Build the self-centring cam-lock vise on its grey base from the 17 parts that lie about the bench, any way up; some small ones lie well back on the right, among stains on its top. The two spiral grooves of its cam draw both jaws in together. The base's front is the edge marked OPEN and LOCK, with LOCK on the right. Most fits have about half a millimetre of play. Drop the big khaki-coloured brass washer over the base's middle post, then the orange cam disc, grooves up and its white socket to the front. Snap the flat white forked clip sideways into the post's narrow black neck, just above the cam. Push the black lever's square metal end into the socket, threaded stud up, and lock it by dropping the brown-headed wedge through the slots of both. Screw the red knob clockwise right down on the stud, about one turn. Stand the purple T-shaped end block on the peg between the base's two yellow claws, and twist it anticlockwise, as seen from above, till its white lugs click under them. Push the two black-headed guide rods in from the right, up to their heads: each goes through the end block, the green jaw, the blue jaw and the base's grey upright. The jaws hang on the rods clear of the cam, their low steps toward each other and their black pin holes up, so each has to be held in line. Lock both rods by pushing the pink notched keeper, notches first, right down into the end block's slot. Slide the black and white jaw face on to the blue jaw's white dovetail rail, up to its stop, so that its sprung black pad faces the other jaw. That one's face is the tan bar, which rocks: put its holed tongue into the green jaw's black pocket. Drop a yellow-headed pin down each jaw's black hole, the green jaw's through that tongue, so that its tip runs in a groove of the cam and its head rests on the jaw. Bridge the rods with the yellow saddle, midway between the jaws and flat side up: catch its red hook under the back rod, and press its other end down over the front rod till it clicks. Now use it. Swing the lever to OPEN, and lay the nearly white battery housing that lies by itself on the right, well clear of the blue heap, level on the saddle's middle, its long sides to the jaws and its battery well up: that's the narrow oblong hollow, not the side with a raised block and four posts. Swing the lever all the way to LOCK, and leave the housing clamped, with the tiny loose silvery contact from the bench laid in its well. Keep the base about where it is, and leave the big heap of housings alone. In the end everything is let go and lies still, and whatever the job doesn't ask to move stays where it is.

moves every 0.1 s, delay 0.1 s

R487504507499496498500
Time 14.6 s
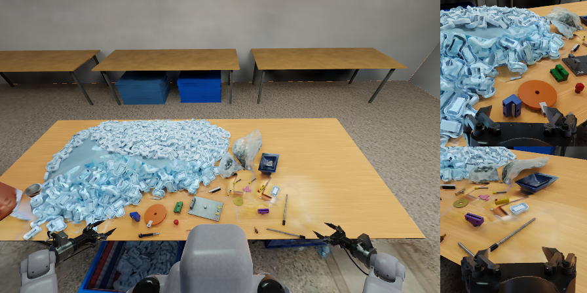C547 R631752333463560571589500546088e606719208 L347751340539559571588499452088e366712210

R475508514498492495500
R466510519497489494500
R476507513498492496500e510484508
R476507512498492496500e510482509
R473510513497491495500
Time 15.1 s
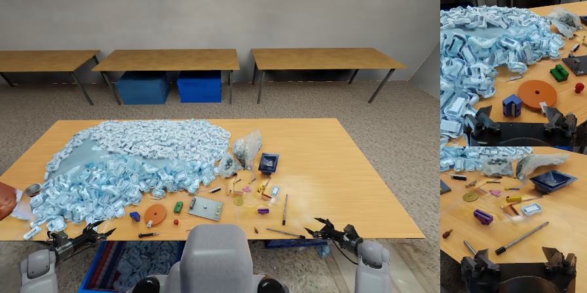C547 R621756340459565564582496556088e610715212 L347751340539559571588499452088e366712210

R466510518497489495500
R477508512498492497500
R477508511498493496500
R473510514498492495500
R465510517498489495500
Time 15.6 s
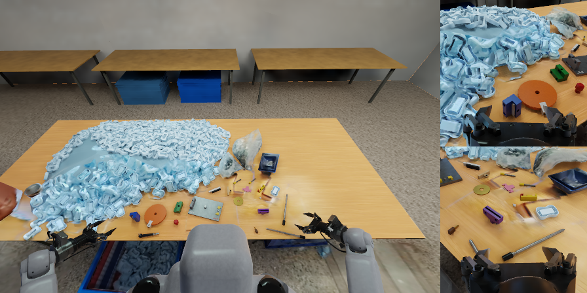C547 R609760348456571556573492568088e615711220 L347751340539559571588499452088e366712210

R477508511498492496500
R477508511498492496500e509488520
R473509515497491495500
R466510517497489495500
R478507511498493496500
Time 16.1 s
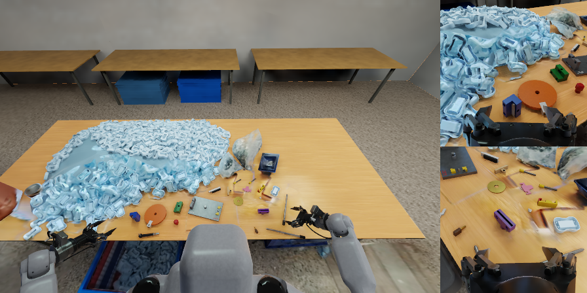C547 R595764356454577545561490579088e621706232 L347751340539559571588499452088e366712210

R478508510498493496500
R473510515498491495500
R467511517497489495500
R478508510498493496500
R480508511498493496500
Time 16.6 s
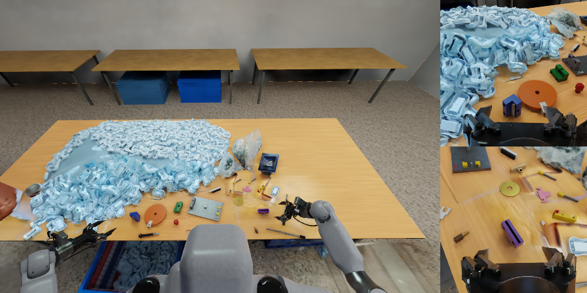C547 R582769363454582535547489587088e625702248 L347751340539559571588499452088e366712210

R475510514497491495500
R469510518497490495500
R481508512498494496500
R481509511498494496500
R476510515498492495500
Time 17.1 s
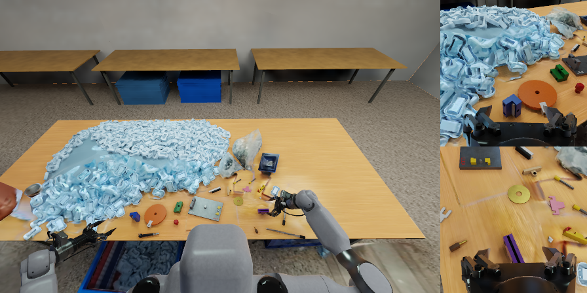C547 R571773370457586526534489593088e626698265 L347751340539559571588499452088e366712210

R469510517498489495500
R481508512498493496500
R482509512498494496500
R477510515497492495500
R470511517497490494500
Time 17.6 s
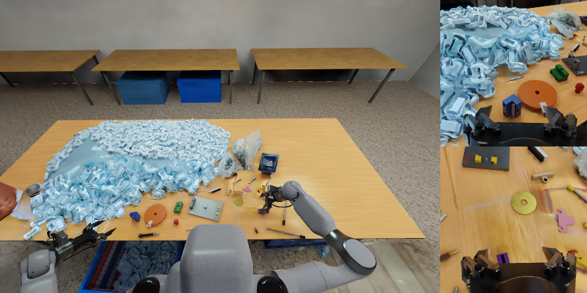C547 R559777378461590516519491598088e623694283 L347751340539559571588499452088e366712210

R481508513498494496500
R481508512498494496500
R477510515497492495500
R470510517497490495500
R482508513498493496500
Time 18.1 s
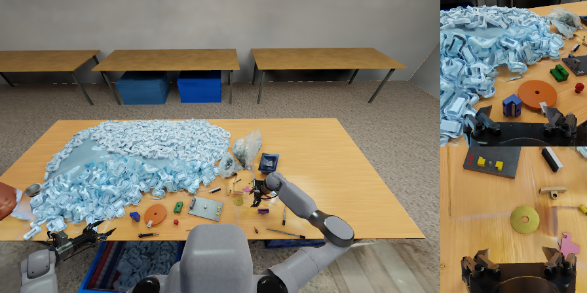C547 R545781386466594506503495600088e614692303 L347751340539559571588499452088e366712210

R487507511499495497500
R487506510499495497500
R485506508498495497500
R489505507499497498500
R492504507499497498500
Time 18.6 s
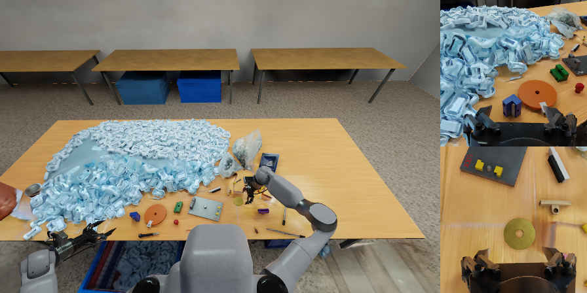C547 R537784391471596501493497600088e606691316 L347751340539559571588499452088e366712210

R494504505499498498500e488494511
R494503504500498499500e490493509
R497501504500498499500
R496500505
R495501504500499499500
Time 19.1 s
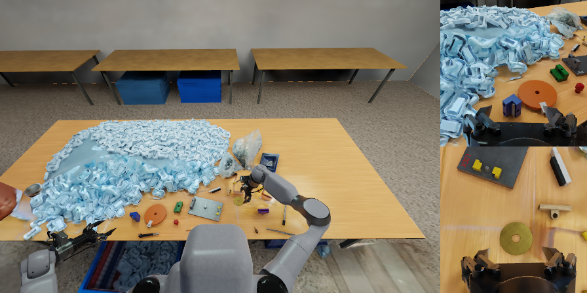C547 R535786393473596498489499599088e601689321 L347751340539559571588499452088e366712210

R495502503499498499500
R497501502
hold
hold
hold
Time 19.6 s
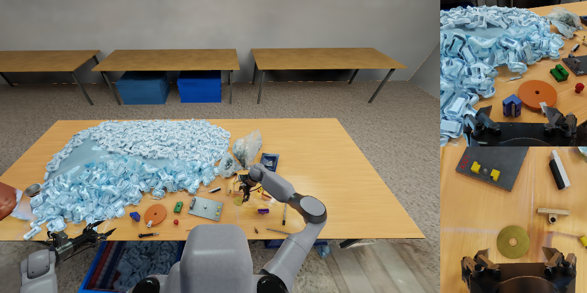C547 R533786394474597497487499599088e599689323 L347751340539559571588499452088e366712210

hold
R499512500
R497520500
R497522499
R498513500
R498510500
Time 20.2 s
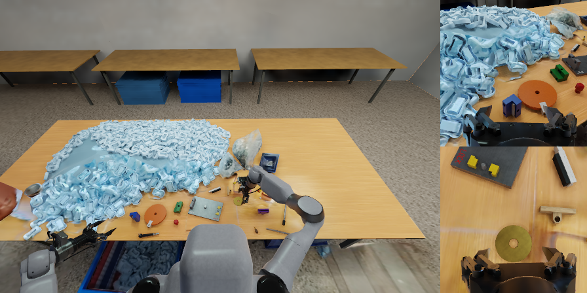C547 R532792394474597497487500599088e598692324 L347751340539559571588499452088e366712210

R498509500
R498510499
R498508500
R498506500
R498505501
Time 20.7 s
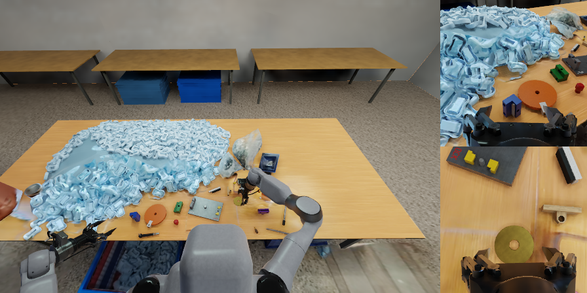C547 R531797394474597497487500599088e597693325 L347751340539559571588499452088e366712210

R498506501
R498506500
R498505500
R499503500501500500469
R499502500501500499469
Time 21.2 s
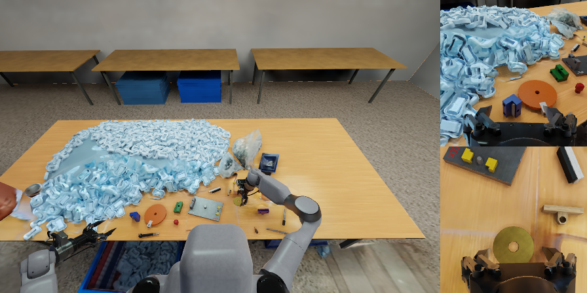C547 R531799395474597497487499599084e596694326 L347751340539559571588499452088e366712210

R500500500500500500500
R500500500500500500511
R500501500500500500511
R500501500500500500509
hold
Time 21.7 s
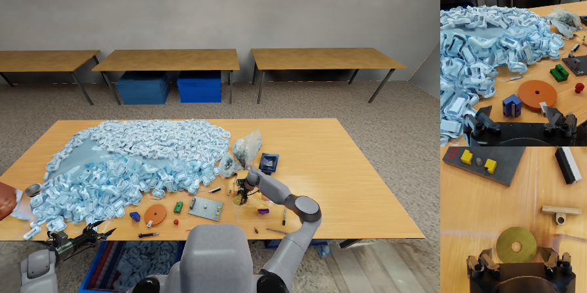C547 R530798395474597498487499599078e596694326 L347751340539559571588499452088e366712210

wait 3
R500501500
R500502500
R500503500
R500503500
R500500500
hold
R500499500
R500498500
hold
hold
R500498500
R500498500500500500477
R500499500500500500477
R500499499500500500484
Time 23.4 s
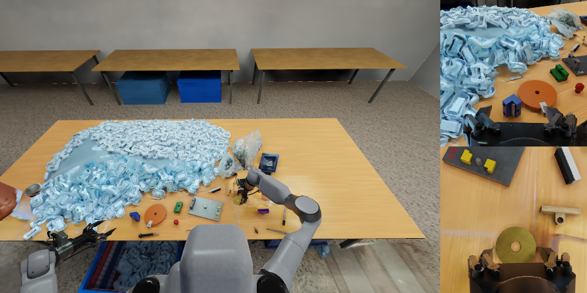C547 R530798395474597498487499599072e596694326 L347751340539559571588499452088e366712210

R500499499500500500489
R500500500500500500489
R500500500500500500489
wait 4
R499484500
R497468499500499500490
R483467497501495501490
R471477493501491501490
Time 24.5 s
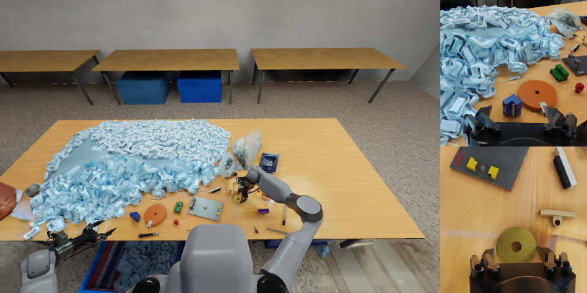C547 R530791395475597497486499599070e596691326 L347751340539559571588499452088e366712210

R467485490500489500490
R466486491500489500490
R465488491500489500490
R465490490500489500490
R465492490501489500490
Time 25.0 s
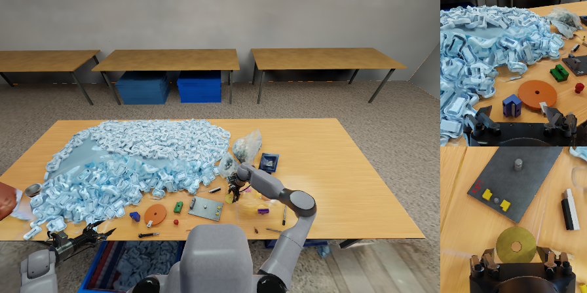C547 R513783390476597492468500595070e589687331 L347751340539559571588499452088e366712210

R465493491501488500490
R464494490500488500490e474489513
R464495491500489500490e472489512
R466497493500489500490
R466498492500489500490
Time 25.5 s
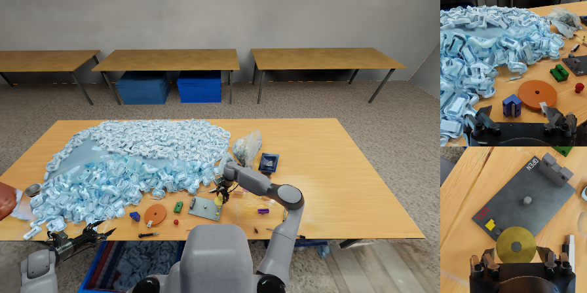C547 R495781386478597488449499586070e577684337 L347751340539559571588499452088e366712210

R465501492500490500490
R468503492500490501490
R473503493500491501490e475496507
R480502495500494500490e479494505
R489500499501497499490
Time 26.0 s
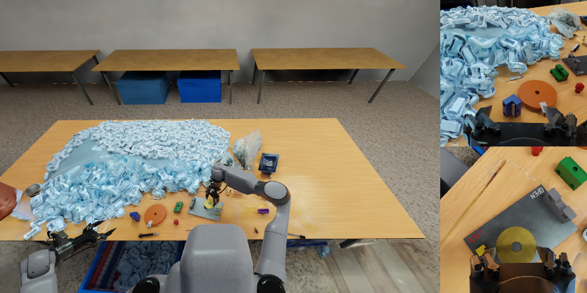C547 R480781382480597483435499576070e565683342 L347751340539559571588499452088e366712210

R492504500500498500490
R492507500500498500490
R491508498500497500490
R493506498
R494505500
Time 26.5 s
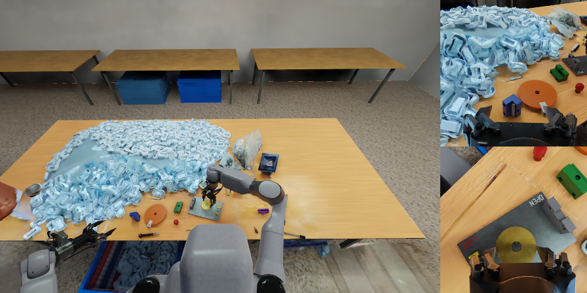C547 R475784381481597483431500573070e559684344 L347751340539559571588499452088e366712210

R495505500500499500490
R495505499500498500490
R495505499
R495505500500499500490
R497503500
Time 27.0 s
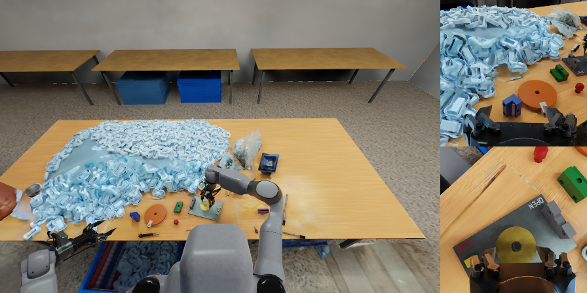C547 R473786380482597482430500571070e557685345 L347751340539559571588499452088e366712210

hold
hold
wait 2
R500503501
R500505502
R500505502499500501490
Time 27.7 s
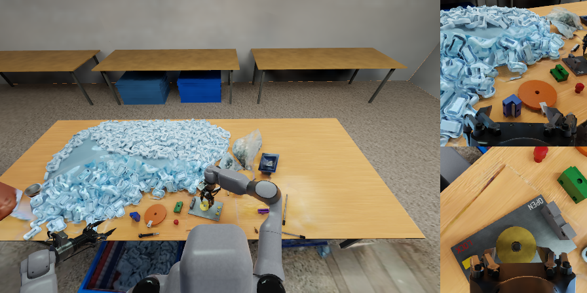C547 R472787381482597482430500571070e556685345 L347751340539559571588499452088e366712210

R499505501
R499506501
R499505500
R500505500
R500505500
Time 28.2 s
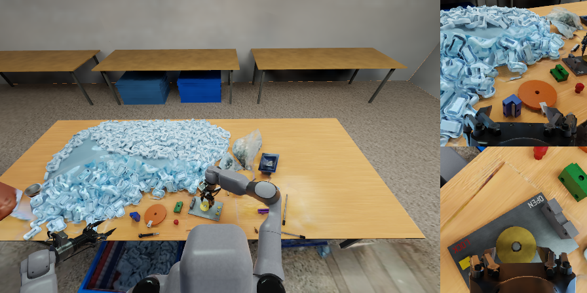C547 R472789381481596482430500571070e556687345 L347751340539559571588499452088e366712210

R500506500
R500506500
R499506500
R499505500
R500506500
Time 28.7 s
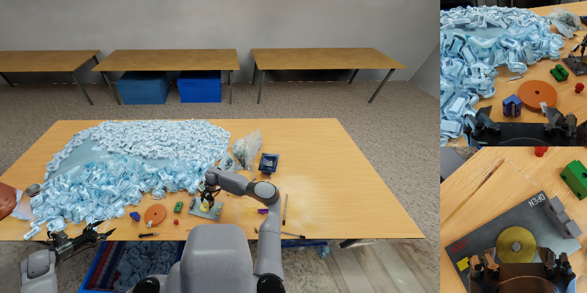C547 R472792381481596482430500571070e556689345 L347751340539559571588499452088e366712210

R500506500
R500506500
R500503500
hold
hold
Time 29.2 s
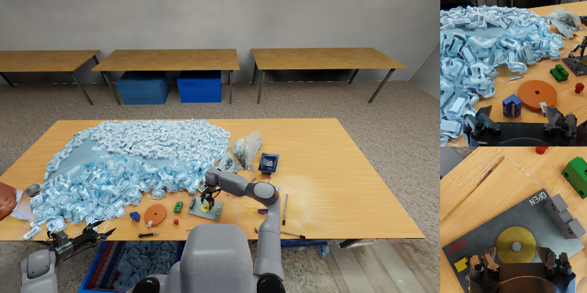C547 R472794381481596482430499571070e555690346 L347751340539559571588499452088e366712210

hold
R500500500500500500514
R500500500500500500512
R500500500500500500509
hold
hold
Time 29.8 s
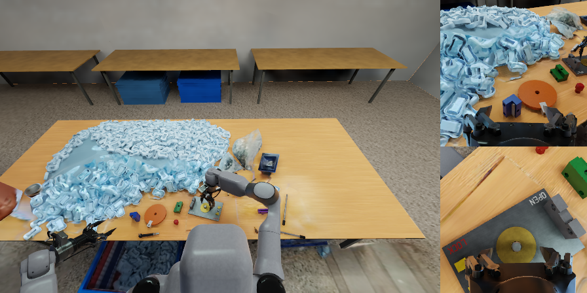C547 R472794381481596482430499571080e556690345 L347751340539559571588499452088e366712210

hold
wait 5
R502485502501499500500 L509509502499499501482
R504471504502499501500 L517518504497497501482
R503472504 L517517503497498501488
R504481497504497505500 L520518504497498501490
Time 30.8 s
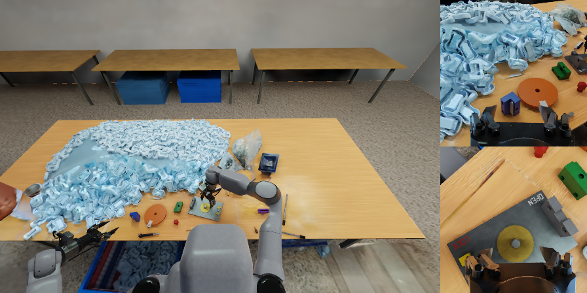C547 R474788382480597483429498570080e558686344 L350755341537561571589499455072e368712208

R504485491507495508500 L523523505496497501492
R505486491507496507500 L524521504497498501494e504493494
R502490489506495506487 L523521504497498502490e502491495
R502492489506495507487 L524525503495497502492
R505490487508494510490 L523521503496498500478
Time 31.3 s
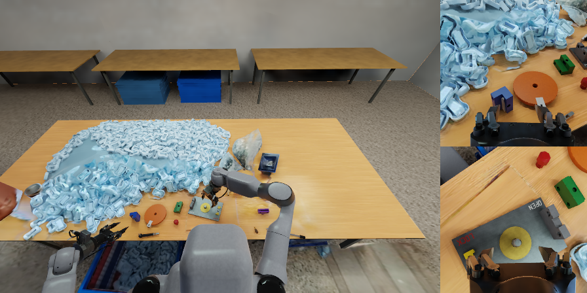C547 R475781380470595493426482565074e571682340 L359765343530566569592500460058e369711206

R505488485511493512500 L518514502498499500482
R504489484509493510495 L518517504498497501488e498489500
R502491485506494507495 L524523505496496501500e496486502
R502492489506495507500 L530528503495498501500
R502493491506496507490 L530527504495498501500
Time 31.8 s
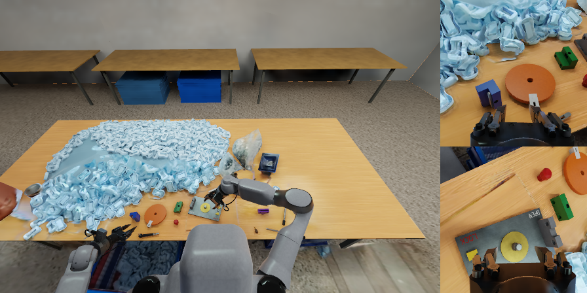C547 R477777376455589505425460552063e587682331 L369775345524570567594500466039e368708207

R503494491505497506491 L530527505495497501500e490490511
R502494490505496505494 L530525507496497501500e486486515
R504492489508495508500 L520517501497499501500
R505489486511493511500 L510507498
R506490484509494511491 L501501499
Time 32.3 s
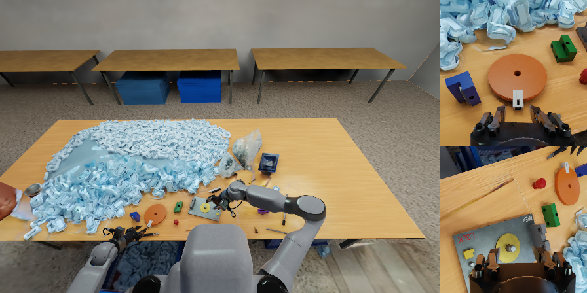C547 R479772373444581514428443539055e597684323 L380786347519574564596500471039e365704211

R504492484507494509491 Le496483505
R504492486508494509489 Le495480506
R504491486509494510493 L500502498
R505491484510494511500
R506489484511493512500
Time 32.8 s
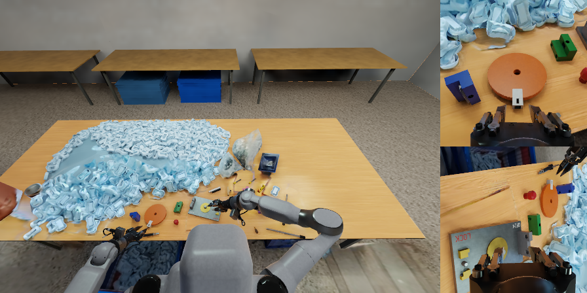C547 R481767368428567520436426519042e610689310 L380786347519575564596500471039e364700213

R506489483510493512495 Le497491504
R506489484510493512495 Le497490504
R506489484511493512500
R507490485511493512500
R506490486509494512500
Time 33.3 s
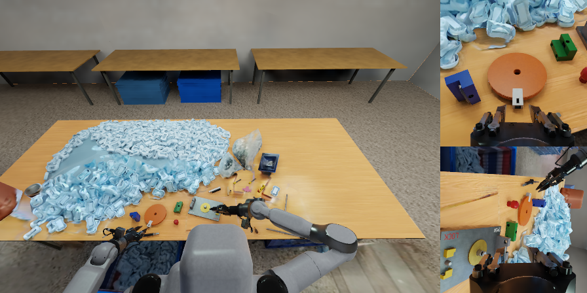C547 R484760361413545522453412493037e618695295 L380786347519575564596500471039e363697214

R506492489507495510500
R505495493506496507500
R504498497504499503500
R503498498503499503500
R502496496503498504500
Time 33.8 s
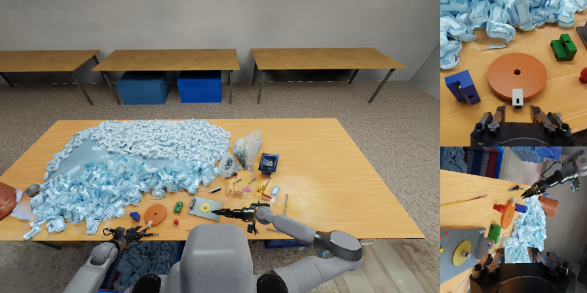C547 R485756356407530520466409478037e621698289 L380786347519575564596500471039e363697214

R503497496503498504500
R504497497504498504500
R504497498504499504500
R503497498503499504500
R502499498
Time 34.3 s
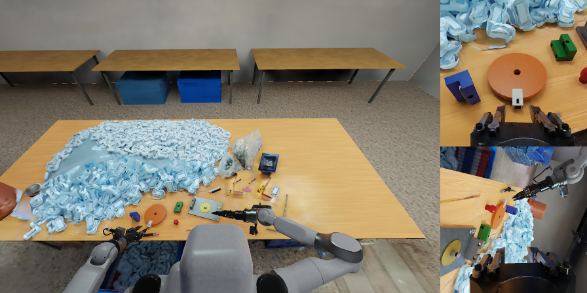C547 R486754354404522518474408470037e622699288 L380786347519575564596500471039e363697214

R502501500
hold
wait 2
L502510504
L503517506
L503520504
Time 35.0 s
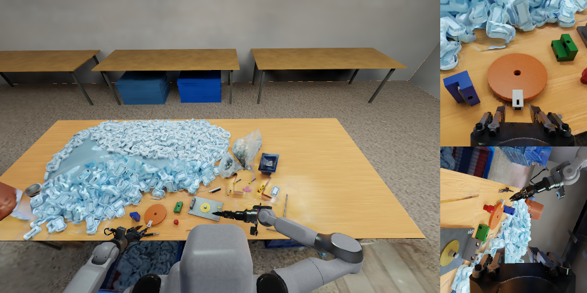C547 R487754353404520518475408469037e622700287 L380788348519574564596501471039e362697215

L500513503
L500510504500500499500
L500509505
L500509505
L501507504
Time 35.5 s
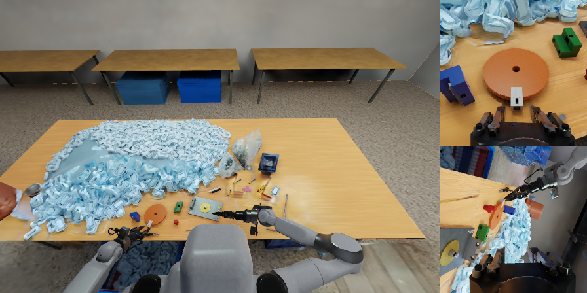C547 R487754354404520518475408469037e622700287 L382794350520574564595500470039e359698220

L500505503
L500505503
L499505504
L500505504
L499504503
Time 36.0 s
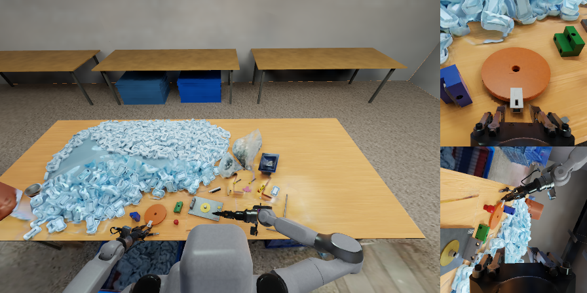C547 R487754354404520518475408469037e622700287 L382797352520574564595500470039e357699223

L500502501500500500471
L499501501500500500471
L499500500500500500481
L499500500500500500489
L499500500500500500489
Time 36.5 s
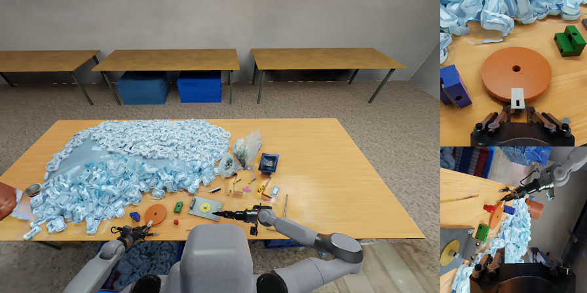C547 R487754354404520518475408469036e622700287 L382797353520574564595500470022e357699225

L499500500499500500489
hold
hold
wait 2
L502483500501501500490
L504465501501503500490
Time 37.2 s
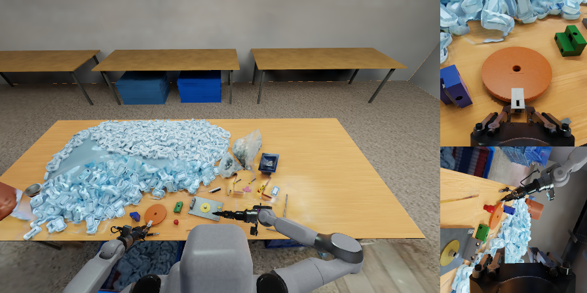C547 R487754354404520518475408469036e622700287 L382796352520575563595499470022e357699224

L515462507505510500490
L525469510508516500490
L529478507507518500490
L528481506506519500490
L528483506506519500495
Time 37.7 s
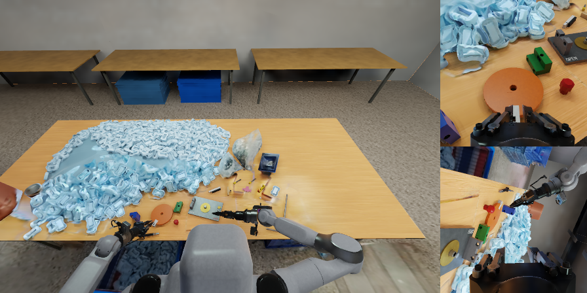C547 R487754354404520518475408469036e622700287 L393782355536569562586502448013e358698222

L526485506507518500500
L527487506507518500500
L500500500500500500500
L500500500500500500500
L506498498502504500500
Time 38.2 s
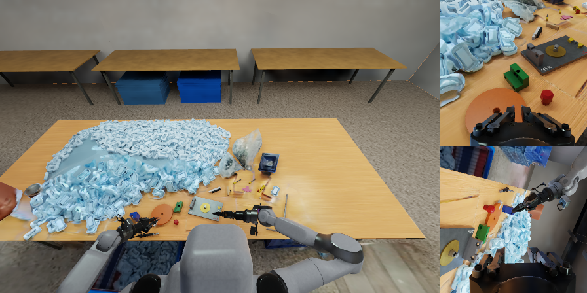C547 R487754354404520518475408469036e622700287 L403776356550564558573506432010e356698227

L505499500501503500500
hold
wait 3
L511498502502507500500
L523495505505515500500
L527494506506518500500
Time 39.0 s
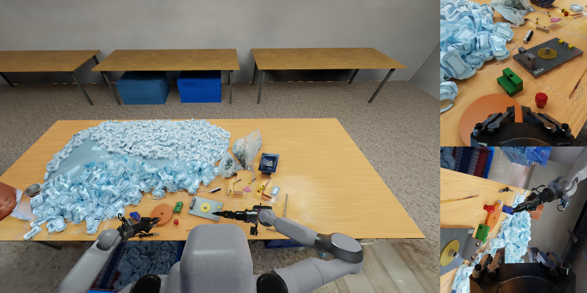C547 R487754354404520518475408469036e622700287 L408775356556562555565508425010e355698229

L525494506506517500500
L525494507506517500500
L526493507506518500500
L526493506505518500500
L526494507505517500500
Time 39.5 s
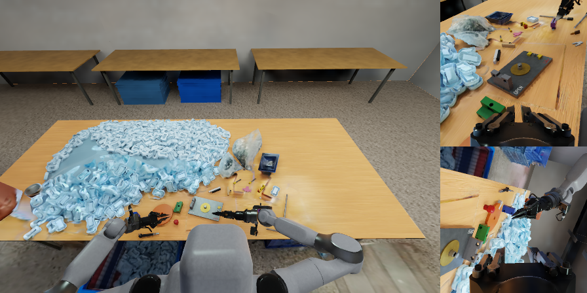C547 R487754354404520518475408469036e622700287 L422771358572556540538517409010e351699244

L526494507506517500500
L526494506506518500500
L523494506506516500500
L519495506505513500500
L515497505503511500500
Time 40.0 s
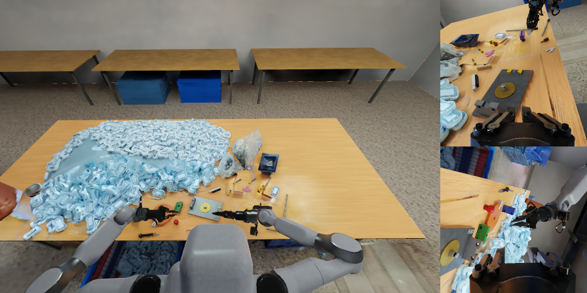C547 R487754354404520518475408469036e622700287 L436768360582552522509526404010e349698261

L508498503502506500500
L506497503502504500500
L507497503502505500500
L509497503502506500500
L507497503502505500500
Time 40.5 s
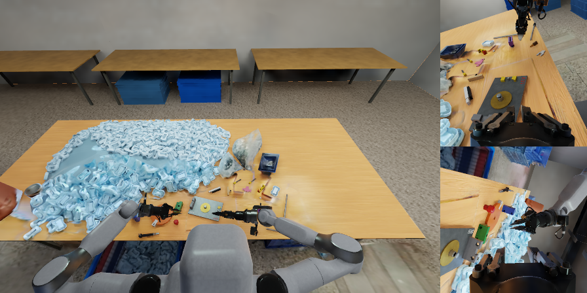C547 R487754354404520518475408469036e622700287 L441767361585551514497529404010e349698269

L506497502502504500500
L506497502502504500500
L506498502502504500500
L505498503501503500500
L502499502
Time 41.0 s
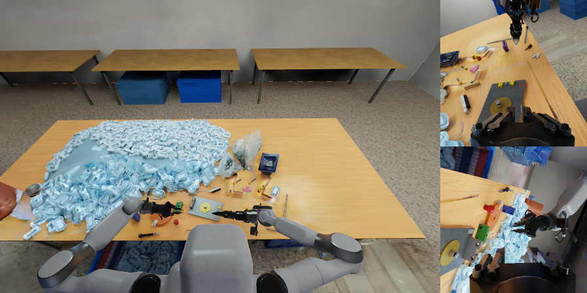C547 R487754354404520518475408469036e622700287 L444766362586551509490532406010e350698274

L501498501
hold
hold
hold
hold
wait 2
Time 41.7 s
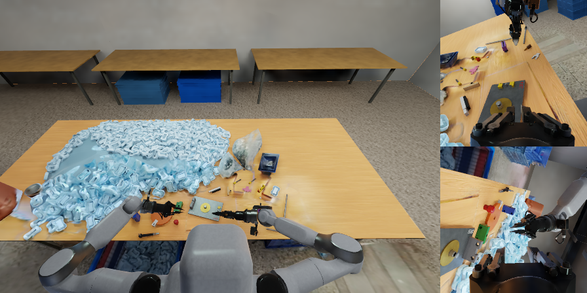C547 R487754354404520518475408469036e622700287 L445766362586551508490532406010e350698274

hold
L494502499498492500500
L489504498495484500500
L487506495493482500505
L489506494493482500505
L489505494494482501507
L489505494494482501500
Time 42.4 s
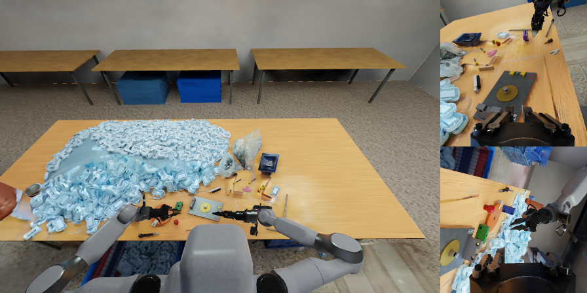C547 R487754354404520518475408469036e622700287 L438768362580554527517523404015e349698260

L489504494494482500500
L488504494493482500500
L487506494493482500500
L486506494494483500500
L482508492494482500500
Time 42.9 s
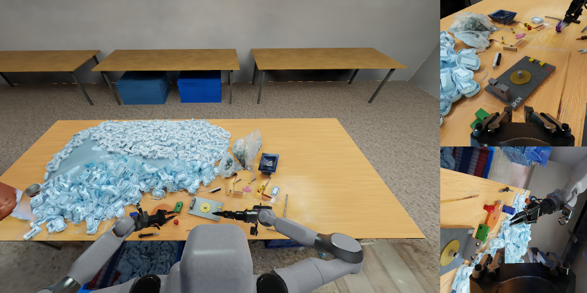C547 R487754354404520518475408469036e622700287 L430770360567559545548513413018e351699244

L479509491494482500500
L476510490494483500513
L474511490494485500513
L471513489494487501512
L468514489495490501505
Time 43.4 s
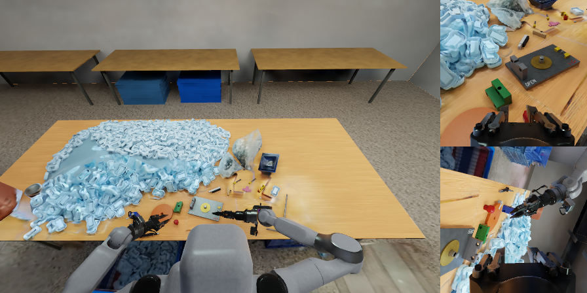C547 R487754354404520518475408469036e622700287 L418775357551565557571505430030e354699231

L469513490496491501500
L467513490496492501505
L466514489496493501505
L465514490497493501500
L477510494498496501500
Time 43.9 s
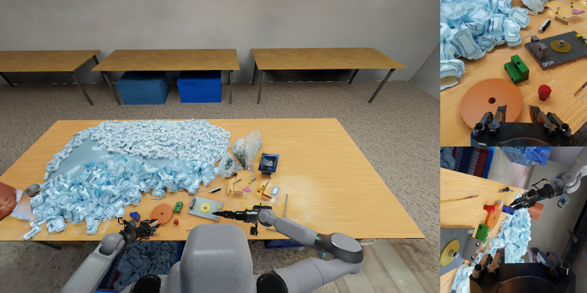C547 R487754354404520518475408469036e622700287 L402780353542569559581502441037e358698223

L482509494497496501500
L482508494497495501500
L481507494497494501500e504503493
L484506495497495500500
L487505497498496500500
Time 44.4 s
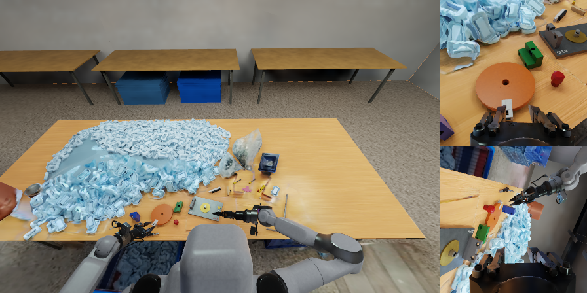C547 R487754354404520518475408469036e622700287 L393784350536572559585500447038e359698220

L489505497499497501500
L492504498499498501500
L492504498499498500500
L492504498498498500500
L492504497498497501500
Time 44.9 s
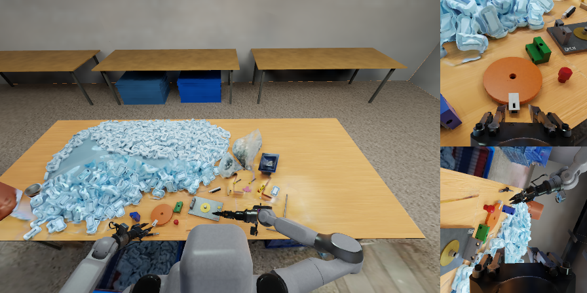C547 R487754354404520518475408469036e622700287 L389785349533574559587500451038e360699219

L493503498
L496502499
L498502499
L498501499
L498501499
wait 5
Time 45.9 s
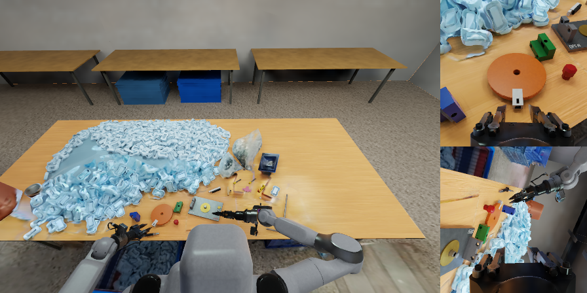C547 R487754354404520518475408469036e622700287 L386786349531575559588500453038e360698219

hold
L502510503
L504518505500499499500
L506521504
L504513503
L503509505
L503508507
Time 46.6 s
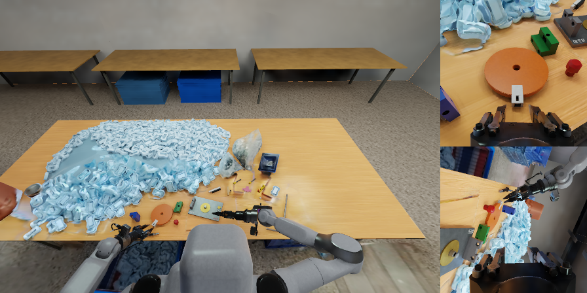C547 R487754354404520518475408469036e622700287 L388793350531575559589499454038e358699223

L504508506
L503506504
L502504504
L502504504
L503504505
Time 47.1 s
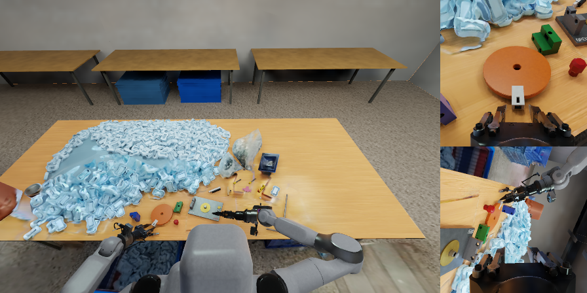C547 R487754354404520518475408469036e622700287 L389796352531575559589499454038e356699227

L503505505
L502504504
L501502502500499500472
L501500501500499500472
L502500501500500500481
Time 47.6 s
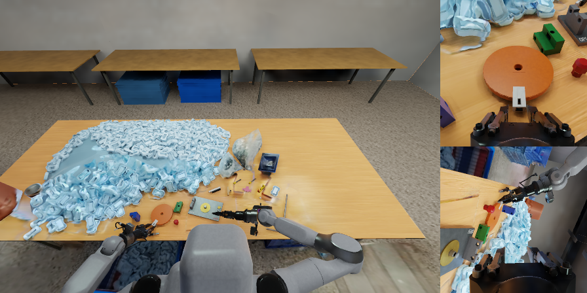C547 R487754354404520518475408469036e622700287 L389798354531575559589499454026e355699229

L502500501500500500489
L502500501500500500489
L502500501500500500489
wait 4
L501490500
L501480500
L500472502
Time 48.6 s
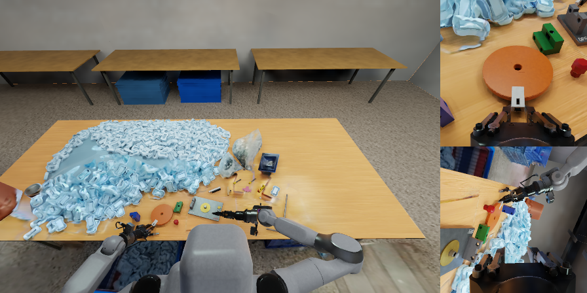C547 R487754354404520518475408469036e622700287 L389796353530575558589499454022e355699228

L500470504
L500481504
L501491503
L501497501
L500497501
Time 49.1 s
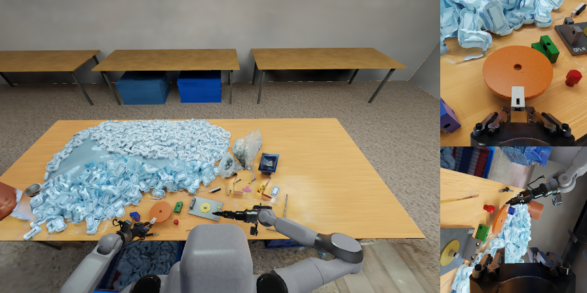C547 R487754354404520518475408469036e622700287 L390788354530575559589499454022e357700224

L500497501
L500497501
L500498501
L500498502
L500498502
L500498501
L500498501
L500498502
L500498502
L500498501
L500498501
L500498501
L500498501
L500498502
L500498502
L500498501
L500498501
L500498501
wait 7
L504480501501503499490
L509460502502506499490
L515466507506511500490
L523483508507515500490
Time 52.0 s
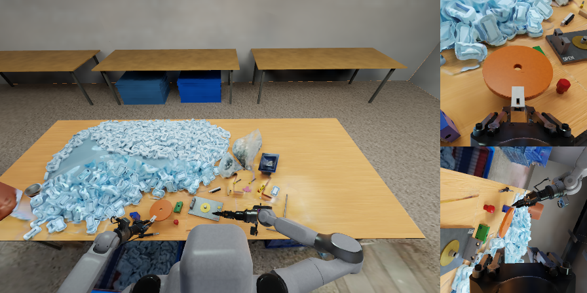C547 R487754354404520518475408469036e622700287 L393778354536573559586499448022e358700223

L526495505506517500490e492495515
L526497505506517500490
L524498505505517499490
L525497505505517499490
L524498505506517500490
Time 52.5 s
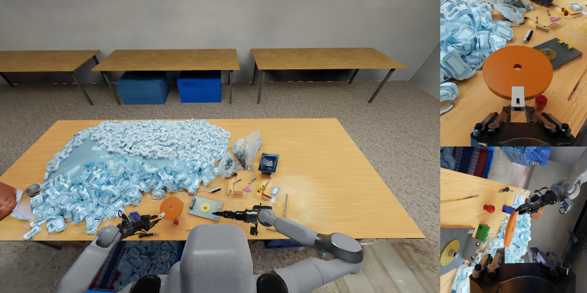C547 R487754354404520518475408469036e622700287 L408773357555565553566506425022e355699230

L525498505506517499490
L525498506506517499490
L525497506506517500490
L525497506506517500490
L525497507506517499490
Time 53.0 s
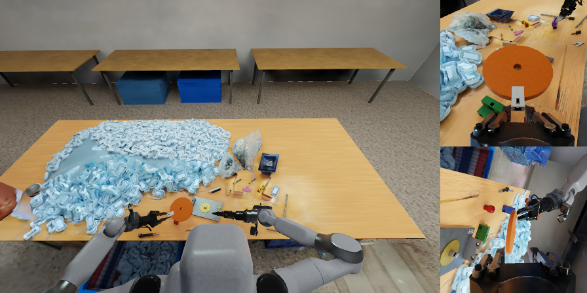C547 R487754354404520518475408469036e622700287 L422770359571558540539515409022e351699244

L525497507506517499490
L524497507506517500490
L523498506505516500490
L519498506504513500490
L514499505504510500490
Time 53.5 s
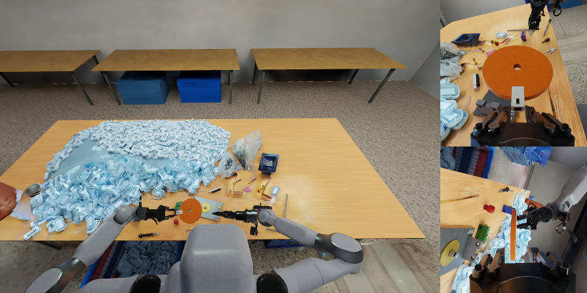C547 R487754354404520518475408469036e622700287 L436767361582552522510525404022e349698261

L507501503502506500490
L506501502501505500490
L507500503502505500490
L508500503502505500490
L506501502501504500490
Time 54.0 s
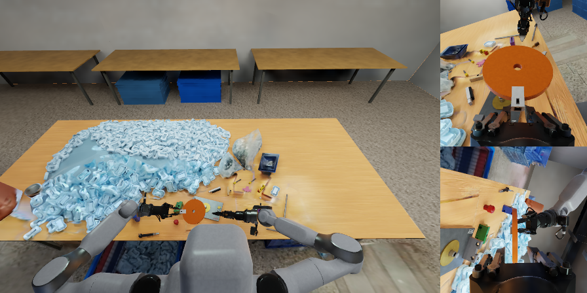C547 R487754354404520518475408469036e622700287 L441766362585551514498530405022e349698269

L505501502501504500490
L505500502501503500490
L505500502501503500490
L505501502501503500490
L502501502
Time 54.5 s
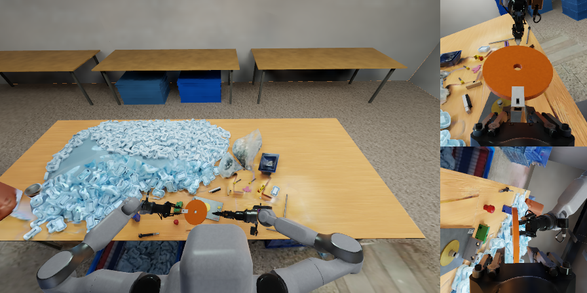C547 R487754354404520518475408469036e622700287 L444765362586550510492532406022e350698274

hold
L499502500
L500502500
hold
L499502500
L499502500
hold
L499502501
L499502501
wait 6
R489502503
R479504505
R483503501
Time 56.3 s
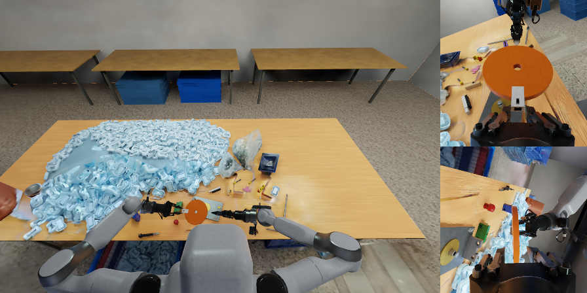C547 R484754355404520518475408470036e621700290 L444766363586550509491532406022e350698275

R486503501501499500500
R485503503
R484503502e490495520
R490502502e493493514
R492502501
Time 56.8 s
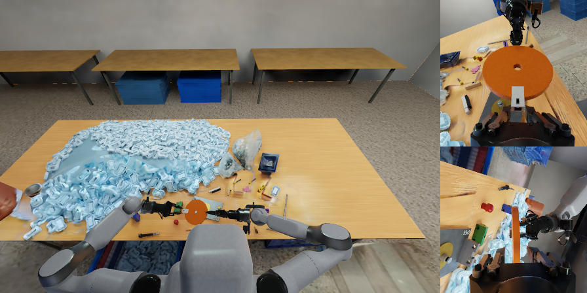C547 R477756356404520518475408469036e617700298 L444766363586550509491532406022e350698275

R493501501
R492501501
R495501500
R495501500
R495502501
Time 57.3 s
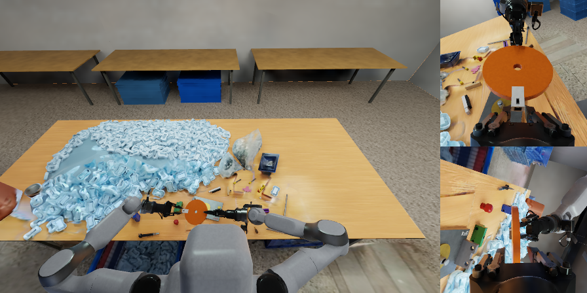C547 R474756357404520518475408468036e615699302 L444766363586550509491532406022e350698275

R493501500
R494501501e494495509
R496501500500500501464e495495507
R498500500500500501464
R499501500500500500475
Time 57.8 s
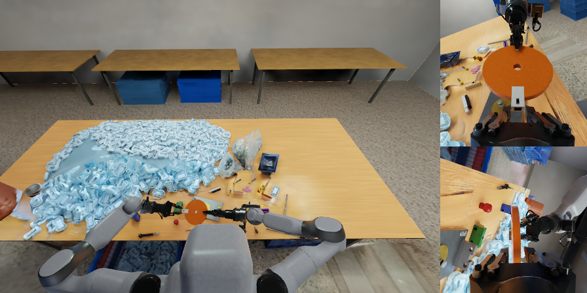C547 R472757357404520518476408469019e614698305 L444766363586550509491532406022e350698275

R499500499500500500489
R499500499500500500489
R499500499500500500489
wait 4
L501500499500500500517
L501500499500500500517
L500500499500500500514
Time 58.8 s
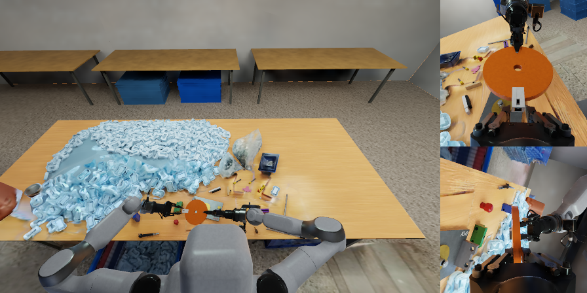C547 R472757357404520518475408469012e614698305 L444766363586550509491532406029e350698275

R499498500
hold
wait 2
L489494498
L481489497
L483490501
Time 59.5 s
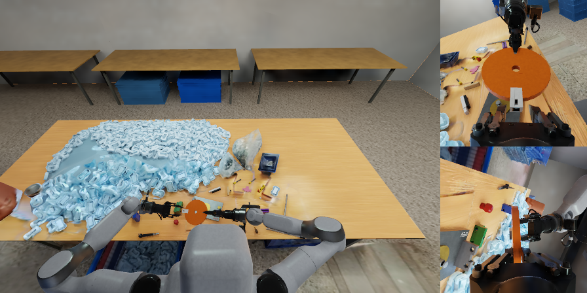C547 R472757357404520518475408469012e614698305 L442765361586550509491532406038e350698273

L487490501501499502500
L488490499501500503500
L488489499501500503500
L492493499
R500500500490502501490 L496494500501498505500
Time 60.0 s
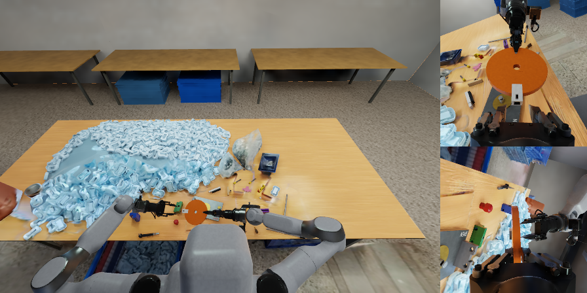C547 R472757357404520518475408469012e614698305 L435760361584553510491532406038e349698269

R500500500480504503490 L499494499501497509500
R500501500487503502490 L502492499502499506500
R501502500481504502490 L503492499502500505500
R501502500468506504490 L501495500501498507500
R500501499473505504490 L502494500502499506500
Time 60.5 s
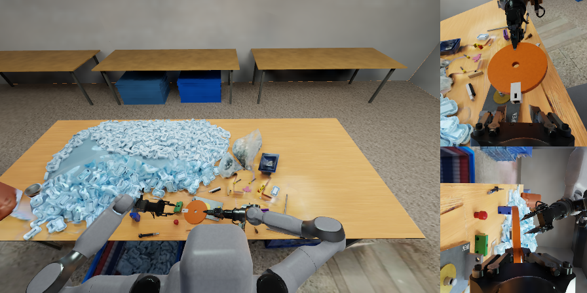C547 R471757357404520518481402503012e614698305 L435758361577562513491532406038e349698265

R501502500470506504490 L502494499502499506500
R501502500461508505490 L501494499502498508500
R501503499470506504490 L502493499502499506500
R500502498466507505490 L502495499
R500502498454509507490
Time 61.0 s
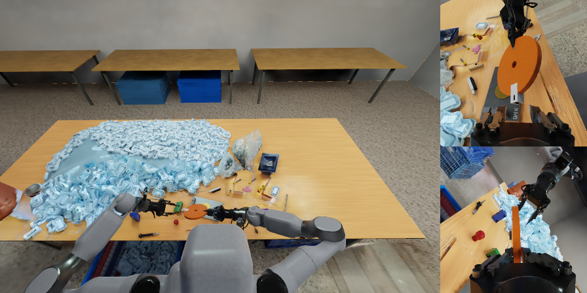C547 R472757358404520519496420560012e614698305 L435756360570569517490533406038e349698263

R500501497450509507490
R500501497450509507490
R500500497450509508490
R499501496450509508490
R499501497450509507490
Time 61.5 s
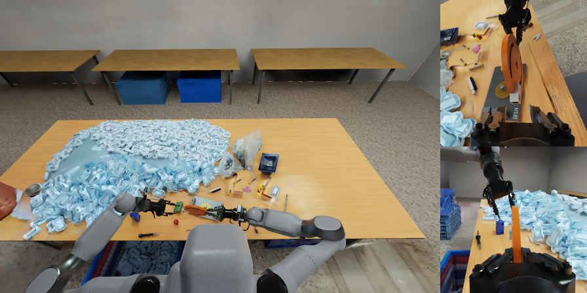C547 R472757358404520519520502598012e613697305 L435756360570569517490534406038e349698263

R500500496451509507490
R500499497450510508490
R500499497450510508490
R500498497458508507490
R500498498466507506490
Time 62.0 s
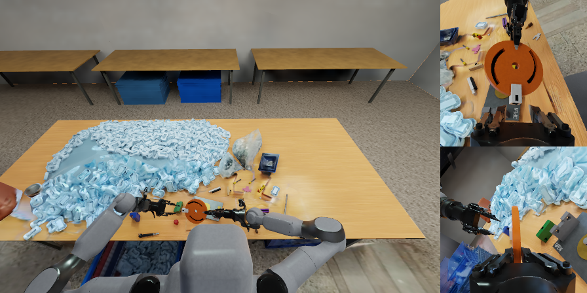C547 R471757357404521518528581552012e614699305 L435756360570569517490534406038e349698263

R500499498482504504490
R500500498496501501490
hold
hold
R501498499
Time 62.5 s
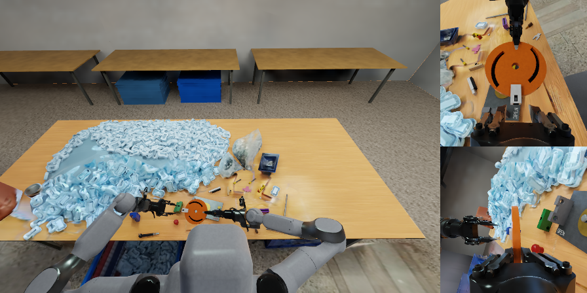C547 R471757357404521518526591531012e614699304 L435756360570569517490534406038e349698263

R501498499
hold
hold
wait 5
L507506503
L512512505
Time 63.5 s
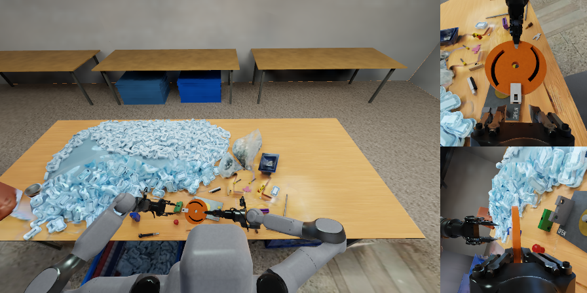C547 R472757357404521518526592531012e614699304 L436756361570569518490534407038e349698263

L511512502
L509511501
L509510503
L509509501
L507508501
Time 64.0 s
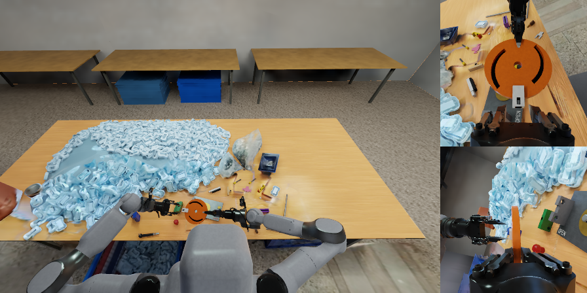C547 R472757357404521518526592531012e614699304 L440760363570569518490534407038e349697267

L506507501
L505507500499500501500
L505507500
L506506500
L505507500
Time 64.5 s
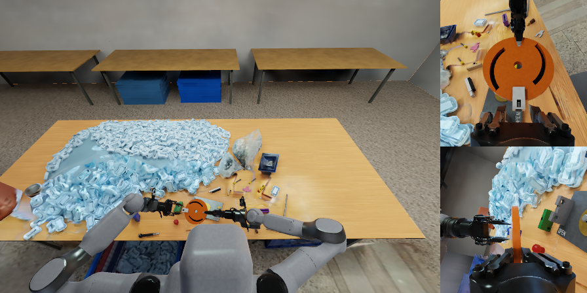C547 R472757357404521518526592531012e614699304 L443763363569570518489534406038e349697270

L504505500
L502503500500500500471
L501502500500500500471
L501502499500500500481
L501502500500500500489
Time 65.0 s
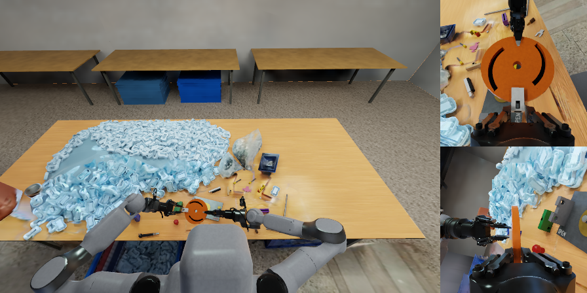C547 R472757357404521518526592531012e614699304 L444764363569570518489534407022e349697270

L501502500500500500489
L501502500500500500489
L501501500
L501501500
L500501500
hold
R499500500500499500523
R499500500500499500523
R500500501501500500519
R501501503501501500506
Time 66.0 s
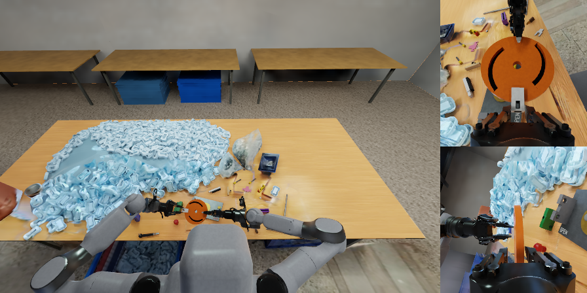C547 R471756356404520517525592531031e614699304 L444764363569571517489534407022e349697270

R501501502
R501502502
R501502501
R516499499
R530496497
R527497500
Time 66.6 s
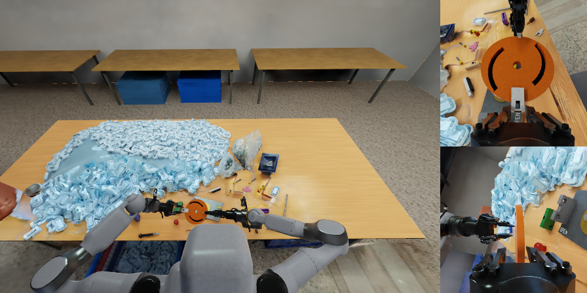C547 R475755355403520517524592532034e616699301 L444764363569570518489534407022e349697270

R526501497501500496500
R532504494502498492500
R527503498502499494500
R522508497504498490500 L505502500497493499490
R525515493505496484500 L509505500495485499490
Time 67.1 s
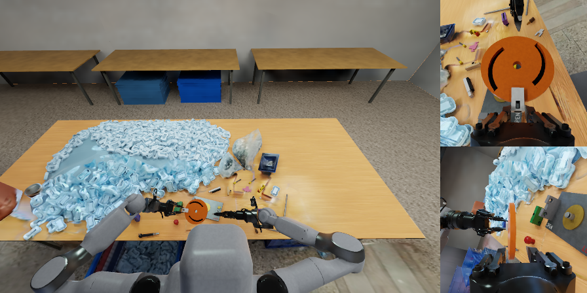C547 R488756352405528515532588534034e622697286 L444764364569570519492533406022e349697270

R527514494506496483500 L512507496494483500490
R525514493506496483500 L513507495494484500490
R524514493507496483500 L513506496495484500490
R524513493507495483500 L513506495495484499490
R524514493506495483500e502493490 L513506495494484499490
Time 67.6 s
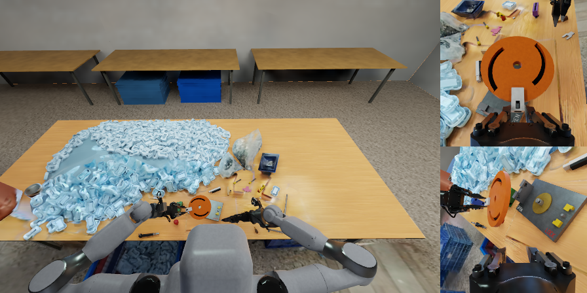C547 R501764347418555511554571545034e624694277 L449767365561572533522524406022e349697268

R524514494506496483500e500486493 L513507495494484500490
R525515493506496482500 L514506496495484500490
R525514492507495482500 L515506495495484500490
R526514492507495482500 L514506495495484500490
R526515492506495483500 L514505495495485500490
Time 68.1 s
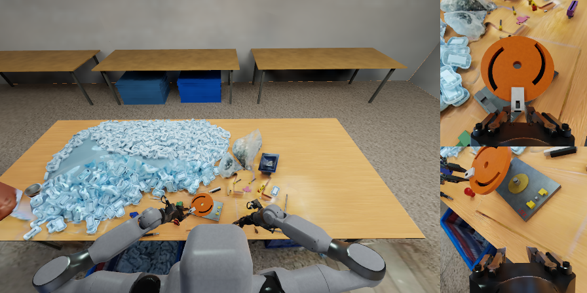C547 R514772343438578511568546557034e623683276 L453771364548576544553514416022e350697273

R526515492506495482500e489464506 L514505496494485500490
R526515492506495482500e488465507 L514505497494485500490
R525515491506495482500 L513504499496485500490e508495535
R525515491506495482500 L513504498496484500490
R525515490506494482500e479464516 L514505497495484500490
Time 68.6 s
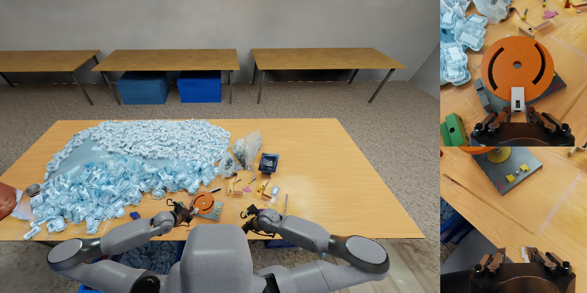C547 R527779338465592515573517566034e618668278 L458774364534581548577506436022e354694289

R525515490506495483500e472457521 L515504498495485500490
R516509494503497489500 L514504499495485499490
R504504496500499497500 L514504500496484499490e524488543
R501501501 L512508501496484500490e527490544
R502501502e480475508 L511511501496485501490
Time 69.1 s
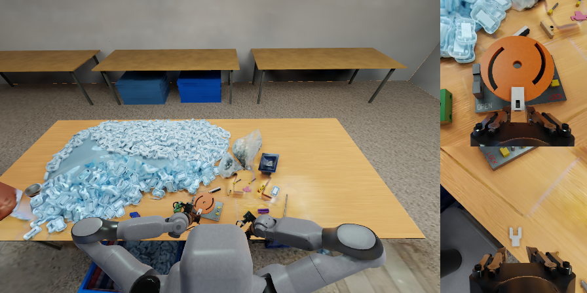C547 R534784334481597518571500571034e610655285 L464778362519586548593500463022e363692309

R501501502e474468510 L507507502498491500490
R505500502 L505507501
R503500502 L501509502
R502500502e481481506 L501511501
R501500502e475477508 L501510500
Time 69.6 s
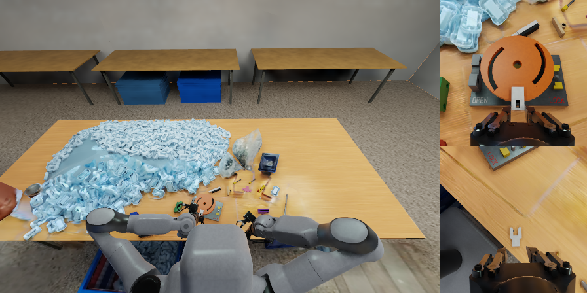C547 R534784334481596518571501571034e604647287 L466782362513587548596500474022e370692318

R504500502 L502507501500500500490
R502501502 L502506501e504498505
R502501502e487490504 L501505501
R502500502e485488505 L500505501
R503500502 L501504502
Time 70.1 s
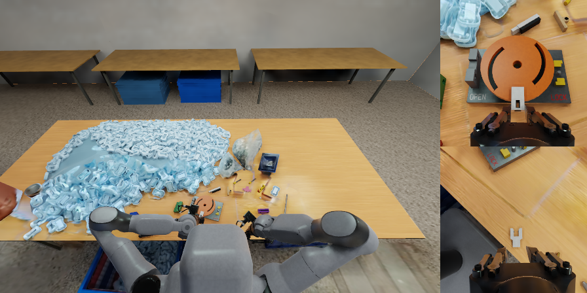C547 R534784334481596518571501571034e596641290 L466786362513587547597500474022e372693320

R501500503 L502503501
R501500502 L502501501
R502500502e495496502 L501499502
R502500503e495496502 L501499502
R502500502 L501499502
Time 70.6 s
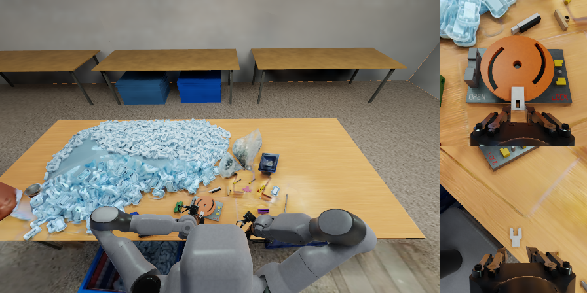C547 R534784334481596518571500571034e594639291 L466788362513587547597500474022e372694320

R501500502
R501500503
R502500503
R502500503
R501500503
R501500503
R502500503
R502500503
R502500503
R502500503
R502500503
R501500503
hold
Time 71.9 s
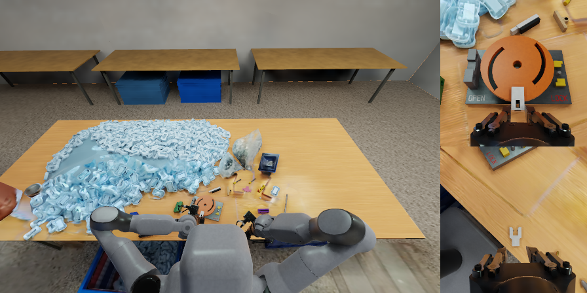C547 R534784334481597518571500571034e593638291 L467787362513587547596500474022e372694320

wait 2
L500502498499499500490
L499504497498499500490
L500506498
L500507499
L501506498
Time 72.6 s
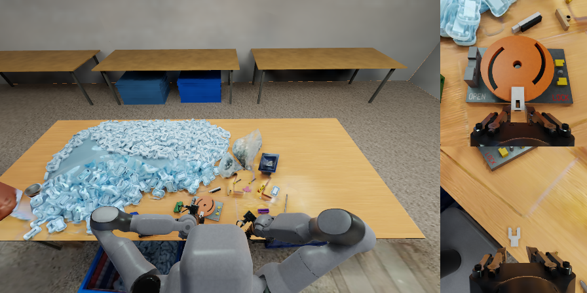C547 R534784335481596519571500571034e593638291 L466788362513588546597500474022e372694320

L500507498
L500508498
L500508498
L500507499
L500507499
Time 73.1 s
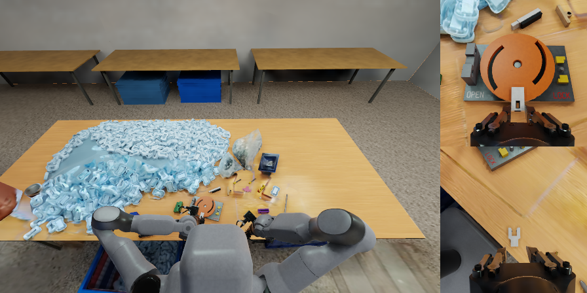C547 R534784335481596519571500571034e593638291 L467791362513588546597499474022e372695321

L500506499
L500504499
L500503499
hold
hold
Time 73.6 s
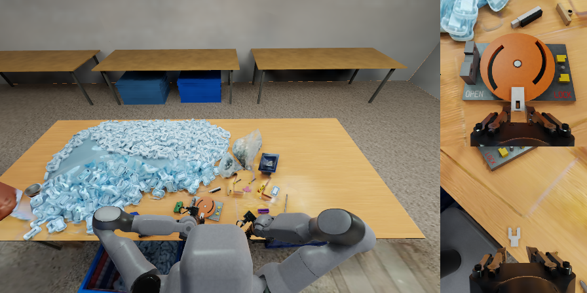C547 R534784335481596519571500571034e593638291 L467792362513588546597499474022e373696321

L500501499500500500514
L500501499500500500511
L500501499500500500508
hold
hold
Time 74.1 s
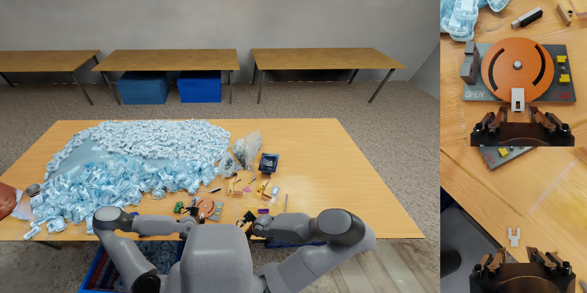C547 R534784335481596519571500571034e593639291 L467793362513587547597499474031e373696321

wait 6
R499511500
R498520501
R499522500
R499513500
R499510500
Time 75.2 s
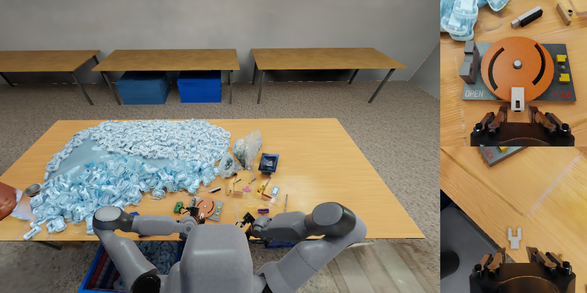C547 R534791335481596519571500570034e593643298 L467793362513588547597499474031e373696321

R498510502
R499510501
R499508501
R499506501
R499505501
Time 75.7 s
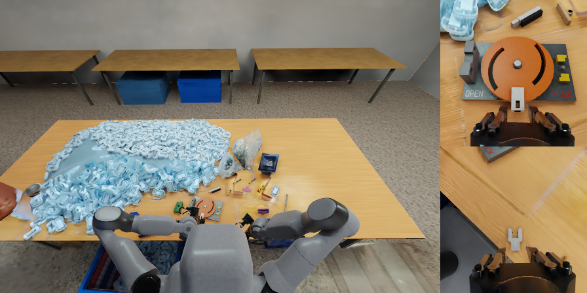C547 R533795336481596519571500570034e593646303 L467793362513588547597499474031e373696321

R499505501
R499506501
R499506501
R500503501500500499473
R500501500500500499473
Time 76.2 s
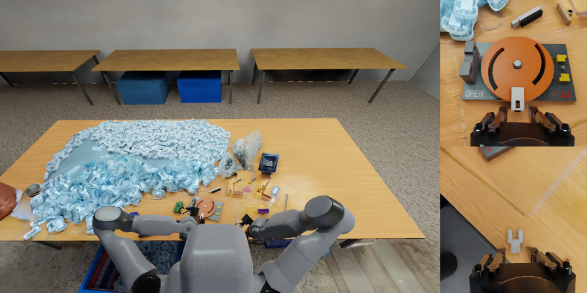C547 R533798336482597519571500570030e593648306 L467793362513588547597499474031e373696321

R500500500500500500482
R500500499500500500493
R500500499500500500493
R500500499500500500493
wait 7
R497483502 L498485494
R494466504500498500490 L495469488
R482472515501495500490 L487469491500505500500
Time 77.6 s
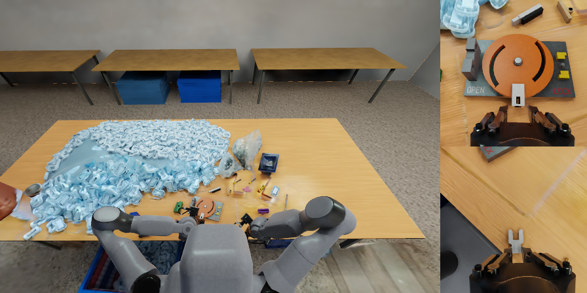C547 R532794336482597518571500570015e591646305 L465790359512588545597500475031e371695319

R474486522501492500490 L479480493500510501500
R472494525501491500490 L473486494500509501500
R481496520501495500490 L481491495500506501500
R480497519500495500490 L481493497499507501500
R475496521500493500490 L477494495499510501500
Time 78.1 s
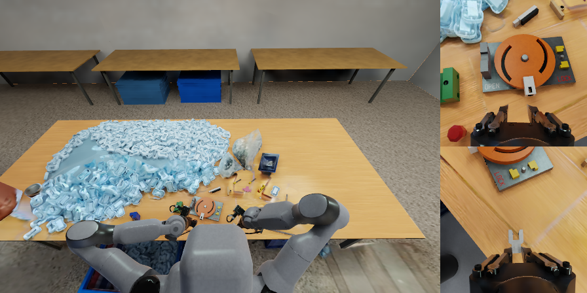C547 R521787345480597516562500578015e584642308 L456782355517589542592501461031e359691302

R471495526501492500490 L470493496499509501500
R480496519501495500490 L479495496499506501500e490496466
R480496520501494500490e474495512 L479495498500506501500e494486470
R475496521500493500490e469495514 L474496496500510502500
R471495527501492500490 L468496496499510502500
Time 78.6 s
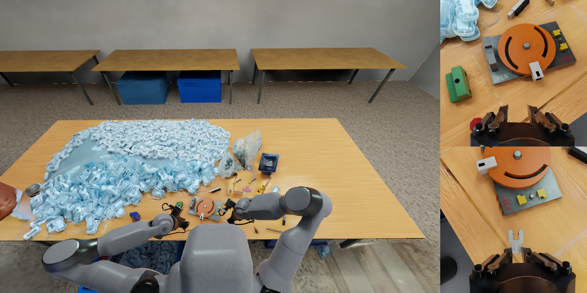C547 R509786354478597513552500585015e574641315 L446780352522590536584501446031e353687284

R480497520501494500490 L473497497499507502500e506456478
R479496520501495500490 L469497497499507503500e509456478
R474496521500493500490 L467497496499509503500
R469495527501492500490 L465497496499509503500
R480496520501495500490 L477497499500506501500e508477486
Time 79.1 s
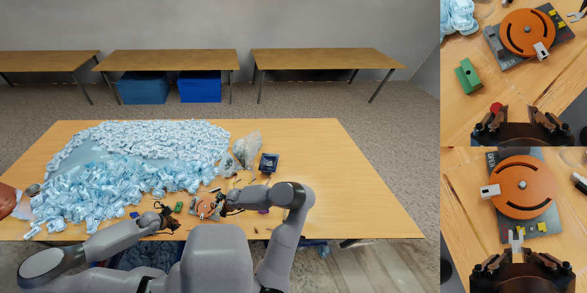C547 R497784364476597510541500591015e563642322 L433780349525592530573502431031e355669272

R479496519501494500490 L477498498500506502500e514466493
R474496522501493500490 L471500494499509503500
R468494526501492500490 L467500494498510502500
R479495520501495500490 L476499498499506502500e519467503
R486507515501497500490e495515512 L472499498499507503500e522465507
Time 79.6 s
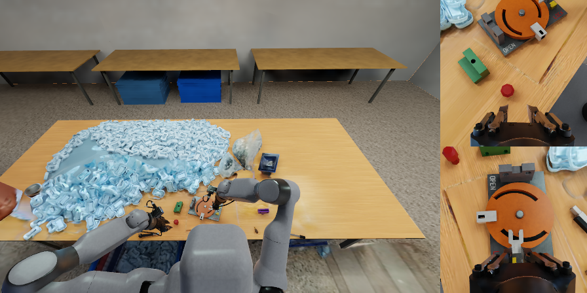C547 R486782374475597508530500595015e554645327 L422779347528593524561503421031e360657266

R489520510500497500490e497522517 L466502491498512503500
R490521507 L465503492498510503500
R494509505 L466502494498510503500
R497501503 L464502493498512502500
R498499502 L466502494498510502500
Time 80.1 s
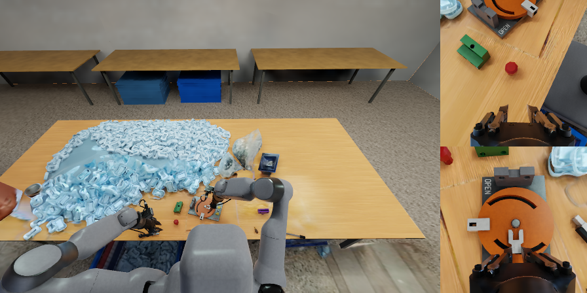C547 R482789377475597507527500596015e552652333 L407780343528595516543502410031e367647267

R498499502e505504502 L466504493498510503500
R498499502e505504502 L467505493499512503500
L468506493498510503500
L480504496499505501500
L484503498499504501500
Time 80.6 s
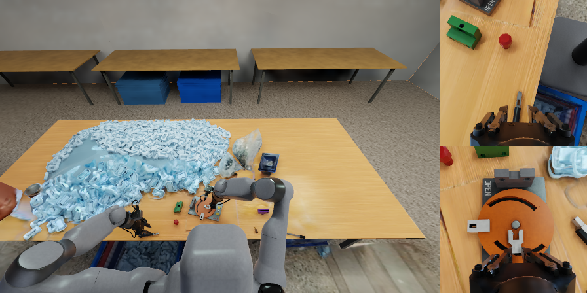C547 R482788378475597507527499596015e553653333 L393782340527596508525501403031e367646268

L484503496499506501500
L484503497499505501500
L487503497499504501500
L489503497499503501500
L491502498499503501500
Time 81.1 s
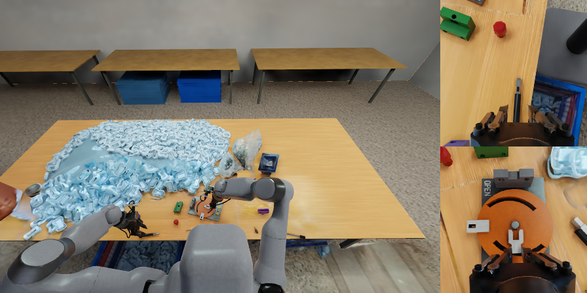C547 R482788378475597508527499596015e553653333 L386783339526596505517500401031e367647269

L492502498
L493501499500502500500
L494501498500503500500
L493502498
L495501499499501501500
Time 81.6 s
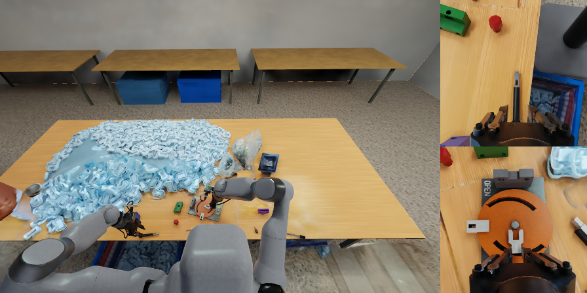C547 R482788378475597508527499596015e553653333 L383784338526597503513500401031e366648270

L497501499
hold
L498500500
L498500500
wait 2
R500502500
R500505500501499500490
R500506499
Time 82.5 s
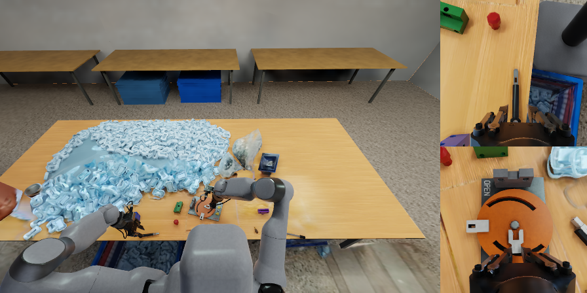C547 R482789378475596508527499596015e553653333 L382784337525597502512499401031e366648270

R498504498
R496503498
R496502499
R495501500e501505503
R494501501e501505503
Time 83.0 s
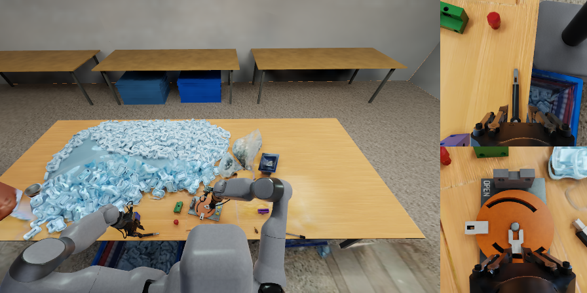C547 R481790378475596508526498597015e552654334 L382784337525597502512499401031e366648270

R494500501
R495500501
R493500500
R493500501
R493500502
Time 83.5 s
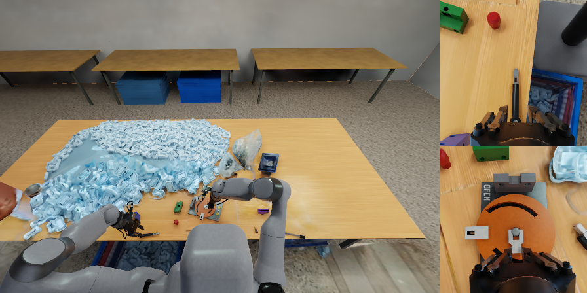C547 R478790379475597508526499597015e552656335 L382784337525597502512499401031e366648270

R493500502
R493500502
R496500501
hold
hold
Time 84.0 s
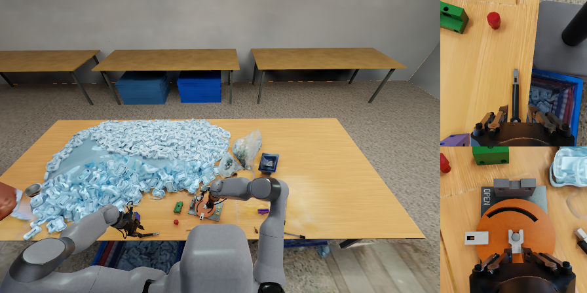C547 R476790379475597508526499597015e550656335 L382784337525597502512499401031e366648270

hold
hold
R498500500500500501514
R498500500500500501512
R499500500500499501510
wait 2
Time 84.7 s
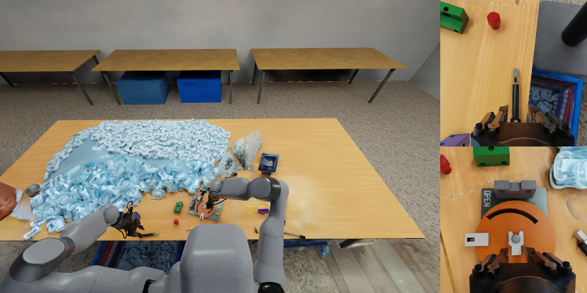C547 R476790380474596508525498597026e550656336 L382784337525597502512499401031e366648270

hold
hold
L501510501
L503519502
L504522501
L502513500
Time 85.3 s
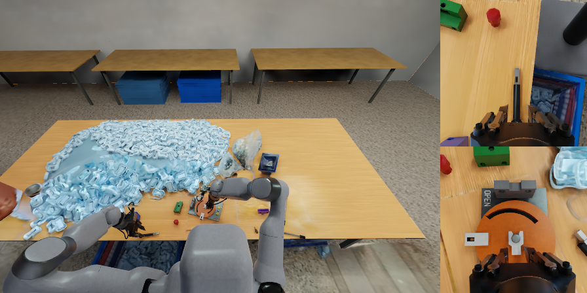C547 R476790380474596508525499597026e551656336 L383789338525597502512499401031e365651272

L502510500
L502510501
L503511500
L502509500
L501506500
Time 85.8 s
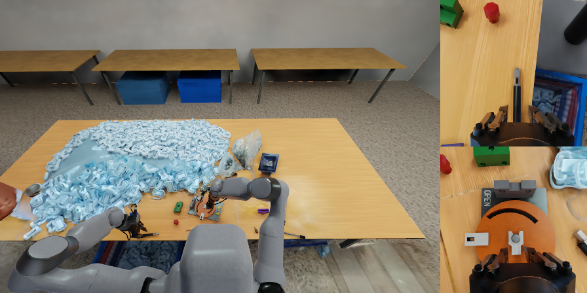C547 R476790380474596508525499597026e551656336 L384794338525597502512499401031e362655274

L501505501
L501506501
L502507500
L502506500
L501503500500500500474
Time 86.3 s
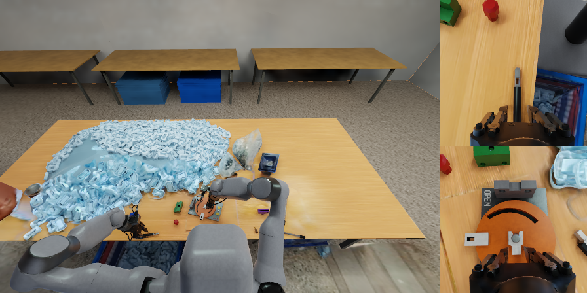C547 R476790380474596508525499597026e551656336 L384797338525597502512499401031e361657275

L501501500500500500474
L500501500501500500483
L500501500501500500493
L500501500500500500493
L500501500500500500493
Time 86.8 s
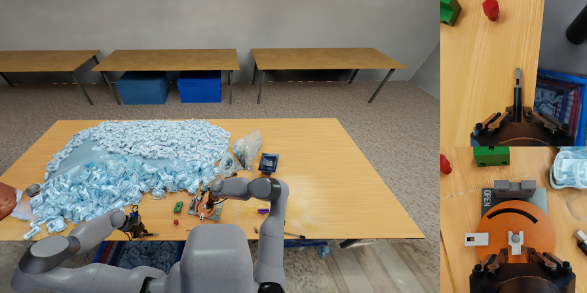C547 R476790380474596508525499597026e551656335 L384797338525597502512499401013e362656275

hold
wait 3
R504484499 L503483499
R509468497500501500500 L505466500500498500490
R519473494502505504500 L516466503500493500490
R526488486502508507500 L527476503500488500490
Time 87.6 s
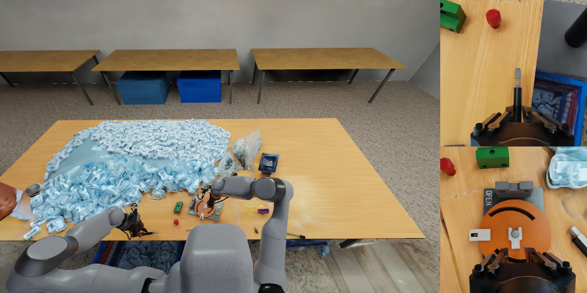C547 R479783379473596509527498596026e555652332 L386790338525597503515499401013e364652273

R531499479500508507500 L532482501500489499490
R528500479500508508500 L532484502501489500490
R530501480501509508500e539497480 L532486503501488500490
R530503480501509508500e538500479 L533487501500489500490
R530502480501509508500 L533490502500489500490
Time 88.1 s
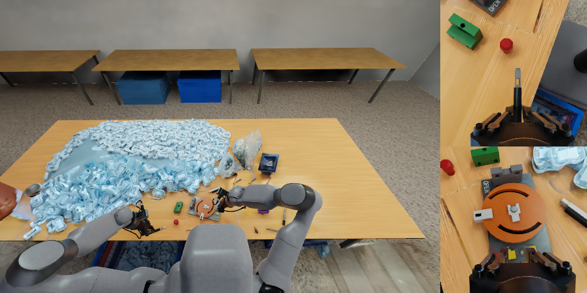C547 R493781371461591518542500591026e577650321 L400782339523597509538499408013e368646268

R531503481501509508500 L534492502500488500490
R528502482502508508500 L533493501500489499490
R528502482503509508500 L535494502501489499490
R530502481503510508500 L536495502501488500490e509491513
R527502482502509508500e543522462 L534496500500490499490e516483520
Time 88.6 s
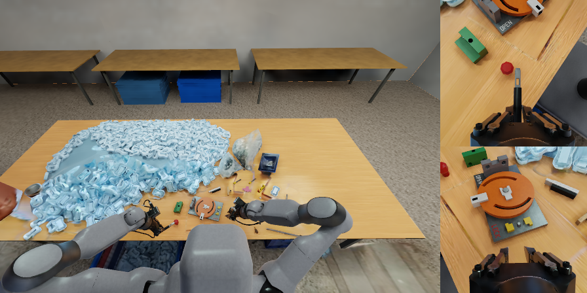C547 R508782362452583529556503583026e598656306 L415778340520597515559500419013e368646269

R526502483503509507500e543527456 L531499498499489500490
R529501484505511508500 L534501500499487500490
R524501484504509507500 L532501499499490500490e520485528
R524501484504509506500 L533502499500490500490e531477534
R529500486506511507500 L533504500500488501490
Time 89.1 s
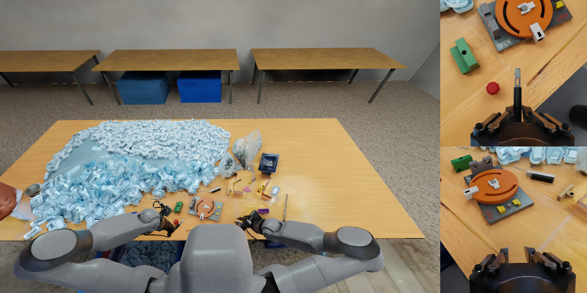C547 R522783354449574544569505573026e617667283 L431778341517597519576499435013e375641280

R524501486504510506500 L530504497499491500490
R525502487505510504500 L531506498499490500490e528491535
R528501486507511504500 L534508500499487500490e533493542
R526504485504510503500 L530508498499490501490
R525504486504510502500 L530510499500490500490
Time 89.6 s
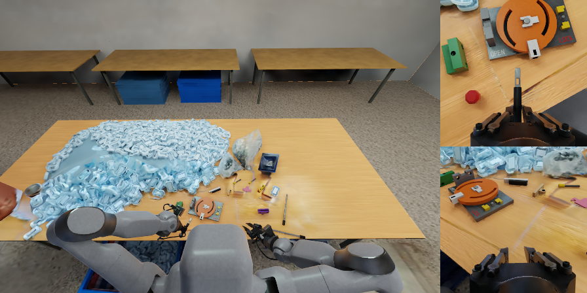C547 R535783347452563561581504559026e618665271 L446781342512597522589500455013e389636298

R527502487506511502500 L533513500500488500490
R525504486505510502500 L531514498499490500490
R524504486504510501500 L523518499499494500490e504527537
R523504487504510501500 L514521500500496500490e492535533
R520504488504509501500e507513489 L512520498499497499490
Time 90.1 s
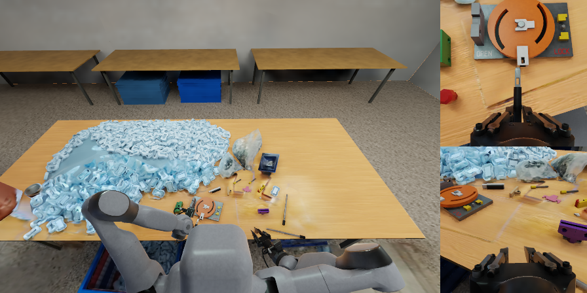C547 R547784341462553576590502544026e618665271 L458788342507597524596501471013e399642315

R515504491503507500500e507512487 L509515498
R513504496503506500500 L505507499e488521510
R511505497502504500500 L502502500e479522504
R511507497501504499500 L503500499
R510506498501503499500 L502500500
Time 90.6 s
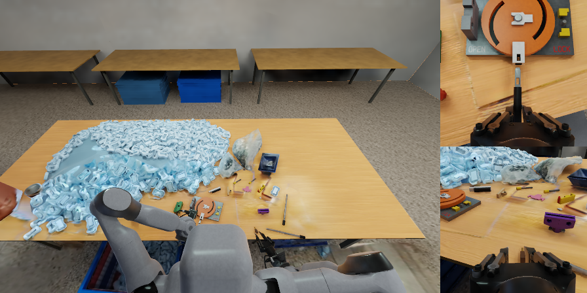C547 R553785337470549582594500534026e621671267 L460792341507597524596500473013e395653322

R507505498501502500500e504509491 Le487514501
R508505498501503499500e504509490 Le483518501
R507504499502503499500 L503500499
R507504499 L502500499
R506503499501502500500 Le490513500
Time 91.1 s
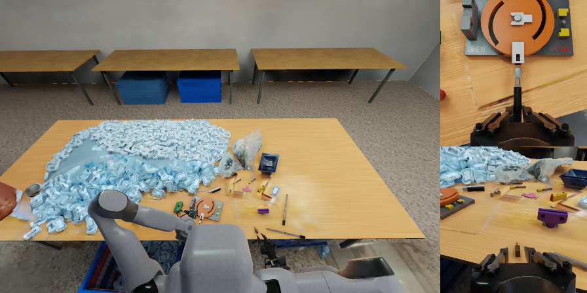C547 R555787335474547584595500530026e622675265 L461792341507597524596500473013e390657322

R504502500 Le490512500
R502502500 L503500499
R503501500
R503501500
R503501500
R503501501
R503501501
R503501500
R502501500
R502501501
R502501501
R502501500
R502501500
hold
R502501500
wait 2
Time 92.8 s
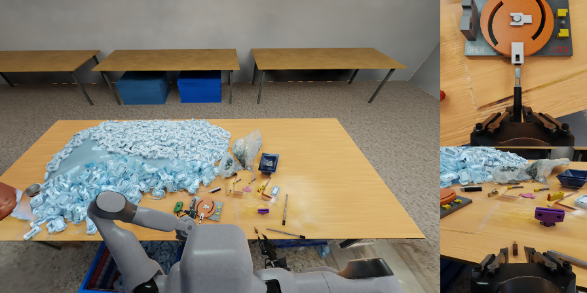C547 R557788335475547585596499529026e623676264 L461792341507597524596500473013e388660322

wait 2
L500500502500499500490
L501500505
L501500506
L501500506e491515502
L502500506e489518502
L503500507
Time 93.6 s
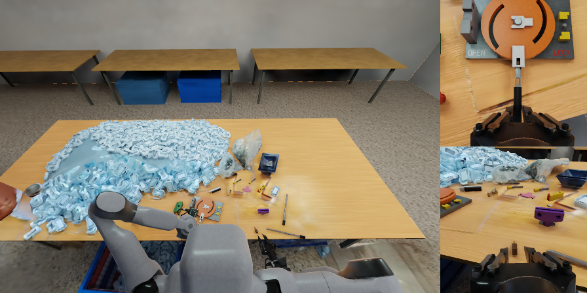C547 R557788335475547585596499529026e623676264 L461792343506597523596500474013e387662323

L502500507
L501500508
L501500507e493514501
L502500507e491517501
L502500507
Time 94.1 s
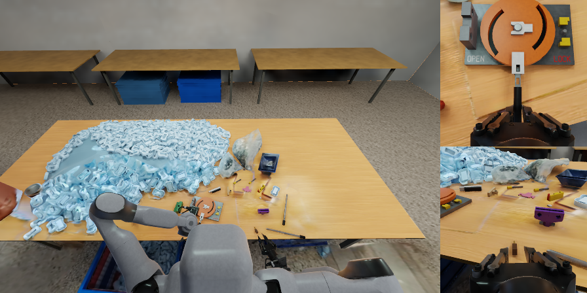C547 R557788335475547585596499529026e623676264 L462793346506597523596500474013e385667324

L502499507
L501499507
L501500507e495512501
L501500507e494514501
L502500507
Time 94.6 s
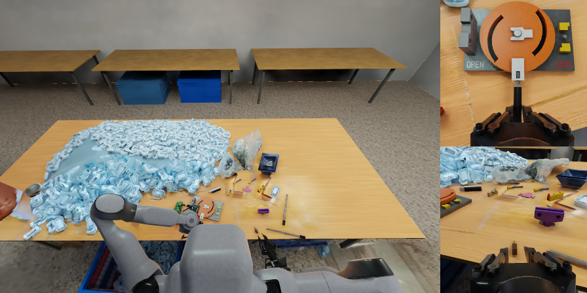C547 R557788335475547585596499529026e623676264 L463793349506597523596500474013e383670324

L502500508
L501500507
L500500504e497508501
L501500502e496508500
L500500501
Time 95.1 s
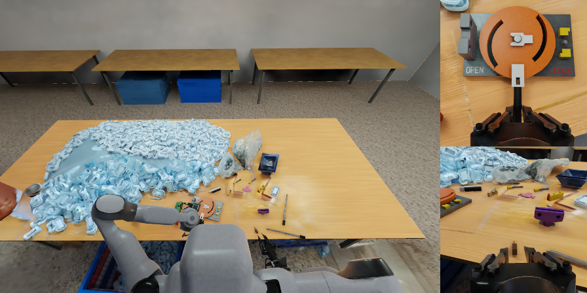C547 R557788335475547585596499529026e623676264 L464793351507597523596500474013e382673325

hold
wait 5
L500499501500499500514
L500499501500499500512
L500499501500500500509
hold
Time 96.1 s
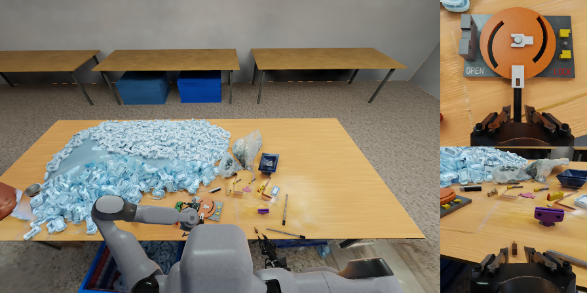C547 R557788335475547585596499529026e623677264 L464792352507597524597500474023e382674324

hold
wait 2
R498508505
R496516509
R495516511499500500500
R498509508 Le496509500
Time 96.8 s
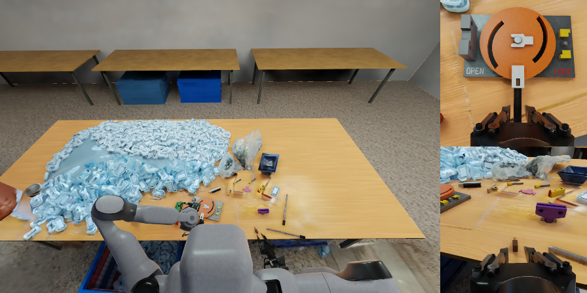C547 R556792337475548584596499529026e624681263 L464792352507597524597500474024e381674324

R497504508 Le495512500
R496505508 L501501499
R496504509
R497503508
R498502506
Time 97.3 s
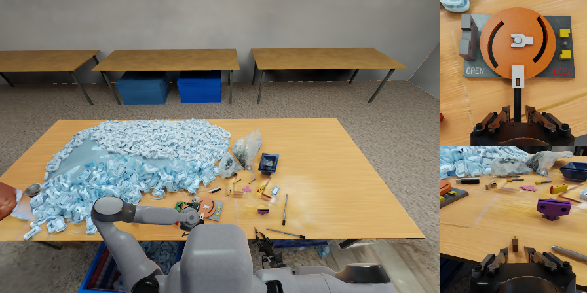C547 R555796340475548584596499529026e625686262 L464792352507597524597500474024e380677324

R498502505 Le496511500
R497502506 Le495513500
R497501507 L501501499
R497501506
R498500503501500501474
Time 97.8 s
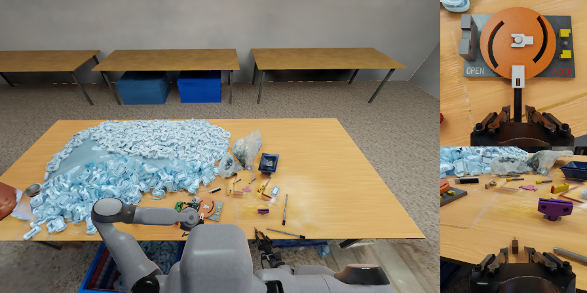C547 R555797343475548584596499529026e625689262 L464792352507597524597500474024e379680324

R498499502501500501474
R499499501500500500484
R498500501500500500492
R498500500500500500492
R499500500500500501492
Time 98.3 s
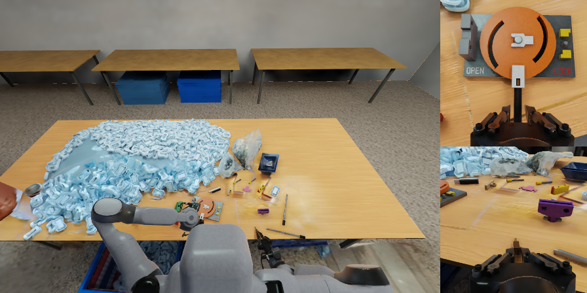C547 R555797343475548584596499529009e625690262 L464793352507597524597500474024e379680324

hold
hold
hold
hold
R496483501500499498492 L498483497
R493467501500497497492 L496465495501500500500
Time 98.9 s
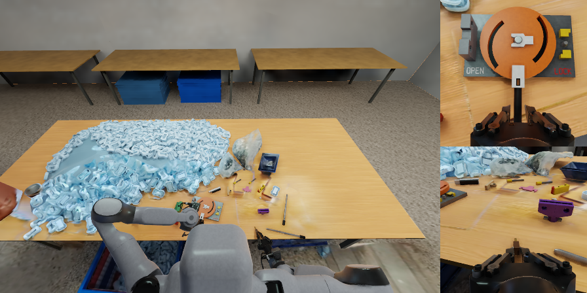C547 R555796343475548584596499529010e625689262 L463792351506597523597500474024e377680322

R485471503501492495492 L487466506506504497500
R481486503501490493492 L477477514509508495500e460507451
R482492504501490492492 L471485512508507495500
R482493504501490492492 L473487512508506495500
R482494504501489492492 L472489514509507494500
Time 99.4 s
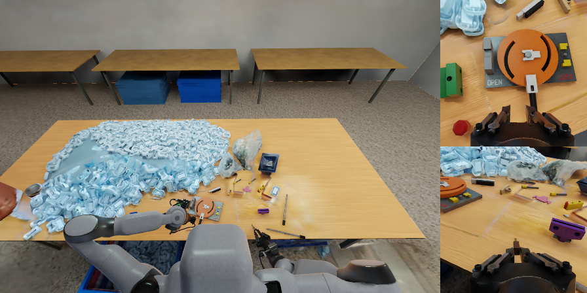C547 R549788344470552580590487542010e624679262 L454779357515593533593498464024e362681303

R482494504501490493492 L471490514508507494500
R482494505501490493492 L470490514508506495500e481518443
R481494504501489492492 L470489517509507495500e488513446
R481493504502490493492 L470490516508507495500
R481494504501490493492 L469489516508506494500
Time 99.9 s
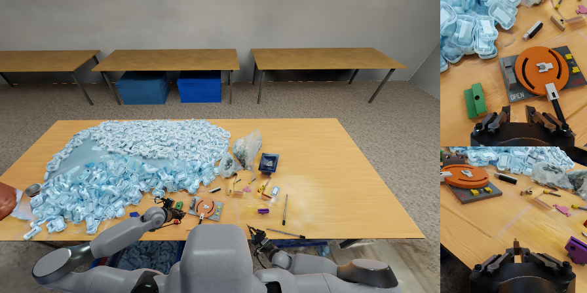C547 R541787346464557574578474558010e624679262 L440773365530585544586496449024e351690275

R480495503501489492492 L468488518509507495500
R481493505502489493492 L469488518509507494500
R481494504501490493492 L468486520510508494500e510444488
R482494504501490492492 L457487519510508494500e513421493
R480493504501490493492 L450487519511508495500e514405500
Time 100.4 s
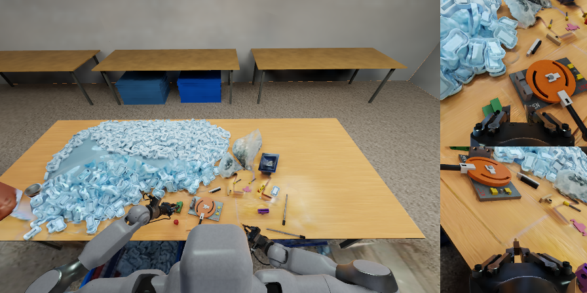C547 R533787348460563566561464571010e624683261 L431768373544575550579495438024e349699260

R481493504501490493492 L445488520511510495500e514401507
R481493504502489493492 L443488520512511495500e512405514
R482493505502489493492 L444488520512512495500e510414520
R479494505501488491492 L457493513508509497500e509419523
R476493507502486489492 L472501507503502500500e509424524
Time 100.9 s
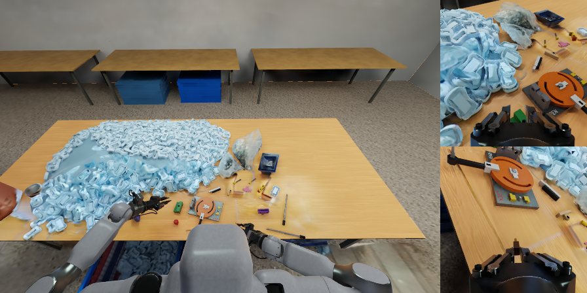C547 R525786349458570558539457581010e626696261 L416762382558561554569499427024e349697255

R474491508502486490492 L495502501e509428524
R476491509502486489492 Le509429524
R477492509503484491492e492524535 Le509429524
R486494507502492493492 Le509429524
R487495507502491494492 Le509429524
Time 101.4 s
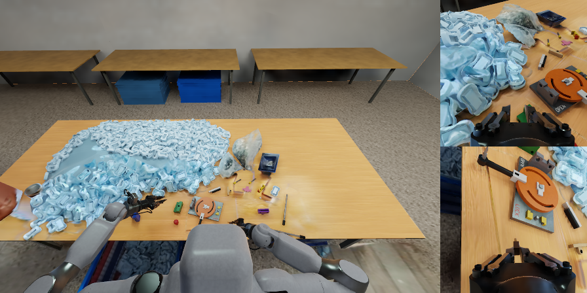C547 R513784351457577548508451587009e623718270 L411762383559560554568500427024e349696255

R492498503500494495492 Le509429524
R494496504500500496492e499451535 Le509429524
R490497504501496491492e490420560 Le509429524
R487497506502490485492e469390586 Le509429524
R488497511503485480492e454382591 Le509429524
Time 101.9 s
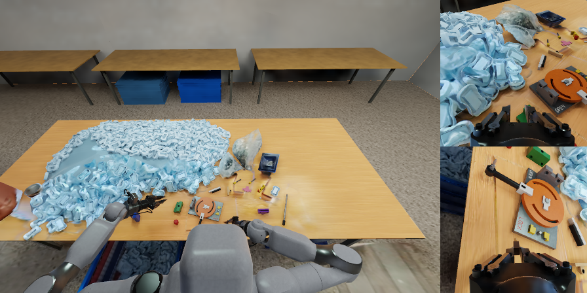C547 R504782351454578542497452587009e620708285 L411762383559560554568500427024e349696255

R496498516505483475492e444384584 Le509429524
R500497522506482472492e436393571 Le509429524
R497495523506483475492e435415553 Le509429524
R486492518505485484492 Le509429524
R480496507501485487492 Le509429524
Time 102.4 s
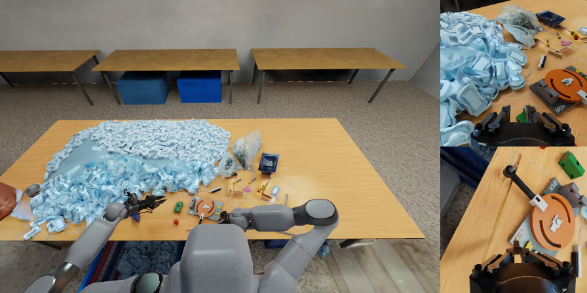C547 R496781355470590533458457580010e598671318 L411762383559560554568500427024e349696255

R478495508501485488492e446462521 Le509429524
R476493510502485488492e443462516 Le509429524
R479495509502485487492 Le509429524
R477495509502485488492 Le509429524
R477494509502485488492 Le509429524
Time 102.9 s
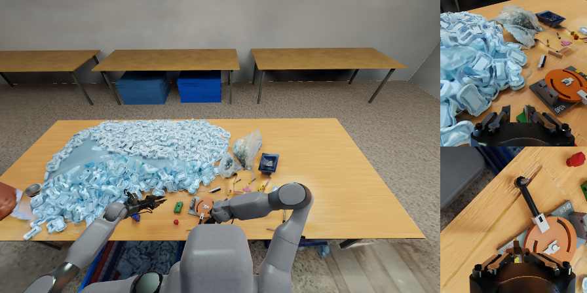C547 R485780357484595526429470564010e571656328 L411762383559560554568500427024e349696255

R476494509502485488492e449483504 Le509429524
R475494509502485488492 Le509429524
R475494509502485488492 Le509429524
R476494509502486489492e466506507 Le509429524
R480495508502488491492e478514510 Le509429524
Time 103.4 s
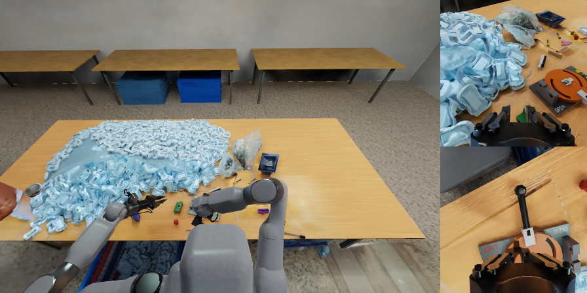C547 R475778360499597525409489541010e547649332 L411762383559560554568500427024e349696255

R483498503500491494492 Le509429524
R488503501500494496492 Le509429524
R492506502500497498492e498520512 Le509429524
R496508501500498498492e505526515 Le509429524
R495507499499499499492 Le509429524
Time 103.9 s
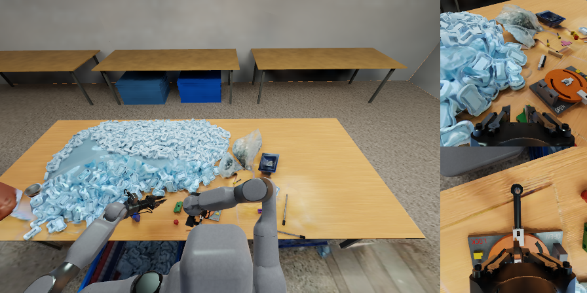C547 R469779362506596526404498529010e540656336 L411762383559560554568500427024e349696255

R495505500500498499492 Le509429524
R495505501e503518509 Le509429524
R497506500500498499492e506523511 Le509429524
R496506498 Le509429524
R497502499 Le509429524
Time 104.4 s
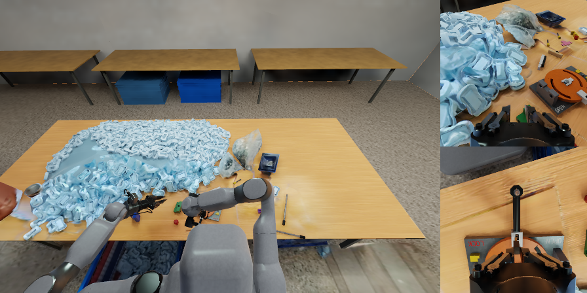C547 R468782363507596526404500527010e541664340 L411762383559560554568500427024e349696255

Re501505502 Le509429524
Re501505502 Le509429524
Le509429524
Le509429524
Le509429524
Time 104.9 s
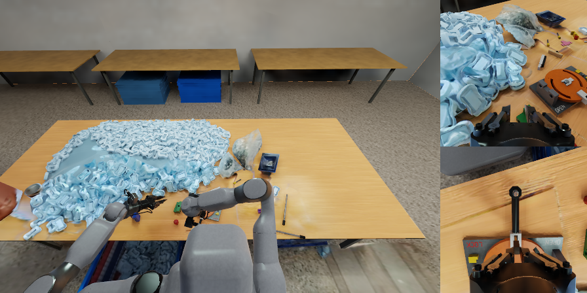C547 R467782363507596525404500526010e541666341 L411762383559560554568500427024e349696255

R499502501503500500492
R499504502506500499492
R500505499504500499492
R500505498e503516506
R500505500e507520508
R499508496
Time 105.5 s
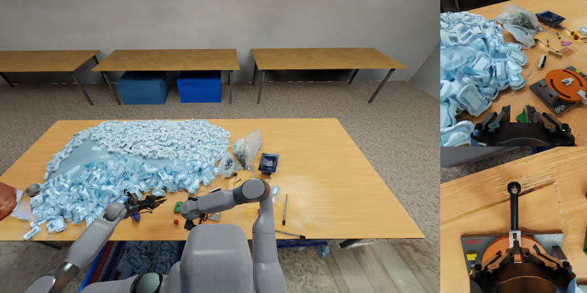C547 R467783364508595532404499527010e540668342 L411762383559560554568500427024e349696255

R499507497
R500500500500500500492
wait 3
R500498499501500500492
R500495498503500499492
R500498496506501498492
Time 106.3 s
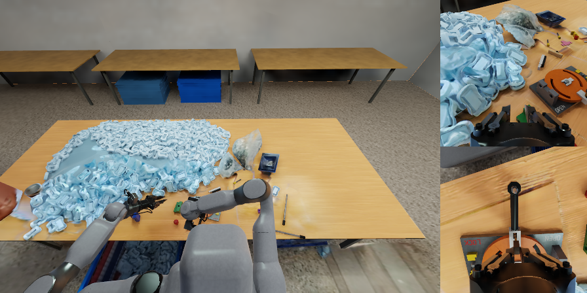C547 R467783364508594533404498528009e541670343 L411762383559560554568500427024e349696255

R499502494508501498492e487503501
R500507494504499498492e493509503
R499510494
R499506498
R499508498
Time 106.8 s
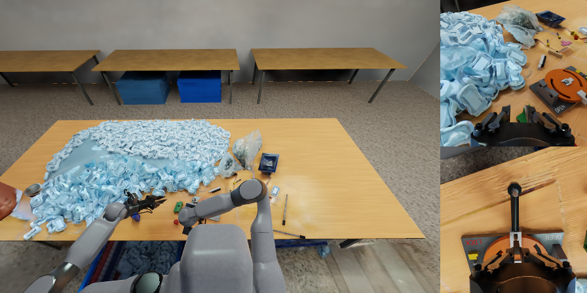C547 R467783363511591540404499529010e538671343 L411762383559560554568500427024e349696255

R500510498
R500500500
R500500500500500500492
hold
hold
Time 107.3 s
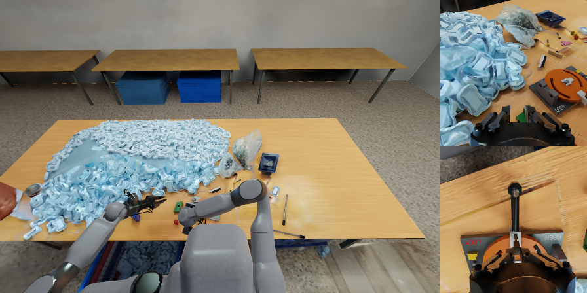C547 R467783364511591540404498529009e538671343 L411762383559560554568500427024e349696255

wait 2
R500497499
R500493499
R500495497504500498492
R500499495509501497492
R498507492505499498492
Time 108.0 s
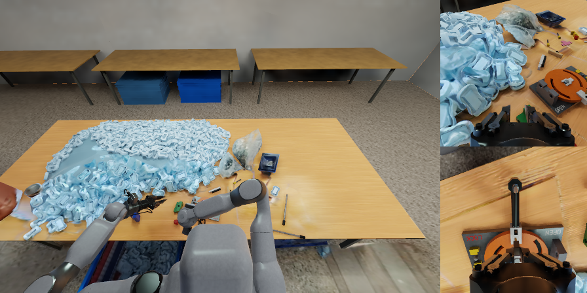C547 R468781365513588545405499531010e537671343 L411762383559560554568500427024e349696255

R498513491
R499508499
R500509499
R501507500
R500506500
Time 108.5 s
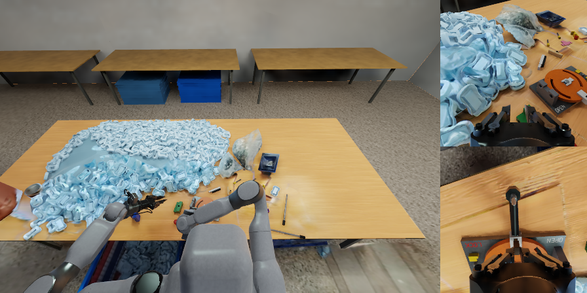C547 R467786362513588546404499529010e536680345 L411762383559560554568500427024e349696255

R500506500
R500506500
R500505500
R500504499
R500503499
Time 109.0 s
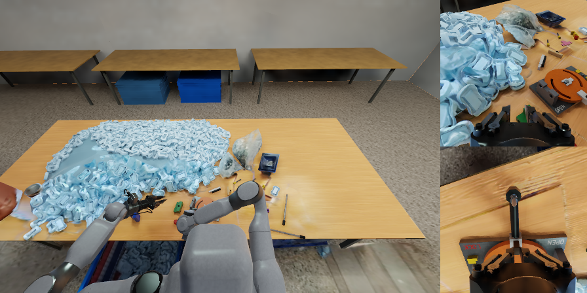C547 R467787362513587547404499529010e536682346 L411762383559560554568500427024e349696255

R500503499
R500503499
R500503499
R500503499
R500503499
R500503499
R500503499500500500514
R500503499500500500512
R501503499499500500509
hold
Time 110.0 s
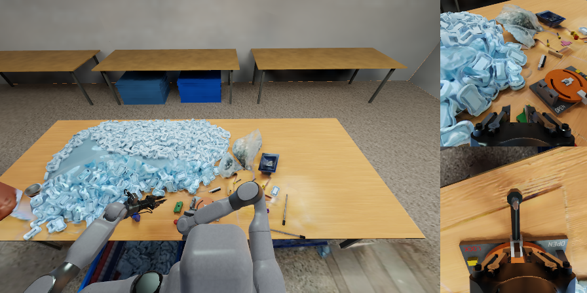C547 R467788362514587547404499529019e536683346 L411762383559560554568500427024e349696255

hold
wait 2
R499486496 L502503496499505505505
R499471491500501500500 L505506492498510509505
R499472492 L505502495499508507500
R512483503500503500500e507476494 L503501496499507506500
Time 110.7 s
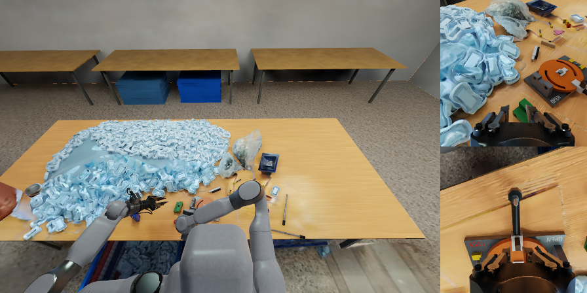C547 R467782360514588546405499530020e538679345 L413764381558566548561503421028e349697257

R526488513498506498500e515475494 L504503493499508507500
R531485521499508498500 L505503494499508507500
R519490514500505499500 L503501496499505504500
R521493513500505498500 L504501497499506505500
R527493515498506498500e513481493 L503503495499508507500
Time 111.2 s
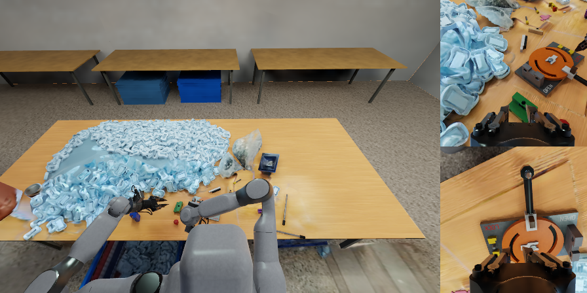C547 R478776365520588542408502539020e545671343 L415766377556573539550508414028e349698260

R532491520498508498500e517478490 L505502495499508507500
R522491518500506499500 L502502496499505505500
R523495513499506499506 L504501496500506505500
R530495513498507499506e516487492 L504503494499508506500
R535494516498509500505e518483490 L506503494499508507500
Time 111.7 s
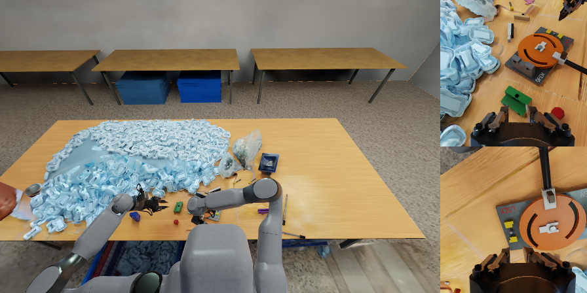C547 R491773371526590536413506549023e552666340 L416769374552579531538511408028e349699264

R524494513500506500500 L504502497499505505500e500495508
R524495511499506499500 L504501496499506504511e500494508
R529496510498508500500 L503502494499507505511
R536495514498510500500e519489489 L503502495499507507507
R525496509498506500500e508485490 L503502496499505505500
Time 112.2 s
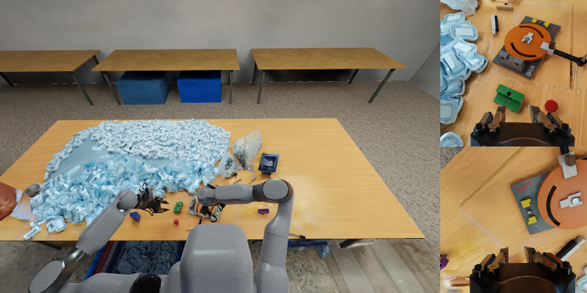C547 R506771376530591529420507560026e561661336 L418770371547585524525513404038e349698269

R525495509499507501506 L505503495499506504500
R532496508498509502505 L503504493499508506500
R538497509497510502500 L505504493499509507500
R526497506498507501500e509489490 L505502495499506505500
R526498504498508502500e508487489 L505503495499506505500
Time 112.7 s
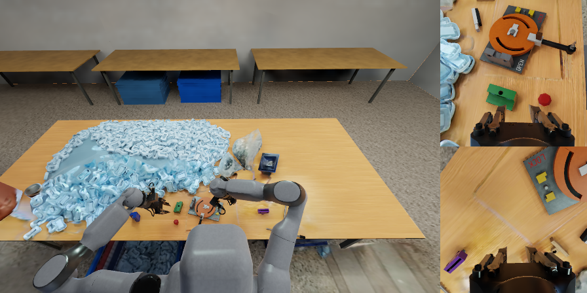C547 R521770379531593520429508570031e571659331 L420772368540590517512514402038e350698273

R532497505498509502500 L503505493499507507500
R539498506497511503500 L505505492498509508500
R525498504498508502500 L504503495499506505500
R525498502498508504505 L504503495499506505505
R530499499497510506505e522496484 L503505492498508508505
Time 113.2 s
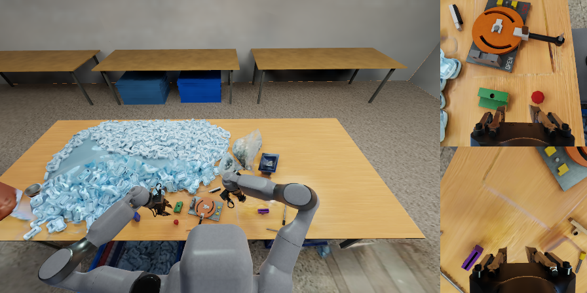C547 R535770381528595512440508580031e580657325 L422775365532594512499513401039e351698279

R537499500497512506500e523496482 L506504492498509508500
R535499500498512506500 L507505492498510508500
R536502498497514508500 L506506491498511510500e505488519
R527502498498511507500 L505504492499509508500e505487516
R526502496498511508500 L504504491499510509500
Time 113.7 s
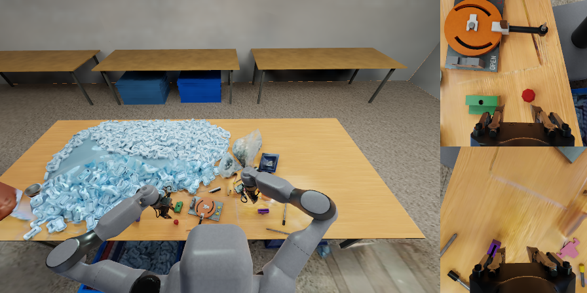C547 R552770379517599502457506590035e593659315 L424778361519598505480509402043e353695287

R528503493497513511500 L505507489498512511500
R532506493498515512500 L509508488497514512500
R527506493498514512500 L507507488497514511500
R516504496499508508500 L505504493498509507500e509484517
R513505497500508507500 L502501497499503502500e505484507
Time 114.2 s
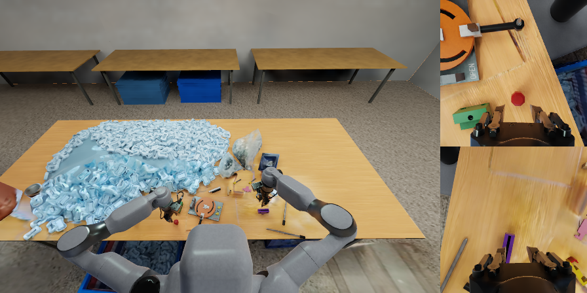C547 R564773375497600496477503597035e607667303 L427781356501600500459500409043e357691297

R510507496500508509500e513507484 L498499500
R512508495500508509500e513508483 L498500500
R509504498500505504500
R506504499500504504500 Le502488501
R504504499500504504500 Le503486501
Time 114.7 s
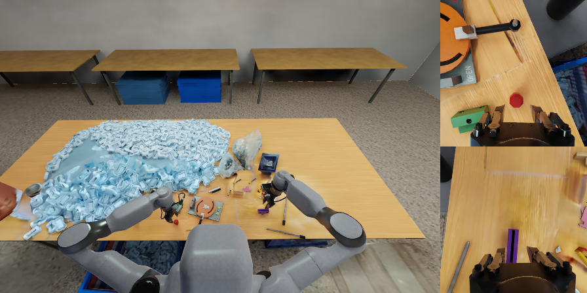C547 R569776373485599498488500599035e613671296 L427782355500600499458499409043e358688299

R506505498500505504500 L498499501
R504505498500504504500
R505505498500503504500
R505505498500503503500 Le503489501
R504504498500504503500 Le503487501
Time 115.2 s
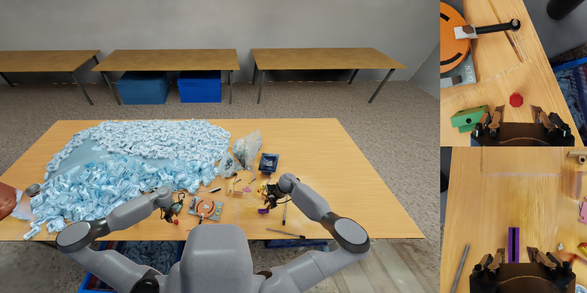C547 R571778372477597500495499600035e616674292 L427782355500600499458499409043e359684299

R503503498499503503500 L498499501
R502502499
hold
hold
hold
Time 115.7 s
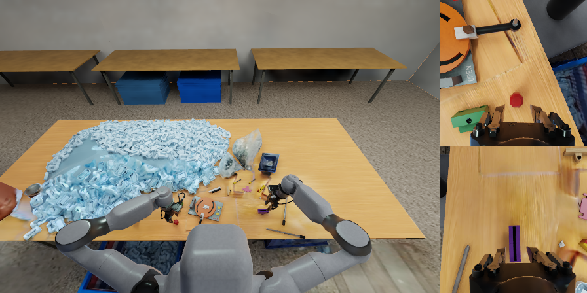C547 R572779372474597500498500600035e617676291 L427781355500600499458499409043e360681300

L499511500
L499519500
L498522498
L499515499
L499512499e503496505
L499511499e503496505
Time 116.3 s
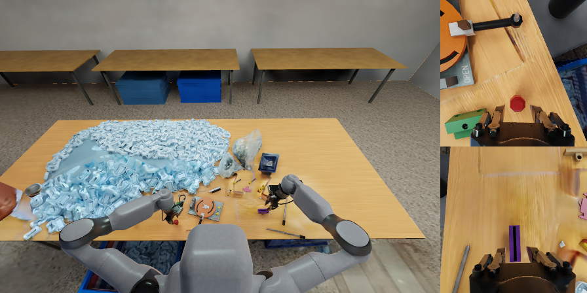C547 R572779372474597500498500600035e617676291 L427789356500600499458500409043e360683301

L498510499
L499508500
L499507499
L499507499
L500508499
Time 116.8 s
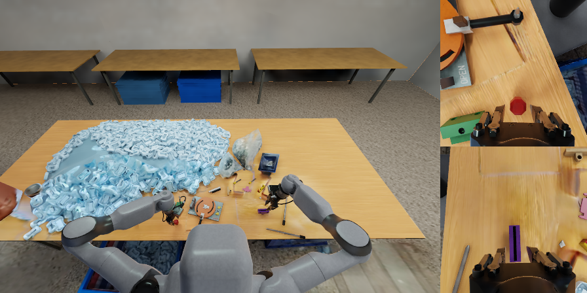C547 R572779371474597500498500600035e617676291 L427792356500600499458500409043e361682303

L499508499
L499507499
L499504500500499501472
L499502500500500501472
L499501500501500500481
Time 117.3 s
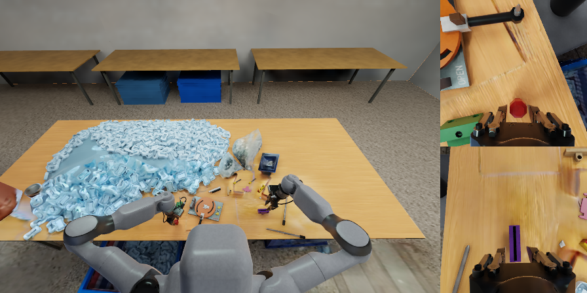C547 R572779371474597500498500600035e617676291 L427795355500600499458499409031e362683304

L499501499500500500489
L499501499500500500489
L499501499500500500489
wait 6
L501484499
L503467498500501501490
L519460496501509500490
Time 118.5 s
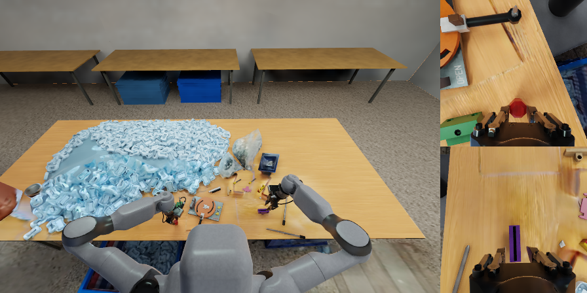C547 R572779371474597500498500600035e617676291 L426791355499600499458499409027e362682303

L533463490502516500490
L537472487501518500490
L535479487501517500490e515477514
L526485490501512500490e514478511
L525488490501513501490
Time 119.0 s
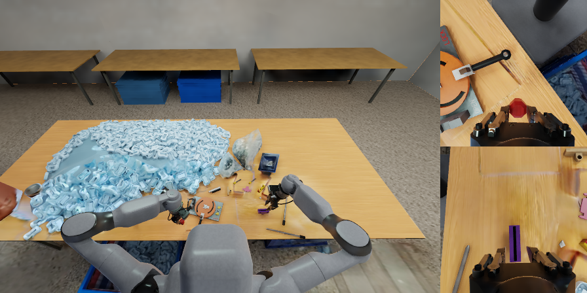C547 R572779371474597500498500600035e617676291 L441777349500600501437500422027e366674306

L530489488501515501490
L526491490501513500490
L523495491500511500490
L523498491500511500490e517486514
L523498491500511500490e518485513
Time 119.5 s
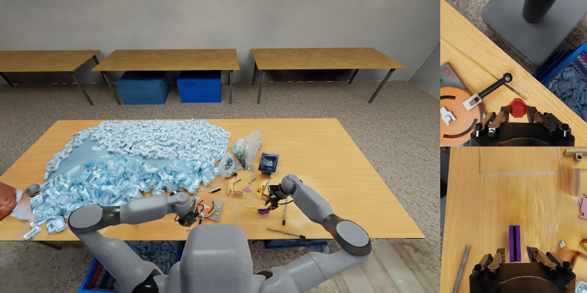C547 R572779371474597500498500600035e617676291 L453773344499600502422500437027e373668312

L515498493501508501490
L511503495501505500490
L508506497500504500490
L506507497500503500490
L505506498
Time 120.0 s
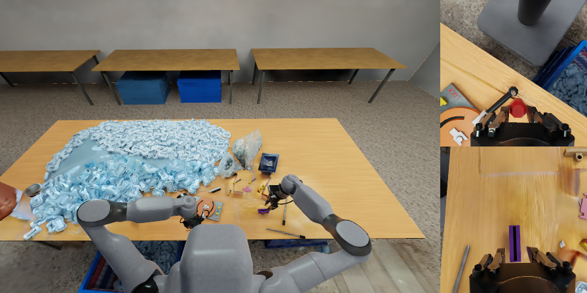C547 R572779371474597500498500600035e617676291 L459775341499600502416501447027e379664317

L504506497500502500490
L504506497
L504506497500502500490
L504505498500503500490
L503504498
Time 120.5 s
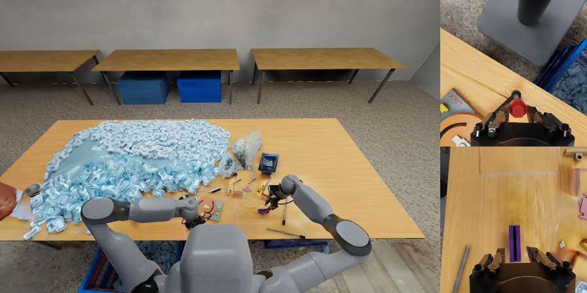C547 R572779371474597500498500600035e617676291 L461777340500600503414501449027e380665319

L501502499
hold
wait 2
L500503500
L501505500499499500490
L501506499
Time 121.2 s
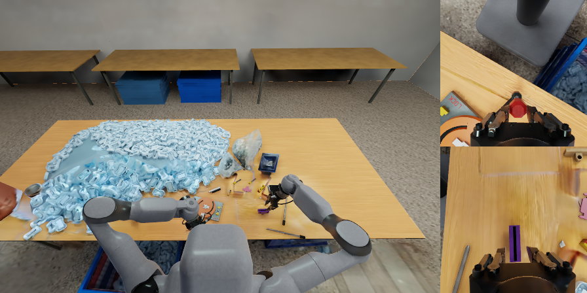C547 R572779371474597500498500600035e617676291 L462779340500600503413501450027e381665320

L500506500
L500506500
L500506500
L500506500
L500507500
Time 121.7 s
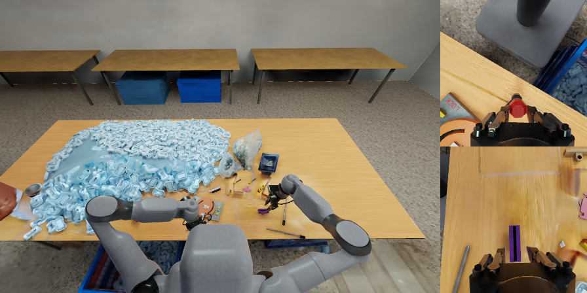C547 R572779371474597500498500600035e617676291 L462781339500600502413501450027e382667321

L500507500
L500506500
L500506501
L500506501
L499504500
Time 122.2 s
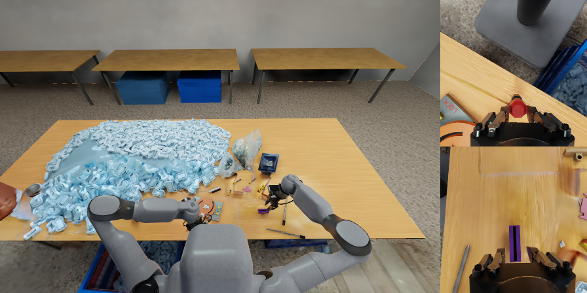C547 R572779371474597500498500600035e617676291 L462784339500600502413501450027e382668322

hold
hold
hold
L500501500500523501490
L500502500500546501490
L499501500500553502490
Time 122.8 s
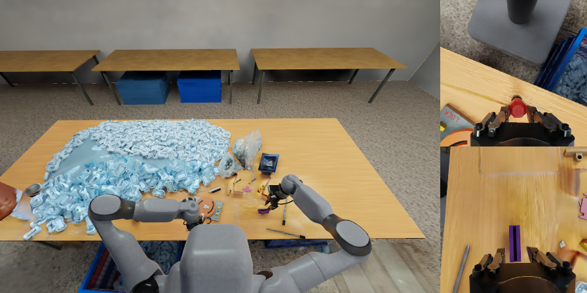C547 R572779371474597500498500600035e617676291 L462785339500600502404500472027e383668323

L499501500500553501490
L499500500499553501490
L499499500499553501490
L499500500500553501490
L501502500500553501490
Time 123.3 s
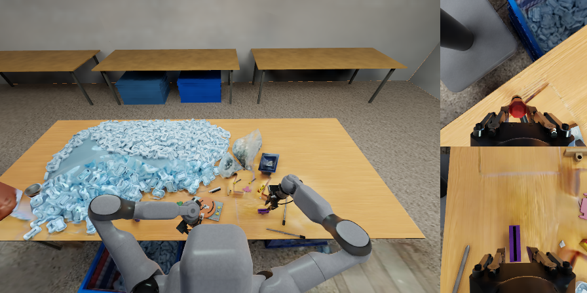C547 R572779371474597500498500600035e617676291 L462786339501600502424500565027e384666322

L492500501501559504490e561427493
L486498502501567506490e546448491
L485496501500572506490e541458490
L485495501500577507490e542461489
L483495501501581508490e540465489
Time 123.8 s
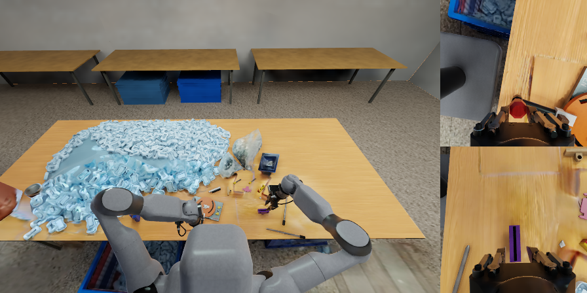C547 R572779371474597500498500600035e617676291 L465786338505600502493499600028e400646320

L480495501501583508490e534471490
L481498501501581508490e527480493
L483501501501576508490e521487497
L489503500500569505490
L495504500500560503490
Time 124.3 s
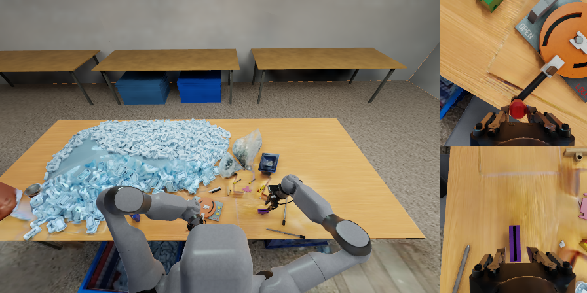C547 R572779371474597500498500600035e617676291 L461786340500600502592499539027e412637318

L498502500500531501490
L497499500500507501490
Le498500500
L500501499e496502501
L500500500
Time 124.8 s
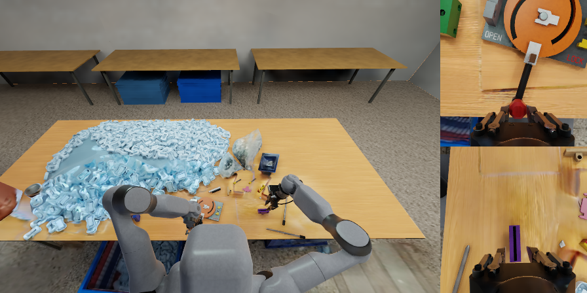C547 R572779371474597500498500600035e617676291 L460787340499600502600501501027e419634316

L500500500
hold
hold
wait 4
L500500500500500500514
L500500500500500500512
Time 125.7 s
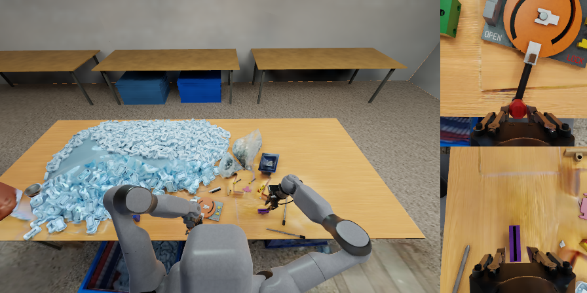C547 R572779371474597500498500600035e617676291 L460787340499600502600501500028e420634316

L500500500500500500508
hold
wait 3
L501500500500477499500
L501500500500455499500
L498500501500449500500
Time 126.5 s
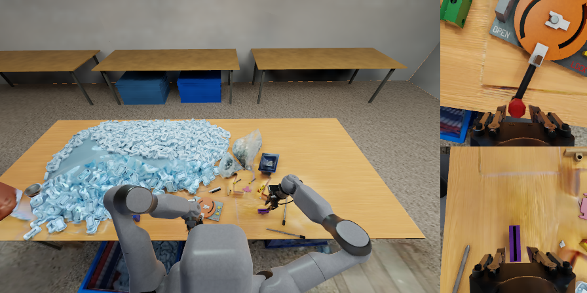C547 R572779371474597500498500600035e617676291 L461787340500600501597500524038e419634317

L499500501501449500500e473514505
L500500500500448499500e467518506
L503500496499448497500
L501500499500448499500
L501501498500449499500
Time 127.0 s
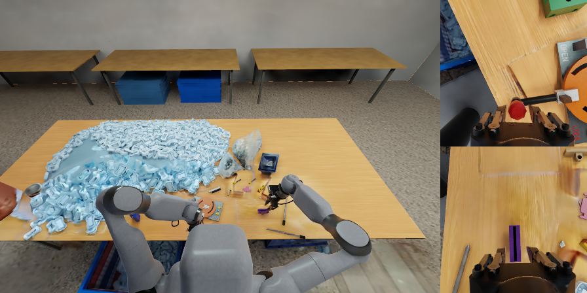C547 R572779371474597500498500600035e617676291 L460786340499600502534499594038e410639318

L502501498500449498500e496504501
L502501497500449498500e511492498
L497500501501446501500
L496500501500443501500
L496500500500439500500e519487496
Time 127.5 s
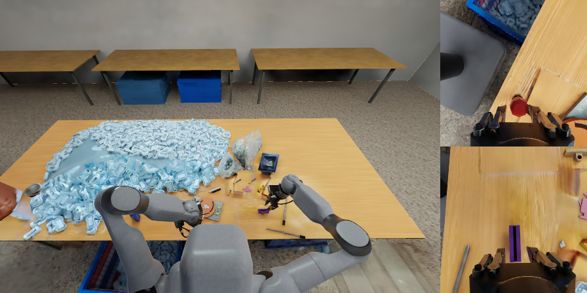C547 R572779371474597500498500600035e617676291 L462787339501600502448499585038e408640319

L495499501500437500500e512491496
L494499500500437501500
L496500499500439501500
L496500500500465501477e490506502
L497500500500492500477e484509502
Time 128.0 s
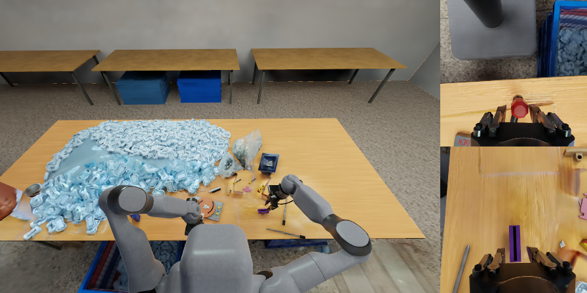C547 R572779371474597500498500600035e617676291 L462787339499600502400499503034e414637318

L503501499500500498484
L503501499500501500488
L502500499500500500488
L502500499500500499488
L501501499499523500490
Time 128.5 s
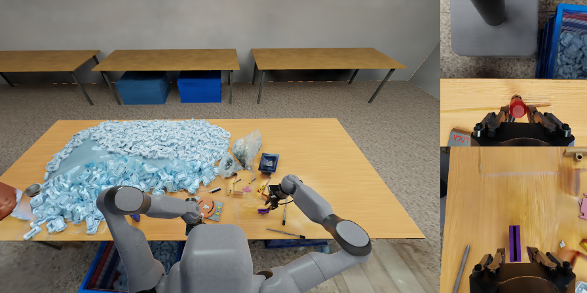C547 R572779371474597500498500600035e617676291 L461787339499600502400499499028e410639318

L501501499499545501490
L501501499499551501490e479515505
L502501499499551500490e473519505
L504502498498550499490
L503501498498551500490
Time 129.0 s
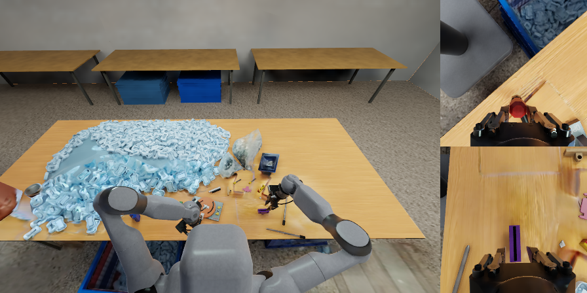C547 R572779371474597500498500600035e617676291 L460787340499600503432497573028e404643320

L503501498499552500490e491509503
L502501498499554500490e510493500
L498501499499558502490
L495501499499561503490e532477496
L494500500500563504490e532477496
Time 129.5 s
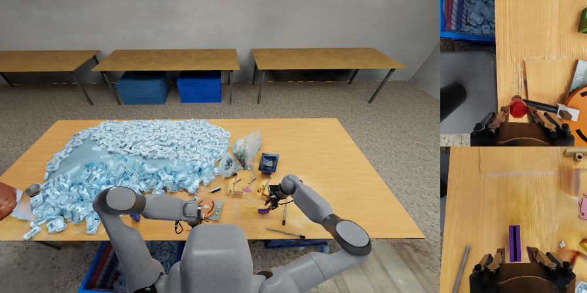C547 R572779371474597500498500600035e617676291 L462788339502600502514498599028e403645320

L492500501500561504490e525483496
L494500501500554503490
L496501501500551502490
L497501501500551502490
L498501500500551502490
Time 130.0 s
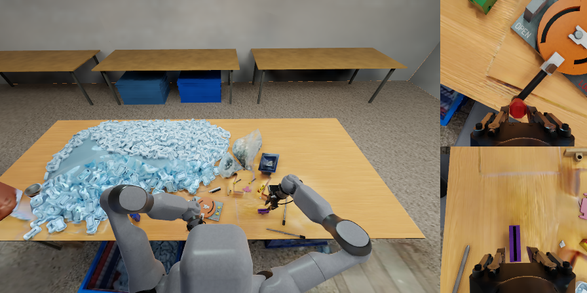C547 R572779371474597500498500600035e617676291 L460788340499600502594500535028e414637319

L500500500500500500490
L500500500500500500487
L496500501500513501487
L501500500500506500487
L502500500500501499514
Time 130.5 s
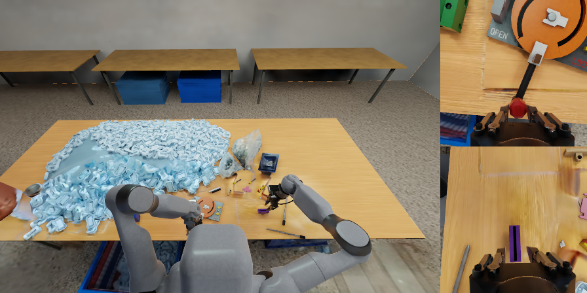C547 R572779371474597500498500600035e617676291 L460788340499600502600501507029e421634317

L502500500500501499512
L501500500500500500509
hold
hold
hold
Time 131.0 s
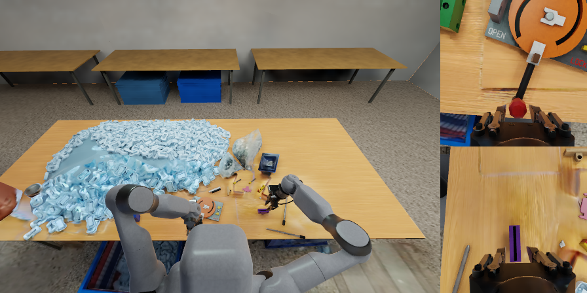C547 R572779371474597500498500600035e617676291 L460788340499600502600501507039e421634317

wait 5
R498511499
R497520499
R497522497
R497513498
R497510499
R497510499
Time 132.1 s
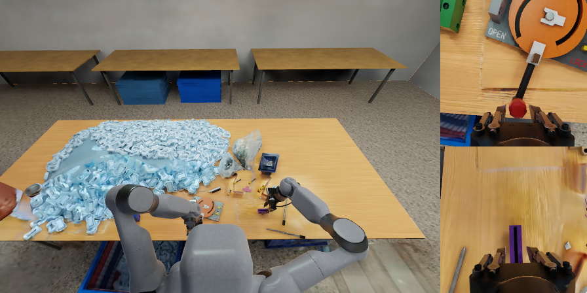C547 R571786371474597500498500600035e617677293 L460788340499600502600501507039e421634317

R497510499
R497509499
R498507499e501507501
R499505499e502507500
R499505500
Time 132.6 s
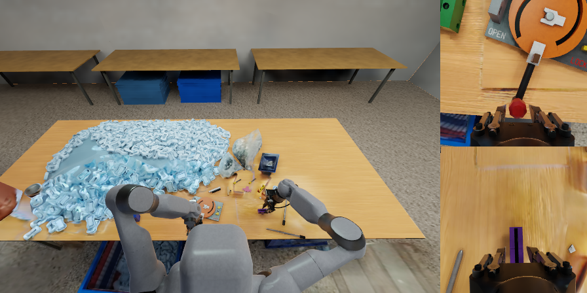C547 R569791371474597500498500600035e616679295 L460788340499600502600501507039e421634317

R499506500
R499506500
R499503500500499500474
R499501500500499500474
R500500501500500500482
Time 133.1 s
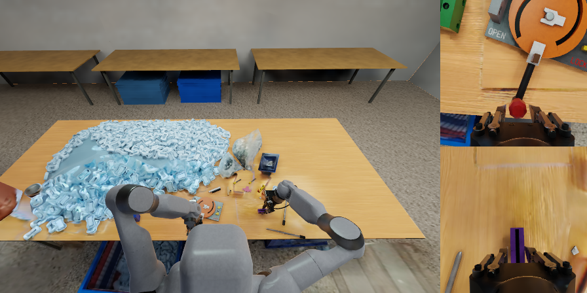C547 R569793371474597499498500600025e616680295 L460788340499600502600501507039e421634317

R501500501500500499489
R500500500500500500489
R500500500501500500489
hold
hold
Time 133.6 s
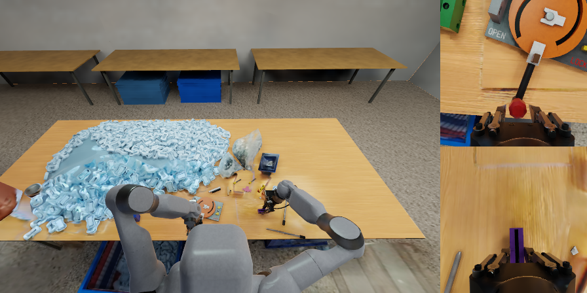C547 R569793371475597500497500600022e616680295 L460788340499600502600501507039e421634317

hold
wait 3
R497483500 L499483501
R493466500 L498467502500498500500
R478472502500498500490 L496471509500494498506
R466488501500496501490 L493484512499492498506e480498489
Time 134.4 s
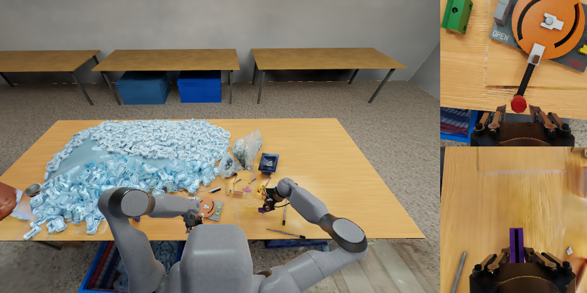C547 R567785371475597500498500600022e616678294 L460781340499600501600501509040e419631312

R461496498500495500490e492501516 L489491513499490498505e481503495
R475498499e496505509 L494494509500493498500
R474498499499497500490 L492497507499494499512
R469498499499497500490 L492497509499492499512
R461497500500496501490 L490497511499491499508
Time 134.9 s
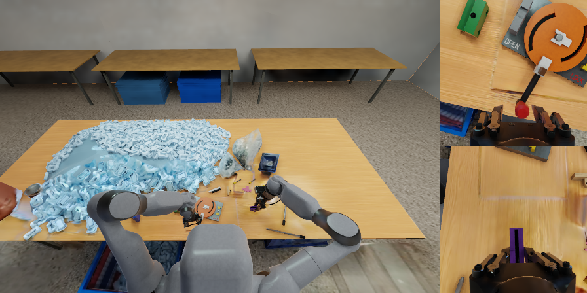C547 R552783372475597499493500600022e613677300 L456777345502600499597498523052e412631309

R474499498 L493498507499494499500
R475499498500497500490 L492499509499493499500
R468498499500497500490 L489499511498490498500
R460497499499496500490e485502521 L487499513498488498500
R475498499e491504514 L491500509499492499500
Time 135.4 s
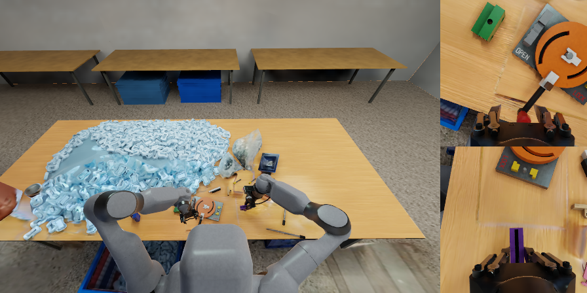C547 R536781373475597498488499599022e607675308 L452776350505600497593497537057e409632309

R475498499500497500490 L492500508499493499500
R469498500500497500490 L490500509498491498500
R461497499500496500490 L488500512498490498500
R475499499 L492501508499493499500
R475498500500498501490 L495501506499495499517
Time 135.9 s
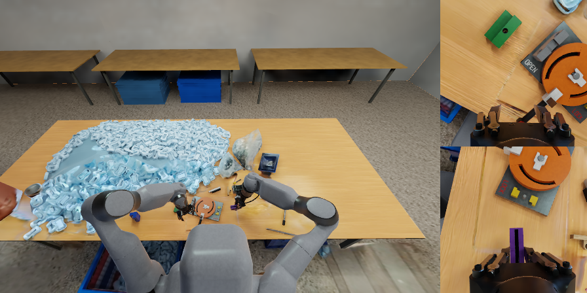C547 R521780373475597496483499598022e600675317 L448776355508600495586496551057e406634310

R468498500499497501490 L495501505499495499518
R462497500500496500490 L493501506499495499512
R476498501 L495501504500496500500
R475498501500498500490 L492501507499493499500
R469498501499498500490 L490501510498490498500
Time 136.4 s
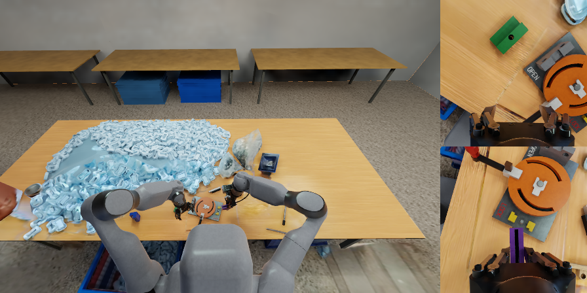C547 R508779373475597495478499598022e592674325 L446776357509599494581496558074e405635311

R461497500500496500490 L486502513498489498500
R475498502e478492511 L490502509499492499500
R484513501e483498510 L488503512498490499500
R490527503500499500490 L485504516497485498500
R493521498 L482505519498484498512
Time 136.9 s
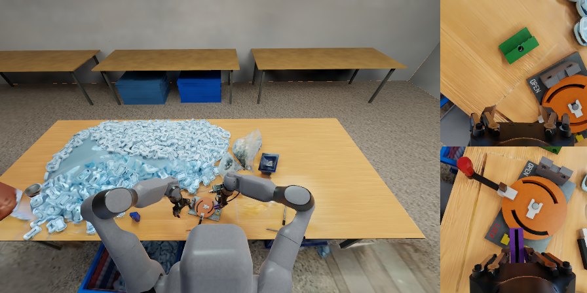C547 R495781374475597495475499597022e583673331 L441777363513599492569496572074e402638313

R498507499 L483505517498486498512
R499499502 L482507518498485497508
R499499502e493490500 L480509521497482497500
R499499502e492488500 L480510519497483498500
L483509517498486498500
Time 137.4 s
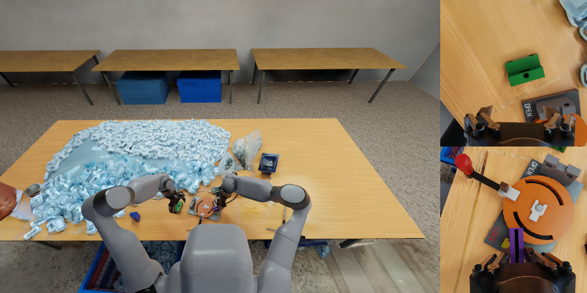C547 R493785374475597494474500597022e580674333 L433780372520598492545498589086e398644316

L486507513498488498500
L491505507499493499500
Re494491500 L493504506499495500500
Re493490500 L493504506499494499500
L492504507499494499500
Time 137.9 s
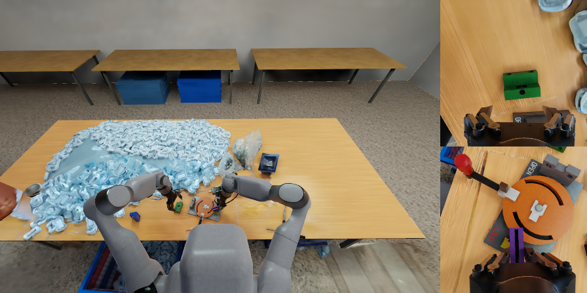C547 R493785374475597494474500597022e578671333 L429783377523597493531499595086e396648319

L493504505499495500500
L494503504500496500500
L495503504500496499500
Re494491500 L495503504499496499500
Re493490499 L495503504499496500500
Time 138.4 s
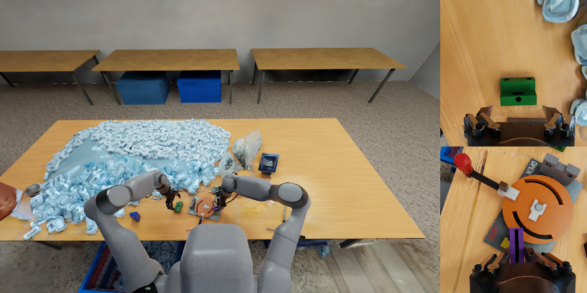C547 R493785374475597494474500597022e577669333 L427785380525597494523500597086e395650320

L496502503
L498501501
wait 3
R500502500
R500505500
R501506500500501500490
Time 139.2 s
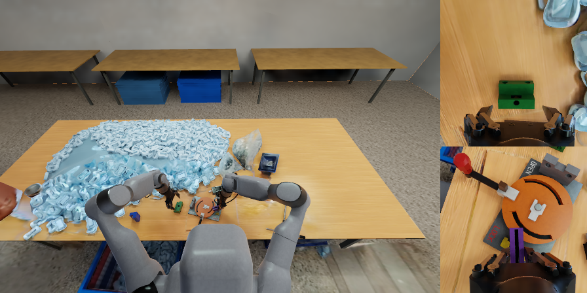C547 R493785374475597494474499597022e576667333 L426785381525597494520501598086e394651321

R501507499
R500507499
R501507498e495498501
R501507499e494497501
R501506500
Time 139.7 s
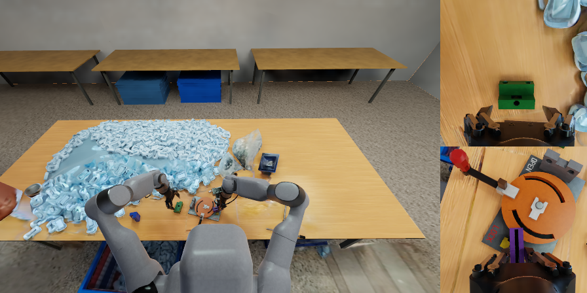C547 R493788374475597494475499597022e575668334 L426785381525597494520501598086e394651321

R500505500
R500504500
R500502500
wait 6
R500501500500492500490
R500501500500484500490
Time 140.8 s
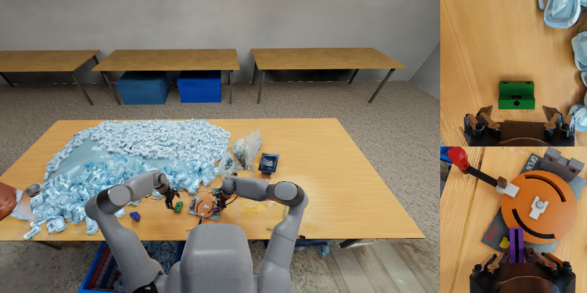C547 R493789374475597494472499596022e574668334 L426785381525597494520501598086e394651321

R500501500500482500490
R501501500500482501490
R501501500500481501490e497509505
R500501500500482500490e496510505
R500501500500482500490
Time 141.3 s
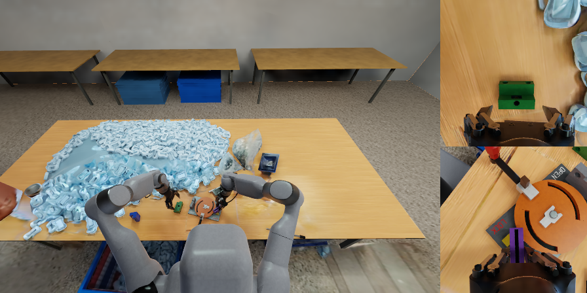C547 R494789374478597486442498581022e570669336 L426785381525597494520501598086e394651321

R500501500500481500490
R500501500500482500490
R500501500500482500490
R500501500500482500490e496514506
R500501500500482499490e497516506
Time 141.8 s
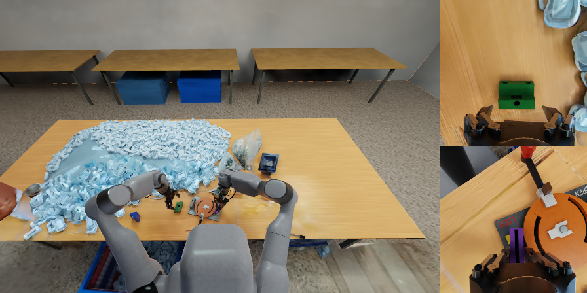C547 R494789374484597480418498557022e565671339 L426785381525597494520501598086e394651321

R500501500499482500490
R500501500499481500490
R500501500500481500490
R500501500500482500490e496512504
R500501500500490500490e501512503
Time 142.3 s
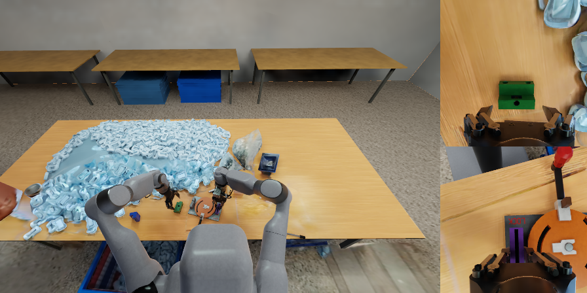C547 R494789374492597475403499525022e562676341 L426785381525597494520501598086e394651321

R500500500500500500490
R500500500500500500490
hold
hold
hold
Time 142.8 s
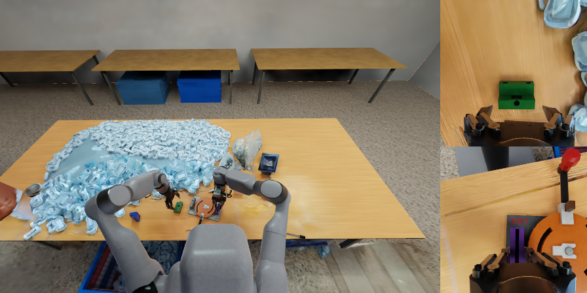C547 R494789374494596474402499521023e562678342 L426785381525597494520501598086e394651321

hold
R500500500500499500514
R500500500500500500511
R500500500500501500508
hold
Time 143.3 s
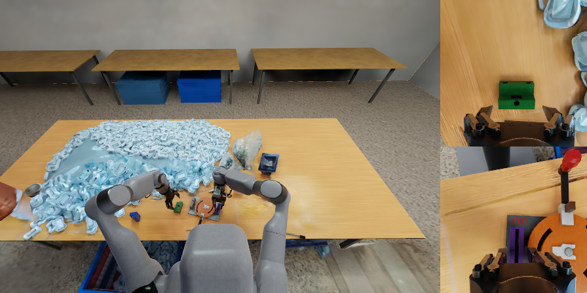C547 R494789374494597475402499519032e562678342 L426785381525597494520501598086e394651321

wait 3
L502508499
L504515499
L505518497
L505512498
L504509499
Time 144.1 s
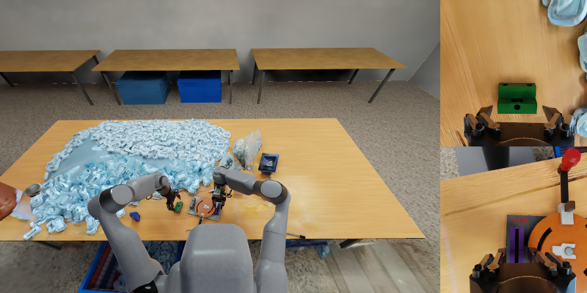C547 R494789374494597475402499520032e562678342 L427790380525597494520501598086e395653323

L504508500
L503508499
L502506500
L502505500
L503505500
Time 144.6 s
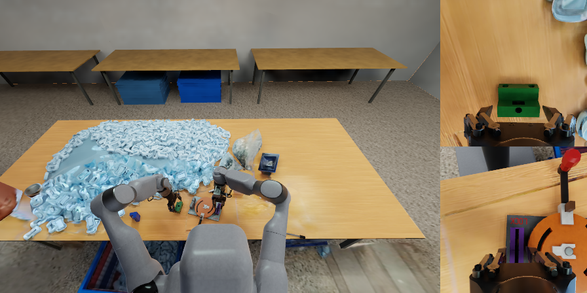C547 R494789374494597475402499520032e562679342 L428794380525597494520501598086e395655324

Re503505501 L503505501
Re503505501 L502505500
L501504501
L501502501500500500471
L501500501500500500471
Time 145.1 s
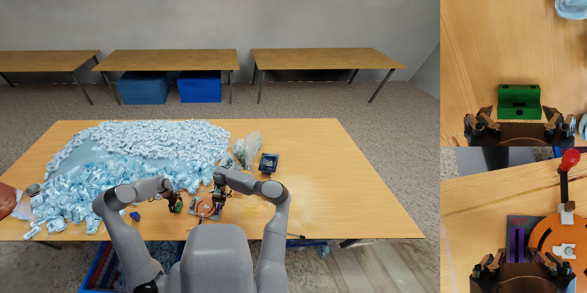C547 R494789374494596475402499520032e563680342 L428796379525597494520501598082e395656325

L501499502501500500480
L501499501501500500488
L501500501500500500488
L501500501500500500488
hold
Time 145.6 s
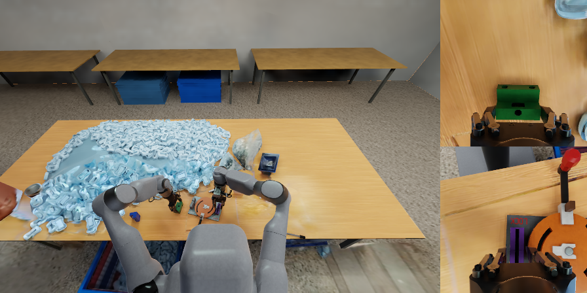C547 R494789374494597475402499520032e563679342 L428796380525597494520501598070e395656325

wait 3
R502483503 L502483501
R504466507500502500500 L502467501
R508468510500508502500 L509461502
R512481508499512503500 L516464501
R516489504498513503500 L519468499
R514491503498512503500 L520468500501502500490
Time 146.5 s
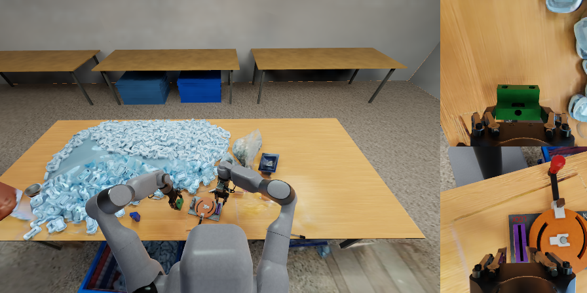C547 R498779376488596474405497532032e569675339 L432782379525597494519501598070e396649320

R514493503498512503500 L521469500
R514494502498513502500 L522469500
R514493502498513502500e515491490 L522469499
R514493502498512503500e515491489 L523469499500502499490
R515494503498512503500 L524470500
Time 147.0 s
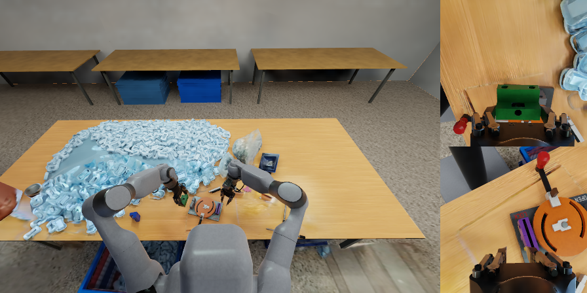C547 R505775377478594474415494552032e578673334 L443767379525596494521501598070e400641315

R514494502498513503500 L528478501
R513494502498513503500 L533484500
R513493502498512503500 L534489498500502500490
R512495501497512503500 L535495498
R510495500497513504500 L536501498
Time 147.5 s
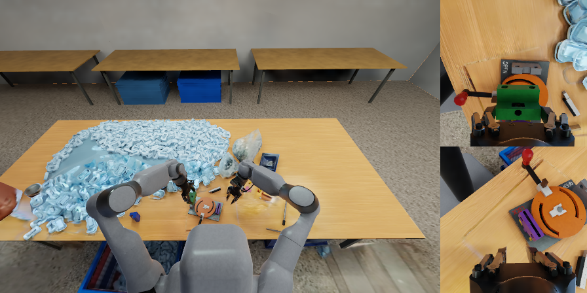C547 R512772377467592477429493570032e587673328 L458759378526596493522501597070e407637315

R509496500498512504500 L535504498500502500490
R508496500498512504500e514498488 L530514497
R506496499497512504500e513499489 L527523499
R508497499497512503500 L524527497500501500490
R506498499497512504500 L524528497e502520520
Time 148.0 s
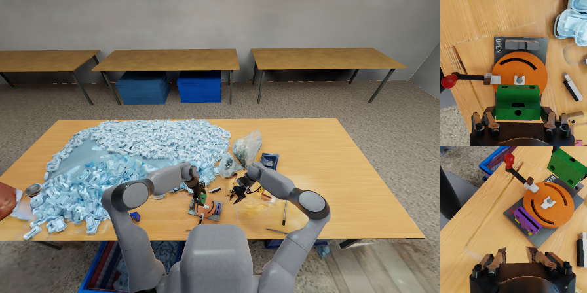C547 R516771377456588481447492585032e596673321 L473765377526596493524500597070e415639321

R505497499497512505500 L524528496e500523521
R505498499497511505500 L525527496499502499490
R506498498497513505500 L520529498
R506498498496515506500 L516533500
R505498498497510504500 L509524499e495523515
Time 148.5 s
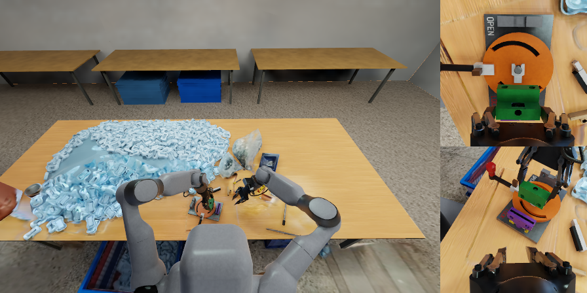C547 R519770377445583488469494595032e604676314 L484780376526596493526500597070e418648329

R503499498497511504500 L504510499e487518508
R503498498496516506500e521516479 L503500501
R506499497495518508500e524519474 L502499500
R503499495495517508500
R503499495495516507500 Le490508502
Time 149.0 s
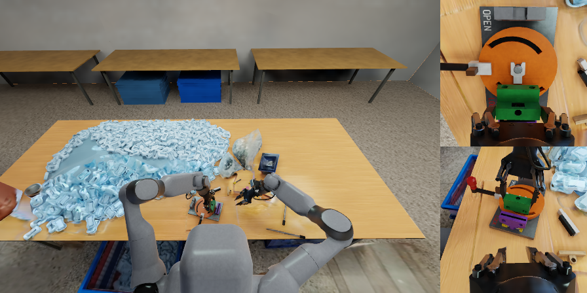C547 R521769376435576499496499600032e613682303 L486784375526596493526501597070e416654333

R503499495495517507500 Le488510502
R506501495495518507500
R507502494495517506500e517518469
R508502495496517506500e516519467
R508499495496518506500
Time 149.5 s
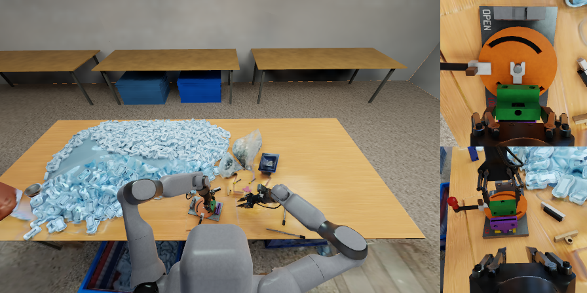C547 R525769375428568515528508596032e621689288 L486784375526596493526500597070e413656334

R512500494496518505500 Le492507501
R513500494497518504500 Le490508501
R516501494497518502500
R516501493497515502500
R511499496498510502500
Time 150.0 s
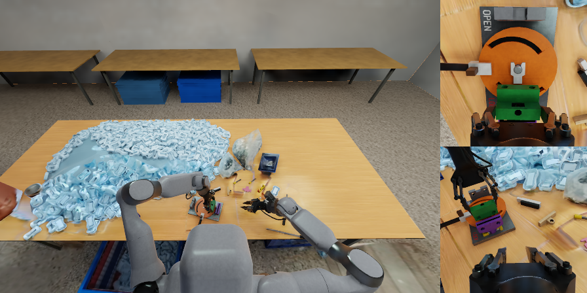C547 R532770373432565535557516581032e625695271 L486784375526596493526501597070e411658334

R510499498499508500500
R509499498499507500500
R508499498499506500500 Le494506501
R506499499500505500500 Le493507501
R505498500500504500500
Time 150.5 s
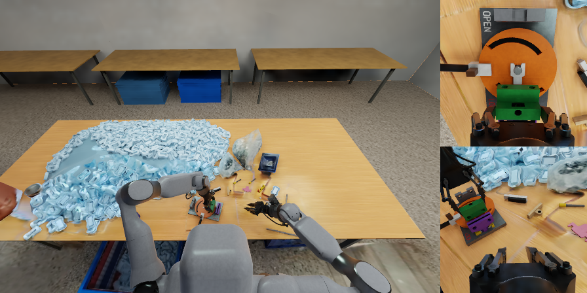C547 R537770371437566542567518572032e626698262 L486784375525596493526500597070e410659334

R505499499500504500500
R506499500500504500500
R505499499499504501500
R503499500
R501499501
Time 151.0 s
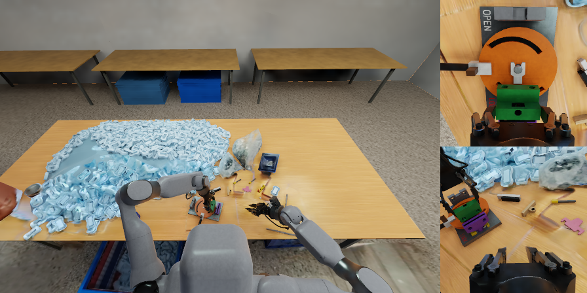C547 R540770370440566546572519567032e626699258 L486784375526596493526501597070e409660334

R501499501 Le497504501
Le497504501
hold
hold
hold
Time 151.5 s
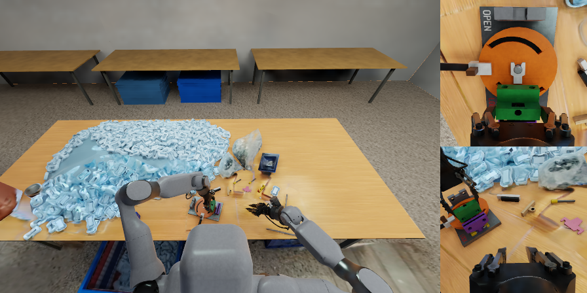C547 R540770370440566546572519567032e626699258 L486784375526596492526501597070e409661335

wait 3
L500502500
L499505500
L499505501
L499505502
L499506502500499501490
L499505501
L500502501
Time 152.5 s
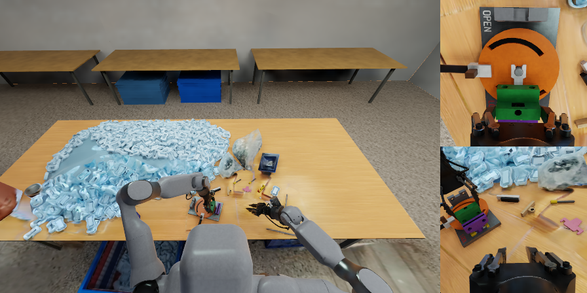C547 R540770371440566546572519567032e626699257 L486786375525596492526501597070e409662335

Le497504501
Le497504501
hold
hold
hold
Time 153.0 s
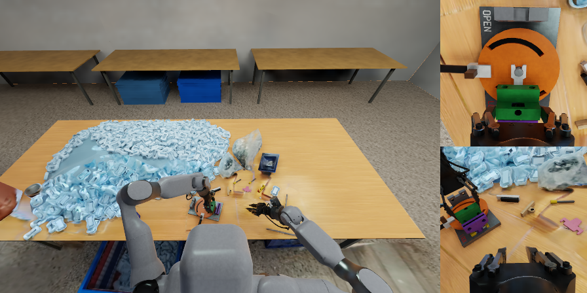C547 R540770371440566546572519567032e626700256 L486787375525597492525501597070e408663336

hold
R514503496498507498500
R528507492496515496500
R518504492498510497500
R515503491498509497500
R527506490496514496500
R518504492497510498500
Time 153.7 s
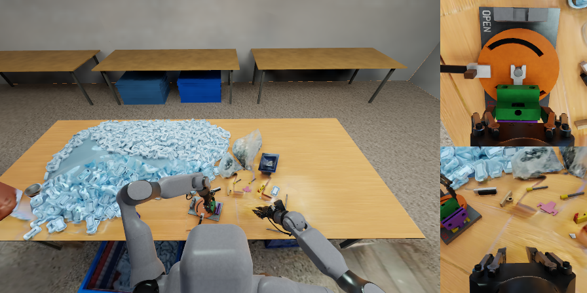C547 R553773367455572553586518549032e625703247 L486787376525597492525501597070e408663336

R516503493498510498500e498492487
R526505491496514496500e498489484
R519507489496509497500
R518506491497510497500
R527508489496515496500
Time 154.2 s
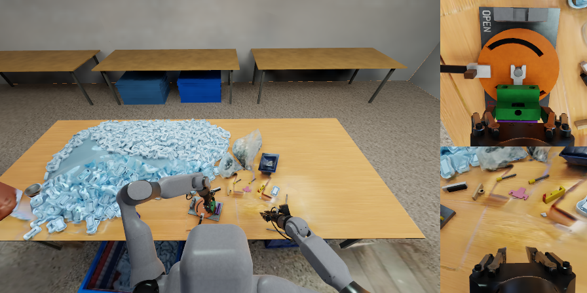C547 R565776364470576557595516528032e623702239 L486787376525597492525501597070e408663336

R517505491497509497500e499490493
R517505492497509497500e499485496
R526508489496514496500
R518507490497510498500
R518505492497510498500
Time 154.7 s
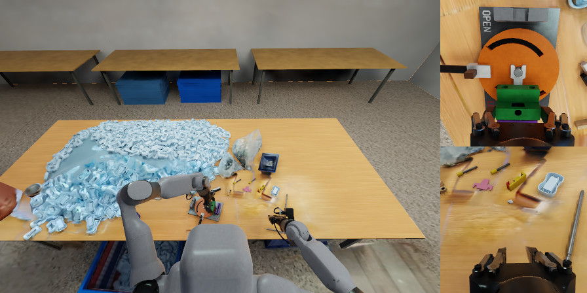C547 R577779359488581557599511505032e622698235 L486787376525597492525501597070e408663336

R527508490495514496500e500487502
R518505492497510497500e501486503
R515506492497508497500
R518506492496510497500
R519506493497510497500
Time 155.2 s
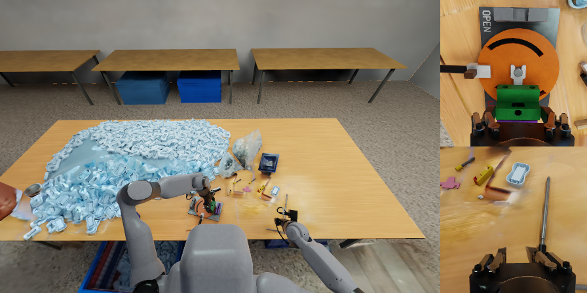C547 R589782355504585553598506483032e622695234 L486787376525597492525501597070e408663336

R509503497499505498500e501492504
R508504496498504499500e501491505
R509504496498505499500
R510503496498505498500
R507503497498504499500
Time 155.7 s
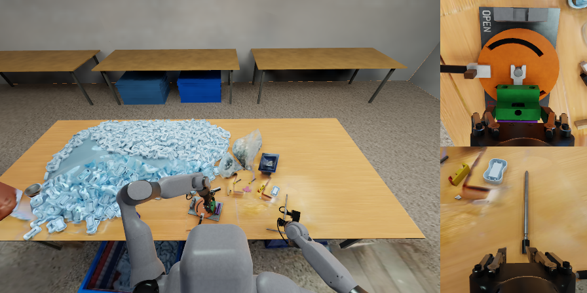C547 R596783352513586549596502471032e622693236 L486787376525597492525501597070e408663336

R505502498499503499500
R506502498499503499500
R504503498499503499500
R504502499e501493505
R504503498499502500500e500493504
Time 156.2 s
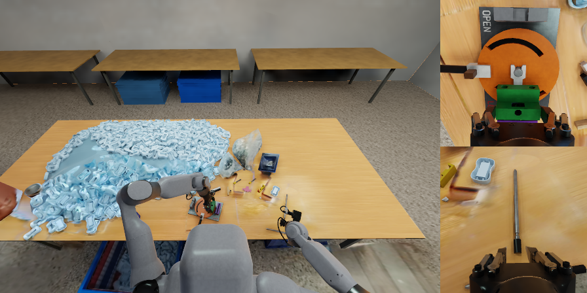C547 R599784351517587547594500465032e623693237 L486787376525597492525501597070e408663336

R504502498
R502501499
hold
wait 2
R498512502499502499500
R498520505499503499500
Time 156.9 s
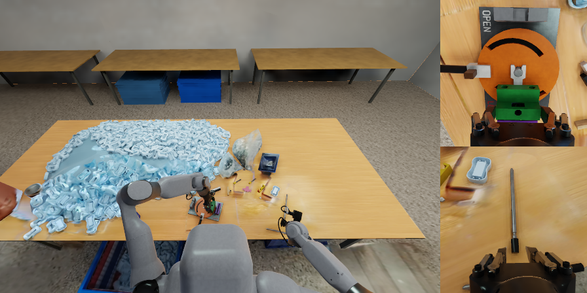C547 R600785351519587546593500463032e623691238 L486787376525597492525501597070e408663336

R496522504499502500500
R500513502
R500511502
R501510504
R501510503499501500500
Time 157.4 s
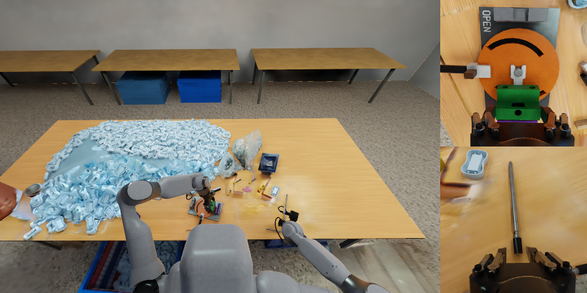C547 R600792353520587545592499460032e624693245 L486787376525597492525501597070e408663336

R500508503
R500506502
R501506502
R501506503
R500506503
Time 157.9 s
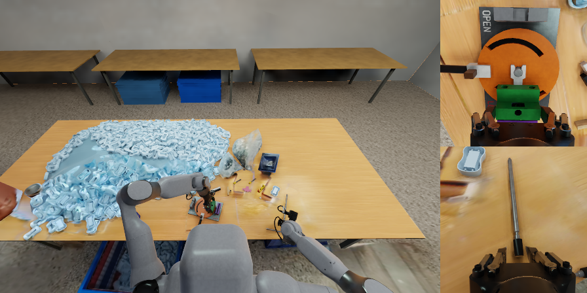C547 R600795355521587544591499459032e625694248 L486787376525597492525501597070e408663336

R500506502
R500504501500500500474
R500502500500500500474
R499501500500500500483
R499501500500500500492
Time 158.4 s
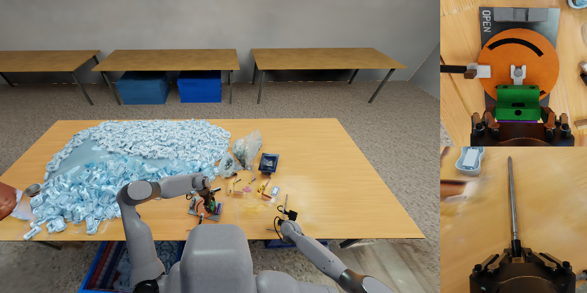C547 R601797355521587544591499459016e625695250 L486787376525597492525501597070e408663336

R499500500500499500492
R499500500500499500492
hold
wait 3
R498483500500498500490
R495466500500495500490
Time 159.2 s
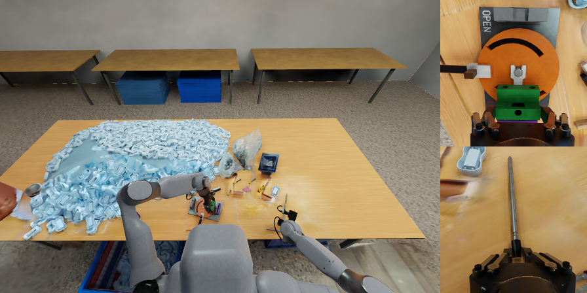C547 R600796355520588544592499460016e625694249 L486787376525597492525501597070e408663336

R488467505502488501490
R481478507502483501490
R481487504500481500490
R480488505501480500490
R481490505501481500490e499489498
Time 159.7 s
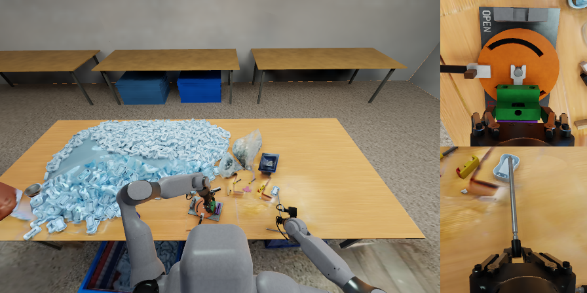C547 R593785357507588548599500487016e624692242 L486787376525597492525501597070e408663336

R483491505501482500490e499487501
R483494503500481500490
R484495503500481500490
R484495504500481500490
R484496503500481499490
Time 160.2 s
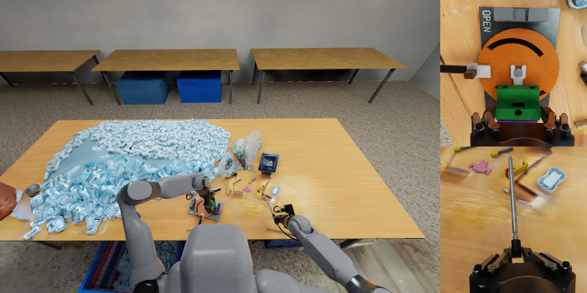C547 R582782359488587548597500523016e624687243 L486787376525597492525501597070e408663336

R484497504500482500490
R482497504500481500490
R482498505500481500490
R482498505500481500490
R482498506501481501490
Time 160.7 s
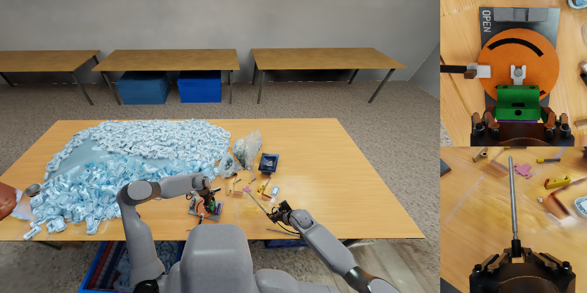C547 R573780360473587540583500556016e624687249 L486787376525597492525501597070e408663336

R482498506501481501490e502511517
R482499505501481501490
R481501505500481501490
R481502505500482500490
R481501507501482501490
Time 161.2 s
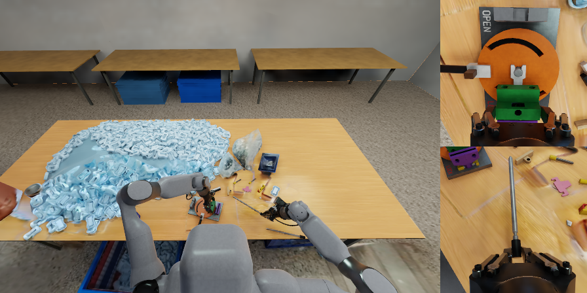C547 R563781362460587528558500582016e626695258 L486787376525597492525501597070e408663336

R481501507501481501490
R483501507501483501490
R488500506501489501490
R494503505501494501490
R496507503501496500490
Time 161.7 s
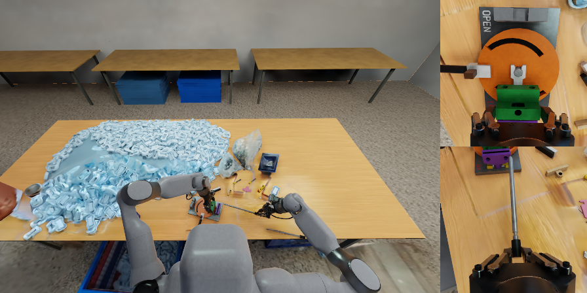C547 R556782364453587517533500594016e625708268 L486787376525597492525501597070e408663336

R496508501
R495506501500498501490
R496505502500497501490
R497506501
R497505501500498500490
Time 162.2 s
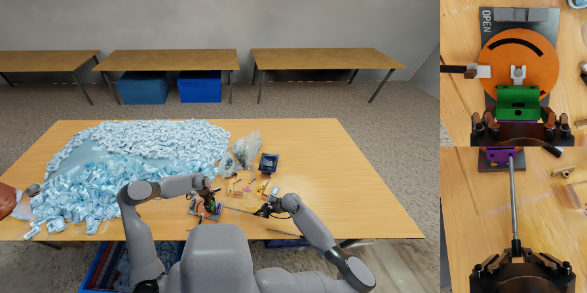C547 R554786364452587514528500596016e625711270 L486787376525597492525501597070e408663336

R497505501
R497503501500498501490
R499501502
hold
R498499501
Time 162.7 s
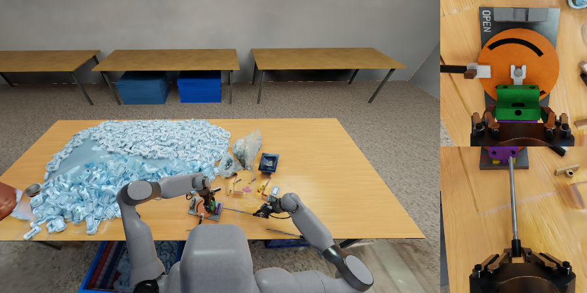C547 R554788364452587513526500597016e624713271 L486787376525597492525501597070e408663336

R498499501
R498499501
R498499501
R498499501
R498499501
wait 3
R497500501500501500490
R495500501500502499490
R493500501
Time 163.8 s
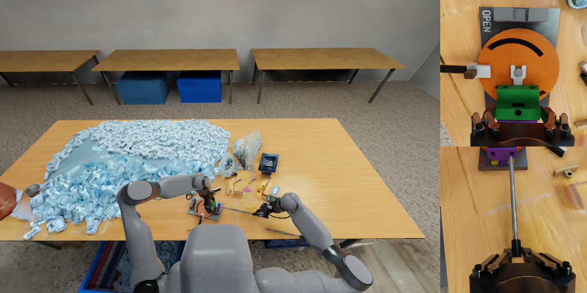C547 R553787365452587513527500596016e624713272 L486787376525597492525501597070e408663336

R495499500
R496499501
R495500501
R493500501
R495500500
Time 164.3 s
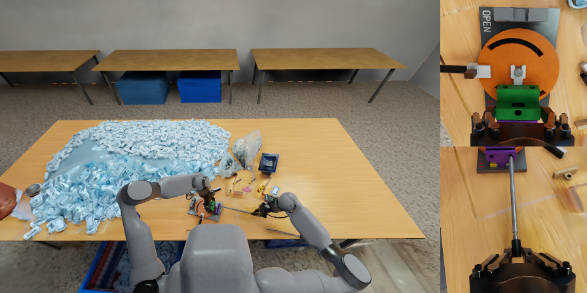C547 R551787365453587514528500596016e624714273 L486787376525597492525501597070e408663336

R495499501
R494500501
R493500501
R495500500
R495500501
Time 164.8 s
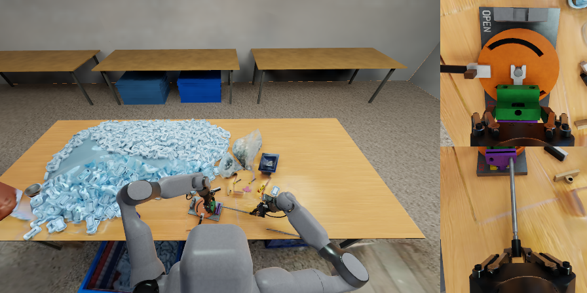C547 R548787366452587514528500596016e623716274 L486787376525597492525501597070e408663336

R494500501e500497502
R493500501e500496503
R497499500
R497499500
R495500501
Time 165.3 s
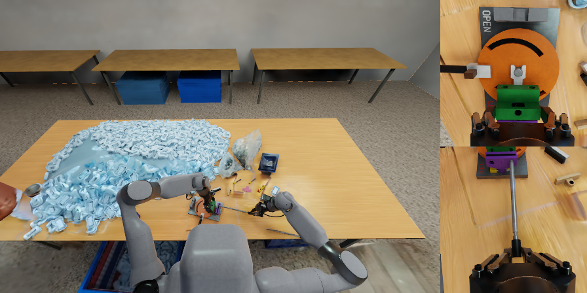C547 R546787367453587514528500596016e623715276 L486787376525597492525501597070e408663336

R493500501
R495500501
R495499501
R494499501
R494500501
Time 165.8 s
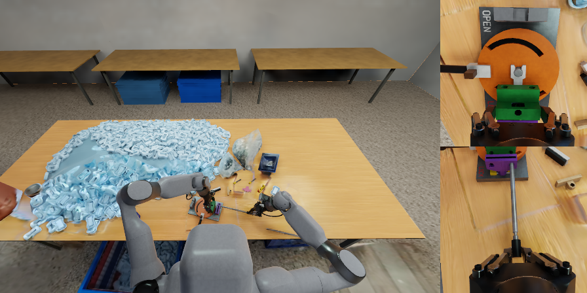C547 R544787367453587514528500596016e623716277 L486787376525597492525501597070e408663336

R496500501
R495500501
R494499501
R494499501e500496503
R496500501e501494502
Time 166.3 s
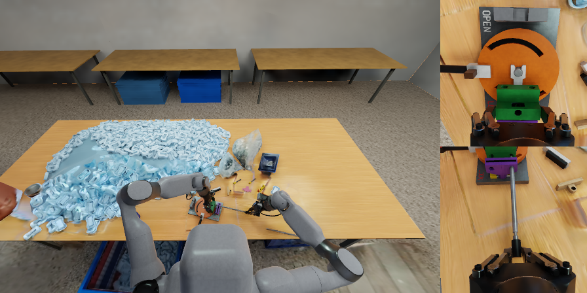C547 R541787368452587514528500596016e622718279 L486787376525597492525501597070e408663336

R496500501
R496499501
R494499501
R496500501
R495500501
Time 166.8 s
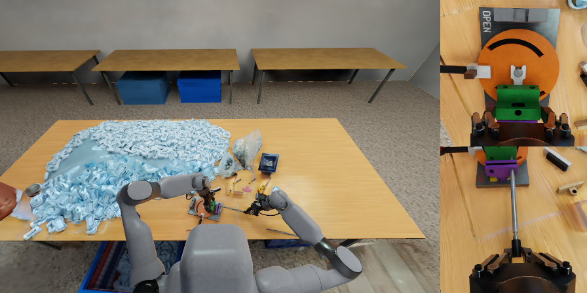C547 R539787368452587514528500596016e622717281 L485787376525597492525501597070e408663336

R494500501
R493500501
R496499501e500495502
R496499501e501494502
R496499501
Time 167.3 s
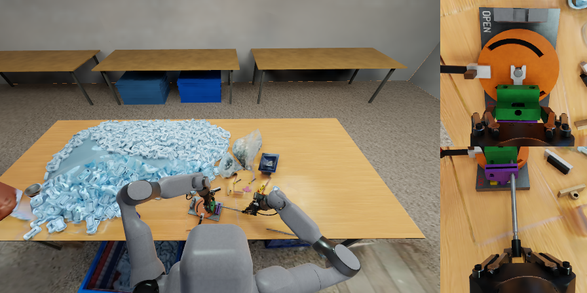C547 R537788369452587514528500596016e621717282 L485787376525597492525501597070e408663336

R494500501
R495500501
R495499501
R495499501
R493499502
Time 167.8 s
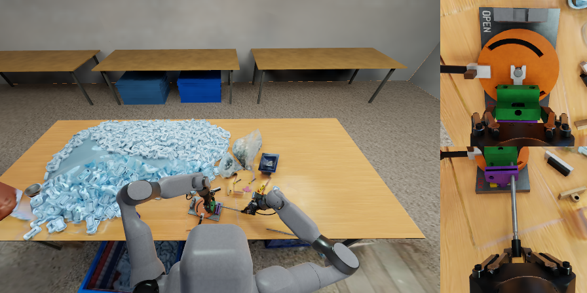C547 R535788369453587514528500596016e621717284 L485787376525597492525501597070e408663336

R495499501
R495500501e501493503
R495500501e500493503
R496499501
R496499501
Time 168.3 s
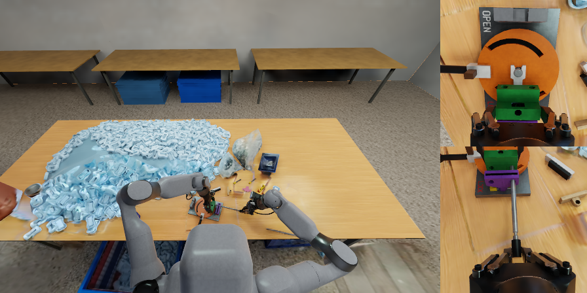C547 R532788370453587514528500596016e620716286 L485787376525597492525501597070e408663336

R495499501
R494499502
R492499502
R494499501e500494503
R496500501e501492503
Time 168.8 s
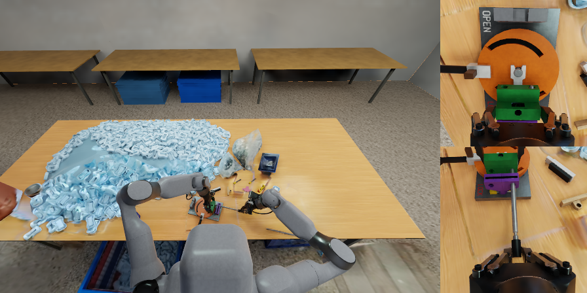C547 R530788371452587514528500596016e620717288 L485787376525597492525501597070e408663336

R496499501
R494499501
R495499501
R495499501
R495500501
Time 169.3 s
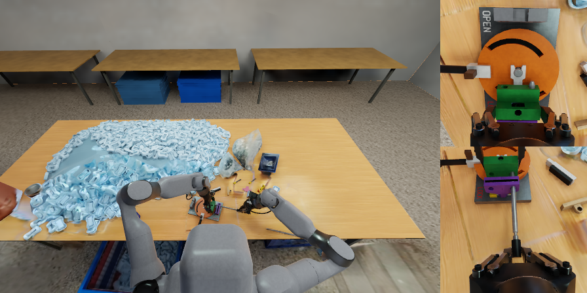C547 R528788371453587514528500596016e619715290 L485787376525597492525501597070e408663336

R493500502e499493505
R495499501e500491504
R496499501
R495499501
R494499501
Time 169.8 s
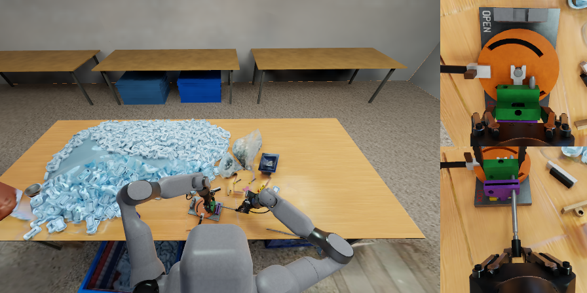C547 R525788372453587514528500596016e619714292 L485787376525597492525501597070e408663336

R496499501
R498500501
hold
hold
hold
R500499500500501500514
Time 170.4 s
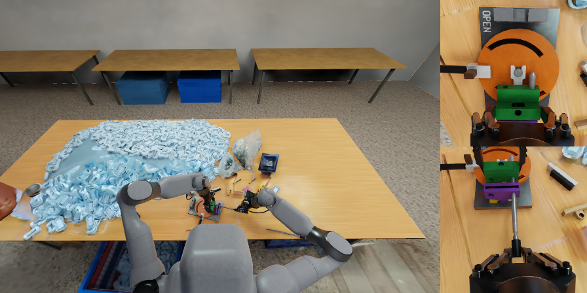C547 R524788372453587514527500596016e618713293 L485787376525597492525501597070e408663336

R500499500500501500511
R501500500501500500509
hold
R501501498
R500501498
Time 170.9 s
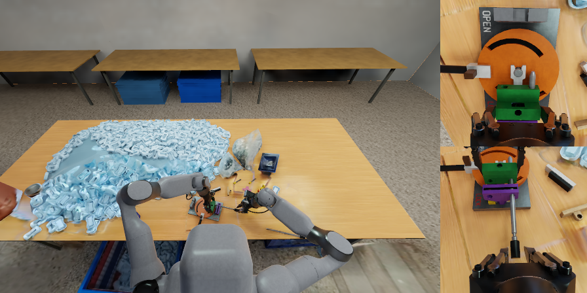C547 R524787373452587515528499596026e619711292 L485787376525597492525501597070e408663336

R500501498
R508485497
R516469494
R527471494
R531485490
R534493488
R521494493
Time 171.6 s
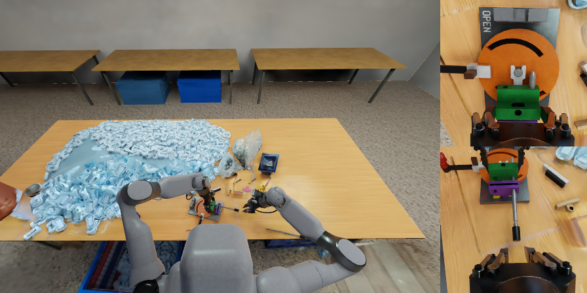C547 R535778368452587514528499596026e623705284 L485787376525597492525501597070e408663336

R522496492
R528497489
R536498489
R524499492
R526500492500500499500
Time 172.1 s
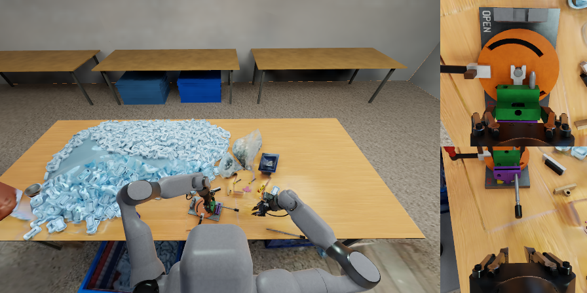C547 R548776363452587515528499596026e625702272 L485787376525597492525501597070e408663336

R531501489
R538501488
R526502492
R526502492
R531502489
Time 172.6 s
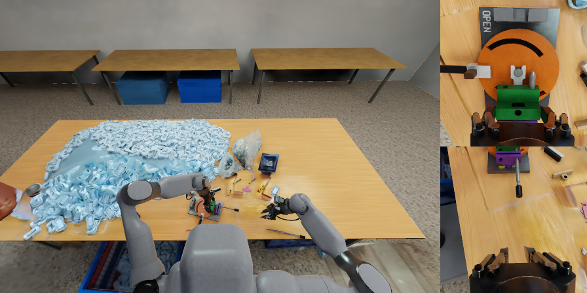C547 R561776357452587515527499596026e626699262 L485787376525597492525501597070e408663336

R539502488499500499500
R526502492
R526503492500501500505
R531503488500500500505
R539504487
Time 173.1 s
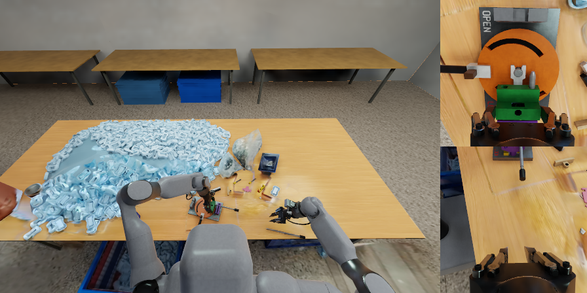C547 R575776352452587514525499597029e626697254 L485787376525597492525501597070e408663336

R527503492
R527503491
R531503489
R539505487
R528504491e499489495
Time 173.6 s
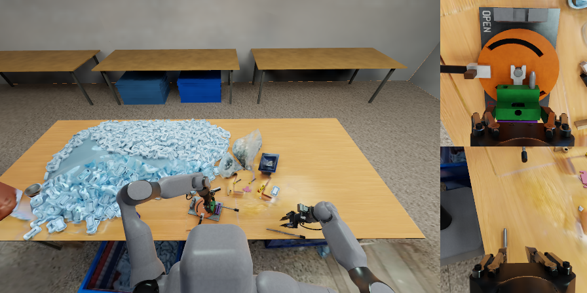C547 R590777346452587514525498597031e625694248 L485787376525597492525501597070e408663336

R527504491e499488497
R531505489
R538506487
R527504491
R526504491499500499500
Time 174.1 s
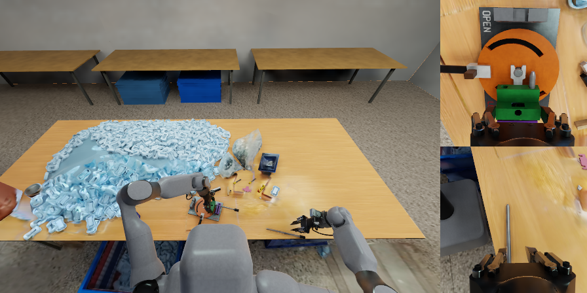C547 R604779340453587514525499597031e624690245 L485787376525597492525501597070e408663336

R531506488
R536507488e499491502
R528505490e499491503
R523505492
R520505493
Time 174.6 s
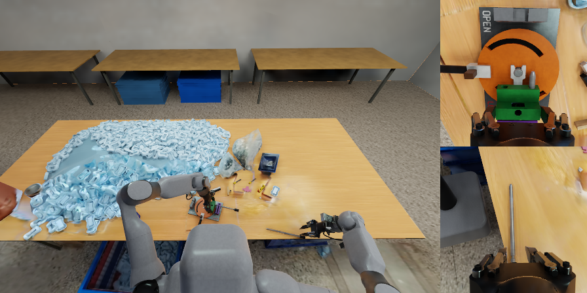C547 R617782335453587513524499597031e624688245 L485787376525597492525501597070e408663336

R519505493
R516504495
R512504496
R509503496
R507503496e500495505
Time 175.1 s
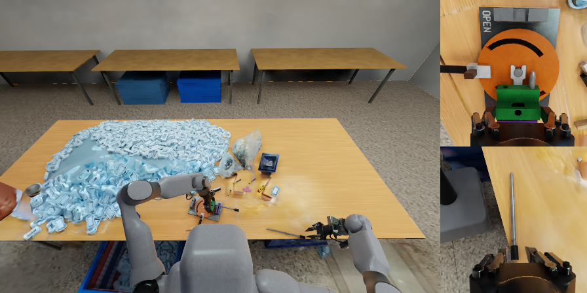C547 R625784332453587513525499597031e624688246 L485787376525597492525501597070e408663336

R506503497e500494505
R508502497
R508501498
R507501498
R505501498
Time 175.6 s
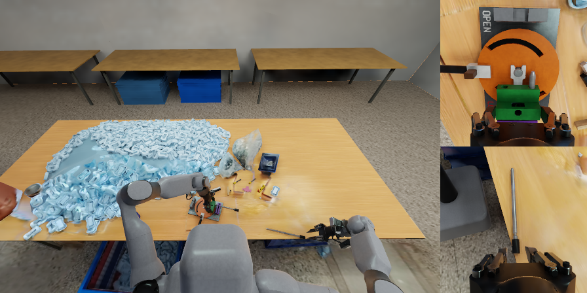C547 R627784331453587513525499597031e624687247 L485787376525597492525501597070e408663336

R502501499
hold
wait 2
R499501496500503500500
R499501494500506500500
R498500491499506500500
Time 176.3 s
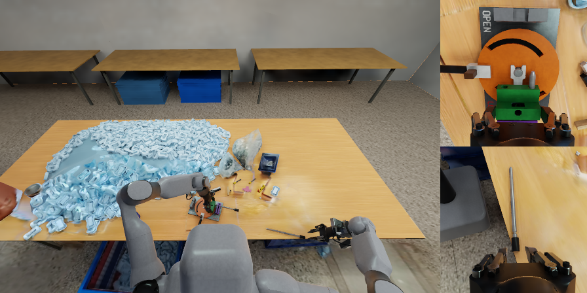C547 R628785330453587515528499596031e624686246 L485787376525597492525501597070e408663336

R498500495
R498500495500503500500
R498500495500505500500
R498500492499505500500
R497500494500504500500e496486497
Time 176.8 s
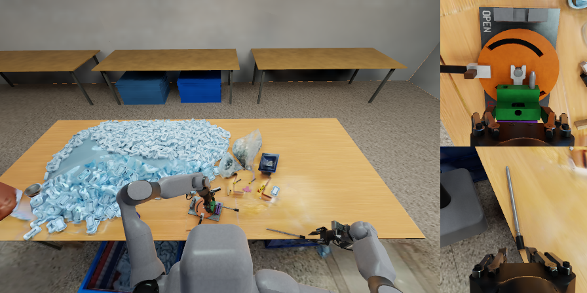C547 R627785328455587518536499593031e622682242 L485787376525597492525501597070e408663336

R498500496e497489500
R499500497
hold
hold
hold
hold
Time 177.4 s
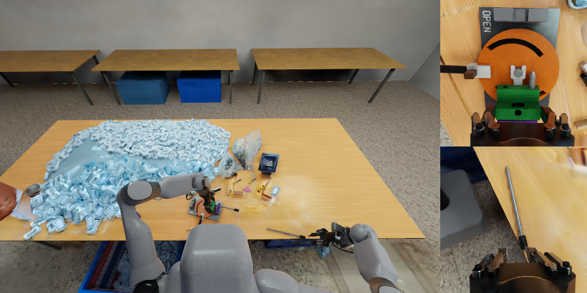C547 R627785326455587519538499592031e622679242 L485787376525597492525501597070e408663336

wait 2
R497510502
R495518503
R492521502499499501500
R495513501
R497510501
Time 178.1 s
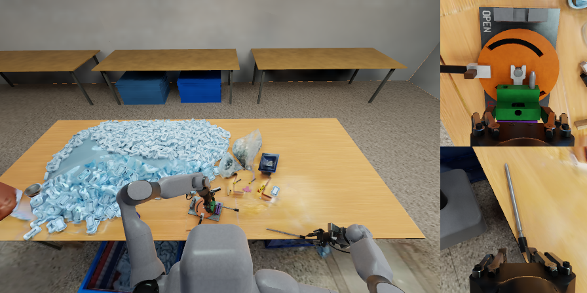C547 R625790328455587519538499592031e622681244 L485787376525597492525501597070e408663336

R498510501
R496511501
R496509501
R497506500
R496507499
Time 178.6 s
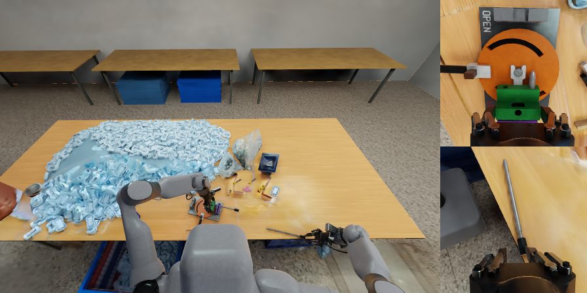C547 R624794329455587520538498592031e623682245 L485787376525597492525501597070e408663336

R495509498
R493511497
R493511496
R496506497499499501476
R500502500500499500476
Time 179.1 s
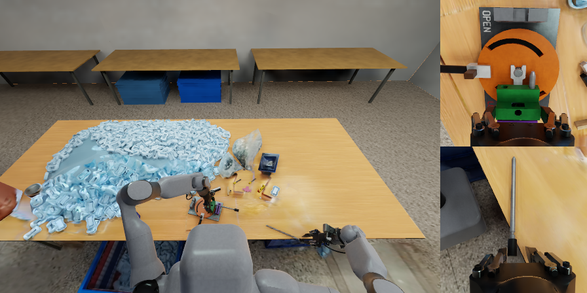C547 R622797329455587519538499593027e623683246 L485787376525597492525501597070e408663336

R500501500500500500484
R500501501500500500491
R500501500500500500491
R500501500500500500492
hold
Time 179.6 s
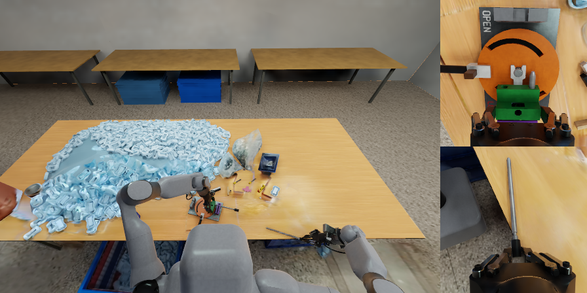C547 R622797329455587519537499593016e623683246 L485787376525597492525501597070e408663336

hold
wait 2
R497484501
R494468502
R482471508
R470486511501498500490
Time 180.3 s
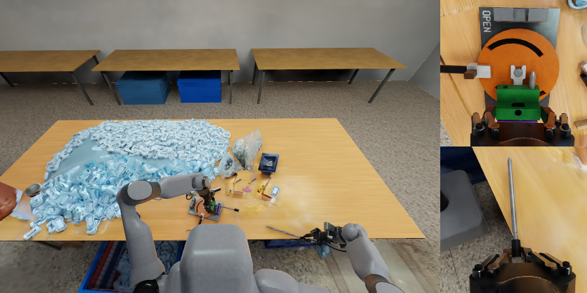C547 R621790329455587519538500592016e622681244 L485787376525597492525501597070e408663336

R461493511500496501490
R475495508
R474496508e500496503
R470496510500499500490e500496504
R462495510
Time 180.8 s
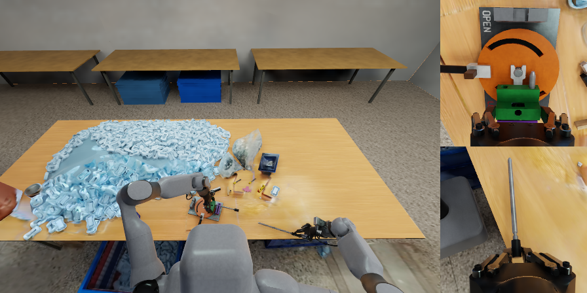C547 R607787334455587518536500593016e622680243 L486787376525597492525501597070e408663336

R475497506501498501490
R474497506
R470496509500498500490
R461494511500497501490
R474495508
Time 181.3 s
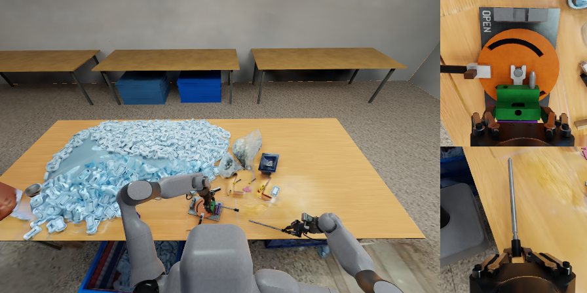C547 R592786339454587517534500594016e623681245 L486787376525597492525501597070e408663336

R475496508501498500490
R470496510
R460494511501497501490
R475495507
R476495508
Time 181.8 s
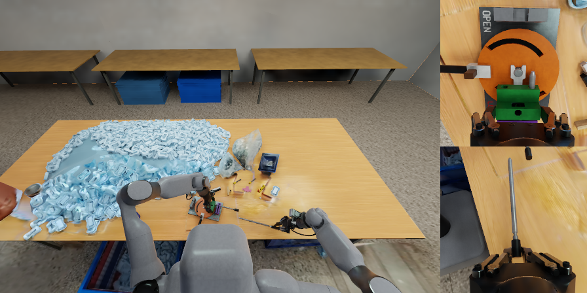C547 R578784344453587515531500595016e624686249 L486787376525597492525501597070e408663336

R471495510500499500490
R461494511501497501490
R475496507
R476495507501498501490
R474495509
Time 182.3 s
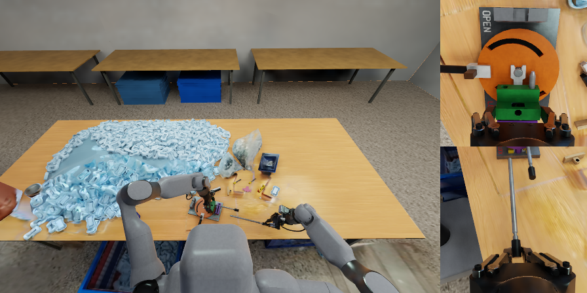C547 R565783348452587515529500596016e625692254 L486787376525597492525501597070e408663336

R470495509500497501490
R477496507
R484496505
R489501503
R491505503
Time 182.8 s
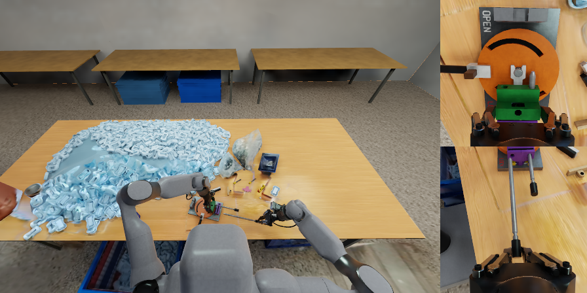C547 R555782352451586513527500596016e626699260 L486787376525597492525501597070e408663336

R492506502
R494506501
R495505501
R495504501
R496504501
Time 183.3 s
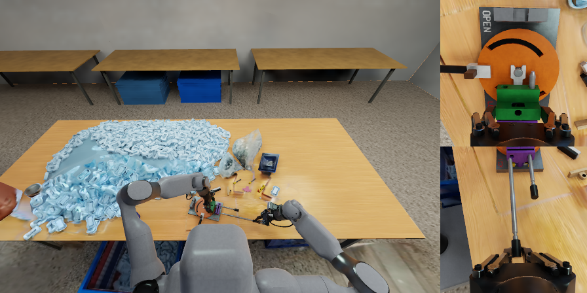C547 R552785353451586514527500596016e626701263 L486787376525597492525501597070e408663336

R496504500500499500490
R496504500
R498502500
hold
hold
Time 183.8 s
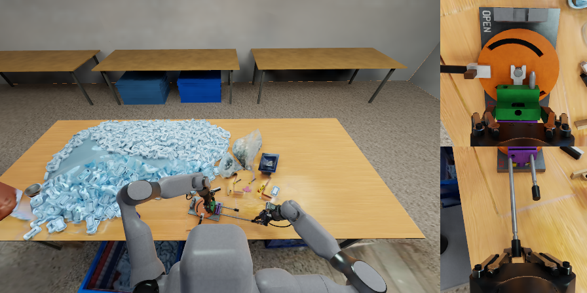C547 R550786353451586513526500597016e626703264 L486787376525597492525501597070e408663336

hold
R498500501500501500490
R496501502500502500490
R493501502500502500490
R493500500
R493499500
R493499500
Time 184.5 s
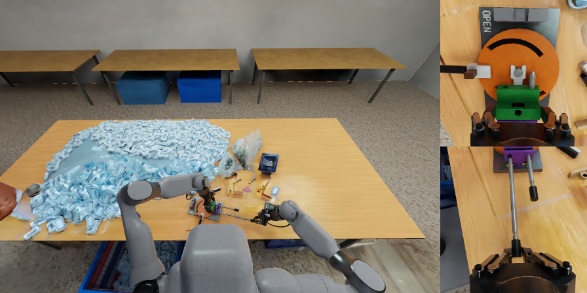C547 R549787354452587515529500596016e626703265 L486787376525597492525501597070e408663336

R492499501
R494498501
R494498502
R494498502
R492498502
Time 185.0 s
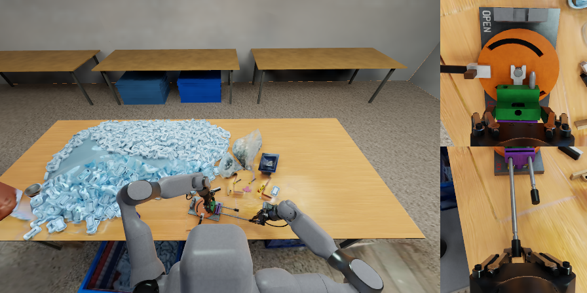C547 R546787354452586514529500596016e626705266 L486787376525597492525501597070e408663336

R494498502
R494498502
R494498502
R493498503
R494498502
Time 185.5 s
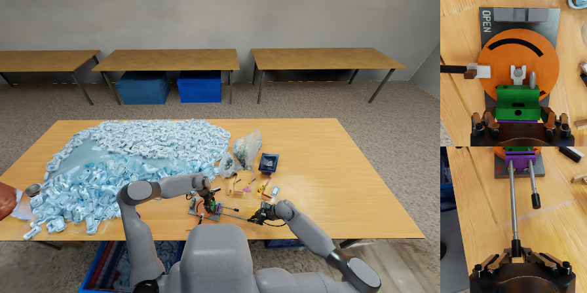C547 R544787355452587514529500596016e625706268 L486787376525597492525501597070e408663336

R494498502
R494498502
R493498503
R494498502
R494498502
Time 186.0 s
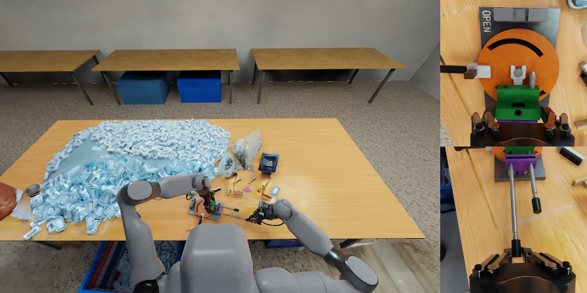C547 R541787356452586514529500596016e625708269 L486787376525597492525501597070e408663336

R494498502
R493498503
R495498502
R494498502
R494498502
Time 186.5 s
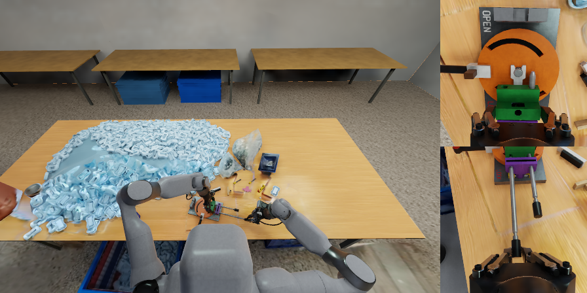C547 R539787356452586514529500596016e625709271 L486787376525597492525501597070e408663336

R493498503
R495498502
R494498502e500497503
R494498502e500497504
R493498502
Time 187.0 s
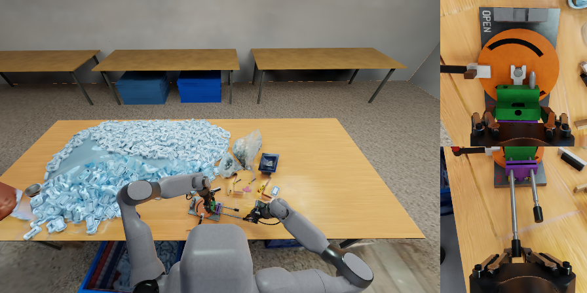C547 R536787357452586514528500596016e624710273 L486787376525597492525501597070e408663336

R494499502
R494499502
R494498502
R493498502
R495498502
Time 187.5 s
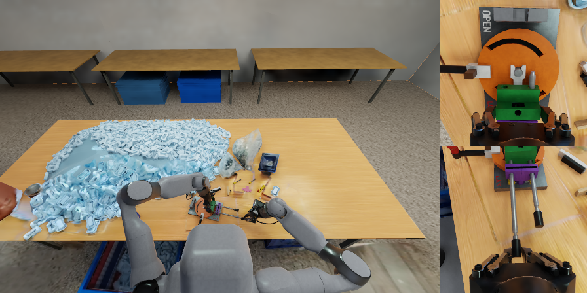C547 R534787358452586514529500596016e624711275 L486787376525597492525501597070e408663336

R495499502
R494499502
R493498502e499497504
R495498502e500495503
R495498501
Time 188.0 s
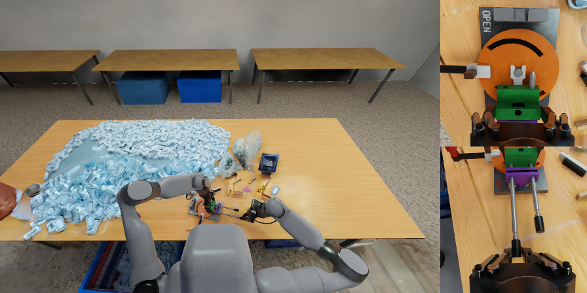C547 R531787359452586514528500596016e623712277 L486787376525597492525501597070e408663336

R494498502
R493499502
R494499502
R494498502
R494498502
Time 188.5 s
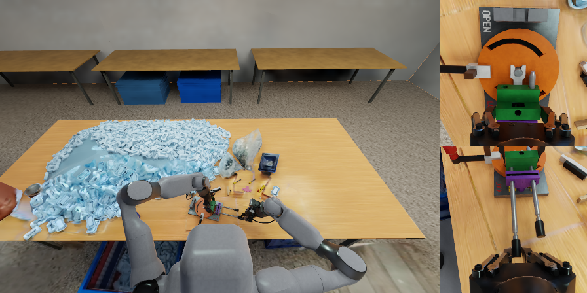C547 R529787359452586514528500596016e623712279 L486787376525597492525501597070e408663336

R493499502
R495499501e500495503
R495498502
R495498502
R493499502
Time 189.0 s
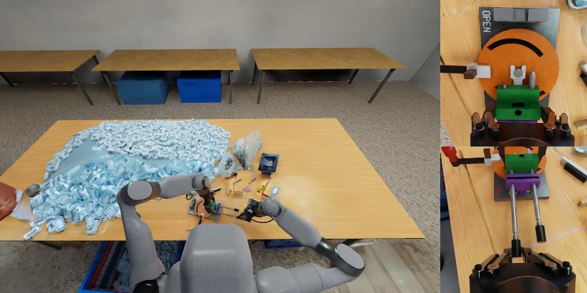C547 R527787360452586514528500596016e623711281 L486787376525597492525501597070e408663336

R495498502
R495498502
R494498502
R493498502
R495498502
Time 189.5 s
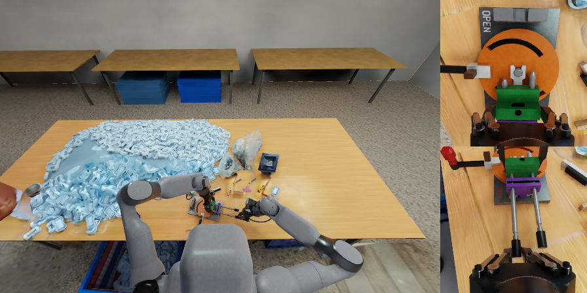C547 R524787360452586514529500596016e622709284 L485787376525597492525501597070e408663336

R495498502
R494499502
R493499502
R495498502
R498498501
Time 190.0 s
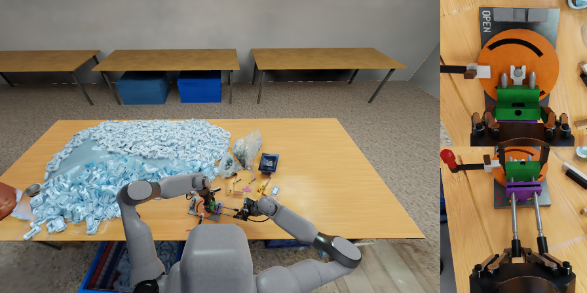C547 R522787361452586514528500596016e621708287 L485787376525597492525501597070e408663336

R499499501
hold
hold
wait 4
L500500500500500500514
L500500500500500500511
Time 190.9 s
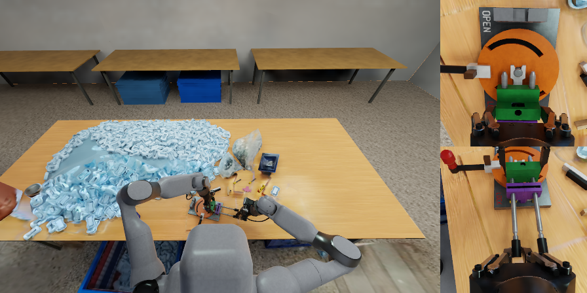C547 R521787361452586514528500596016e621707288 L485787376525597492525501597070e408663336

L500500500500500500508
hold
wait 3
L496484500
L491467501
L481466502502493499495
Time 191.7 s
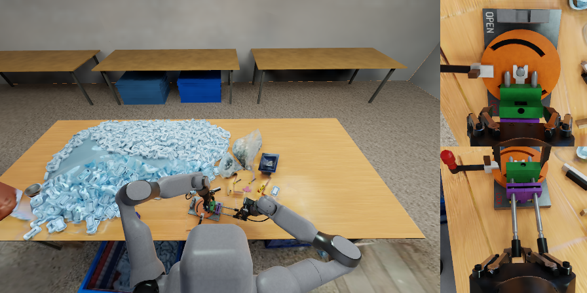C547 R521787361452586514528500596016e621707288 L484783375525597491526502597080e406662334

L472475499502487498495
L473486495501489499500
L472489495502488499500
L469489494502485499500
L471492494501488499500e478490475
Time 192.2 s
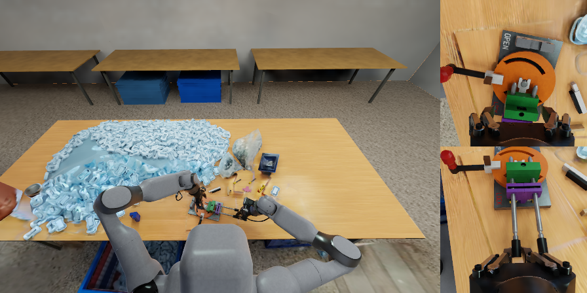C547 R521787361452586514528500596016e621707288 L472773375528596500505499600075e393656323

L473493494501489499491e482490475
L467494495502485499491
L471495496502488499494
L473496493501488499500e484493474
L468495494502485499500e484490469
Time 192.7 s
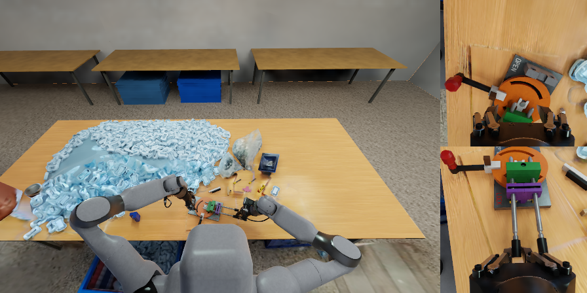C547 R521787361452586514528500596016e621707288 L458769372530595508483497598067e380654310

L471497495502488500500
L472497494501488499492
L467497494501485498492e486495469
L473498495502488499495e495489475
L472498494502489500500
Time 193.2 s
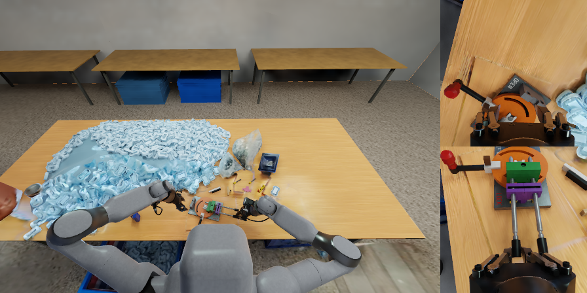C547 R521787361452586514528500596016e621707288 L443768370529594518459496591060e372651296

L467497493502486499500
L472499495501488499500e496494476
L474499495501488499493e502487478
L465499495502485500493
L472500494501488499495
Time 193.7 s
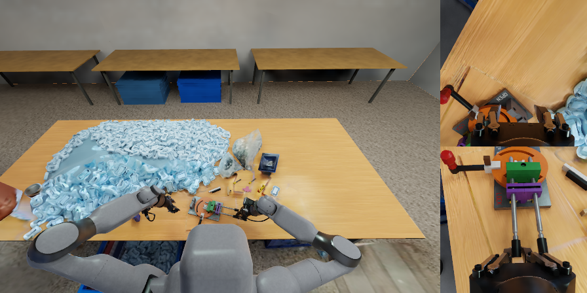C547 R521787361452586514528500596016e621707288 L429766369526593527440494580056e369649284

L474500494501488498500e503490480
L467499495502485499500e508483478
L469500494501488501500
L472501494501488499492
L467501494502485498492e505491480
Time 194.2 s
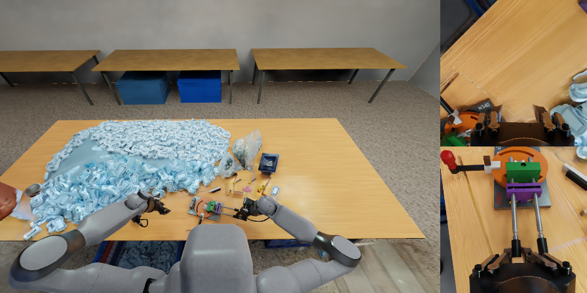C547 R521787361452586514528500596016e621707288 L415766367521592534424494564052e368646273

L473502494501488499495e510486488
L470501493501488501500
L467502493502485499500
L473502494501488499500
L473503494501488499500e505494491
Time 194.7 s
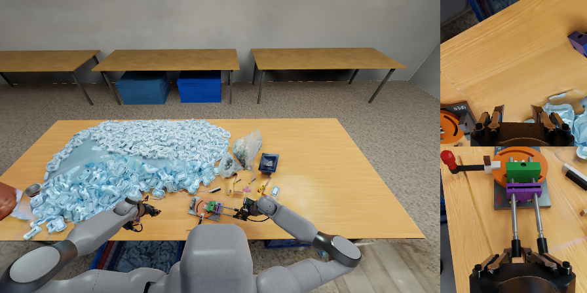C547 R521787361452586514528500596016e621707288 L401767364515590541410495544045e369644265

L466503494502485499500e506494490
L470504493501488500500
L472504494501488499500
L466504494502485499500
L470504495501488500500
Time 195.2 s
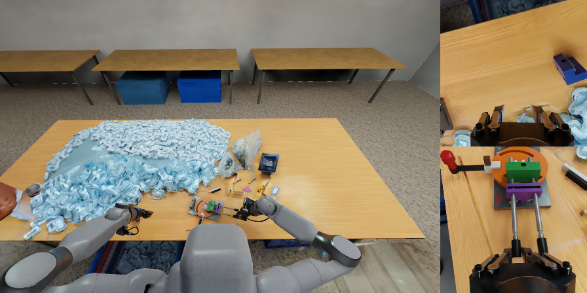C547 R521787361452586514528500596016e621707288 L387769362507589545403497522045e370643260

L472505494501488499500
L467507495502485499500
L470507494501487499500
L473508494501489499500
L472508495501488499500
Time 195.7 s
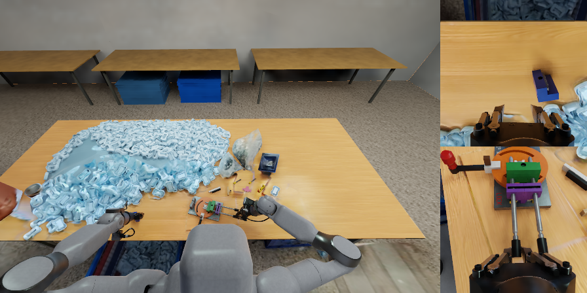C547 R521787361452586514528500596016e621707288 L373771360499588548400499500045e369644258

L474509494501489499500
L481505497501492500500
L487508497500495500500
L491510499500497500500
L492512498
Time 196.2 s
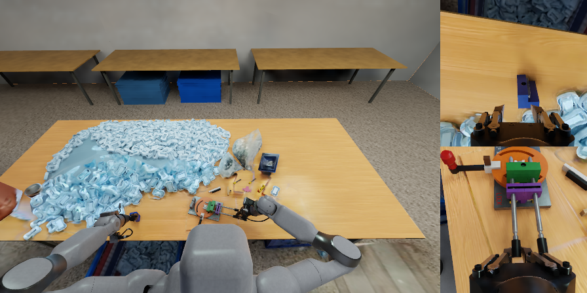C547 R521787361452586514528500596016e621707288 L364775359493587549401500486045e368646257

L494510498500498500500
L494508498
L495507497500498501500e499501505
L494507498e499500505
L496507497499498500500
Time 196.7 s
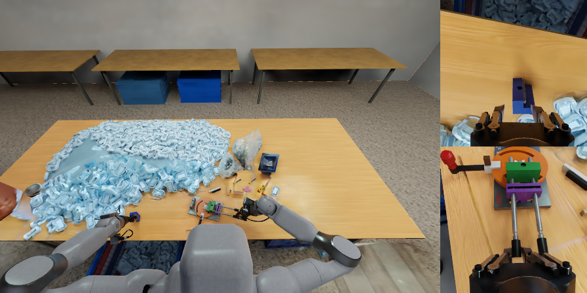C547 R521787361452586514528500596016e621707288 L362779359492587549401500483045e366648259

L496506498
L496504499
L497502499
L498501499
L498501499
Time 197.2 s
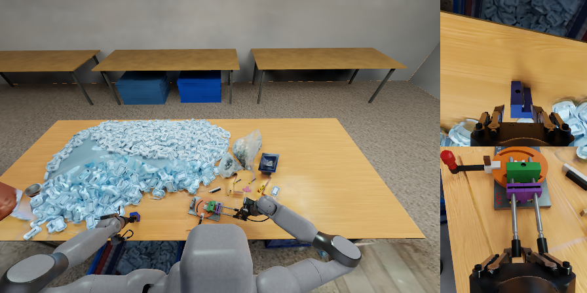C547 R521787361452586514528500596016e621707288 L361781359492587549402501482045e365649260

L498501499
L498501499
L498501499
L498501499
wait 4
L500510502
L500519504
L501521505
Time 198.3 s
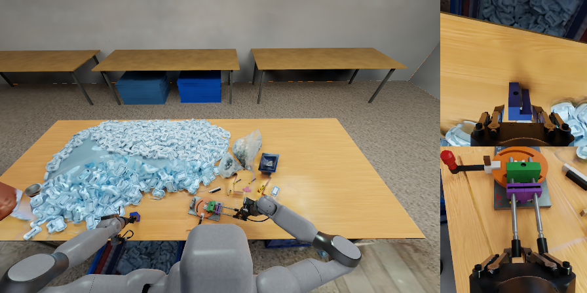C547 R521787361452586514528500596016e621707288 L360783359491587549402500481045e364650261

L501512504500499500500
L500508505
L501508506
L500508505
L500506504
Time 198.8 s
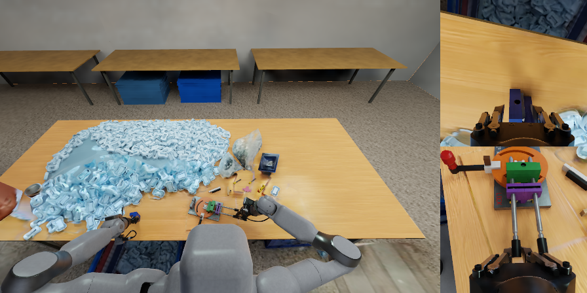C547 R521787361452586514528500596016e621707288 L360790361490587548402500481045e360657263

L500504503
L500504503
L500504504
L500505504
L500504503
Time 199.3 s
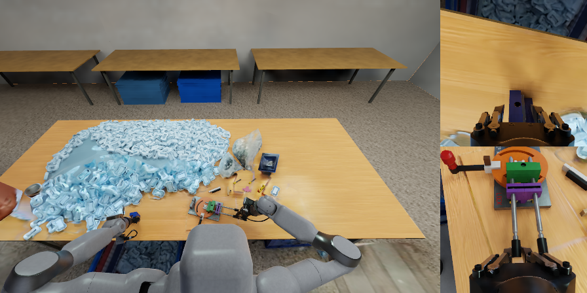C547 R521787361452586514528500596016e621707288 L360793362490587549402500480045e358660264

L500502501500500500468
L501500501500500500468
L501499501500500500478
L501499501500500500489
L501499501500500499489
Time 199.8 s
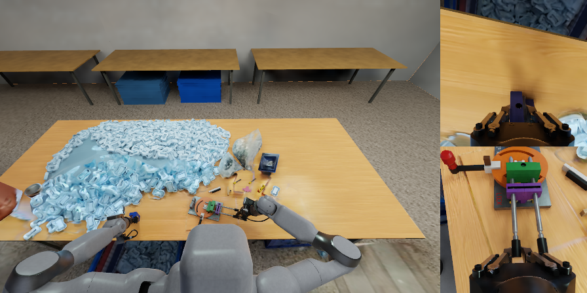C547 R521787361452586514528500596016e621707288 L360793363490587548402500480026e358661264

L502499501500500499489
L501499501
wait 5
L504482501500499499490
L506465502500498497490
L513465506501493493490
L520475507501488489490
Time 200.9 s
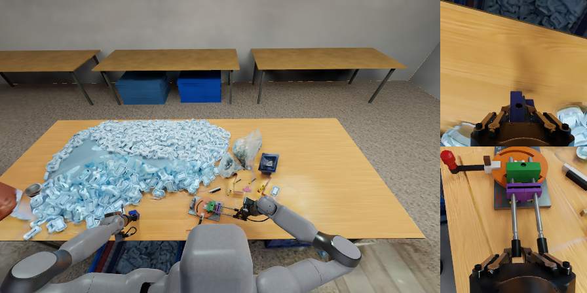C547 R521787361452586514528500596016e621707288 L362786363492588547403505476026e360656263

L526483507501487487490
L526483509501487487490
L526487508500488487490
L526488509501488486490e500501499
L526490509501487486490e499501500
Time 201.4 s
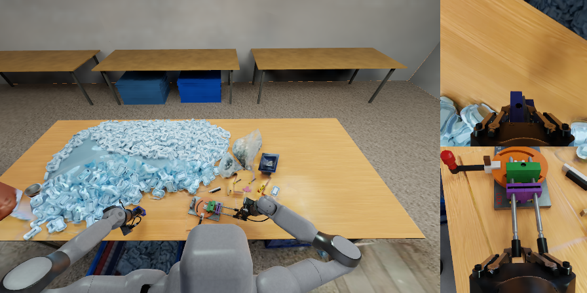C547 R521787361452586514528500596016e621707288 L375777366503589546416527454026e361656260

L524491508500487487490
L526492507500487487490
L526492507500487487490
L526492507500487486490
L526493508501487486490
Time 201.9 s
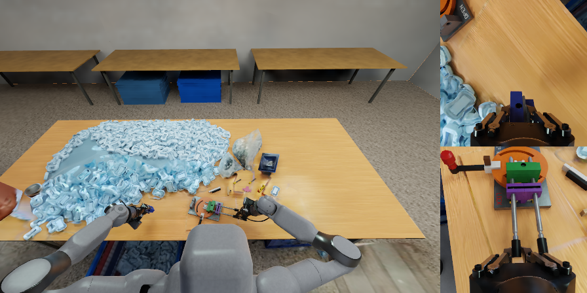C547 R521787361452586514528500596016e621707288 L388773369514587547440545434026e359658259

L526494508501487487490
L527494507500487486490
L527494506500487486490
L526494507500487486490
L527495506500487486490
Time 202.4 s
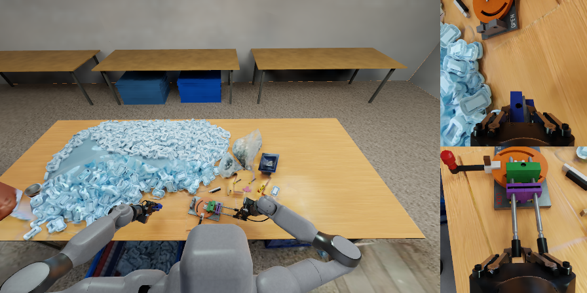C547 R521787361452586514528500596016e621707288 L401770373523582552471557423026e356665258

L527495507500487486490
L528496507501487486490
L528496507501487486490
L528497505500487486490
L528497506500487486490
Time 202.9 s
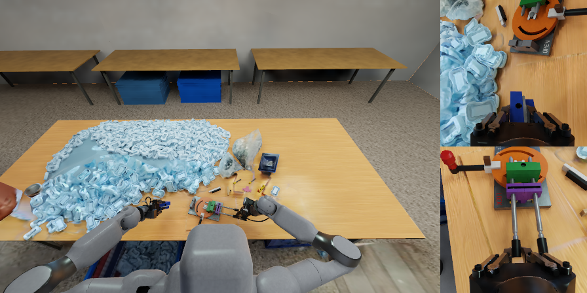C547 R521787361452586514528500596016e621707288 L413768376529576558507559419026e353675258

L528496507500487486490
L528496507501488486490
L528497507501488486490
L528499505500487486490
L529499505500487485490
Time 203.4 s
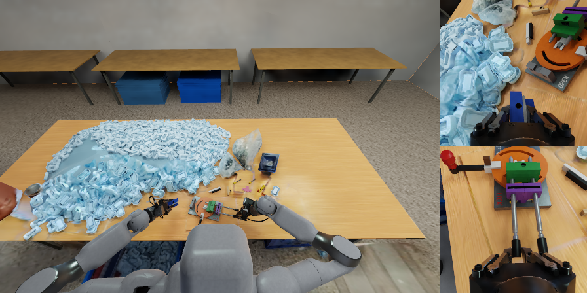C547 R521787361452586514528500596016e621707288 L426768380532569565541552425026e350691260

L530497506501487485490
L529499506500487486490
L530499505500488486490
L529498506501488485490
L529500506501487485490
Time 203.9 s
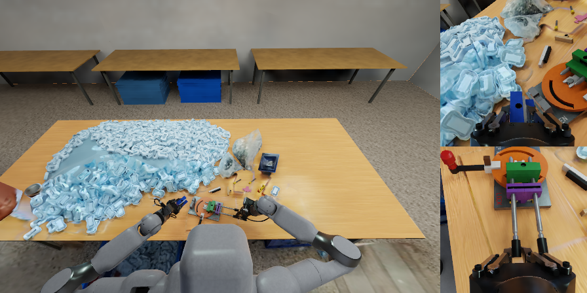C547 R521787361452586514528500596016e621707288 L438768383531561573570537439026e351716265

L529503505500487486490
L530503504500488486490e516541519
L529504505500488486490
L530506505500488485490
L529509505500488485490e525540516
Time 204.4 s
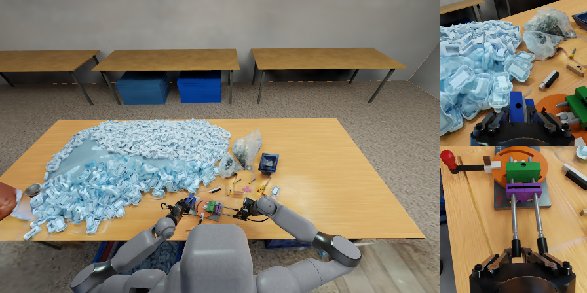C547 R521787361452586514528500596016e621707288 L451769386526554580590516460026e359739271

L525513503499489487490e520528516
L518510502499493492490
L511511501500497496490
L504512501e496494506
L502514499e493488507
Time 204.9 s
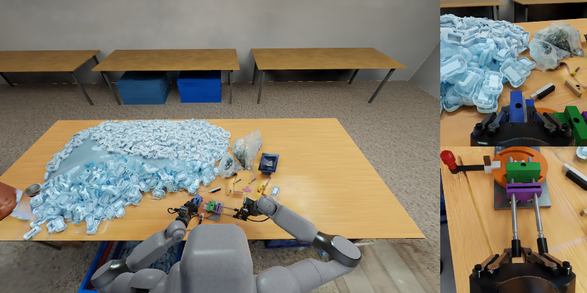C547 R521787361452586514528500596016e621707288 L460774388523550584596500473026e368752276

L501510500500500500490
L501507500
L501507500
L502508499e496493506
L502507499e496492507
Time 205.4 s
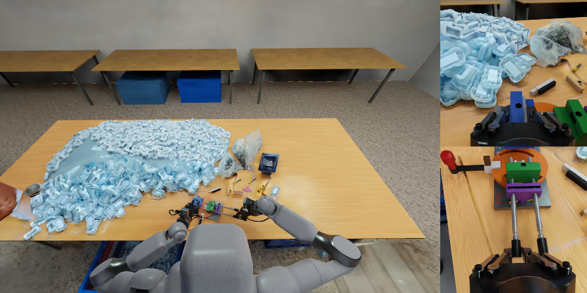C547 R521787361452586514528500596016e621707288 L460779388523550584597500474026e366750277

L500507500500500500490
L500504501
L500502500
hold
hold
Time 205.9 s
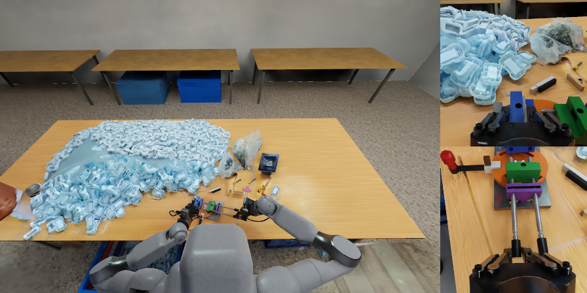C547 R521787361452586514528500596016e621707288 L460781388523550584597499474026e366748278

hold
L501502499
L501504499
L500507499
L500507499
L500504500
Le498496504
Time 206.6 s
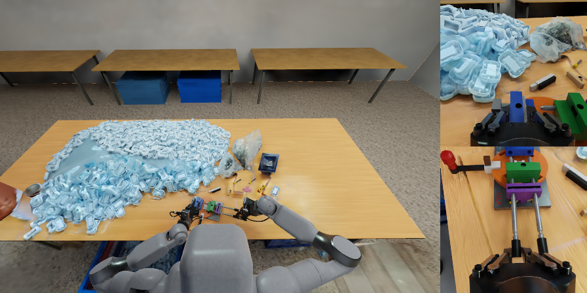C547 R521787361452586514528500596016e621707288 L460783387523550584597499474026e366748278

Le498496504
hold
hold
hold
hold
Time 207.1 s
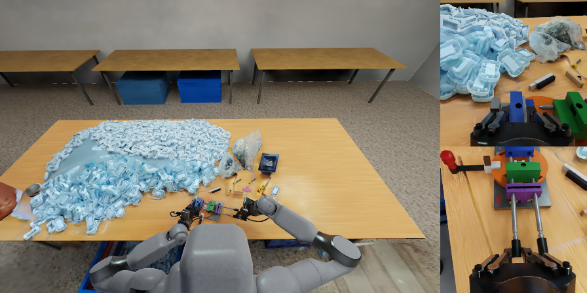C547 R521787361452586514528500596016e621707288 L461783387523550584596499474026e365748279

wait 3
R498500500
R495500501
R494499502
R496499501
R496500501
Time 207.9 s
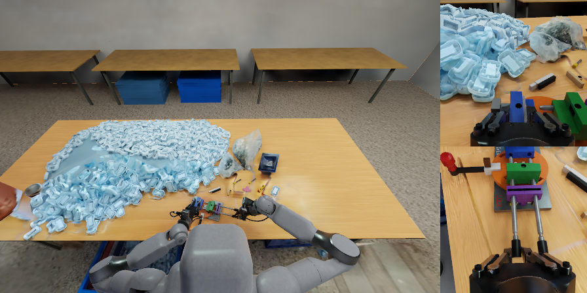C547 R520787362452586514528500596016e621706289 L460783387523550584596499474026e365747279

R494500501
R494500502
R496500501
R496500501
R495500501
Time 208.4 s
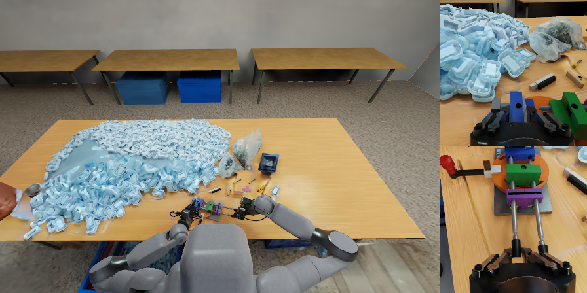C547 R517787362452586514528500596016e620704292 L460783387523550584596499474026e365747279

R494500501
R496499501
R496499501
R495500501
R494500502
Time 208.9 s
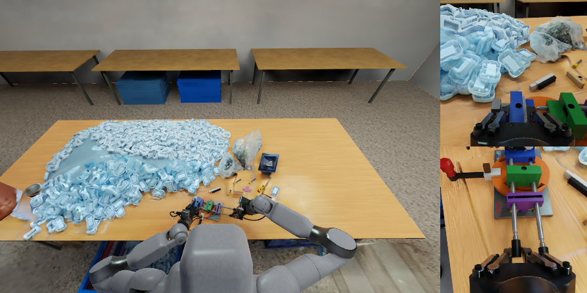C547 R515787363452586514528500596016e619703294 L460783387523550584597499474026e365747279

R496500501
R496500501e498490505
R495500501e497488506
R495499502
R496500501
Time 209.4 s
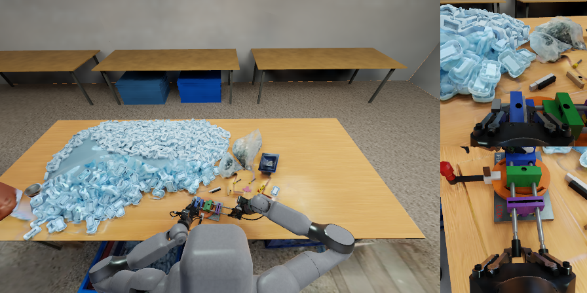C547 R513787364452586514528500596016e618700297 L460783387523550584597499474026e365747279

R496500501
R495500501e497489506
R494500501e496486507
R497500501
R496500501
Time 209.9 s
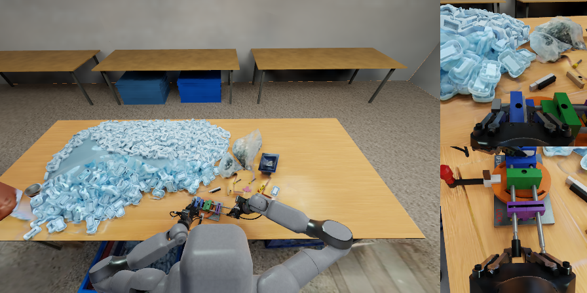C547 R510787364452586514528500596016e616696301 L460783387523550584597499474026e365747279

R495500501
R494500501e495487507
R496500501e495484506
R497500501
R496500501
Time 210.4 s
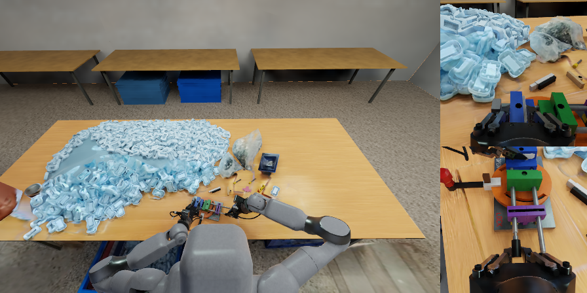C547 R508787365452586514528500596016e614692304 L460783387523550584597499474026e365747279

R495500501
R496500501e494485506
R496500501e493481507
R496499502
R495500501
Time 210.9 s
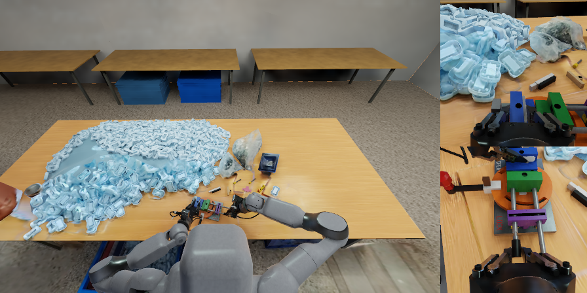C547 R506787365452586514528500596016e612688307 L460783387523550584597499474026e365747279

R496500501
R496500501e493485506
R495500501e491481508
R496500502
R497500501
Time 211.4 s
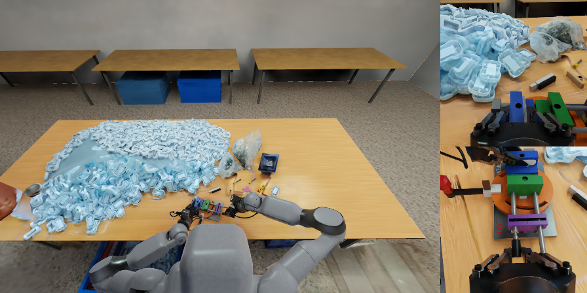C547 R504787366452586514528500596016e609683310 L460783387523550584597499474026e365747279

R496500501
R495500501e491484507
R494500502e488481508
R498500502
R497500501
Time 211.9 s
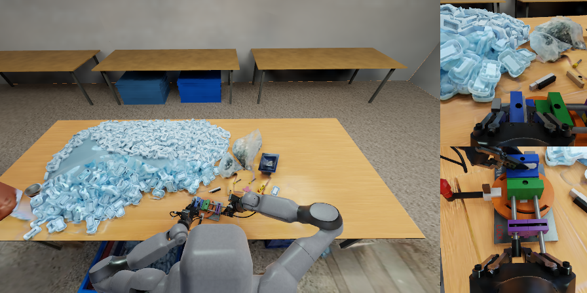C547 R501787367452586514528500596016e605679313 L460783387523550584597499474026e365747279

R495500501
R494500502e489486507
R496500501e489483506
R498500502
R496500501
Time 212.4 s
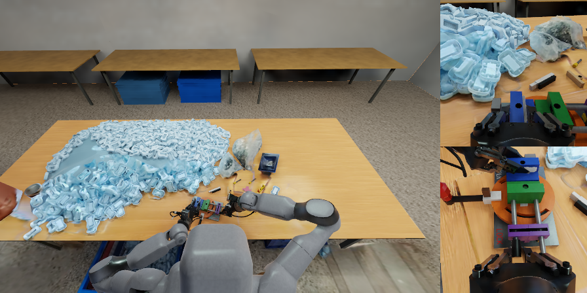C547 R499787367452586514528500596016e602674316 L460783387523550584597499474026e365747279

R495500501
R496500501e491489504
R498500501e493490503
hold
hold
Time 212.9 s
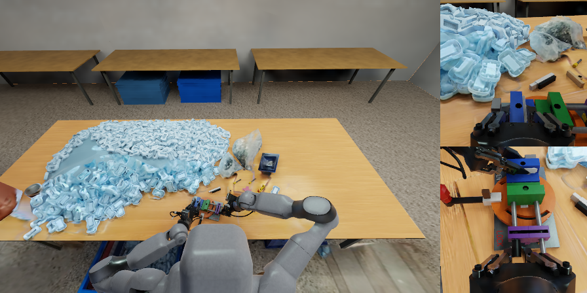C547 R498787367452587514528500596016e599672317 L460783387523550584597499474026e365747279

hold
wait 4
R499500501501500501514
R499500501501500501512
R499500500500500500509
R500501498
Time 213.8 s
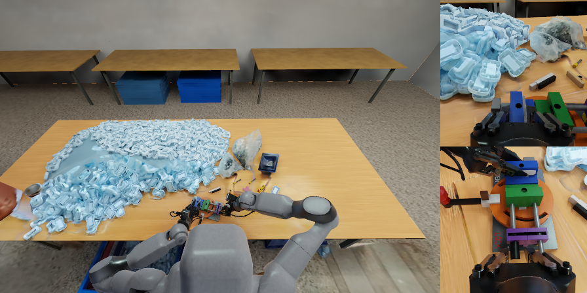C547 R498787368452586515528499596026e599672317 L460783387523550584597499474026e365747279

R500501498
R500501498
R500501497
R506486496
R513471495
R524466502
R533470506
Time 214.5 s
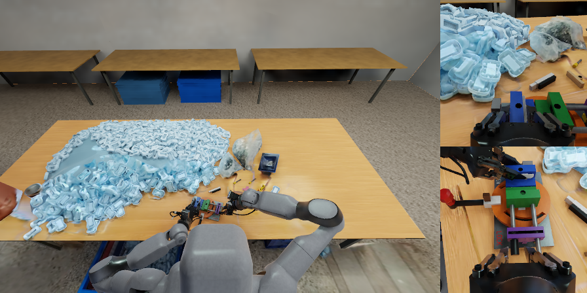C547 R501779367452586514528500596026e602669312 L460783387523550584597499474026e365747279

R537485510501500500506
R536496513501500500506
R530503509e506498488
R523510510e502500496
R519517507500499500500
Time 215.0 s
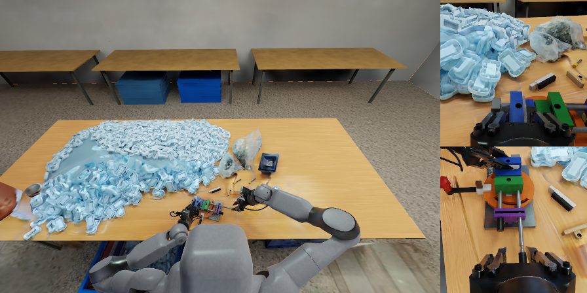C547 R517775371452586515527499596032e609668302 L460783387523550584597499474026e365747279

R516520504
R511514503
R503512501
R499511500
R497511500
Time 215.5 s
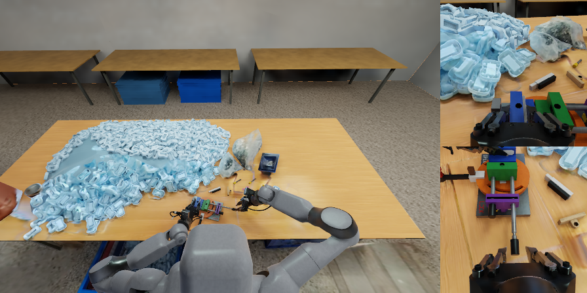C547 R523782373451586514527499596032e609670303 L460783387523550584597499474026e365747279

R497509500
R498507500
R498505500
R497505501
R497505500
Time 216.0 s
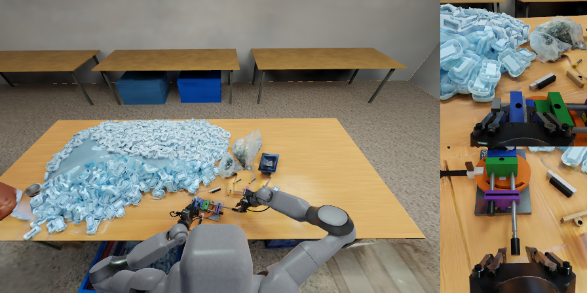C547 R522785373451586514527499596032e608671305 L460783387523550584597499474026e365747279

R497506500
R497504500
R498502499500500500475
R499501500500500500475
R499501499500500500483
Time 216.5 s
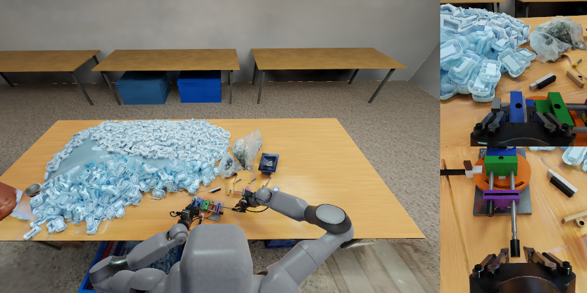C547 R521787374452586514527499596020e607671307 L460783387523550584597499474026e365747279

R500500499500500500492
R500500499500500500492
R500501499500500500492
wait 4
R497500500
R495500501
R494500501
R496500500
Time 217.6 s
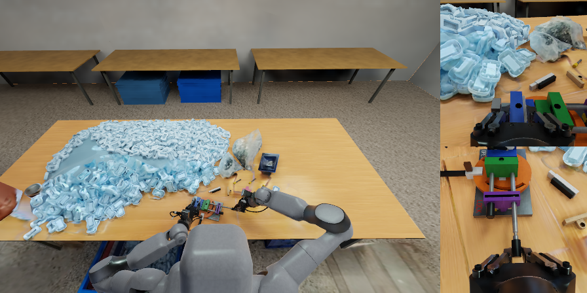C547 R519787374451586514527499596016e607671307 L460783387523550584597499474026e365747279

R496500501
R494500501
R493500502
R496500501
R496499501
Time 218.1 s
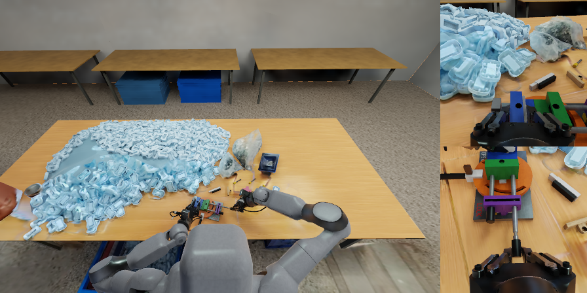C547 R517787374452586514527499596016e605671309 L460783387523550584597499474026e365747279

R495499502
R494500502
R496500501
R496499501
R494499502
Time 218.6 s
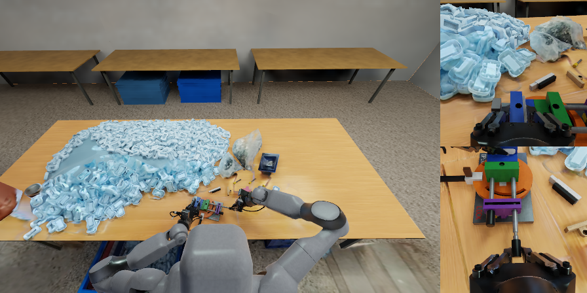C547 R515787375452586514527499596016e604671311 L460783387523550584597499474026e365747279

R493499502
R495500502
R496500502
R495500502
R494499502
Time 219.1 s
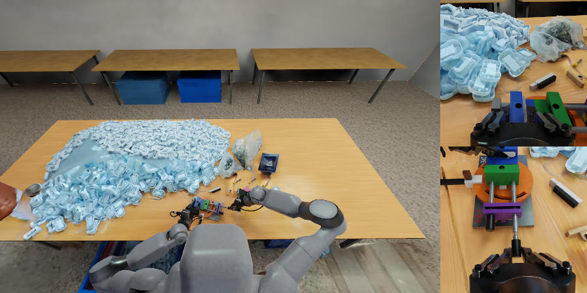C547 R513787375452586514527499596016e603671312 L460783387523550584597499474026e365747279

R496499502
R495499502
R494499502
R494499502
R496500502
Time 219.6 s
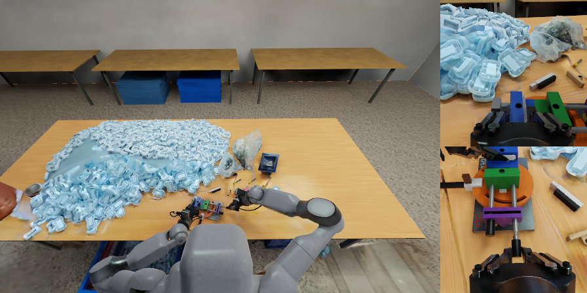C547 R511787376452586514527499596016e602671314 L460783387523550584597499474026e365747279

R495500502
R494499502
R494499502
R496499502
R495499502
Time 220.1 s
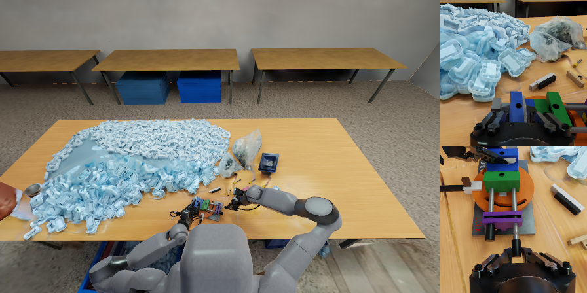C547 R508787377452586514527499596016e600671315 L460783387523550584597499474026e365747279

R494499502
R493499502
R496499502
R496499502
R494500502
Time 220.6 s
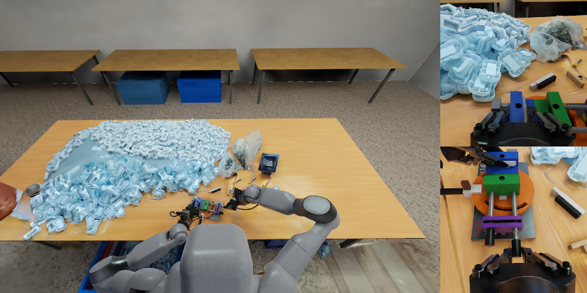C547 R506787377452586514527499596016e599671317 L460783387523550584597499474026e365747279

R493499502
R496499502
R496499502e494495504
R494499502e493495505
R494499503
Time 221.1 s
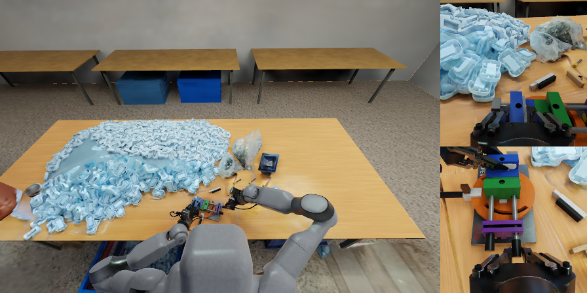C547 R504787378452586514527499596016e597670318 L460783387523550584597499474026e365747279

R496499502
R495499502
R494499502
R493499503
R495499502
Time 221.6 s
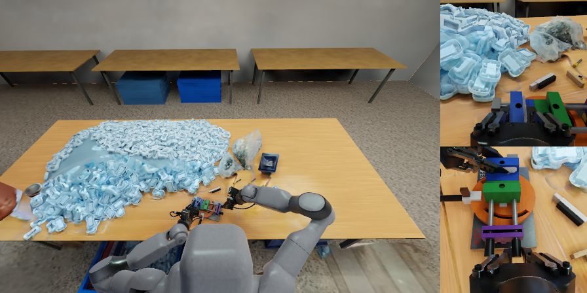C547 R502787378452586514527499596016e595670320 L460783387523550584597499474026e365747279

R498499502
R498499501
R498499501
R498499501
R498499501
R498499501
R499499501
R499499501
R499499501500500500514 L500500500500500500514
R498499501500500500511 L500500500500500500512
R499499501500500500509 L500500499500500500509
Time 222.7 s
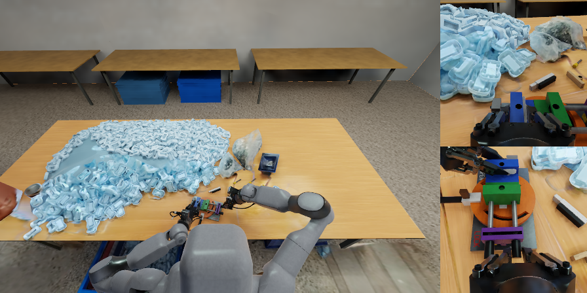C547 R501787379452586514527499596021e595670320 L460783387523550584597499474031e365747279

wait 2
L499502500
L499502500
R508485499501501501500 L496491489
R515470498501503501500 L493480478
R514474502502508502500 L484476481499504501500
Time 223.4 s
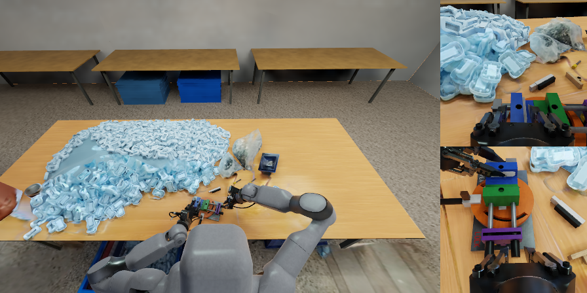C547 R503783379452586515528499596026e597669318 L459780385523550584597499474036e363744277

R509486503502512502500 L476478489498508501500
R507495500501511502500 L472481496499507502500
R505495501502510503513 L472483499499507502500
R506497503502512503513 L470485500498509502500
R505498502501511502509e505498492 L465485503498508503500
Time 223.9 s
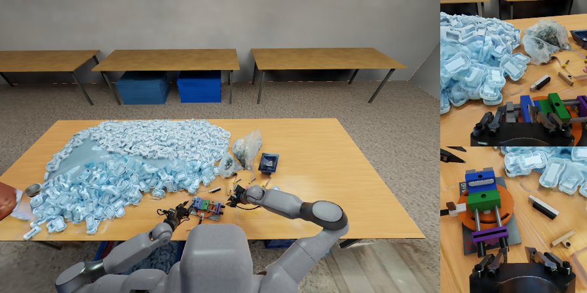C547 R508777382453583529547496588033e604669310 L449770380534552578592499460036e352719268

R504498502502511502506e503496494 L462487504498509503500
R506498504503512502505 L461488504498510502500
R506499501501511503500 L458490505498508502500
R507500502501511503500 L459492505498508502500
R508500505502512503500 L458494505498510502500
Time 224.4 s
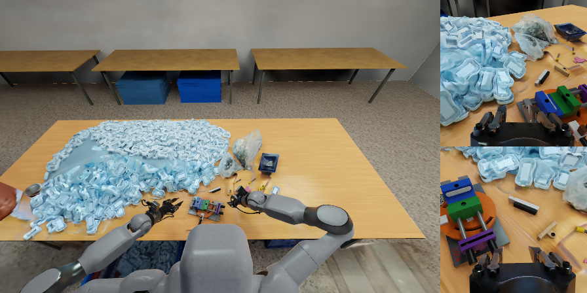C547 R512776385458580542566496575043e607670306 L434764381548556568582499443036e349692259

R507500504502511503500 L458496506498509503500
R506500503501509502511 L457498506498508503500
R505501503501507502511e501501499 L458499505498509502500e500496503
R505501504501506502507 L458499506498509502500e499503505
R510502506501509501508 L473501505499504501500
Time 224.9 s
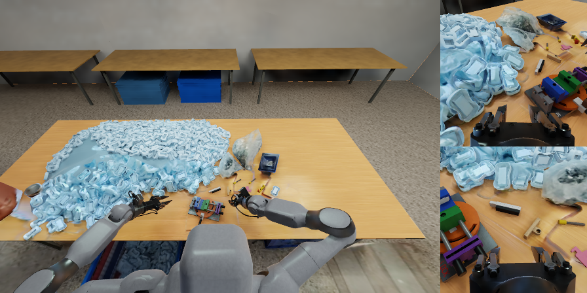C547 R516776388463577552578496562052e609672304 L416762382558560555569499427036e350686258

R514501510502512502507 L489501504
R516503511502513503512 L499502500
R519505513502513503508 L499502499
R518505514501511502515e506515499 L499502499
R518505514501510501511e505515499 L499502499
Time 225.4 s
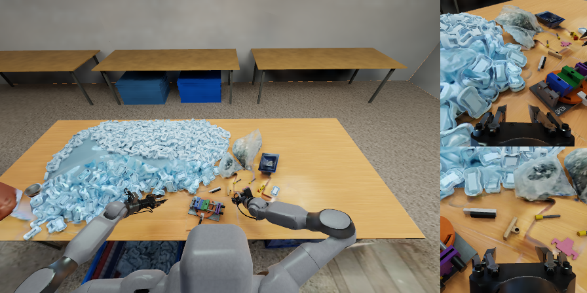C547 R525777394472574561590497544067e610675304 L412761384559560554567500426036e350687258

R521506517501513501513 L499502500
R523508518500516501508 L499502500
R521509517501517500505 L499502500
R518509516501518500500 L499502499
R515510512501518501500e492515516
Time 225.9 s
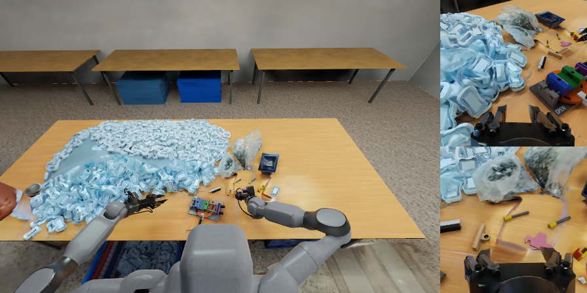C547 R536780403490573568598498517082e610680307 L412761384559560554568500426036e350687258

R513508511501517501500e492517515
R506507505500510501500
R504504506501509501500
R508505506501512500500
R506506505500511500500
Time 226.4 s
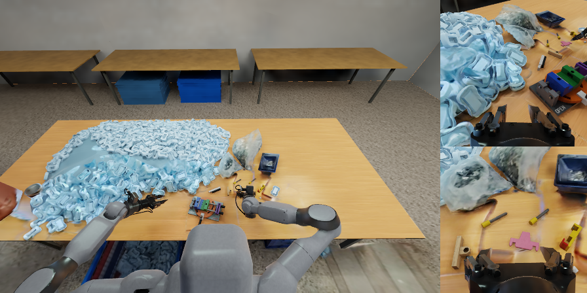C547 R542784407506571570600499492082e606685314 L412762383559560554568499426036e350687258

R503503503500506500500
R503502503501505500500
R504503503501507501500
R503504503500507501500
R504503504500506500500
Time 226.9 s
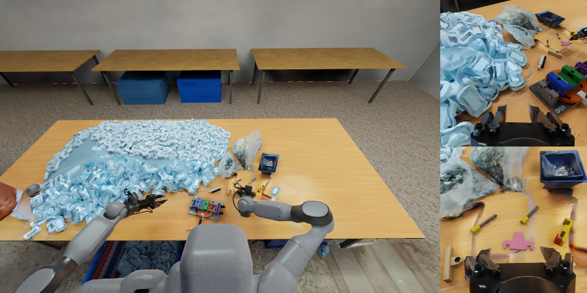C547 R545785408515571569598500479082e602687319 L412762383559560554568499426036e350687258

R503502504501506500500e496509506
R503502503501506500500e497509504
R501502501
hold
hold
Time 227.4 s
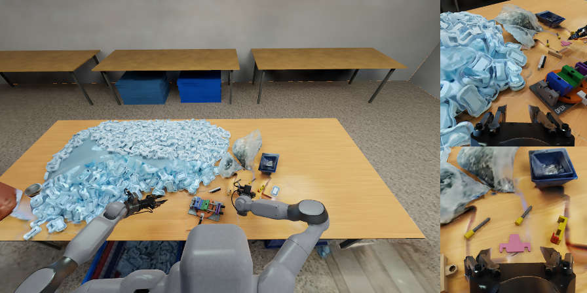C547 R546786410521570568596500471082e600690321 L412762383559560554568499426036e350687258

hold
R501511504
R501519507
R502520506499500500500
R502512504
R502509505
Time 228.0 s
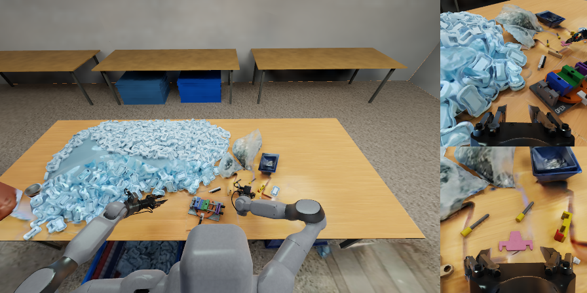C547 R547792412521571568596500470082e599692323 L412762383559560554568499426036e350687258

R501509506
R502509506e500509501
R501507505e501508500
R501505503
R502503503
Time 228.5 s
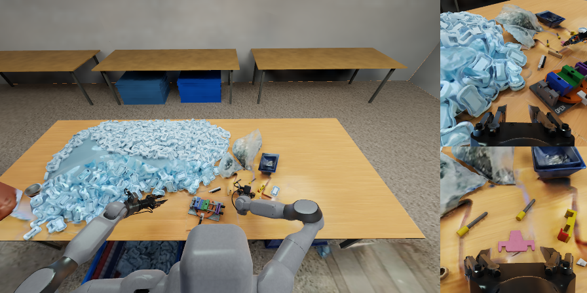C547 R547796414521571567595500470082e598695324 L412762383559560554568499426036e350687258

R500503504
R500504504
R500504504
R500502503500499500471
R499501501500499500471
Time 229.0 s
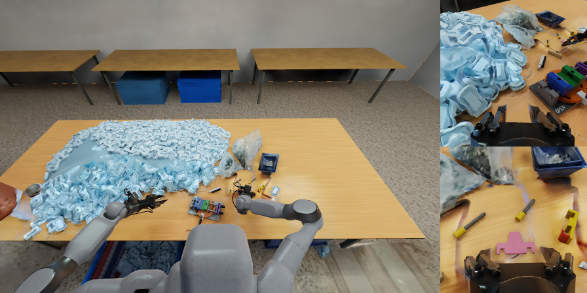C547 R548798416521571567595500470078e598696325 L412762383559560554568499426036e350687258

R499501499500500500479
R500502498499500500489
R500502498499500500489
R499502498499500500489
R499502498
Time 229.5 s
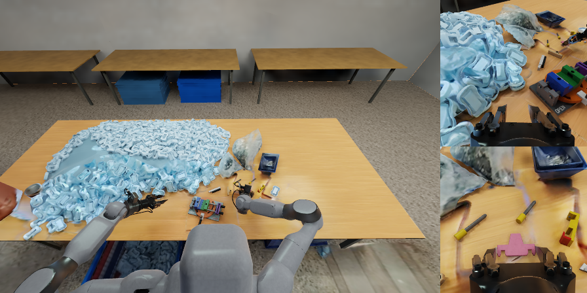C547 R548797416521571568596500470065e598696324 L412762383559560554568499426036e350687258

R499502498
R499502498
R499502498
R500502499
R500502499
R500502499
R500502499
R498487497500498500490
R497472496501497501490
R497470498502498501490
R488476492504491504490
R479478484505484506490e529501470
R480480478505483506490e532505464
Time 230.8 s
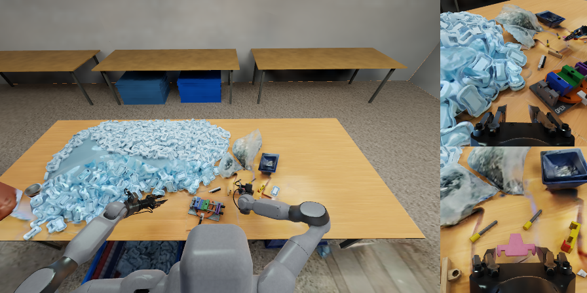C547 R544787414511569571598504481065e603692318 L412762383559560554568499426036e350687258

R475481478506483507490
R476482478506482507490
R477482478506482507490
R480482480506484506490 L515496499499506498500
R481483481505485505490 L530492498498512496500
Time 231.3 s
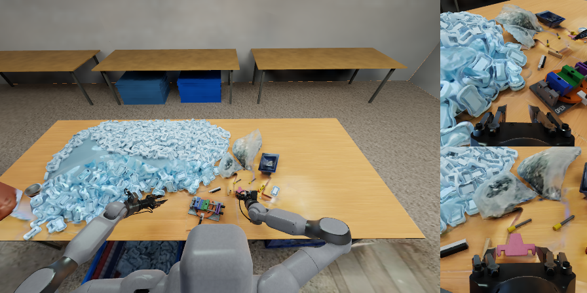C547 R532778403479561577598516514065e616694301 L413762383560561552566499425036e350689259

R487487487504490504490e511507478 L527490501500510496500
R487486488504490504490e510508478 L526487503500509495500
R482485484505486505490 L532488500499512495500
R487487488504489504490 L528488503500510495500
R488489487503490504490 L527487503500510495500
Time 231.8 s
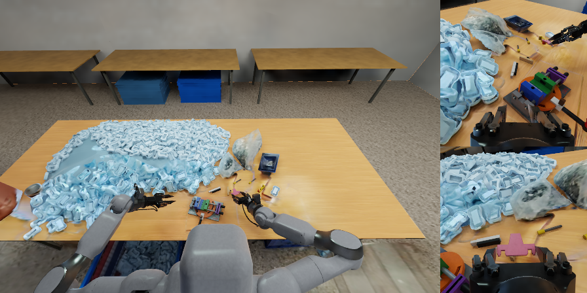C547 R523771396457552574590522537065e621696289 L428759381574557536549491414036e350709266

R484485485505487505490 L531487501500512495500
R489488489504490504490 L527489501500510496500
R489488489504490504490 L527489501499510496500
R485484487506487505490 L531489500499512495500
R490488490505490504490 L528491500500510496500
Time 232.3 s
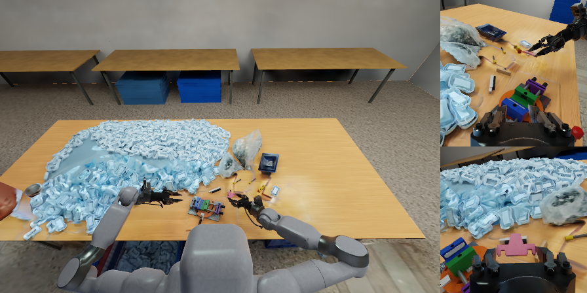C547 R514765388438543565578526557065e623696284 L442754379583552519531486406036e354724277

R491489490504490504490e502506493 L527491500499510496500
R487486486505487505490e502506494 L531489499498513495500
R491489491504490503490 L527491501499511496500e509500529
R490489491504490503490 L527491501499510496500e508495528
R485485487505487505490 L530491499499512496500
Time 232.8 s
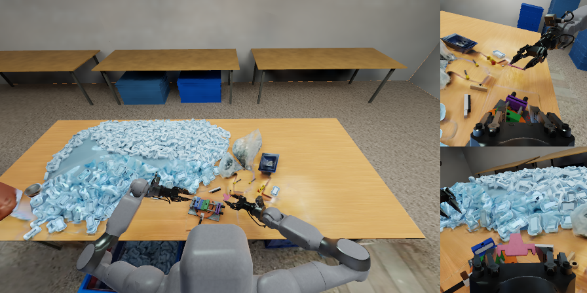C547 R507760381422534553562526574065e623698282 L456750378589546500510481402036e360730292

R488488490505490504490 L528492499499511496500
R489490490504490503490 L526492500499510497500
R487488487504489504490 L527491500499510496500e513492529
R488489490505490504490 L528491499499510496500e512488528
R494495495503494502490 L514497501499506499500
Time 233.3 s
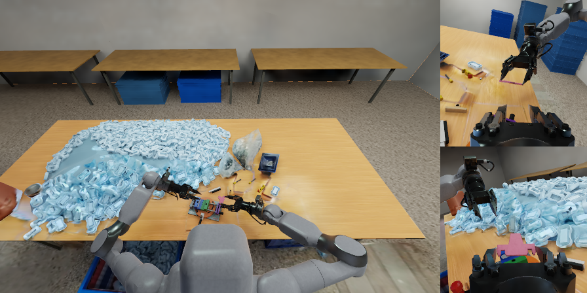C547 R499753374411524538543525587065e623698285 L470746376591538482489479403036e367730306

R495495497502495501490e499505503 L512496500500505499500
R495493495503495501490e499506502 L512496500500505498500
R494494495503495502490 L514496499500505498500e506488515
R495496496502496502490 L511497500500504499500e503484513
R496497498502497501490 L508498501500503500500
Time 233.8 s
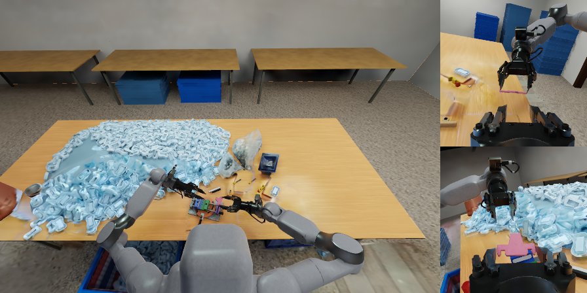C547 R496751371407519530534523591065e622699287 L477744375590535473480478405036e371727313

R498496498502497500490 L507497501500503499500
R498497498502497500490 L507497499499503499500
R498496499502497501490 L506497500500503499500e502488508
R497496498502497501490 L507497500e501485508
R498497499 L505499501500502501500
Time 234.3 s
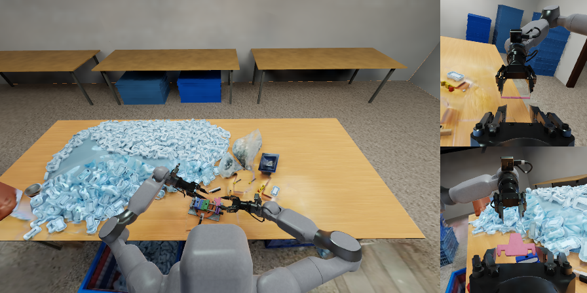C547 R494749369405517525529522593065e621700289 L480743375589533468474478406036e373724317

R499498499 L502499500
L502499500
hold
hold
L511503497
L519506494
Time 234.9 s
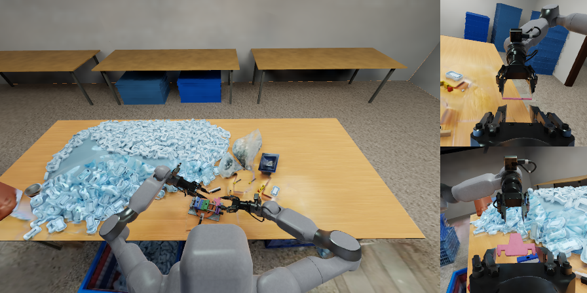C547 R494749369405517524528521594065e621700289 L482743375588534467474478406036e374722319

L515506493
L512506493
L513505495e501494503
L514505494e501493504
L507503496
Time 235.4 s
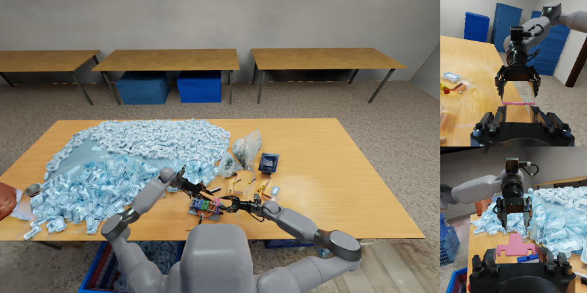C547 R493749369405517524528521594065e621700289 L489746372588533467473478406036e375722319

L506501497
L507501497
L507502497
L507503497e501494504
L507503497e501492504
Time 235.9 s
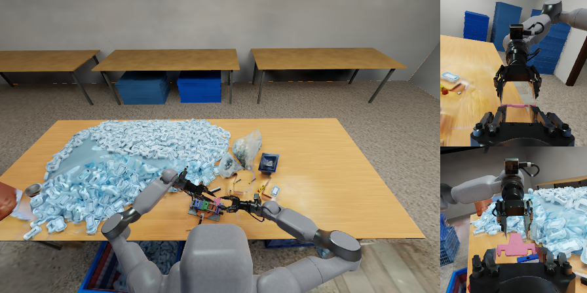C547 R494749369405517524528521594065e621700289 L492747371588534467473478406036e375721320

L506502497
L504501498
L503500499500501500473
L502500499500501500473
L501499500500500500482
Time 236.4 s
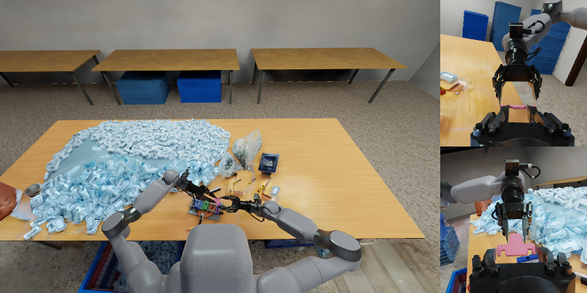C547 R494749369405517525528521594065e621700289 L494748370588534466473478406027e375720321

L500499500500500500485
L500500500500500500485
L500500500500500500485
hold
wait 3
R500500500500499500514
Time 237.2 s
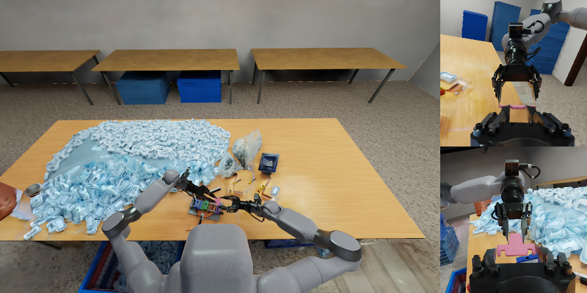C547 R494749369405517525528521594065e621700289 L494748370588534466472478407025e376720321

R500500500500499500514
R500500501500500500511
R501501503
R501501503
R501501502
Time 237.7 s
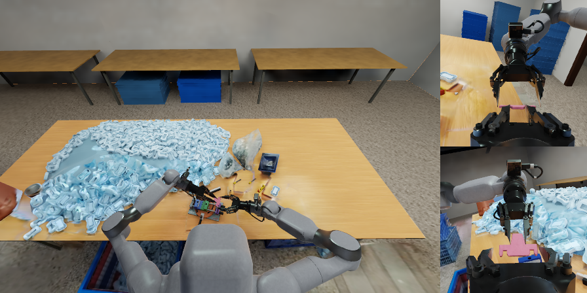C547 R493749369404517523526521594078e621699289 L494748370588534466472478407025e376720321

R501501502
R511499500
R519498499
R521498500
R512500501
R511501502
R511501500
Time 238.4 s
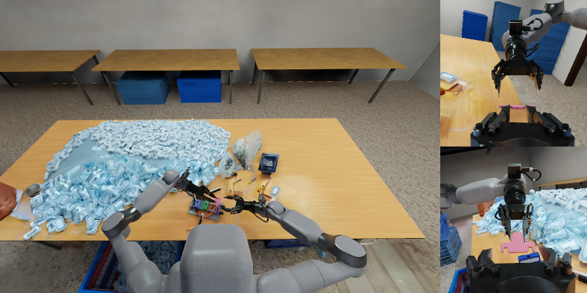C547 R499747367404516523526521594078e623699284 L494748370588534466472478407025e376720321

R512501502
R510501502
R509501502
R509501502
R509501502
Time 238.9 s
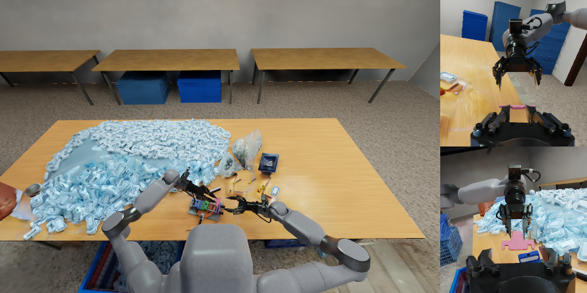C547 R503746366404517523526521594078e624699281 L494748370588534466472478407025e376720321

R509502502
R507502502
R505502503
R504502503
R503502503
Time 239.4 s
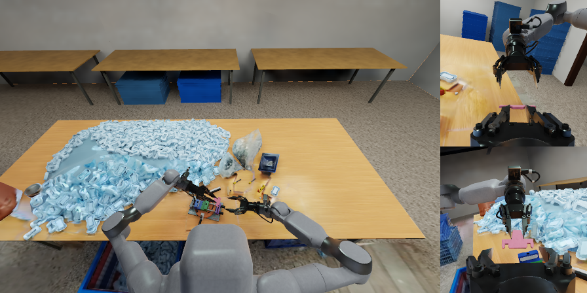C547 R505746366404517523526521594078e624699279 L494748370588534466472478407025e376720321

R503502503
R503502503
R503502503
R503502503
R502502502
R501501501
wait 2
R515501496500501498500 L501505501503501506490
R529502491500503496500 L501511502506501512490
R524501493500503497500 L503506501505501509490
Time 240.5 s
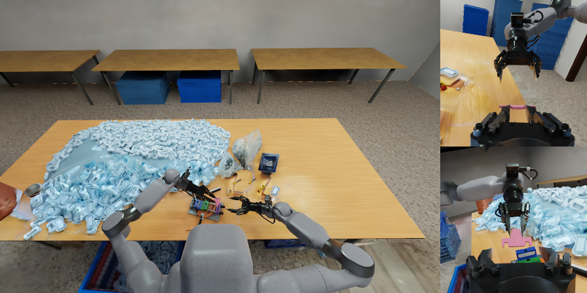C547 R510747365405519525529520594078e625699275 L494750371586540467474479406025e376719322

R519505488500503494500 L502506500505502509490
R523510484501504490500 L501511500506502512490
R524508486501505492500 L503507500505502510490
R522507486501504492500 L503508500505502510490
R525510485501505490500 L502511501506501512490e504477508
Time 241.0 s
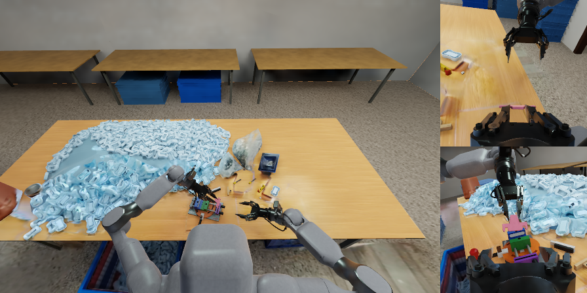C547 R523752359411532532538516591078e626699257 L494754372576558470475484405025e378712325

R523507487501505491500 L503508500505501510490e504475507
R522507486501505491500 L501508499505502510490
R525509484501505490500e494492465 L501511500505502512490
R522508486501504491500e494489471 L502509500505502510490
R522511485500504490500 L502508500505502510490
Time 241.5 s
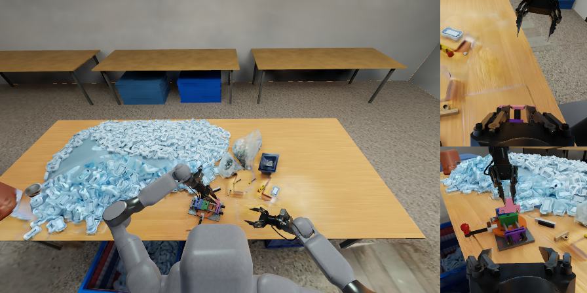C547 R536757352422547541549507587078e623698238 L495759373563574476476489404025e381703329

R526512484500505489500 L501511501505501512490e511475509
R523510486500505491500 L503508500505502510490e511473509
R510504492500502496500 L500511500506502513490
R500500497 L500514501507502516490
R498500499 L503514500508503516490
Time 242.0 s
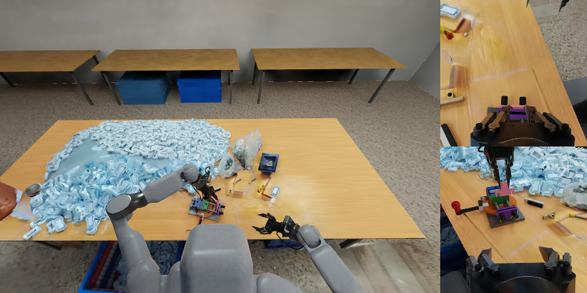C547 R546762346432557546556500583078e619696227 L495765374545588484477494403025e387693333

R498500499 L503514501508502516490
R498500499 L501514500505502511490e519476508
R498500499 L502512498502502505490e513479504
R498500499 L497511500501500503490
L499509499
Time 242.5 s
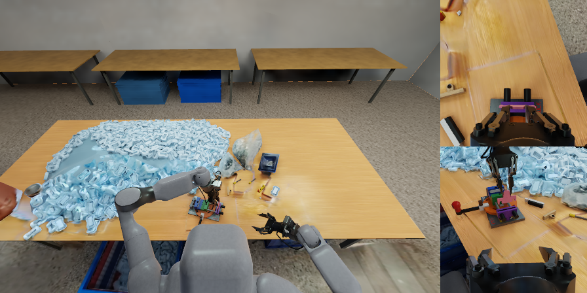C547 R546762346432557546555500583078e619696227 L496772375528596492475499403025e396683337

L500507498500500501490
L500508498500500502490e508484501
L501508498e511480501
L498507500501501503490
L498506500
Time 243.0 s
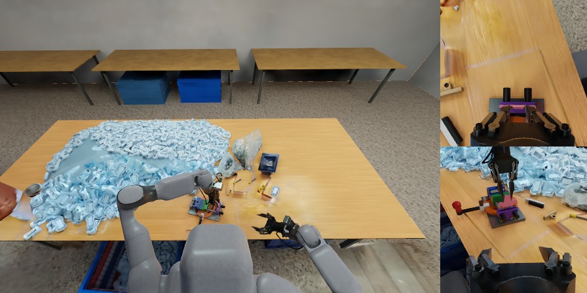C547 R546762346432557545555500583078e619696227 L496775374526596493475499403025e399679338

L500503500
Le503492499
Le503492499
hold
hold
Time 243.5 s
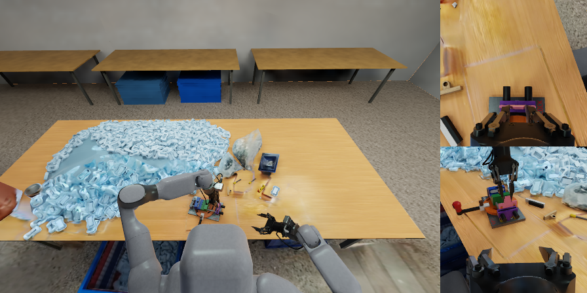C547 R546762346432557545555500583078e619696227 L496776374525597493474500403025e401677338

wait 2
L500502499502500507490
L499505499503500513490
L502505498502501509490
L500506500501500504490e517482500
L498504501e512482498
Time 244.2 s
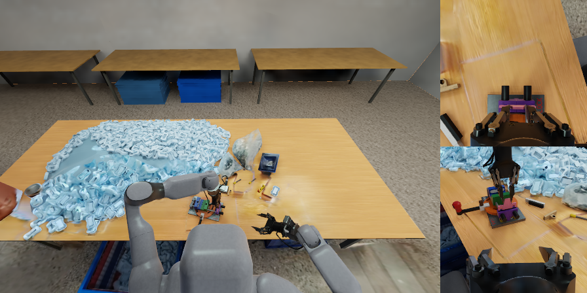C547 R546762346432557545555500583078e619696227 L497778374514599496474499403025e409672340

L498502501
L499502500
L501502499e511486498
L501502499e514482497
L498502500499501496490
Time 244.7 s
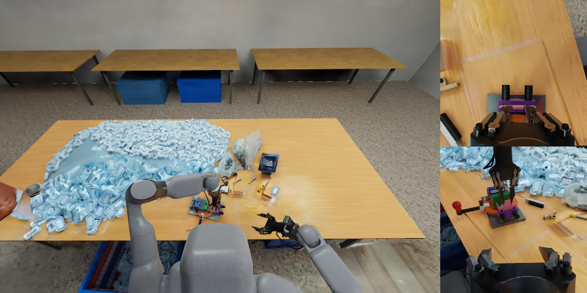C547 R546762346432557545555500583078e619696227 L497779374513599496475500403025e412667339

L497503500498500490490
L497505500497499490490
L498507499498500494490e492501497
L499506499499500496490e501495498
L498506500
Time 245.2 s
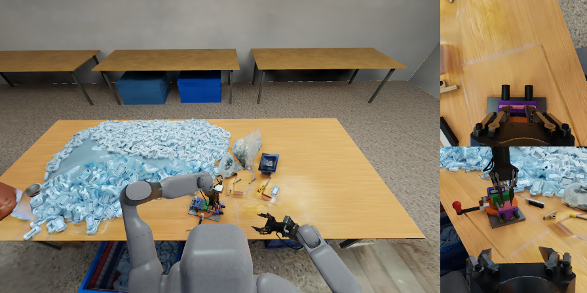C547 R546762346432557545555500583078e619696227 L496781374525596493474500403025e408667337

L499506500
L500507499
L500506499
L500503500e506495500
L500502500e505494500
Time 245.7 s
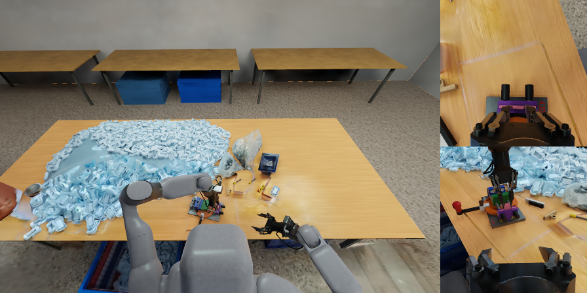C547 R546762346432557545555500583078e619696227 L496783374526596493475500403025e408666337

hold
hold
hold
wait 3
L500502500500500500514
L500502500500500500508
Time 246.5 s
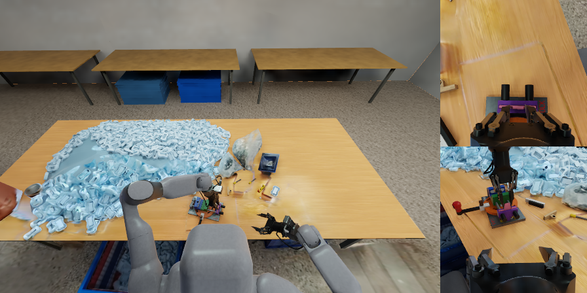C547 R546762346432557545555500583078e619696227 L496783374526596493475500403026e409665337

L499501499500500500505
L499501498
L499501498
L499501498
L496486500
L493470501
L498467513500498498507
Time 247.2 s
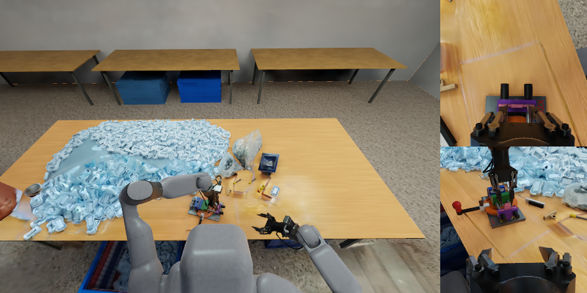C547 R546762346432557545555500583078e619696227 L495780374526596492474499403032e409664336

L505473521500496496507
L505484520500496496522
L505490514500497497519
L508495520500496496514
L512496530499494494500
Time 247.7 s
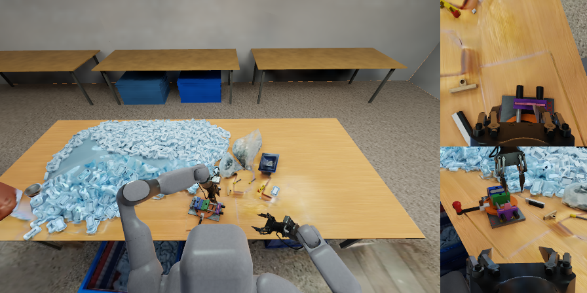C547 R546762346432557545555500583078e619696227 L497771383531595494480500402055e408662335

L512496531499494494500
L508499523500495495514
L507501515500497496514
L507504514500497497522
L507505516499497497515
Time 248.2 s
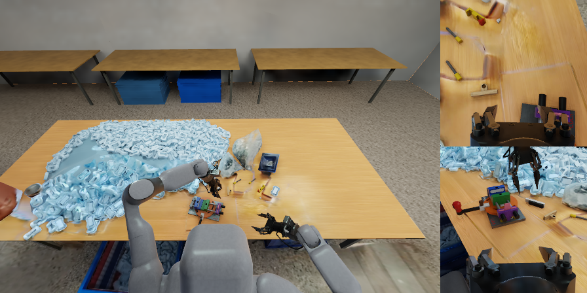C547 R546762346432557545555500583078e619696227 L501770394540592496488501401072e410668338

L509512522499496495509
L510518526499494494500
L509520525499494495500
L506512515500497497500
L505509512500497498500
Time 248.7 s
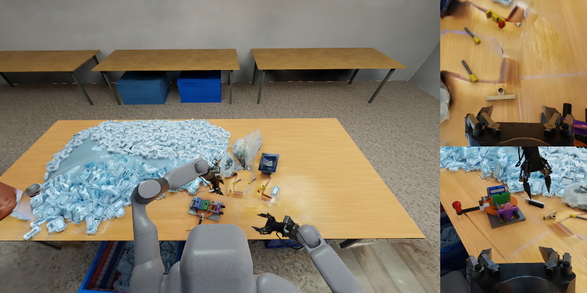C547 R546762346432557545555500583078e619696227 L506778404546589498496500400084e414677343

L506509512500497497500e501519505
L505511511500498497500e500521505
L503510509
L502506508500498499500
L503505506
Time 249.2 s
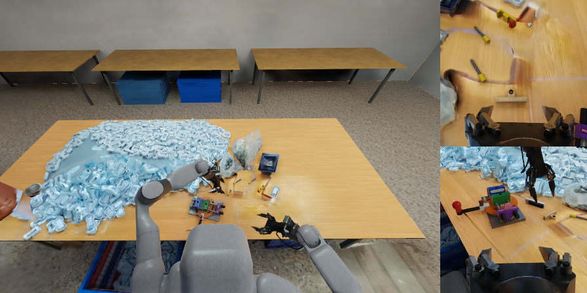C547 R546762346432557545555500583078e619696227 L508782410550587500499500400084e415684345

L503504505499499498500
L503504504e499511502
L502504504
L502504503500499499500
L501503503
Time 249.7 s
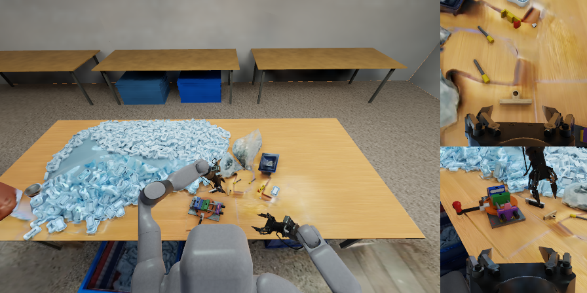C547 R546762346432557545555500583078e619696227 L509785412551586500501499400084e417688346

hold
hold
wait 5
L503510500
L506518500
L506521498
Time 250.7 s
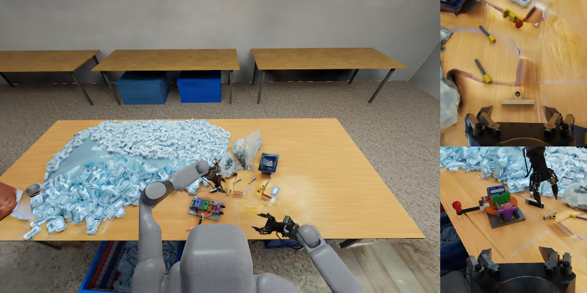C547 R546762346432557545555500583078e619696227 L510787413552586500501500400084e417690346

L503514499e500514501
L502510501e499514501
L505508501
L504508500499499499500
L504507500
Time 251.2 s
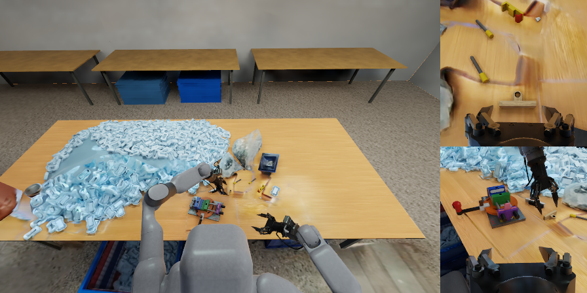C547 R546762346432557545555500583078e619696227 L512794412552586500501500400084e419696347

L502505501
L503504501
L503505500
L504506500
L503505500
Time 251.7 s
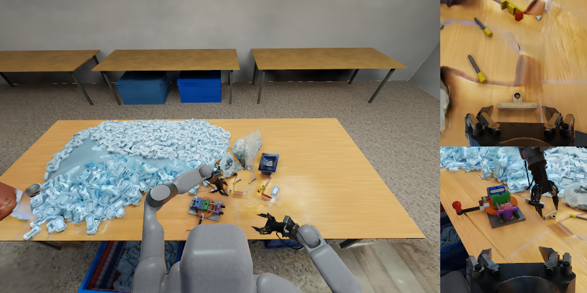C547 R546762346432557545555500583078e619696227 L514797412552585500502499400084e420698347

L502502501500500500471e499507500
L500500501500500500471e497506499
L500499500500499500480
L498500501500499500489
L499500500500500500489
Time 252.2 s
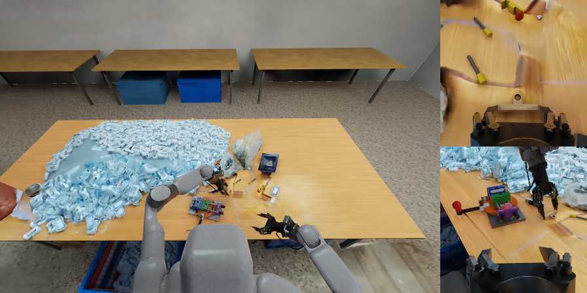C547 R546762346432557545555500583078e619696227 L515797412552586500502499400067e420700347

L499500500500500500489
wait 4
L498483499
L497466498
L485455491500503500490
L473457482501505500490
L463463477501506500490e457479483
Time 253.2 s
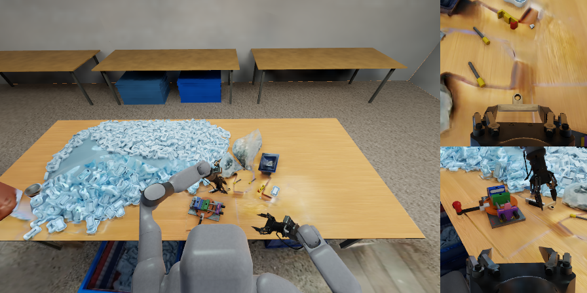C547 R546762346432557545555500583078e619696227 L510785410552586499499499400067e414693345

L463465473500507500490e458482480
L469473475500506500490
L473480479501505500490
L473486478500505500490
L482492487500503501490
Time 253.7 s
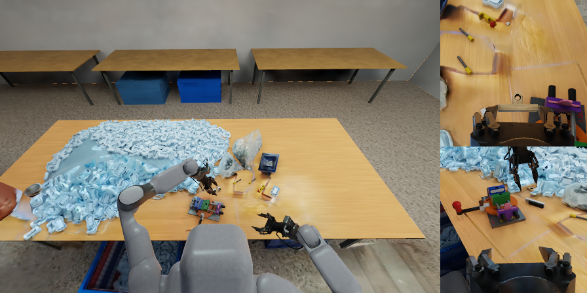C547 R546762346432557545555500583078e619696227 L493772399551586494489499401067e396685337

L482495487500503501490
L476495481500505500490
L468495480500505500490e473503481
L481496487e482505488
L485500486500503500490
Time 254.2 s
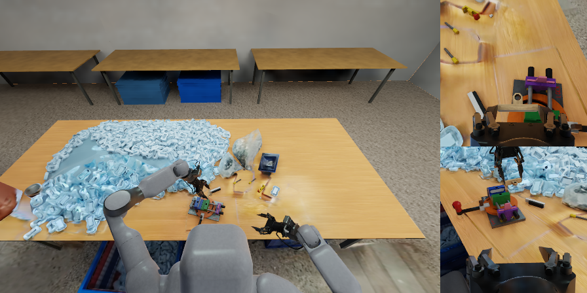C547 R546762346432557545555500583078e619696227 L480769391550586491483500402067e385683330

L480504482500504500490
L476505483500504500490
L481504486500503500490
L490502491
L493505494500501501490
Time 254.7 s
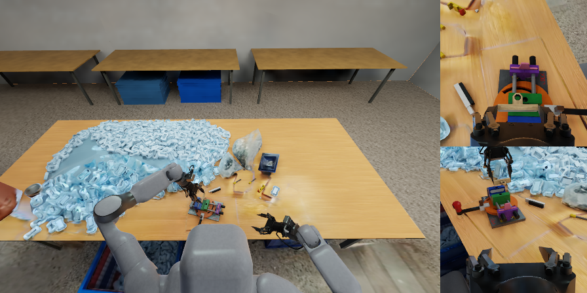C547 R546762346432557545555500583078e619696227 L471771385550586488477500403067e378684325

L495508496
L495509496500501500490e496510498
L496509497e496510498
L498507496
L498505497
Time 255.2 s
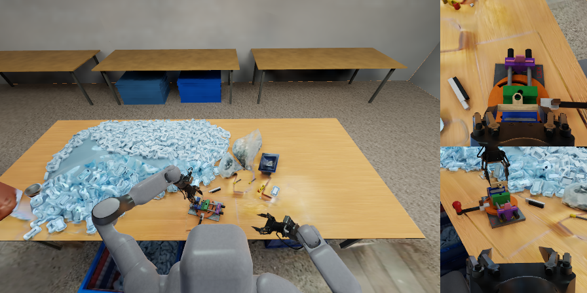C547 R546762346432557545555500583078e619696227 L468775383549586487476500403067e376687324

L497506498500501500490
L497506498
L497506498
L498504499
L499502499
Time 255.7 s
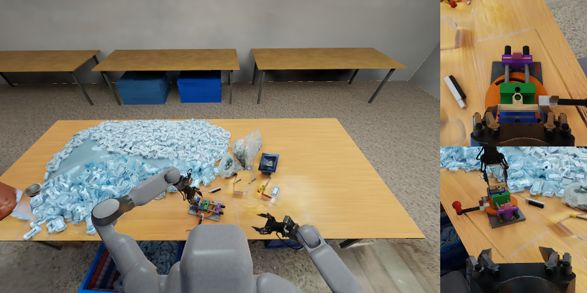C547 R546762346432557545555500583078e619696227 L467777382549586487475500403067e376687323

hold
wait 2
L500503500
L500506500
L500507500
L501507500499501500490
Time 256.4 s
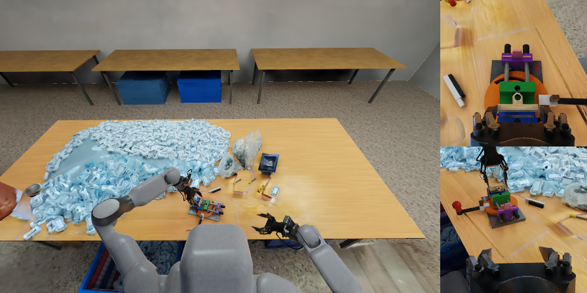C547 R546762346432557545555500583078e619696227 L467778382549586487475500403067e376688323

L501507500
L500507500
L500507500
L501507500500500499490
L501507500
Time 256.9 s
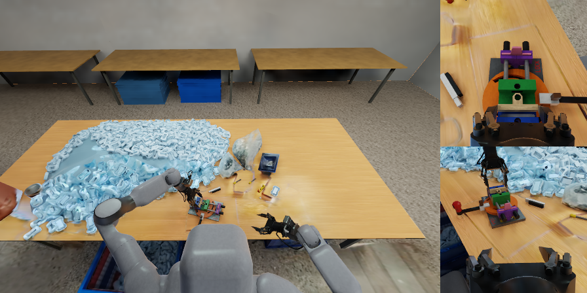C547 R546762346432557545555500583078e619696227 L467782382549586486474499404067e376689324

L502505500
L504502500
L506501499
L507501498
L508500497
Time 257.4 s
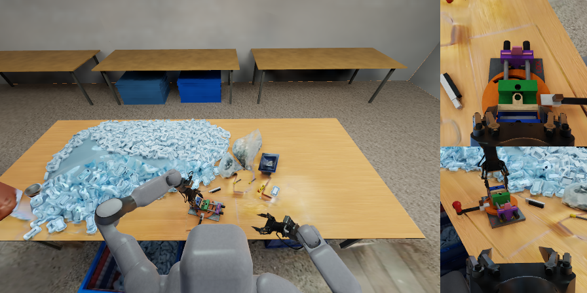C547 R546762346432557545555500583078e619696227 L468783382549586486474500403067e377690325

L508499498
L508500498
L508500498e501506502
L508499497e500506501
L508499497
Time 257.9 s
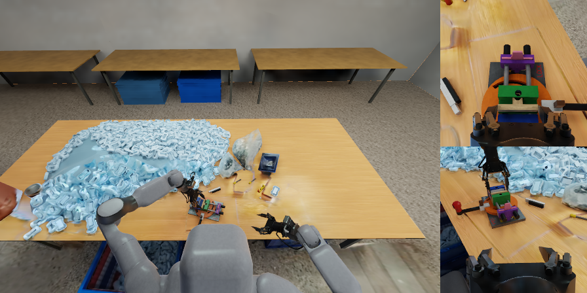C547 R546762346432557545555500583078e619696227 L472783381549586486474500403067e377691325

L507500498
L508500498
L508500498
L508499498
L508499498
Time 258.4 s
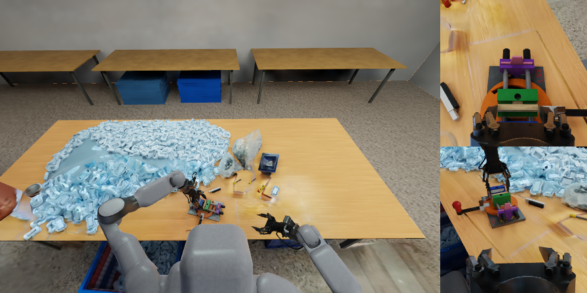C547 R546762346432557545555500583078e619696227 L474783380549586486474500403067e378692326

L509499497
L509499497
L509500497
L508500498
L508499498
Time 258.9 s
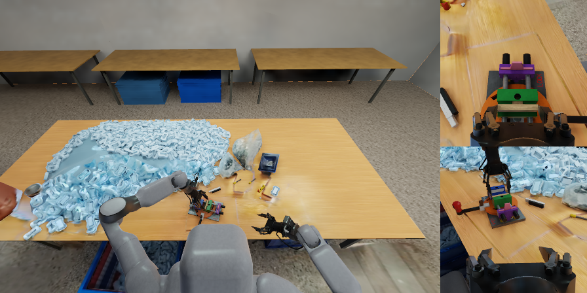C547 R546762346432557545555500583078e619696227 L477783379549586486474500403067e379692327

L508499498
L509499497
L509500497
L509500498
L508499498
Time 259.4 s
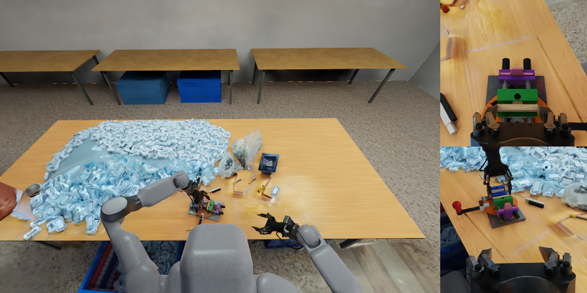C547 R546762346432557545555500583078e619696227 L480783378549586486474500403067e380692328

L508499497
L508499497e501506501
L509499498e501506502
L508500497
L508500497
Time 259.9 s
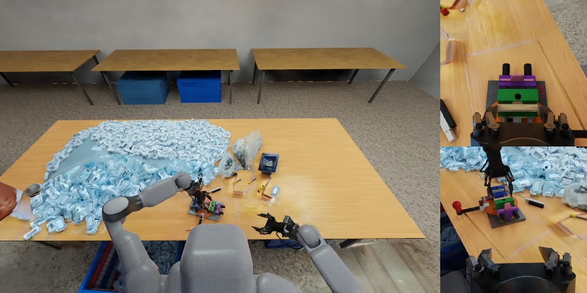C547 R546762346432557545555500583078e619696227 L483783377549586486474500403067e381693329

L508500498
L509499498
L508499497
L506499498
L503500499
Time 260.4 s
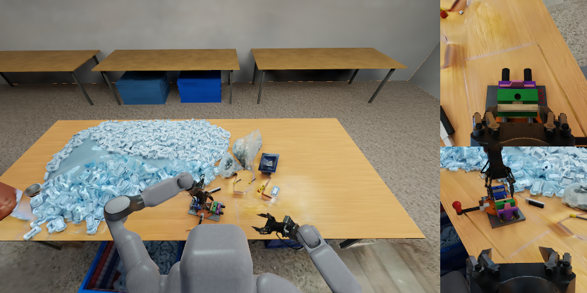C547 R546762346432557545555500583078e619696227 L486783377549586486474500403067e382694330

L502500499
L502499499
L502499499
L502499499
L502499499
L502499499
L502500499
L502500499
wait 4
L502500499500501499514
L501500500500501499512
L500500500500500500508
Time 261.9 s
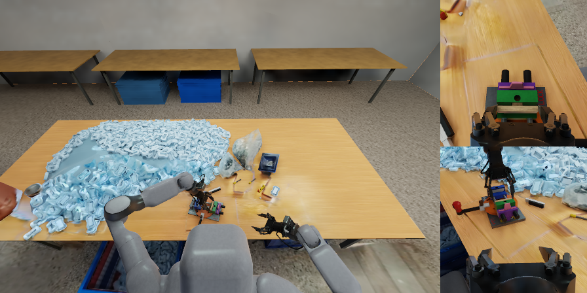C547 R546762346432557545555500583078e619696227 L487783376550585486473500404073e382694330

L498500501
hold
L498500502
L498500502
L491484506
L484468509500498501500
L484469519501493503491
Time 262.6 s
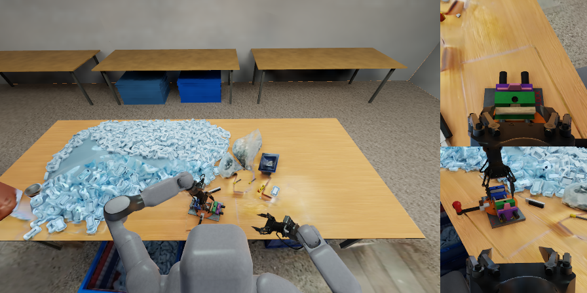C547 R546762346432557545555500583078e619696227 L486780376550585485473498404077e382693330

L489481524501489504491
L494492517500492503475
L496495511501495502479
L495497519500491504484
L494496528500485507494
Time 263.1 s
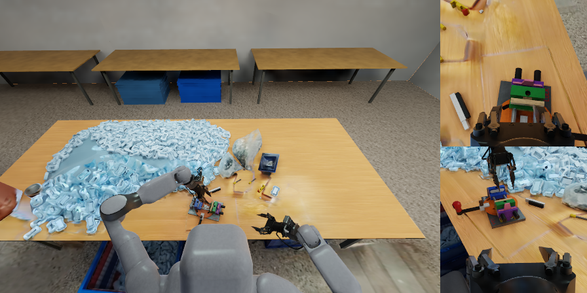C547 R546762346432557545555500583078e619696227 L482773383547588491487497401051e382688329

L494497530500485507490
L495498526500488505492
L495500518500492503475e510485505
L497500510501496502479e508482502
L492504517501492505483
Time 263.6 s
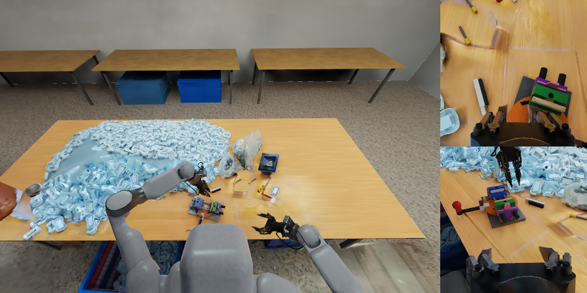C547 R546762346432557545555500583078e619696227 L482773394540591499507496400029e388684333

L491507526500486507494
L492510530499485507500
L491511528500487507500
L488511525501488507500
L490506516501493505500
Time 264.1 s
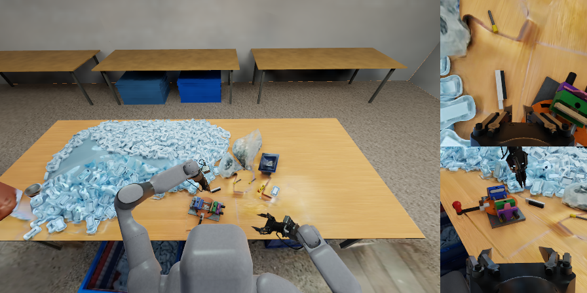C547 R546762346432557545555500583078e619696227 L481778405531595506528497404018e399676337

L491507511500496503500
L494508510500496502500e514491503
L494510508500496502500e516489503
L493507507501497503500
L493505508501498502500
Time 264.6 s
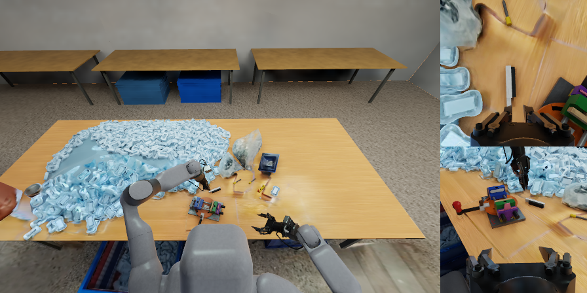C547 R546762346432557545555500583078e619696227 L480782408527596508535498406018e407671339

L496504506501498501500
L496506505e516489502
L496506504500498501500e520485502
L492504507501498503500
L493500507
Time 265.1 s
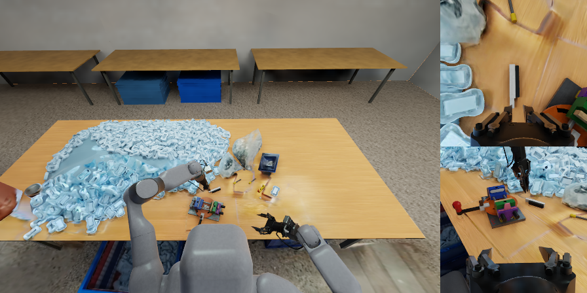C547 R546762346432557545555500583078e619696227 L479785410526596509538498407018e412668339

L496499504e505497500
L497499503e504497500
L496498503
L496498504
L497498503
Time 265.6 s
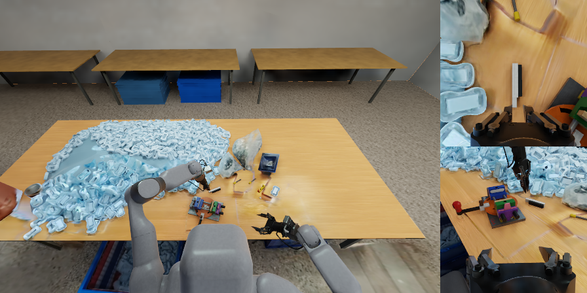C547 R546762346432557545555500583078e619696227 L479786411525596509539499408018e414667339

L497498503
L497498503
L497498503
L497498503
L497498503
L497499502
L498499501
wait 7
L500512500
L501520501499500501500
L501524499
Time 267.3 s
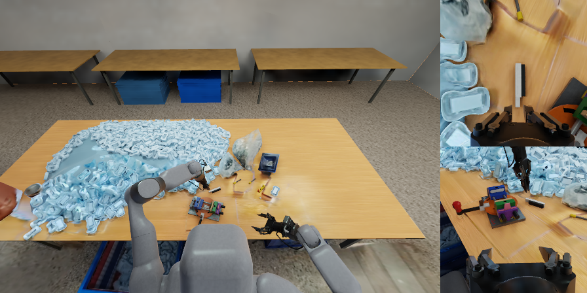C547 R546762346432557545555500583078e619696227 L478787412525596510539500408018e414668340

L502515499
L502512500e512500503
L503511502e514499503
L501511502
L501508502
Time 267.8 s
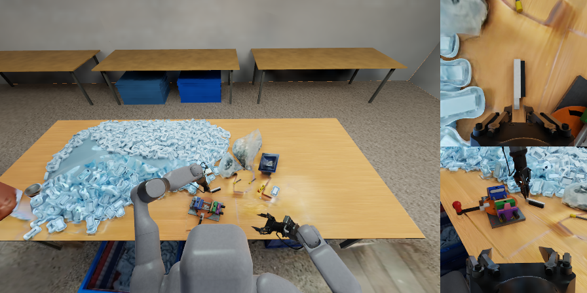C547 R546762346432557545555500583078e619696227 L479794412524597509539499408018e418671342

L502508500
L503507500
L503507500
L504508500e508501502
L504507500e508501502
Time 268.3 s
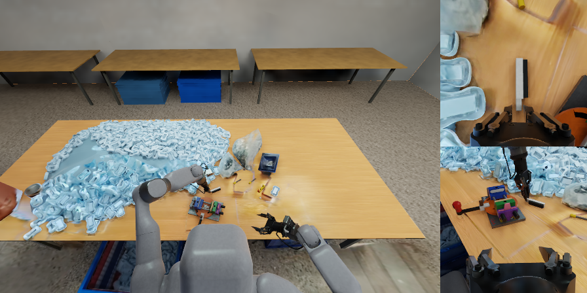C547 R546762346432557545555500583078e619696227 L479797412524597509539499408018e419672343

L501504500500500500482
L501502501500500500482
L501502500500500500491
L501502500500500500492
L501502499500500500492
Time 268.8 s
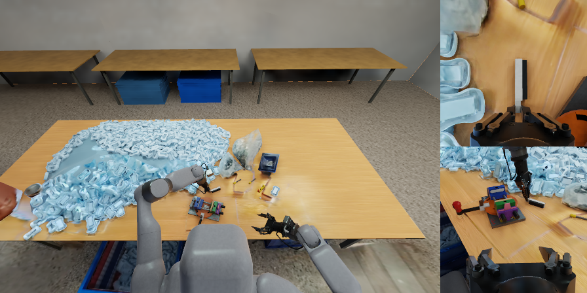C547 R546762346432557545555500583078e619696227 L480798412524597509539499408009e420671342

L501502499
L501502499
L501502499
L501502499
L501502499
L501501499
L501501499
L501501499
L500484498
L500466496500499500492
L495451487500493499492
L492447477501488499492
L490449468500487500492
L491450464500487500492
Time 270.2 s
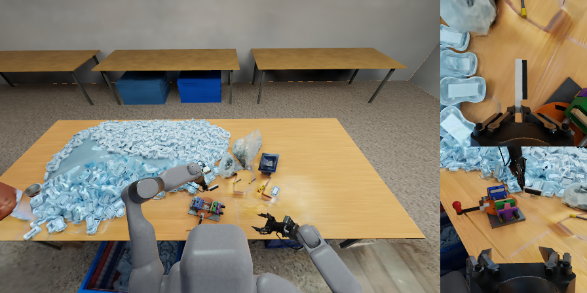C547 R546762346432557545555500583078e619696227 L476781406522597512550499414009e414659335

L489457462501485500492e493449459
L484464457500483501492e496450456
L482476459500485501492
L485483463500487501492
L488489468500488500492e508471469
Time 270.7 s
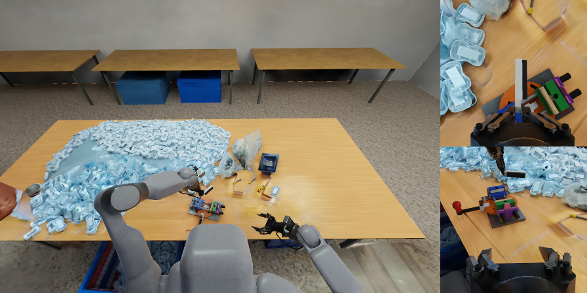C547 R546762346432557545555500583078e619696227 L469764387518597518573499432009e408639317

L489493469501488500492e514471470
L484498468501487502492
L487500469499488501492
L490506471499489500492
L489513472501489500492
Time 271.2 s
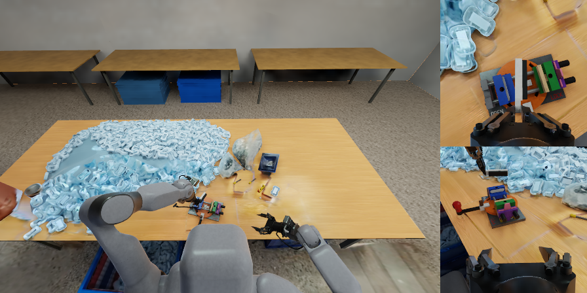C547 R546762346432557545555500583078e619696227 L462763372513597521587499450009e410629305

L488517468500489501492
L489521469499489501492
L492521474499490500492e484510506
L493520477499492500492e476515509
L498517480499494499492
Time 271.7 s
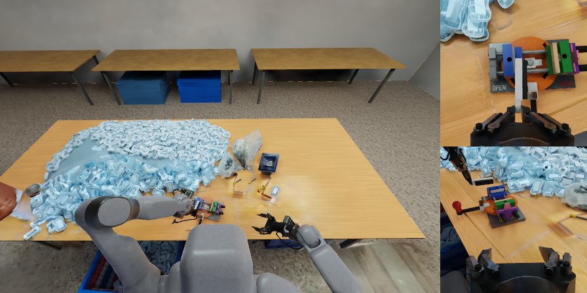C547 R546762346432557545555500583078e619696227 L455773359507597524595501469009e408629303

L500510488500497499492
L503510494
L502510498e486516511
L501511498e482520512
L503509498
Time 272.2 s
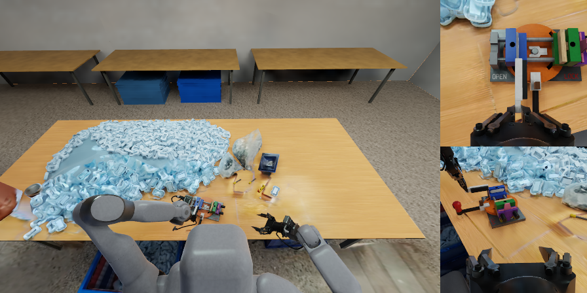C547 R546762346432557545555500583078e619696227 L454779355506597524596500473009e399636308

L503507500500499500492
L502506500e488514507
L502505500e483518506
L503505500
L502505500
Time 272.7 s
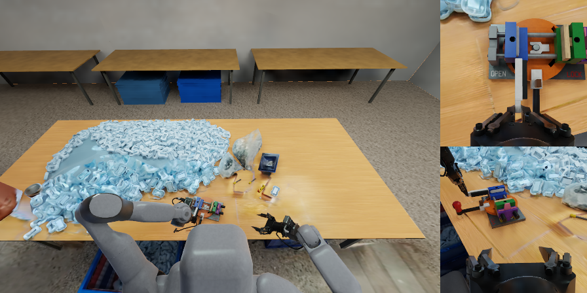C547 R546762346432557545555500583078e619696227 L454783354506597524597501474009e393643312

L501502501
L501500502e492507500
L501499502e492506500
L503499501
L502499502
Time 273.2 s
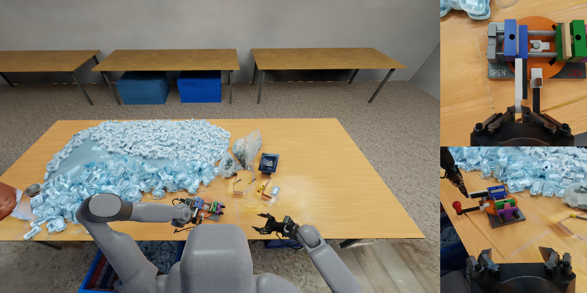C547 R546762346432557545555500583078e619696227 L454784354506597524597500474009e391646313

L501499502
L501498502
L501498502
L501498502
L501498502
L501498502
L501499502
L501499502
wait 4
L501501502
L501502504
L502502504e492511504
L502502505e489514504
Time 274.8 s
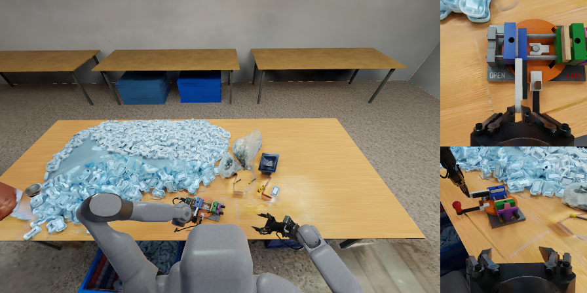C547 R546762346432557545555500583078e619696227 L455784355506597524597501474009e391646314

L503501505
L502501506
L500501504e492511503
L501501504e490513503
L502501504
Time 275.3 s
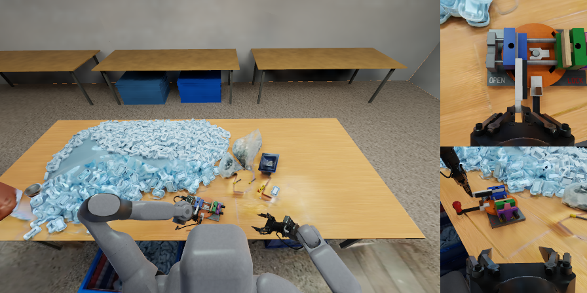C547 R546762346432557545555500583078e619696227 L455784358506597524597501474009e388651316

L502501506
L501501504
L501501504e492512503
L502501504e490515503
L503501505
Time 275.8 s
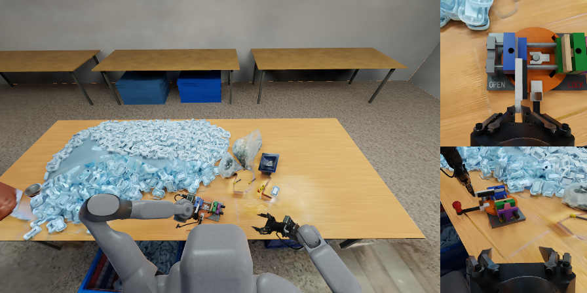C547 R546762346432557545555500583078e619696227 L456784360506597524597501474009e386654317

L502501504
L501501504
L501501504e494511503
L502501505e493514503
L502501503
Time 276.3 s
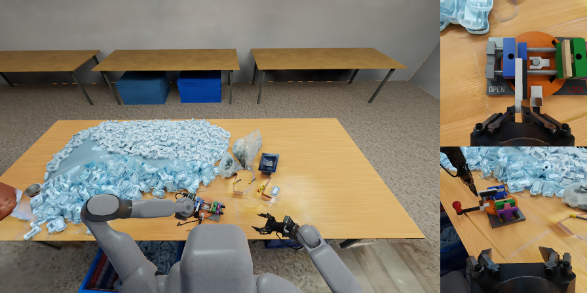C547 R546762346432557545555500583078e619696227 L457784363506597524597501474009e384658318

L501500504
L501501505
L501501506e497510504
L501501503e495511503
L502501504
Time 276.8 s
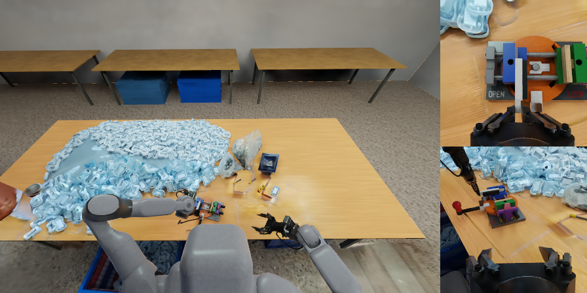C547 R546762346432557545555500583078e619696227 L458784365506597524597500474009e383661319

L502501505
L501501506
L501501503e497509503
L502501503e496510503
L502501505
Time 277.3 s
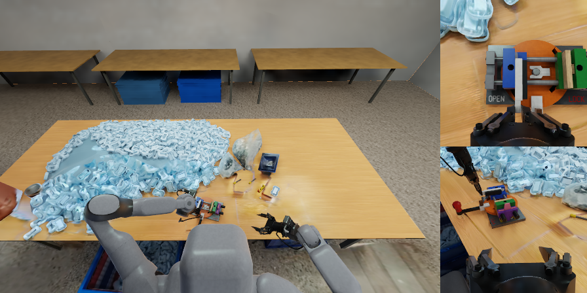C547 R546762346432557545555500583078e619696227 L458784367506597524597500474009e383663320

L501501506
L501501504
L502501504
L502501505e499508503
L502501505e498509504
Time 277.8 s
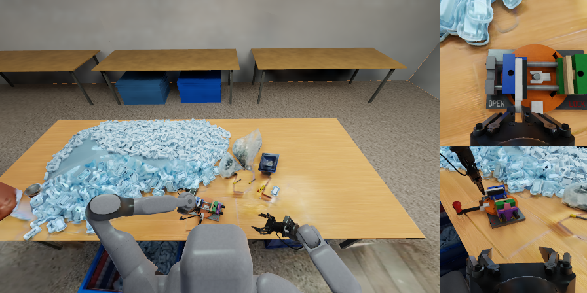C547 R546762346432557545555500583078e619696227 L459784370506597524597501474009e383665321

L501501503
L501501504
L501501505
L502501506
L501501504
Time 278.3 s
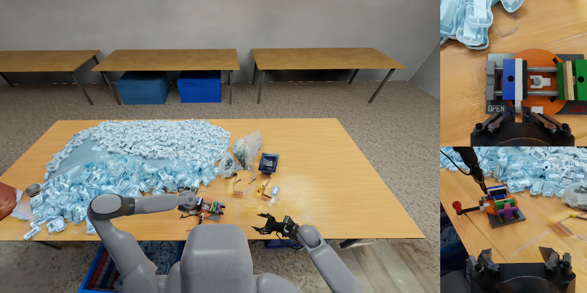C547 R546762346432557545555500583078e619696227 L459784372506597524597501474009e383667322

L501501502e498506502
L500500500
hold
hold
hold
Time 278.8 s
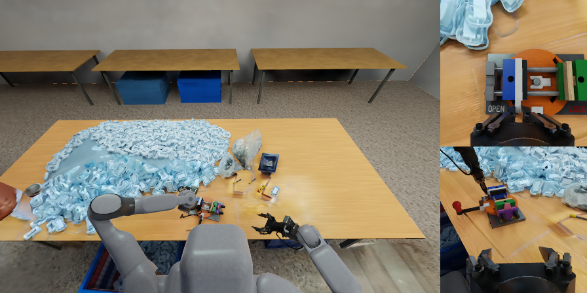C547 R546762346432557545555500583078e619696227 L459784372506597524597500474009e382668322

hold
L500500500500500500514
L500500500500500501512
L500500500500500500509
hold
hold
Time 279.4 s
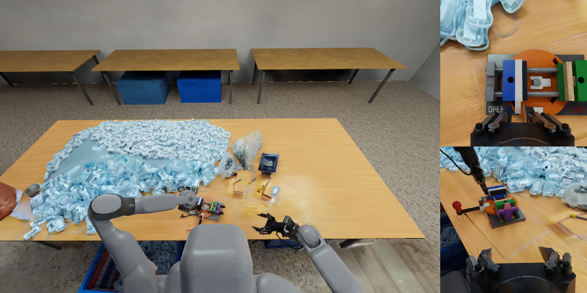C547 R546762346432557545555500583078e619696227 L459784373506597524597501474020e382668322

hold
hold
L500485497
L500469495
L511468508503504499500
L521477519505508498500e502500503
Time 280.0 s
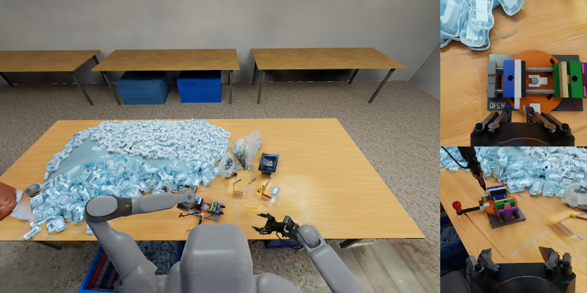C547 R546762346432557545555500583078e619696227 L460777372507597524596500473020e381666320

L522484521504508497500e504504507
L523489522504507496500
L524493525505507497500
L526495524504508497500
L526498525504509497506
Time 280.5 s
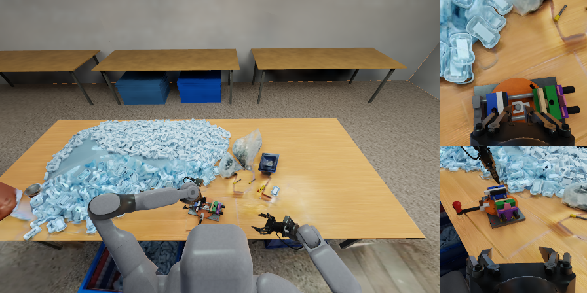C547 R546762346432557545555500583078e619696227 L472770382516594530591498459020e384666323

L526500526505508497506
L526502525504508497500
L526503524504508496500
L525504526505508496500e517502513
L525506525504508497500e520498513
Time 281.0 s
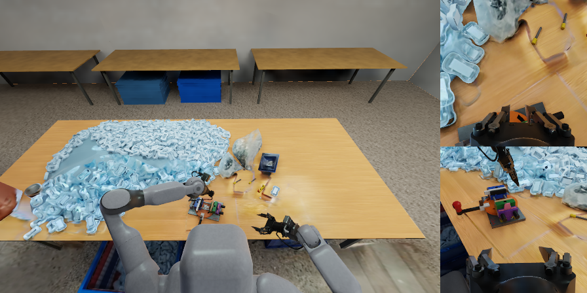C547 R546762346432557545555500583078e619696227 L486770395528590535583496445025e391671330

L523507526504508498500
L523508527505507497500
L524510525504507497500
L525510524504508497500e523503513
L525510525505508497500e525502513
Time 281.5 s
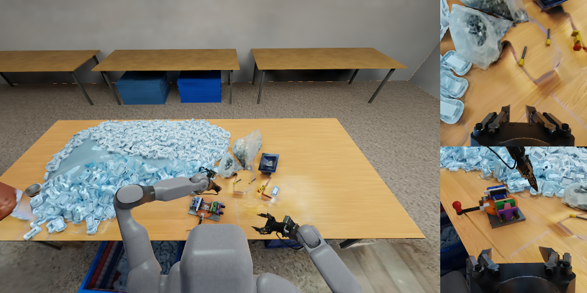C547 R546762346432557545555500583078e619696227 L500773407538585536574495433025e400674336

L521512525505507498500
L521515525504507497500
L521519524504507497500
L519518522503506498500
L512512514502504499500
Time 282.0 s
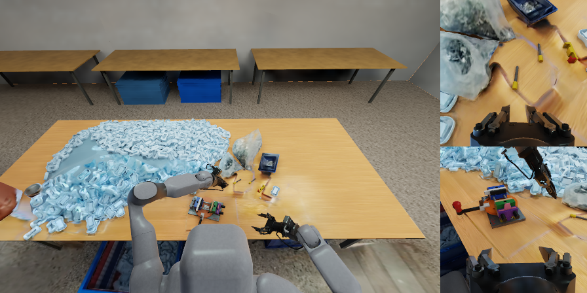C547 R546762346432557545555500583078e619696227 L513779418549579537563497422025e410679342

L509509512502503499500
L509510511502503499500
L510511510502503499500
L508509509501502499500
L506507507501502499500
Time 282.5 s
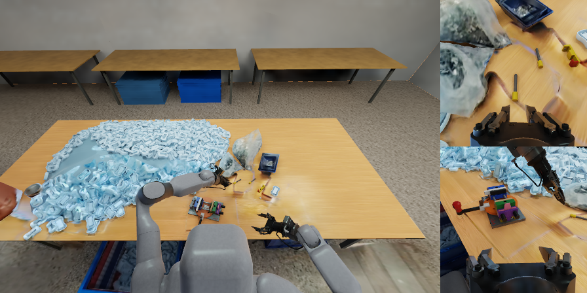C547 R546762346432557545555500583078e619696227 L519784424553577536558499419025e416684345

L505506506
L504506504501501500500
L504505504
L504504504501502499500e501511502
L504504504e500512502
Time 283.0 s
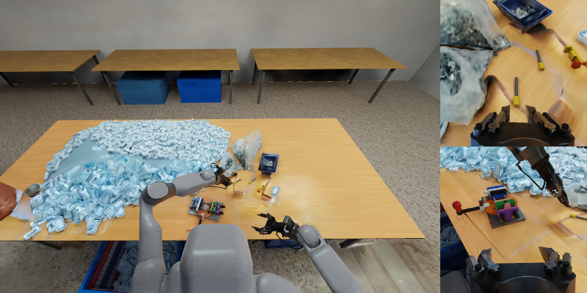C547 R546762346432557545555500583078e619696227 L521786426555576536556500417025e419687346

L503504503
L502502502
L502501500
hold
hold
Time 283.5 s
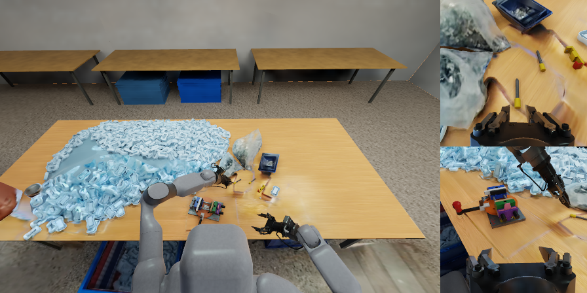C547 R546762346432557545555500583078e619696227 L522787427555575536555499417025e419690347

L504510501
L507518503
L507520502
L503514502
L503510503e502516501
L505509504e502516501
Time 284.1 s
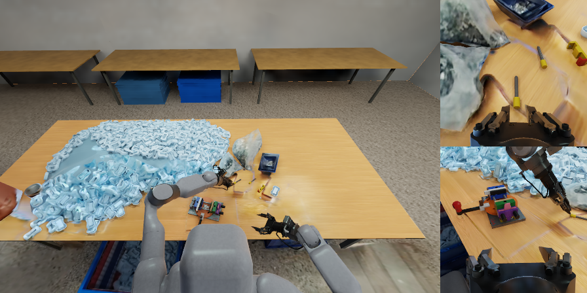C547 R546762346432557545555500583078e619696227 L524794428555575536555500416025e422695347

L506508503
L504506503
L504504502
L504504502
L504504502
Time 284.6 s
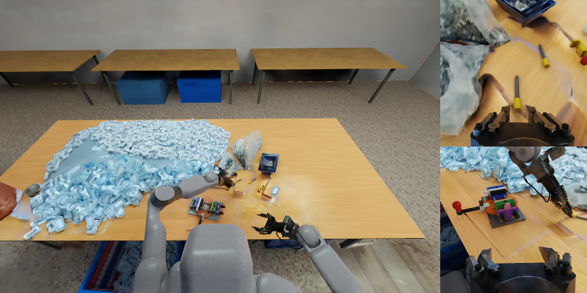C547 R546762346432557545555500583078e619696227 L526797430555575536555499417025e424699348

L504505502e502511500
L503504502e500511500
L502502500499500499475
L499501500500500500475
L499501501500500500485
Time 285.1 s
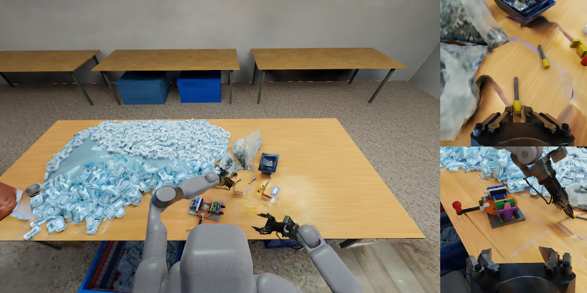C547 R546762346432557545555500583078e619696227 L528798430556575536555499416014e425702348

L499501500500500500488
L499501500500500500488
L500501500500500500489
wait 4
L498484499501501502490
L497467498502501503490
L491463496507503508490
L487471492510506513490
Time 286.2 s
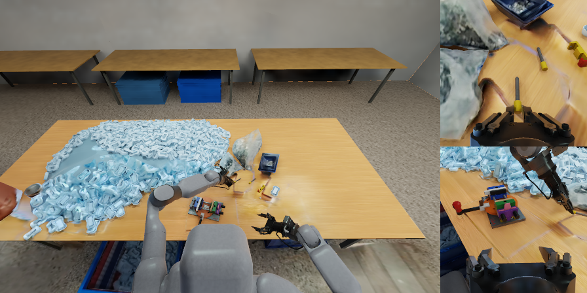C547 R546762346432557545555500583078e619696227 L526792430553576537554504416012e423697348

L485482485510508515490
L485484486511508515490e493474495
L483485487510508515490
L484485485510509514490
L482485487510510513490
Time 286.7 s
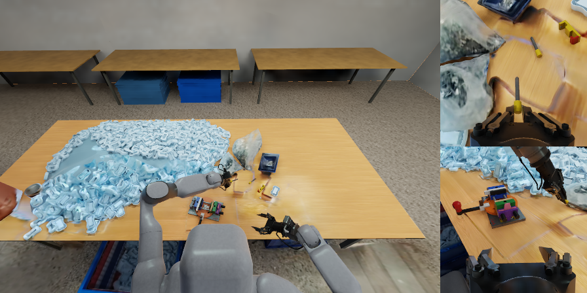C547 R546762346432557545555500583078e619696227 L518783424539580546538532413012e420683345

L481487486509510513490
L480487486509511514490e501466490
L481487485509512514490e503464488
L481487486509512513490
L482488485508512513490
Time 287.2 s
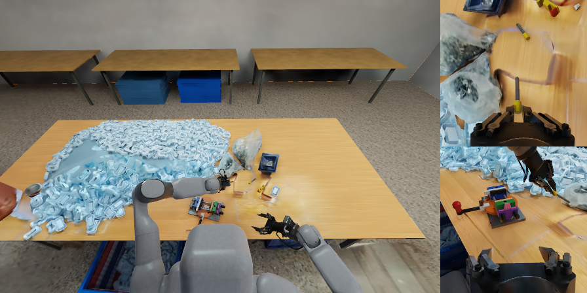C547 R546762346432557545555500583078e619696227 L509776418530579554511553416012e419668341

L481488485508512513490
L480488486508513513490
L479489485506513513490
L479489485505513513490
L480488486506513513490
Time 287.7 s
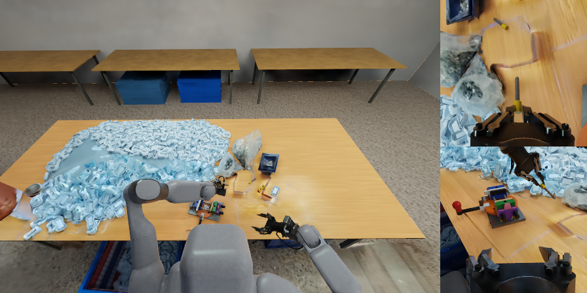C547 R546762346432557545555500583078e619696227 L499771411526577558478563426012e418655334

L480489486506513513490
L480490485505513513490
L480490485504513514490
L480490485504513514490
L480490486504513514490e496483483
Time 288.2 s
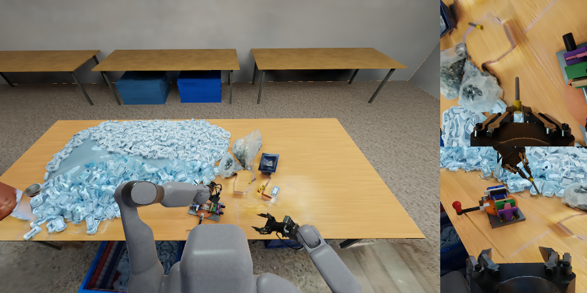C547 R546762346432557545555500583078e619696227 L490766405522577560447561441013e419643326

L479491485503512515490e493486484
L480491485503512514490
L481490486503512514490
L479491486503512515490
L479491486503512515490e493489484
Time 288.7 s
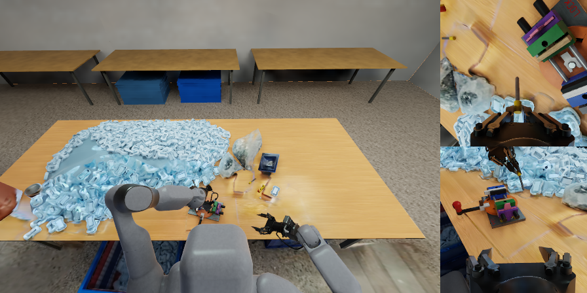C547 R546762346432557545555500583078e619696227 L480762398517577561421548461013e419635317

L479492485503511515490e488493486
L482493485503510514490
L482492485503511515490
L479494485504511516490e497491486
L479494486505510516490e492495489
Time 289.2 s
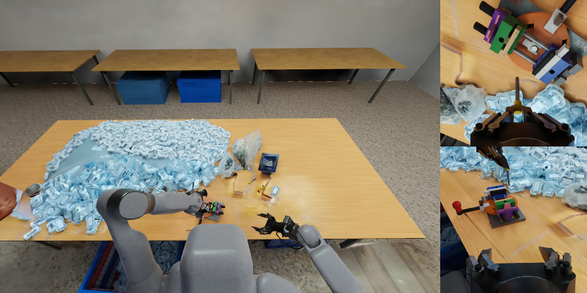C547 R546762346432557545555500583078e619696227 L470759391508576564405525482013e420629310

L483497485504509514490
L485497487504509513490
L487498490503506509490e493499496
L491503494502503505490e484508505
L497508496501501502490
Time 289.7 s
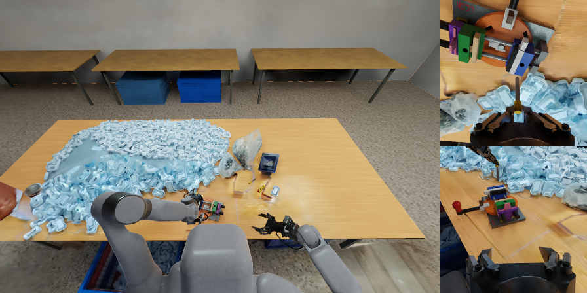C547 R546762346432557545555500583078e619696227 L462758387502572569400505498013e419627307

L498510496
L498508497500501502490e489510510
L498507497e485512510
L500507497500501501490
L500506497
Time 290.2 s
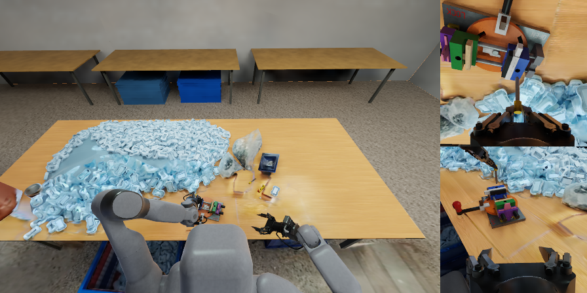C547 R546762346432557545555500583078e619696227 L461761385501571570400502499013e414631311

L498506497501501501490e491509507
L498504498e489508506
L500503498
hold
hold
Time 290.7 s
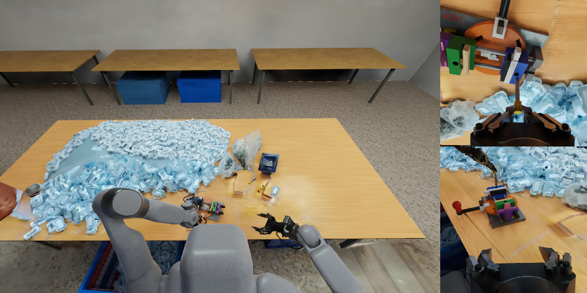C547 R546762346432557545555500583078e619696227 L460763385501571571400500500013e412634314

hold
L500502499
L501505499
L501507498
L500507499e489512508
L499506499e485514509
L500507499
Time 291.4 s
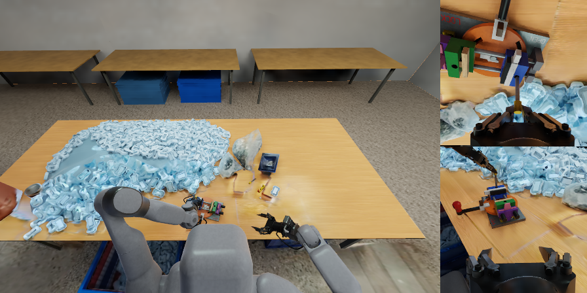C547 R546762346432557545555500583078e619696227 L460765385500570571400500501013e411637316

L501507499
L500507500
L500507500e491512507
L499507500e488514508
L500507499
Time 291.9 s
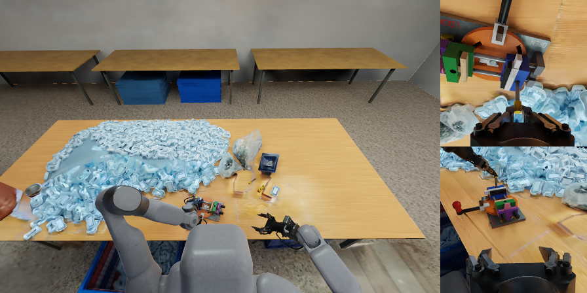C547 R546762346432557545555500583078e619696227 L460768385501570571400500501013e408641320

L500506499
L500506499
L500507500e493512507
L499507500e490514507
L500508499
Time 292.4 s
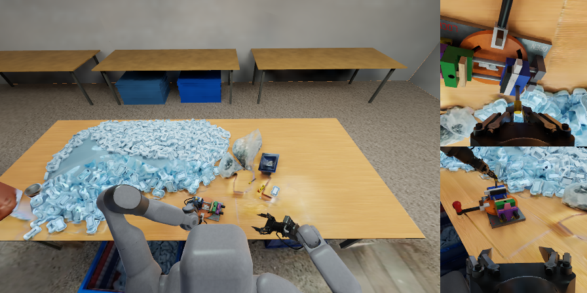C547 R546762346432557545555500583078e619696227 L460771385501570571400500501013e406645322

L500507499
L500507499
L500507500e492513506
L499507500e489515506
L500507499
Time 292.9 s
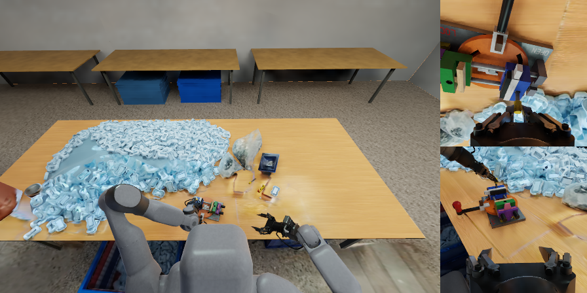C547 R546762346432557545555500583078e619696227 L460774385501570571400500501013e403650325

L500507499
L500507499
L499507500e490515505
L499507500e487518505
L500508499
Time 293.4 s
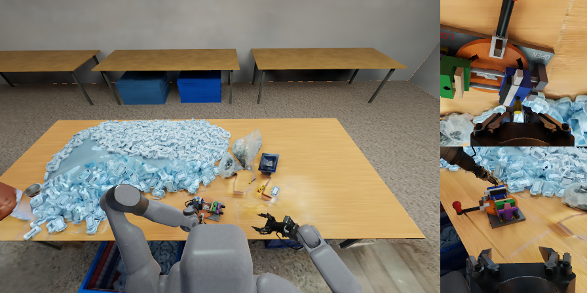C547 R546762346432557545555500583078e619696227 L460777385501570571400500501013e401654327

L501507499
L500504499
Le495507501
Le495506501
hold
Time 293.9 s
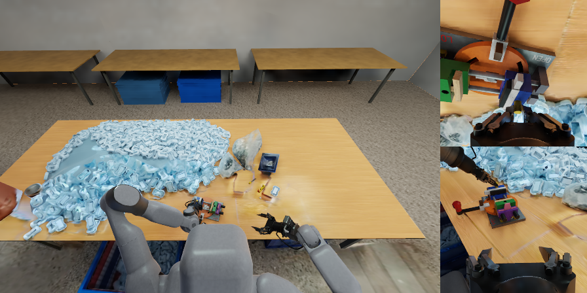C547 R546762346432557545555500583078e619696227 L460779385501570571400501500013e399658328

hold
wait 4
L500501499500500500514
L500501499500500500511
L500501500500500500509
hold
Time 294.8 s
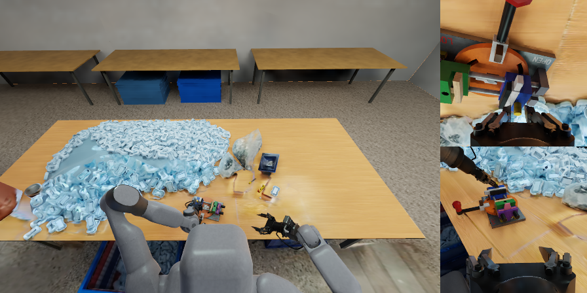C547 R546762346432557545555500583078e619696227 L460779384501571571400501500022e398659328

hold
hold
hold
R499503503499495496489 L499486493
R498507506498490491489 L497474485500499499500
R500505508499491492492 L499475485e475495479
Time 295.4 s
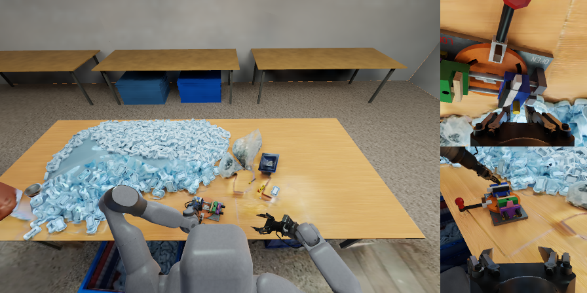C547 R545763346432561541551499586072e621696231 L460777382500571570400500500022e395658326

R501505509499491491500 L490479492498498491500e449509463
R502509511497488488500 L479481495495496483500
R501507514498486487500 L470481500495494481500
R504507516499487487500 L470483502496494481500
R504506514499490489484 L469486503495493481500
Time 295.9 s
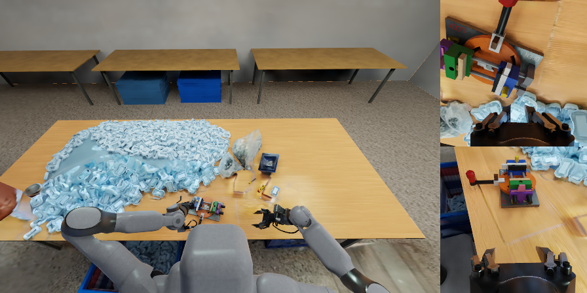C547 R545767350439576523530495595068e625698250 L451767379513575565402521495022e370663303

R503504512499492491484 L468487504495493481500
R505505514499491489488 L468488506496493481500e467551438
R506507518500489486500 L468490505496493481500e476555444
R507506521500488486489 L469491505496493481500
R508506521500489486490 L469492506496493481500
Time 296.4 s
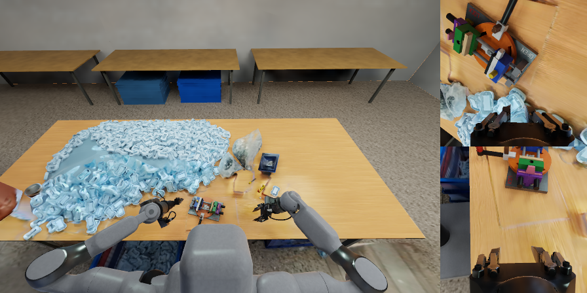C547 R547771356454588509509494599050e625699270 L437763379532575558416550481022e351685273

R509506524501490486489 L468494506495493481500
R508507524501490486495 L467496506495493482500
R509507527502490485500 L467497506495493482500
R509507528502490484500 L468499506496494481500
R509507530502490484486 L467500506496494481500
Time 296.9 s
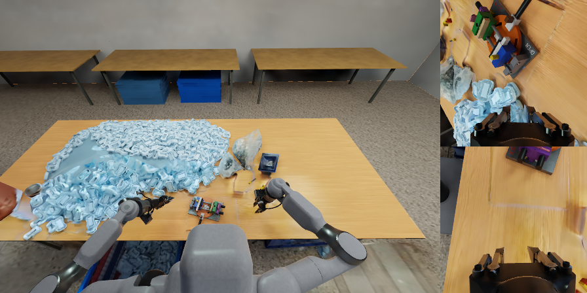C547 R552775368478598504487493599039e620698291 L422762381550568554439572467022e349703258

R509507532503490484486 L465502505495493482500e501502492
R509507534504490484490 L478503503496495490500e500496497
R507507534504490484500 L489503502498498498500
R505507535505491484500
R503506536505492485500e472482532
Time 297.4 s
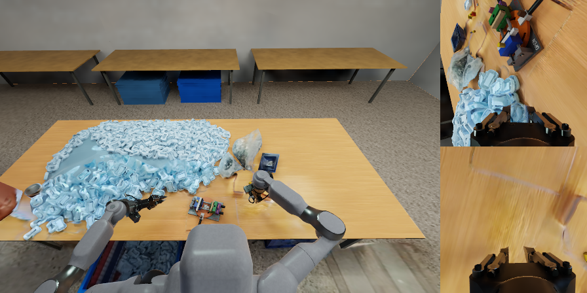C547 R557779385507599508466495594025e610694310 L412762383559561553456579458022e349706254

R502504524503496491500e480480520
R504502525504496490500 L501498501
R505505532506494487500
R499504524504494490500
R499504524504495491500e475486518
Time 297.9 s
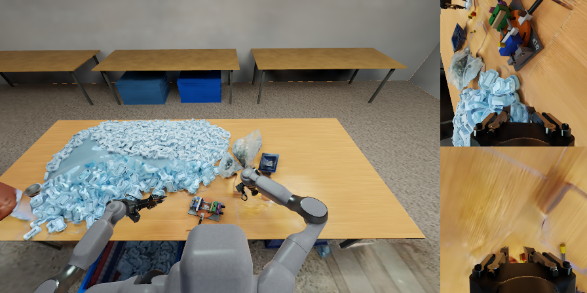C547 R557781399527595518454496589025e598688323 L412762383559561553456579458022e349706254

R498506532506495488500e467485522
R496503526505495490500
R496503525506496491500
R497504528507496490500
R491505525505495491500e468495517
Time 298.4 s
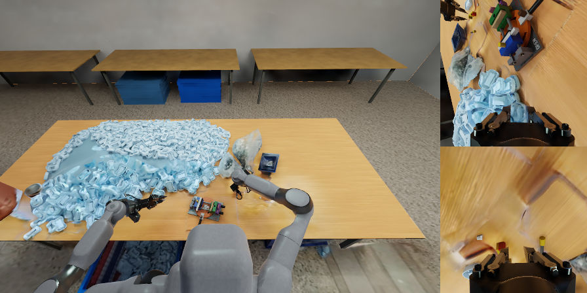C547 R556783413541586529446497584025e585684332 L412762383559561553456579458022e349706254

R498503514503498495500e479491509
R500499514503499495500
R499500515504498495500
R496502514503497495500
R499503510502498496500
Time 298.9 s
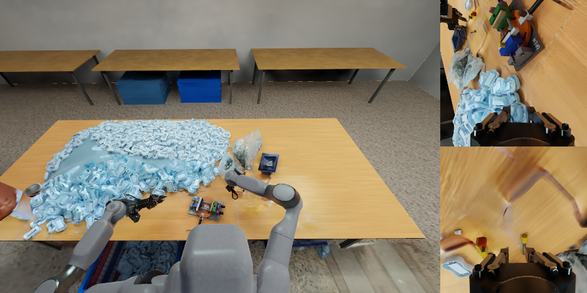C547 R553785421548580537441498581025e575683338 L412762383559561553456579458022e349706254

R499502509502499497500
R500501507502500497500e487495504
R500501506502499497500e487494503
R500499507502499497500
R500499507
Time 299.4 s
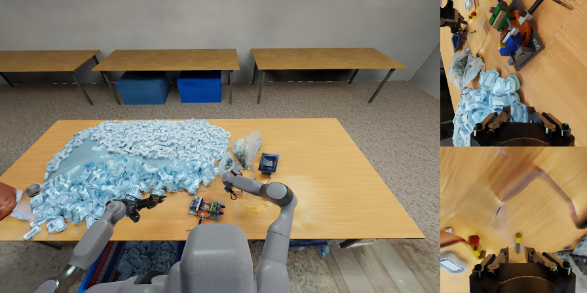C547 R552786425551576541439499579025e569682340 L412762383559561553456579458022e349706254

R499500507501499498500
R501501504
R501501502
hold
hold
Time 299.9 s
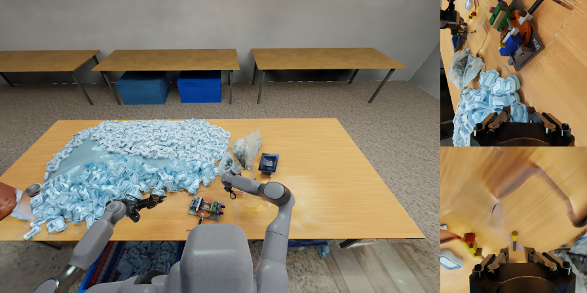C547 R552786427552574542438500578025e567683341 L412762383559561553456579458022e349706254

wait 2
R504510502
R506518504
R507521503
R504512503
R504508503
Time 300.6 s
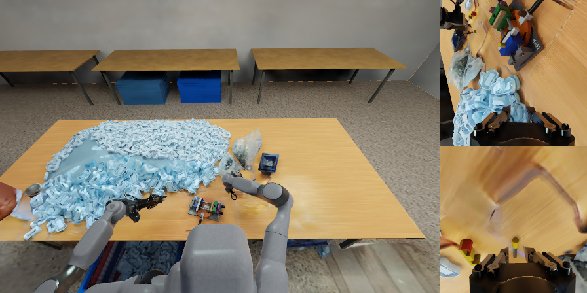C547 R554792428552574542438500578025e567687342 L412762383559561553456579458022e349706254

R505507504
R506508504
R505507503
R503504502
R503504502
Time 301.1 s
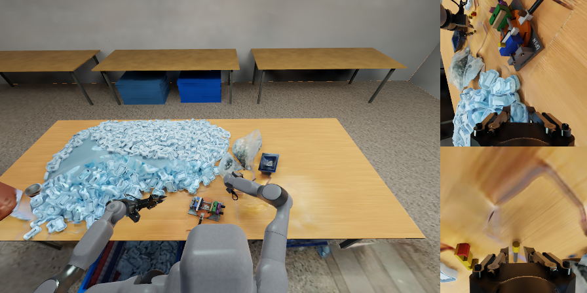C547 R556795430553574542438500578025e567689342 L412762383559561553456579458022e349706254

R503504503
R504504503
R503504503
R502502501500500500475
R501501500500500500475
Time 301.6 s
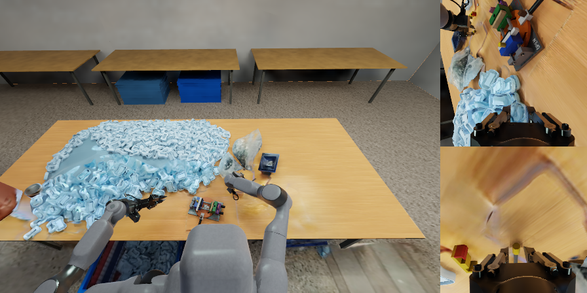C547 R557797431553574542438500578020e567691343 L412762383559561553456579458022e349706254

R500500500500500500485
R500500500500500500489
R500500499500500500489
R500500499500500500489
R500500500
R500500500
hold
R500500499
R499484499500501501490
R499467498
R488455491497502508490
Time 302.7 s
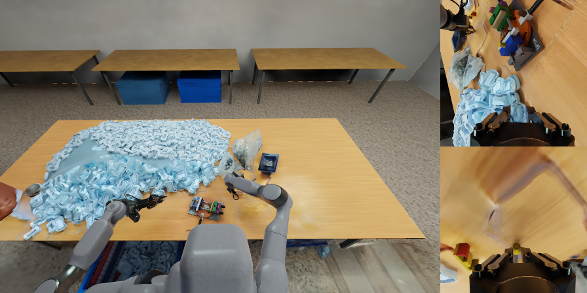C547 R557794431553574541438500579013e568689342 L412762383559561553456579458022e349706254

R477456480493503514490
R472458478492503516490
R470461477492503516490
R471467477492504516490
R471471477492504516490
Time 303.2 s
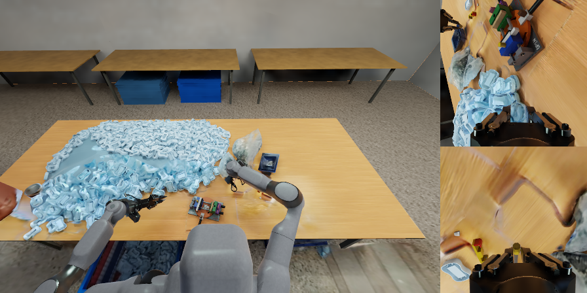C547 R545774421534590528444495583013e576677336 L412762383559561553456579458022e349706254

R472475476492503516490
R472476476492503517490
R473479477493504516490e510489491
R475481479493504515490e507488492
R485487487495502509490
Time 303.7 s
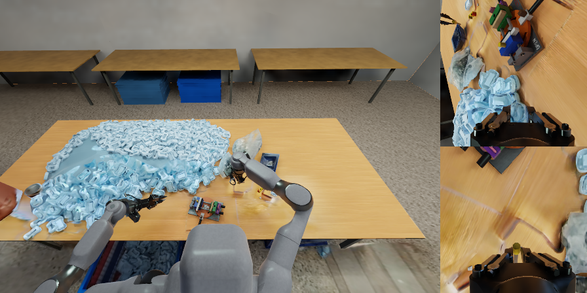C547 R529763408507599513452491587013e582673331 L412762383559561553456579458022e349706254

R485489486495502509490
R477487481493503513490
R484490486495503510490e506494494
R484492485495503510490e506494494
R478489480493503513490
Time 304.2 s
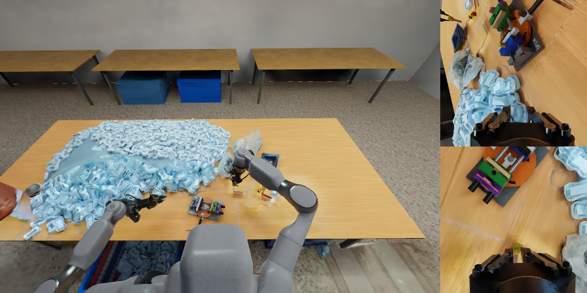C547 R519757401488599504458491590013e586672329 L412762383559561553456579458022e349706254

R485492486495502509490
R484495485495502509490
R475494477493503514490
R484495485495502510490
R485497484495502510490e507502495
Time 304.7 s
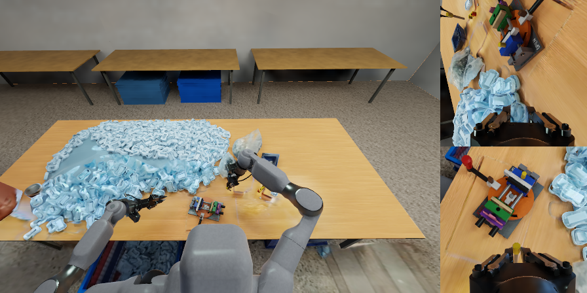C547 R509754393468594495464492593013e590675327 L412762383559561553456579458022e349706254

R475495478492503514490e510506495
R487498485495502508490
R484502485495502509490
R475502479493503514490
R485504484494502509490
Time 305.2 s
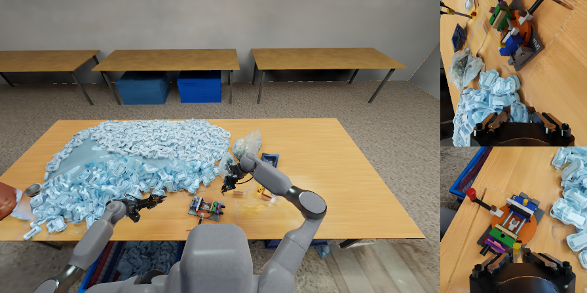C547 R498752385449585489470494595013e594679325 L412762383559561553456579458022e349706254

R487505485495501508490
R482503485495502510490
R485508483494502509490
R490504489497501506490
R494506494498501504490
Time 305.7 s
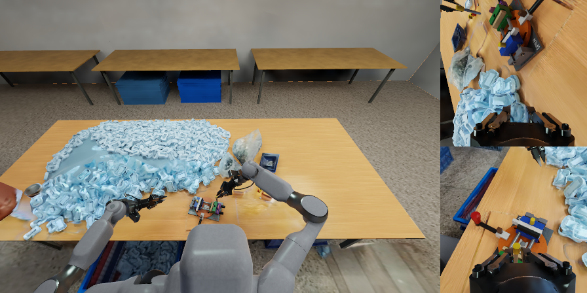C547 R490756378436575484474498596013e598686323 L412762383559561553456579458022e349706254

R496508495
R497510495
R498507496499500502490
R499506497
R499506498
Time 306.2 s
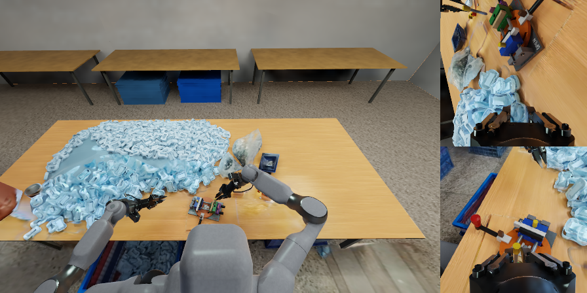C547 R488759376433572483474499597013e599689323 L412762383559561553456579458022e349706254

R498505498
R498506497499500501490
R498506497e502509500
R499503498e502508499
hold
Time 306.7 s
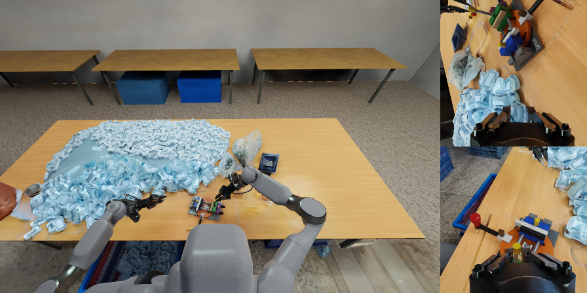C547 R488762376432571483475499597013e599692323 L412762383559561553456579458022e349706254

hold
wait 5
R499502499
R498505499
R498506499
R498504500
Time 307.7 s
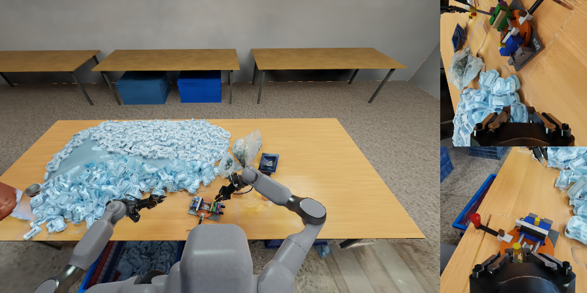C547 R488763376432571483475499597013e599693323 L412762383559561553456579458022e349706254

R499504500
R499506500
R499507500
R499505500
R500505500
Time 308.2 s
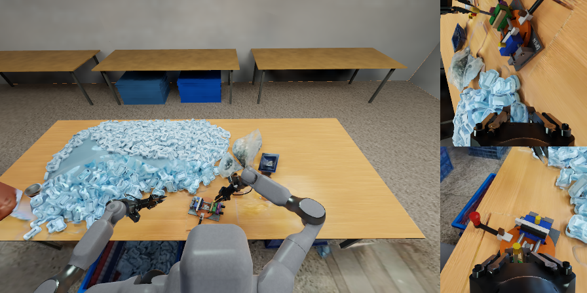C547 R487765376431571483475499597013e599694323 L412762383559561553456579458023e349706254

R500507500
R500508500
R500506500
R500506500
R500507500
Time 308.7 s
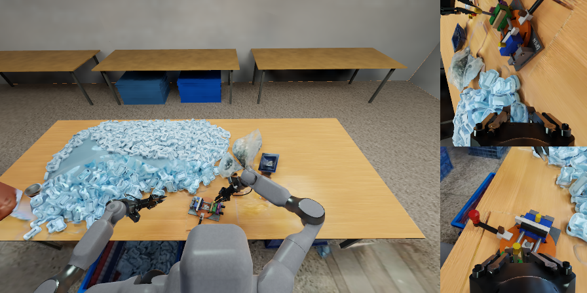C547 R487767376431571483475499597013e599695324 L412762383559561553456579458023e349706254

R500508500
R500505500
R500506500e500507500
R500507500e500508501
R500507500
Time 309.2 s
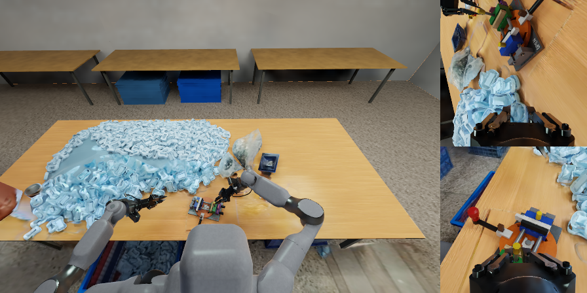C547 R487770375432571483475499597013e599696324 L412762383559561553456579458023e349706254

R500504500
R500505500
R500506500
R500508500
R500506500
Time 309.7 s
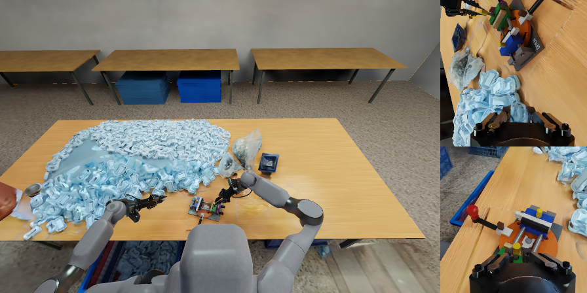C547 R487772376431571483475499597013e598698324 L412762383559561553456579458023e349706254

R499506501
R497506501
R497506501
R496503501
R494501501
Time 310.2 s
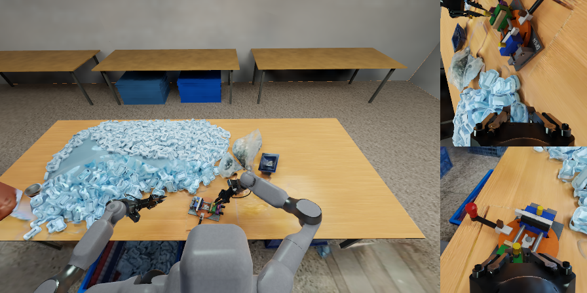C547 R486774376432571483475499597013e598699325 L412762383559561553456579458023e349706254

R493501502
R495500501
R495500501
R494500502
R492500502
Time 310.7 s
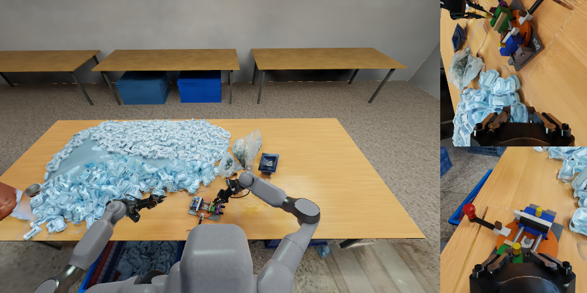C547 R484775376432571483475499597013e596699326 L412762383559561553456579458023e349706254

R495500501
R497502501
R499505501
R499506500
R499504500
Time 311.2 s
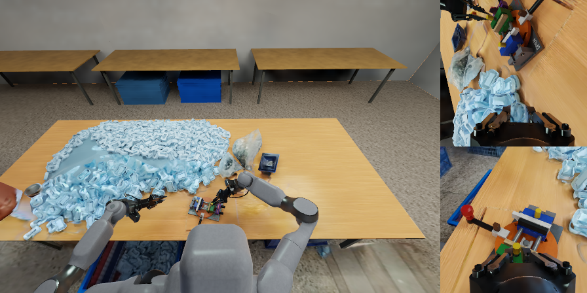C547 R483775377432571483475499597013e595700327 L412762383559561553456579458023e349706254

R499505500
R499506500e500508500
R499507500e500508500
R499504500
hold
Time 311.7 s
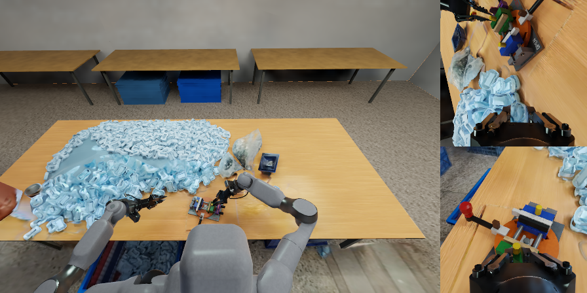C547 R483778377432571483475499597013e595702327 L412762383559561553456579458023e349706254

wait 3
R500501500500500501514
R500501500500500501511
R500501500500500500509
hold
R500499502
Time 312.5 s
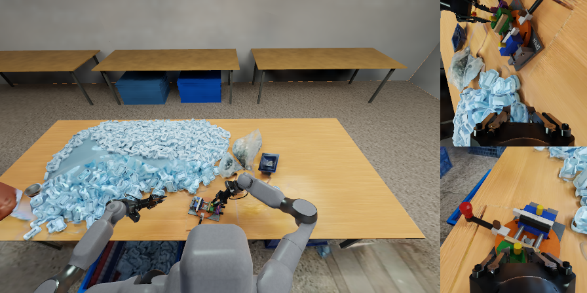C547 R483778376431570482474499597023e596702326 L412762383559561553456579458023e349706254

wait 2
R510486504
R520473507
R529474514501506502509
R532484516501509503509
R524494508500507501506
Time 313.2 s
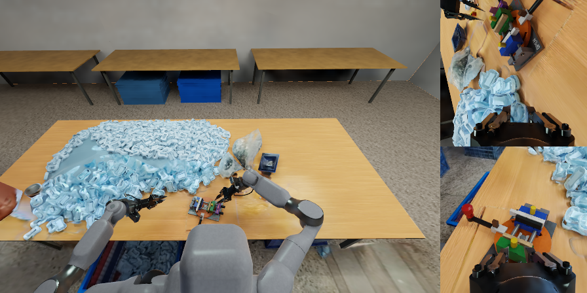C547 R491771380430570486479498598028e600700322 L412762383559561553456579458023e349706254

R521496507500507502508e516509483
R526496510501509503507e520511478
R530499511501509503505
R527499510501509503511
R528499511500510503510
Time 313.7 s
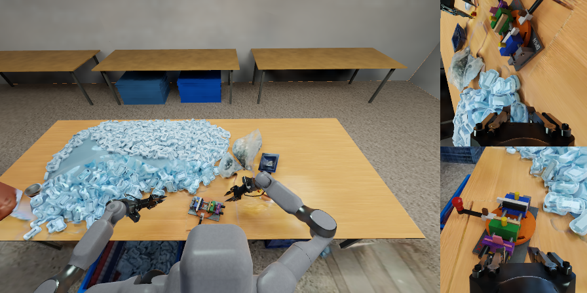C547 R505770385426567498494497600039e609702312 L412762383559561553456579458023e349706254

R521500507500507502507
R520501508501507502508
R526501511501509503506
R528502510500509502500e511508481
R527502511501509502512e510509482
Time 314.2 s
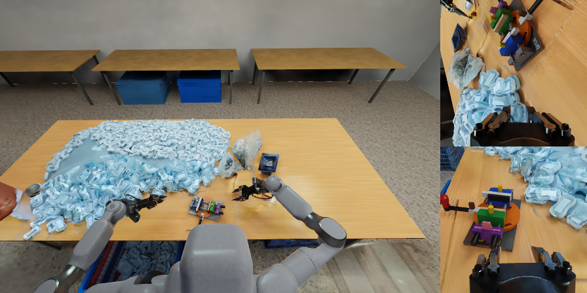C547 R518771389424564510509496599052e615703303 L412762383559561553456579458023e349706254

R529502513501510503512
R534504513501511503512
R534504514501511503507
R529503512500509503500
R529504512500509503513
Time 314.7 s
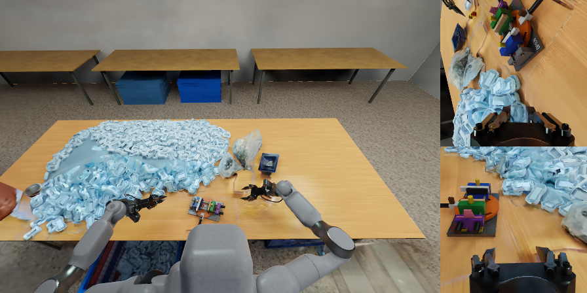C547 R533773395424560524527496596068e619706294 L412762383559561553456579458023e349706254

R530504513501510503512
R535506514501512502512e506507483
R535506514501512502506e505508485
R532506512501510503500
R532507512501510503500
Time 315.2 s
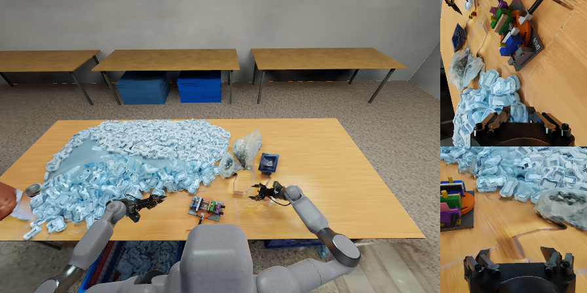C547 R549776401427556538544496590083e621708287 L412762383559561553456579458023e349706254

R534507514501511503500
R536508514500511503500
R523505509500507501500
R523506509500507501500
R526507510501508502500
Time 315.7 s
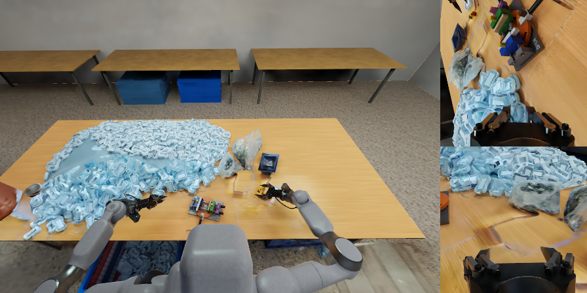C547 R563779406431553550558497582083e622709284 L412762383559561553456579458023e349706254

R530510511501509502500
R524508508500508502500
R518508506500506501500e500507496
R515508505500504501500e500508497
R512508505500504501500
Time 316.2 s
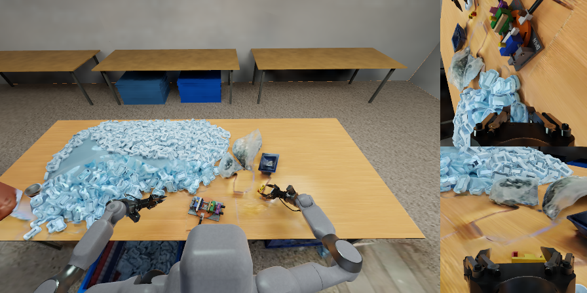C547 R574783410436550559567499574083e622710282 L412762383559561553456579458023e349706254

R509506504501503501500
R506503503
R506503503500502500500
R505502503
R504503502500502501500
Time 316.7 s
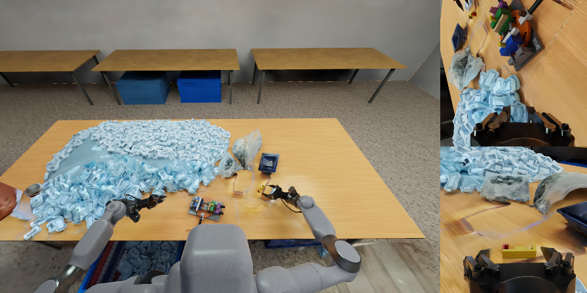C547 R578786411439549562570499571083e622712282 L412762383559561553456579458023e349706254

R505503502
R505503502
R503501502
hold
hold
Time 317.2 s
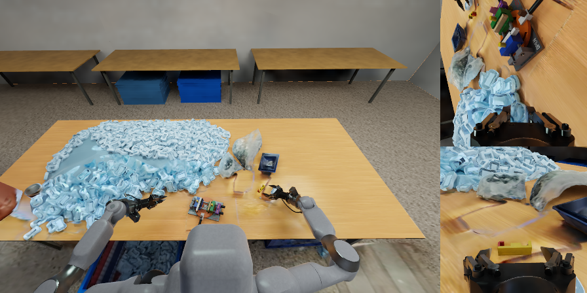C547 R579788412439549562571499570083e622713283 L412762383559561553456579458023e349706254

hold
R495508503
R492515506500501500500
R491517506
R496510504
R497507505
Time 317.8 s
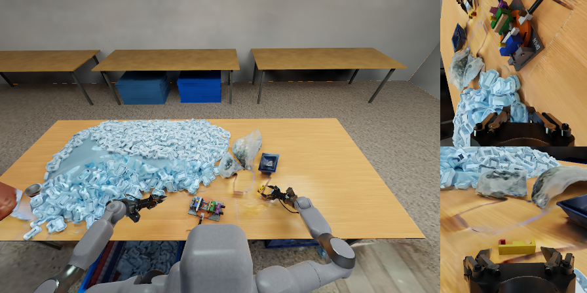C547 R576792414439549563572500570083e621715286 L412762383559561553456579458023e349706254

R497506506
R495505505
R497504504
R498503503
R498503503
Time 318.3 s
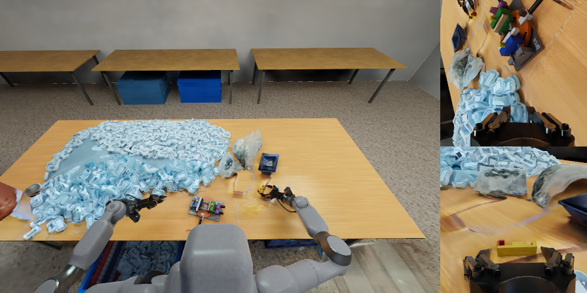C547 R574795416439549563572500569083e619717288 L412762383559561553456579458023e349706254

R498503503
R497503504
R498503503
R499502502500500500471
R501501500500500500471
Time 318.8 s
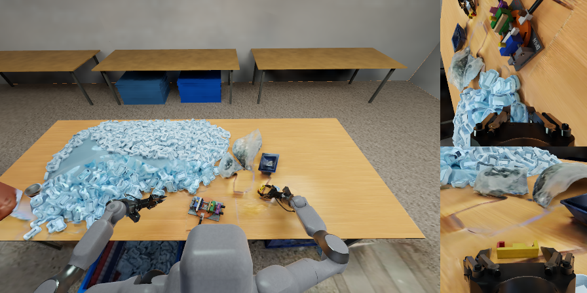C547 R573796418439549563572500570080e619718290 L412762383559561553456579458023e349706254

R501500500500500500479
R501500500500500500489
R501500500500500500489
R501500500500500500489
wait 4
R499482500501500499490
R497464499501500498490
R488454497505496492490
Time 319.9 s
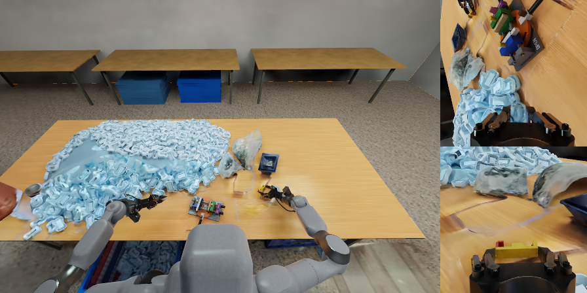C547 R573793417440550563572499569067e619717289 L412762383559561553456579458023e349706254

R477456494509493487490
R470460492510491486490
R470462491510491485490
R472467492511491486490e504495489
R472471491511491487490e503498490
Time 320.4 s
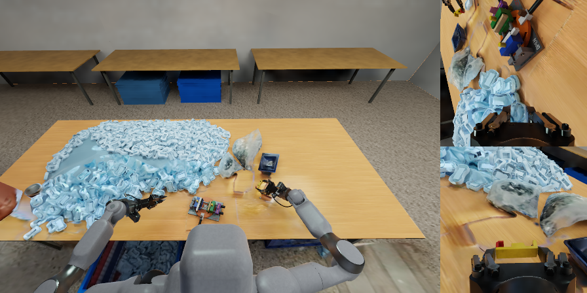C547 R564775415446555563560472575067e623709282 L412762383559561553456579458023e349706254

R474478490511491487490
R474480491512491487490
R475480492513491488490
R475482491512490489490
R476484491512490489490
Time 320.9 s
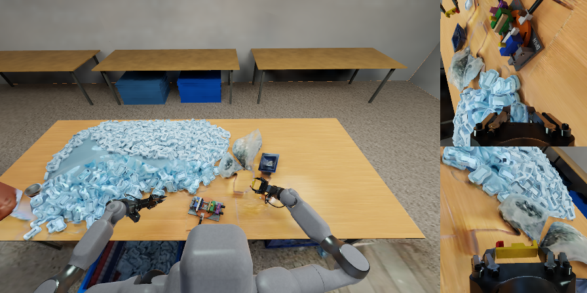C547 R552765412450555566537445575067e624707279 L412762383559561553456579458023e349706254

R476485492513489490490
R477486491513489490490
R478487491513490490490
R477488491514489491490
R477489491513488492490
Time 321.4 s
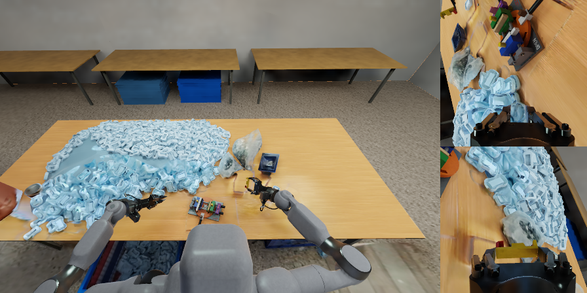C547 R541759408448550569511424564067e624707278 L412762383559561553456579458023e349706254

R479491492513488492490
R479491492513488492490e499507500
R478492491513488492490e499508501
R477493491512488493490
R485496495507493496490
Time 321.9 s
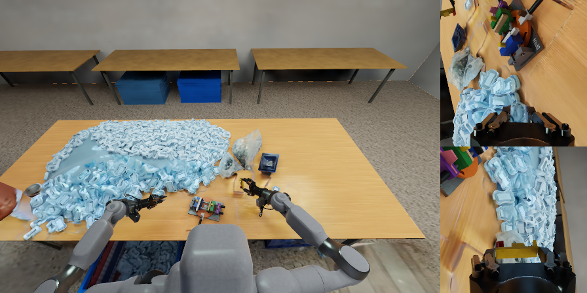C547 R531755405441544568485412544067e624708279 L412762383559561553456579458023e349706254

R487496496506493497490
R486496495508491496490
R487496496508492496490
R494498498504496498490
R495498498503497498490
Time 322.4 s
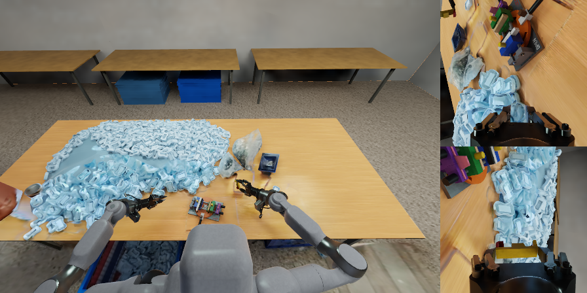C547 R524754403435540564474409530067e623709280 L412762383559561553456579458023e349706254

R494498498504496498490
R492497498505495498490
R494498499504496498490
R495498499503496498490
R494497499504496498490
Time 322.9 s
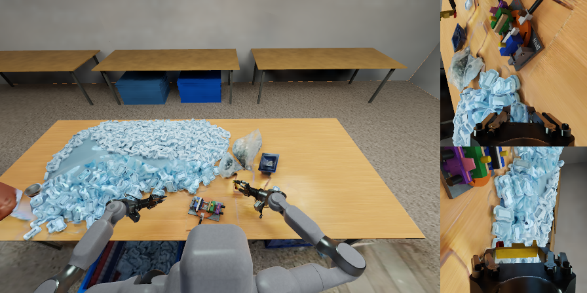C547 R521754402432539562468408523067e623710281 L412762383559561553456579458023e349706254

R496496500504497499490
R497498499
hold
hold
hold
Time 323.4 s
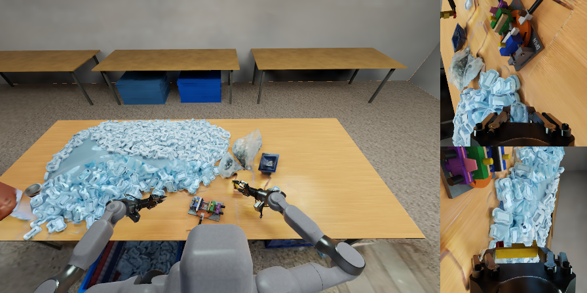C547 R520753402430538561466408518067e622710282 L412762383559561553456579458023e349706254

R492498497505494497490
R484497494510488494490
R481497494511486494490
R482498495510486494490
R482499495510485493490
R482499495510485493490
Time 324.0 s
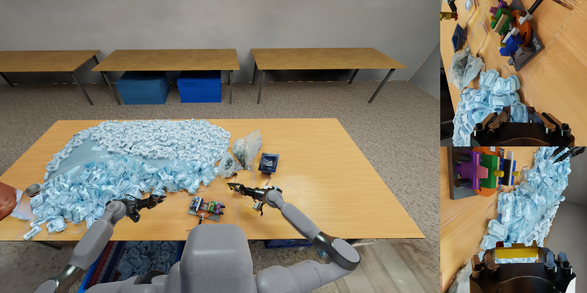C547 R511753398422537550454411494067e621712287 L412762383559561553456579458023e349706254

R483500496510486494490
R482501495510485494490
R482502495509485493490
R482501496508485493490
R483502496508485493490
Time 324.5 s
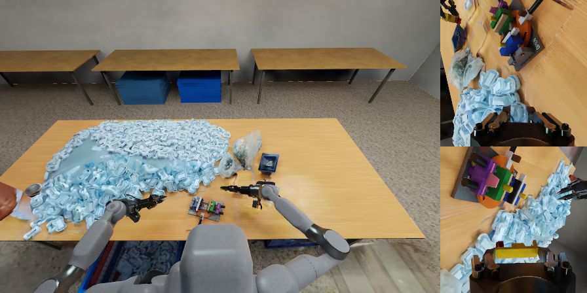C547 R501754395415541533449421466067e617714297 L412762383559561553456579458023e349706254

R483503496508485493490
R483504495507485493490
R482504496507485492490e485487527
R482505496507485492490e483476529
R483506496507484491490
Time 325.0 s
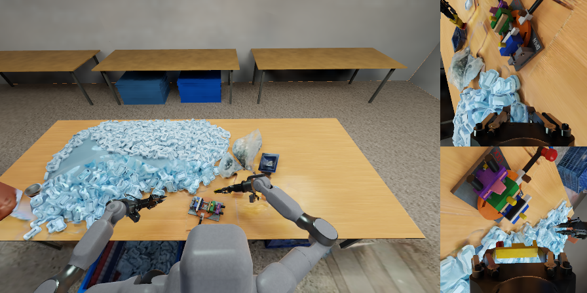C547 R491757391415550514452434442067e609712309 L412762383559561553456579458023e349706254

R484509496506484490490
R483509496506485490490
R483512496506485490490
R483514496505485490490
R483517496505486489490e466473527
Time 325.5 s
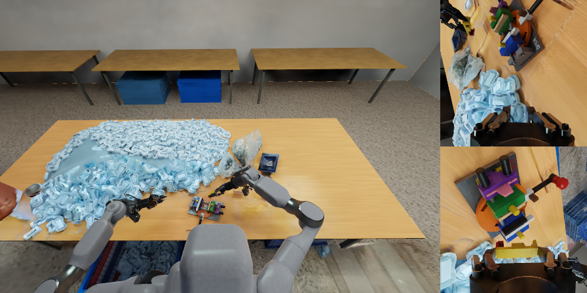C547 R481763388424564495462449422067e598701324 L412762383559561553456579458023e349706254

R483519497505486488490e462471526
R485521497504487488490
R487520498504489490490
R491515499503492493490e470480513
R495512500501496496490e479481508
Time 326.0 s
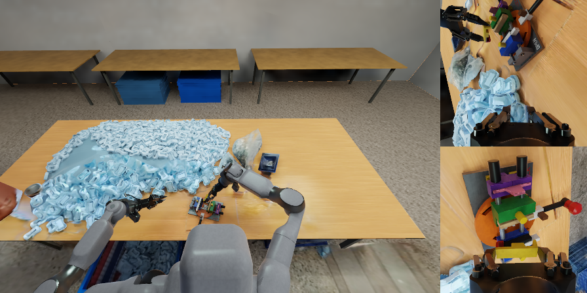C547 R472773385440578483474461412067e581692336 L412762383559561553456579458023e349706254

R500512503501498498490
R502512502
R500510501e491490502
R500508501500500499490e489484502
R502506502
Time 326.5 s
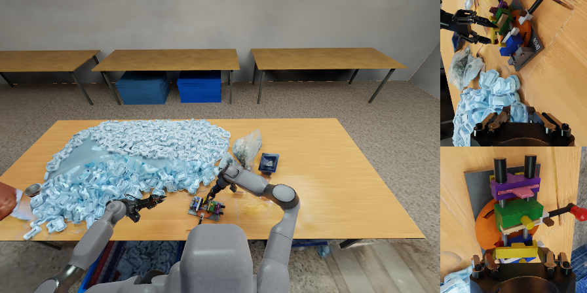C547 R471779384442579481476461411067e575687339 L412762383559561553456579458023e349706254

R501504502
R500505501
R499506501500499500490e490489502
R499504501e488485502
R501500502
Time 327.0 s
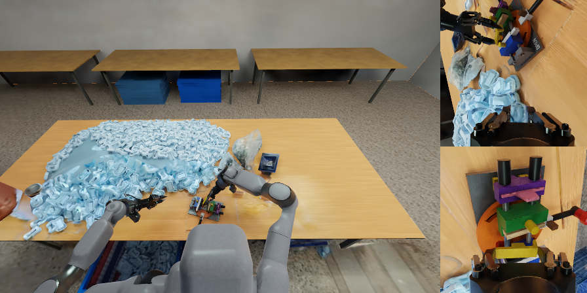C547 R471782384443580481476462411067e571684340 L412762383559561553456579458023e349706254

R502499502
hold
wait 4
R500502499
R500506498
R500508495500500499490
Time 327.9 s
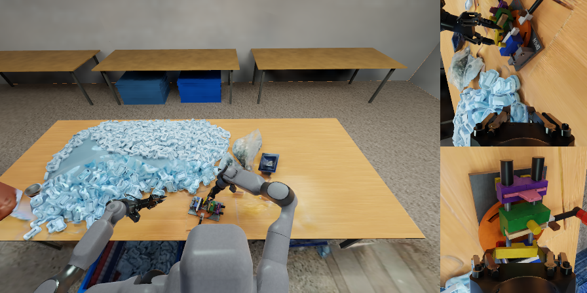C547 R471782385443580482476463410067e570682340 L412762383559561553456579458023e349706254

R500510494e494495501
R499508493e493492501
R499506493
R498501491
R497498490
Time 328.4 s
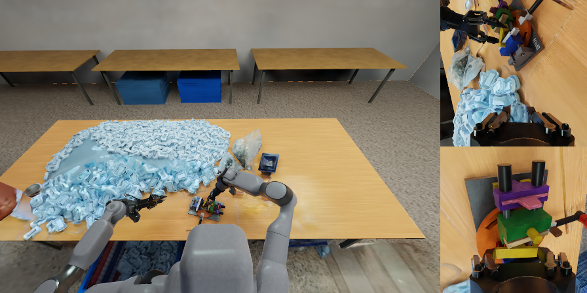C547 R471786383444581482475463410067e568680340 L412762383559561553456579458023e349706254

R499498494
R499500497504500499490e499487497
R499501497509500498490e501482495
R499502495512499496490
R498502493512499497490
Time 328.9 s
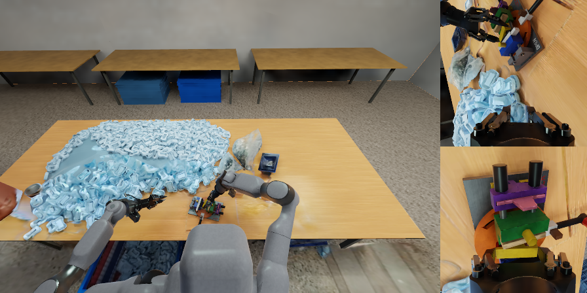C547 R471786382446584490474472408067e569675339 L412762383559561553456579458023e349706254

R499502494512499497490
R499503495511499497490
R499504495510499497490
R499504495509499498490
R499505495509499498490
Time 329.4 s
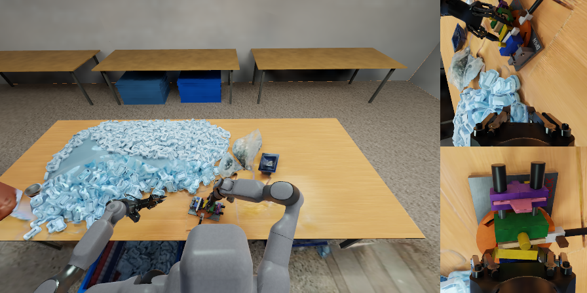C547 R471787382451587508472493404069e571671336 L412762383559561553456579458023e349706254

R499506495509499497490
R499504495505499498490
R499503494
R500503495
R500503495
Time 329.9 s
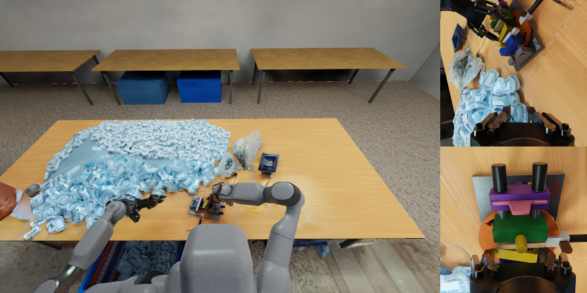C547 R471788382453587517472504404069e572671336 L412762383559561553456579458023e349706254

R499503494
R499503494
R500503495
R500503495
R500502494492497500490
R500501493484496501490
R500499499482497502490
R500500500482497502490
R501500499482497502490
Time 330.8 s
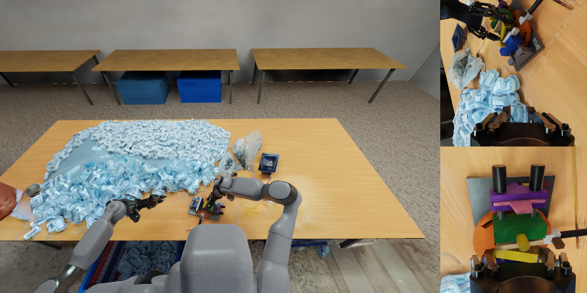C547 R471787381450587497477483404069e569672338 L412762383559561553456579458023e349706254

R501500499482497502490
R500501497487498501490
R499501494492499500490
R498502493501499499490
R498504492507499498490
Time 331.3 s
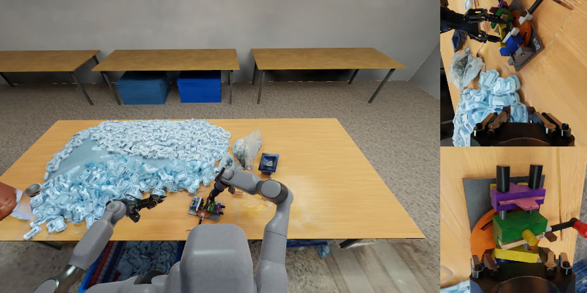C547 R471786381448583478481464409069e564676341 L412762383559561553456579458023e349706254

R498504490511499497490
R499504490512499497490
R499504490511498497490
R499505490510498497490
R499505492509499497490
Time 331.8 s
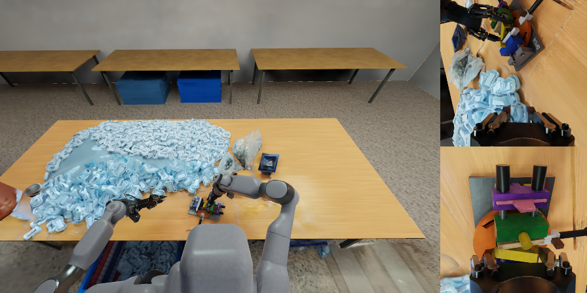C547 R471787381453588497479485403069e567671338 L412762383559561553456579458023e349706254

R499505491508499498490
R499506491508499498490
R499507491508498498490
R499506491504498498490
R500505491
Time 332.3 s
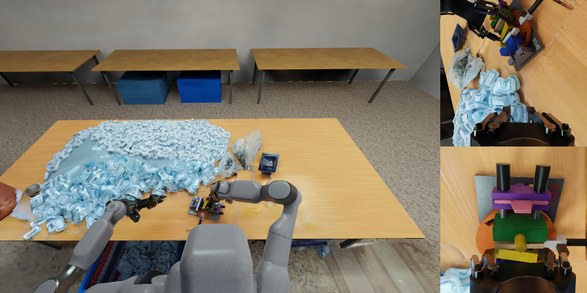C547 R471788381456589512479503402069e569669337 L412762383559561553456579458023e349706254

R500505492
R500505492
R501505492
R501505492
R500505492
R500505492
R500503492491500501490
R500500493483500503490
R499499493483500504490
R498499493487501503490
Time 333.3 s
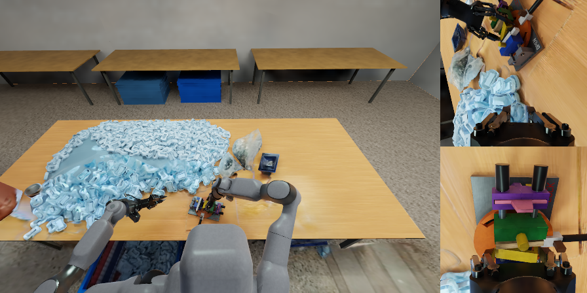C547 R471787381453589501479490403069e568670337 L412762383559561553456579458023e349706254

R498501492498500500490
R498504492507499498490
R498504491511498497490
R499505491512498497490
R499505492511499497490
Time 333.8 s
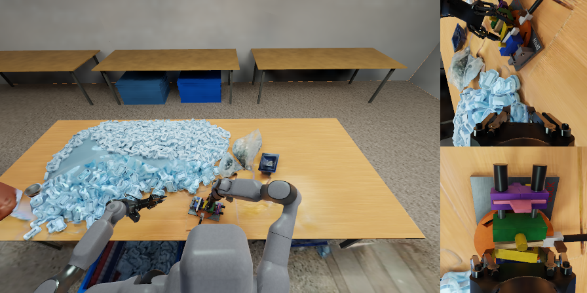C547 R471788381455589508477497403069e569670337 L412762383559561553456579458023e349706254

R499505492510499497490
R499505492509499498490
R499505492508498498490
R499506492508498498490
R499508492508499497490
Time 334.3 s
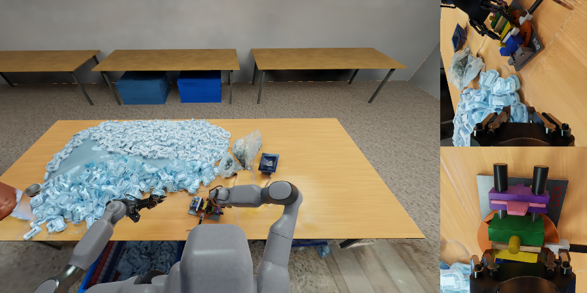C547 R471789381459588525478517404069e569668336 L412762383559561553456579458023e349706254

R499507492503499498490
R499508491
R500508492
R500508492
R500508492
R500508492
R500508492
R500508492
R500508492499499499515
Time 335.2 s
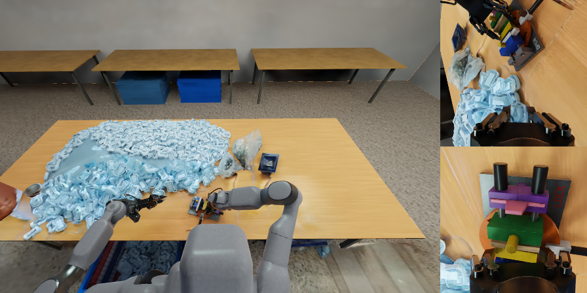C547 R471789382460586531477523405069e569668336 L412762383559561553456579458023e349706254

R500508492499499499515
R500508491498498499512
R501508490498498499500
R502508492
R502508492
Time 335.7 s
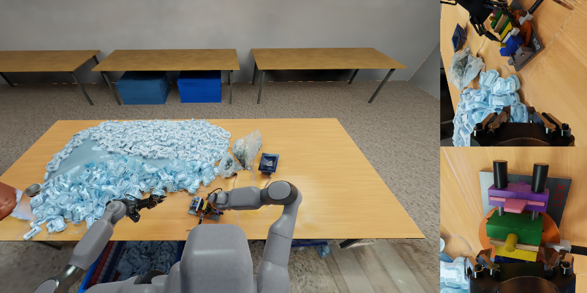C547 R470789381460586531478524405083e569668336 L412762383559561553456579458023e349705255

R502508492
R507494489 L509503493499505505500
R511480486 L519506487498510510500
R508478490 L519503489499509508500
R504474495500500500500 L517502490499508507500
R504469497499501500500 L516504489498508509500
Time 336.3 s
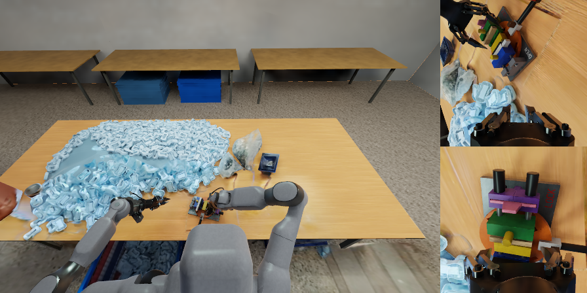C547 R473782378461587529479522405083e572663332 L418764379558568546444574462023e349702258

R503463500 L519503488498509509500
R513469503499506500500e508476482 L519503489498509509500
R522475505499511500500e511477480 L519504488498510510500
R527478507499511500500 L518504488498510509500
R528481506498512501500 L519505488498510509500
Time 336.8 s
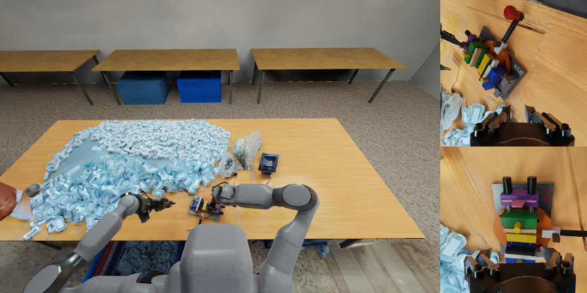C547 R480767379463588532468520407083e577653324 L427766372552578535427562470023e349695265

R530483508498513501500 L520506487498510510500
R526487506498511501500e506482481 L518506487498509509500e502490518
R527489507498512501494e503480481 L518506487498509510500e503490520
R533490508498514500495 L521506486498511510500
R527494507499511500500 L519504488498509508500
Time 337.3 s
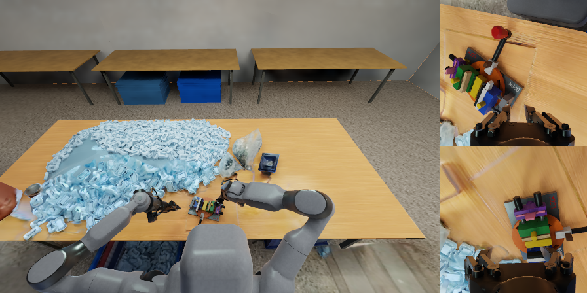C547 R495760382469588536447516417080e583647314 L436769366543587524414547482023e351687275

R526495506499511500500 L518505487497509509500
R531495506497514501500e503488484 L521506486497511510500
R526496507498511501500e498485485 L518504488498509508500
R527496509499511500500 L517505488498508508500
R532497508498514500500 L520506486498510510500
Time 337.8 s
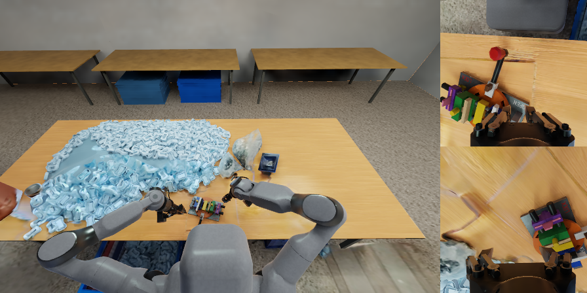C547 R509757385476589539430512430078e587643307 L444771359532594515406533495023e357676289

R527497508499512500500 L518505488498509509500e515488528
R526498508498512501495e499492491 L517505487498509509500e517490530
R531499509498514501495e498491490 L521506486497511510500
R528498510499511500500 L518504488498509508500
R527500509499511501500 L517504489498509508500
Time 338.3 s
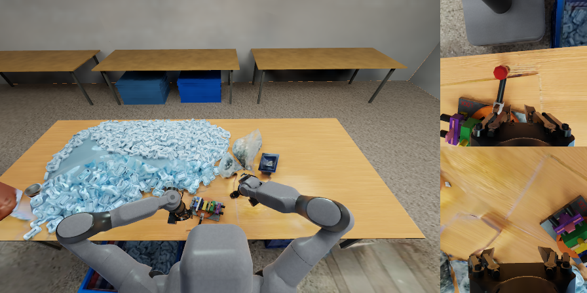C547 R524757388484590540415509447074e588640302 L454774353517598508402516511023e368667304

R532502510498514501500 L519506486497510510500
R527501508498512500500e496494496 L517505489498509508500
R526501508498512500495e494493497 L513510492499507507500e522500526
R531503510498514501495 L512515493498506507500e523505528
R528503509499511501500 L512514492498505505500
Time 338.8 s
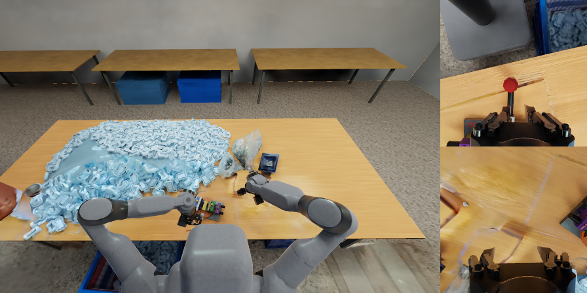C547 R538758391492592539406505467071e588639300 L461778347503600504403502525023e380662317

R528504509499511501500 L506507497499502502500
R531506509498514501500e498500502 L501502500
R528506509498512500500e495498503
R528507509498512500500
R531509509498514501500
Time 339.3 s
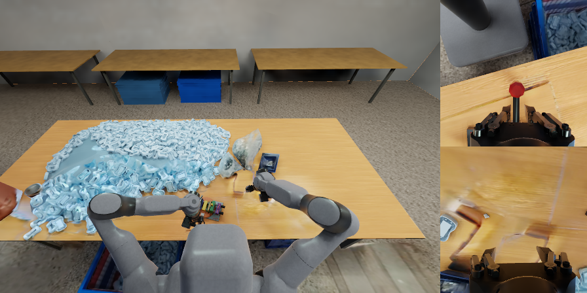C547 R553760395498593537401503489069e589640300 L463780345500600502404499528023e385663322

R528508508499512500500
R527509508499511500500
R530511509498513501500
R529511508498512501500
R529512508498512500500
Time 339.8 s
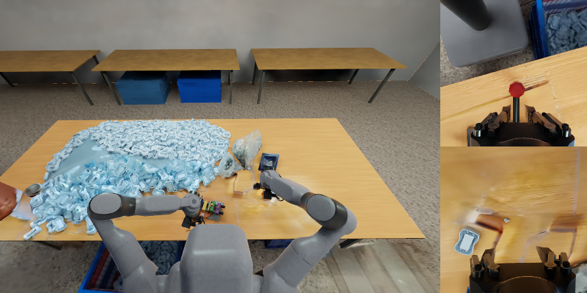C547 R567765398505594534401501511069e589642303 L463780346500600502404500528023e385663322

R531514509498513501500
R528513508498512500500
R527515508498512500500
R527519508498512501500
R529521508498511500500e506518512
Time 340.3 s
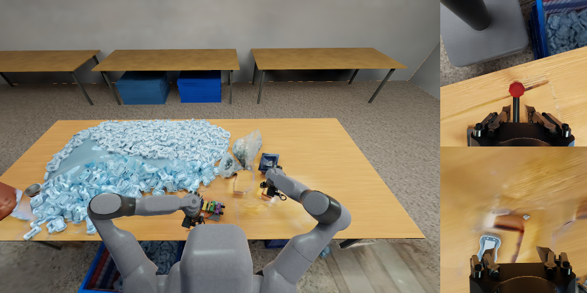C547 R581772401510595529406500533069e590647308 L463780346500600502404500528023e385663322

R519513505499507500500e506513507
R512511505500506501500
R512510505500506500500
R514512503499505500500
R511510503499504500500
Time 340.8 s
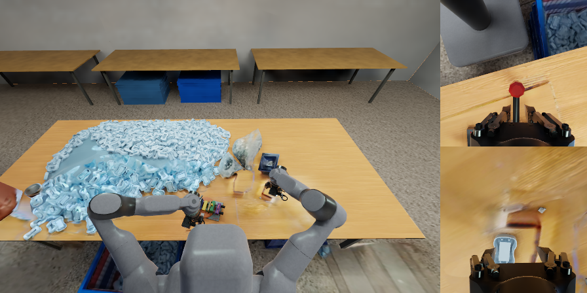C547 R590779403513596526411500545069e591653312 L463780346500600502404500528023e385663322

R509508503499504500500
R508506502499503500500
R506504503500502500500
R505504502500502500500
R504505501
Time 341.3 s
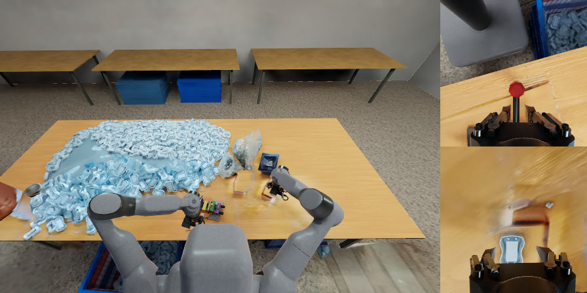C547 R594783404514596524413501550069e591655315 L463780346500600502404500528023e385663322

R505505501500502500500
R505504502500503500500
R504503501
R502501501
Le502496499
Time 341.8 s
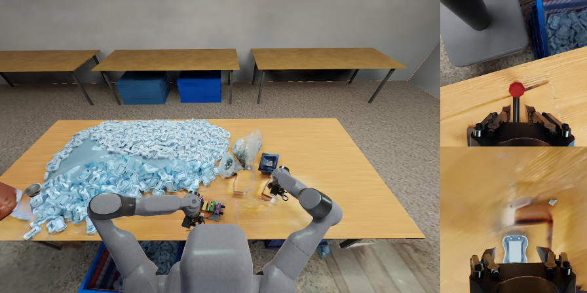C547 R595784404515596523415500553069e591656315 L463780346500600502404500528023e385663322

Le502496499
hold
hold
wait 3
L501510500
L501519500
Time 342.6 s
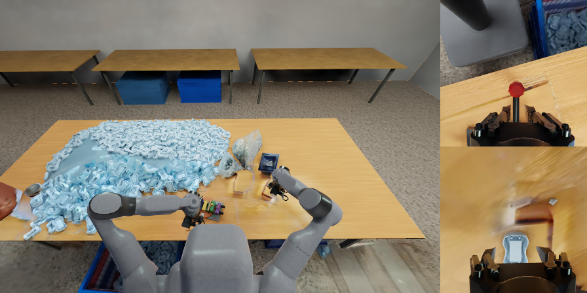C547 R596784404515596523415501553069e591657316 L463781346500600502404500528023e386662322

L500518497500499500500
L500516497e497514505
L500514498e497514505
L500513497
L500510499499499499500
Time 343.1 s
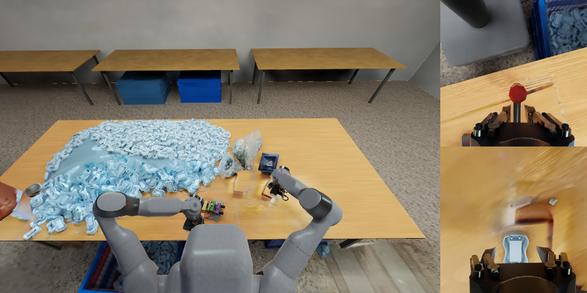C547 R596784404515596523415501553069e591657316 L463789346500600503404499527023e386667325

L500507499
L499507500
L500507500
L500508499
L500507499
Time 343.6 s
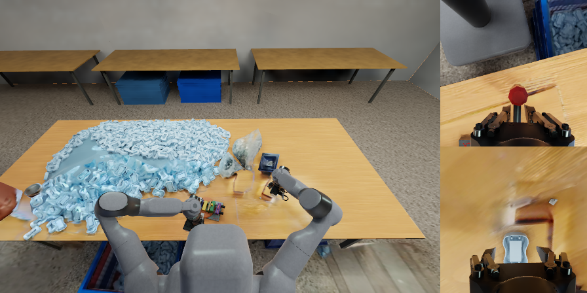C547 R596784404515596523415501553069e591657316 L463792346501600502404500527023e386670326

L500507499
L500504500500500500483
L500502499500500500483
L500501500500500500490
L500501500500500500494
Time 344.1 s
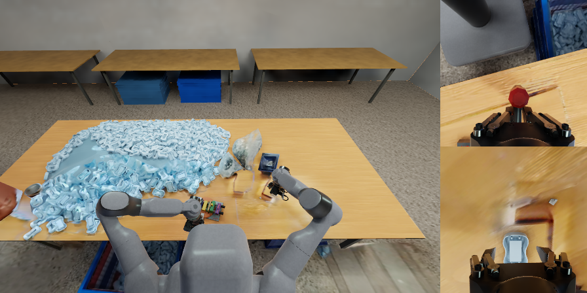C547 R596784404515596523415501553069e591657316 L463794346501600502404500527013e386671327

L500501499500500500494
L500501499500500500494
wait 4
L491500502500508500490
L482500506500516500490
L478500508500518500490
L478500510500517500490
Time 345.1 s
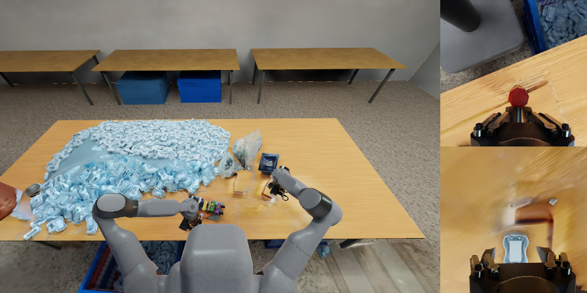C547 R596784404515596523415501553069e591657316 L459794347501600503409500542013e384671325

L478500512500517500490
L479500513500517500490
L481500514499517500490e530446498
L475500519500518502490e533450500
L474499523502517502490
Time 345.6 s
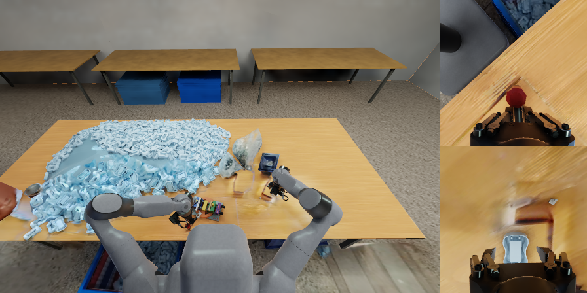C547 R596784404515596523415501553069e591657316 L450794352504600500429503570014e384663321

L478500522502515502490
L486500515501509501490e512488501
L489500514501507501490e516485502
L489499514501508501490
L490499513501507501490
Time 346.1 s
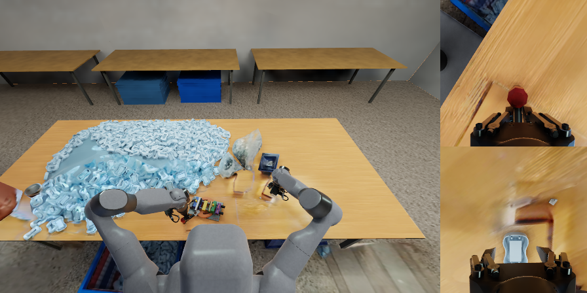C547 R596784404515596523415501553069e591657316 L444794359503600500447502585013e391654321

L493500511501505501490e518486503
L495500509501504500490e525482504
L494499509501505501490
L494499510501505501490
L495500509501505500490e520489503
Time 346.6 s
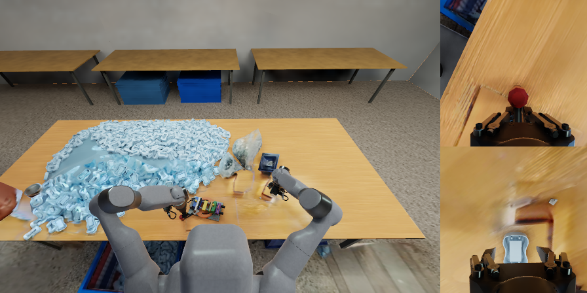C547 R596784404515596523415501553069e591657316 L441794363503600500456501590013e398649322

L496500507501503500490e523487503
L497499505501501501516
L498499503501500500516
L498499503500500500513
L499499502
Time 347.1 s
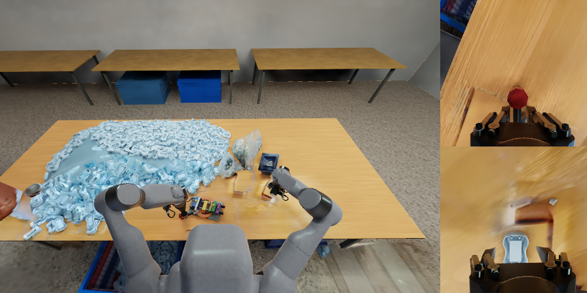C547 R596784404515596523415501553069e591657316 L440794364503600500460501591026e404646322

L499499502
hold
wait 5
R501511502
R501519504499501501500
R502521503
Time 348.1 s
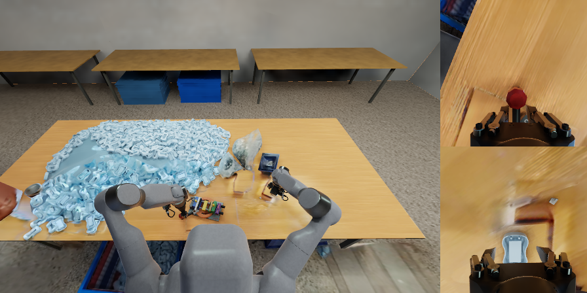C547 R596787404515596523415501553069e591658317 L440794365503600500459501591028e404646323

R501511504
R501509503
R501509503
R501510502
R501507503e504509502
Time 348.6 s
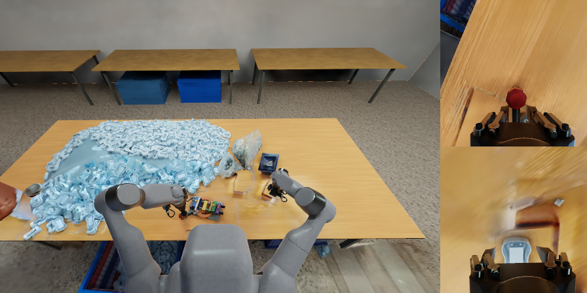C547 R597794405514596522416500554069e591662320 L440794365503600500459501591028e404646323

R500505503e504507501
R502505501
R502506501
R501506501
R501505501
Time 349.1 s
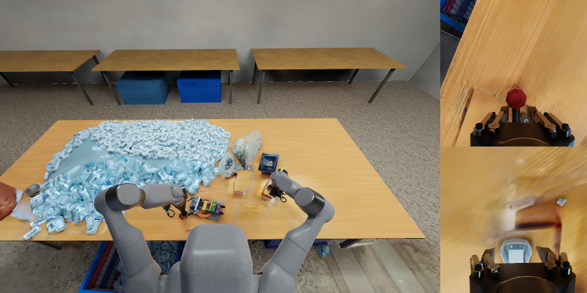C547 R597796406515596522415501553069e591665321 L440794365503600500459501591028e404646322

R501502501500500500470
R501500501500500500470
R500500501500500500478
R499500501500500500488
R499500500500500501488
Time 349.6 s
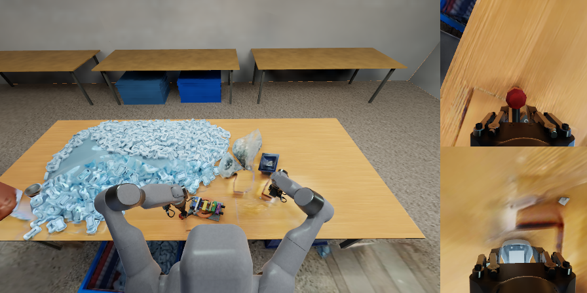C547 R597797407515596522416501553051e591666322 L440794365503600500459501591028e404646322

R499500500500501501488
hold
hold
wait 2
R498484499 L500483501
R496467498501499501490 L500465501
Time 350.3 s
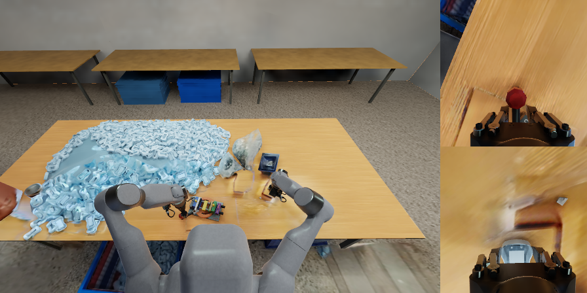C547 R597797407514597522416500554051e592665321 L440793365503600500459501591028e404645322

R483468494503497507490 L504462502500499497500
R473480487504497511490e526494471 L506470501498497495500e510479483
R469489483503497511490e527500472 L505475500497496494500e513482487
R465488485503496512490 L505480503497495493508
R464487486504495512490 L508485503496494491508
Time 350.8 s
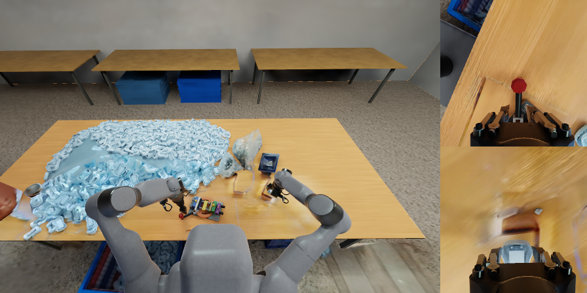C547 R587785403500596528415486551051e600661309 L442778365510599496456508590029e406637314

R467489485504496512490 L509488502496494490505
R466489484504496512490 L509489502495494489500e497501499
R466488484504496512490e523513474 L510490501495494489500e499501501
R466488485504496511490e522516475 L507491503496494491500
R466488485504496512490 L509491501495494490500
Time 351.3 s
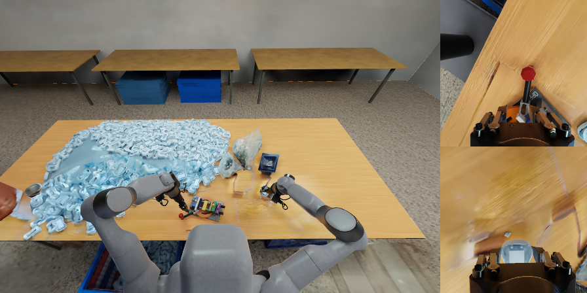C547 R571779397479591535417464543051e610664297 L447772365528596489450524583035e403637313

R464487485504495512490 L509492501494494489500
R467488484504496512490 L509494501495494490500
R466488484504496512490 L508494502495494491508e495506503
R466488484504496512490 L509493500495494490508e496506504
R467488485504496511490e513523482 L507495501496494491506
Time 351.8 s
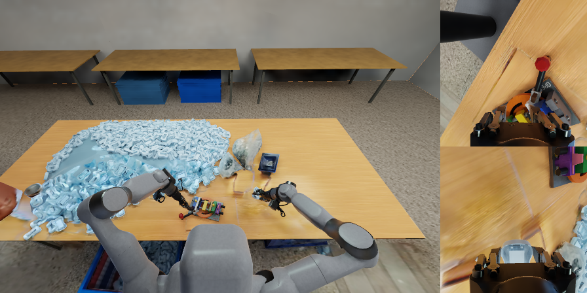C547 R554774390458582540424444534051e617671286 L452767365545588484447541575039e398641313

R467488485504496511490e513525483 L508495500495494490500
R465488484504496512490 L510494500494494489500
R466488484504496512490 L510494501494494489500
R467489484504496512490 L509494501495494490508
R467489483504495512490 L509494501495494491508
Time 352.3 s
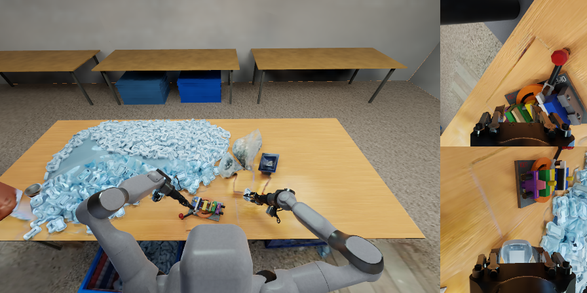C547 R538767384440567543436427524051e622681278 L456763365561577482448556564044e393646315

R468489483503496511490 L509494500495495491506e497507504
R468489484503496511490e504515494 L510494500495495490500e496508504
R466488483504496512490e503515496 L508496501495494490500
R468489483504496512490 L509495501495494490500
R467489482503496511490 L509495500495494490500
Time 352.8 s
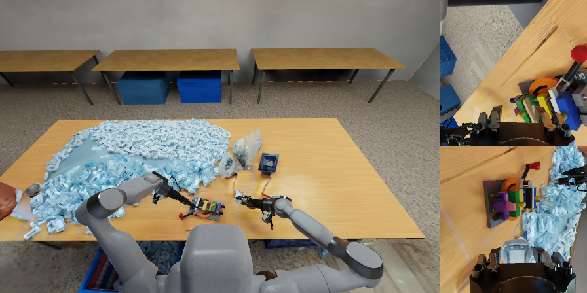C547 R522761378425550543451414514051e624687276 L460760366575564482453570553051e389650316

R467489483503496512490 L510494500495494490500
R467490483504495511490 L509495500494495490500
R468491483504496511490e498507511 L510494500495495490508
R467489482504496512490e497508513 L509495501495494490508
R468489481503495511490 L509495500495495490505
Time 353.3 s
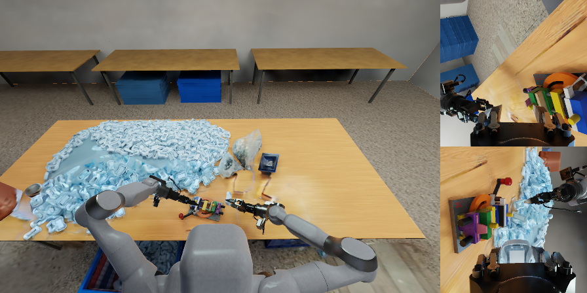C547 R506755371414529542470405504051e623689281 L465757366586549485461582542056e385656317

R468490482503495511490 L510496499495495490500
R467489483504496512490 L511495500495494489500
R469492482503496510490 L510495499494494490500
R480495488501497506490e496509512 L506498498496497494500
R492498494e500507501 L509496499495495491500
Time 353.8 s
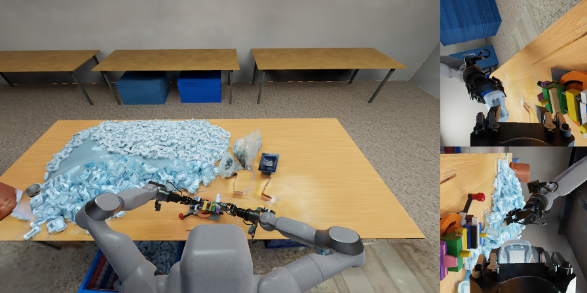C547 R491749365408510538488401496051e620690291 L469754366594533490471591531058e381663317

R499499498 L513493501493492486500
L514495498492491484500
L514495498492492484500e484530499
R499499499 L509498498495496490500e487522497
L508498499495495491500
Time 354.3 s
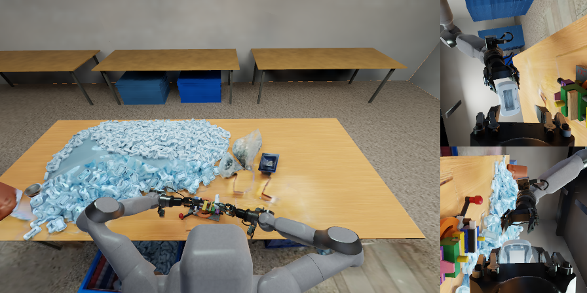C547 R490749364408509537489401496051e620692292 L474751367599511499489598517058e376672318

L510497501495494490500
L509499498495495490500
L506499499497497494500e492515497
L505499500497497495500e491515495
L506498500497497494500
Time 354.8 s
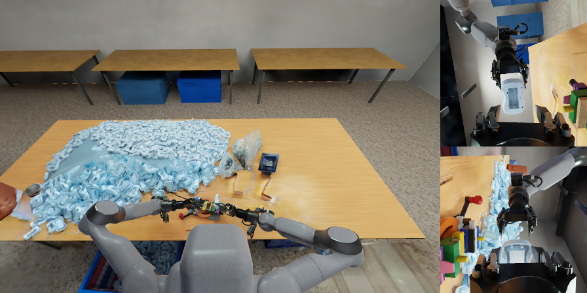C547 R490749364408509537489401496051e620692292 L478750367600499507501600510058e373679318

L507499499496496493500
L506498500496496492500
L505499499496497493500e494516497
L503500499498498497500e494511495
hold
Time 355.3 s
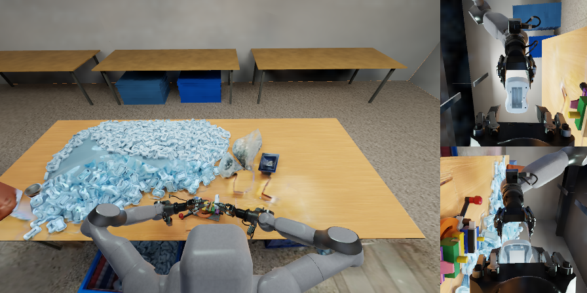C547 R490749364408508537489401496051e620692292 L480750367599489513511599504058e371686318

hold
hold
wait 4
L510499501
L519499501
L516499498
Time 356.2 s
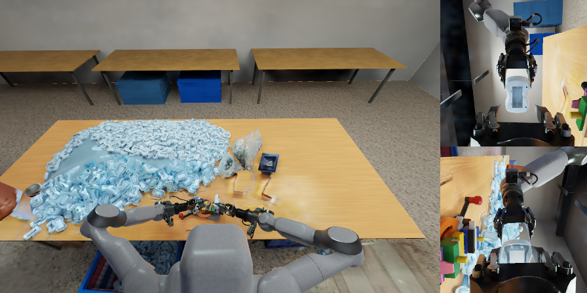C547 R490749364408508537489401496051e620692292 L482749368598489514511599504058e371686318

L513499498500500500500e501503501
L514500500e500503501
L515498500
L512499500
L510499500
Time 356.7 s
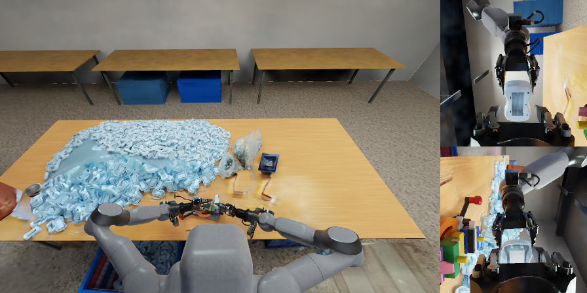C547 R490749364408508537489401496051e620692292 L489748368598489514511599504058e372688320

L508500500
L505500499
L505501499
L506501500
L507500500
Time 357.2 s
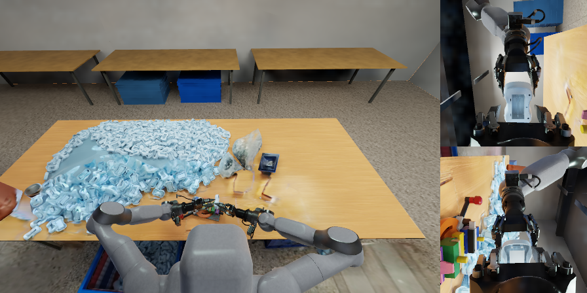C547 R490749364408508537489401496051e620692292 L492748368598489514511599504058e374688321

L507500500
L504500500500500501469
L502501499500500501469
L501499499500500500479
L500500500500500500482
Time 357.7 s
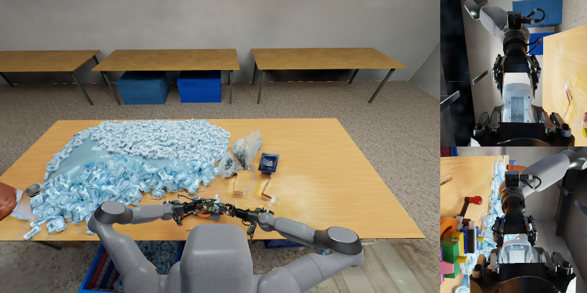C547 R490749364408508537489401496051e620692292 L494748368598489514510599504047e375687322

L500500500500500500482
L500500500500500500482
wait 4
R500500500500500500516
R500500500500500500516
R500500500500500500513
hold
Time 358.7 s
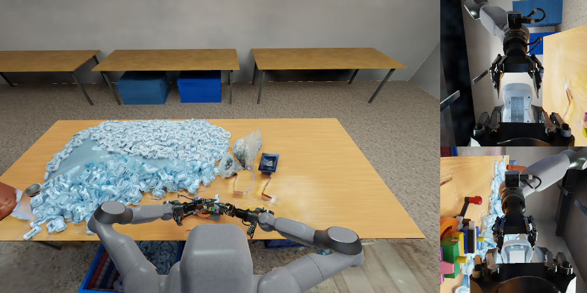C547 R490749364408508537489401496064e620692291 L494748368598489515510599504047e375687322

hold
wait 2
R514499495
R529498490
R526498494
R522502508499504494500 L497503501501500508490
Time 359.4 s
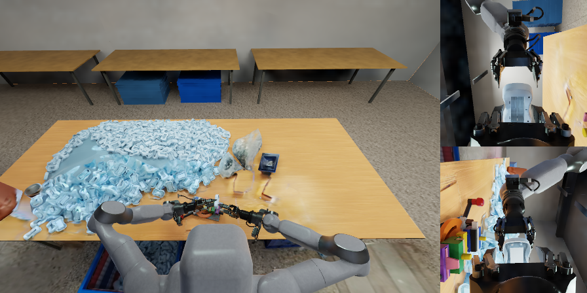C547 R496749361407509537489401496066e623693284 L494748368598489515510599504047e374687322

R525506518497505489500 L494507503502501515490
R518501515499504493500 L495500503502500509490
R511503521499505492490e502504494 L495501502501500510490
R511510530496508488490e500501502 L493507502501501515490
R509505523498506492492 L494500504502501510490e495487488
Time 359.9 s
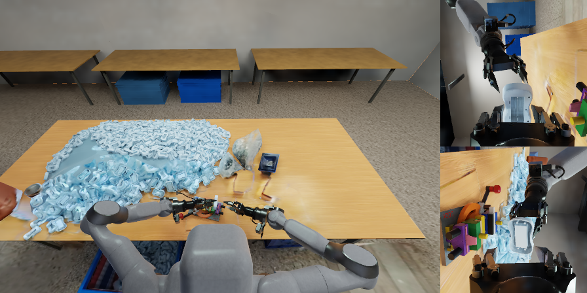C547 R505752369413526543473404503061e624693276 L492752369599510514490599506047e373679318

R510506522498505491500 L495502503502500511490e495489488
R515511530496507487500 L493506502502500515490
R510503524498505491500 L496499502502501510490
R513504522498505491495 L495501503502501510490
R520510526495508487495 L493507503501501515490
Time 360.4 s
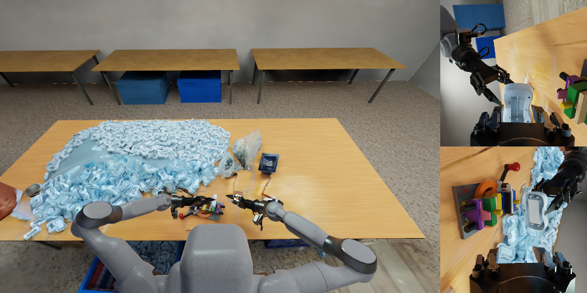C547 R510757379424543548457411512056e623691280 L489754371595530514469594511047e372670313

R515504522497506491500e498500507 L496501502502501510490
R515504521498506492491e498501508 L496501502502501510490e502488494
R523512525495508489492 L493508502501501515490
R517507520497506491494 L497501503502501511490
R518504520497506491500 L497501502502501511490
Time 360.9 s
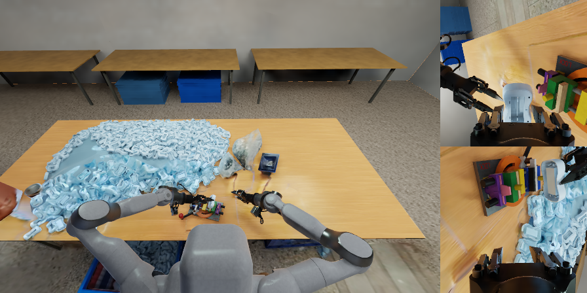C547 R519762390440561552443422525045e621689286 L487757373585550514448584514047e375662311

R525510522494509488500 L493507502502500515490
R518505519497506492500 L496502502502501510490
R519505516497506492492e496501510 L496503502501501511490
R528511517494509489492e494501513 L492507503501501516490
R519506514496507493494 L497501502502501511490e509489500
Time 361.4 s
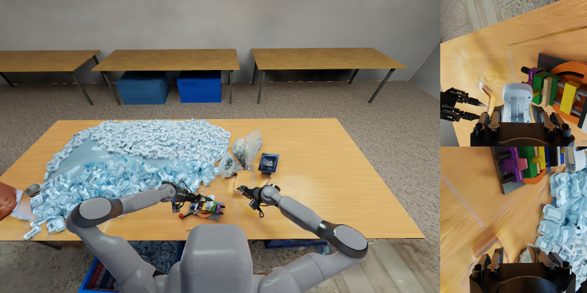C547 R530766397458575552434436539040e619685292 L483760374572568515431570517047e381653310

R521507514496507493494 L496503502502501511490e509491500
R529511515493510489495 L493506502502501514490
R520506513496507492500 L498502501502501510490
R521506510496507493500 L497502502501501511490
R530512508492510490500 L493506503501501516490
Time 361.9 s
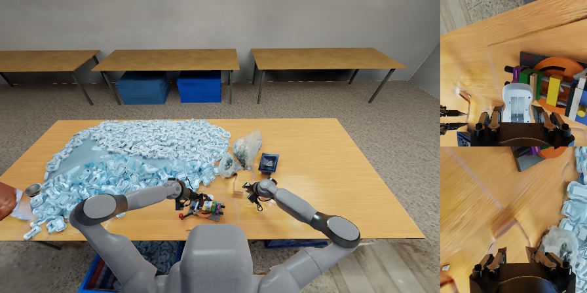C547 R540770402476584548432450554032e615683300 L481763376556581517418553520047e389645311

R533512509491511489500e488499519 L493505505503502518490
R534512508492512489500e488501519 L493505506503502518490
R532514503491513489500 L493505506503501518490
R529513499490512489500 L493505506503501518490e531490508
R527513496490511491500 L493507505503501518490e527496510
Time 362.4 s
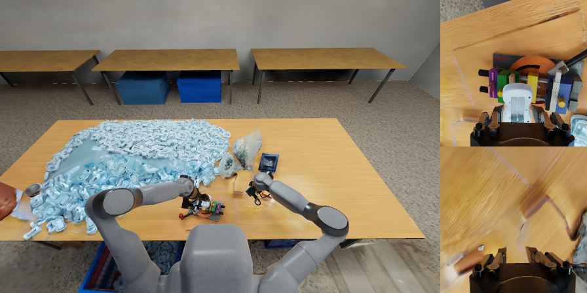C547 R556777403502594535437475573032e609681309 L476767378528594521405523523047e406637314

R524513495491511492500 L496508504502501515490
R517510495494508494500 L498508502501501510490
R512507497495506496500e494503508 L499510502501501505490e501510512
R511506496496505497500 L500512501e490515513
R508505498497505498500 L502513499499500501490
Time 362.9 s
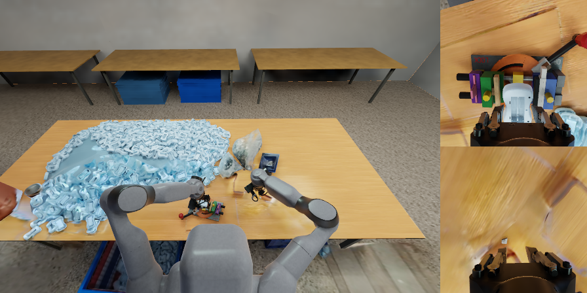C547 R565782400517596520446492584032e603680316 L473771380509596525403503525047e415636318

R507504498497504498500 L501510500
R506503499498503498500 L501507501e491512508
R506503498498503498500 L500507501e487514508
R506503498498503499500e494492504 L502507500
R506504499498502499500e493491504 L501506500500500501490
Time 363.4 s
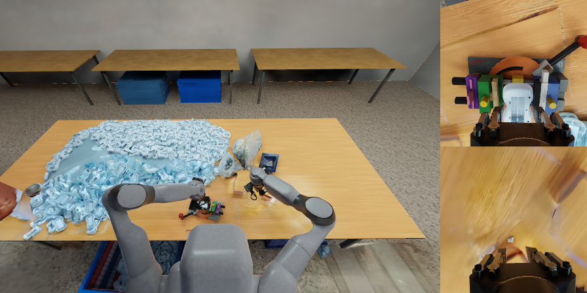C547 R567783398521597515451497587032e601680318 L473775380508597524403502525047e412642322

R507501501499502498500 L500506501
R504501501 L501504500e491510505
R502500500 Le489509504
L502501500
hold
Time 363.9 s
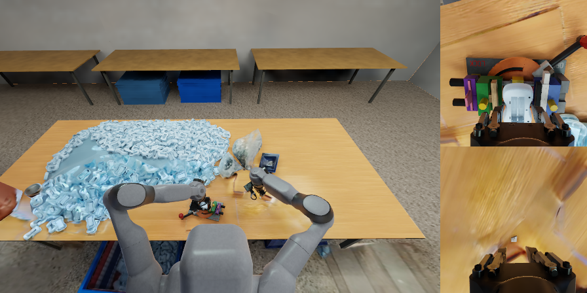C547 R568784398523597513452499588032e599678319 L473777380507597524403501525047e410644324

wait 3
L500505500501501500490
L500509501502502500490
L500511498
L499507497501500500490e492508503
L500505498e491509503
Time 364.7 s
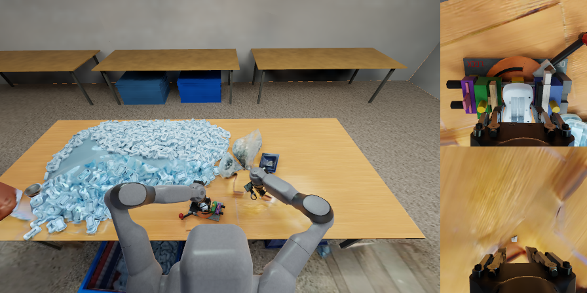C547 R568784398523597513452500588032e599678319 L473780380507596527404500526047e410646325

L502506498
L501506499
L500506499
L500507500
L500506499
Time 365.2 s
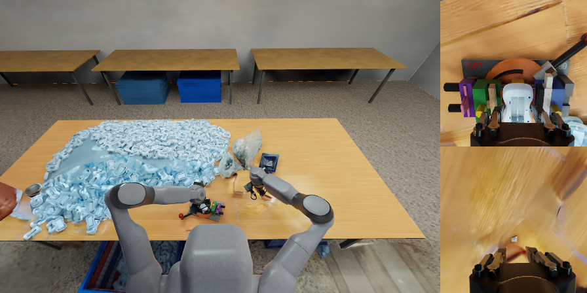C547 R568784398523597513452499588032e599678319 L473782380507596527404500526047e408649327

L500504499e496505502
L501501500e496504501
hold
hold
hold
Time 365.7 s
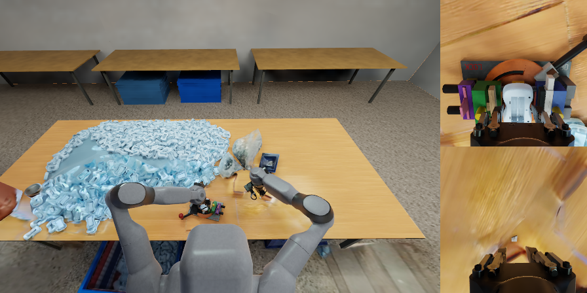C547 R569784398523597513452499588032e599678319 L473783380507596527404500526047e407651328

L500500500500501500514
L500500500500501500507
hold
hold
hold
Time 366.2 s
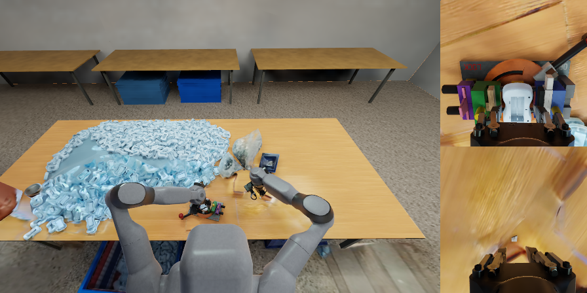C547 R569784398523597513452499588032e599678319 L473783380507596527404500527054e406650327

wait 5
L499483497
L498465494500501500500
L498453501503508499494e474487474
L497451506505515499494e468493473
L497456508505518499488
L498458508504519499491
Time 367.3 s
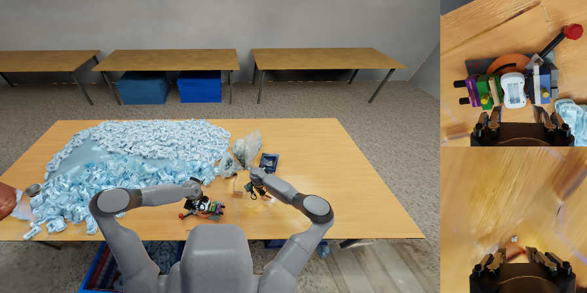C547 R569784398523597513452499588032e599678319 L471766379512595528409499542047e397646318

L492470503502518500494
L487480500501518502500
L487491495499515502486e503484484
L487496496499510502486e514476486
L478502492498512505490
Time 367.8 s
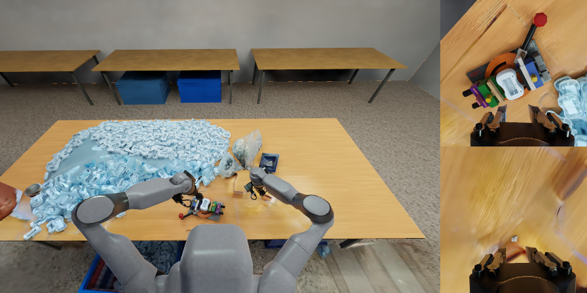C547 R569784398523597513452499588032e599678319 L467756379520595523427498568032e390644310

L474506488496516507500
L473514486495512506500e510489496
L473519487495508506500e510492500
L473523486494508506500
L484515490496505504500
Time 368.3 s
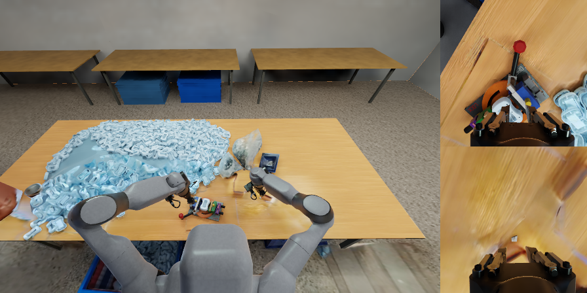C547 R569784398523597513452499588032e599678319 L454762372513598512445497583026e394638307

L485516490497504504500e515492503
L481520488496507505500e521489504
L476521486495507506500
L480517489496505504500
L488516493497503502500e520494507
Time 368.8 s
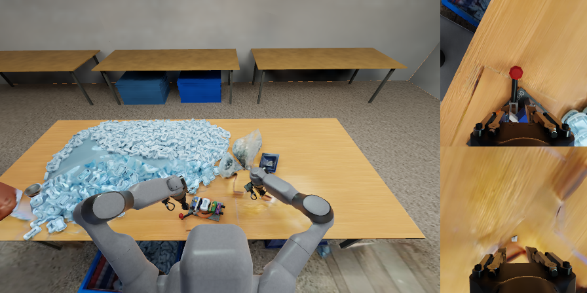C547 R569784398523597513452499588032e599678319 L445771367506600505454499589026e400636309

L493515495e527491508
L492512497499501503500
L494509498
L497508498
L497508498499501501500e516496505
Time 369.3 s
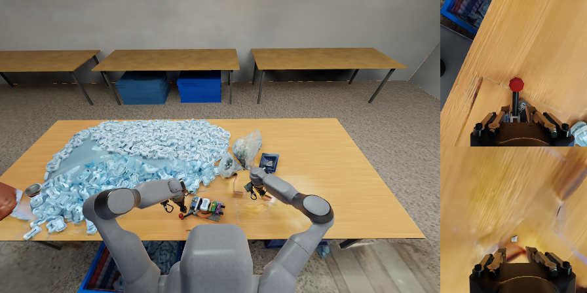C547 R569784398523597513452499588032e599678319 L441777365504600502456500590026e407635312

L497507498e519496505
L496506498
L497506499499501501500
L498505499
L499503500
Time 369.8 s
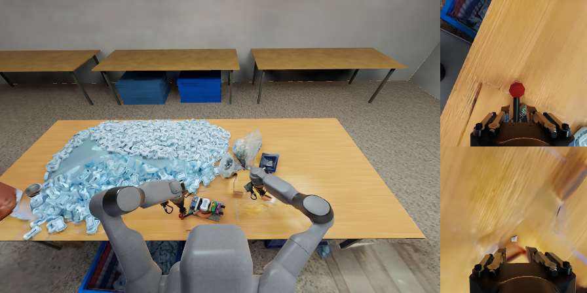C547 R569784398523597513452499588032e599678319 L440780364502600500458501591026e411635314

hold
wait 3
L500511501
L500520501
L501517498500499499500
L501514499
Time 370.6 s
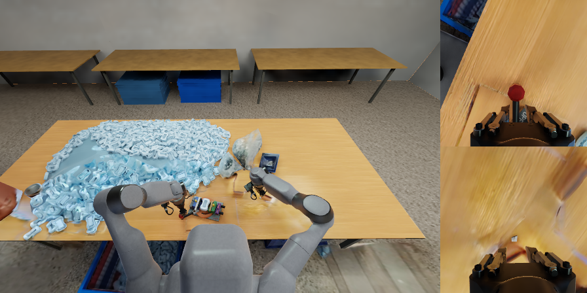C547 R569784398523597513452499588032e599678319 L440785364502600501458500591026e411637317

L501513499
L501513498
L501510500
L501507500
L501505500
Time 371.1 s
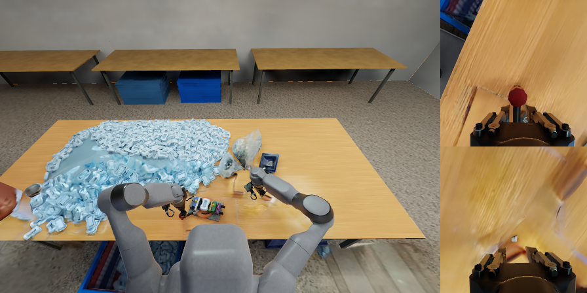C547 R569784398523597513452499588032e599678319 L440791364503600501458501591026e411641321

L501505501
L501506501
L502506500
L502506500
L502503500500500500480
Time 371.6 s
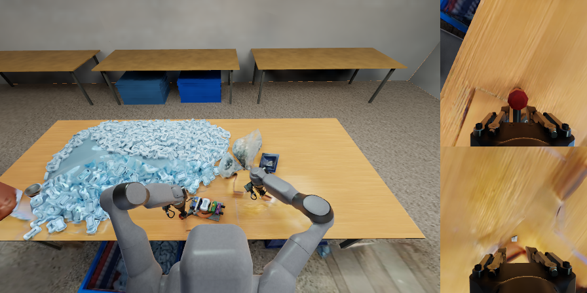C547 R569784398523597513452499588032e599678319 L440794364503600501458501591026e411642322

L501501501500500500480
L501499501500500500488
L501499501500500500494
L501499501500500500494
L501499501500500500493
Le496501499
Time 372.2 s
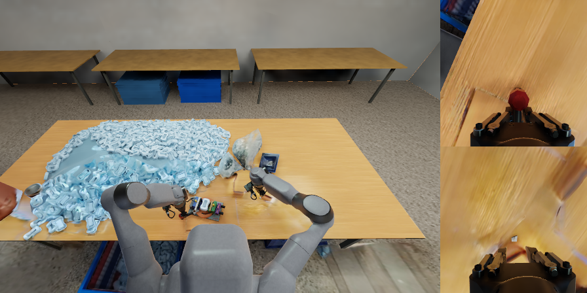C547 R569784398523597513452499588032e599678319 L440794364503600500458501591014e411643323

Le495501499
hold
hold
hold
L506500492501492499490
L512500483501483499490
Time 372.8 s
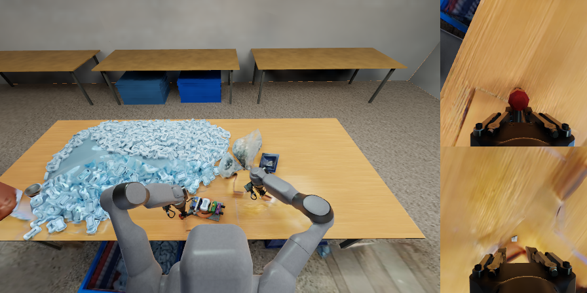C547 R569784398523597513452499588032e599678319 L440794364502600500455501589014e410643323

L516499479500481500490
L517499480499482500490
L519499481500482500490
L520499482500482500490
L522498484500482500490
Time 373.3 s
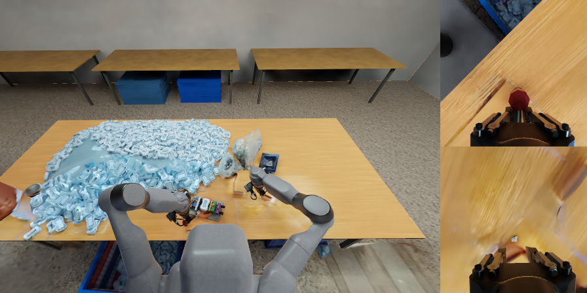C547 R569784398523597513452499588032e599678319 L447795354502600501427501568013e411642322

L523498486500482499490
L523499488501482500490e502502503
L523499490501482500490e497506505
L526499491500482499490
L526499492500481499490
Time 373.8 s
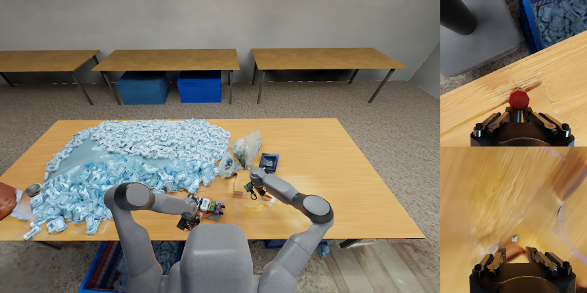C547 R569784398523597513452499588032e599678319 L458794347501600501408501538013e414642323

L526499495501481500490e499511510
L525499497501482500490e491517512
L527500498500482499490
L527500500500481499490
L527499503500481500490e500519514
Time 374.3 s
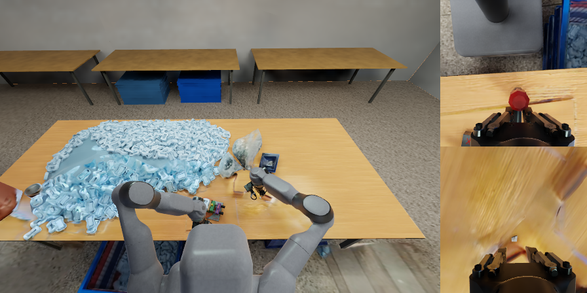C547 R569784398523597513452499588032e599678319 L471794344501600502400501503013e416647328

L526499504500482500490e494525516
L528500506500481499490
L527500508501481499490
L525500510501481500490e502523514
L521499510500484500490e496526514
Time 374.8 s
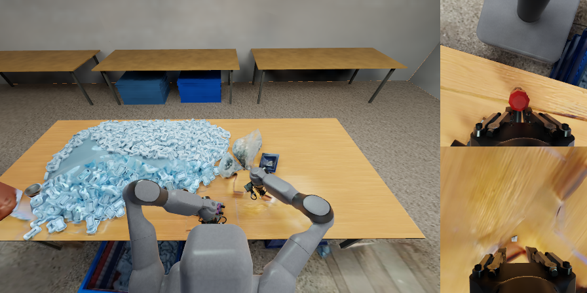C547 R569784398523597513452499588032e599678319 L483794345499600502405500469013e419655334

L517499509500488499490
L514499509501490499490
L512500508501491499490e498515507
L510500508500493499490e495518507
L508499506500495499490
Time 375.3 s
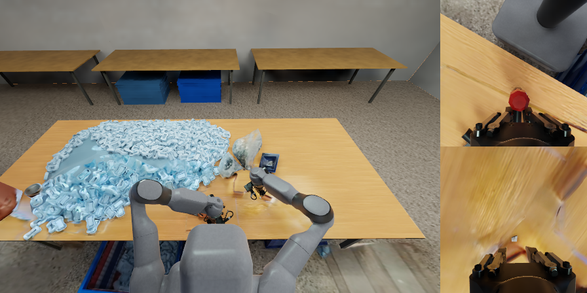C547 R569784398523597513452499588032e599678319 L490794348499600501413500450013e419663339

L507499506501495500490
L507499506501495500490
L506500506501495500490e498511504
L506499506501495499490e497512504
L506499506500495499490
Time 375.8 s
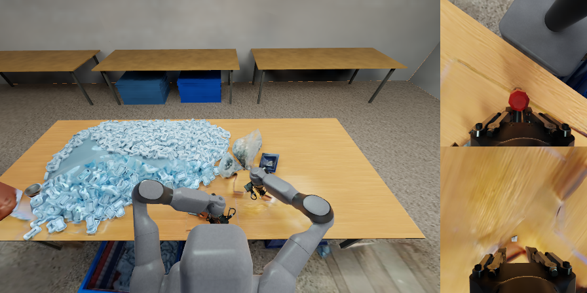C547 R569784398523597513452499588032e599678319 L493794350499600502418500443013e419668341

L504499504500497500516
L503499504501499500516
L503499504501500499512
L500500501
hold
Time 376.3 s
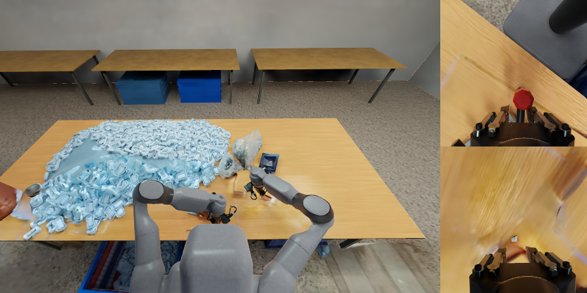C547 R569784398523597513452499588032e599678319 L494794351499600502420500440027e419669341

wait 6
R502511501500501500495
R504520502500502500495
R505523500
R502513500
R501510501
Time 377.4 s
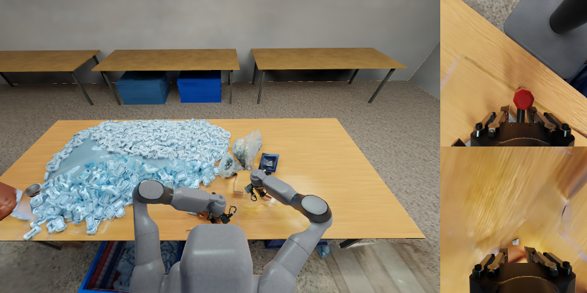C547 R570790398523597512454499589027e599681321 L494794352499600502420500440027e418669341

R501511502
R502512501
R502509501
R501506501
R500506501
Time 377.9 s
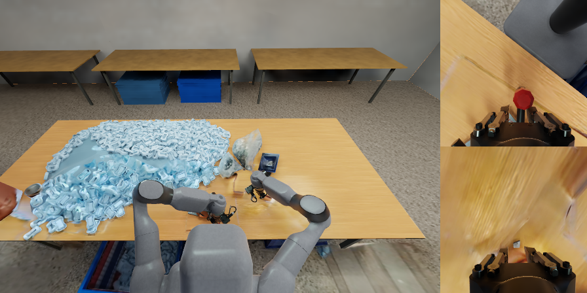C547 R571795399523597512455499589027e599683321 L494794352499600502420500440027e418669341

R500507501
R500507501
R500506501
R500504501500500500473
R499502500500500500473
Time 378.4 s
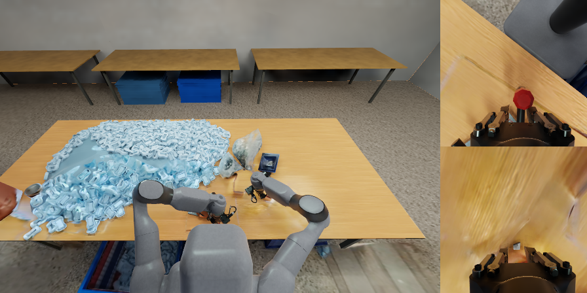C547 R572797399523597512455499589022e599684322 L494794352499600502420500440027e418669341

R499501500500500499483
R499501500500500500491
R498501500500499500491
R499501500500499500491
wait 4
R498484499 L500483500
R497466499500498500491 L500466500
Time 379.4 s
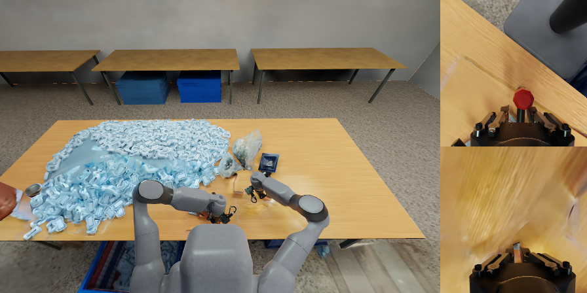C547 R572797399523597512454500589010e599683322 L494793351499600501420500440027e417668341

R486455499500491500491 L495460504500496497500
R476455497500484500491 L488464505500493495500e463492483
R473462495501483501491 L480477506500490493500e456501482
R475467495501485501491 L480488506500489491500
R481475495500488500491 L481495504499490493500
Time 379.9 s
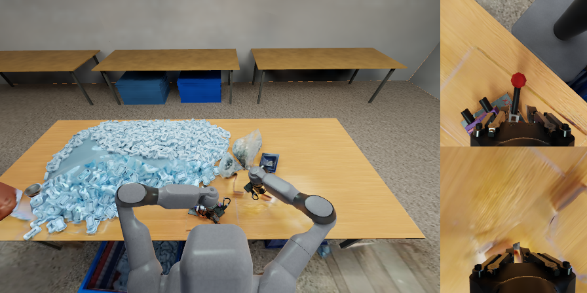C547 R564778398520597517437500578010e600675318 L488778354507600502427506432027e403664334

R478476496500486500491 L478496505499488493500
R475476495500483500491 L475496507499486491500
R481483497501488500491 L481498505499490494500
R481485497501488500491 L481497504499490494500
R476483495500484500491e494484498 L477495506499487491500
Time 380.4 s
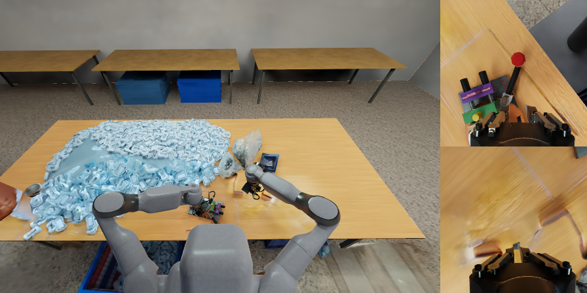C547 R554767396515597521421500561010e600670315 L478775358519598503443514419027e384668323

R470480495501481500491e492482498 L470495509498484489500
R471481494501481499491 L471496508498484489500
R472485493500481500491 L470496508499484489500
R470484495500480500491 L470496507499485489500
R471486495500481500491 L470496508498484489500
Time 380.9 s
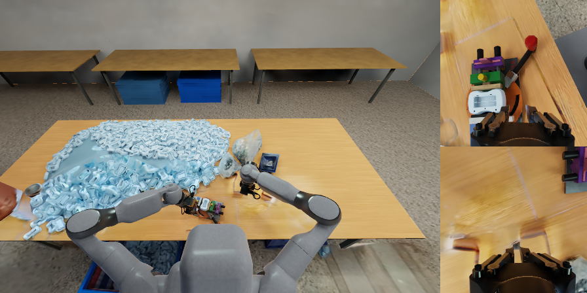C547 R540759394508597524405500531010e597665315 L464772364536593509470521407027e366676307

R470487494501481500491 L471496508498484489500
R471489494501481500491 L470496510499484489500
R470490493500481500491 L470495510499484490500
R470492494500481500491 L469495510499484489500
R471493494501481500491 L469495510499484489500
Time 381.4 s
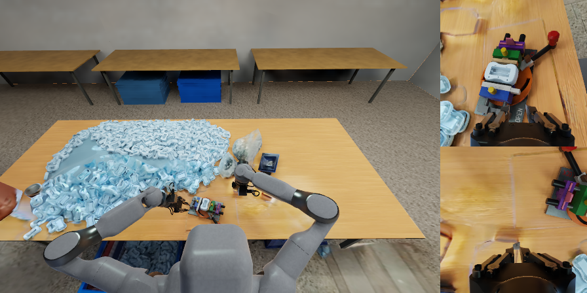C547 R526754391499597526400499497010e595662316 L449769369550585519501521402027e354686287

R471496493500481500491e496507508 L468496510498484489500
R471497492500481500491e495508509 L469496510498484489500
R470499493500481501491 L468496511499483490500
R471499494500481501491 L468496510499484490500
R479498496501481498491e437425481 L469496510499484489500
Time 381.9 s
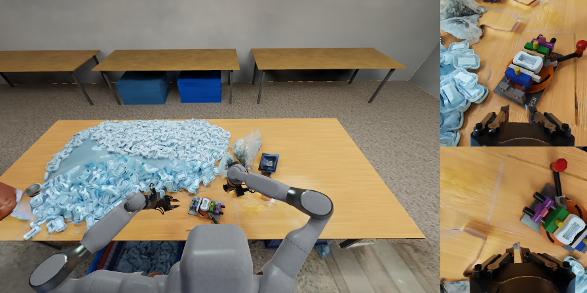C547 R509753388487596523407497463010e588657318 L434766375558575533532516407027e350694271

R481499498501482497491e447451487 L468496511499484489500
R480502497501483498491 L468497509498484489500
R477503497501482499491 L467496510499484489500
R473506495500482500491e480498507 L467497510499484490500
R472508495500482500491 L468497510498484490500
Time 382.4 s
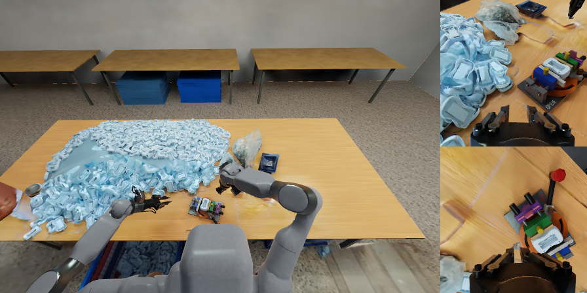C547 R496754386482596519426499433010e567638316 L418763381560564548559505419027e349699259

R473511495500482500491 L480499505499491494500
R472512494500481500491e480504511 L492502501499497498500
R470517494500481501491e473502511 Le500495501
R473521496501482500491
R486515498500490500491
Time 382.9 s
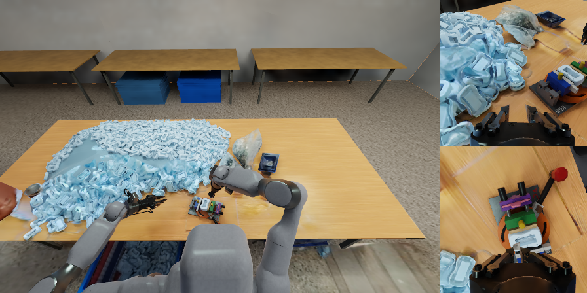C547 R482761383476596512453499412010e558641323 L412762383559560554568499426027e349701255

R485514497500491500491
R482515499501489500491e481506509
R481518495499489500491e479507510
R491510499500494500491
R496510502500497500491
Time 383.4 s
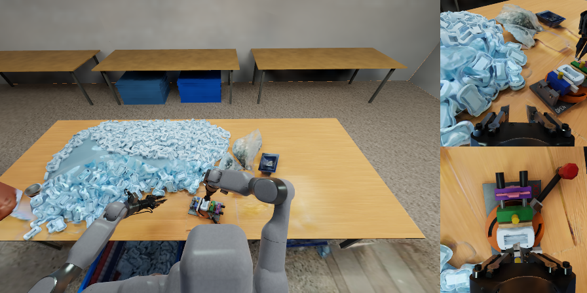C547 R474769381474596507470499405010e550645328 L412762384559560554568499426027e349700255

R496512501
R496513499500498500491
R497509500
R498507501
R498506500500499500491
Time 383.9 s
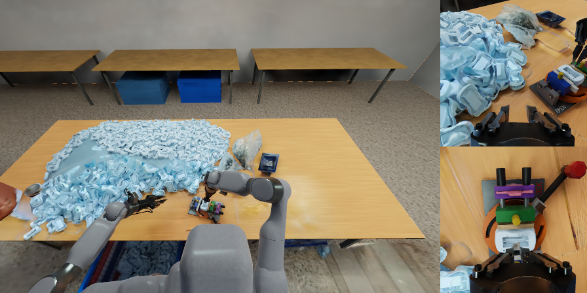C547 R472774381474596506473499404010e549648330 L412762384559560554568499426027e349700255

R498506501e503508505
R498506501500499500491e504508505
R497505500
R498503501501499500491
R499501501
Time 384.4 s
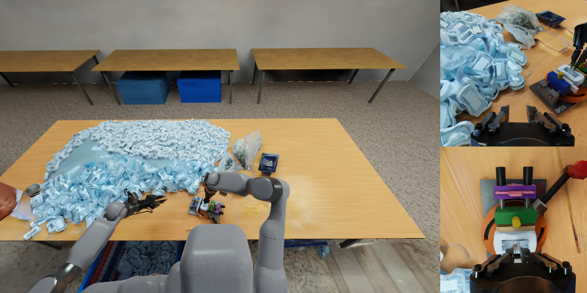C547 R472777381474596506474499403010e549651332 L412762384559560554568499426027e349700255

hold
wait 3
R498503499
R498505499
R498506499
R499504500
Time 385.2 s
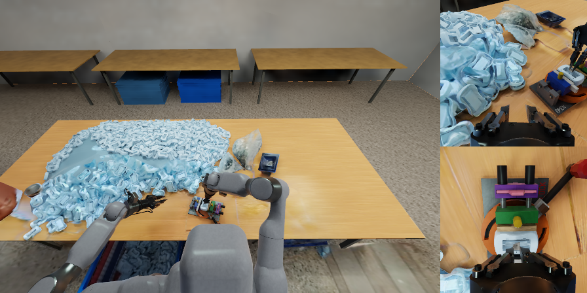C547 R472778381474596506475500403010e549651333 L412762384559560554568499426027e349700255

R499504500e505506503
R500505501e506507504
R500505501
R500503501
R500503502
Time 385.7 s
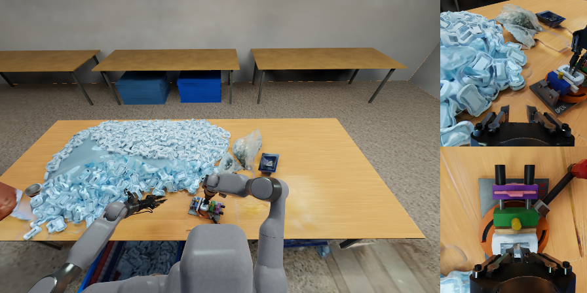C547 R471781381474597506475499403010e550654334 L412762384559560554568499426027e349700255

R500504502
R500505502
R500503502
R500501502
hold
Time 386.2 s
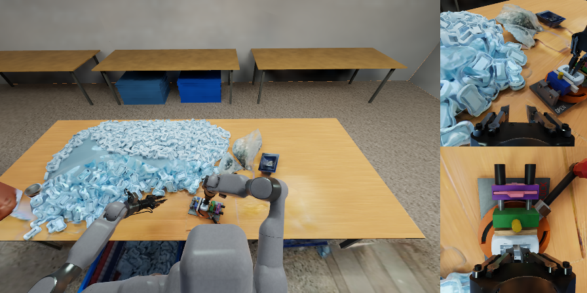C547 R471782381474596506475499403010e550655335 L412762384559560554568499426027e349700255

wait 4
R500501500500500501514
R500501500500500501513
R501500499500500500510
hold
hold
hold
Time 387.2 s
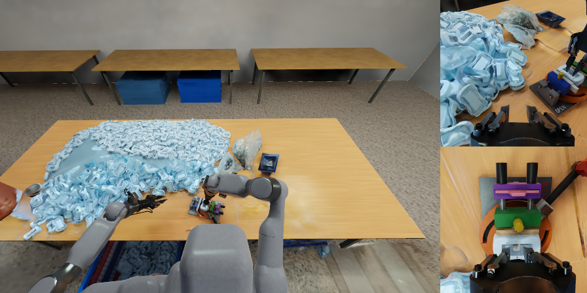C547 R471782381474596506475500403021e551654334 L412762384559560554568499426027e349700255

hold
R501484499
R501467499
R511461497502501504500
R523465491503503507500
R532479485502504507500
R531488482502503507500
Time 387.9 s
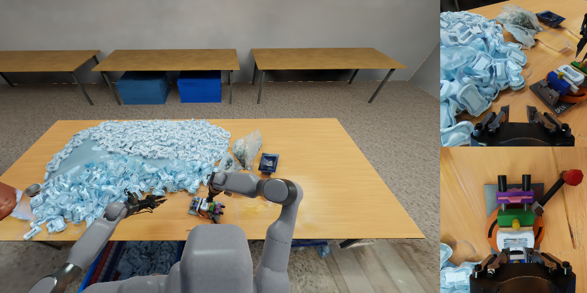C547 R478768379468594510472501404021e562647326 L412762384559560554568499426027e349700255

R531492481502503507500
R531493482503503507500e543495471
R532494482503503508500e544499469
R533495482502504508500
R532495483502504508500
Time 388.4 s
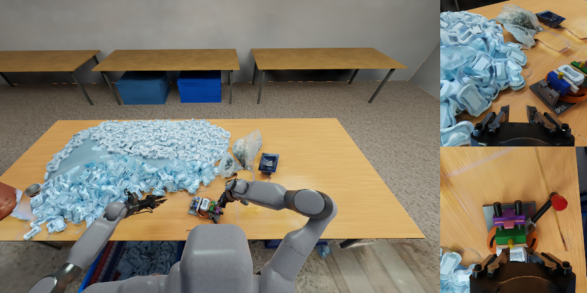C547 R494763371457588518466503406021e585646311 L412762384559560554568499426027e349700255

R531496483503504507500
R531496484503504507500
R531497483502503508500e550531456
R531497483502504509500e551540451
R531497484502504509500
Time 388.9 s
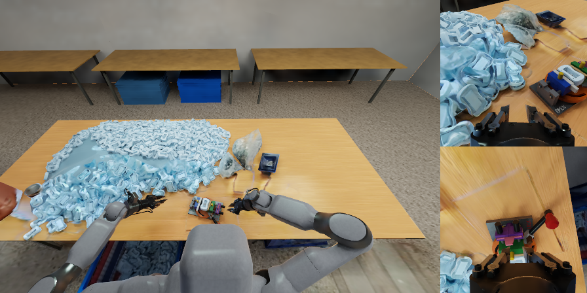C547 R511761364447581527459503409021e608657290 L412762384559560554568499426027e349700255

R529497483503503508500
R531498485503504508500
R529498484503504509500e520540439
R526498488501503508500e466416485
R519498493501502504500e456398507
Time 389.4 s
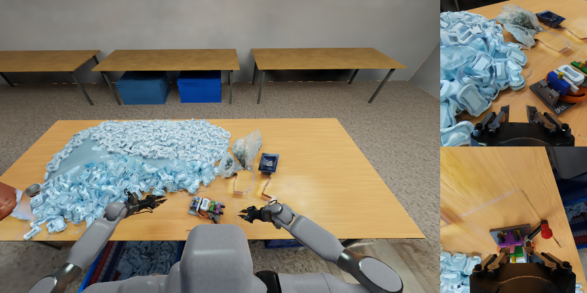C547 R525760355438571533454501411021e622676263 L412762384559560554568499426027e349700255

R519504498500503499500e468437509
R508505499
R502501501
R502500501
R502500501
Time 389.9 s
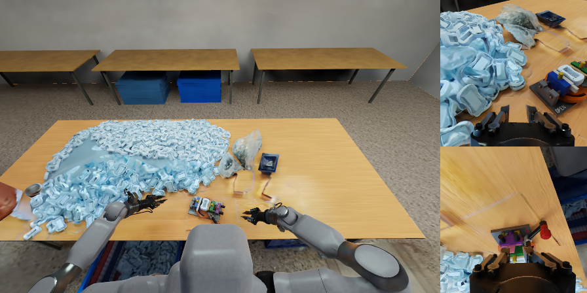C547 R529760354437570535452501412021e612653265 L412762384559560554568499426027e349700255

hold
hold
hold
hold
hold
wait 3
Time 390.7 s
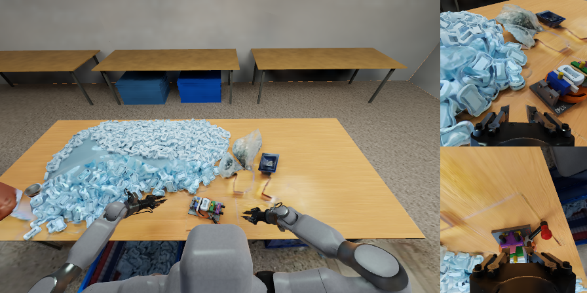C547 R529760354437570535452501412021e612652266 L412762384559560554568499426027e349700255

hold
hold
hold
hold
hold
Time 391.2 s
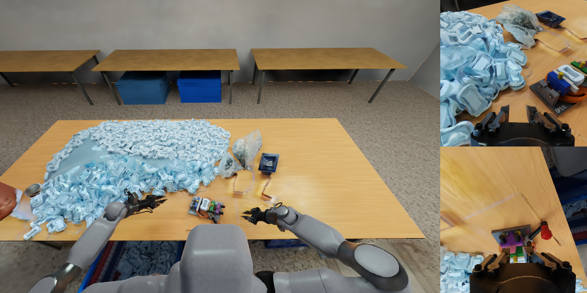C547 R529760354437570535452501412021e612652266 L412762384559560554568499426027e349700255

hold
hold
hold
hold
hold
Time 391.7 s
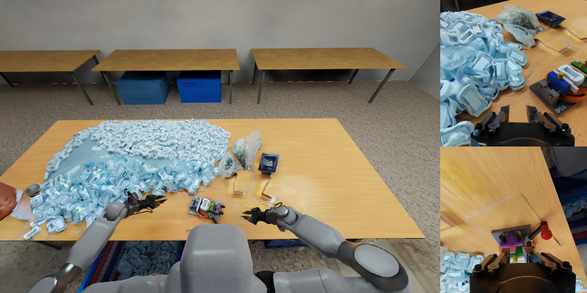C547 R529760354437570535452501412021e612652266 L412762384559560554568499426027e349700255

done
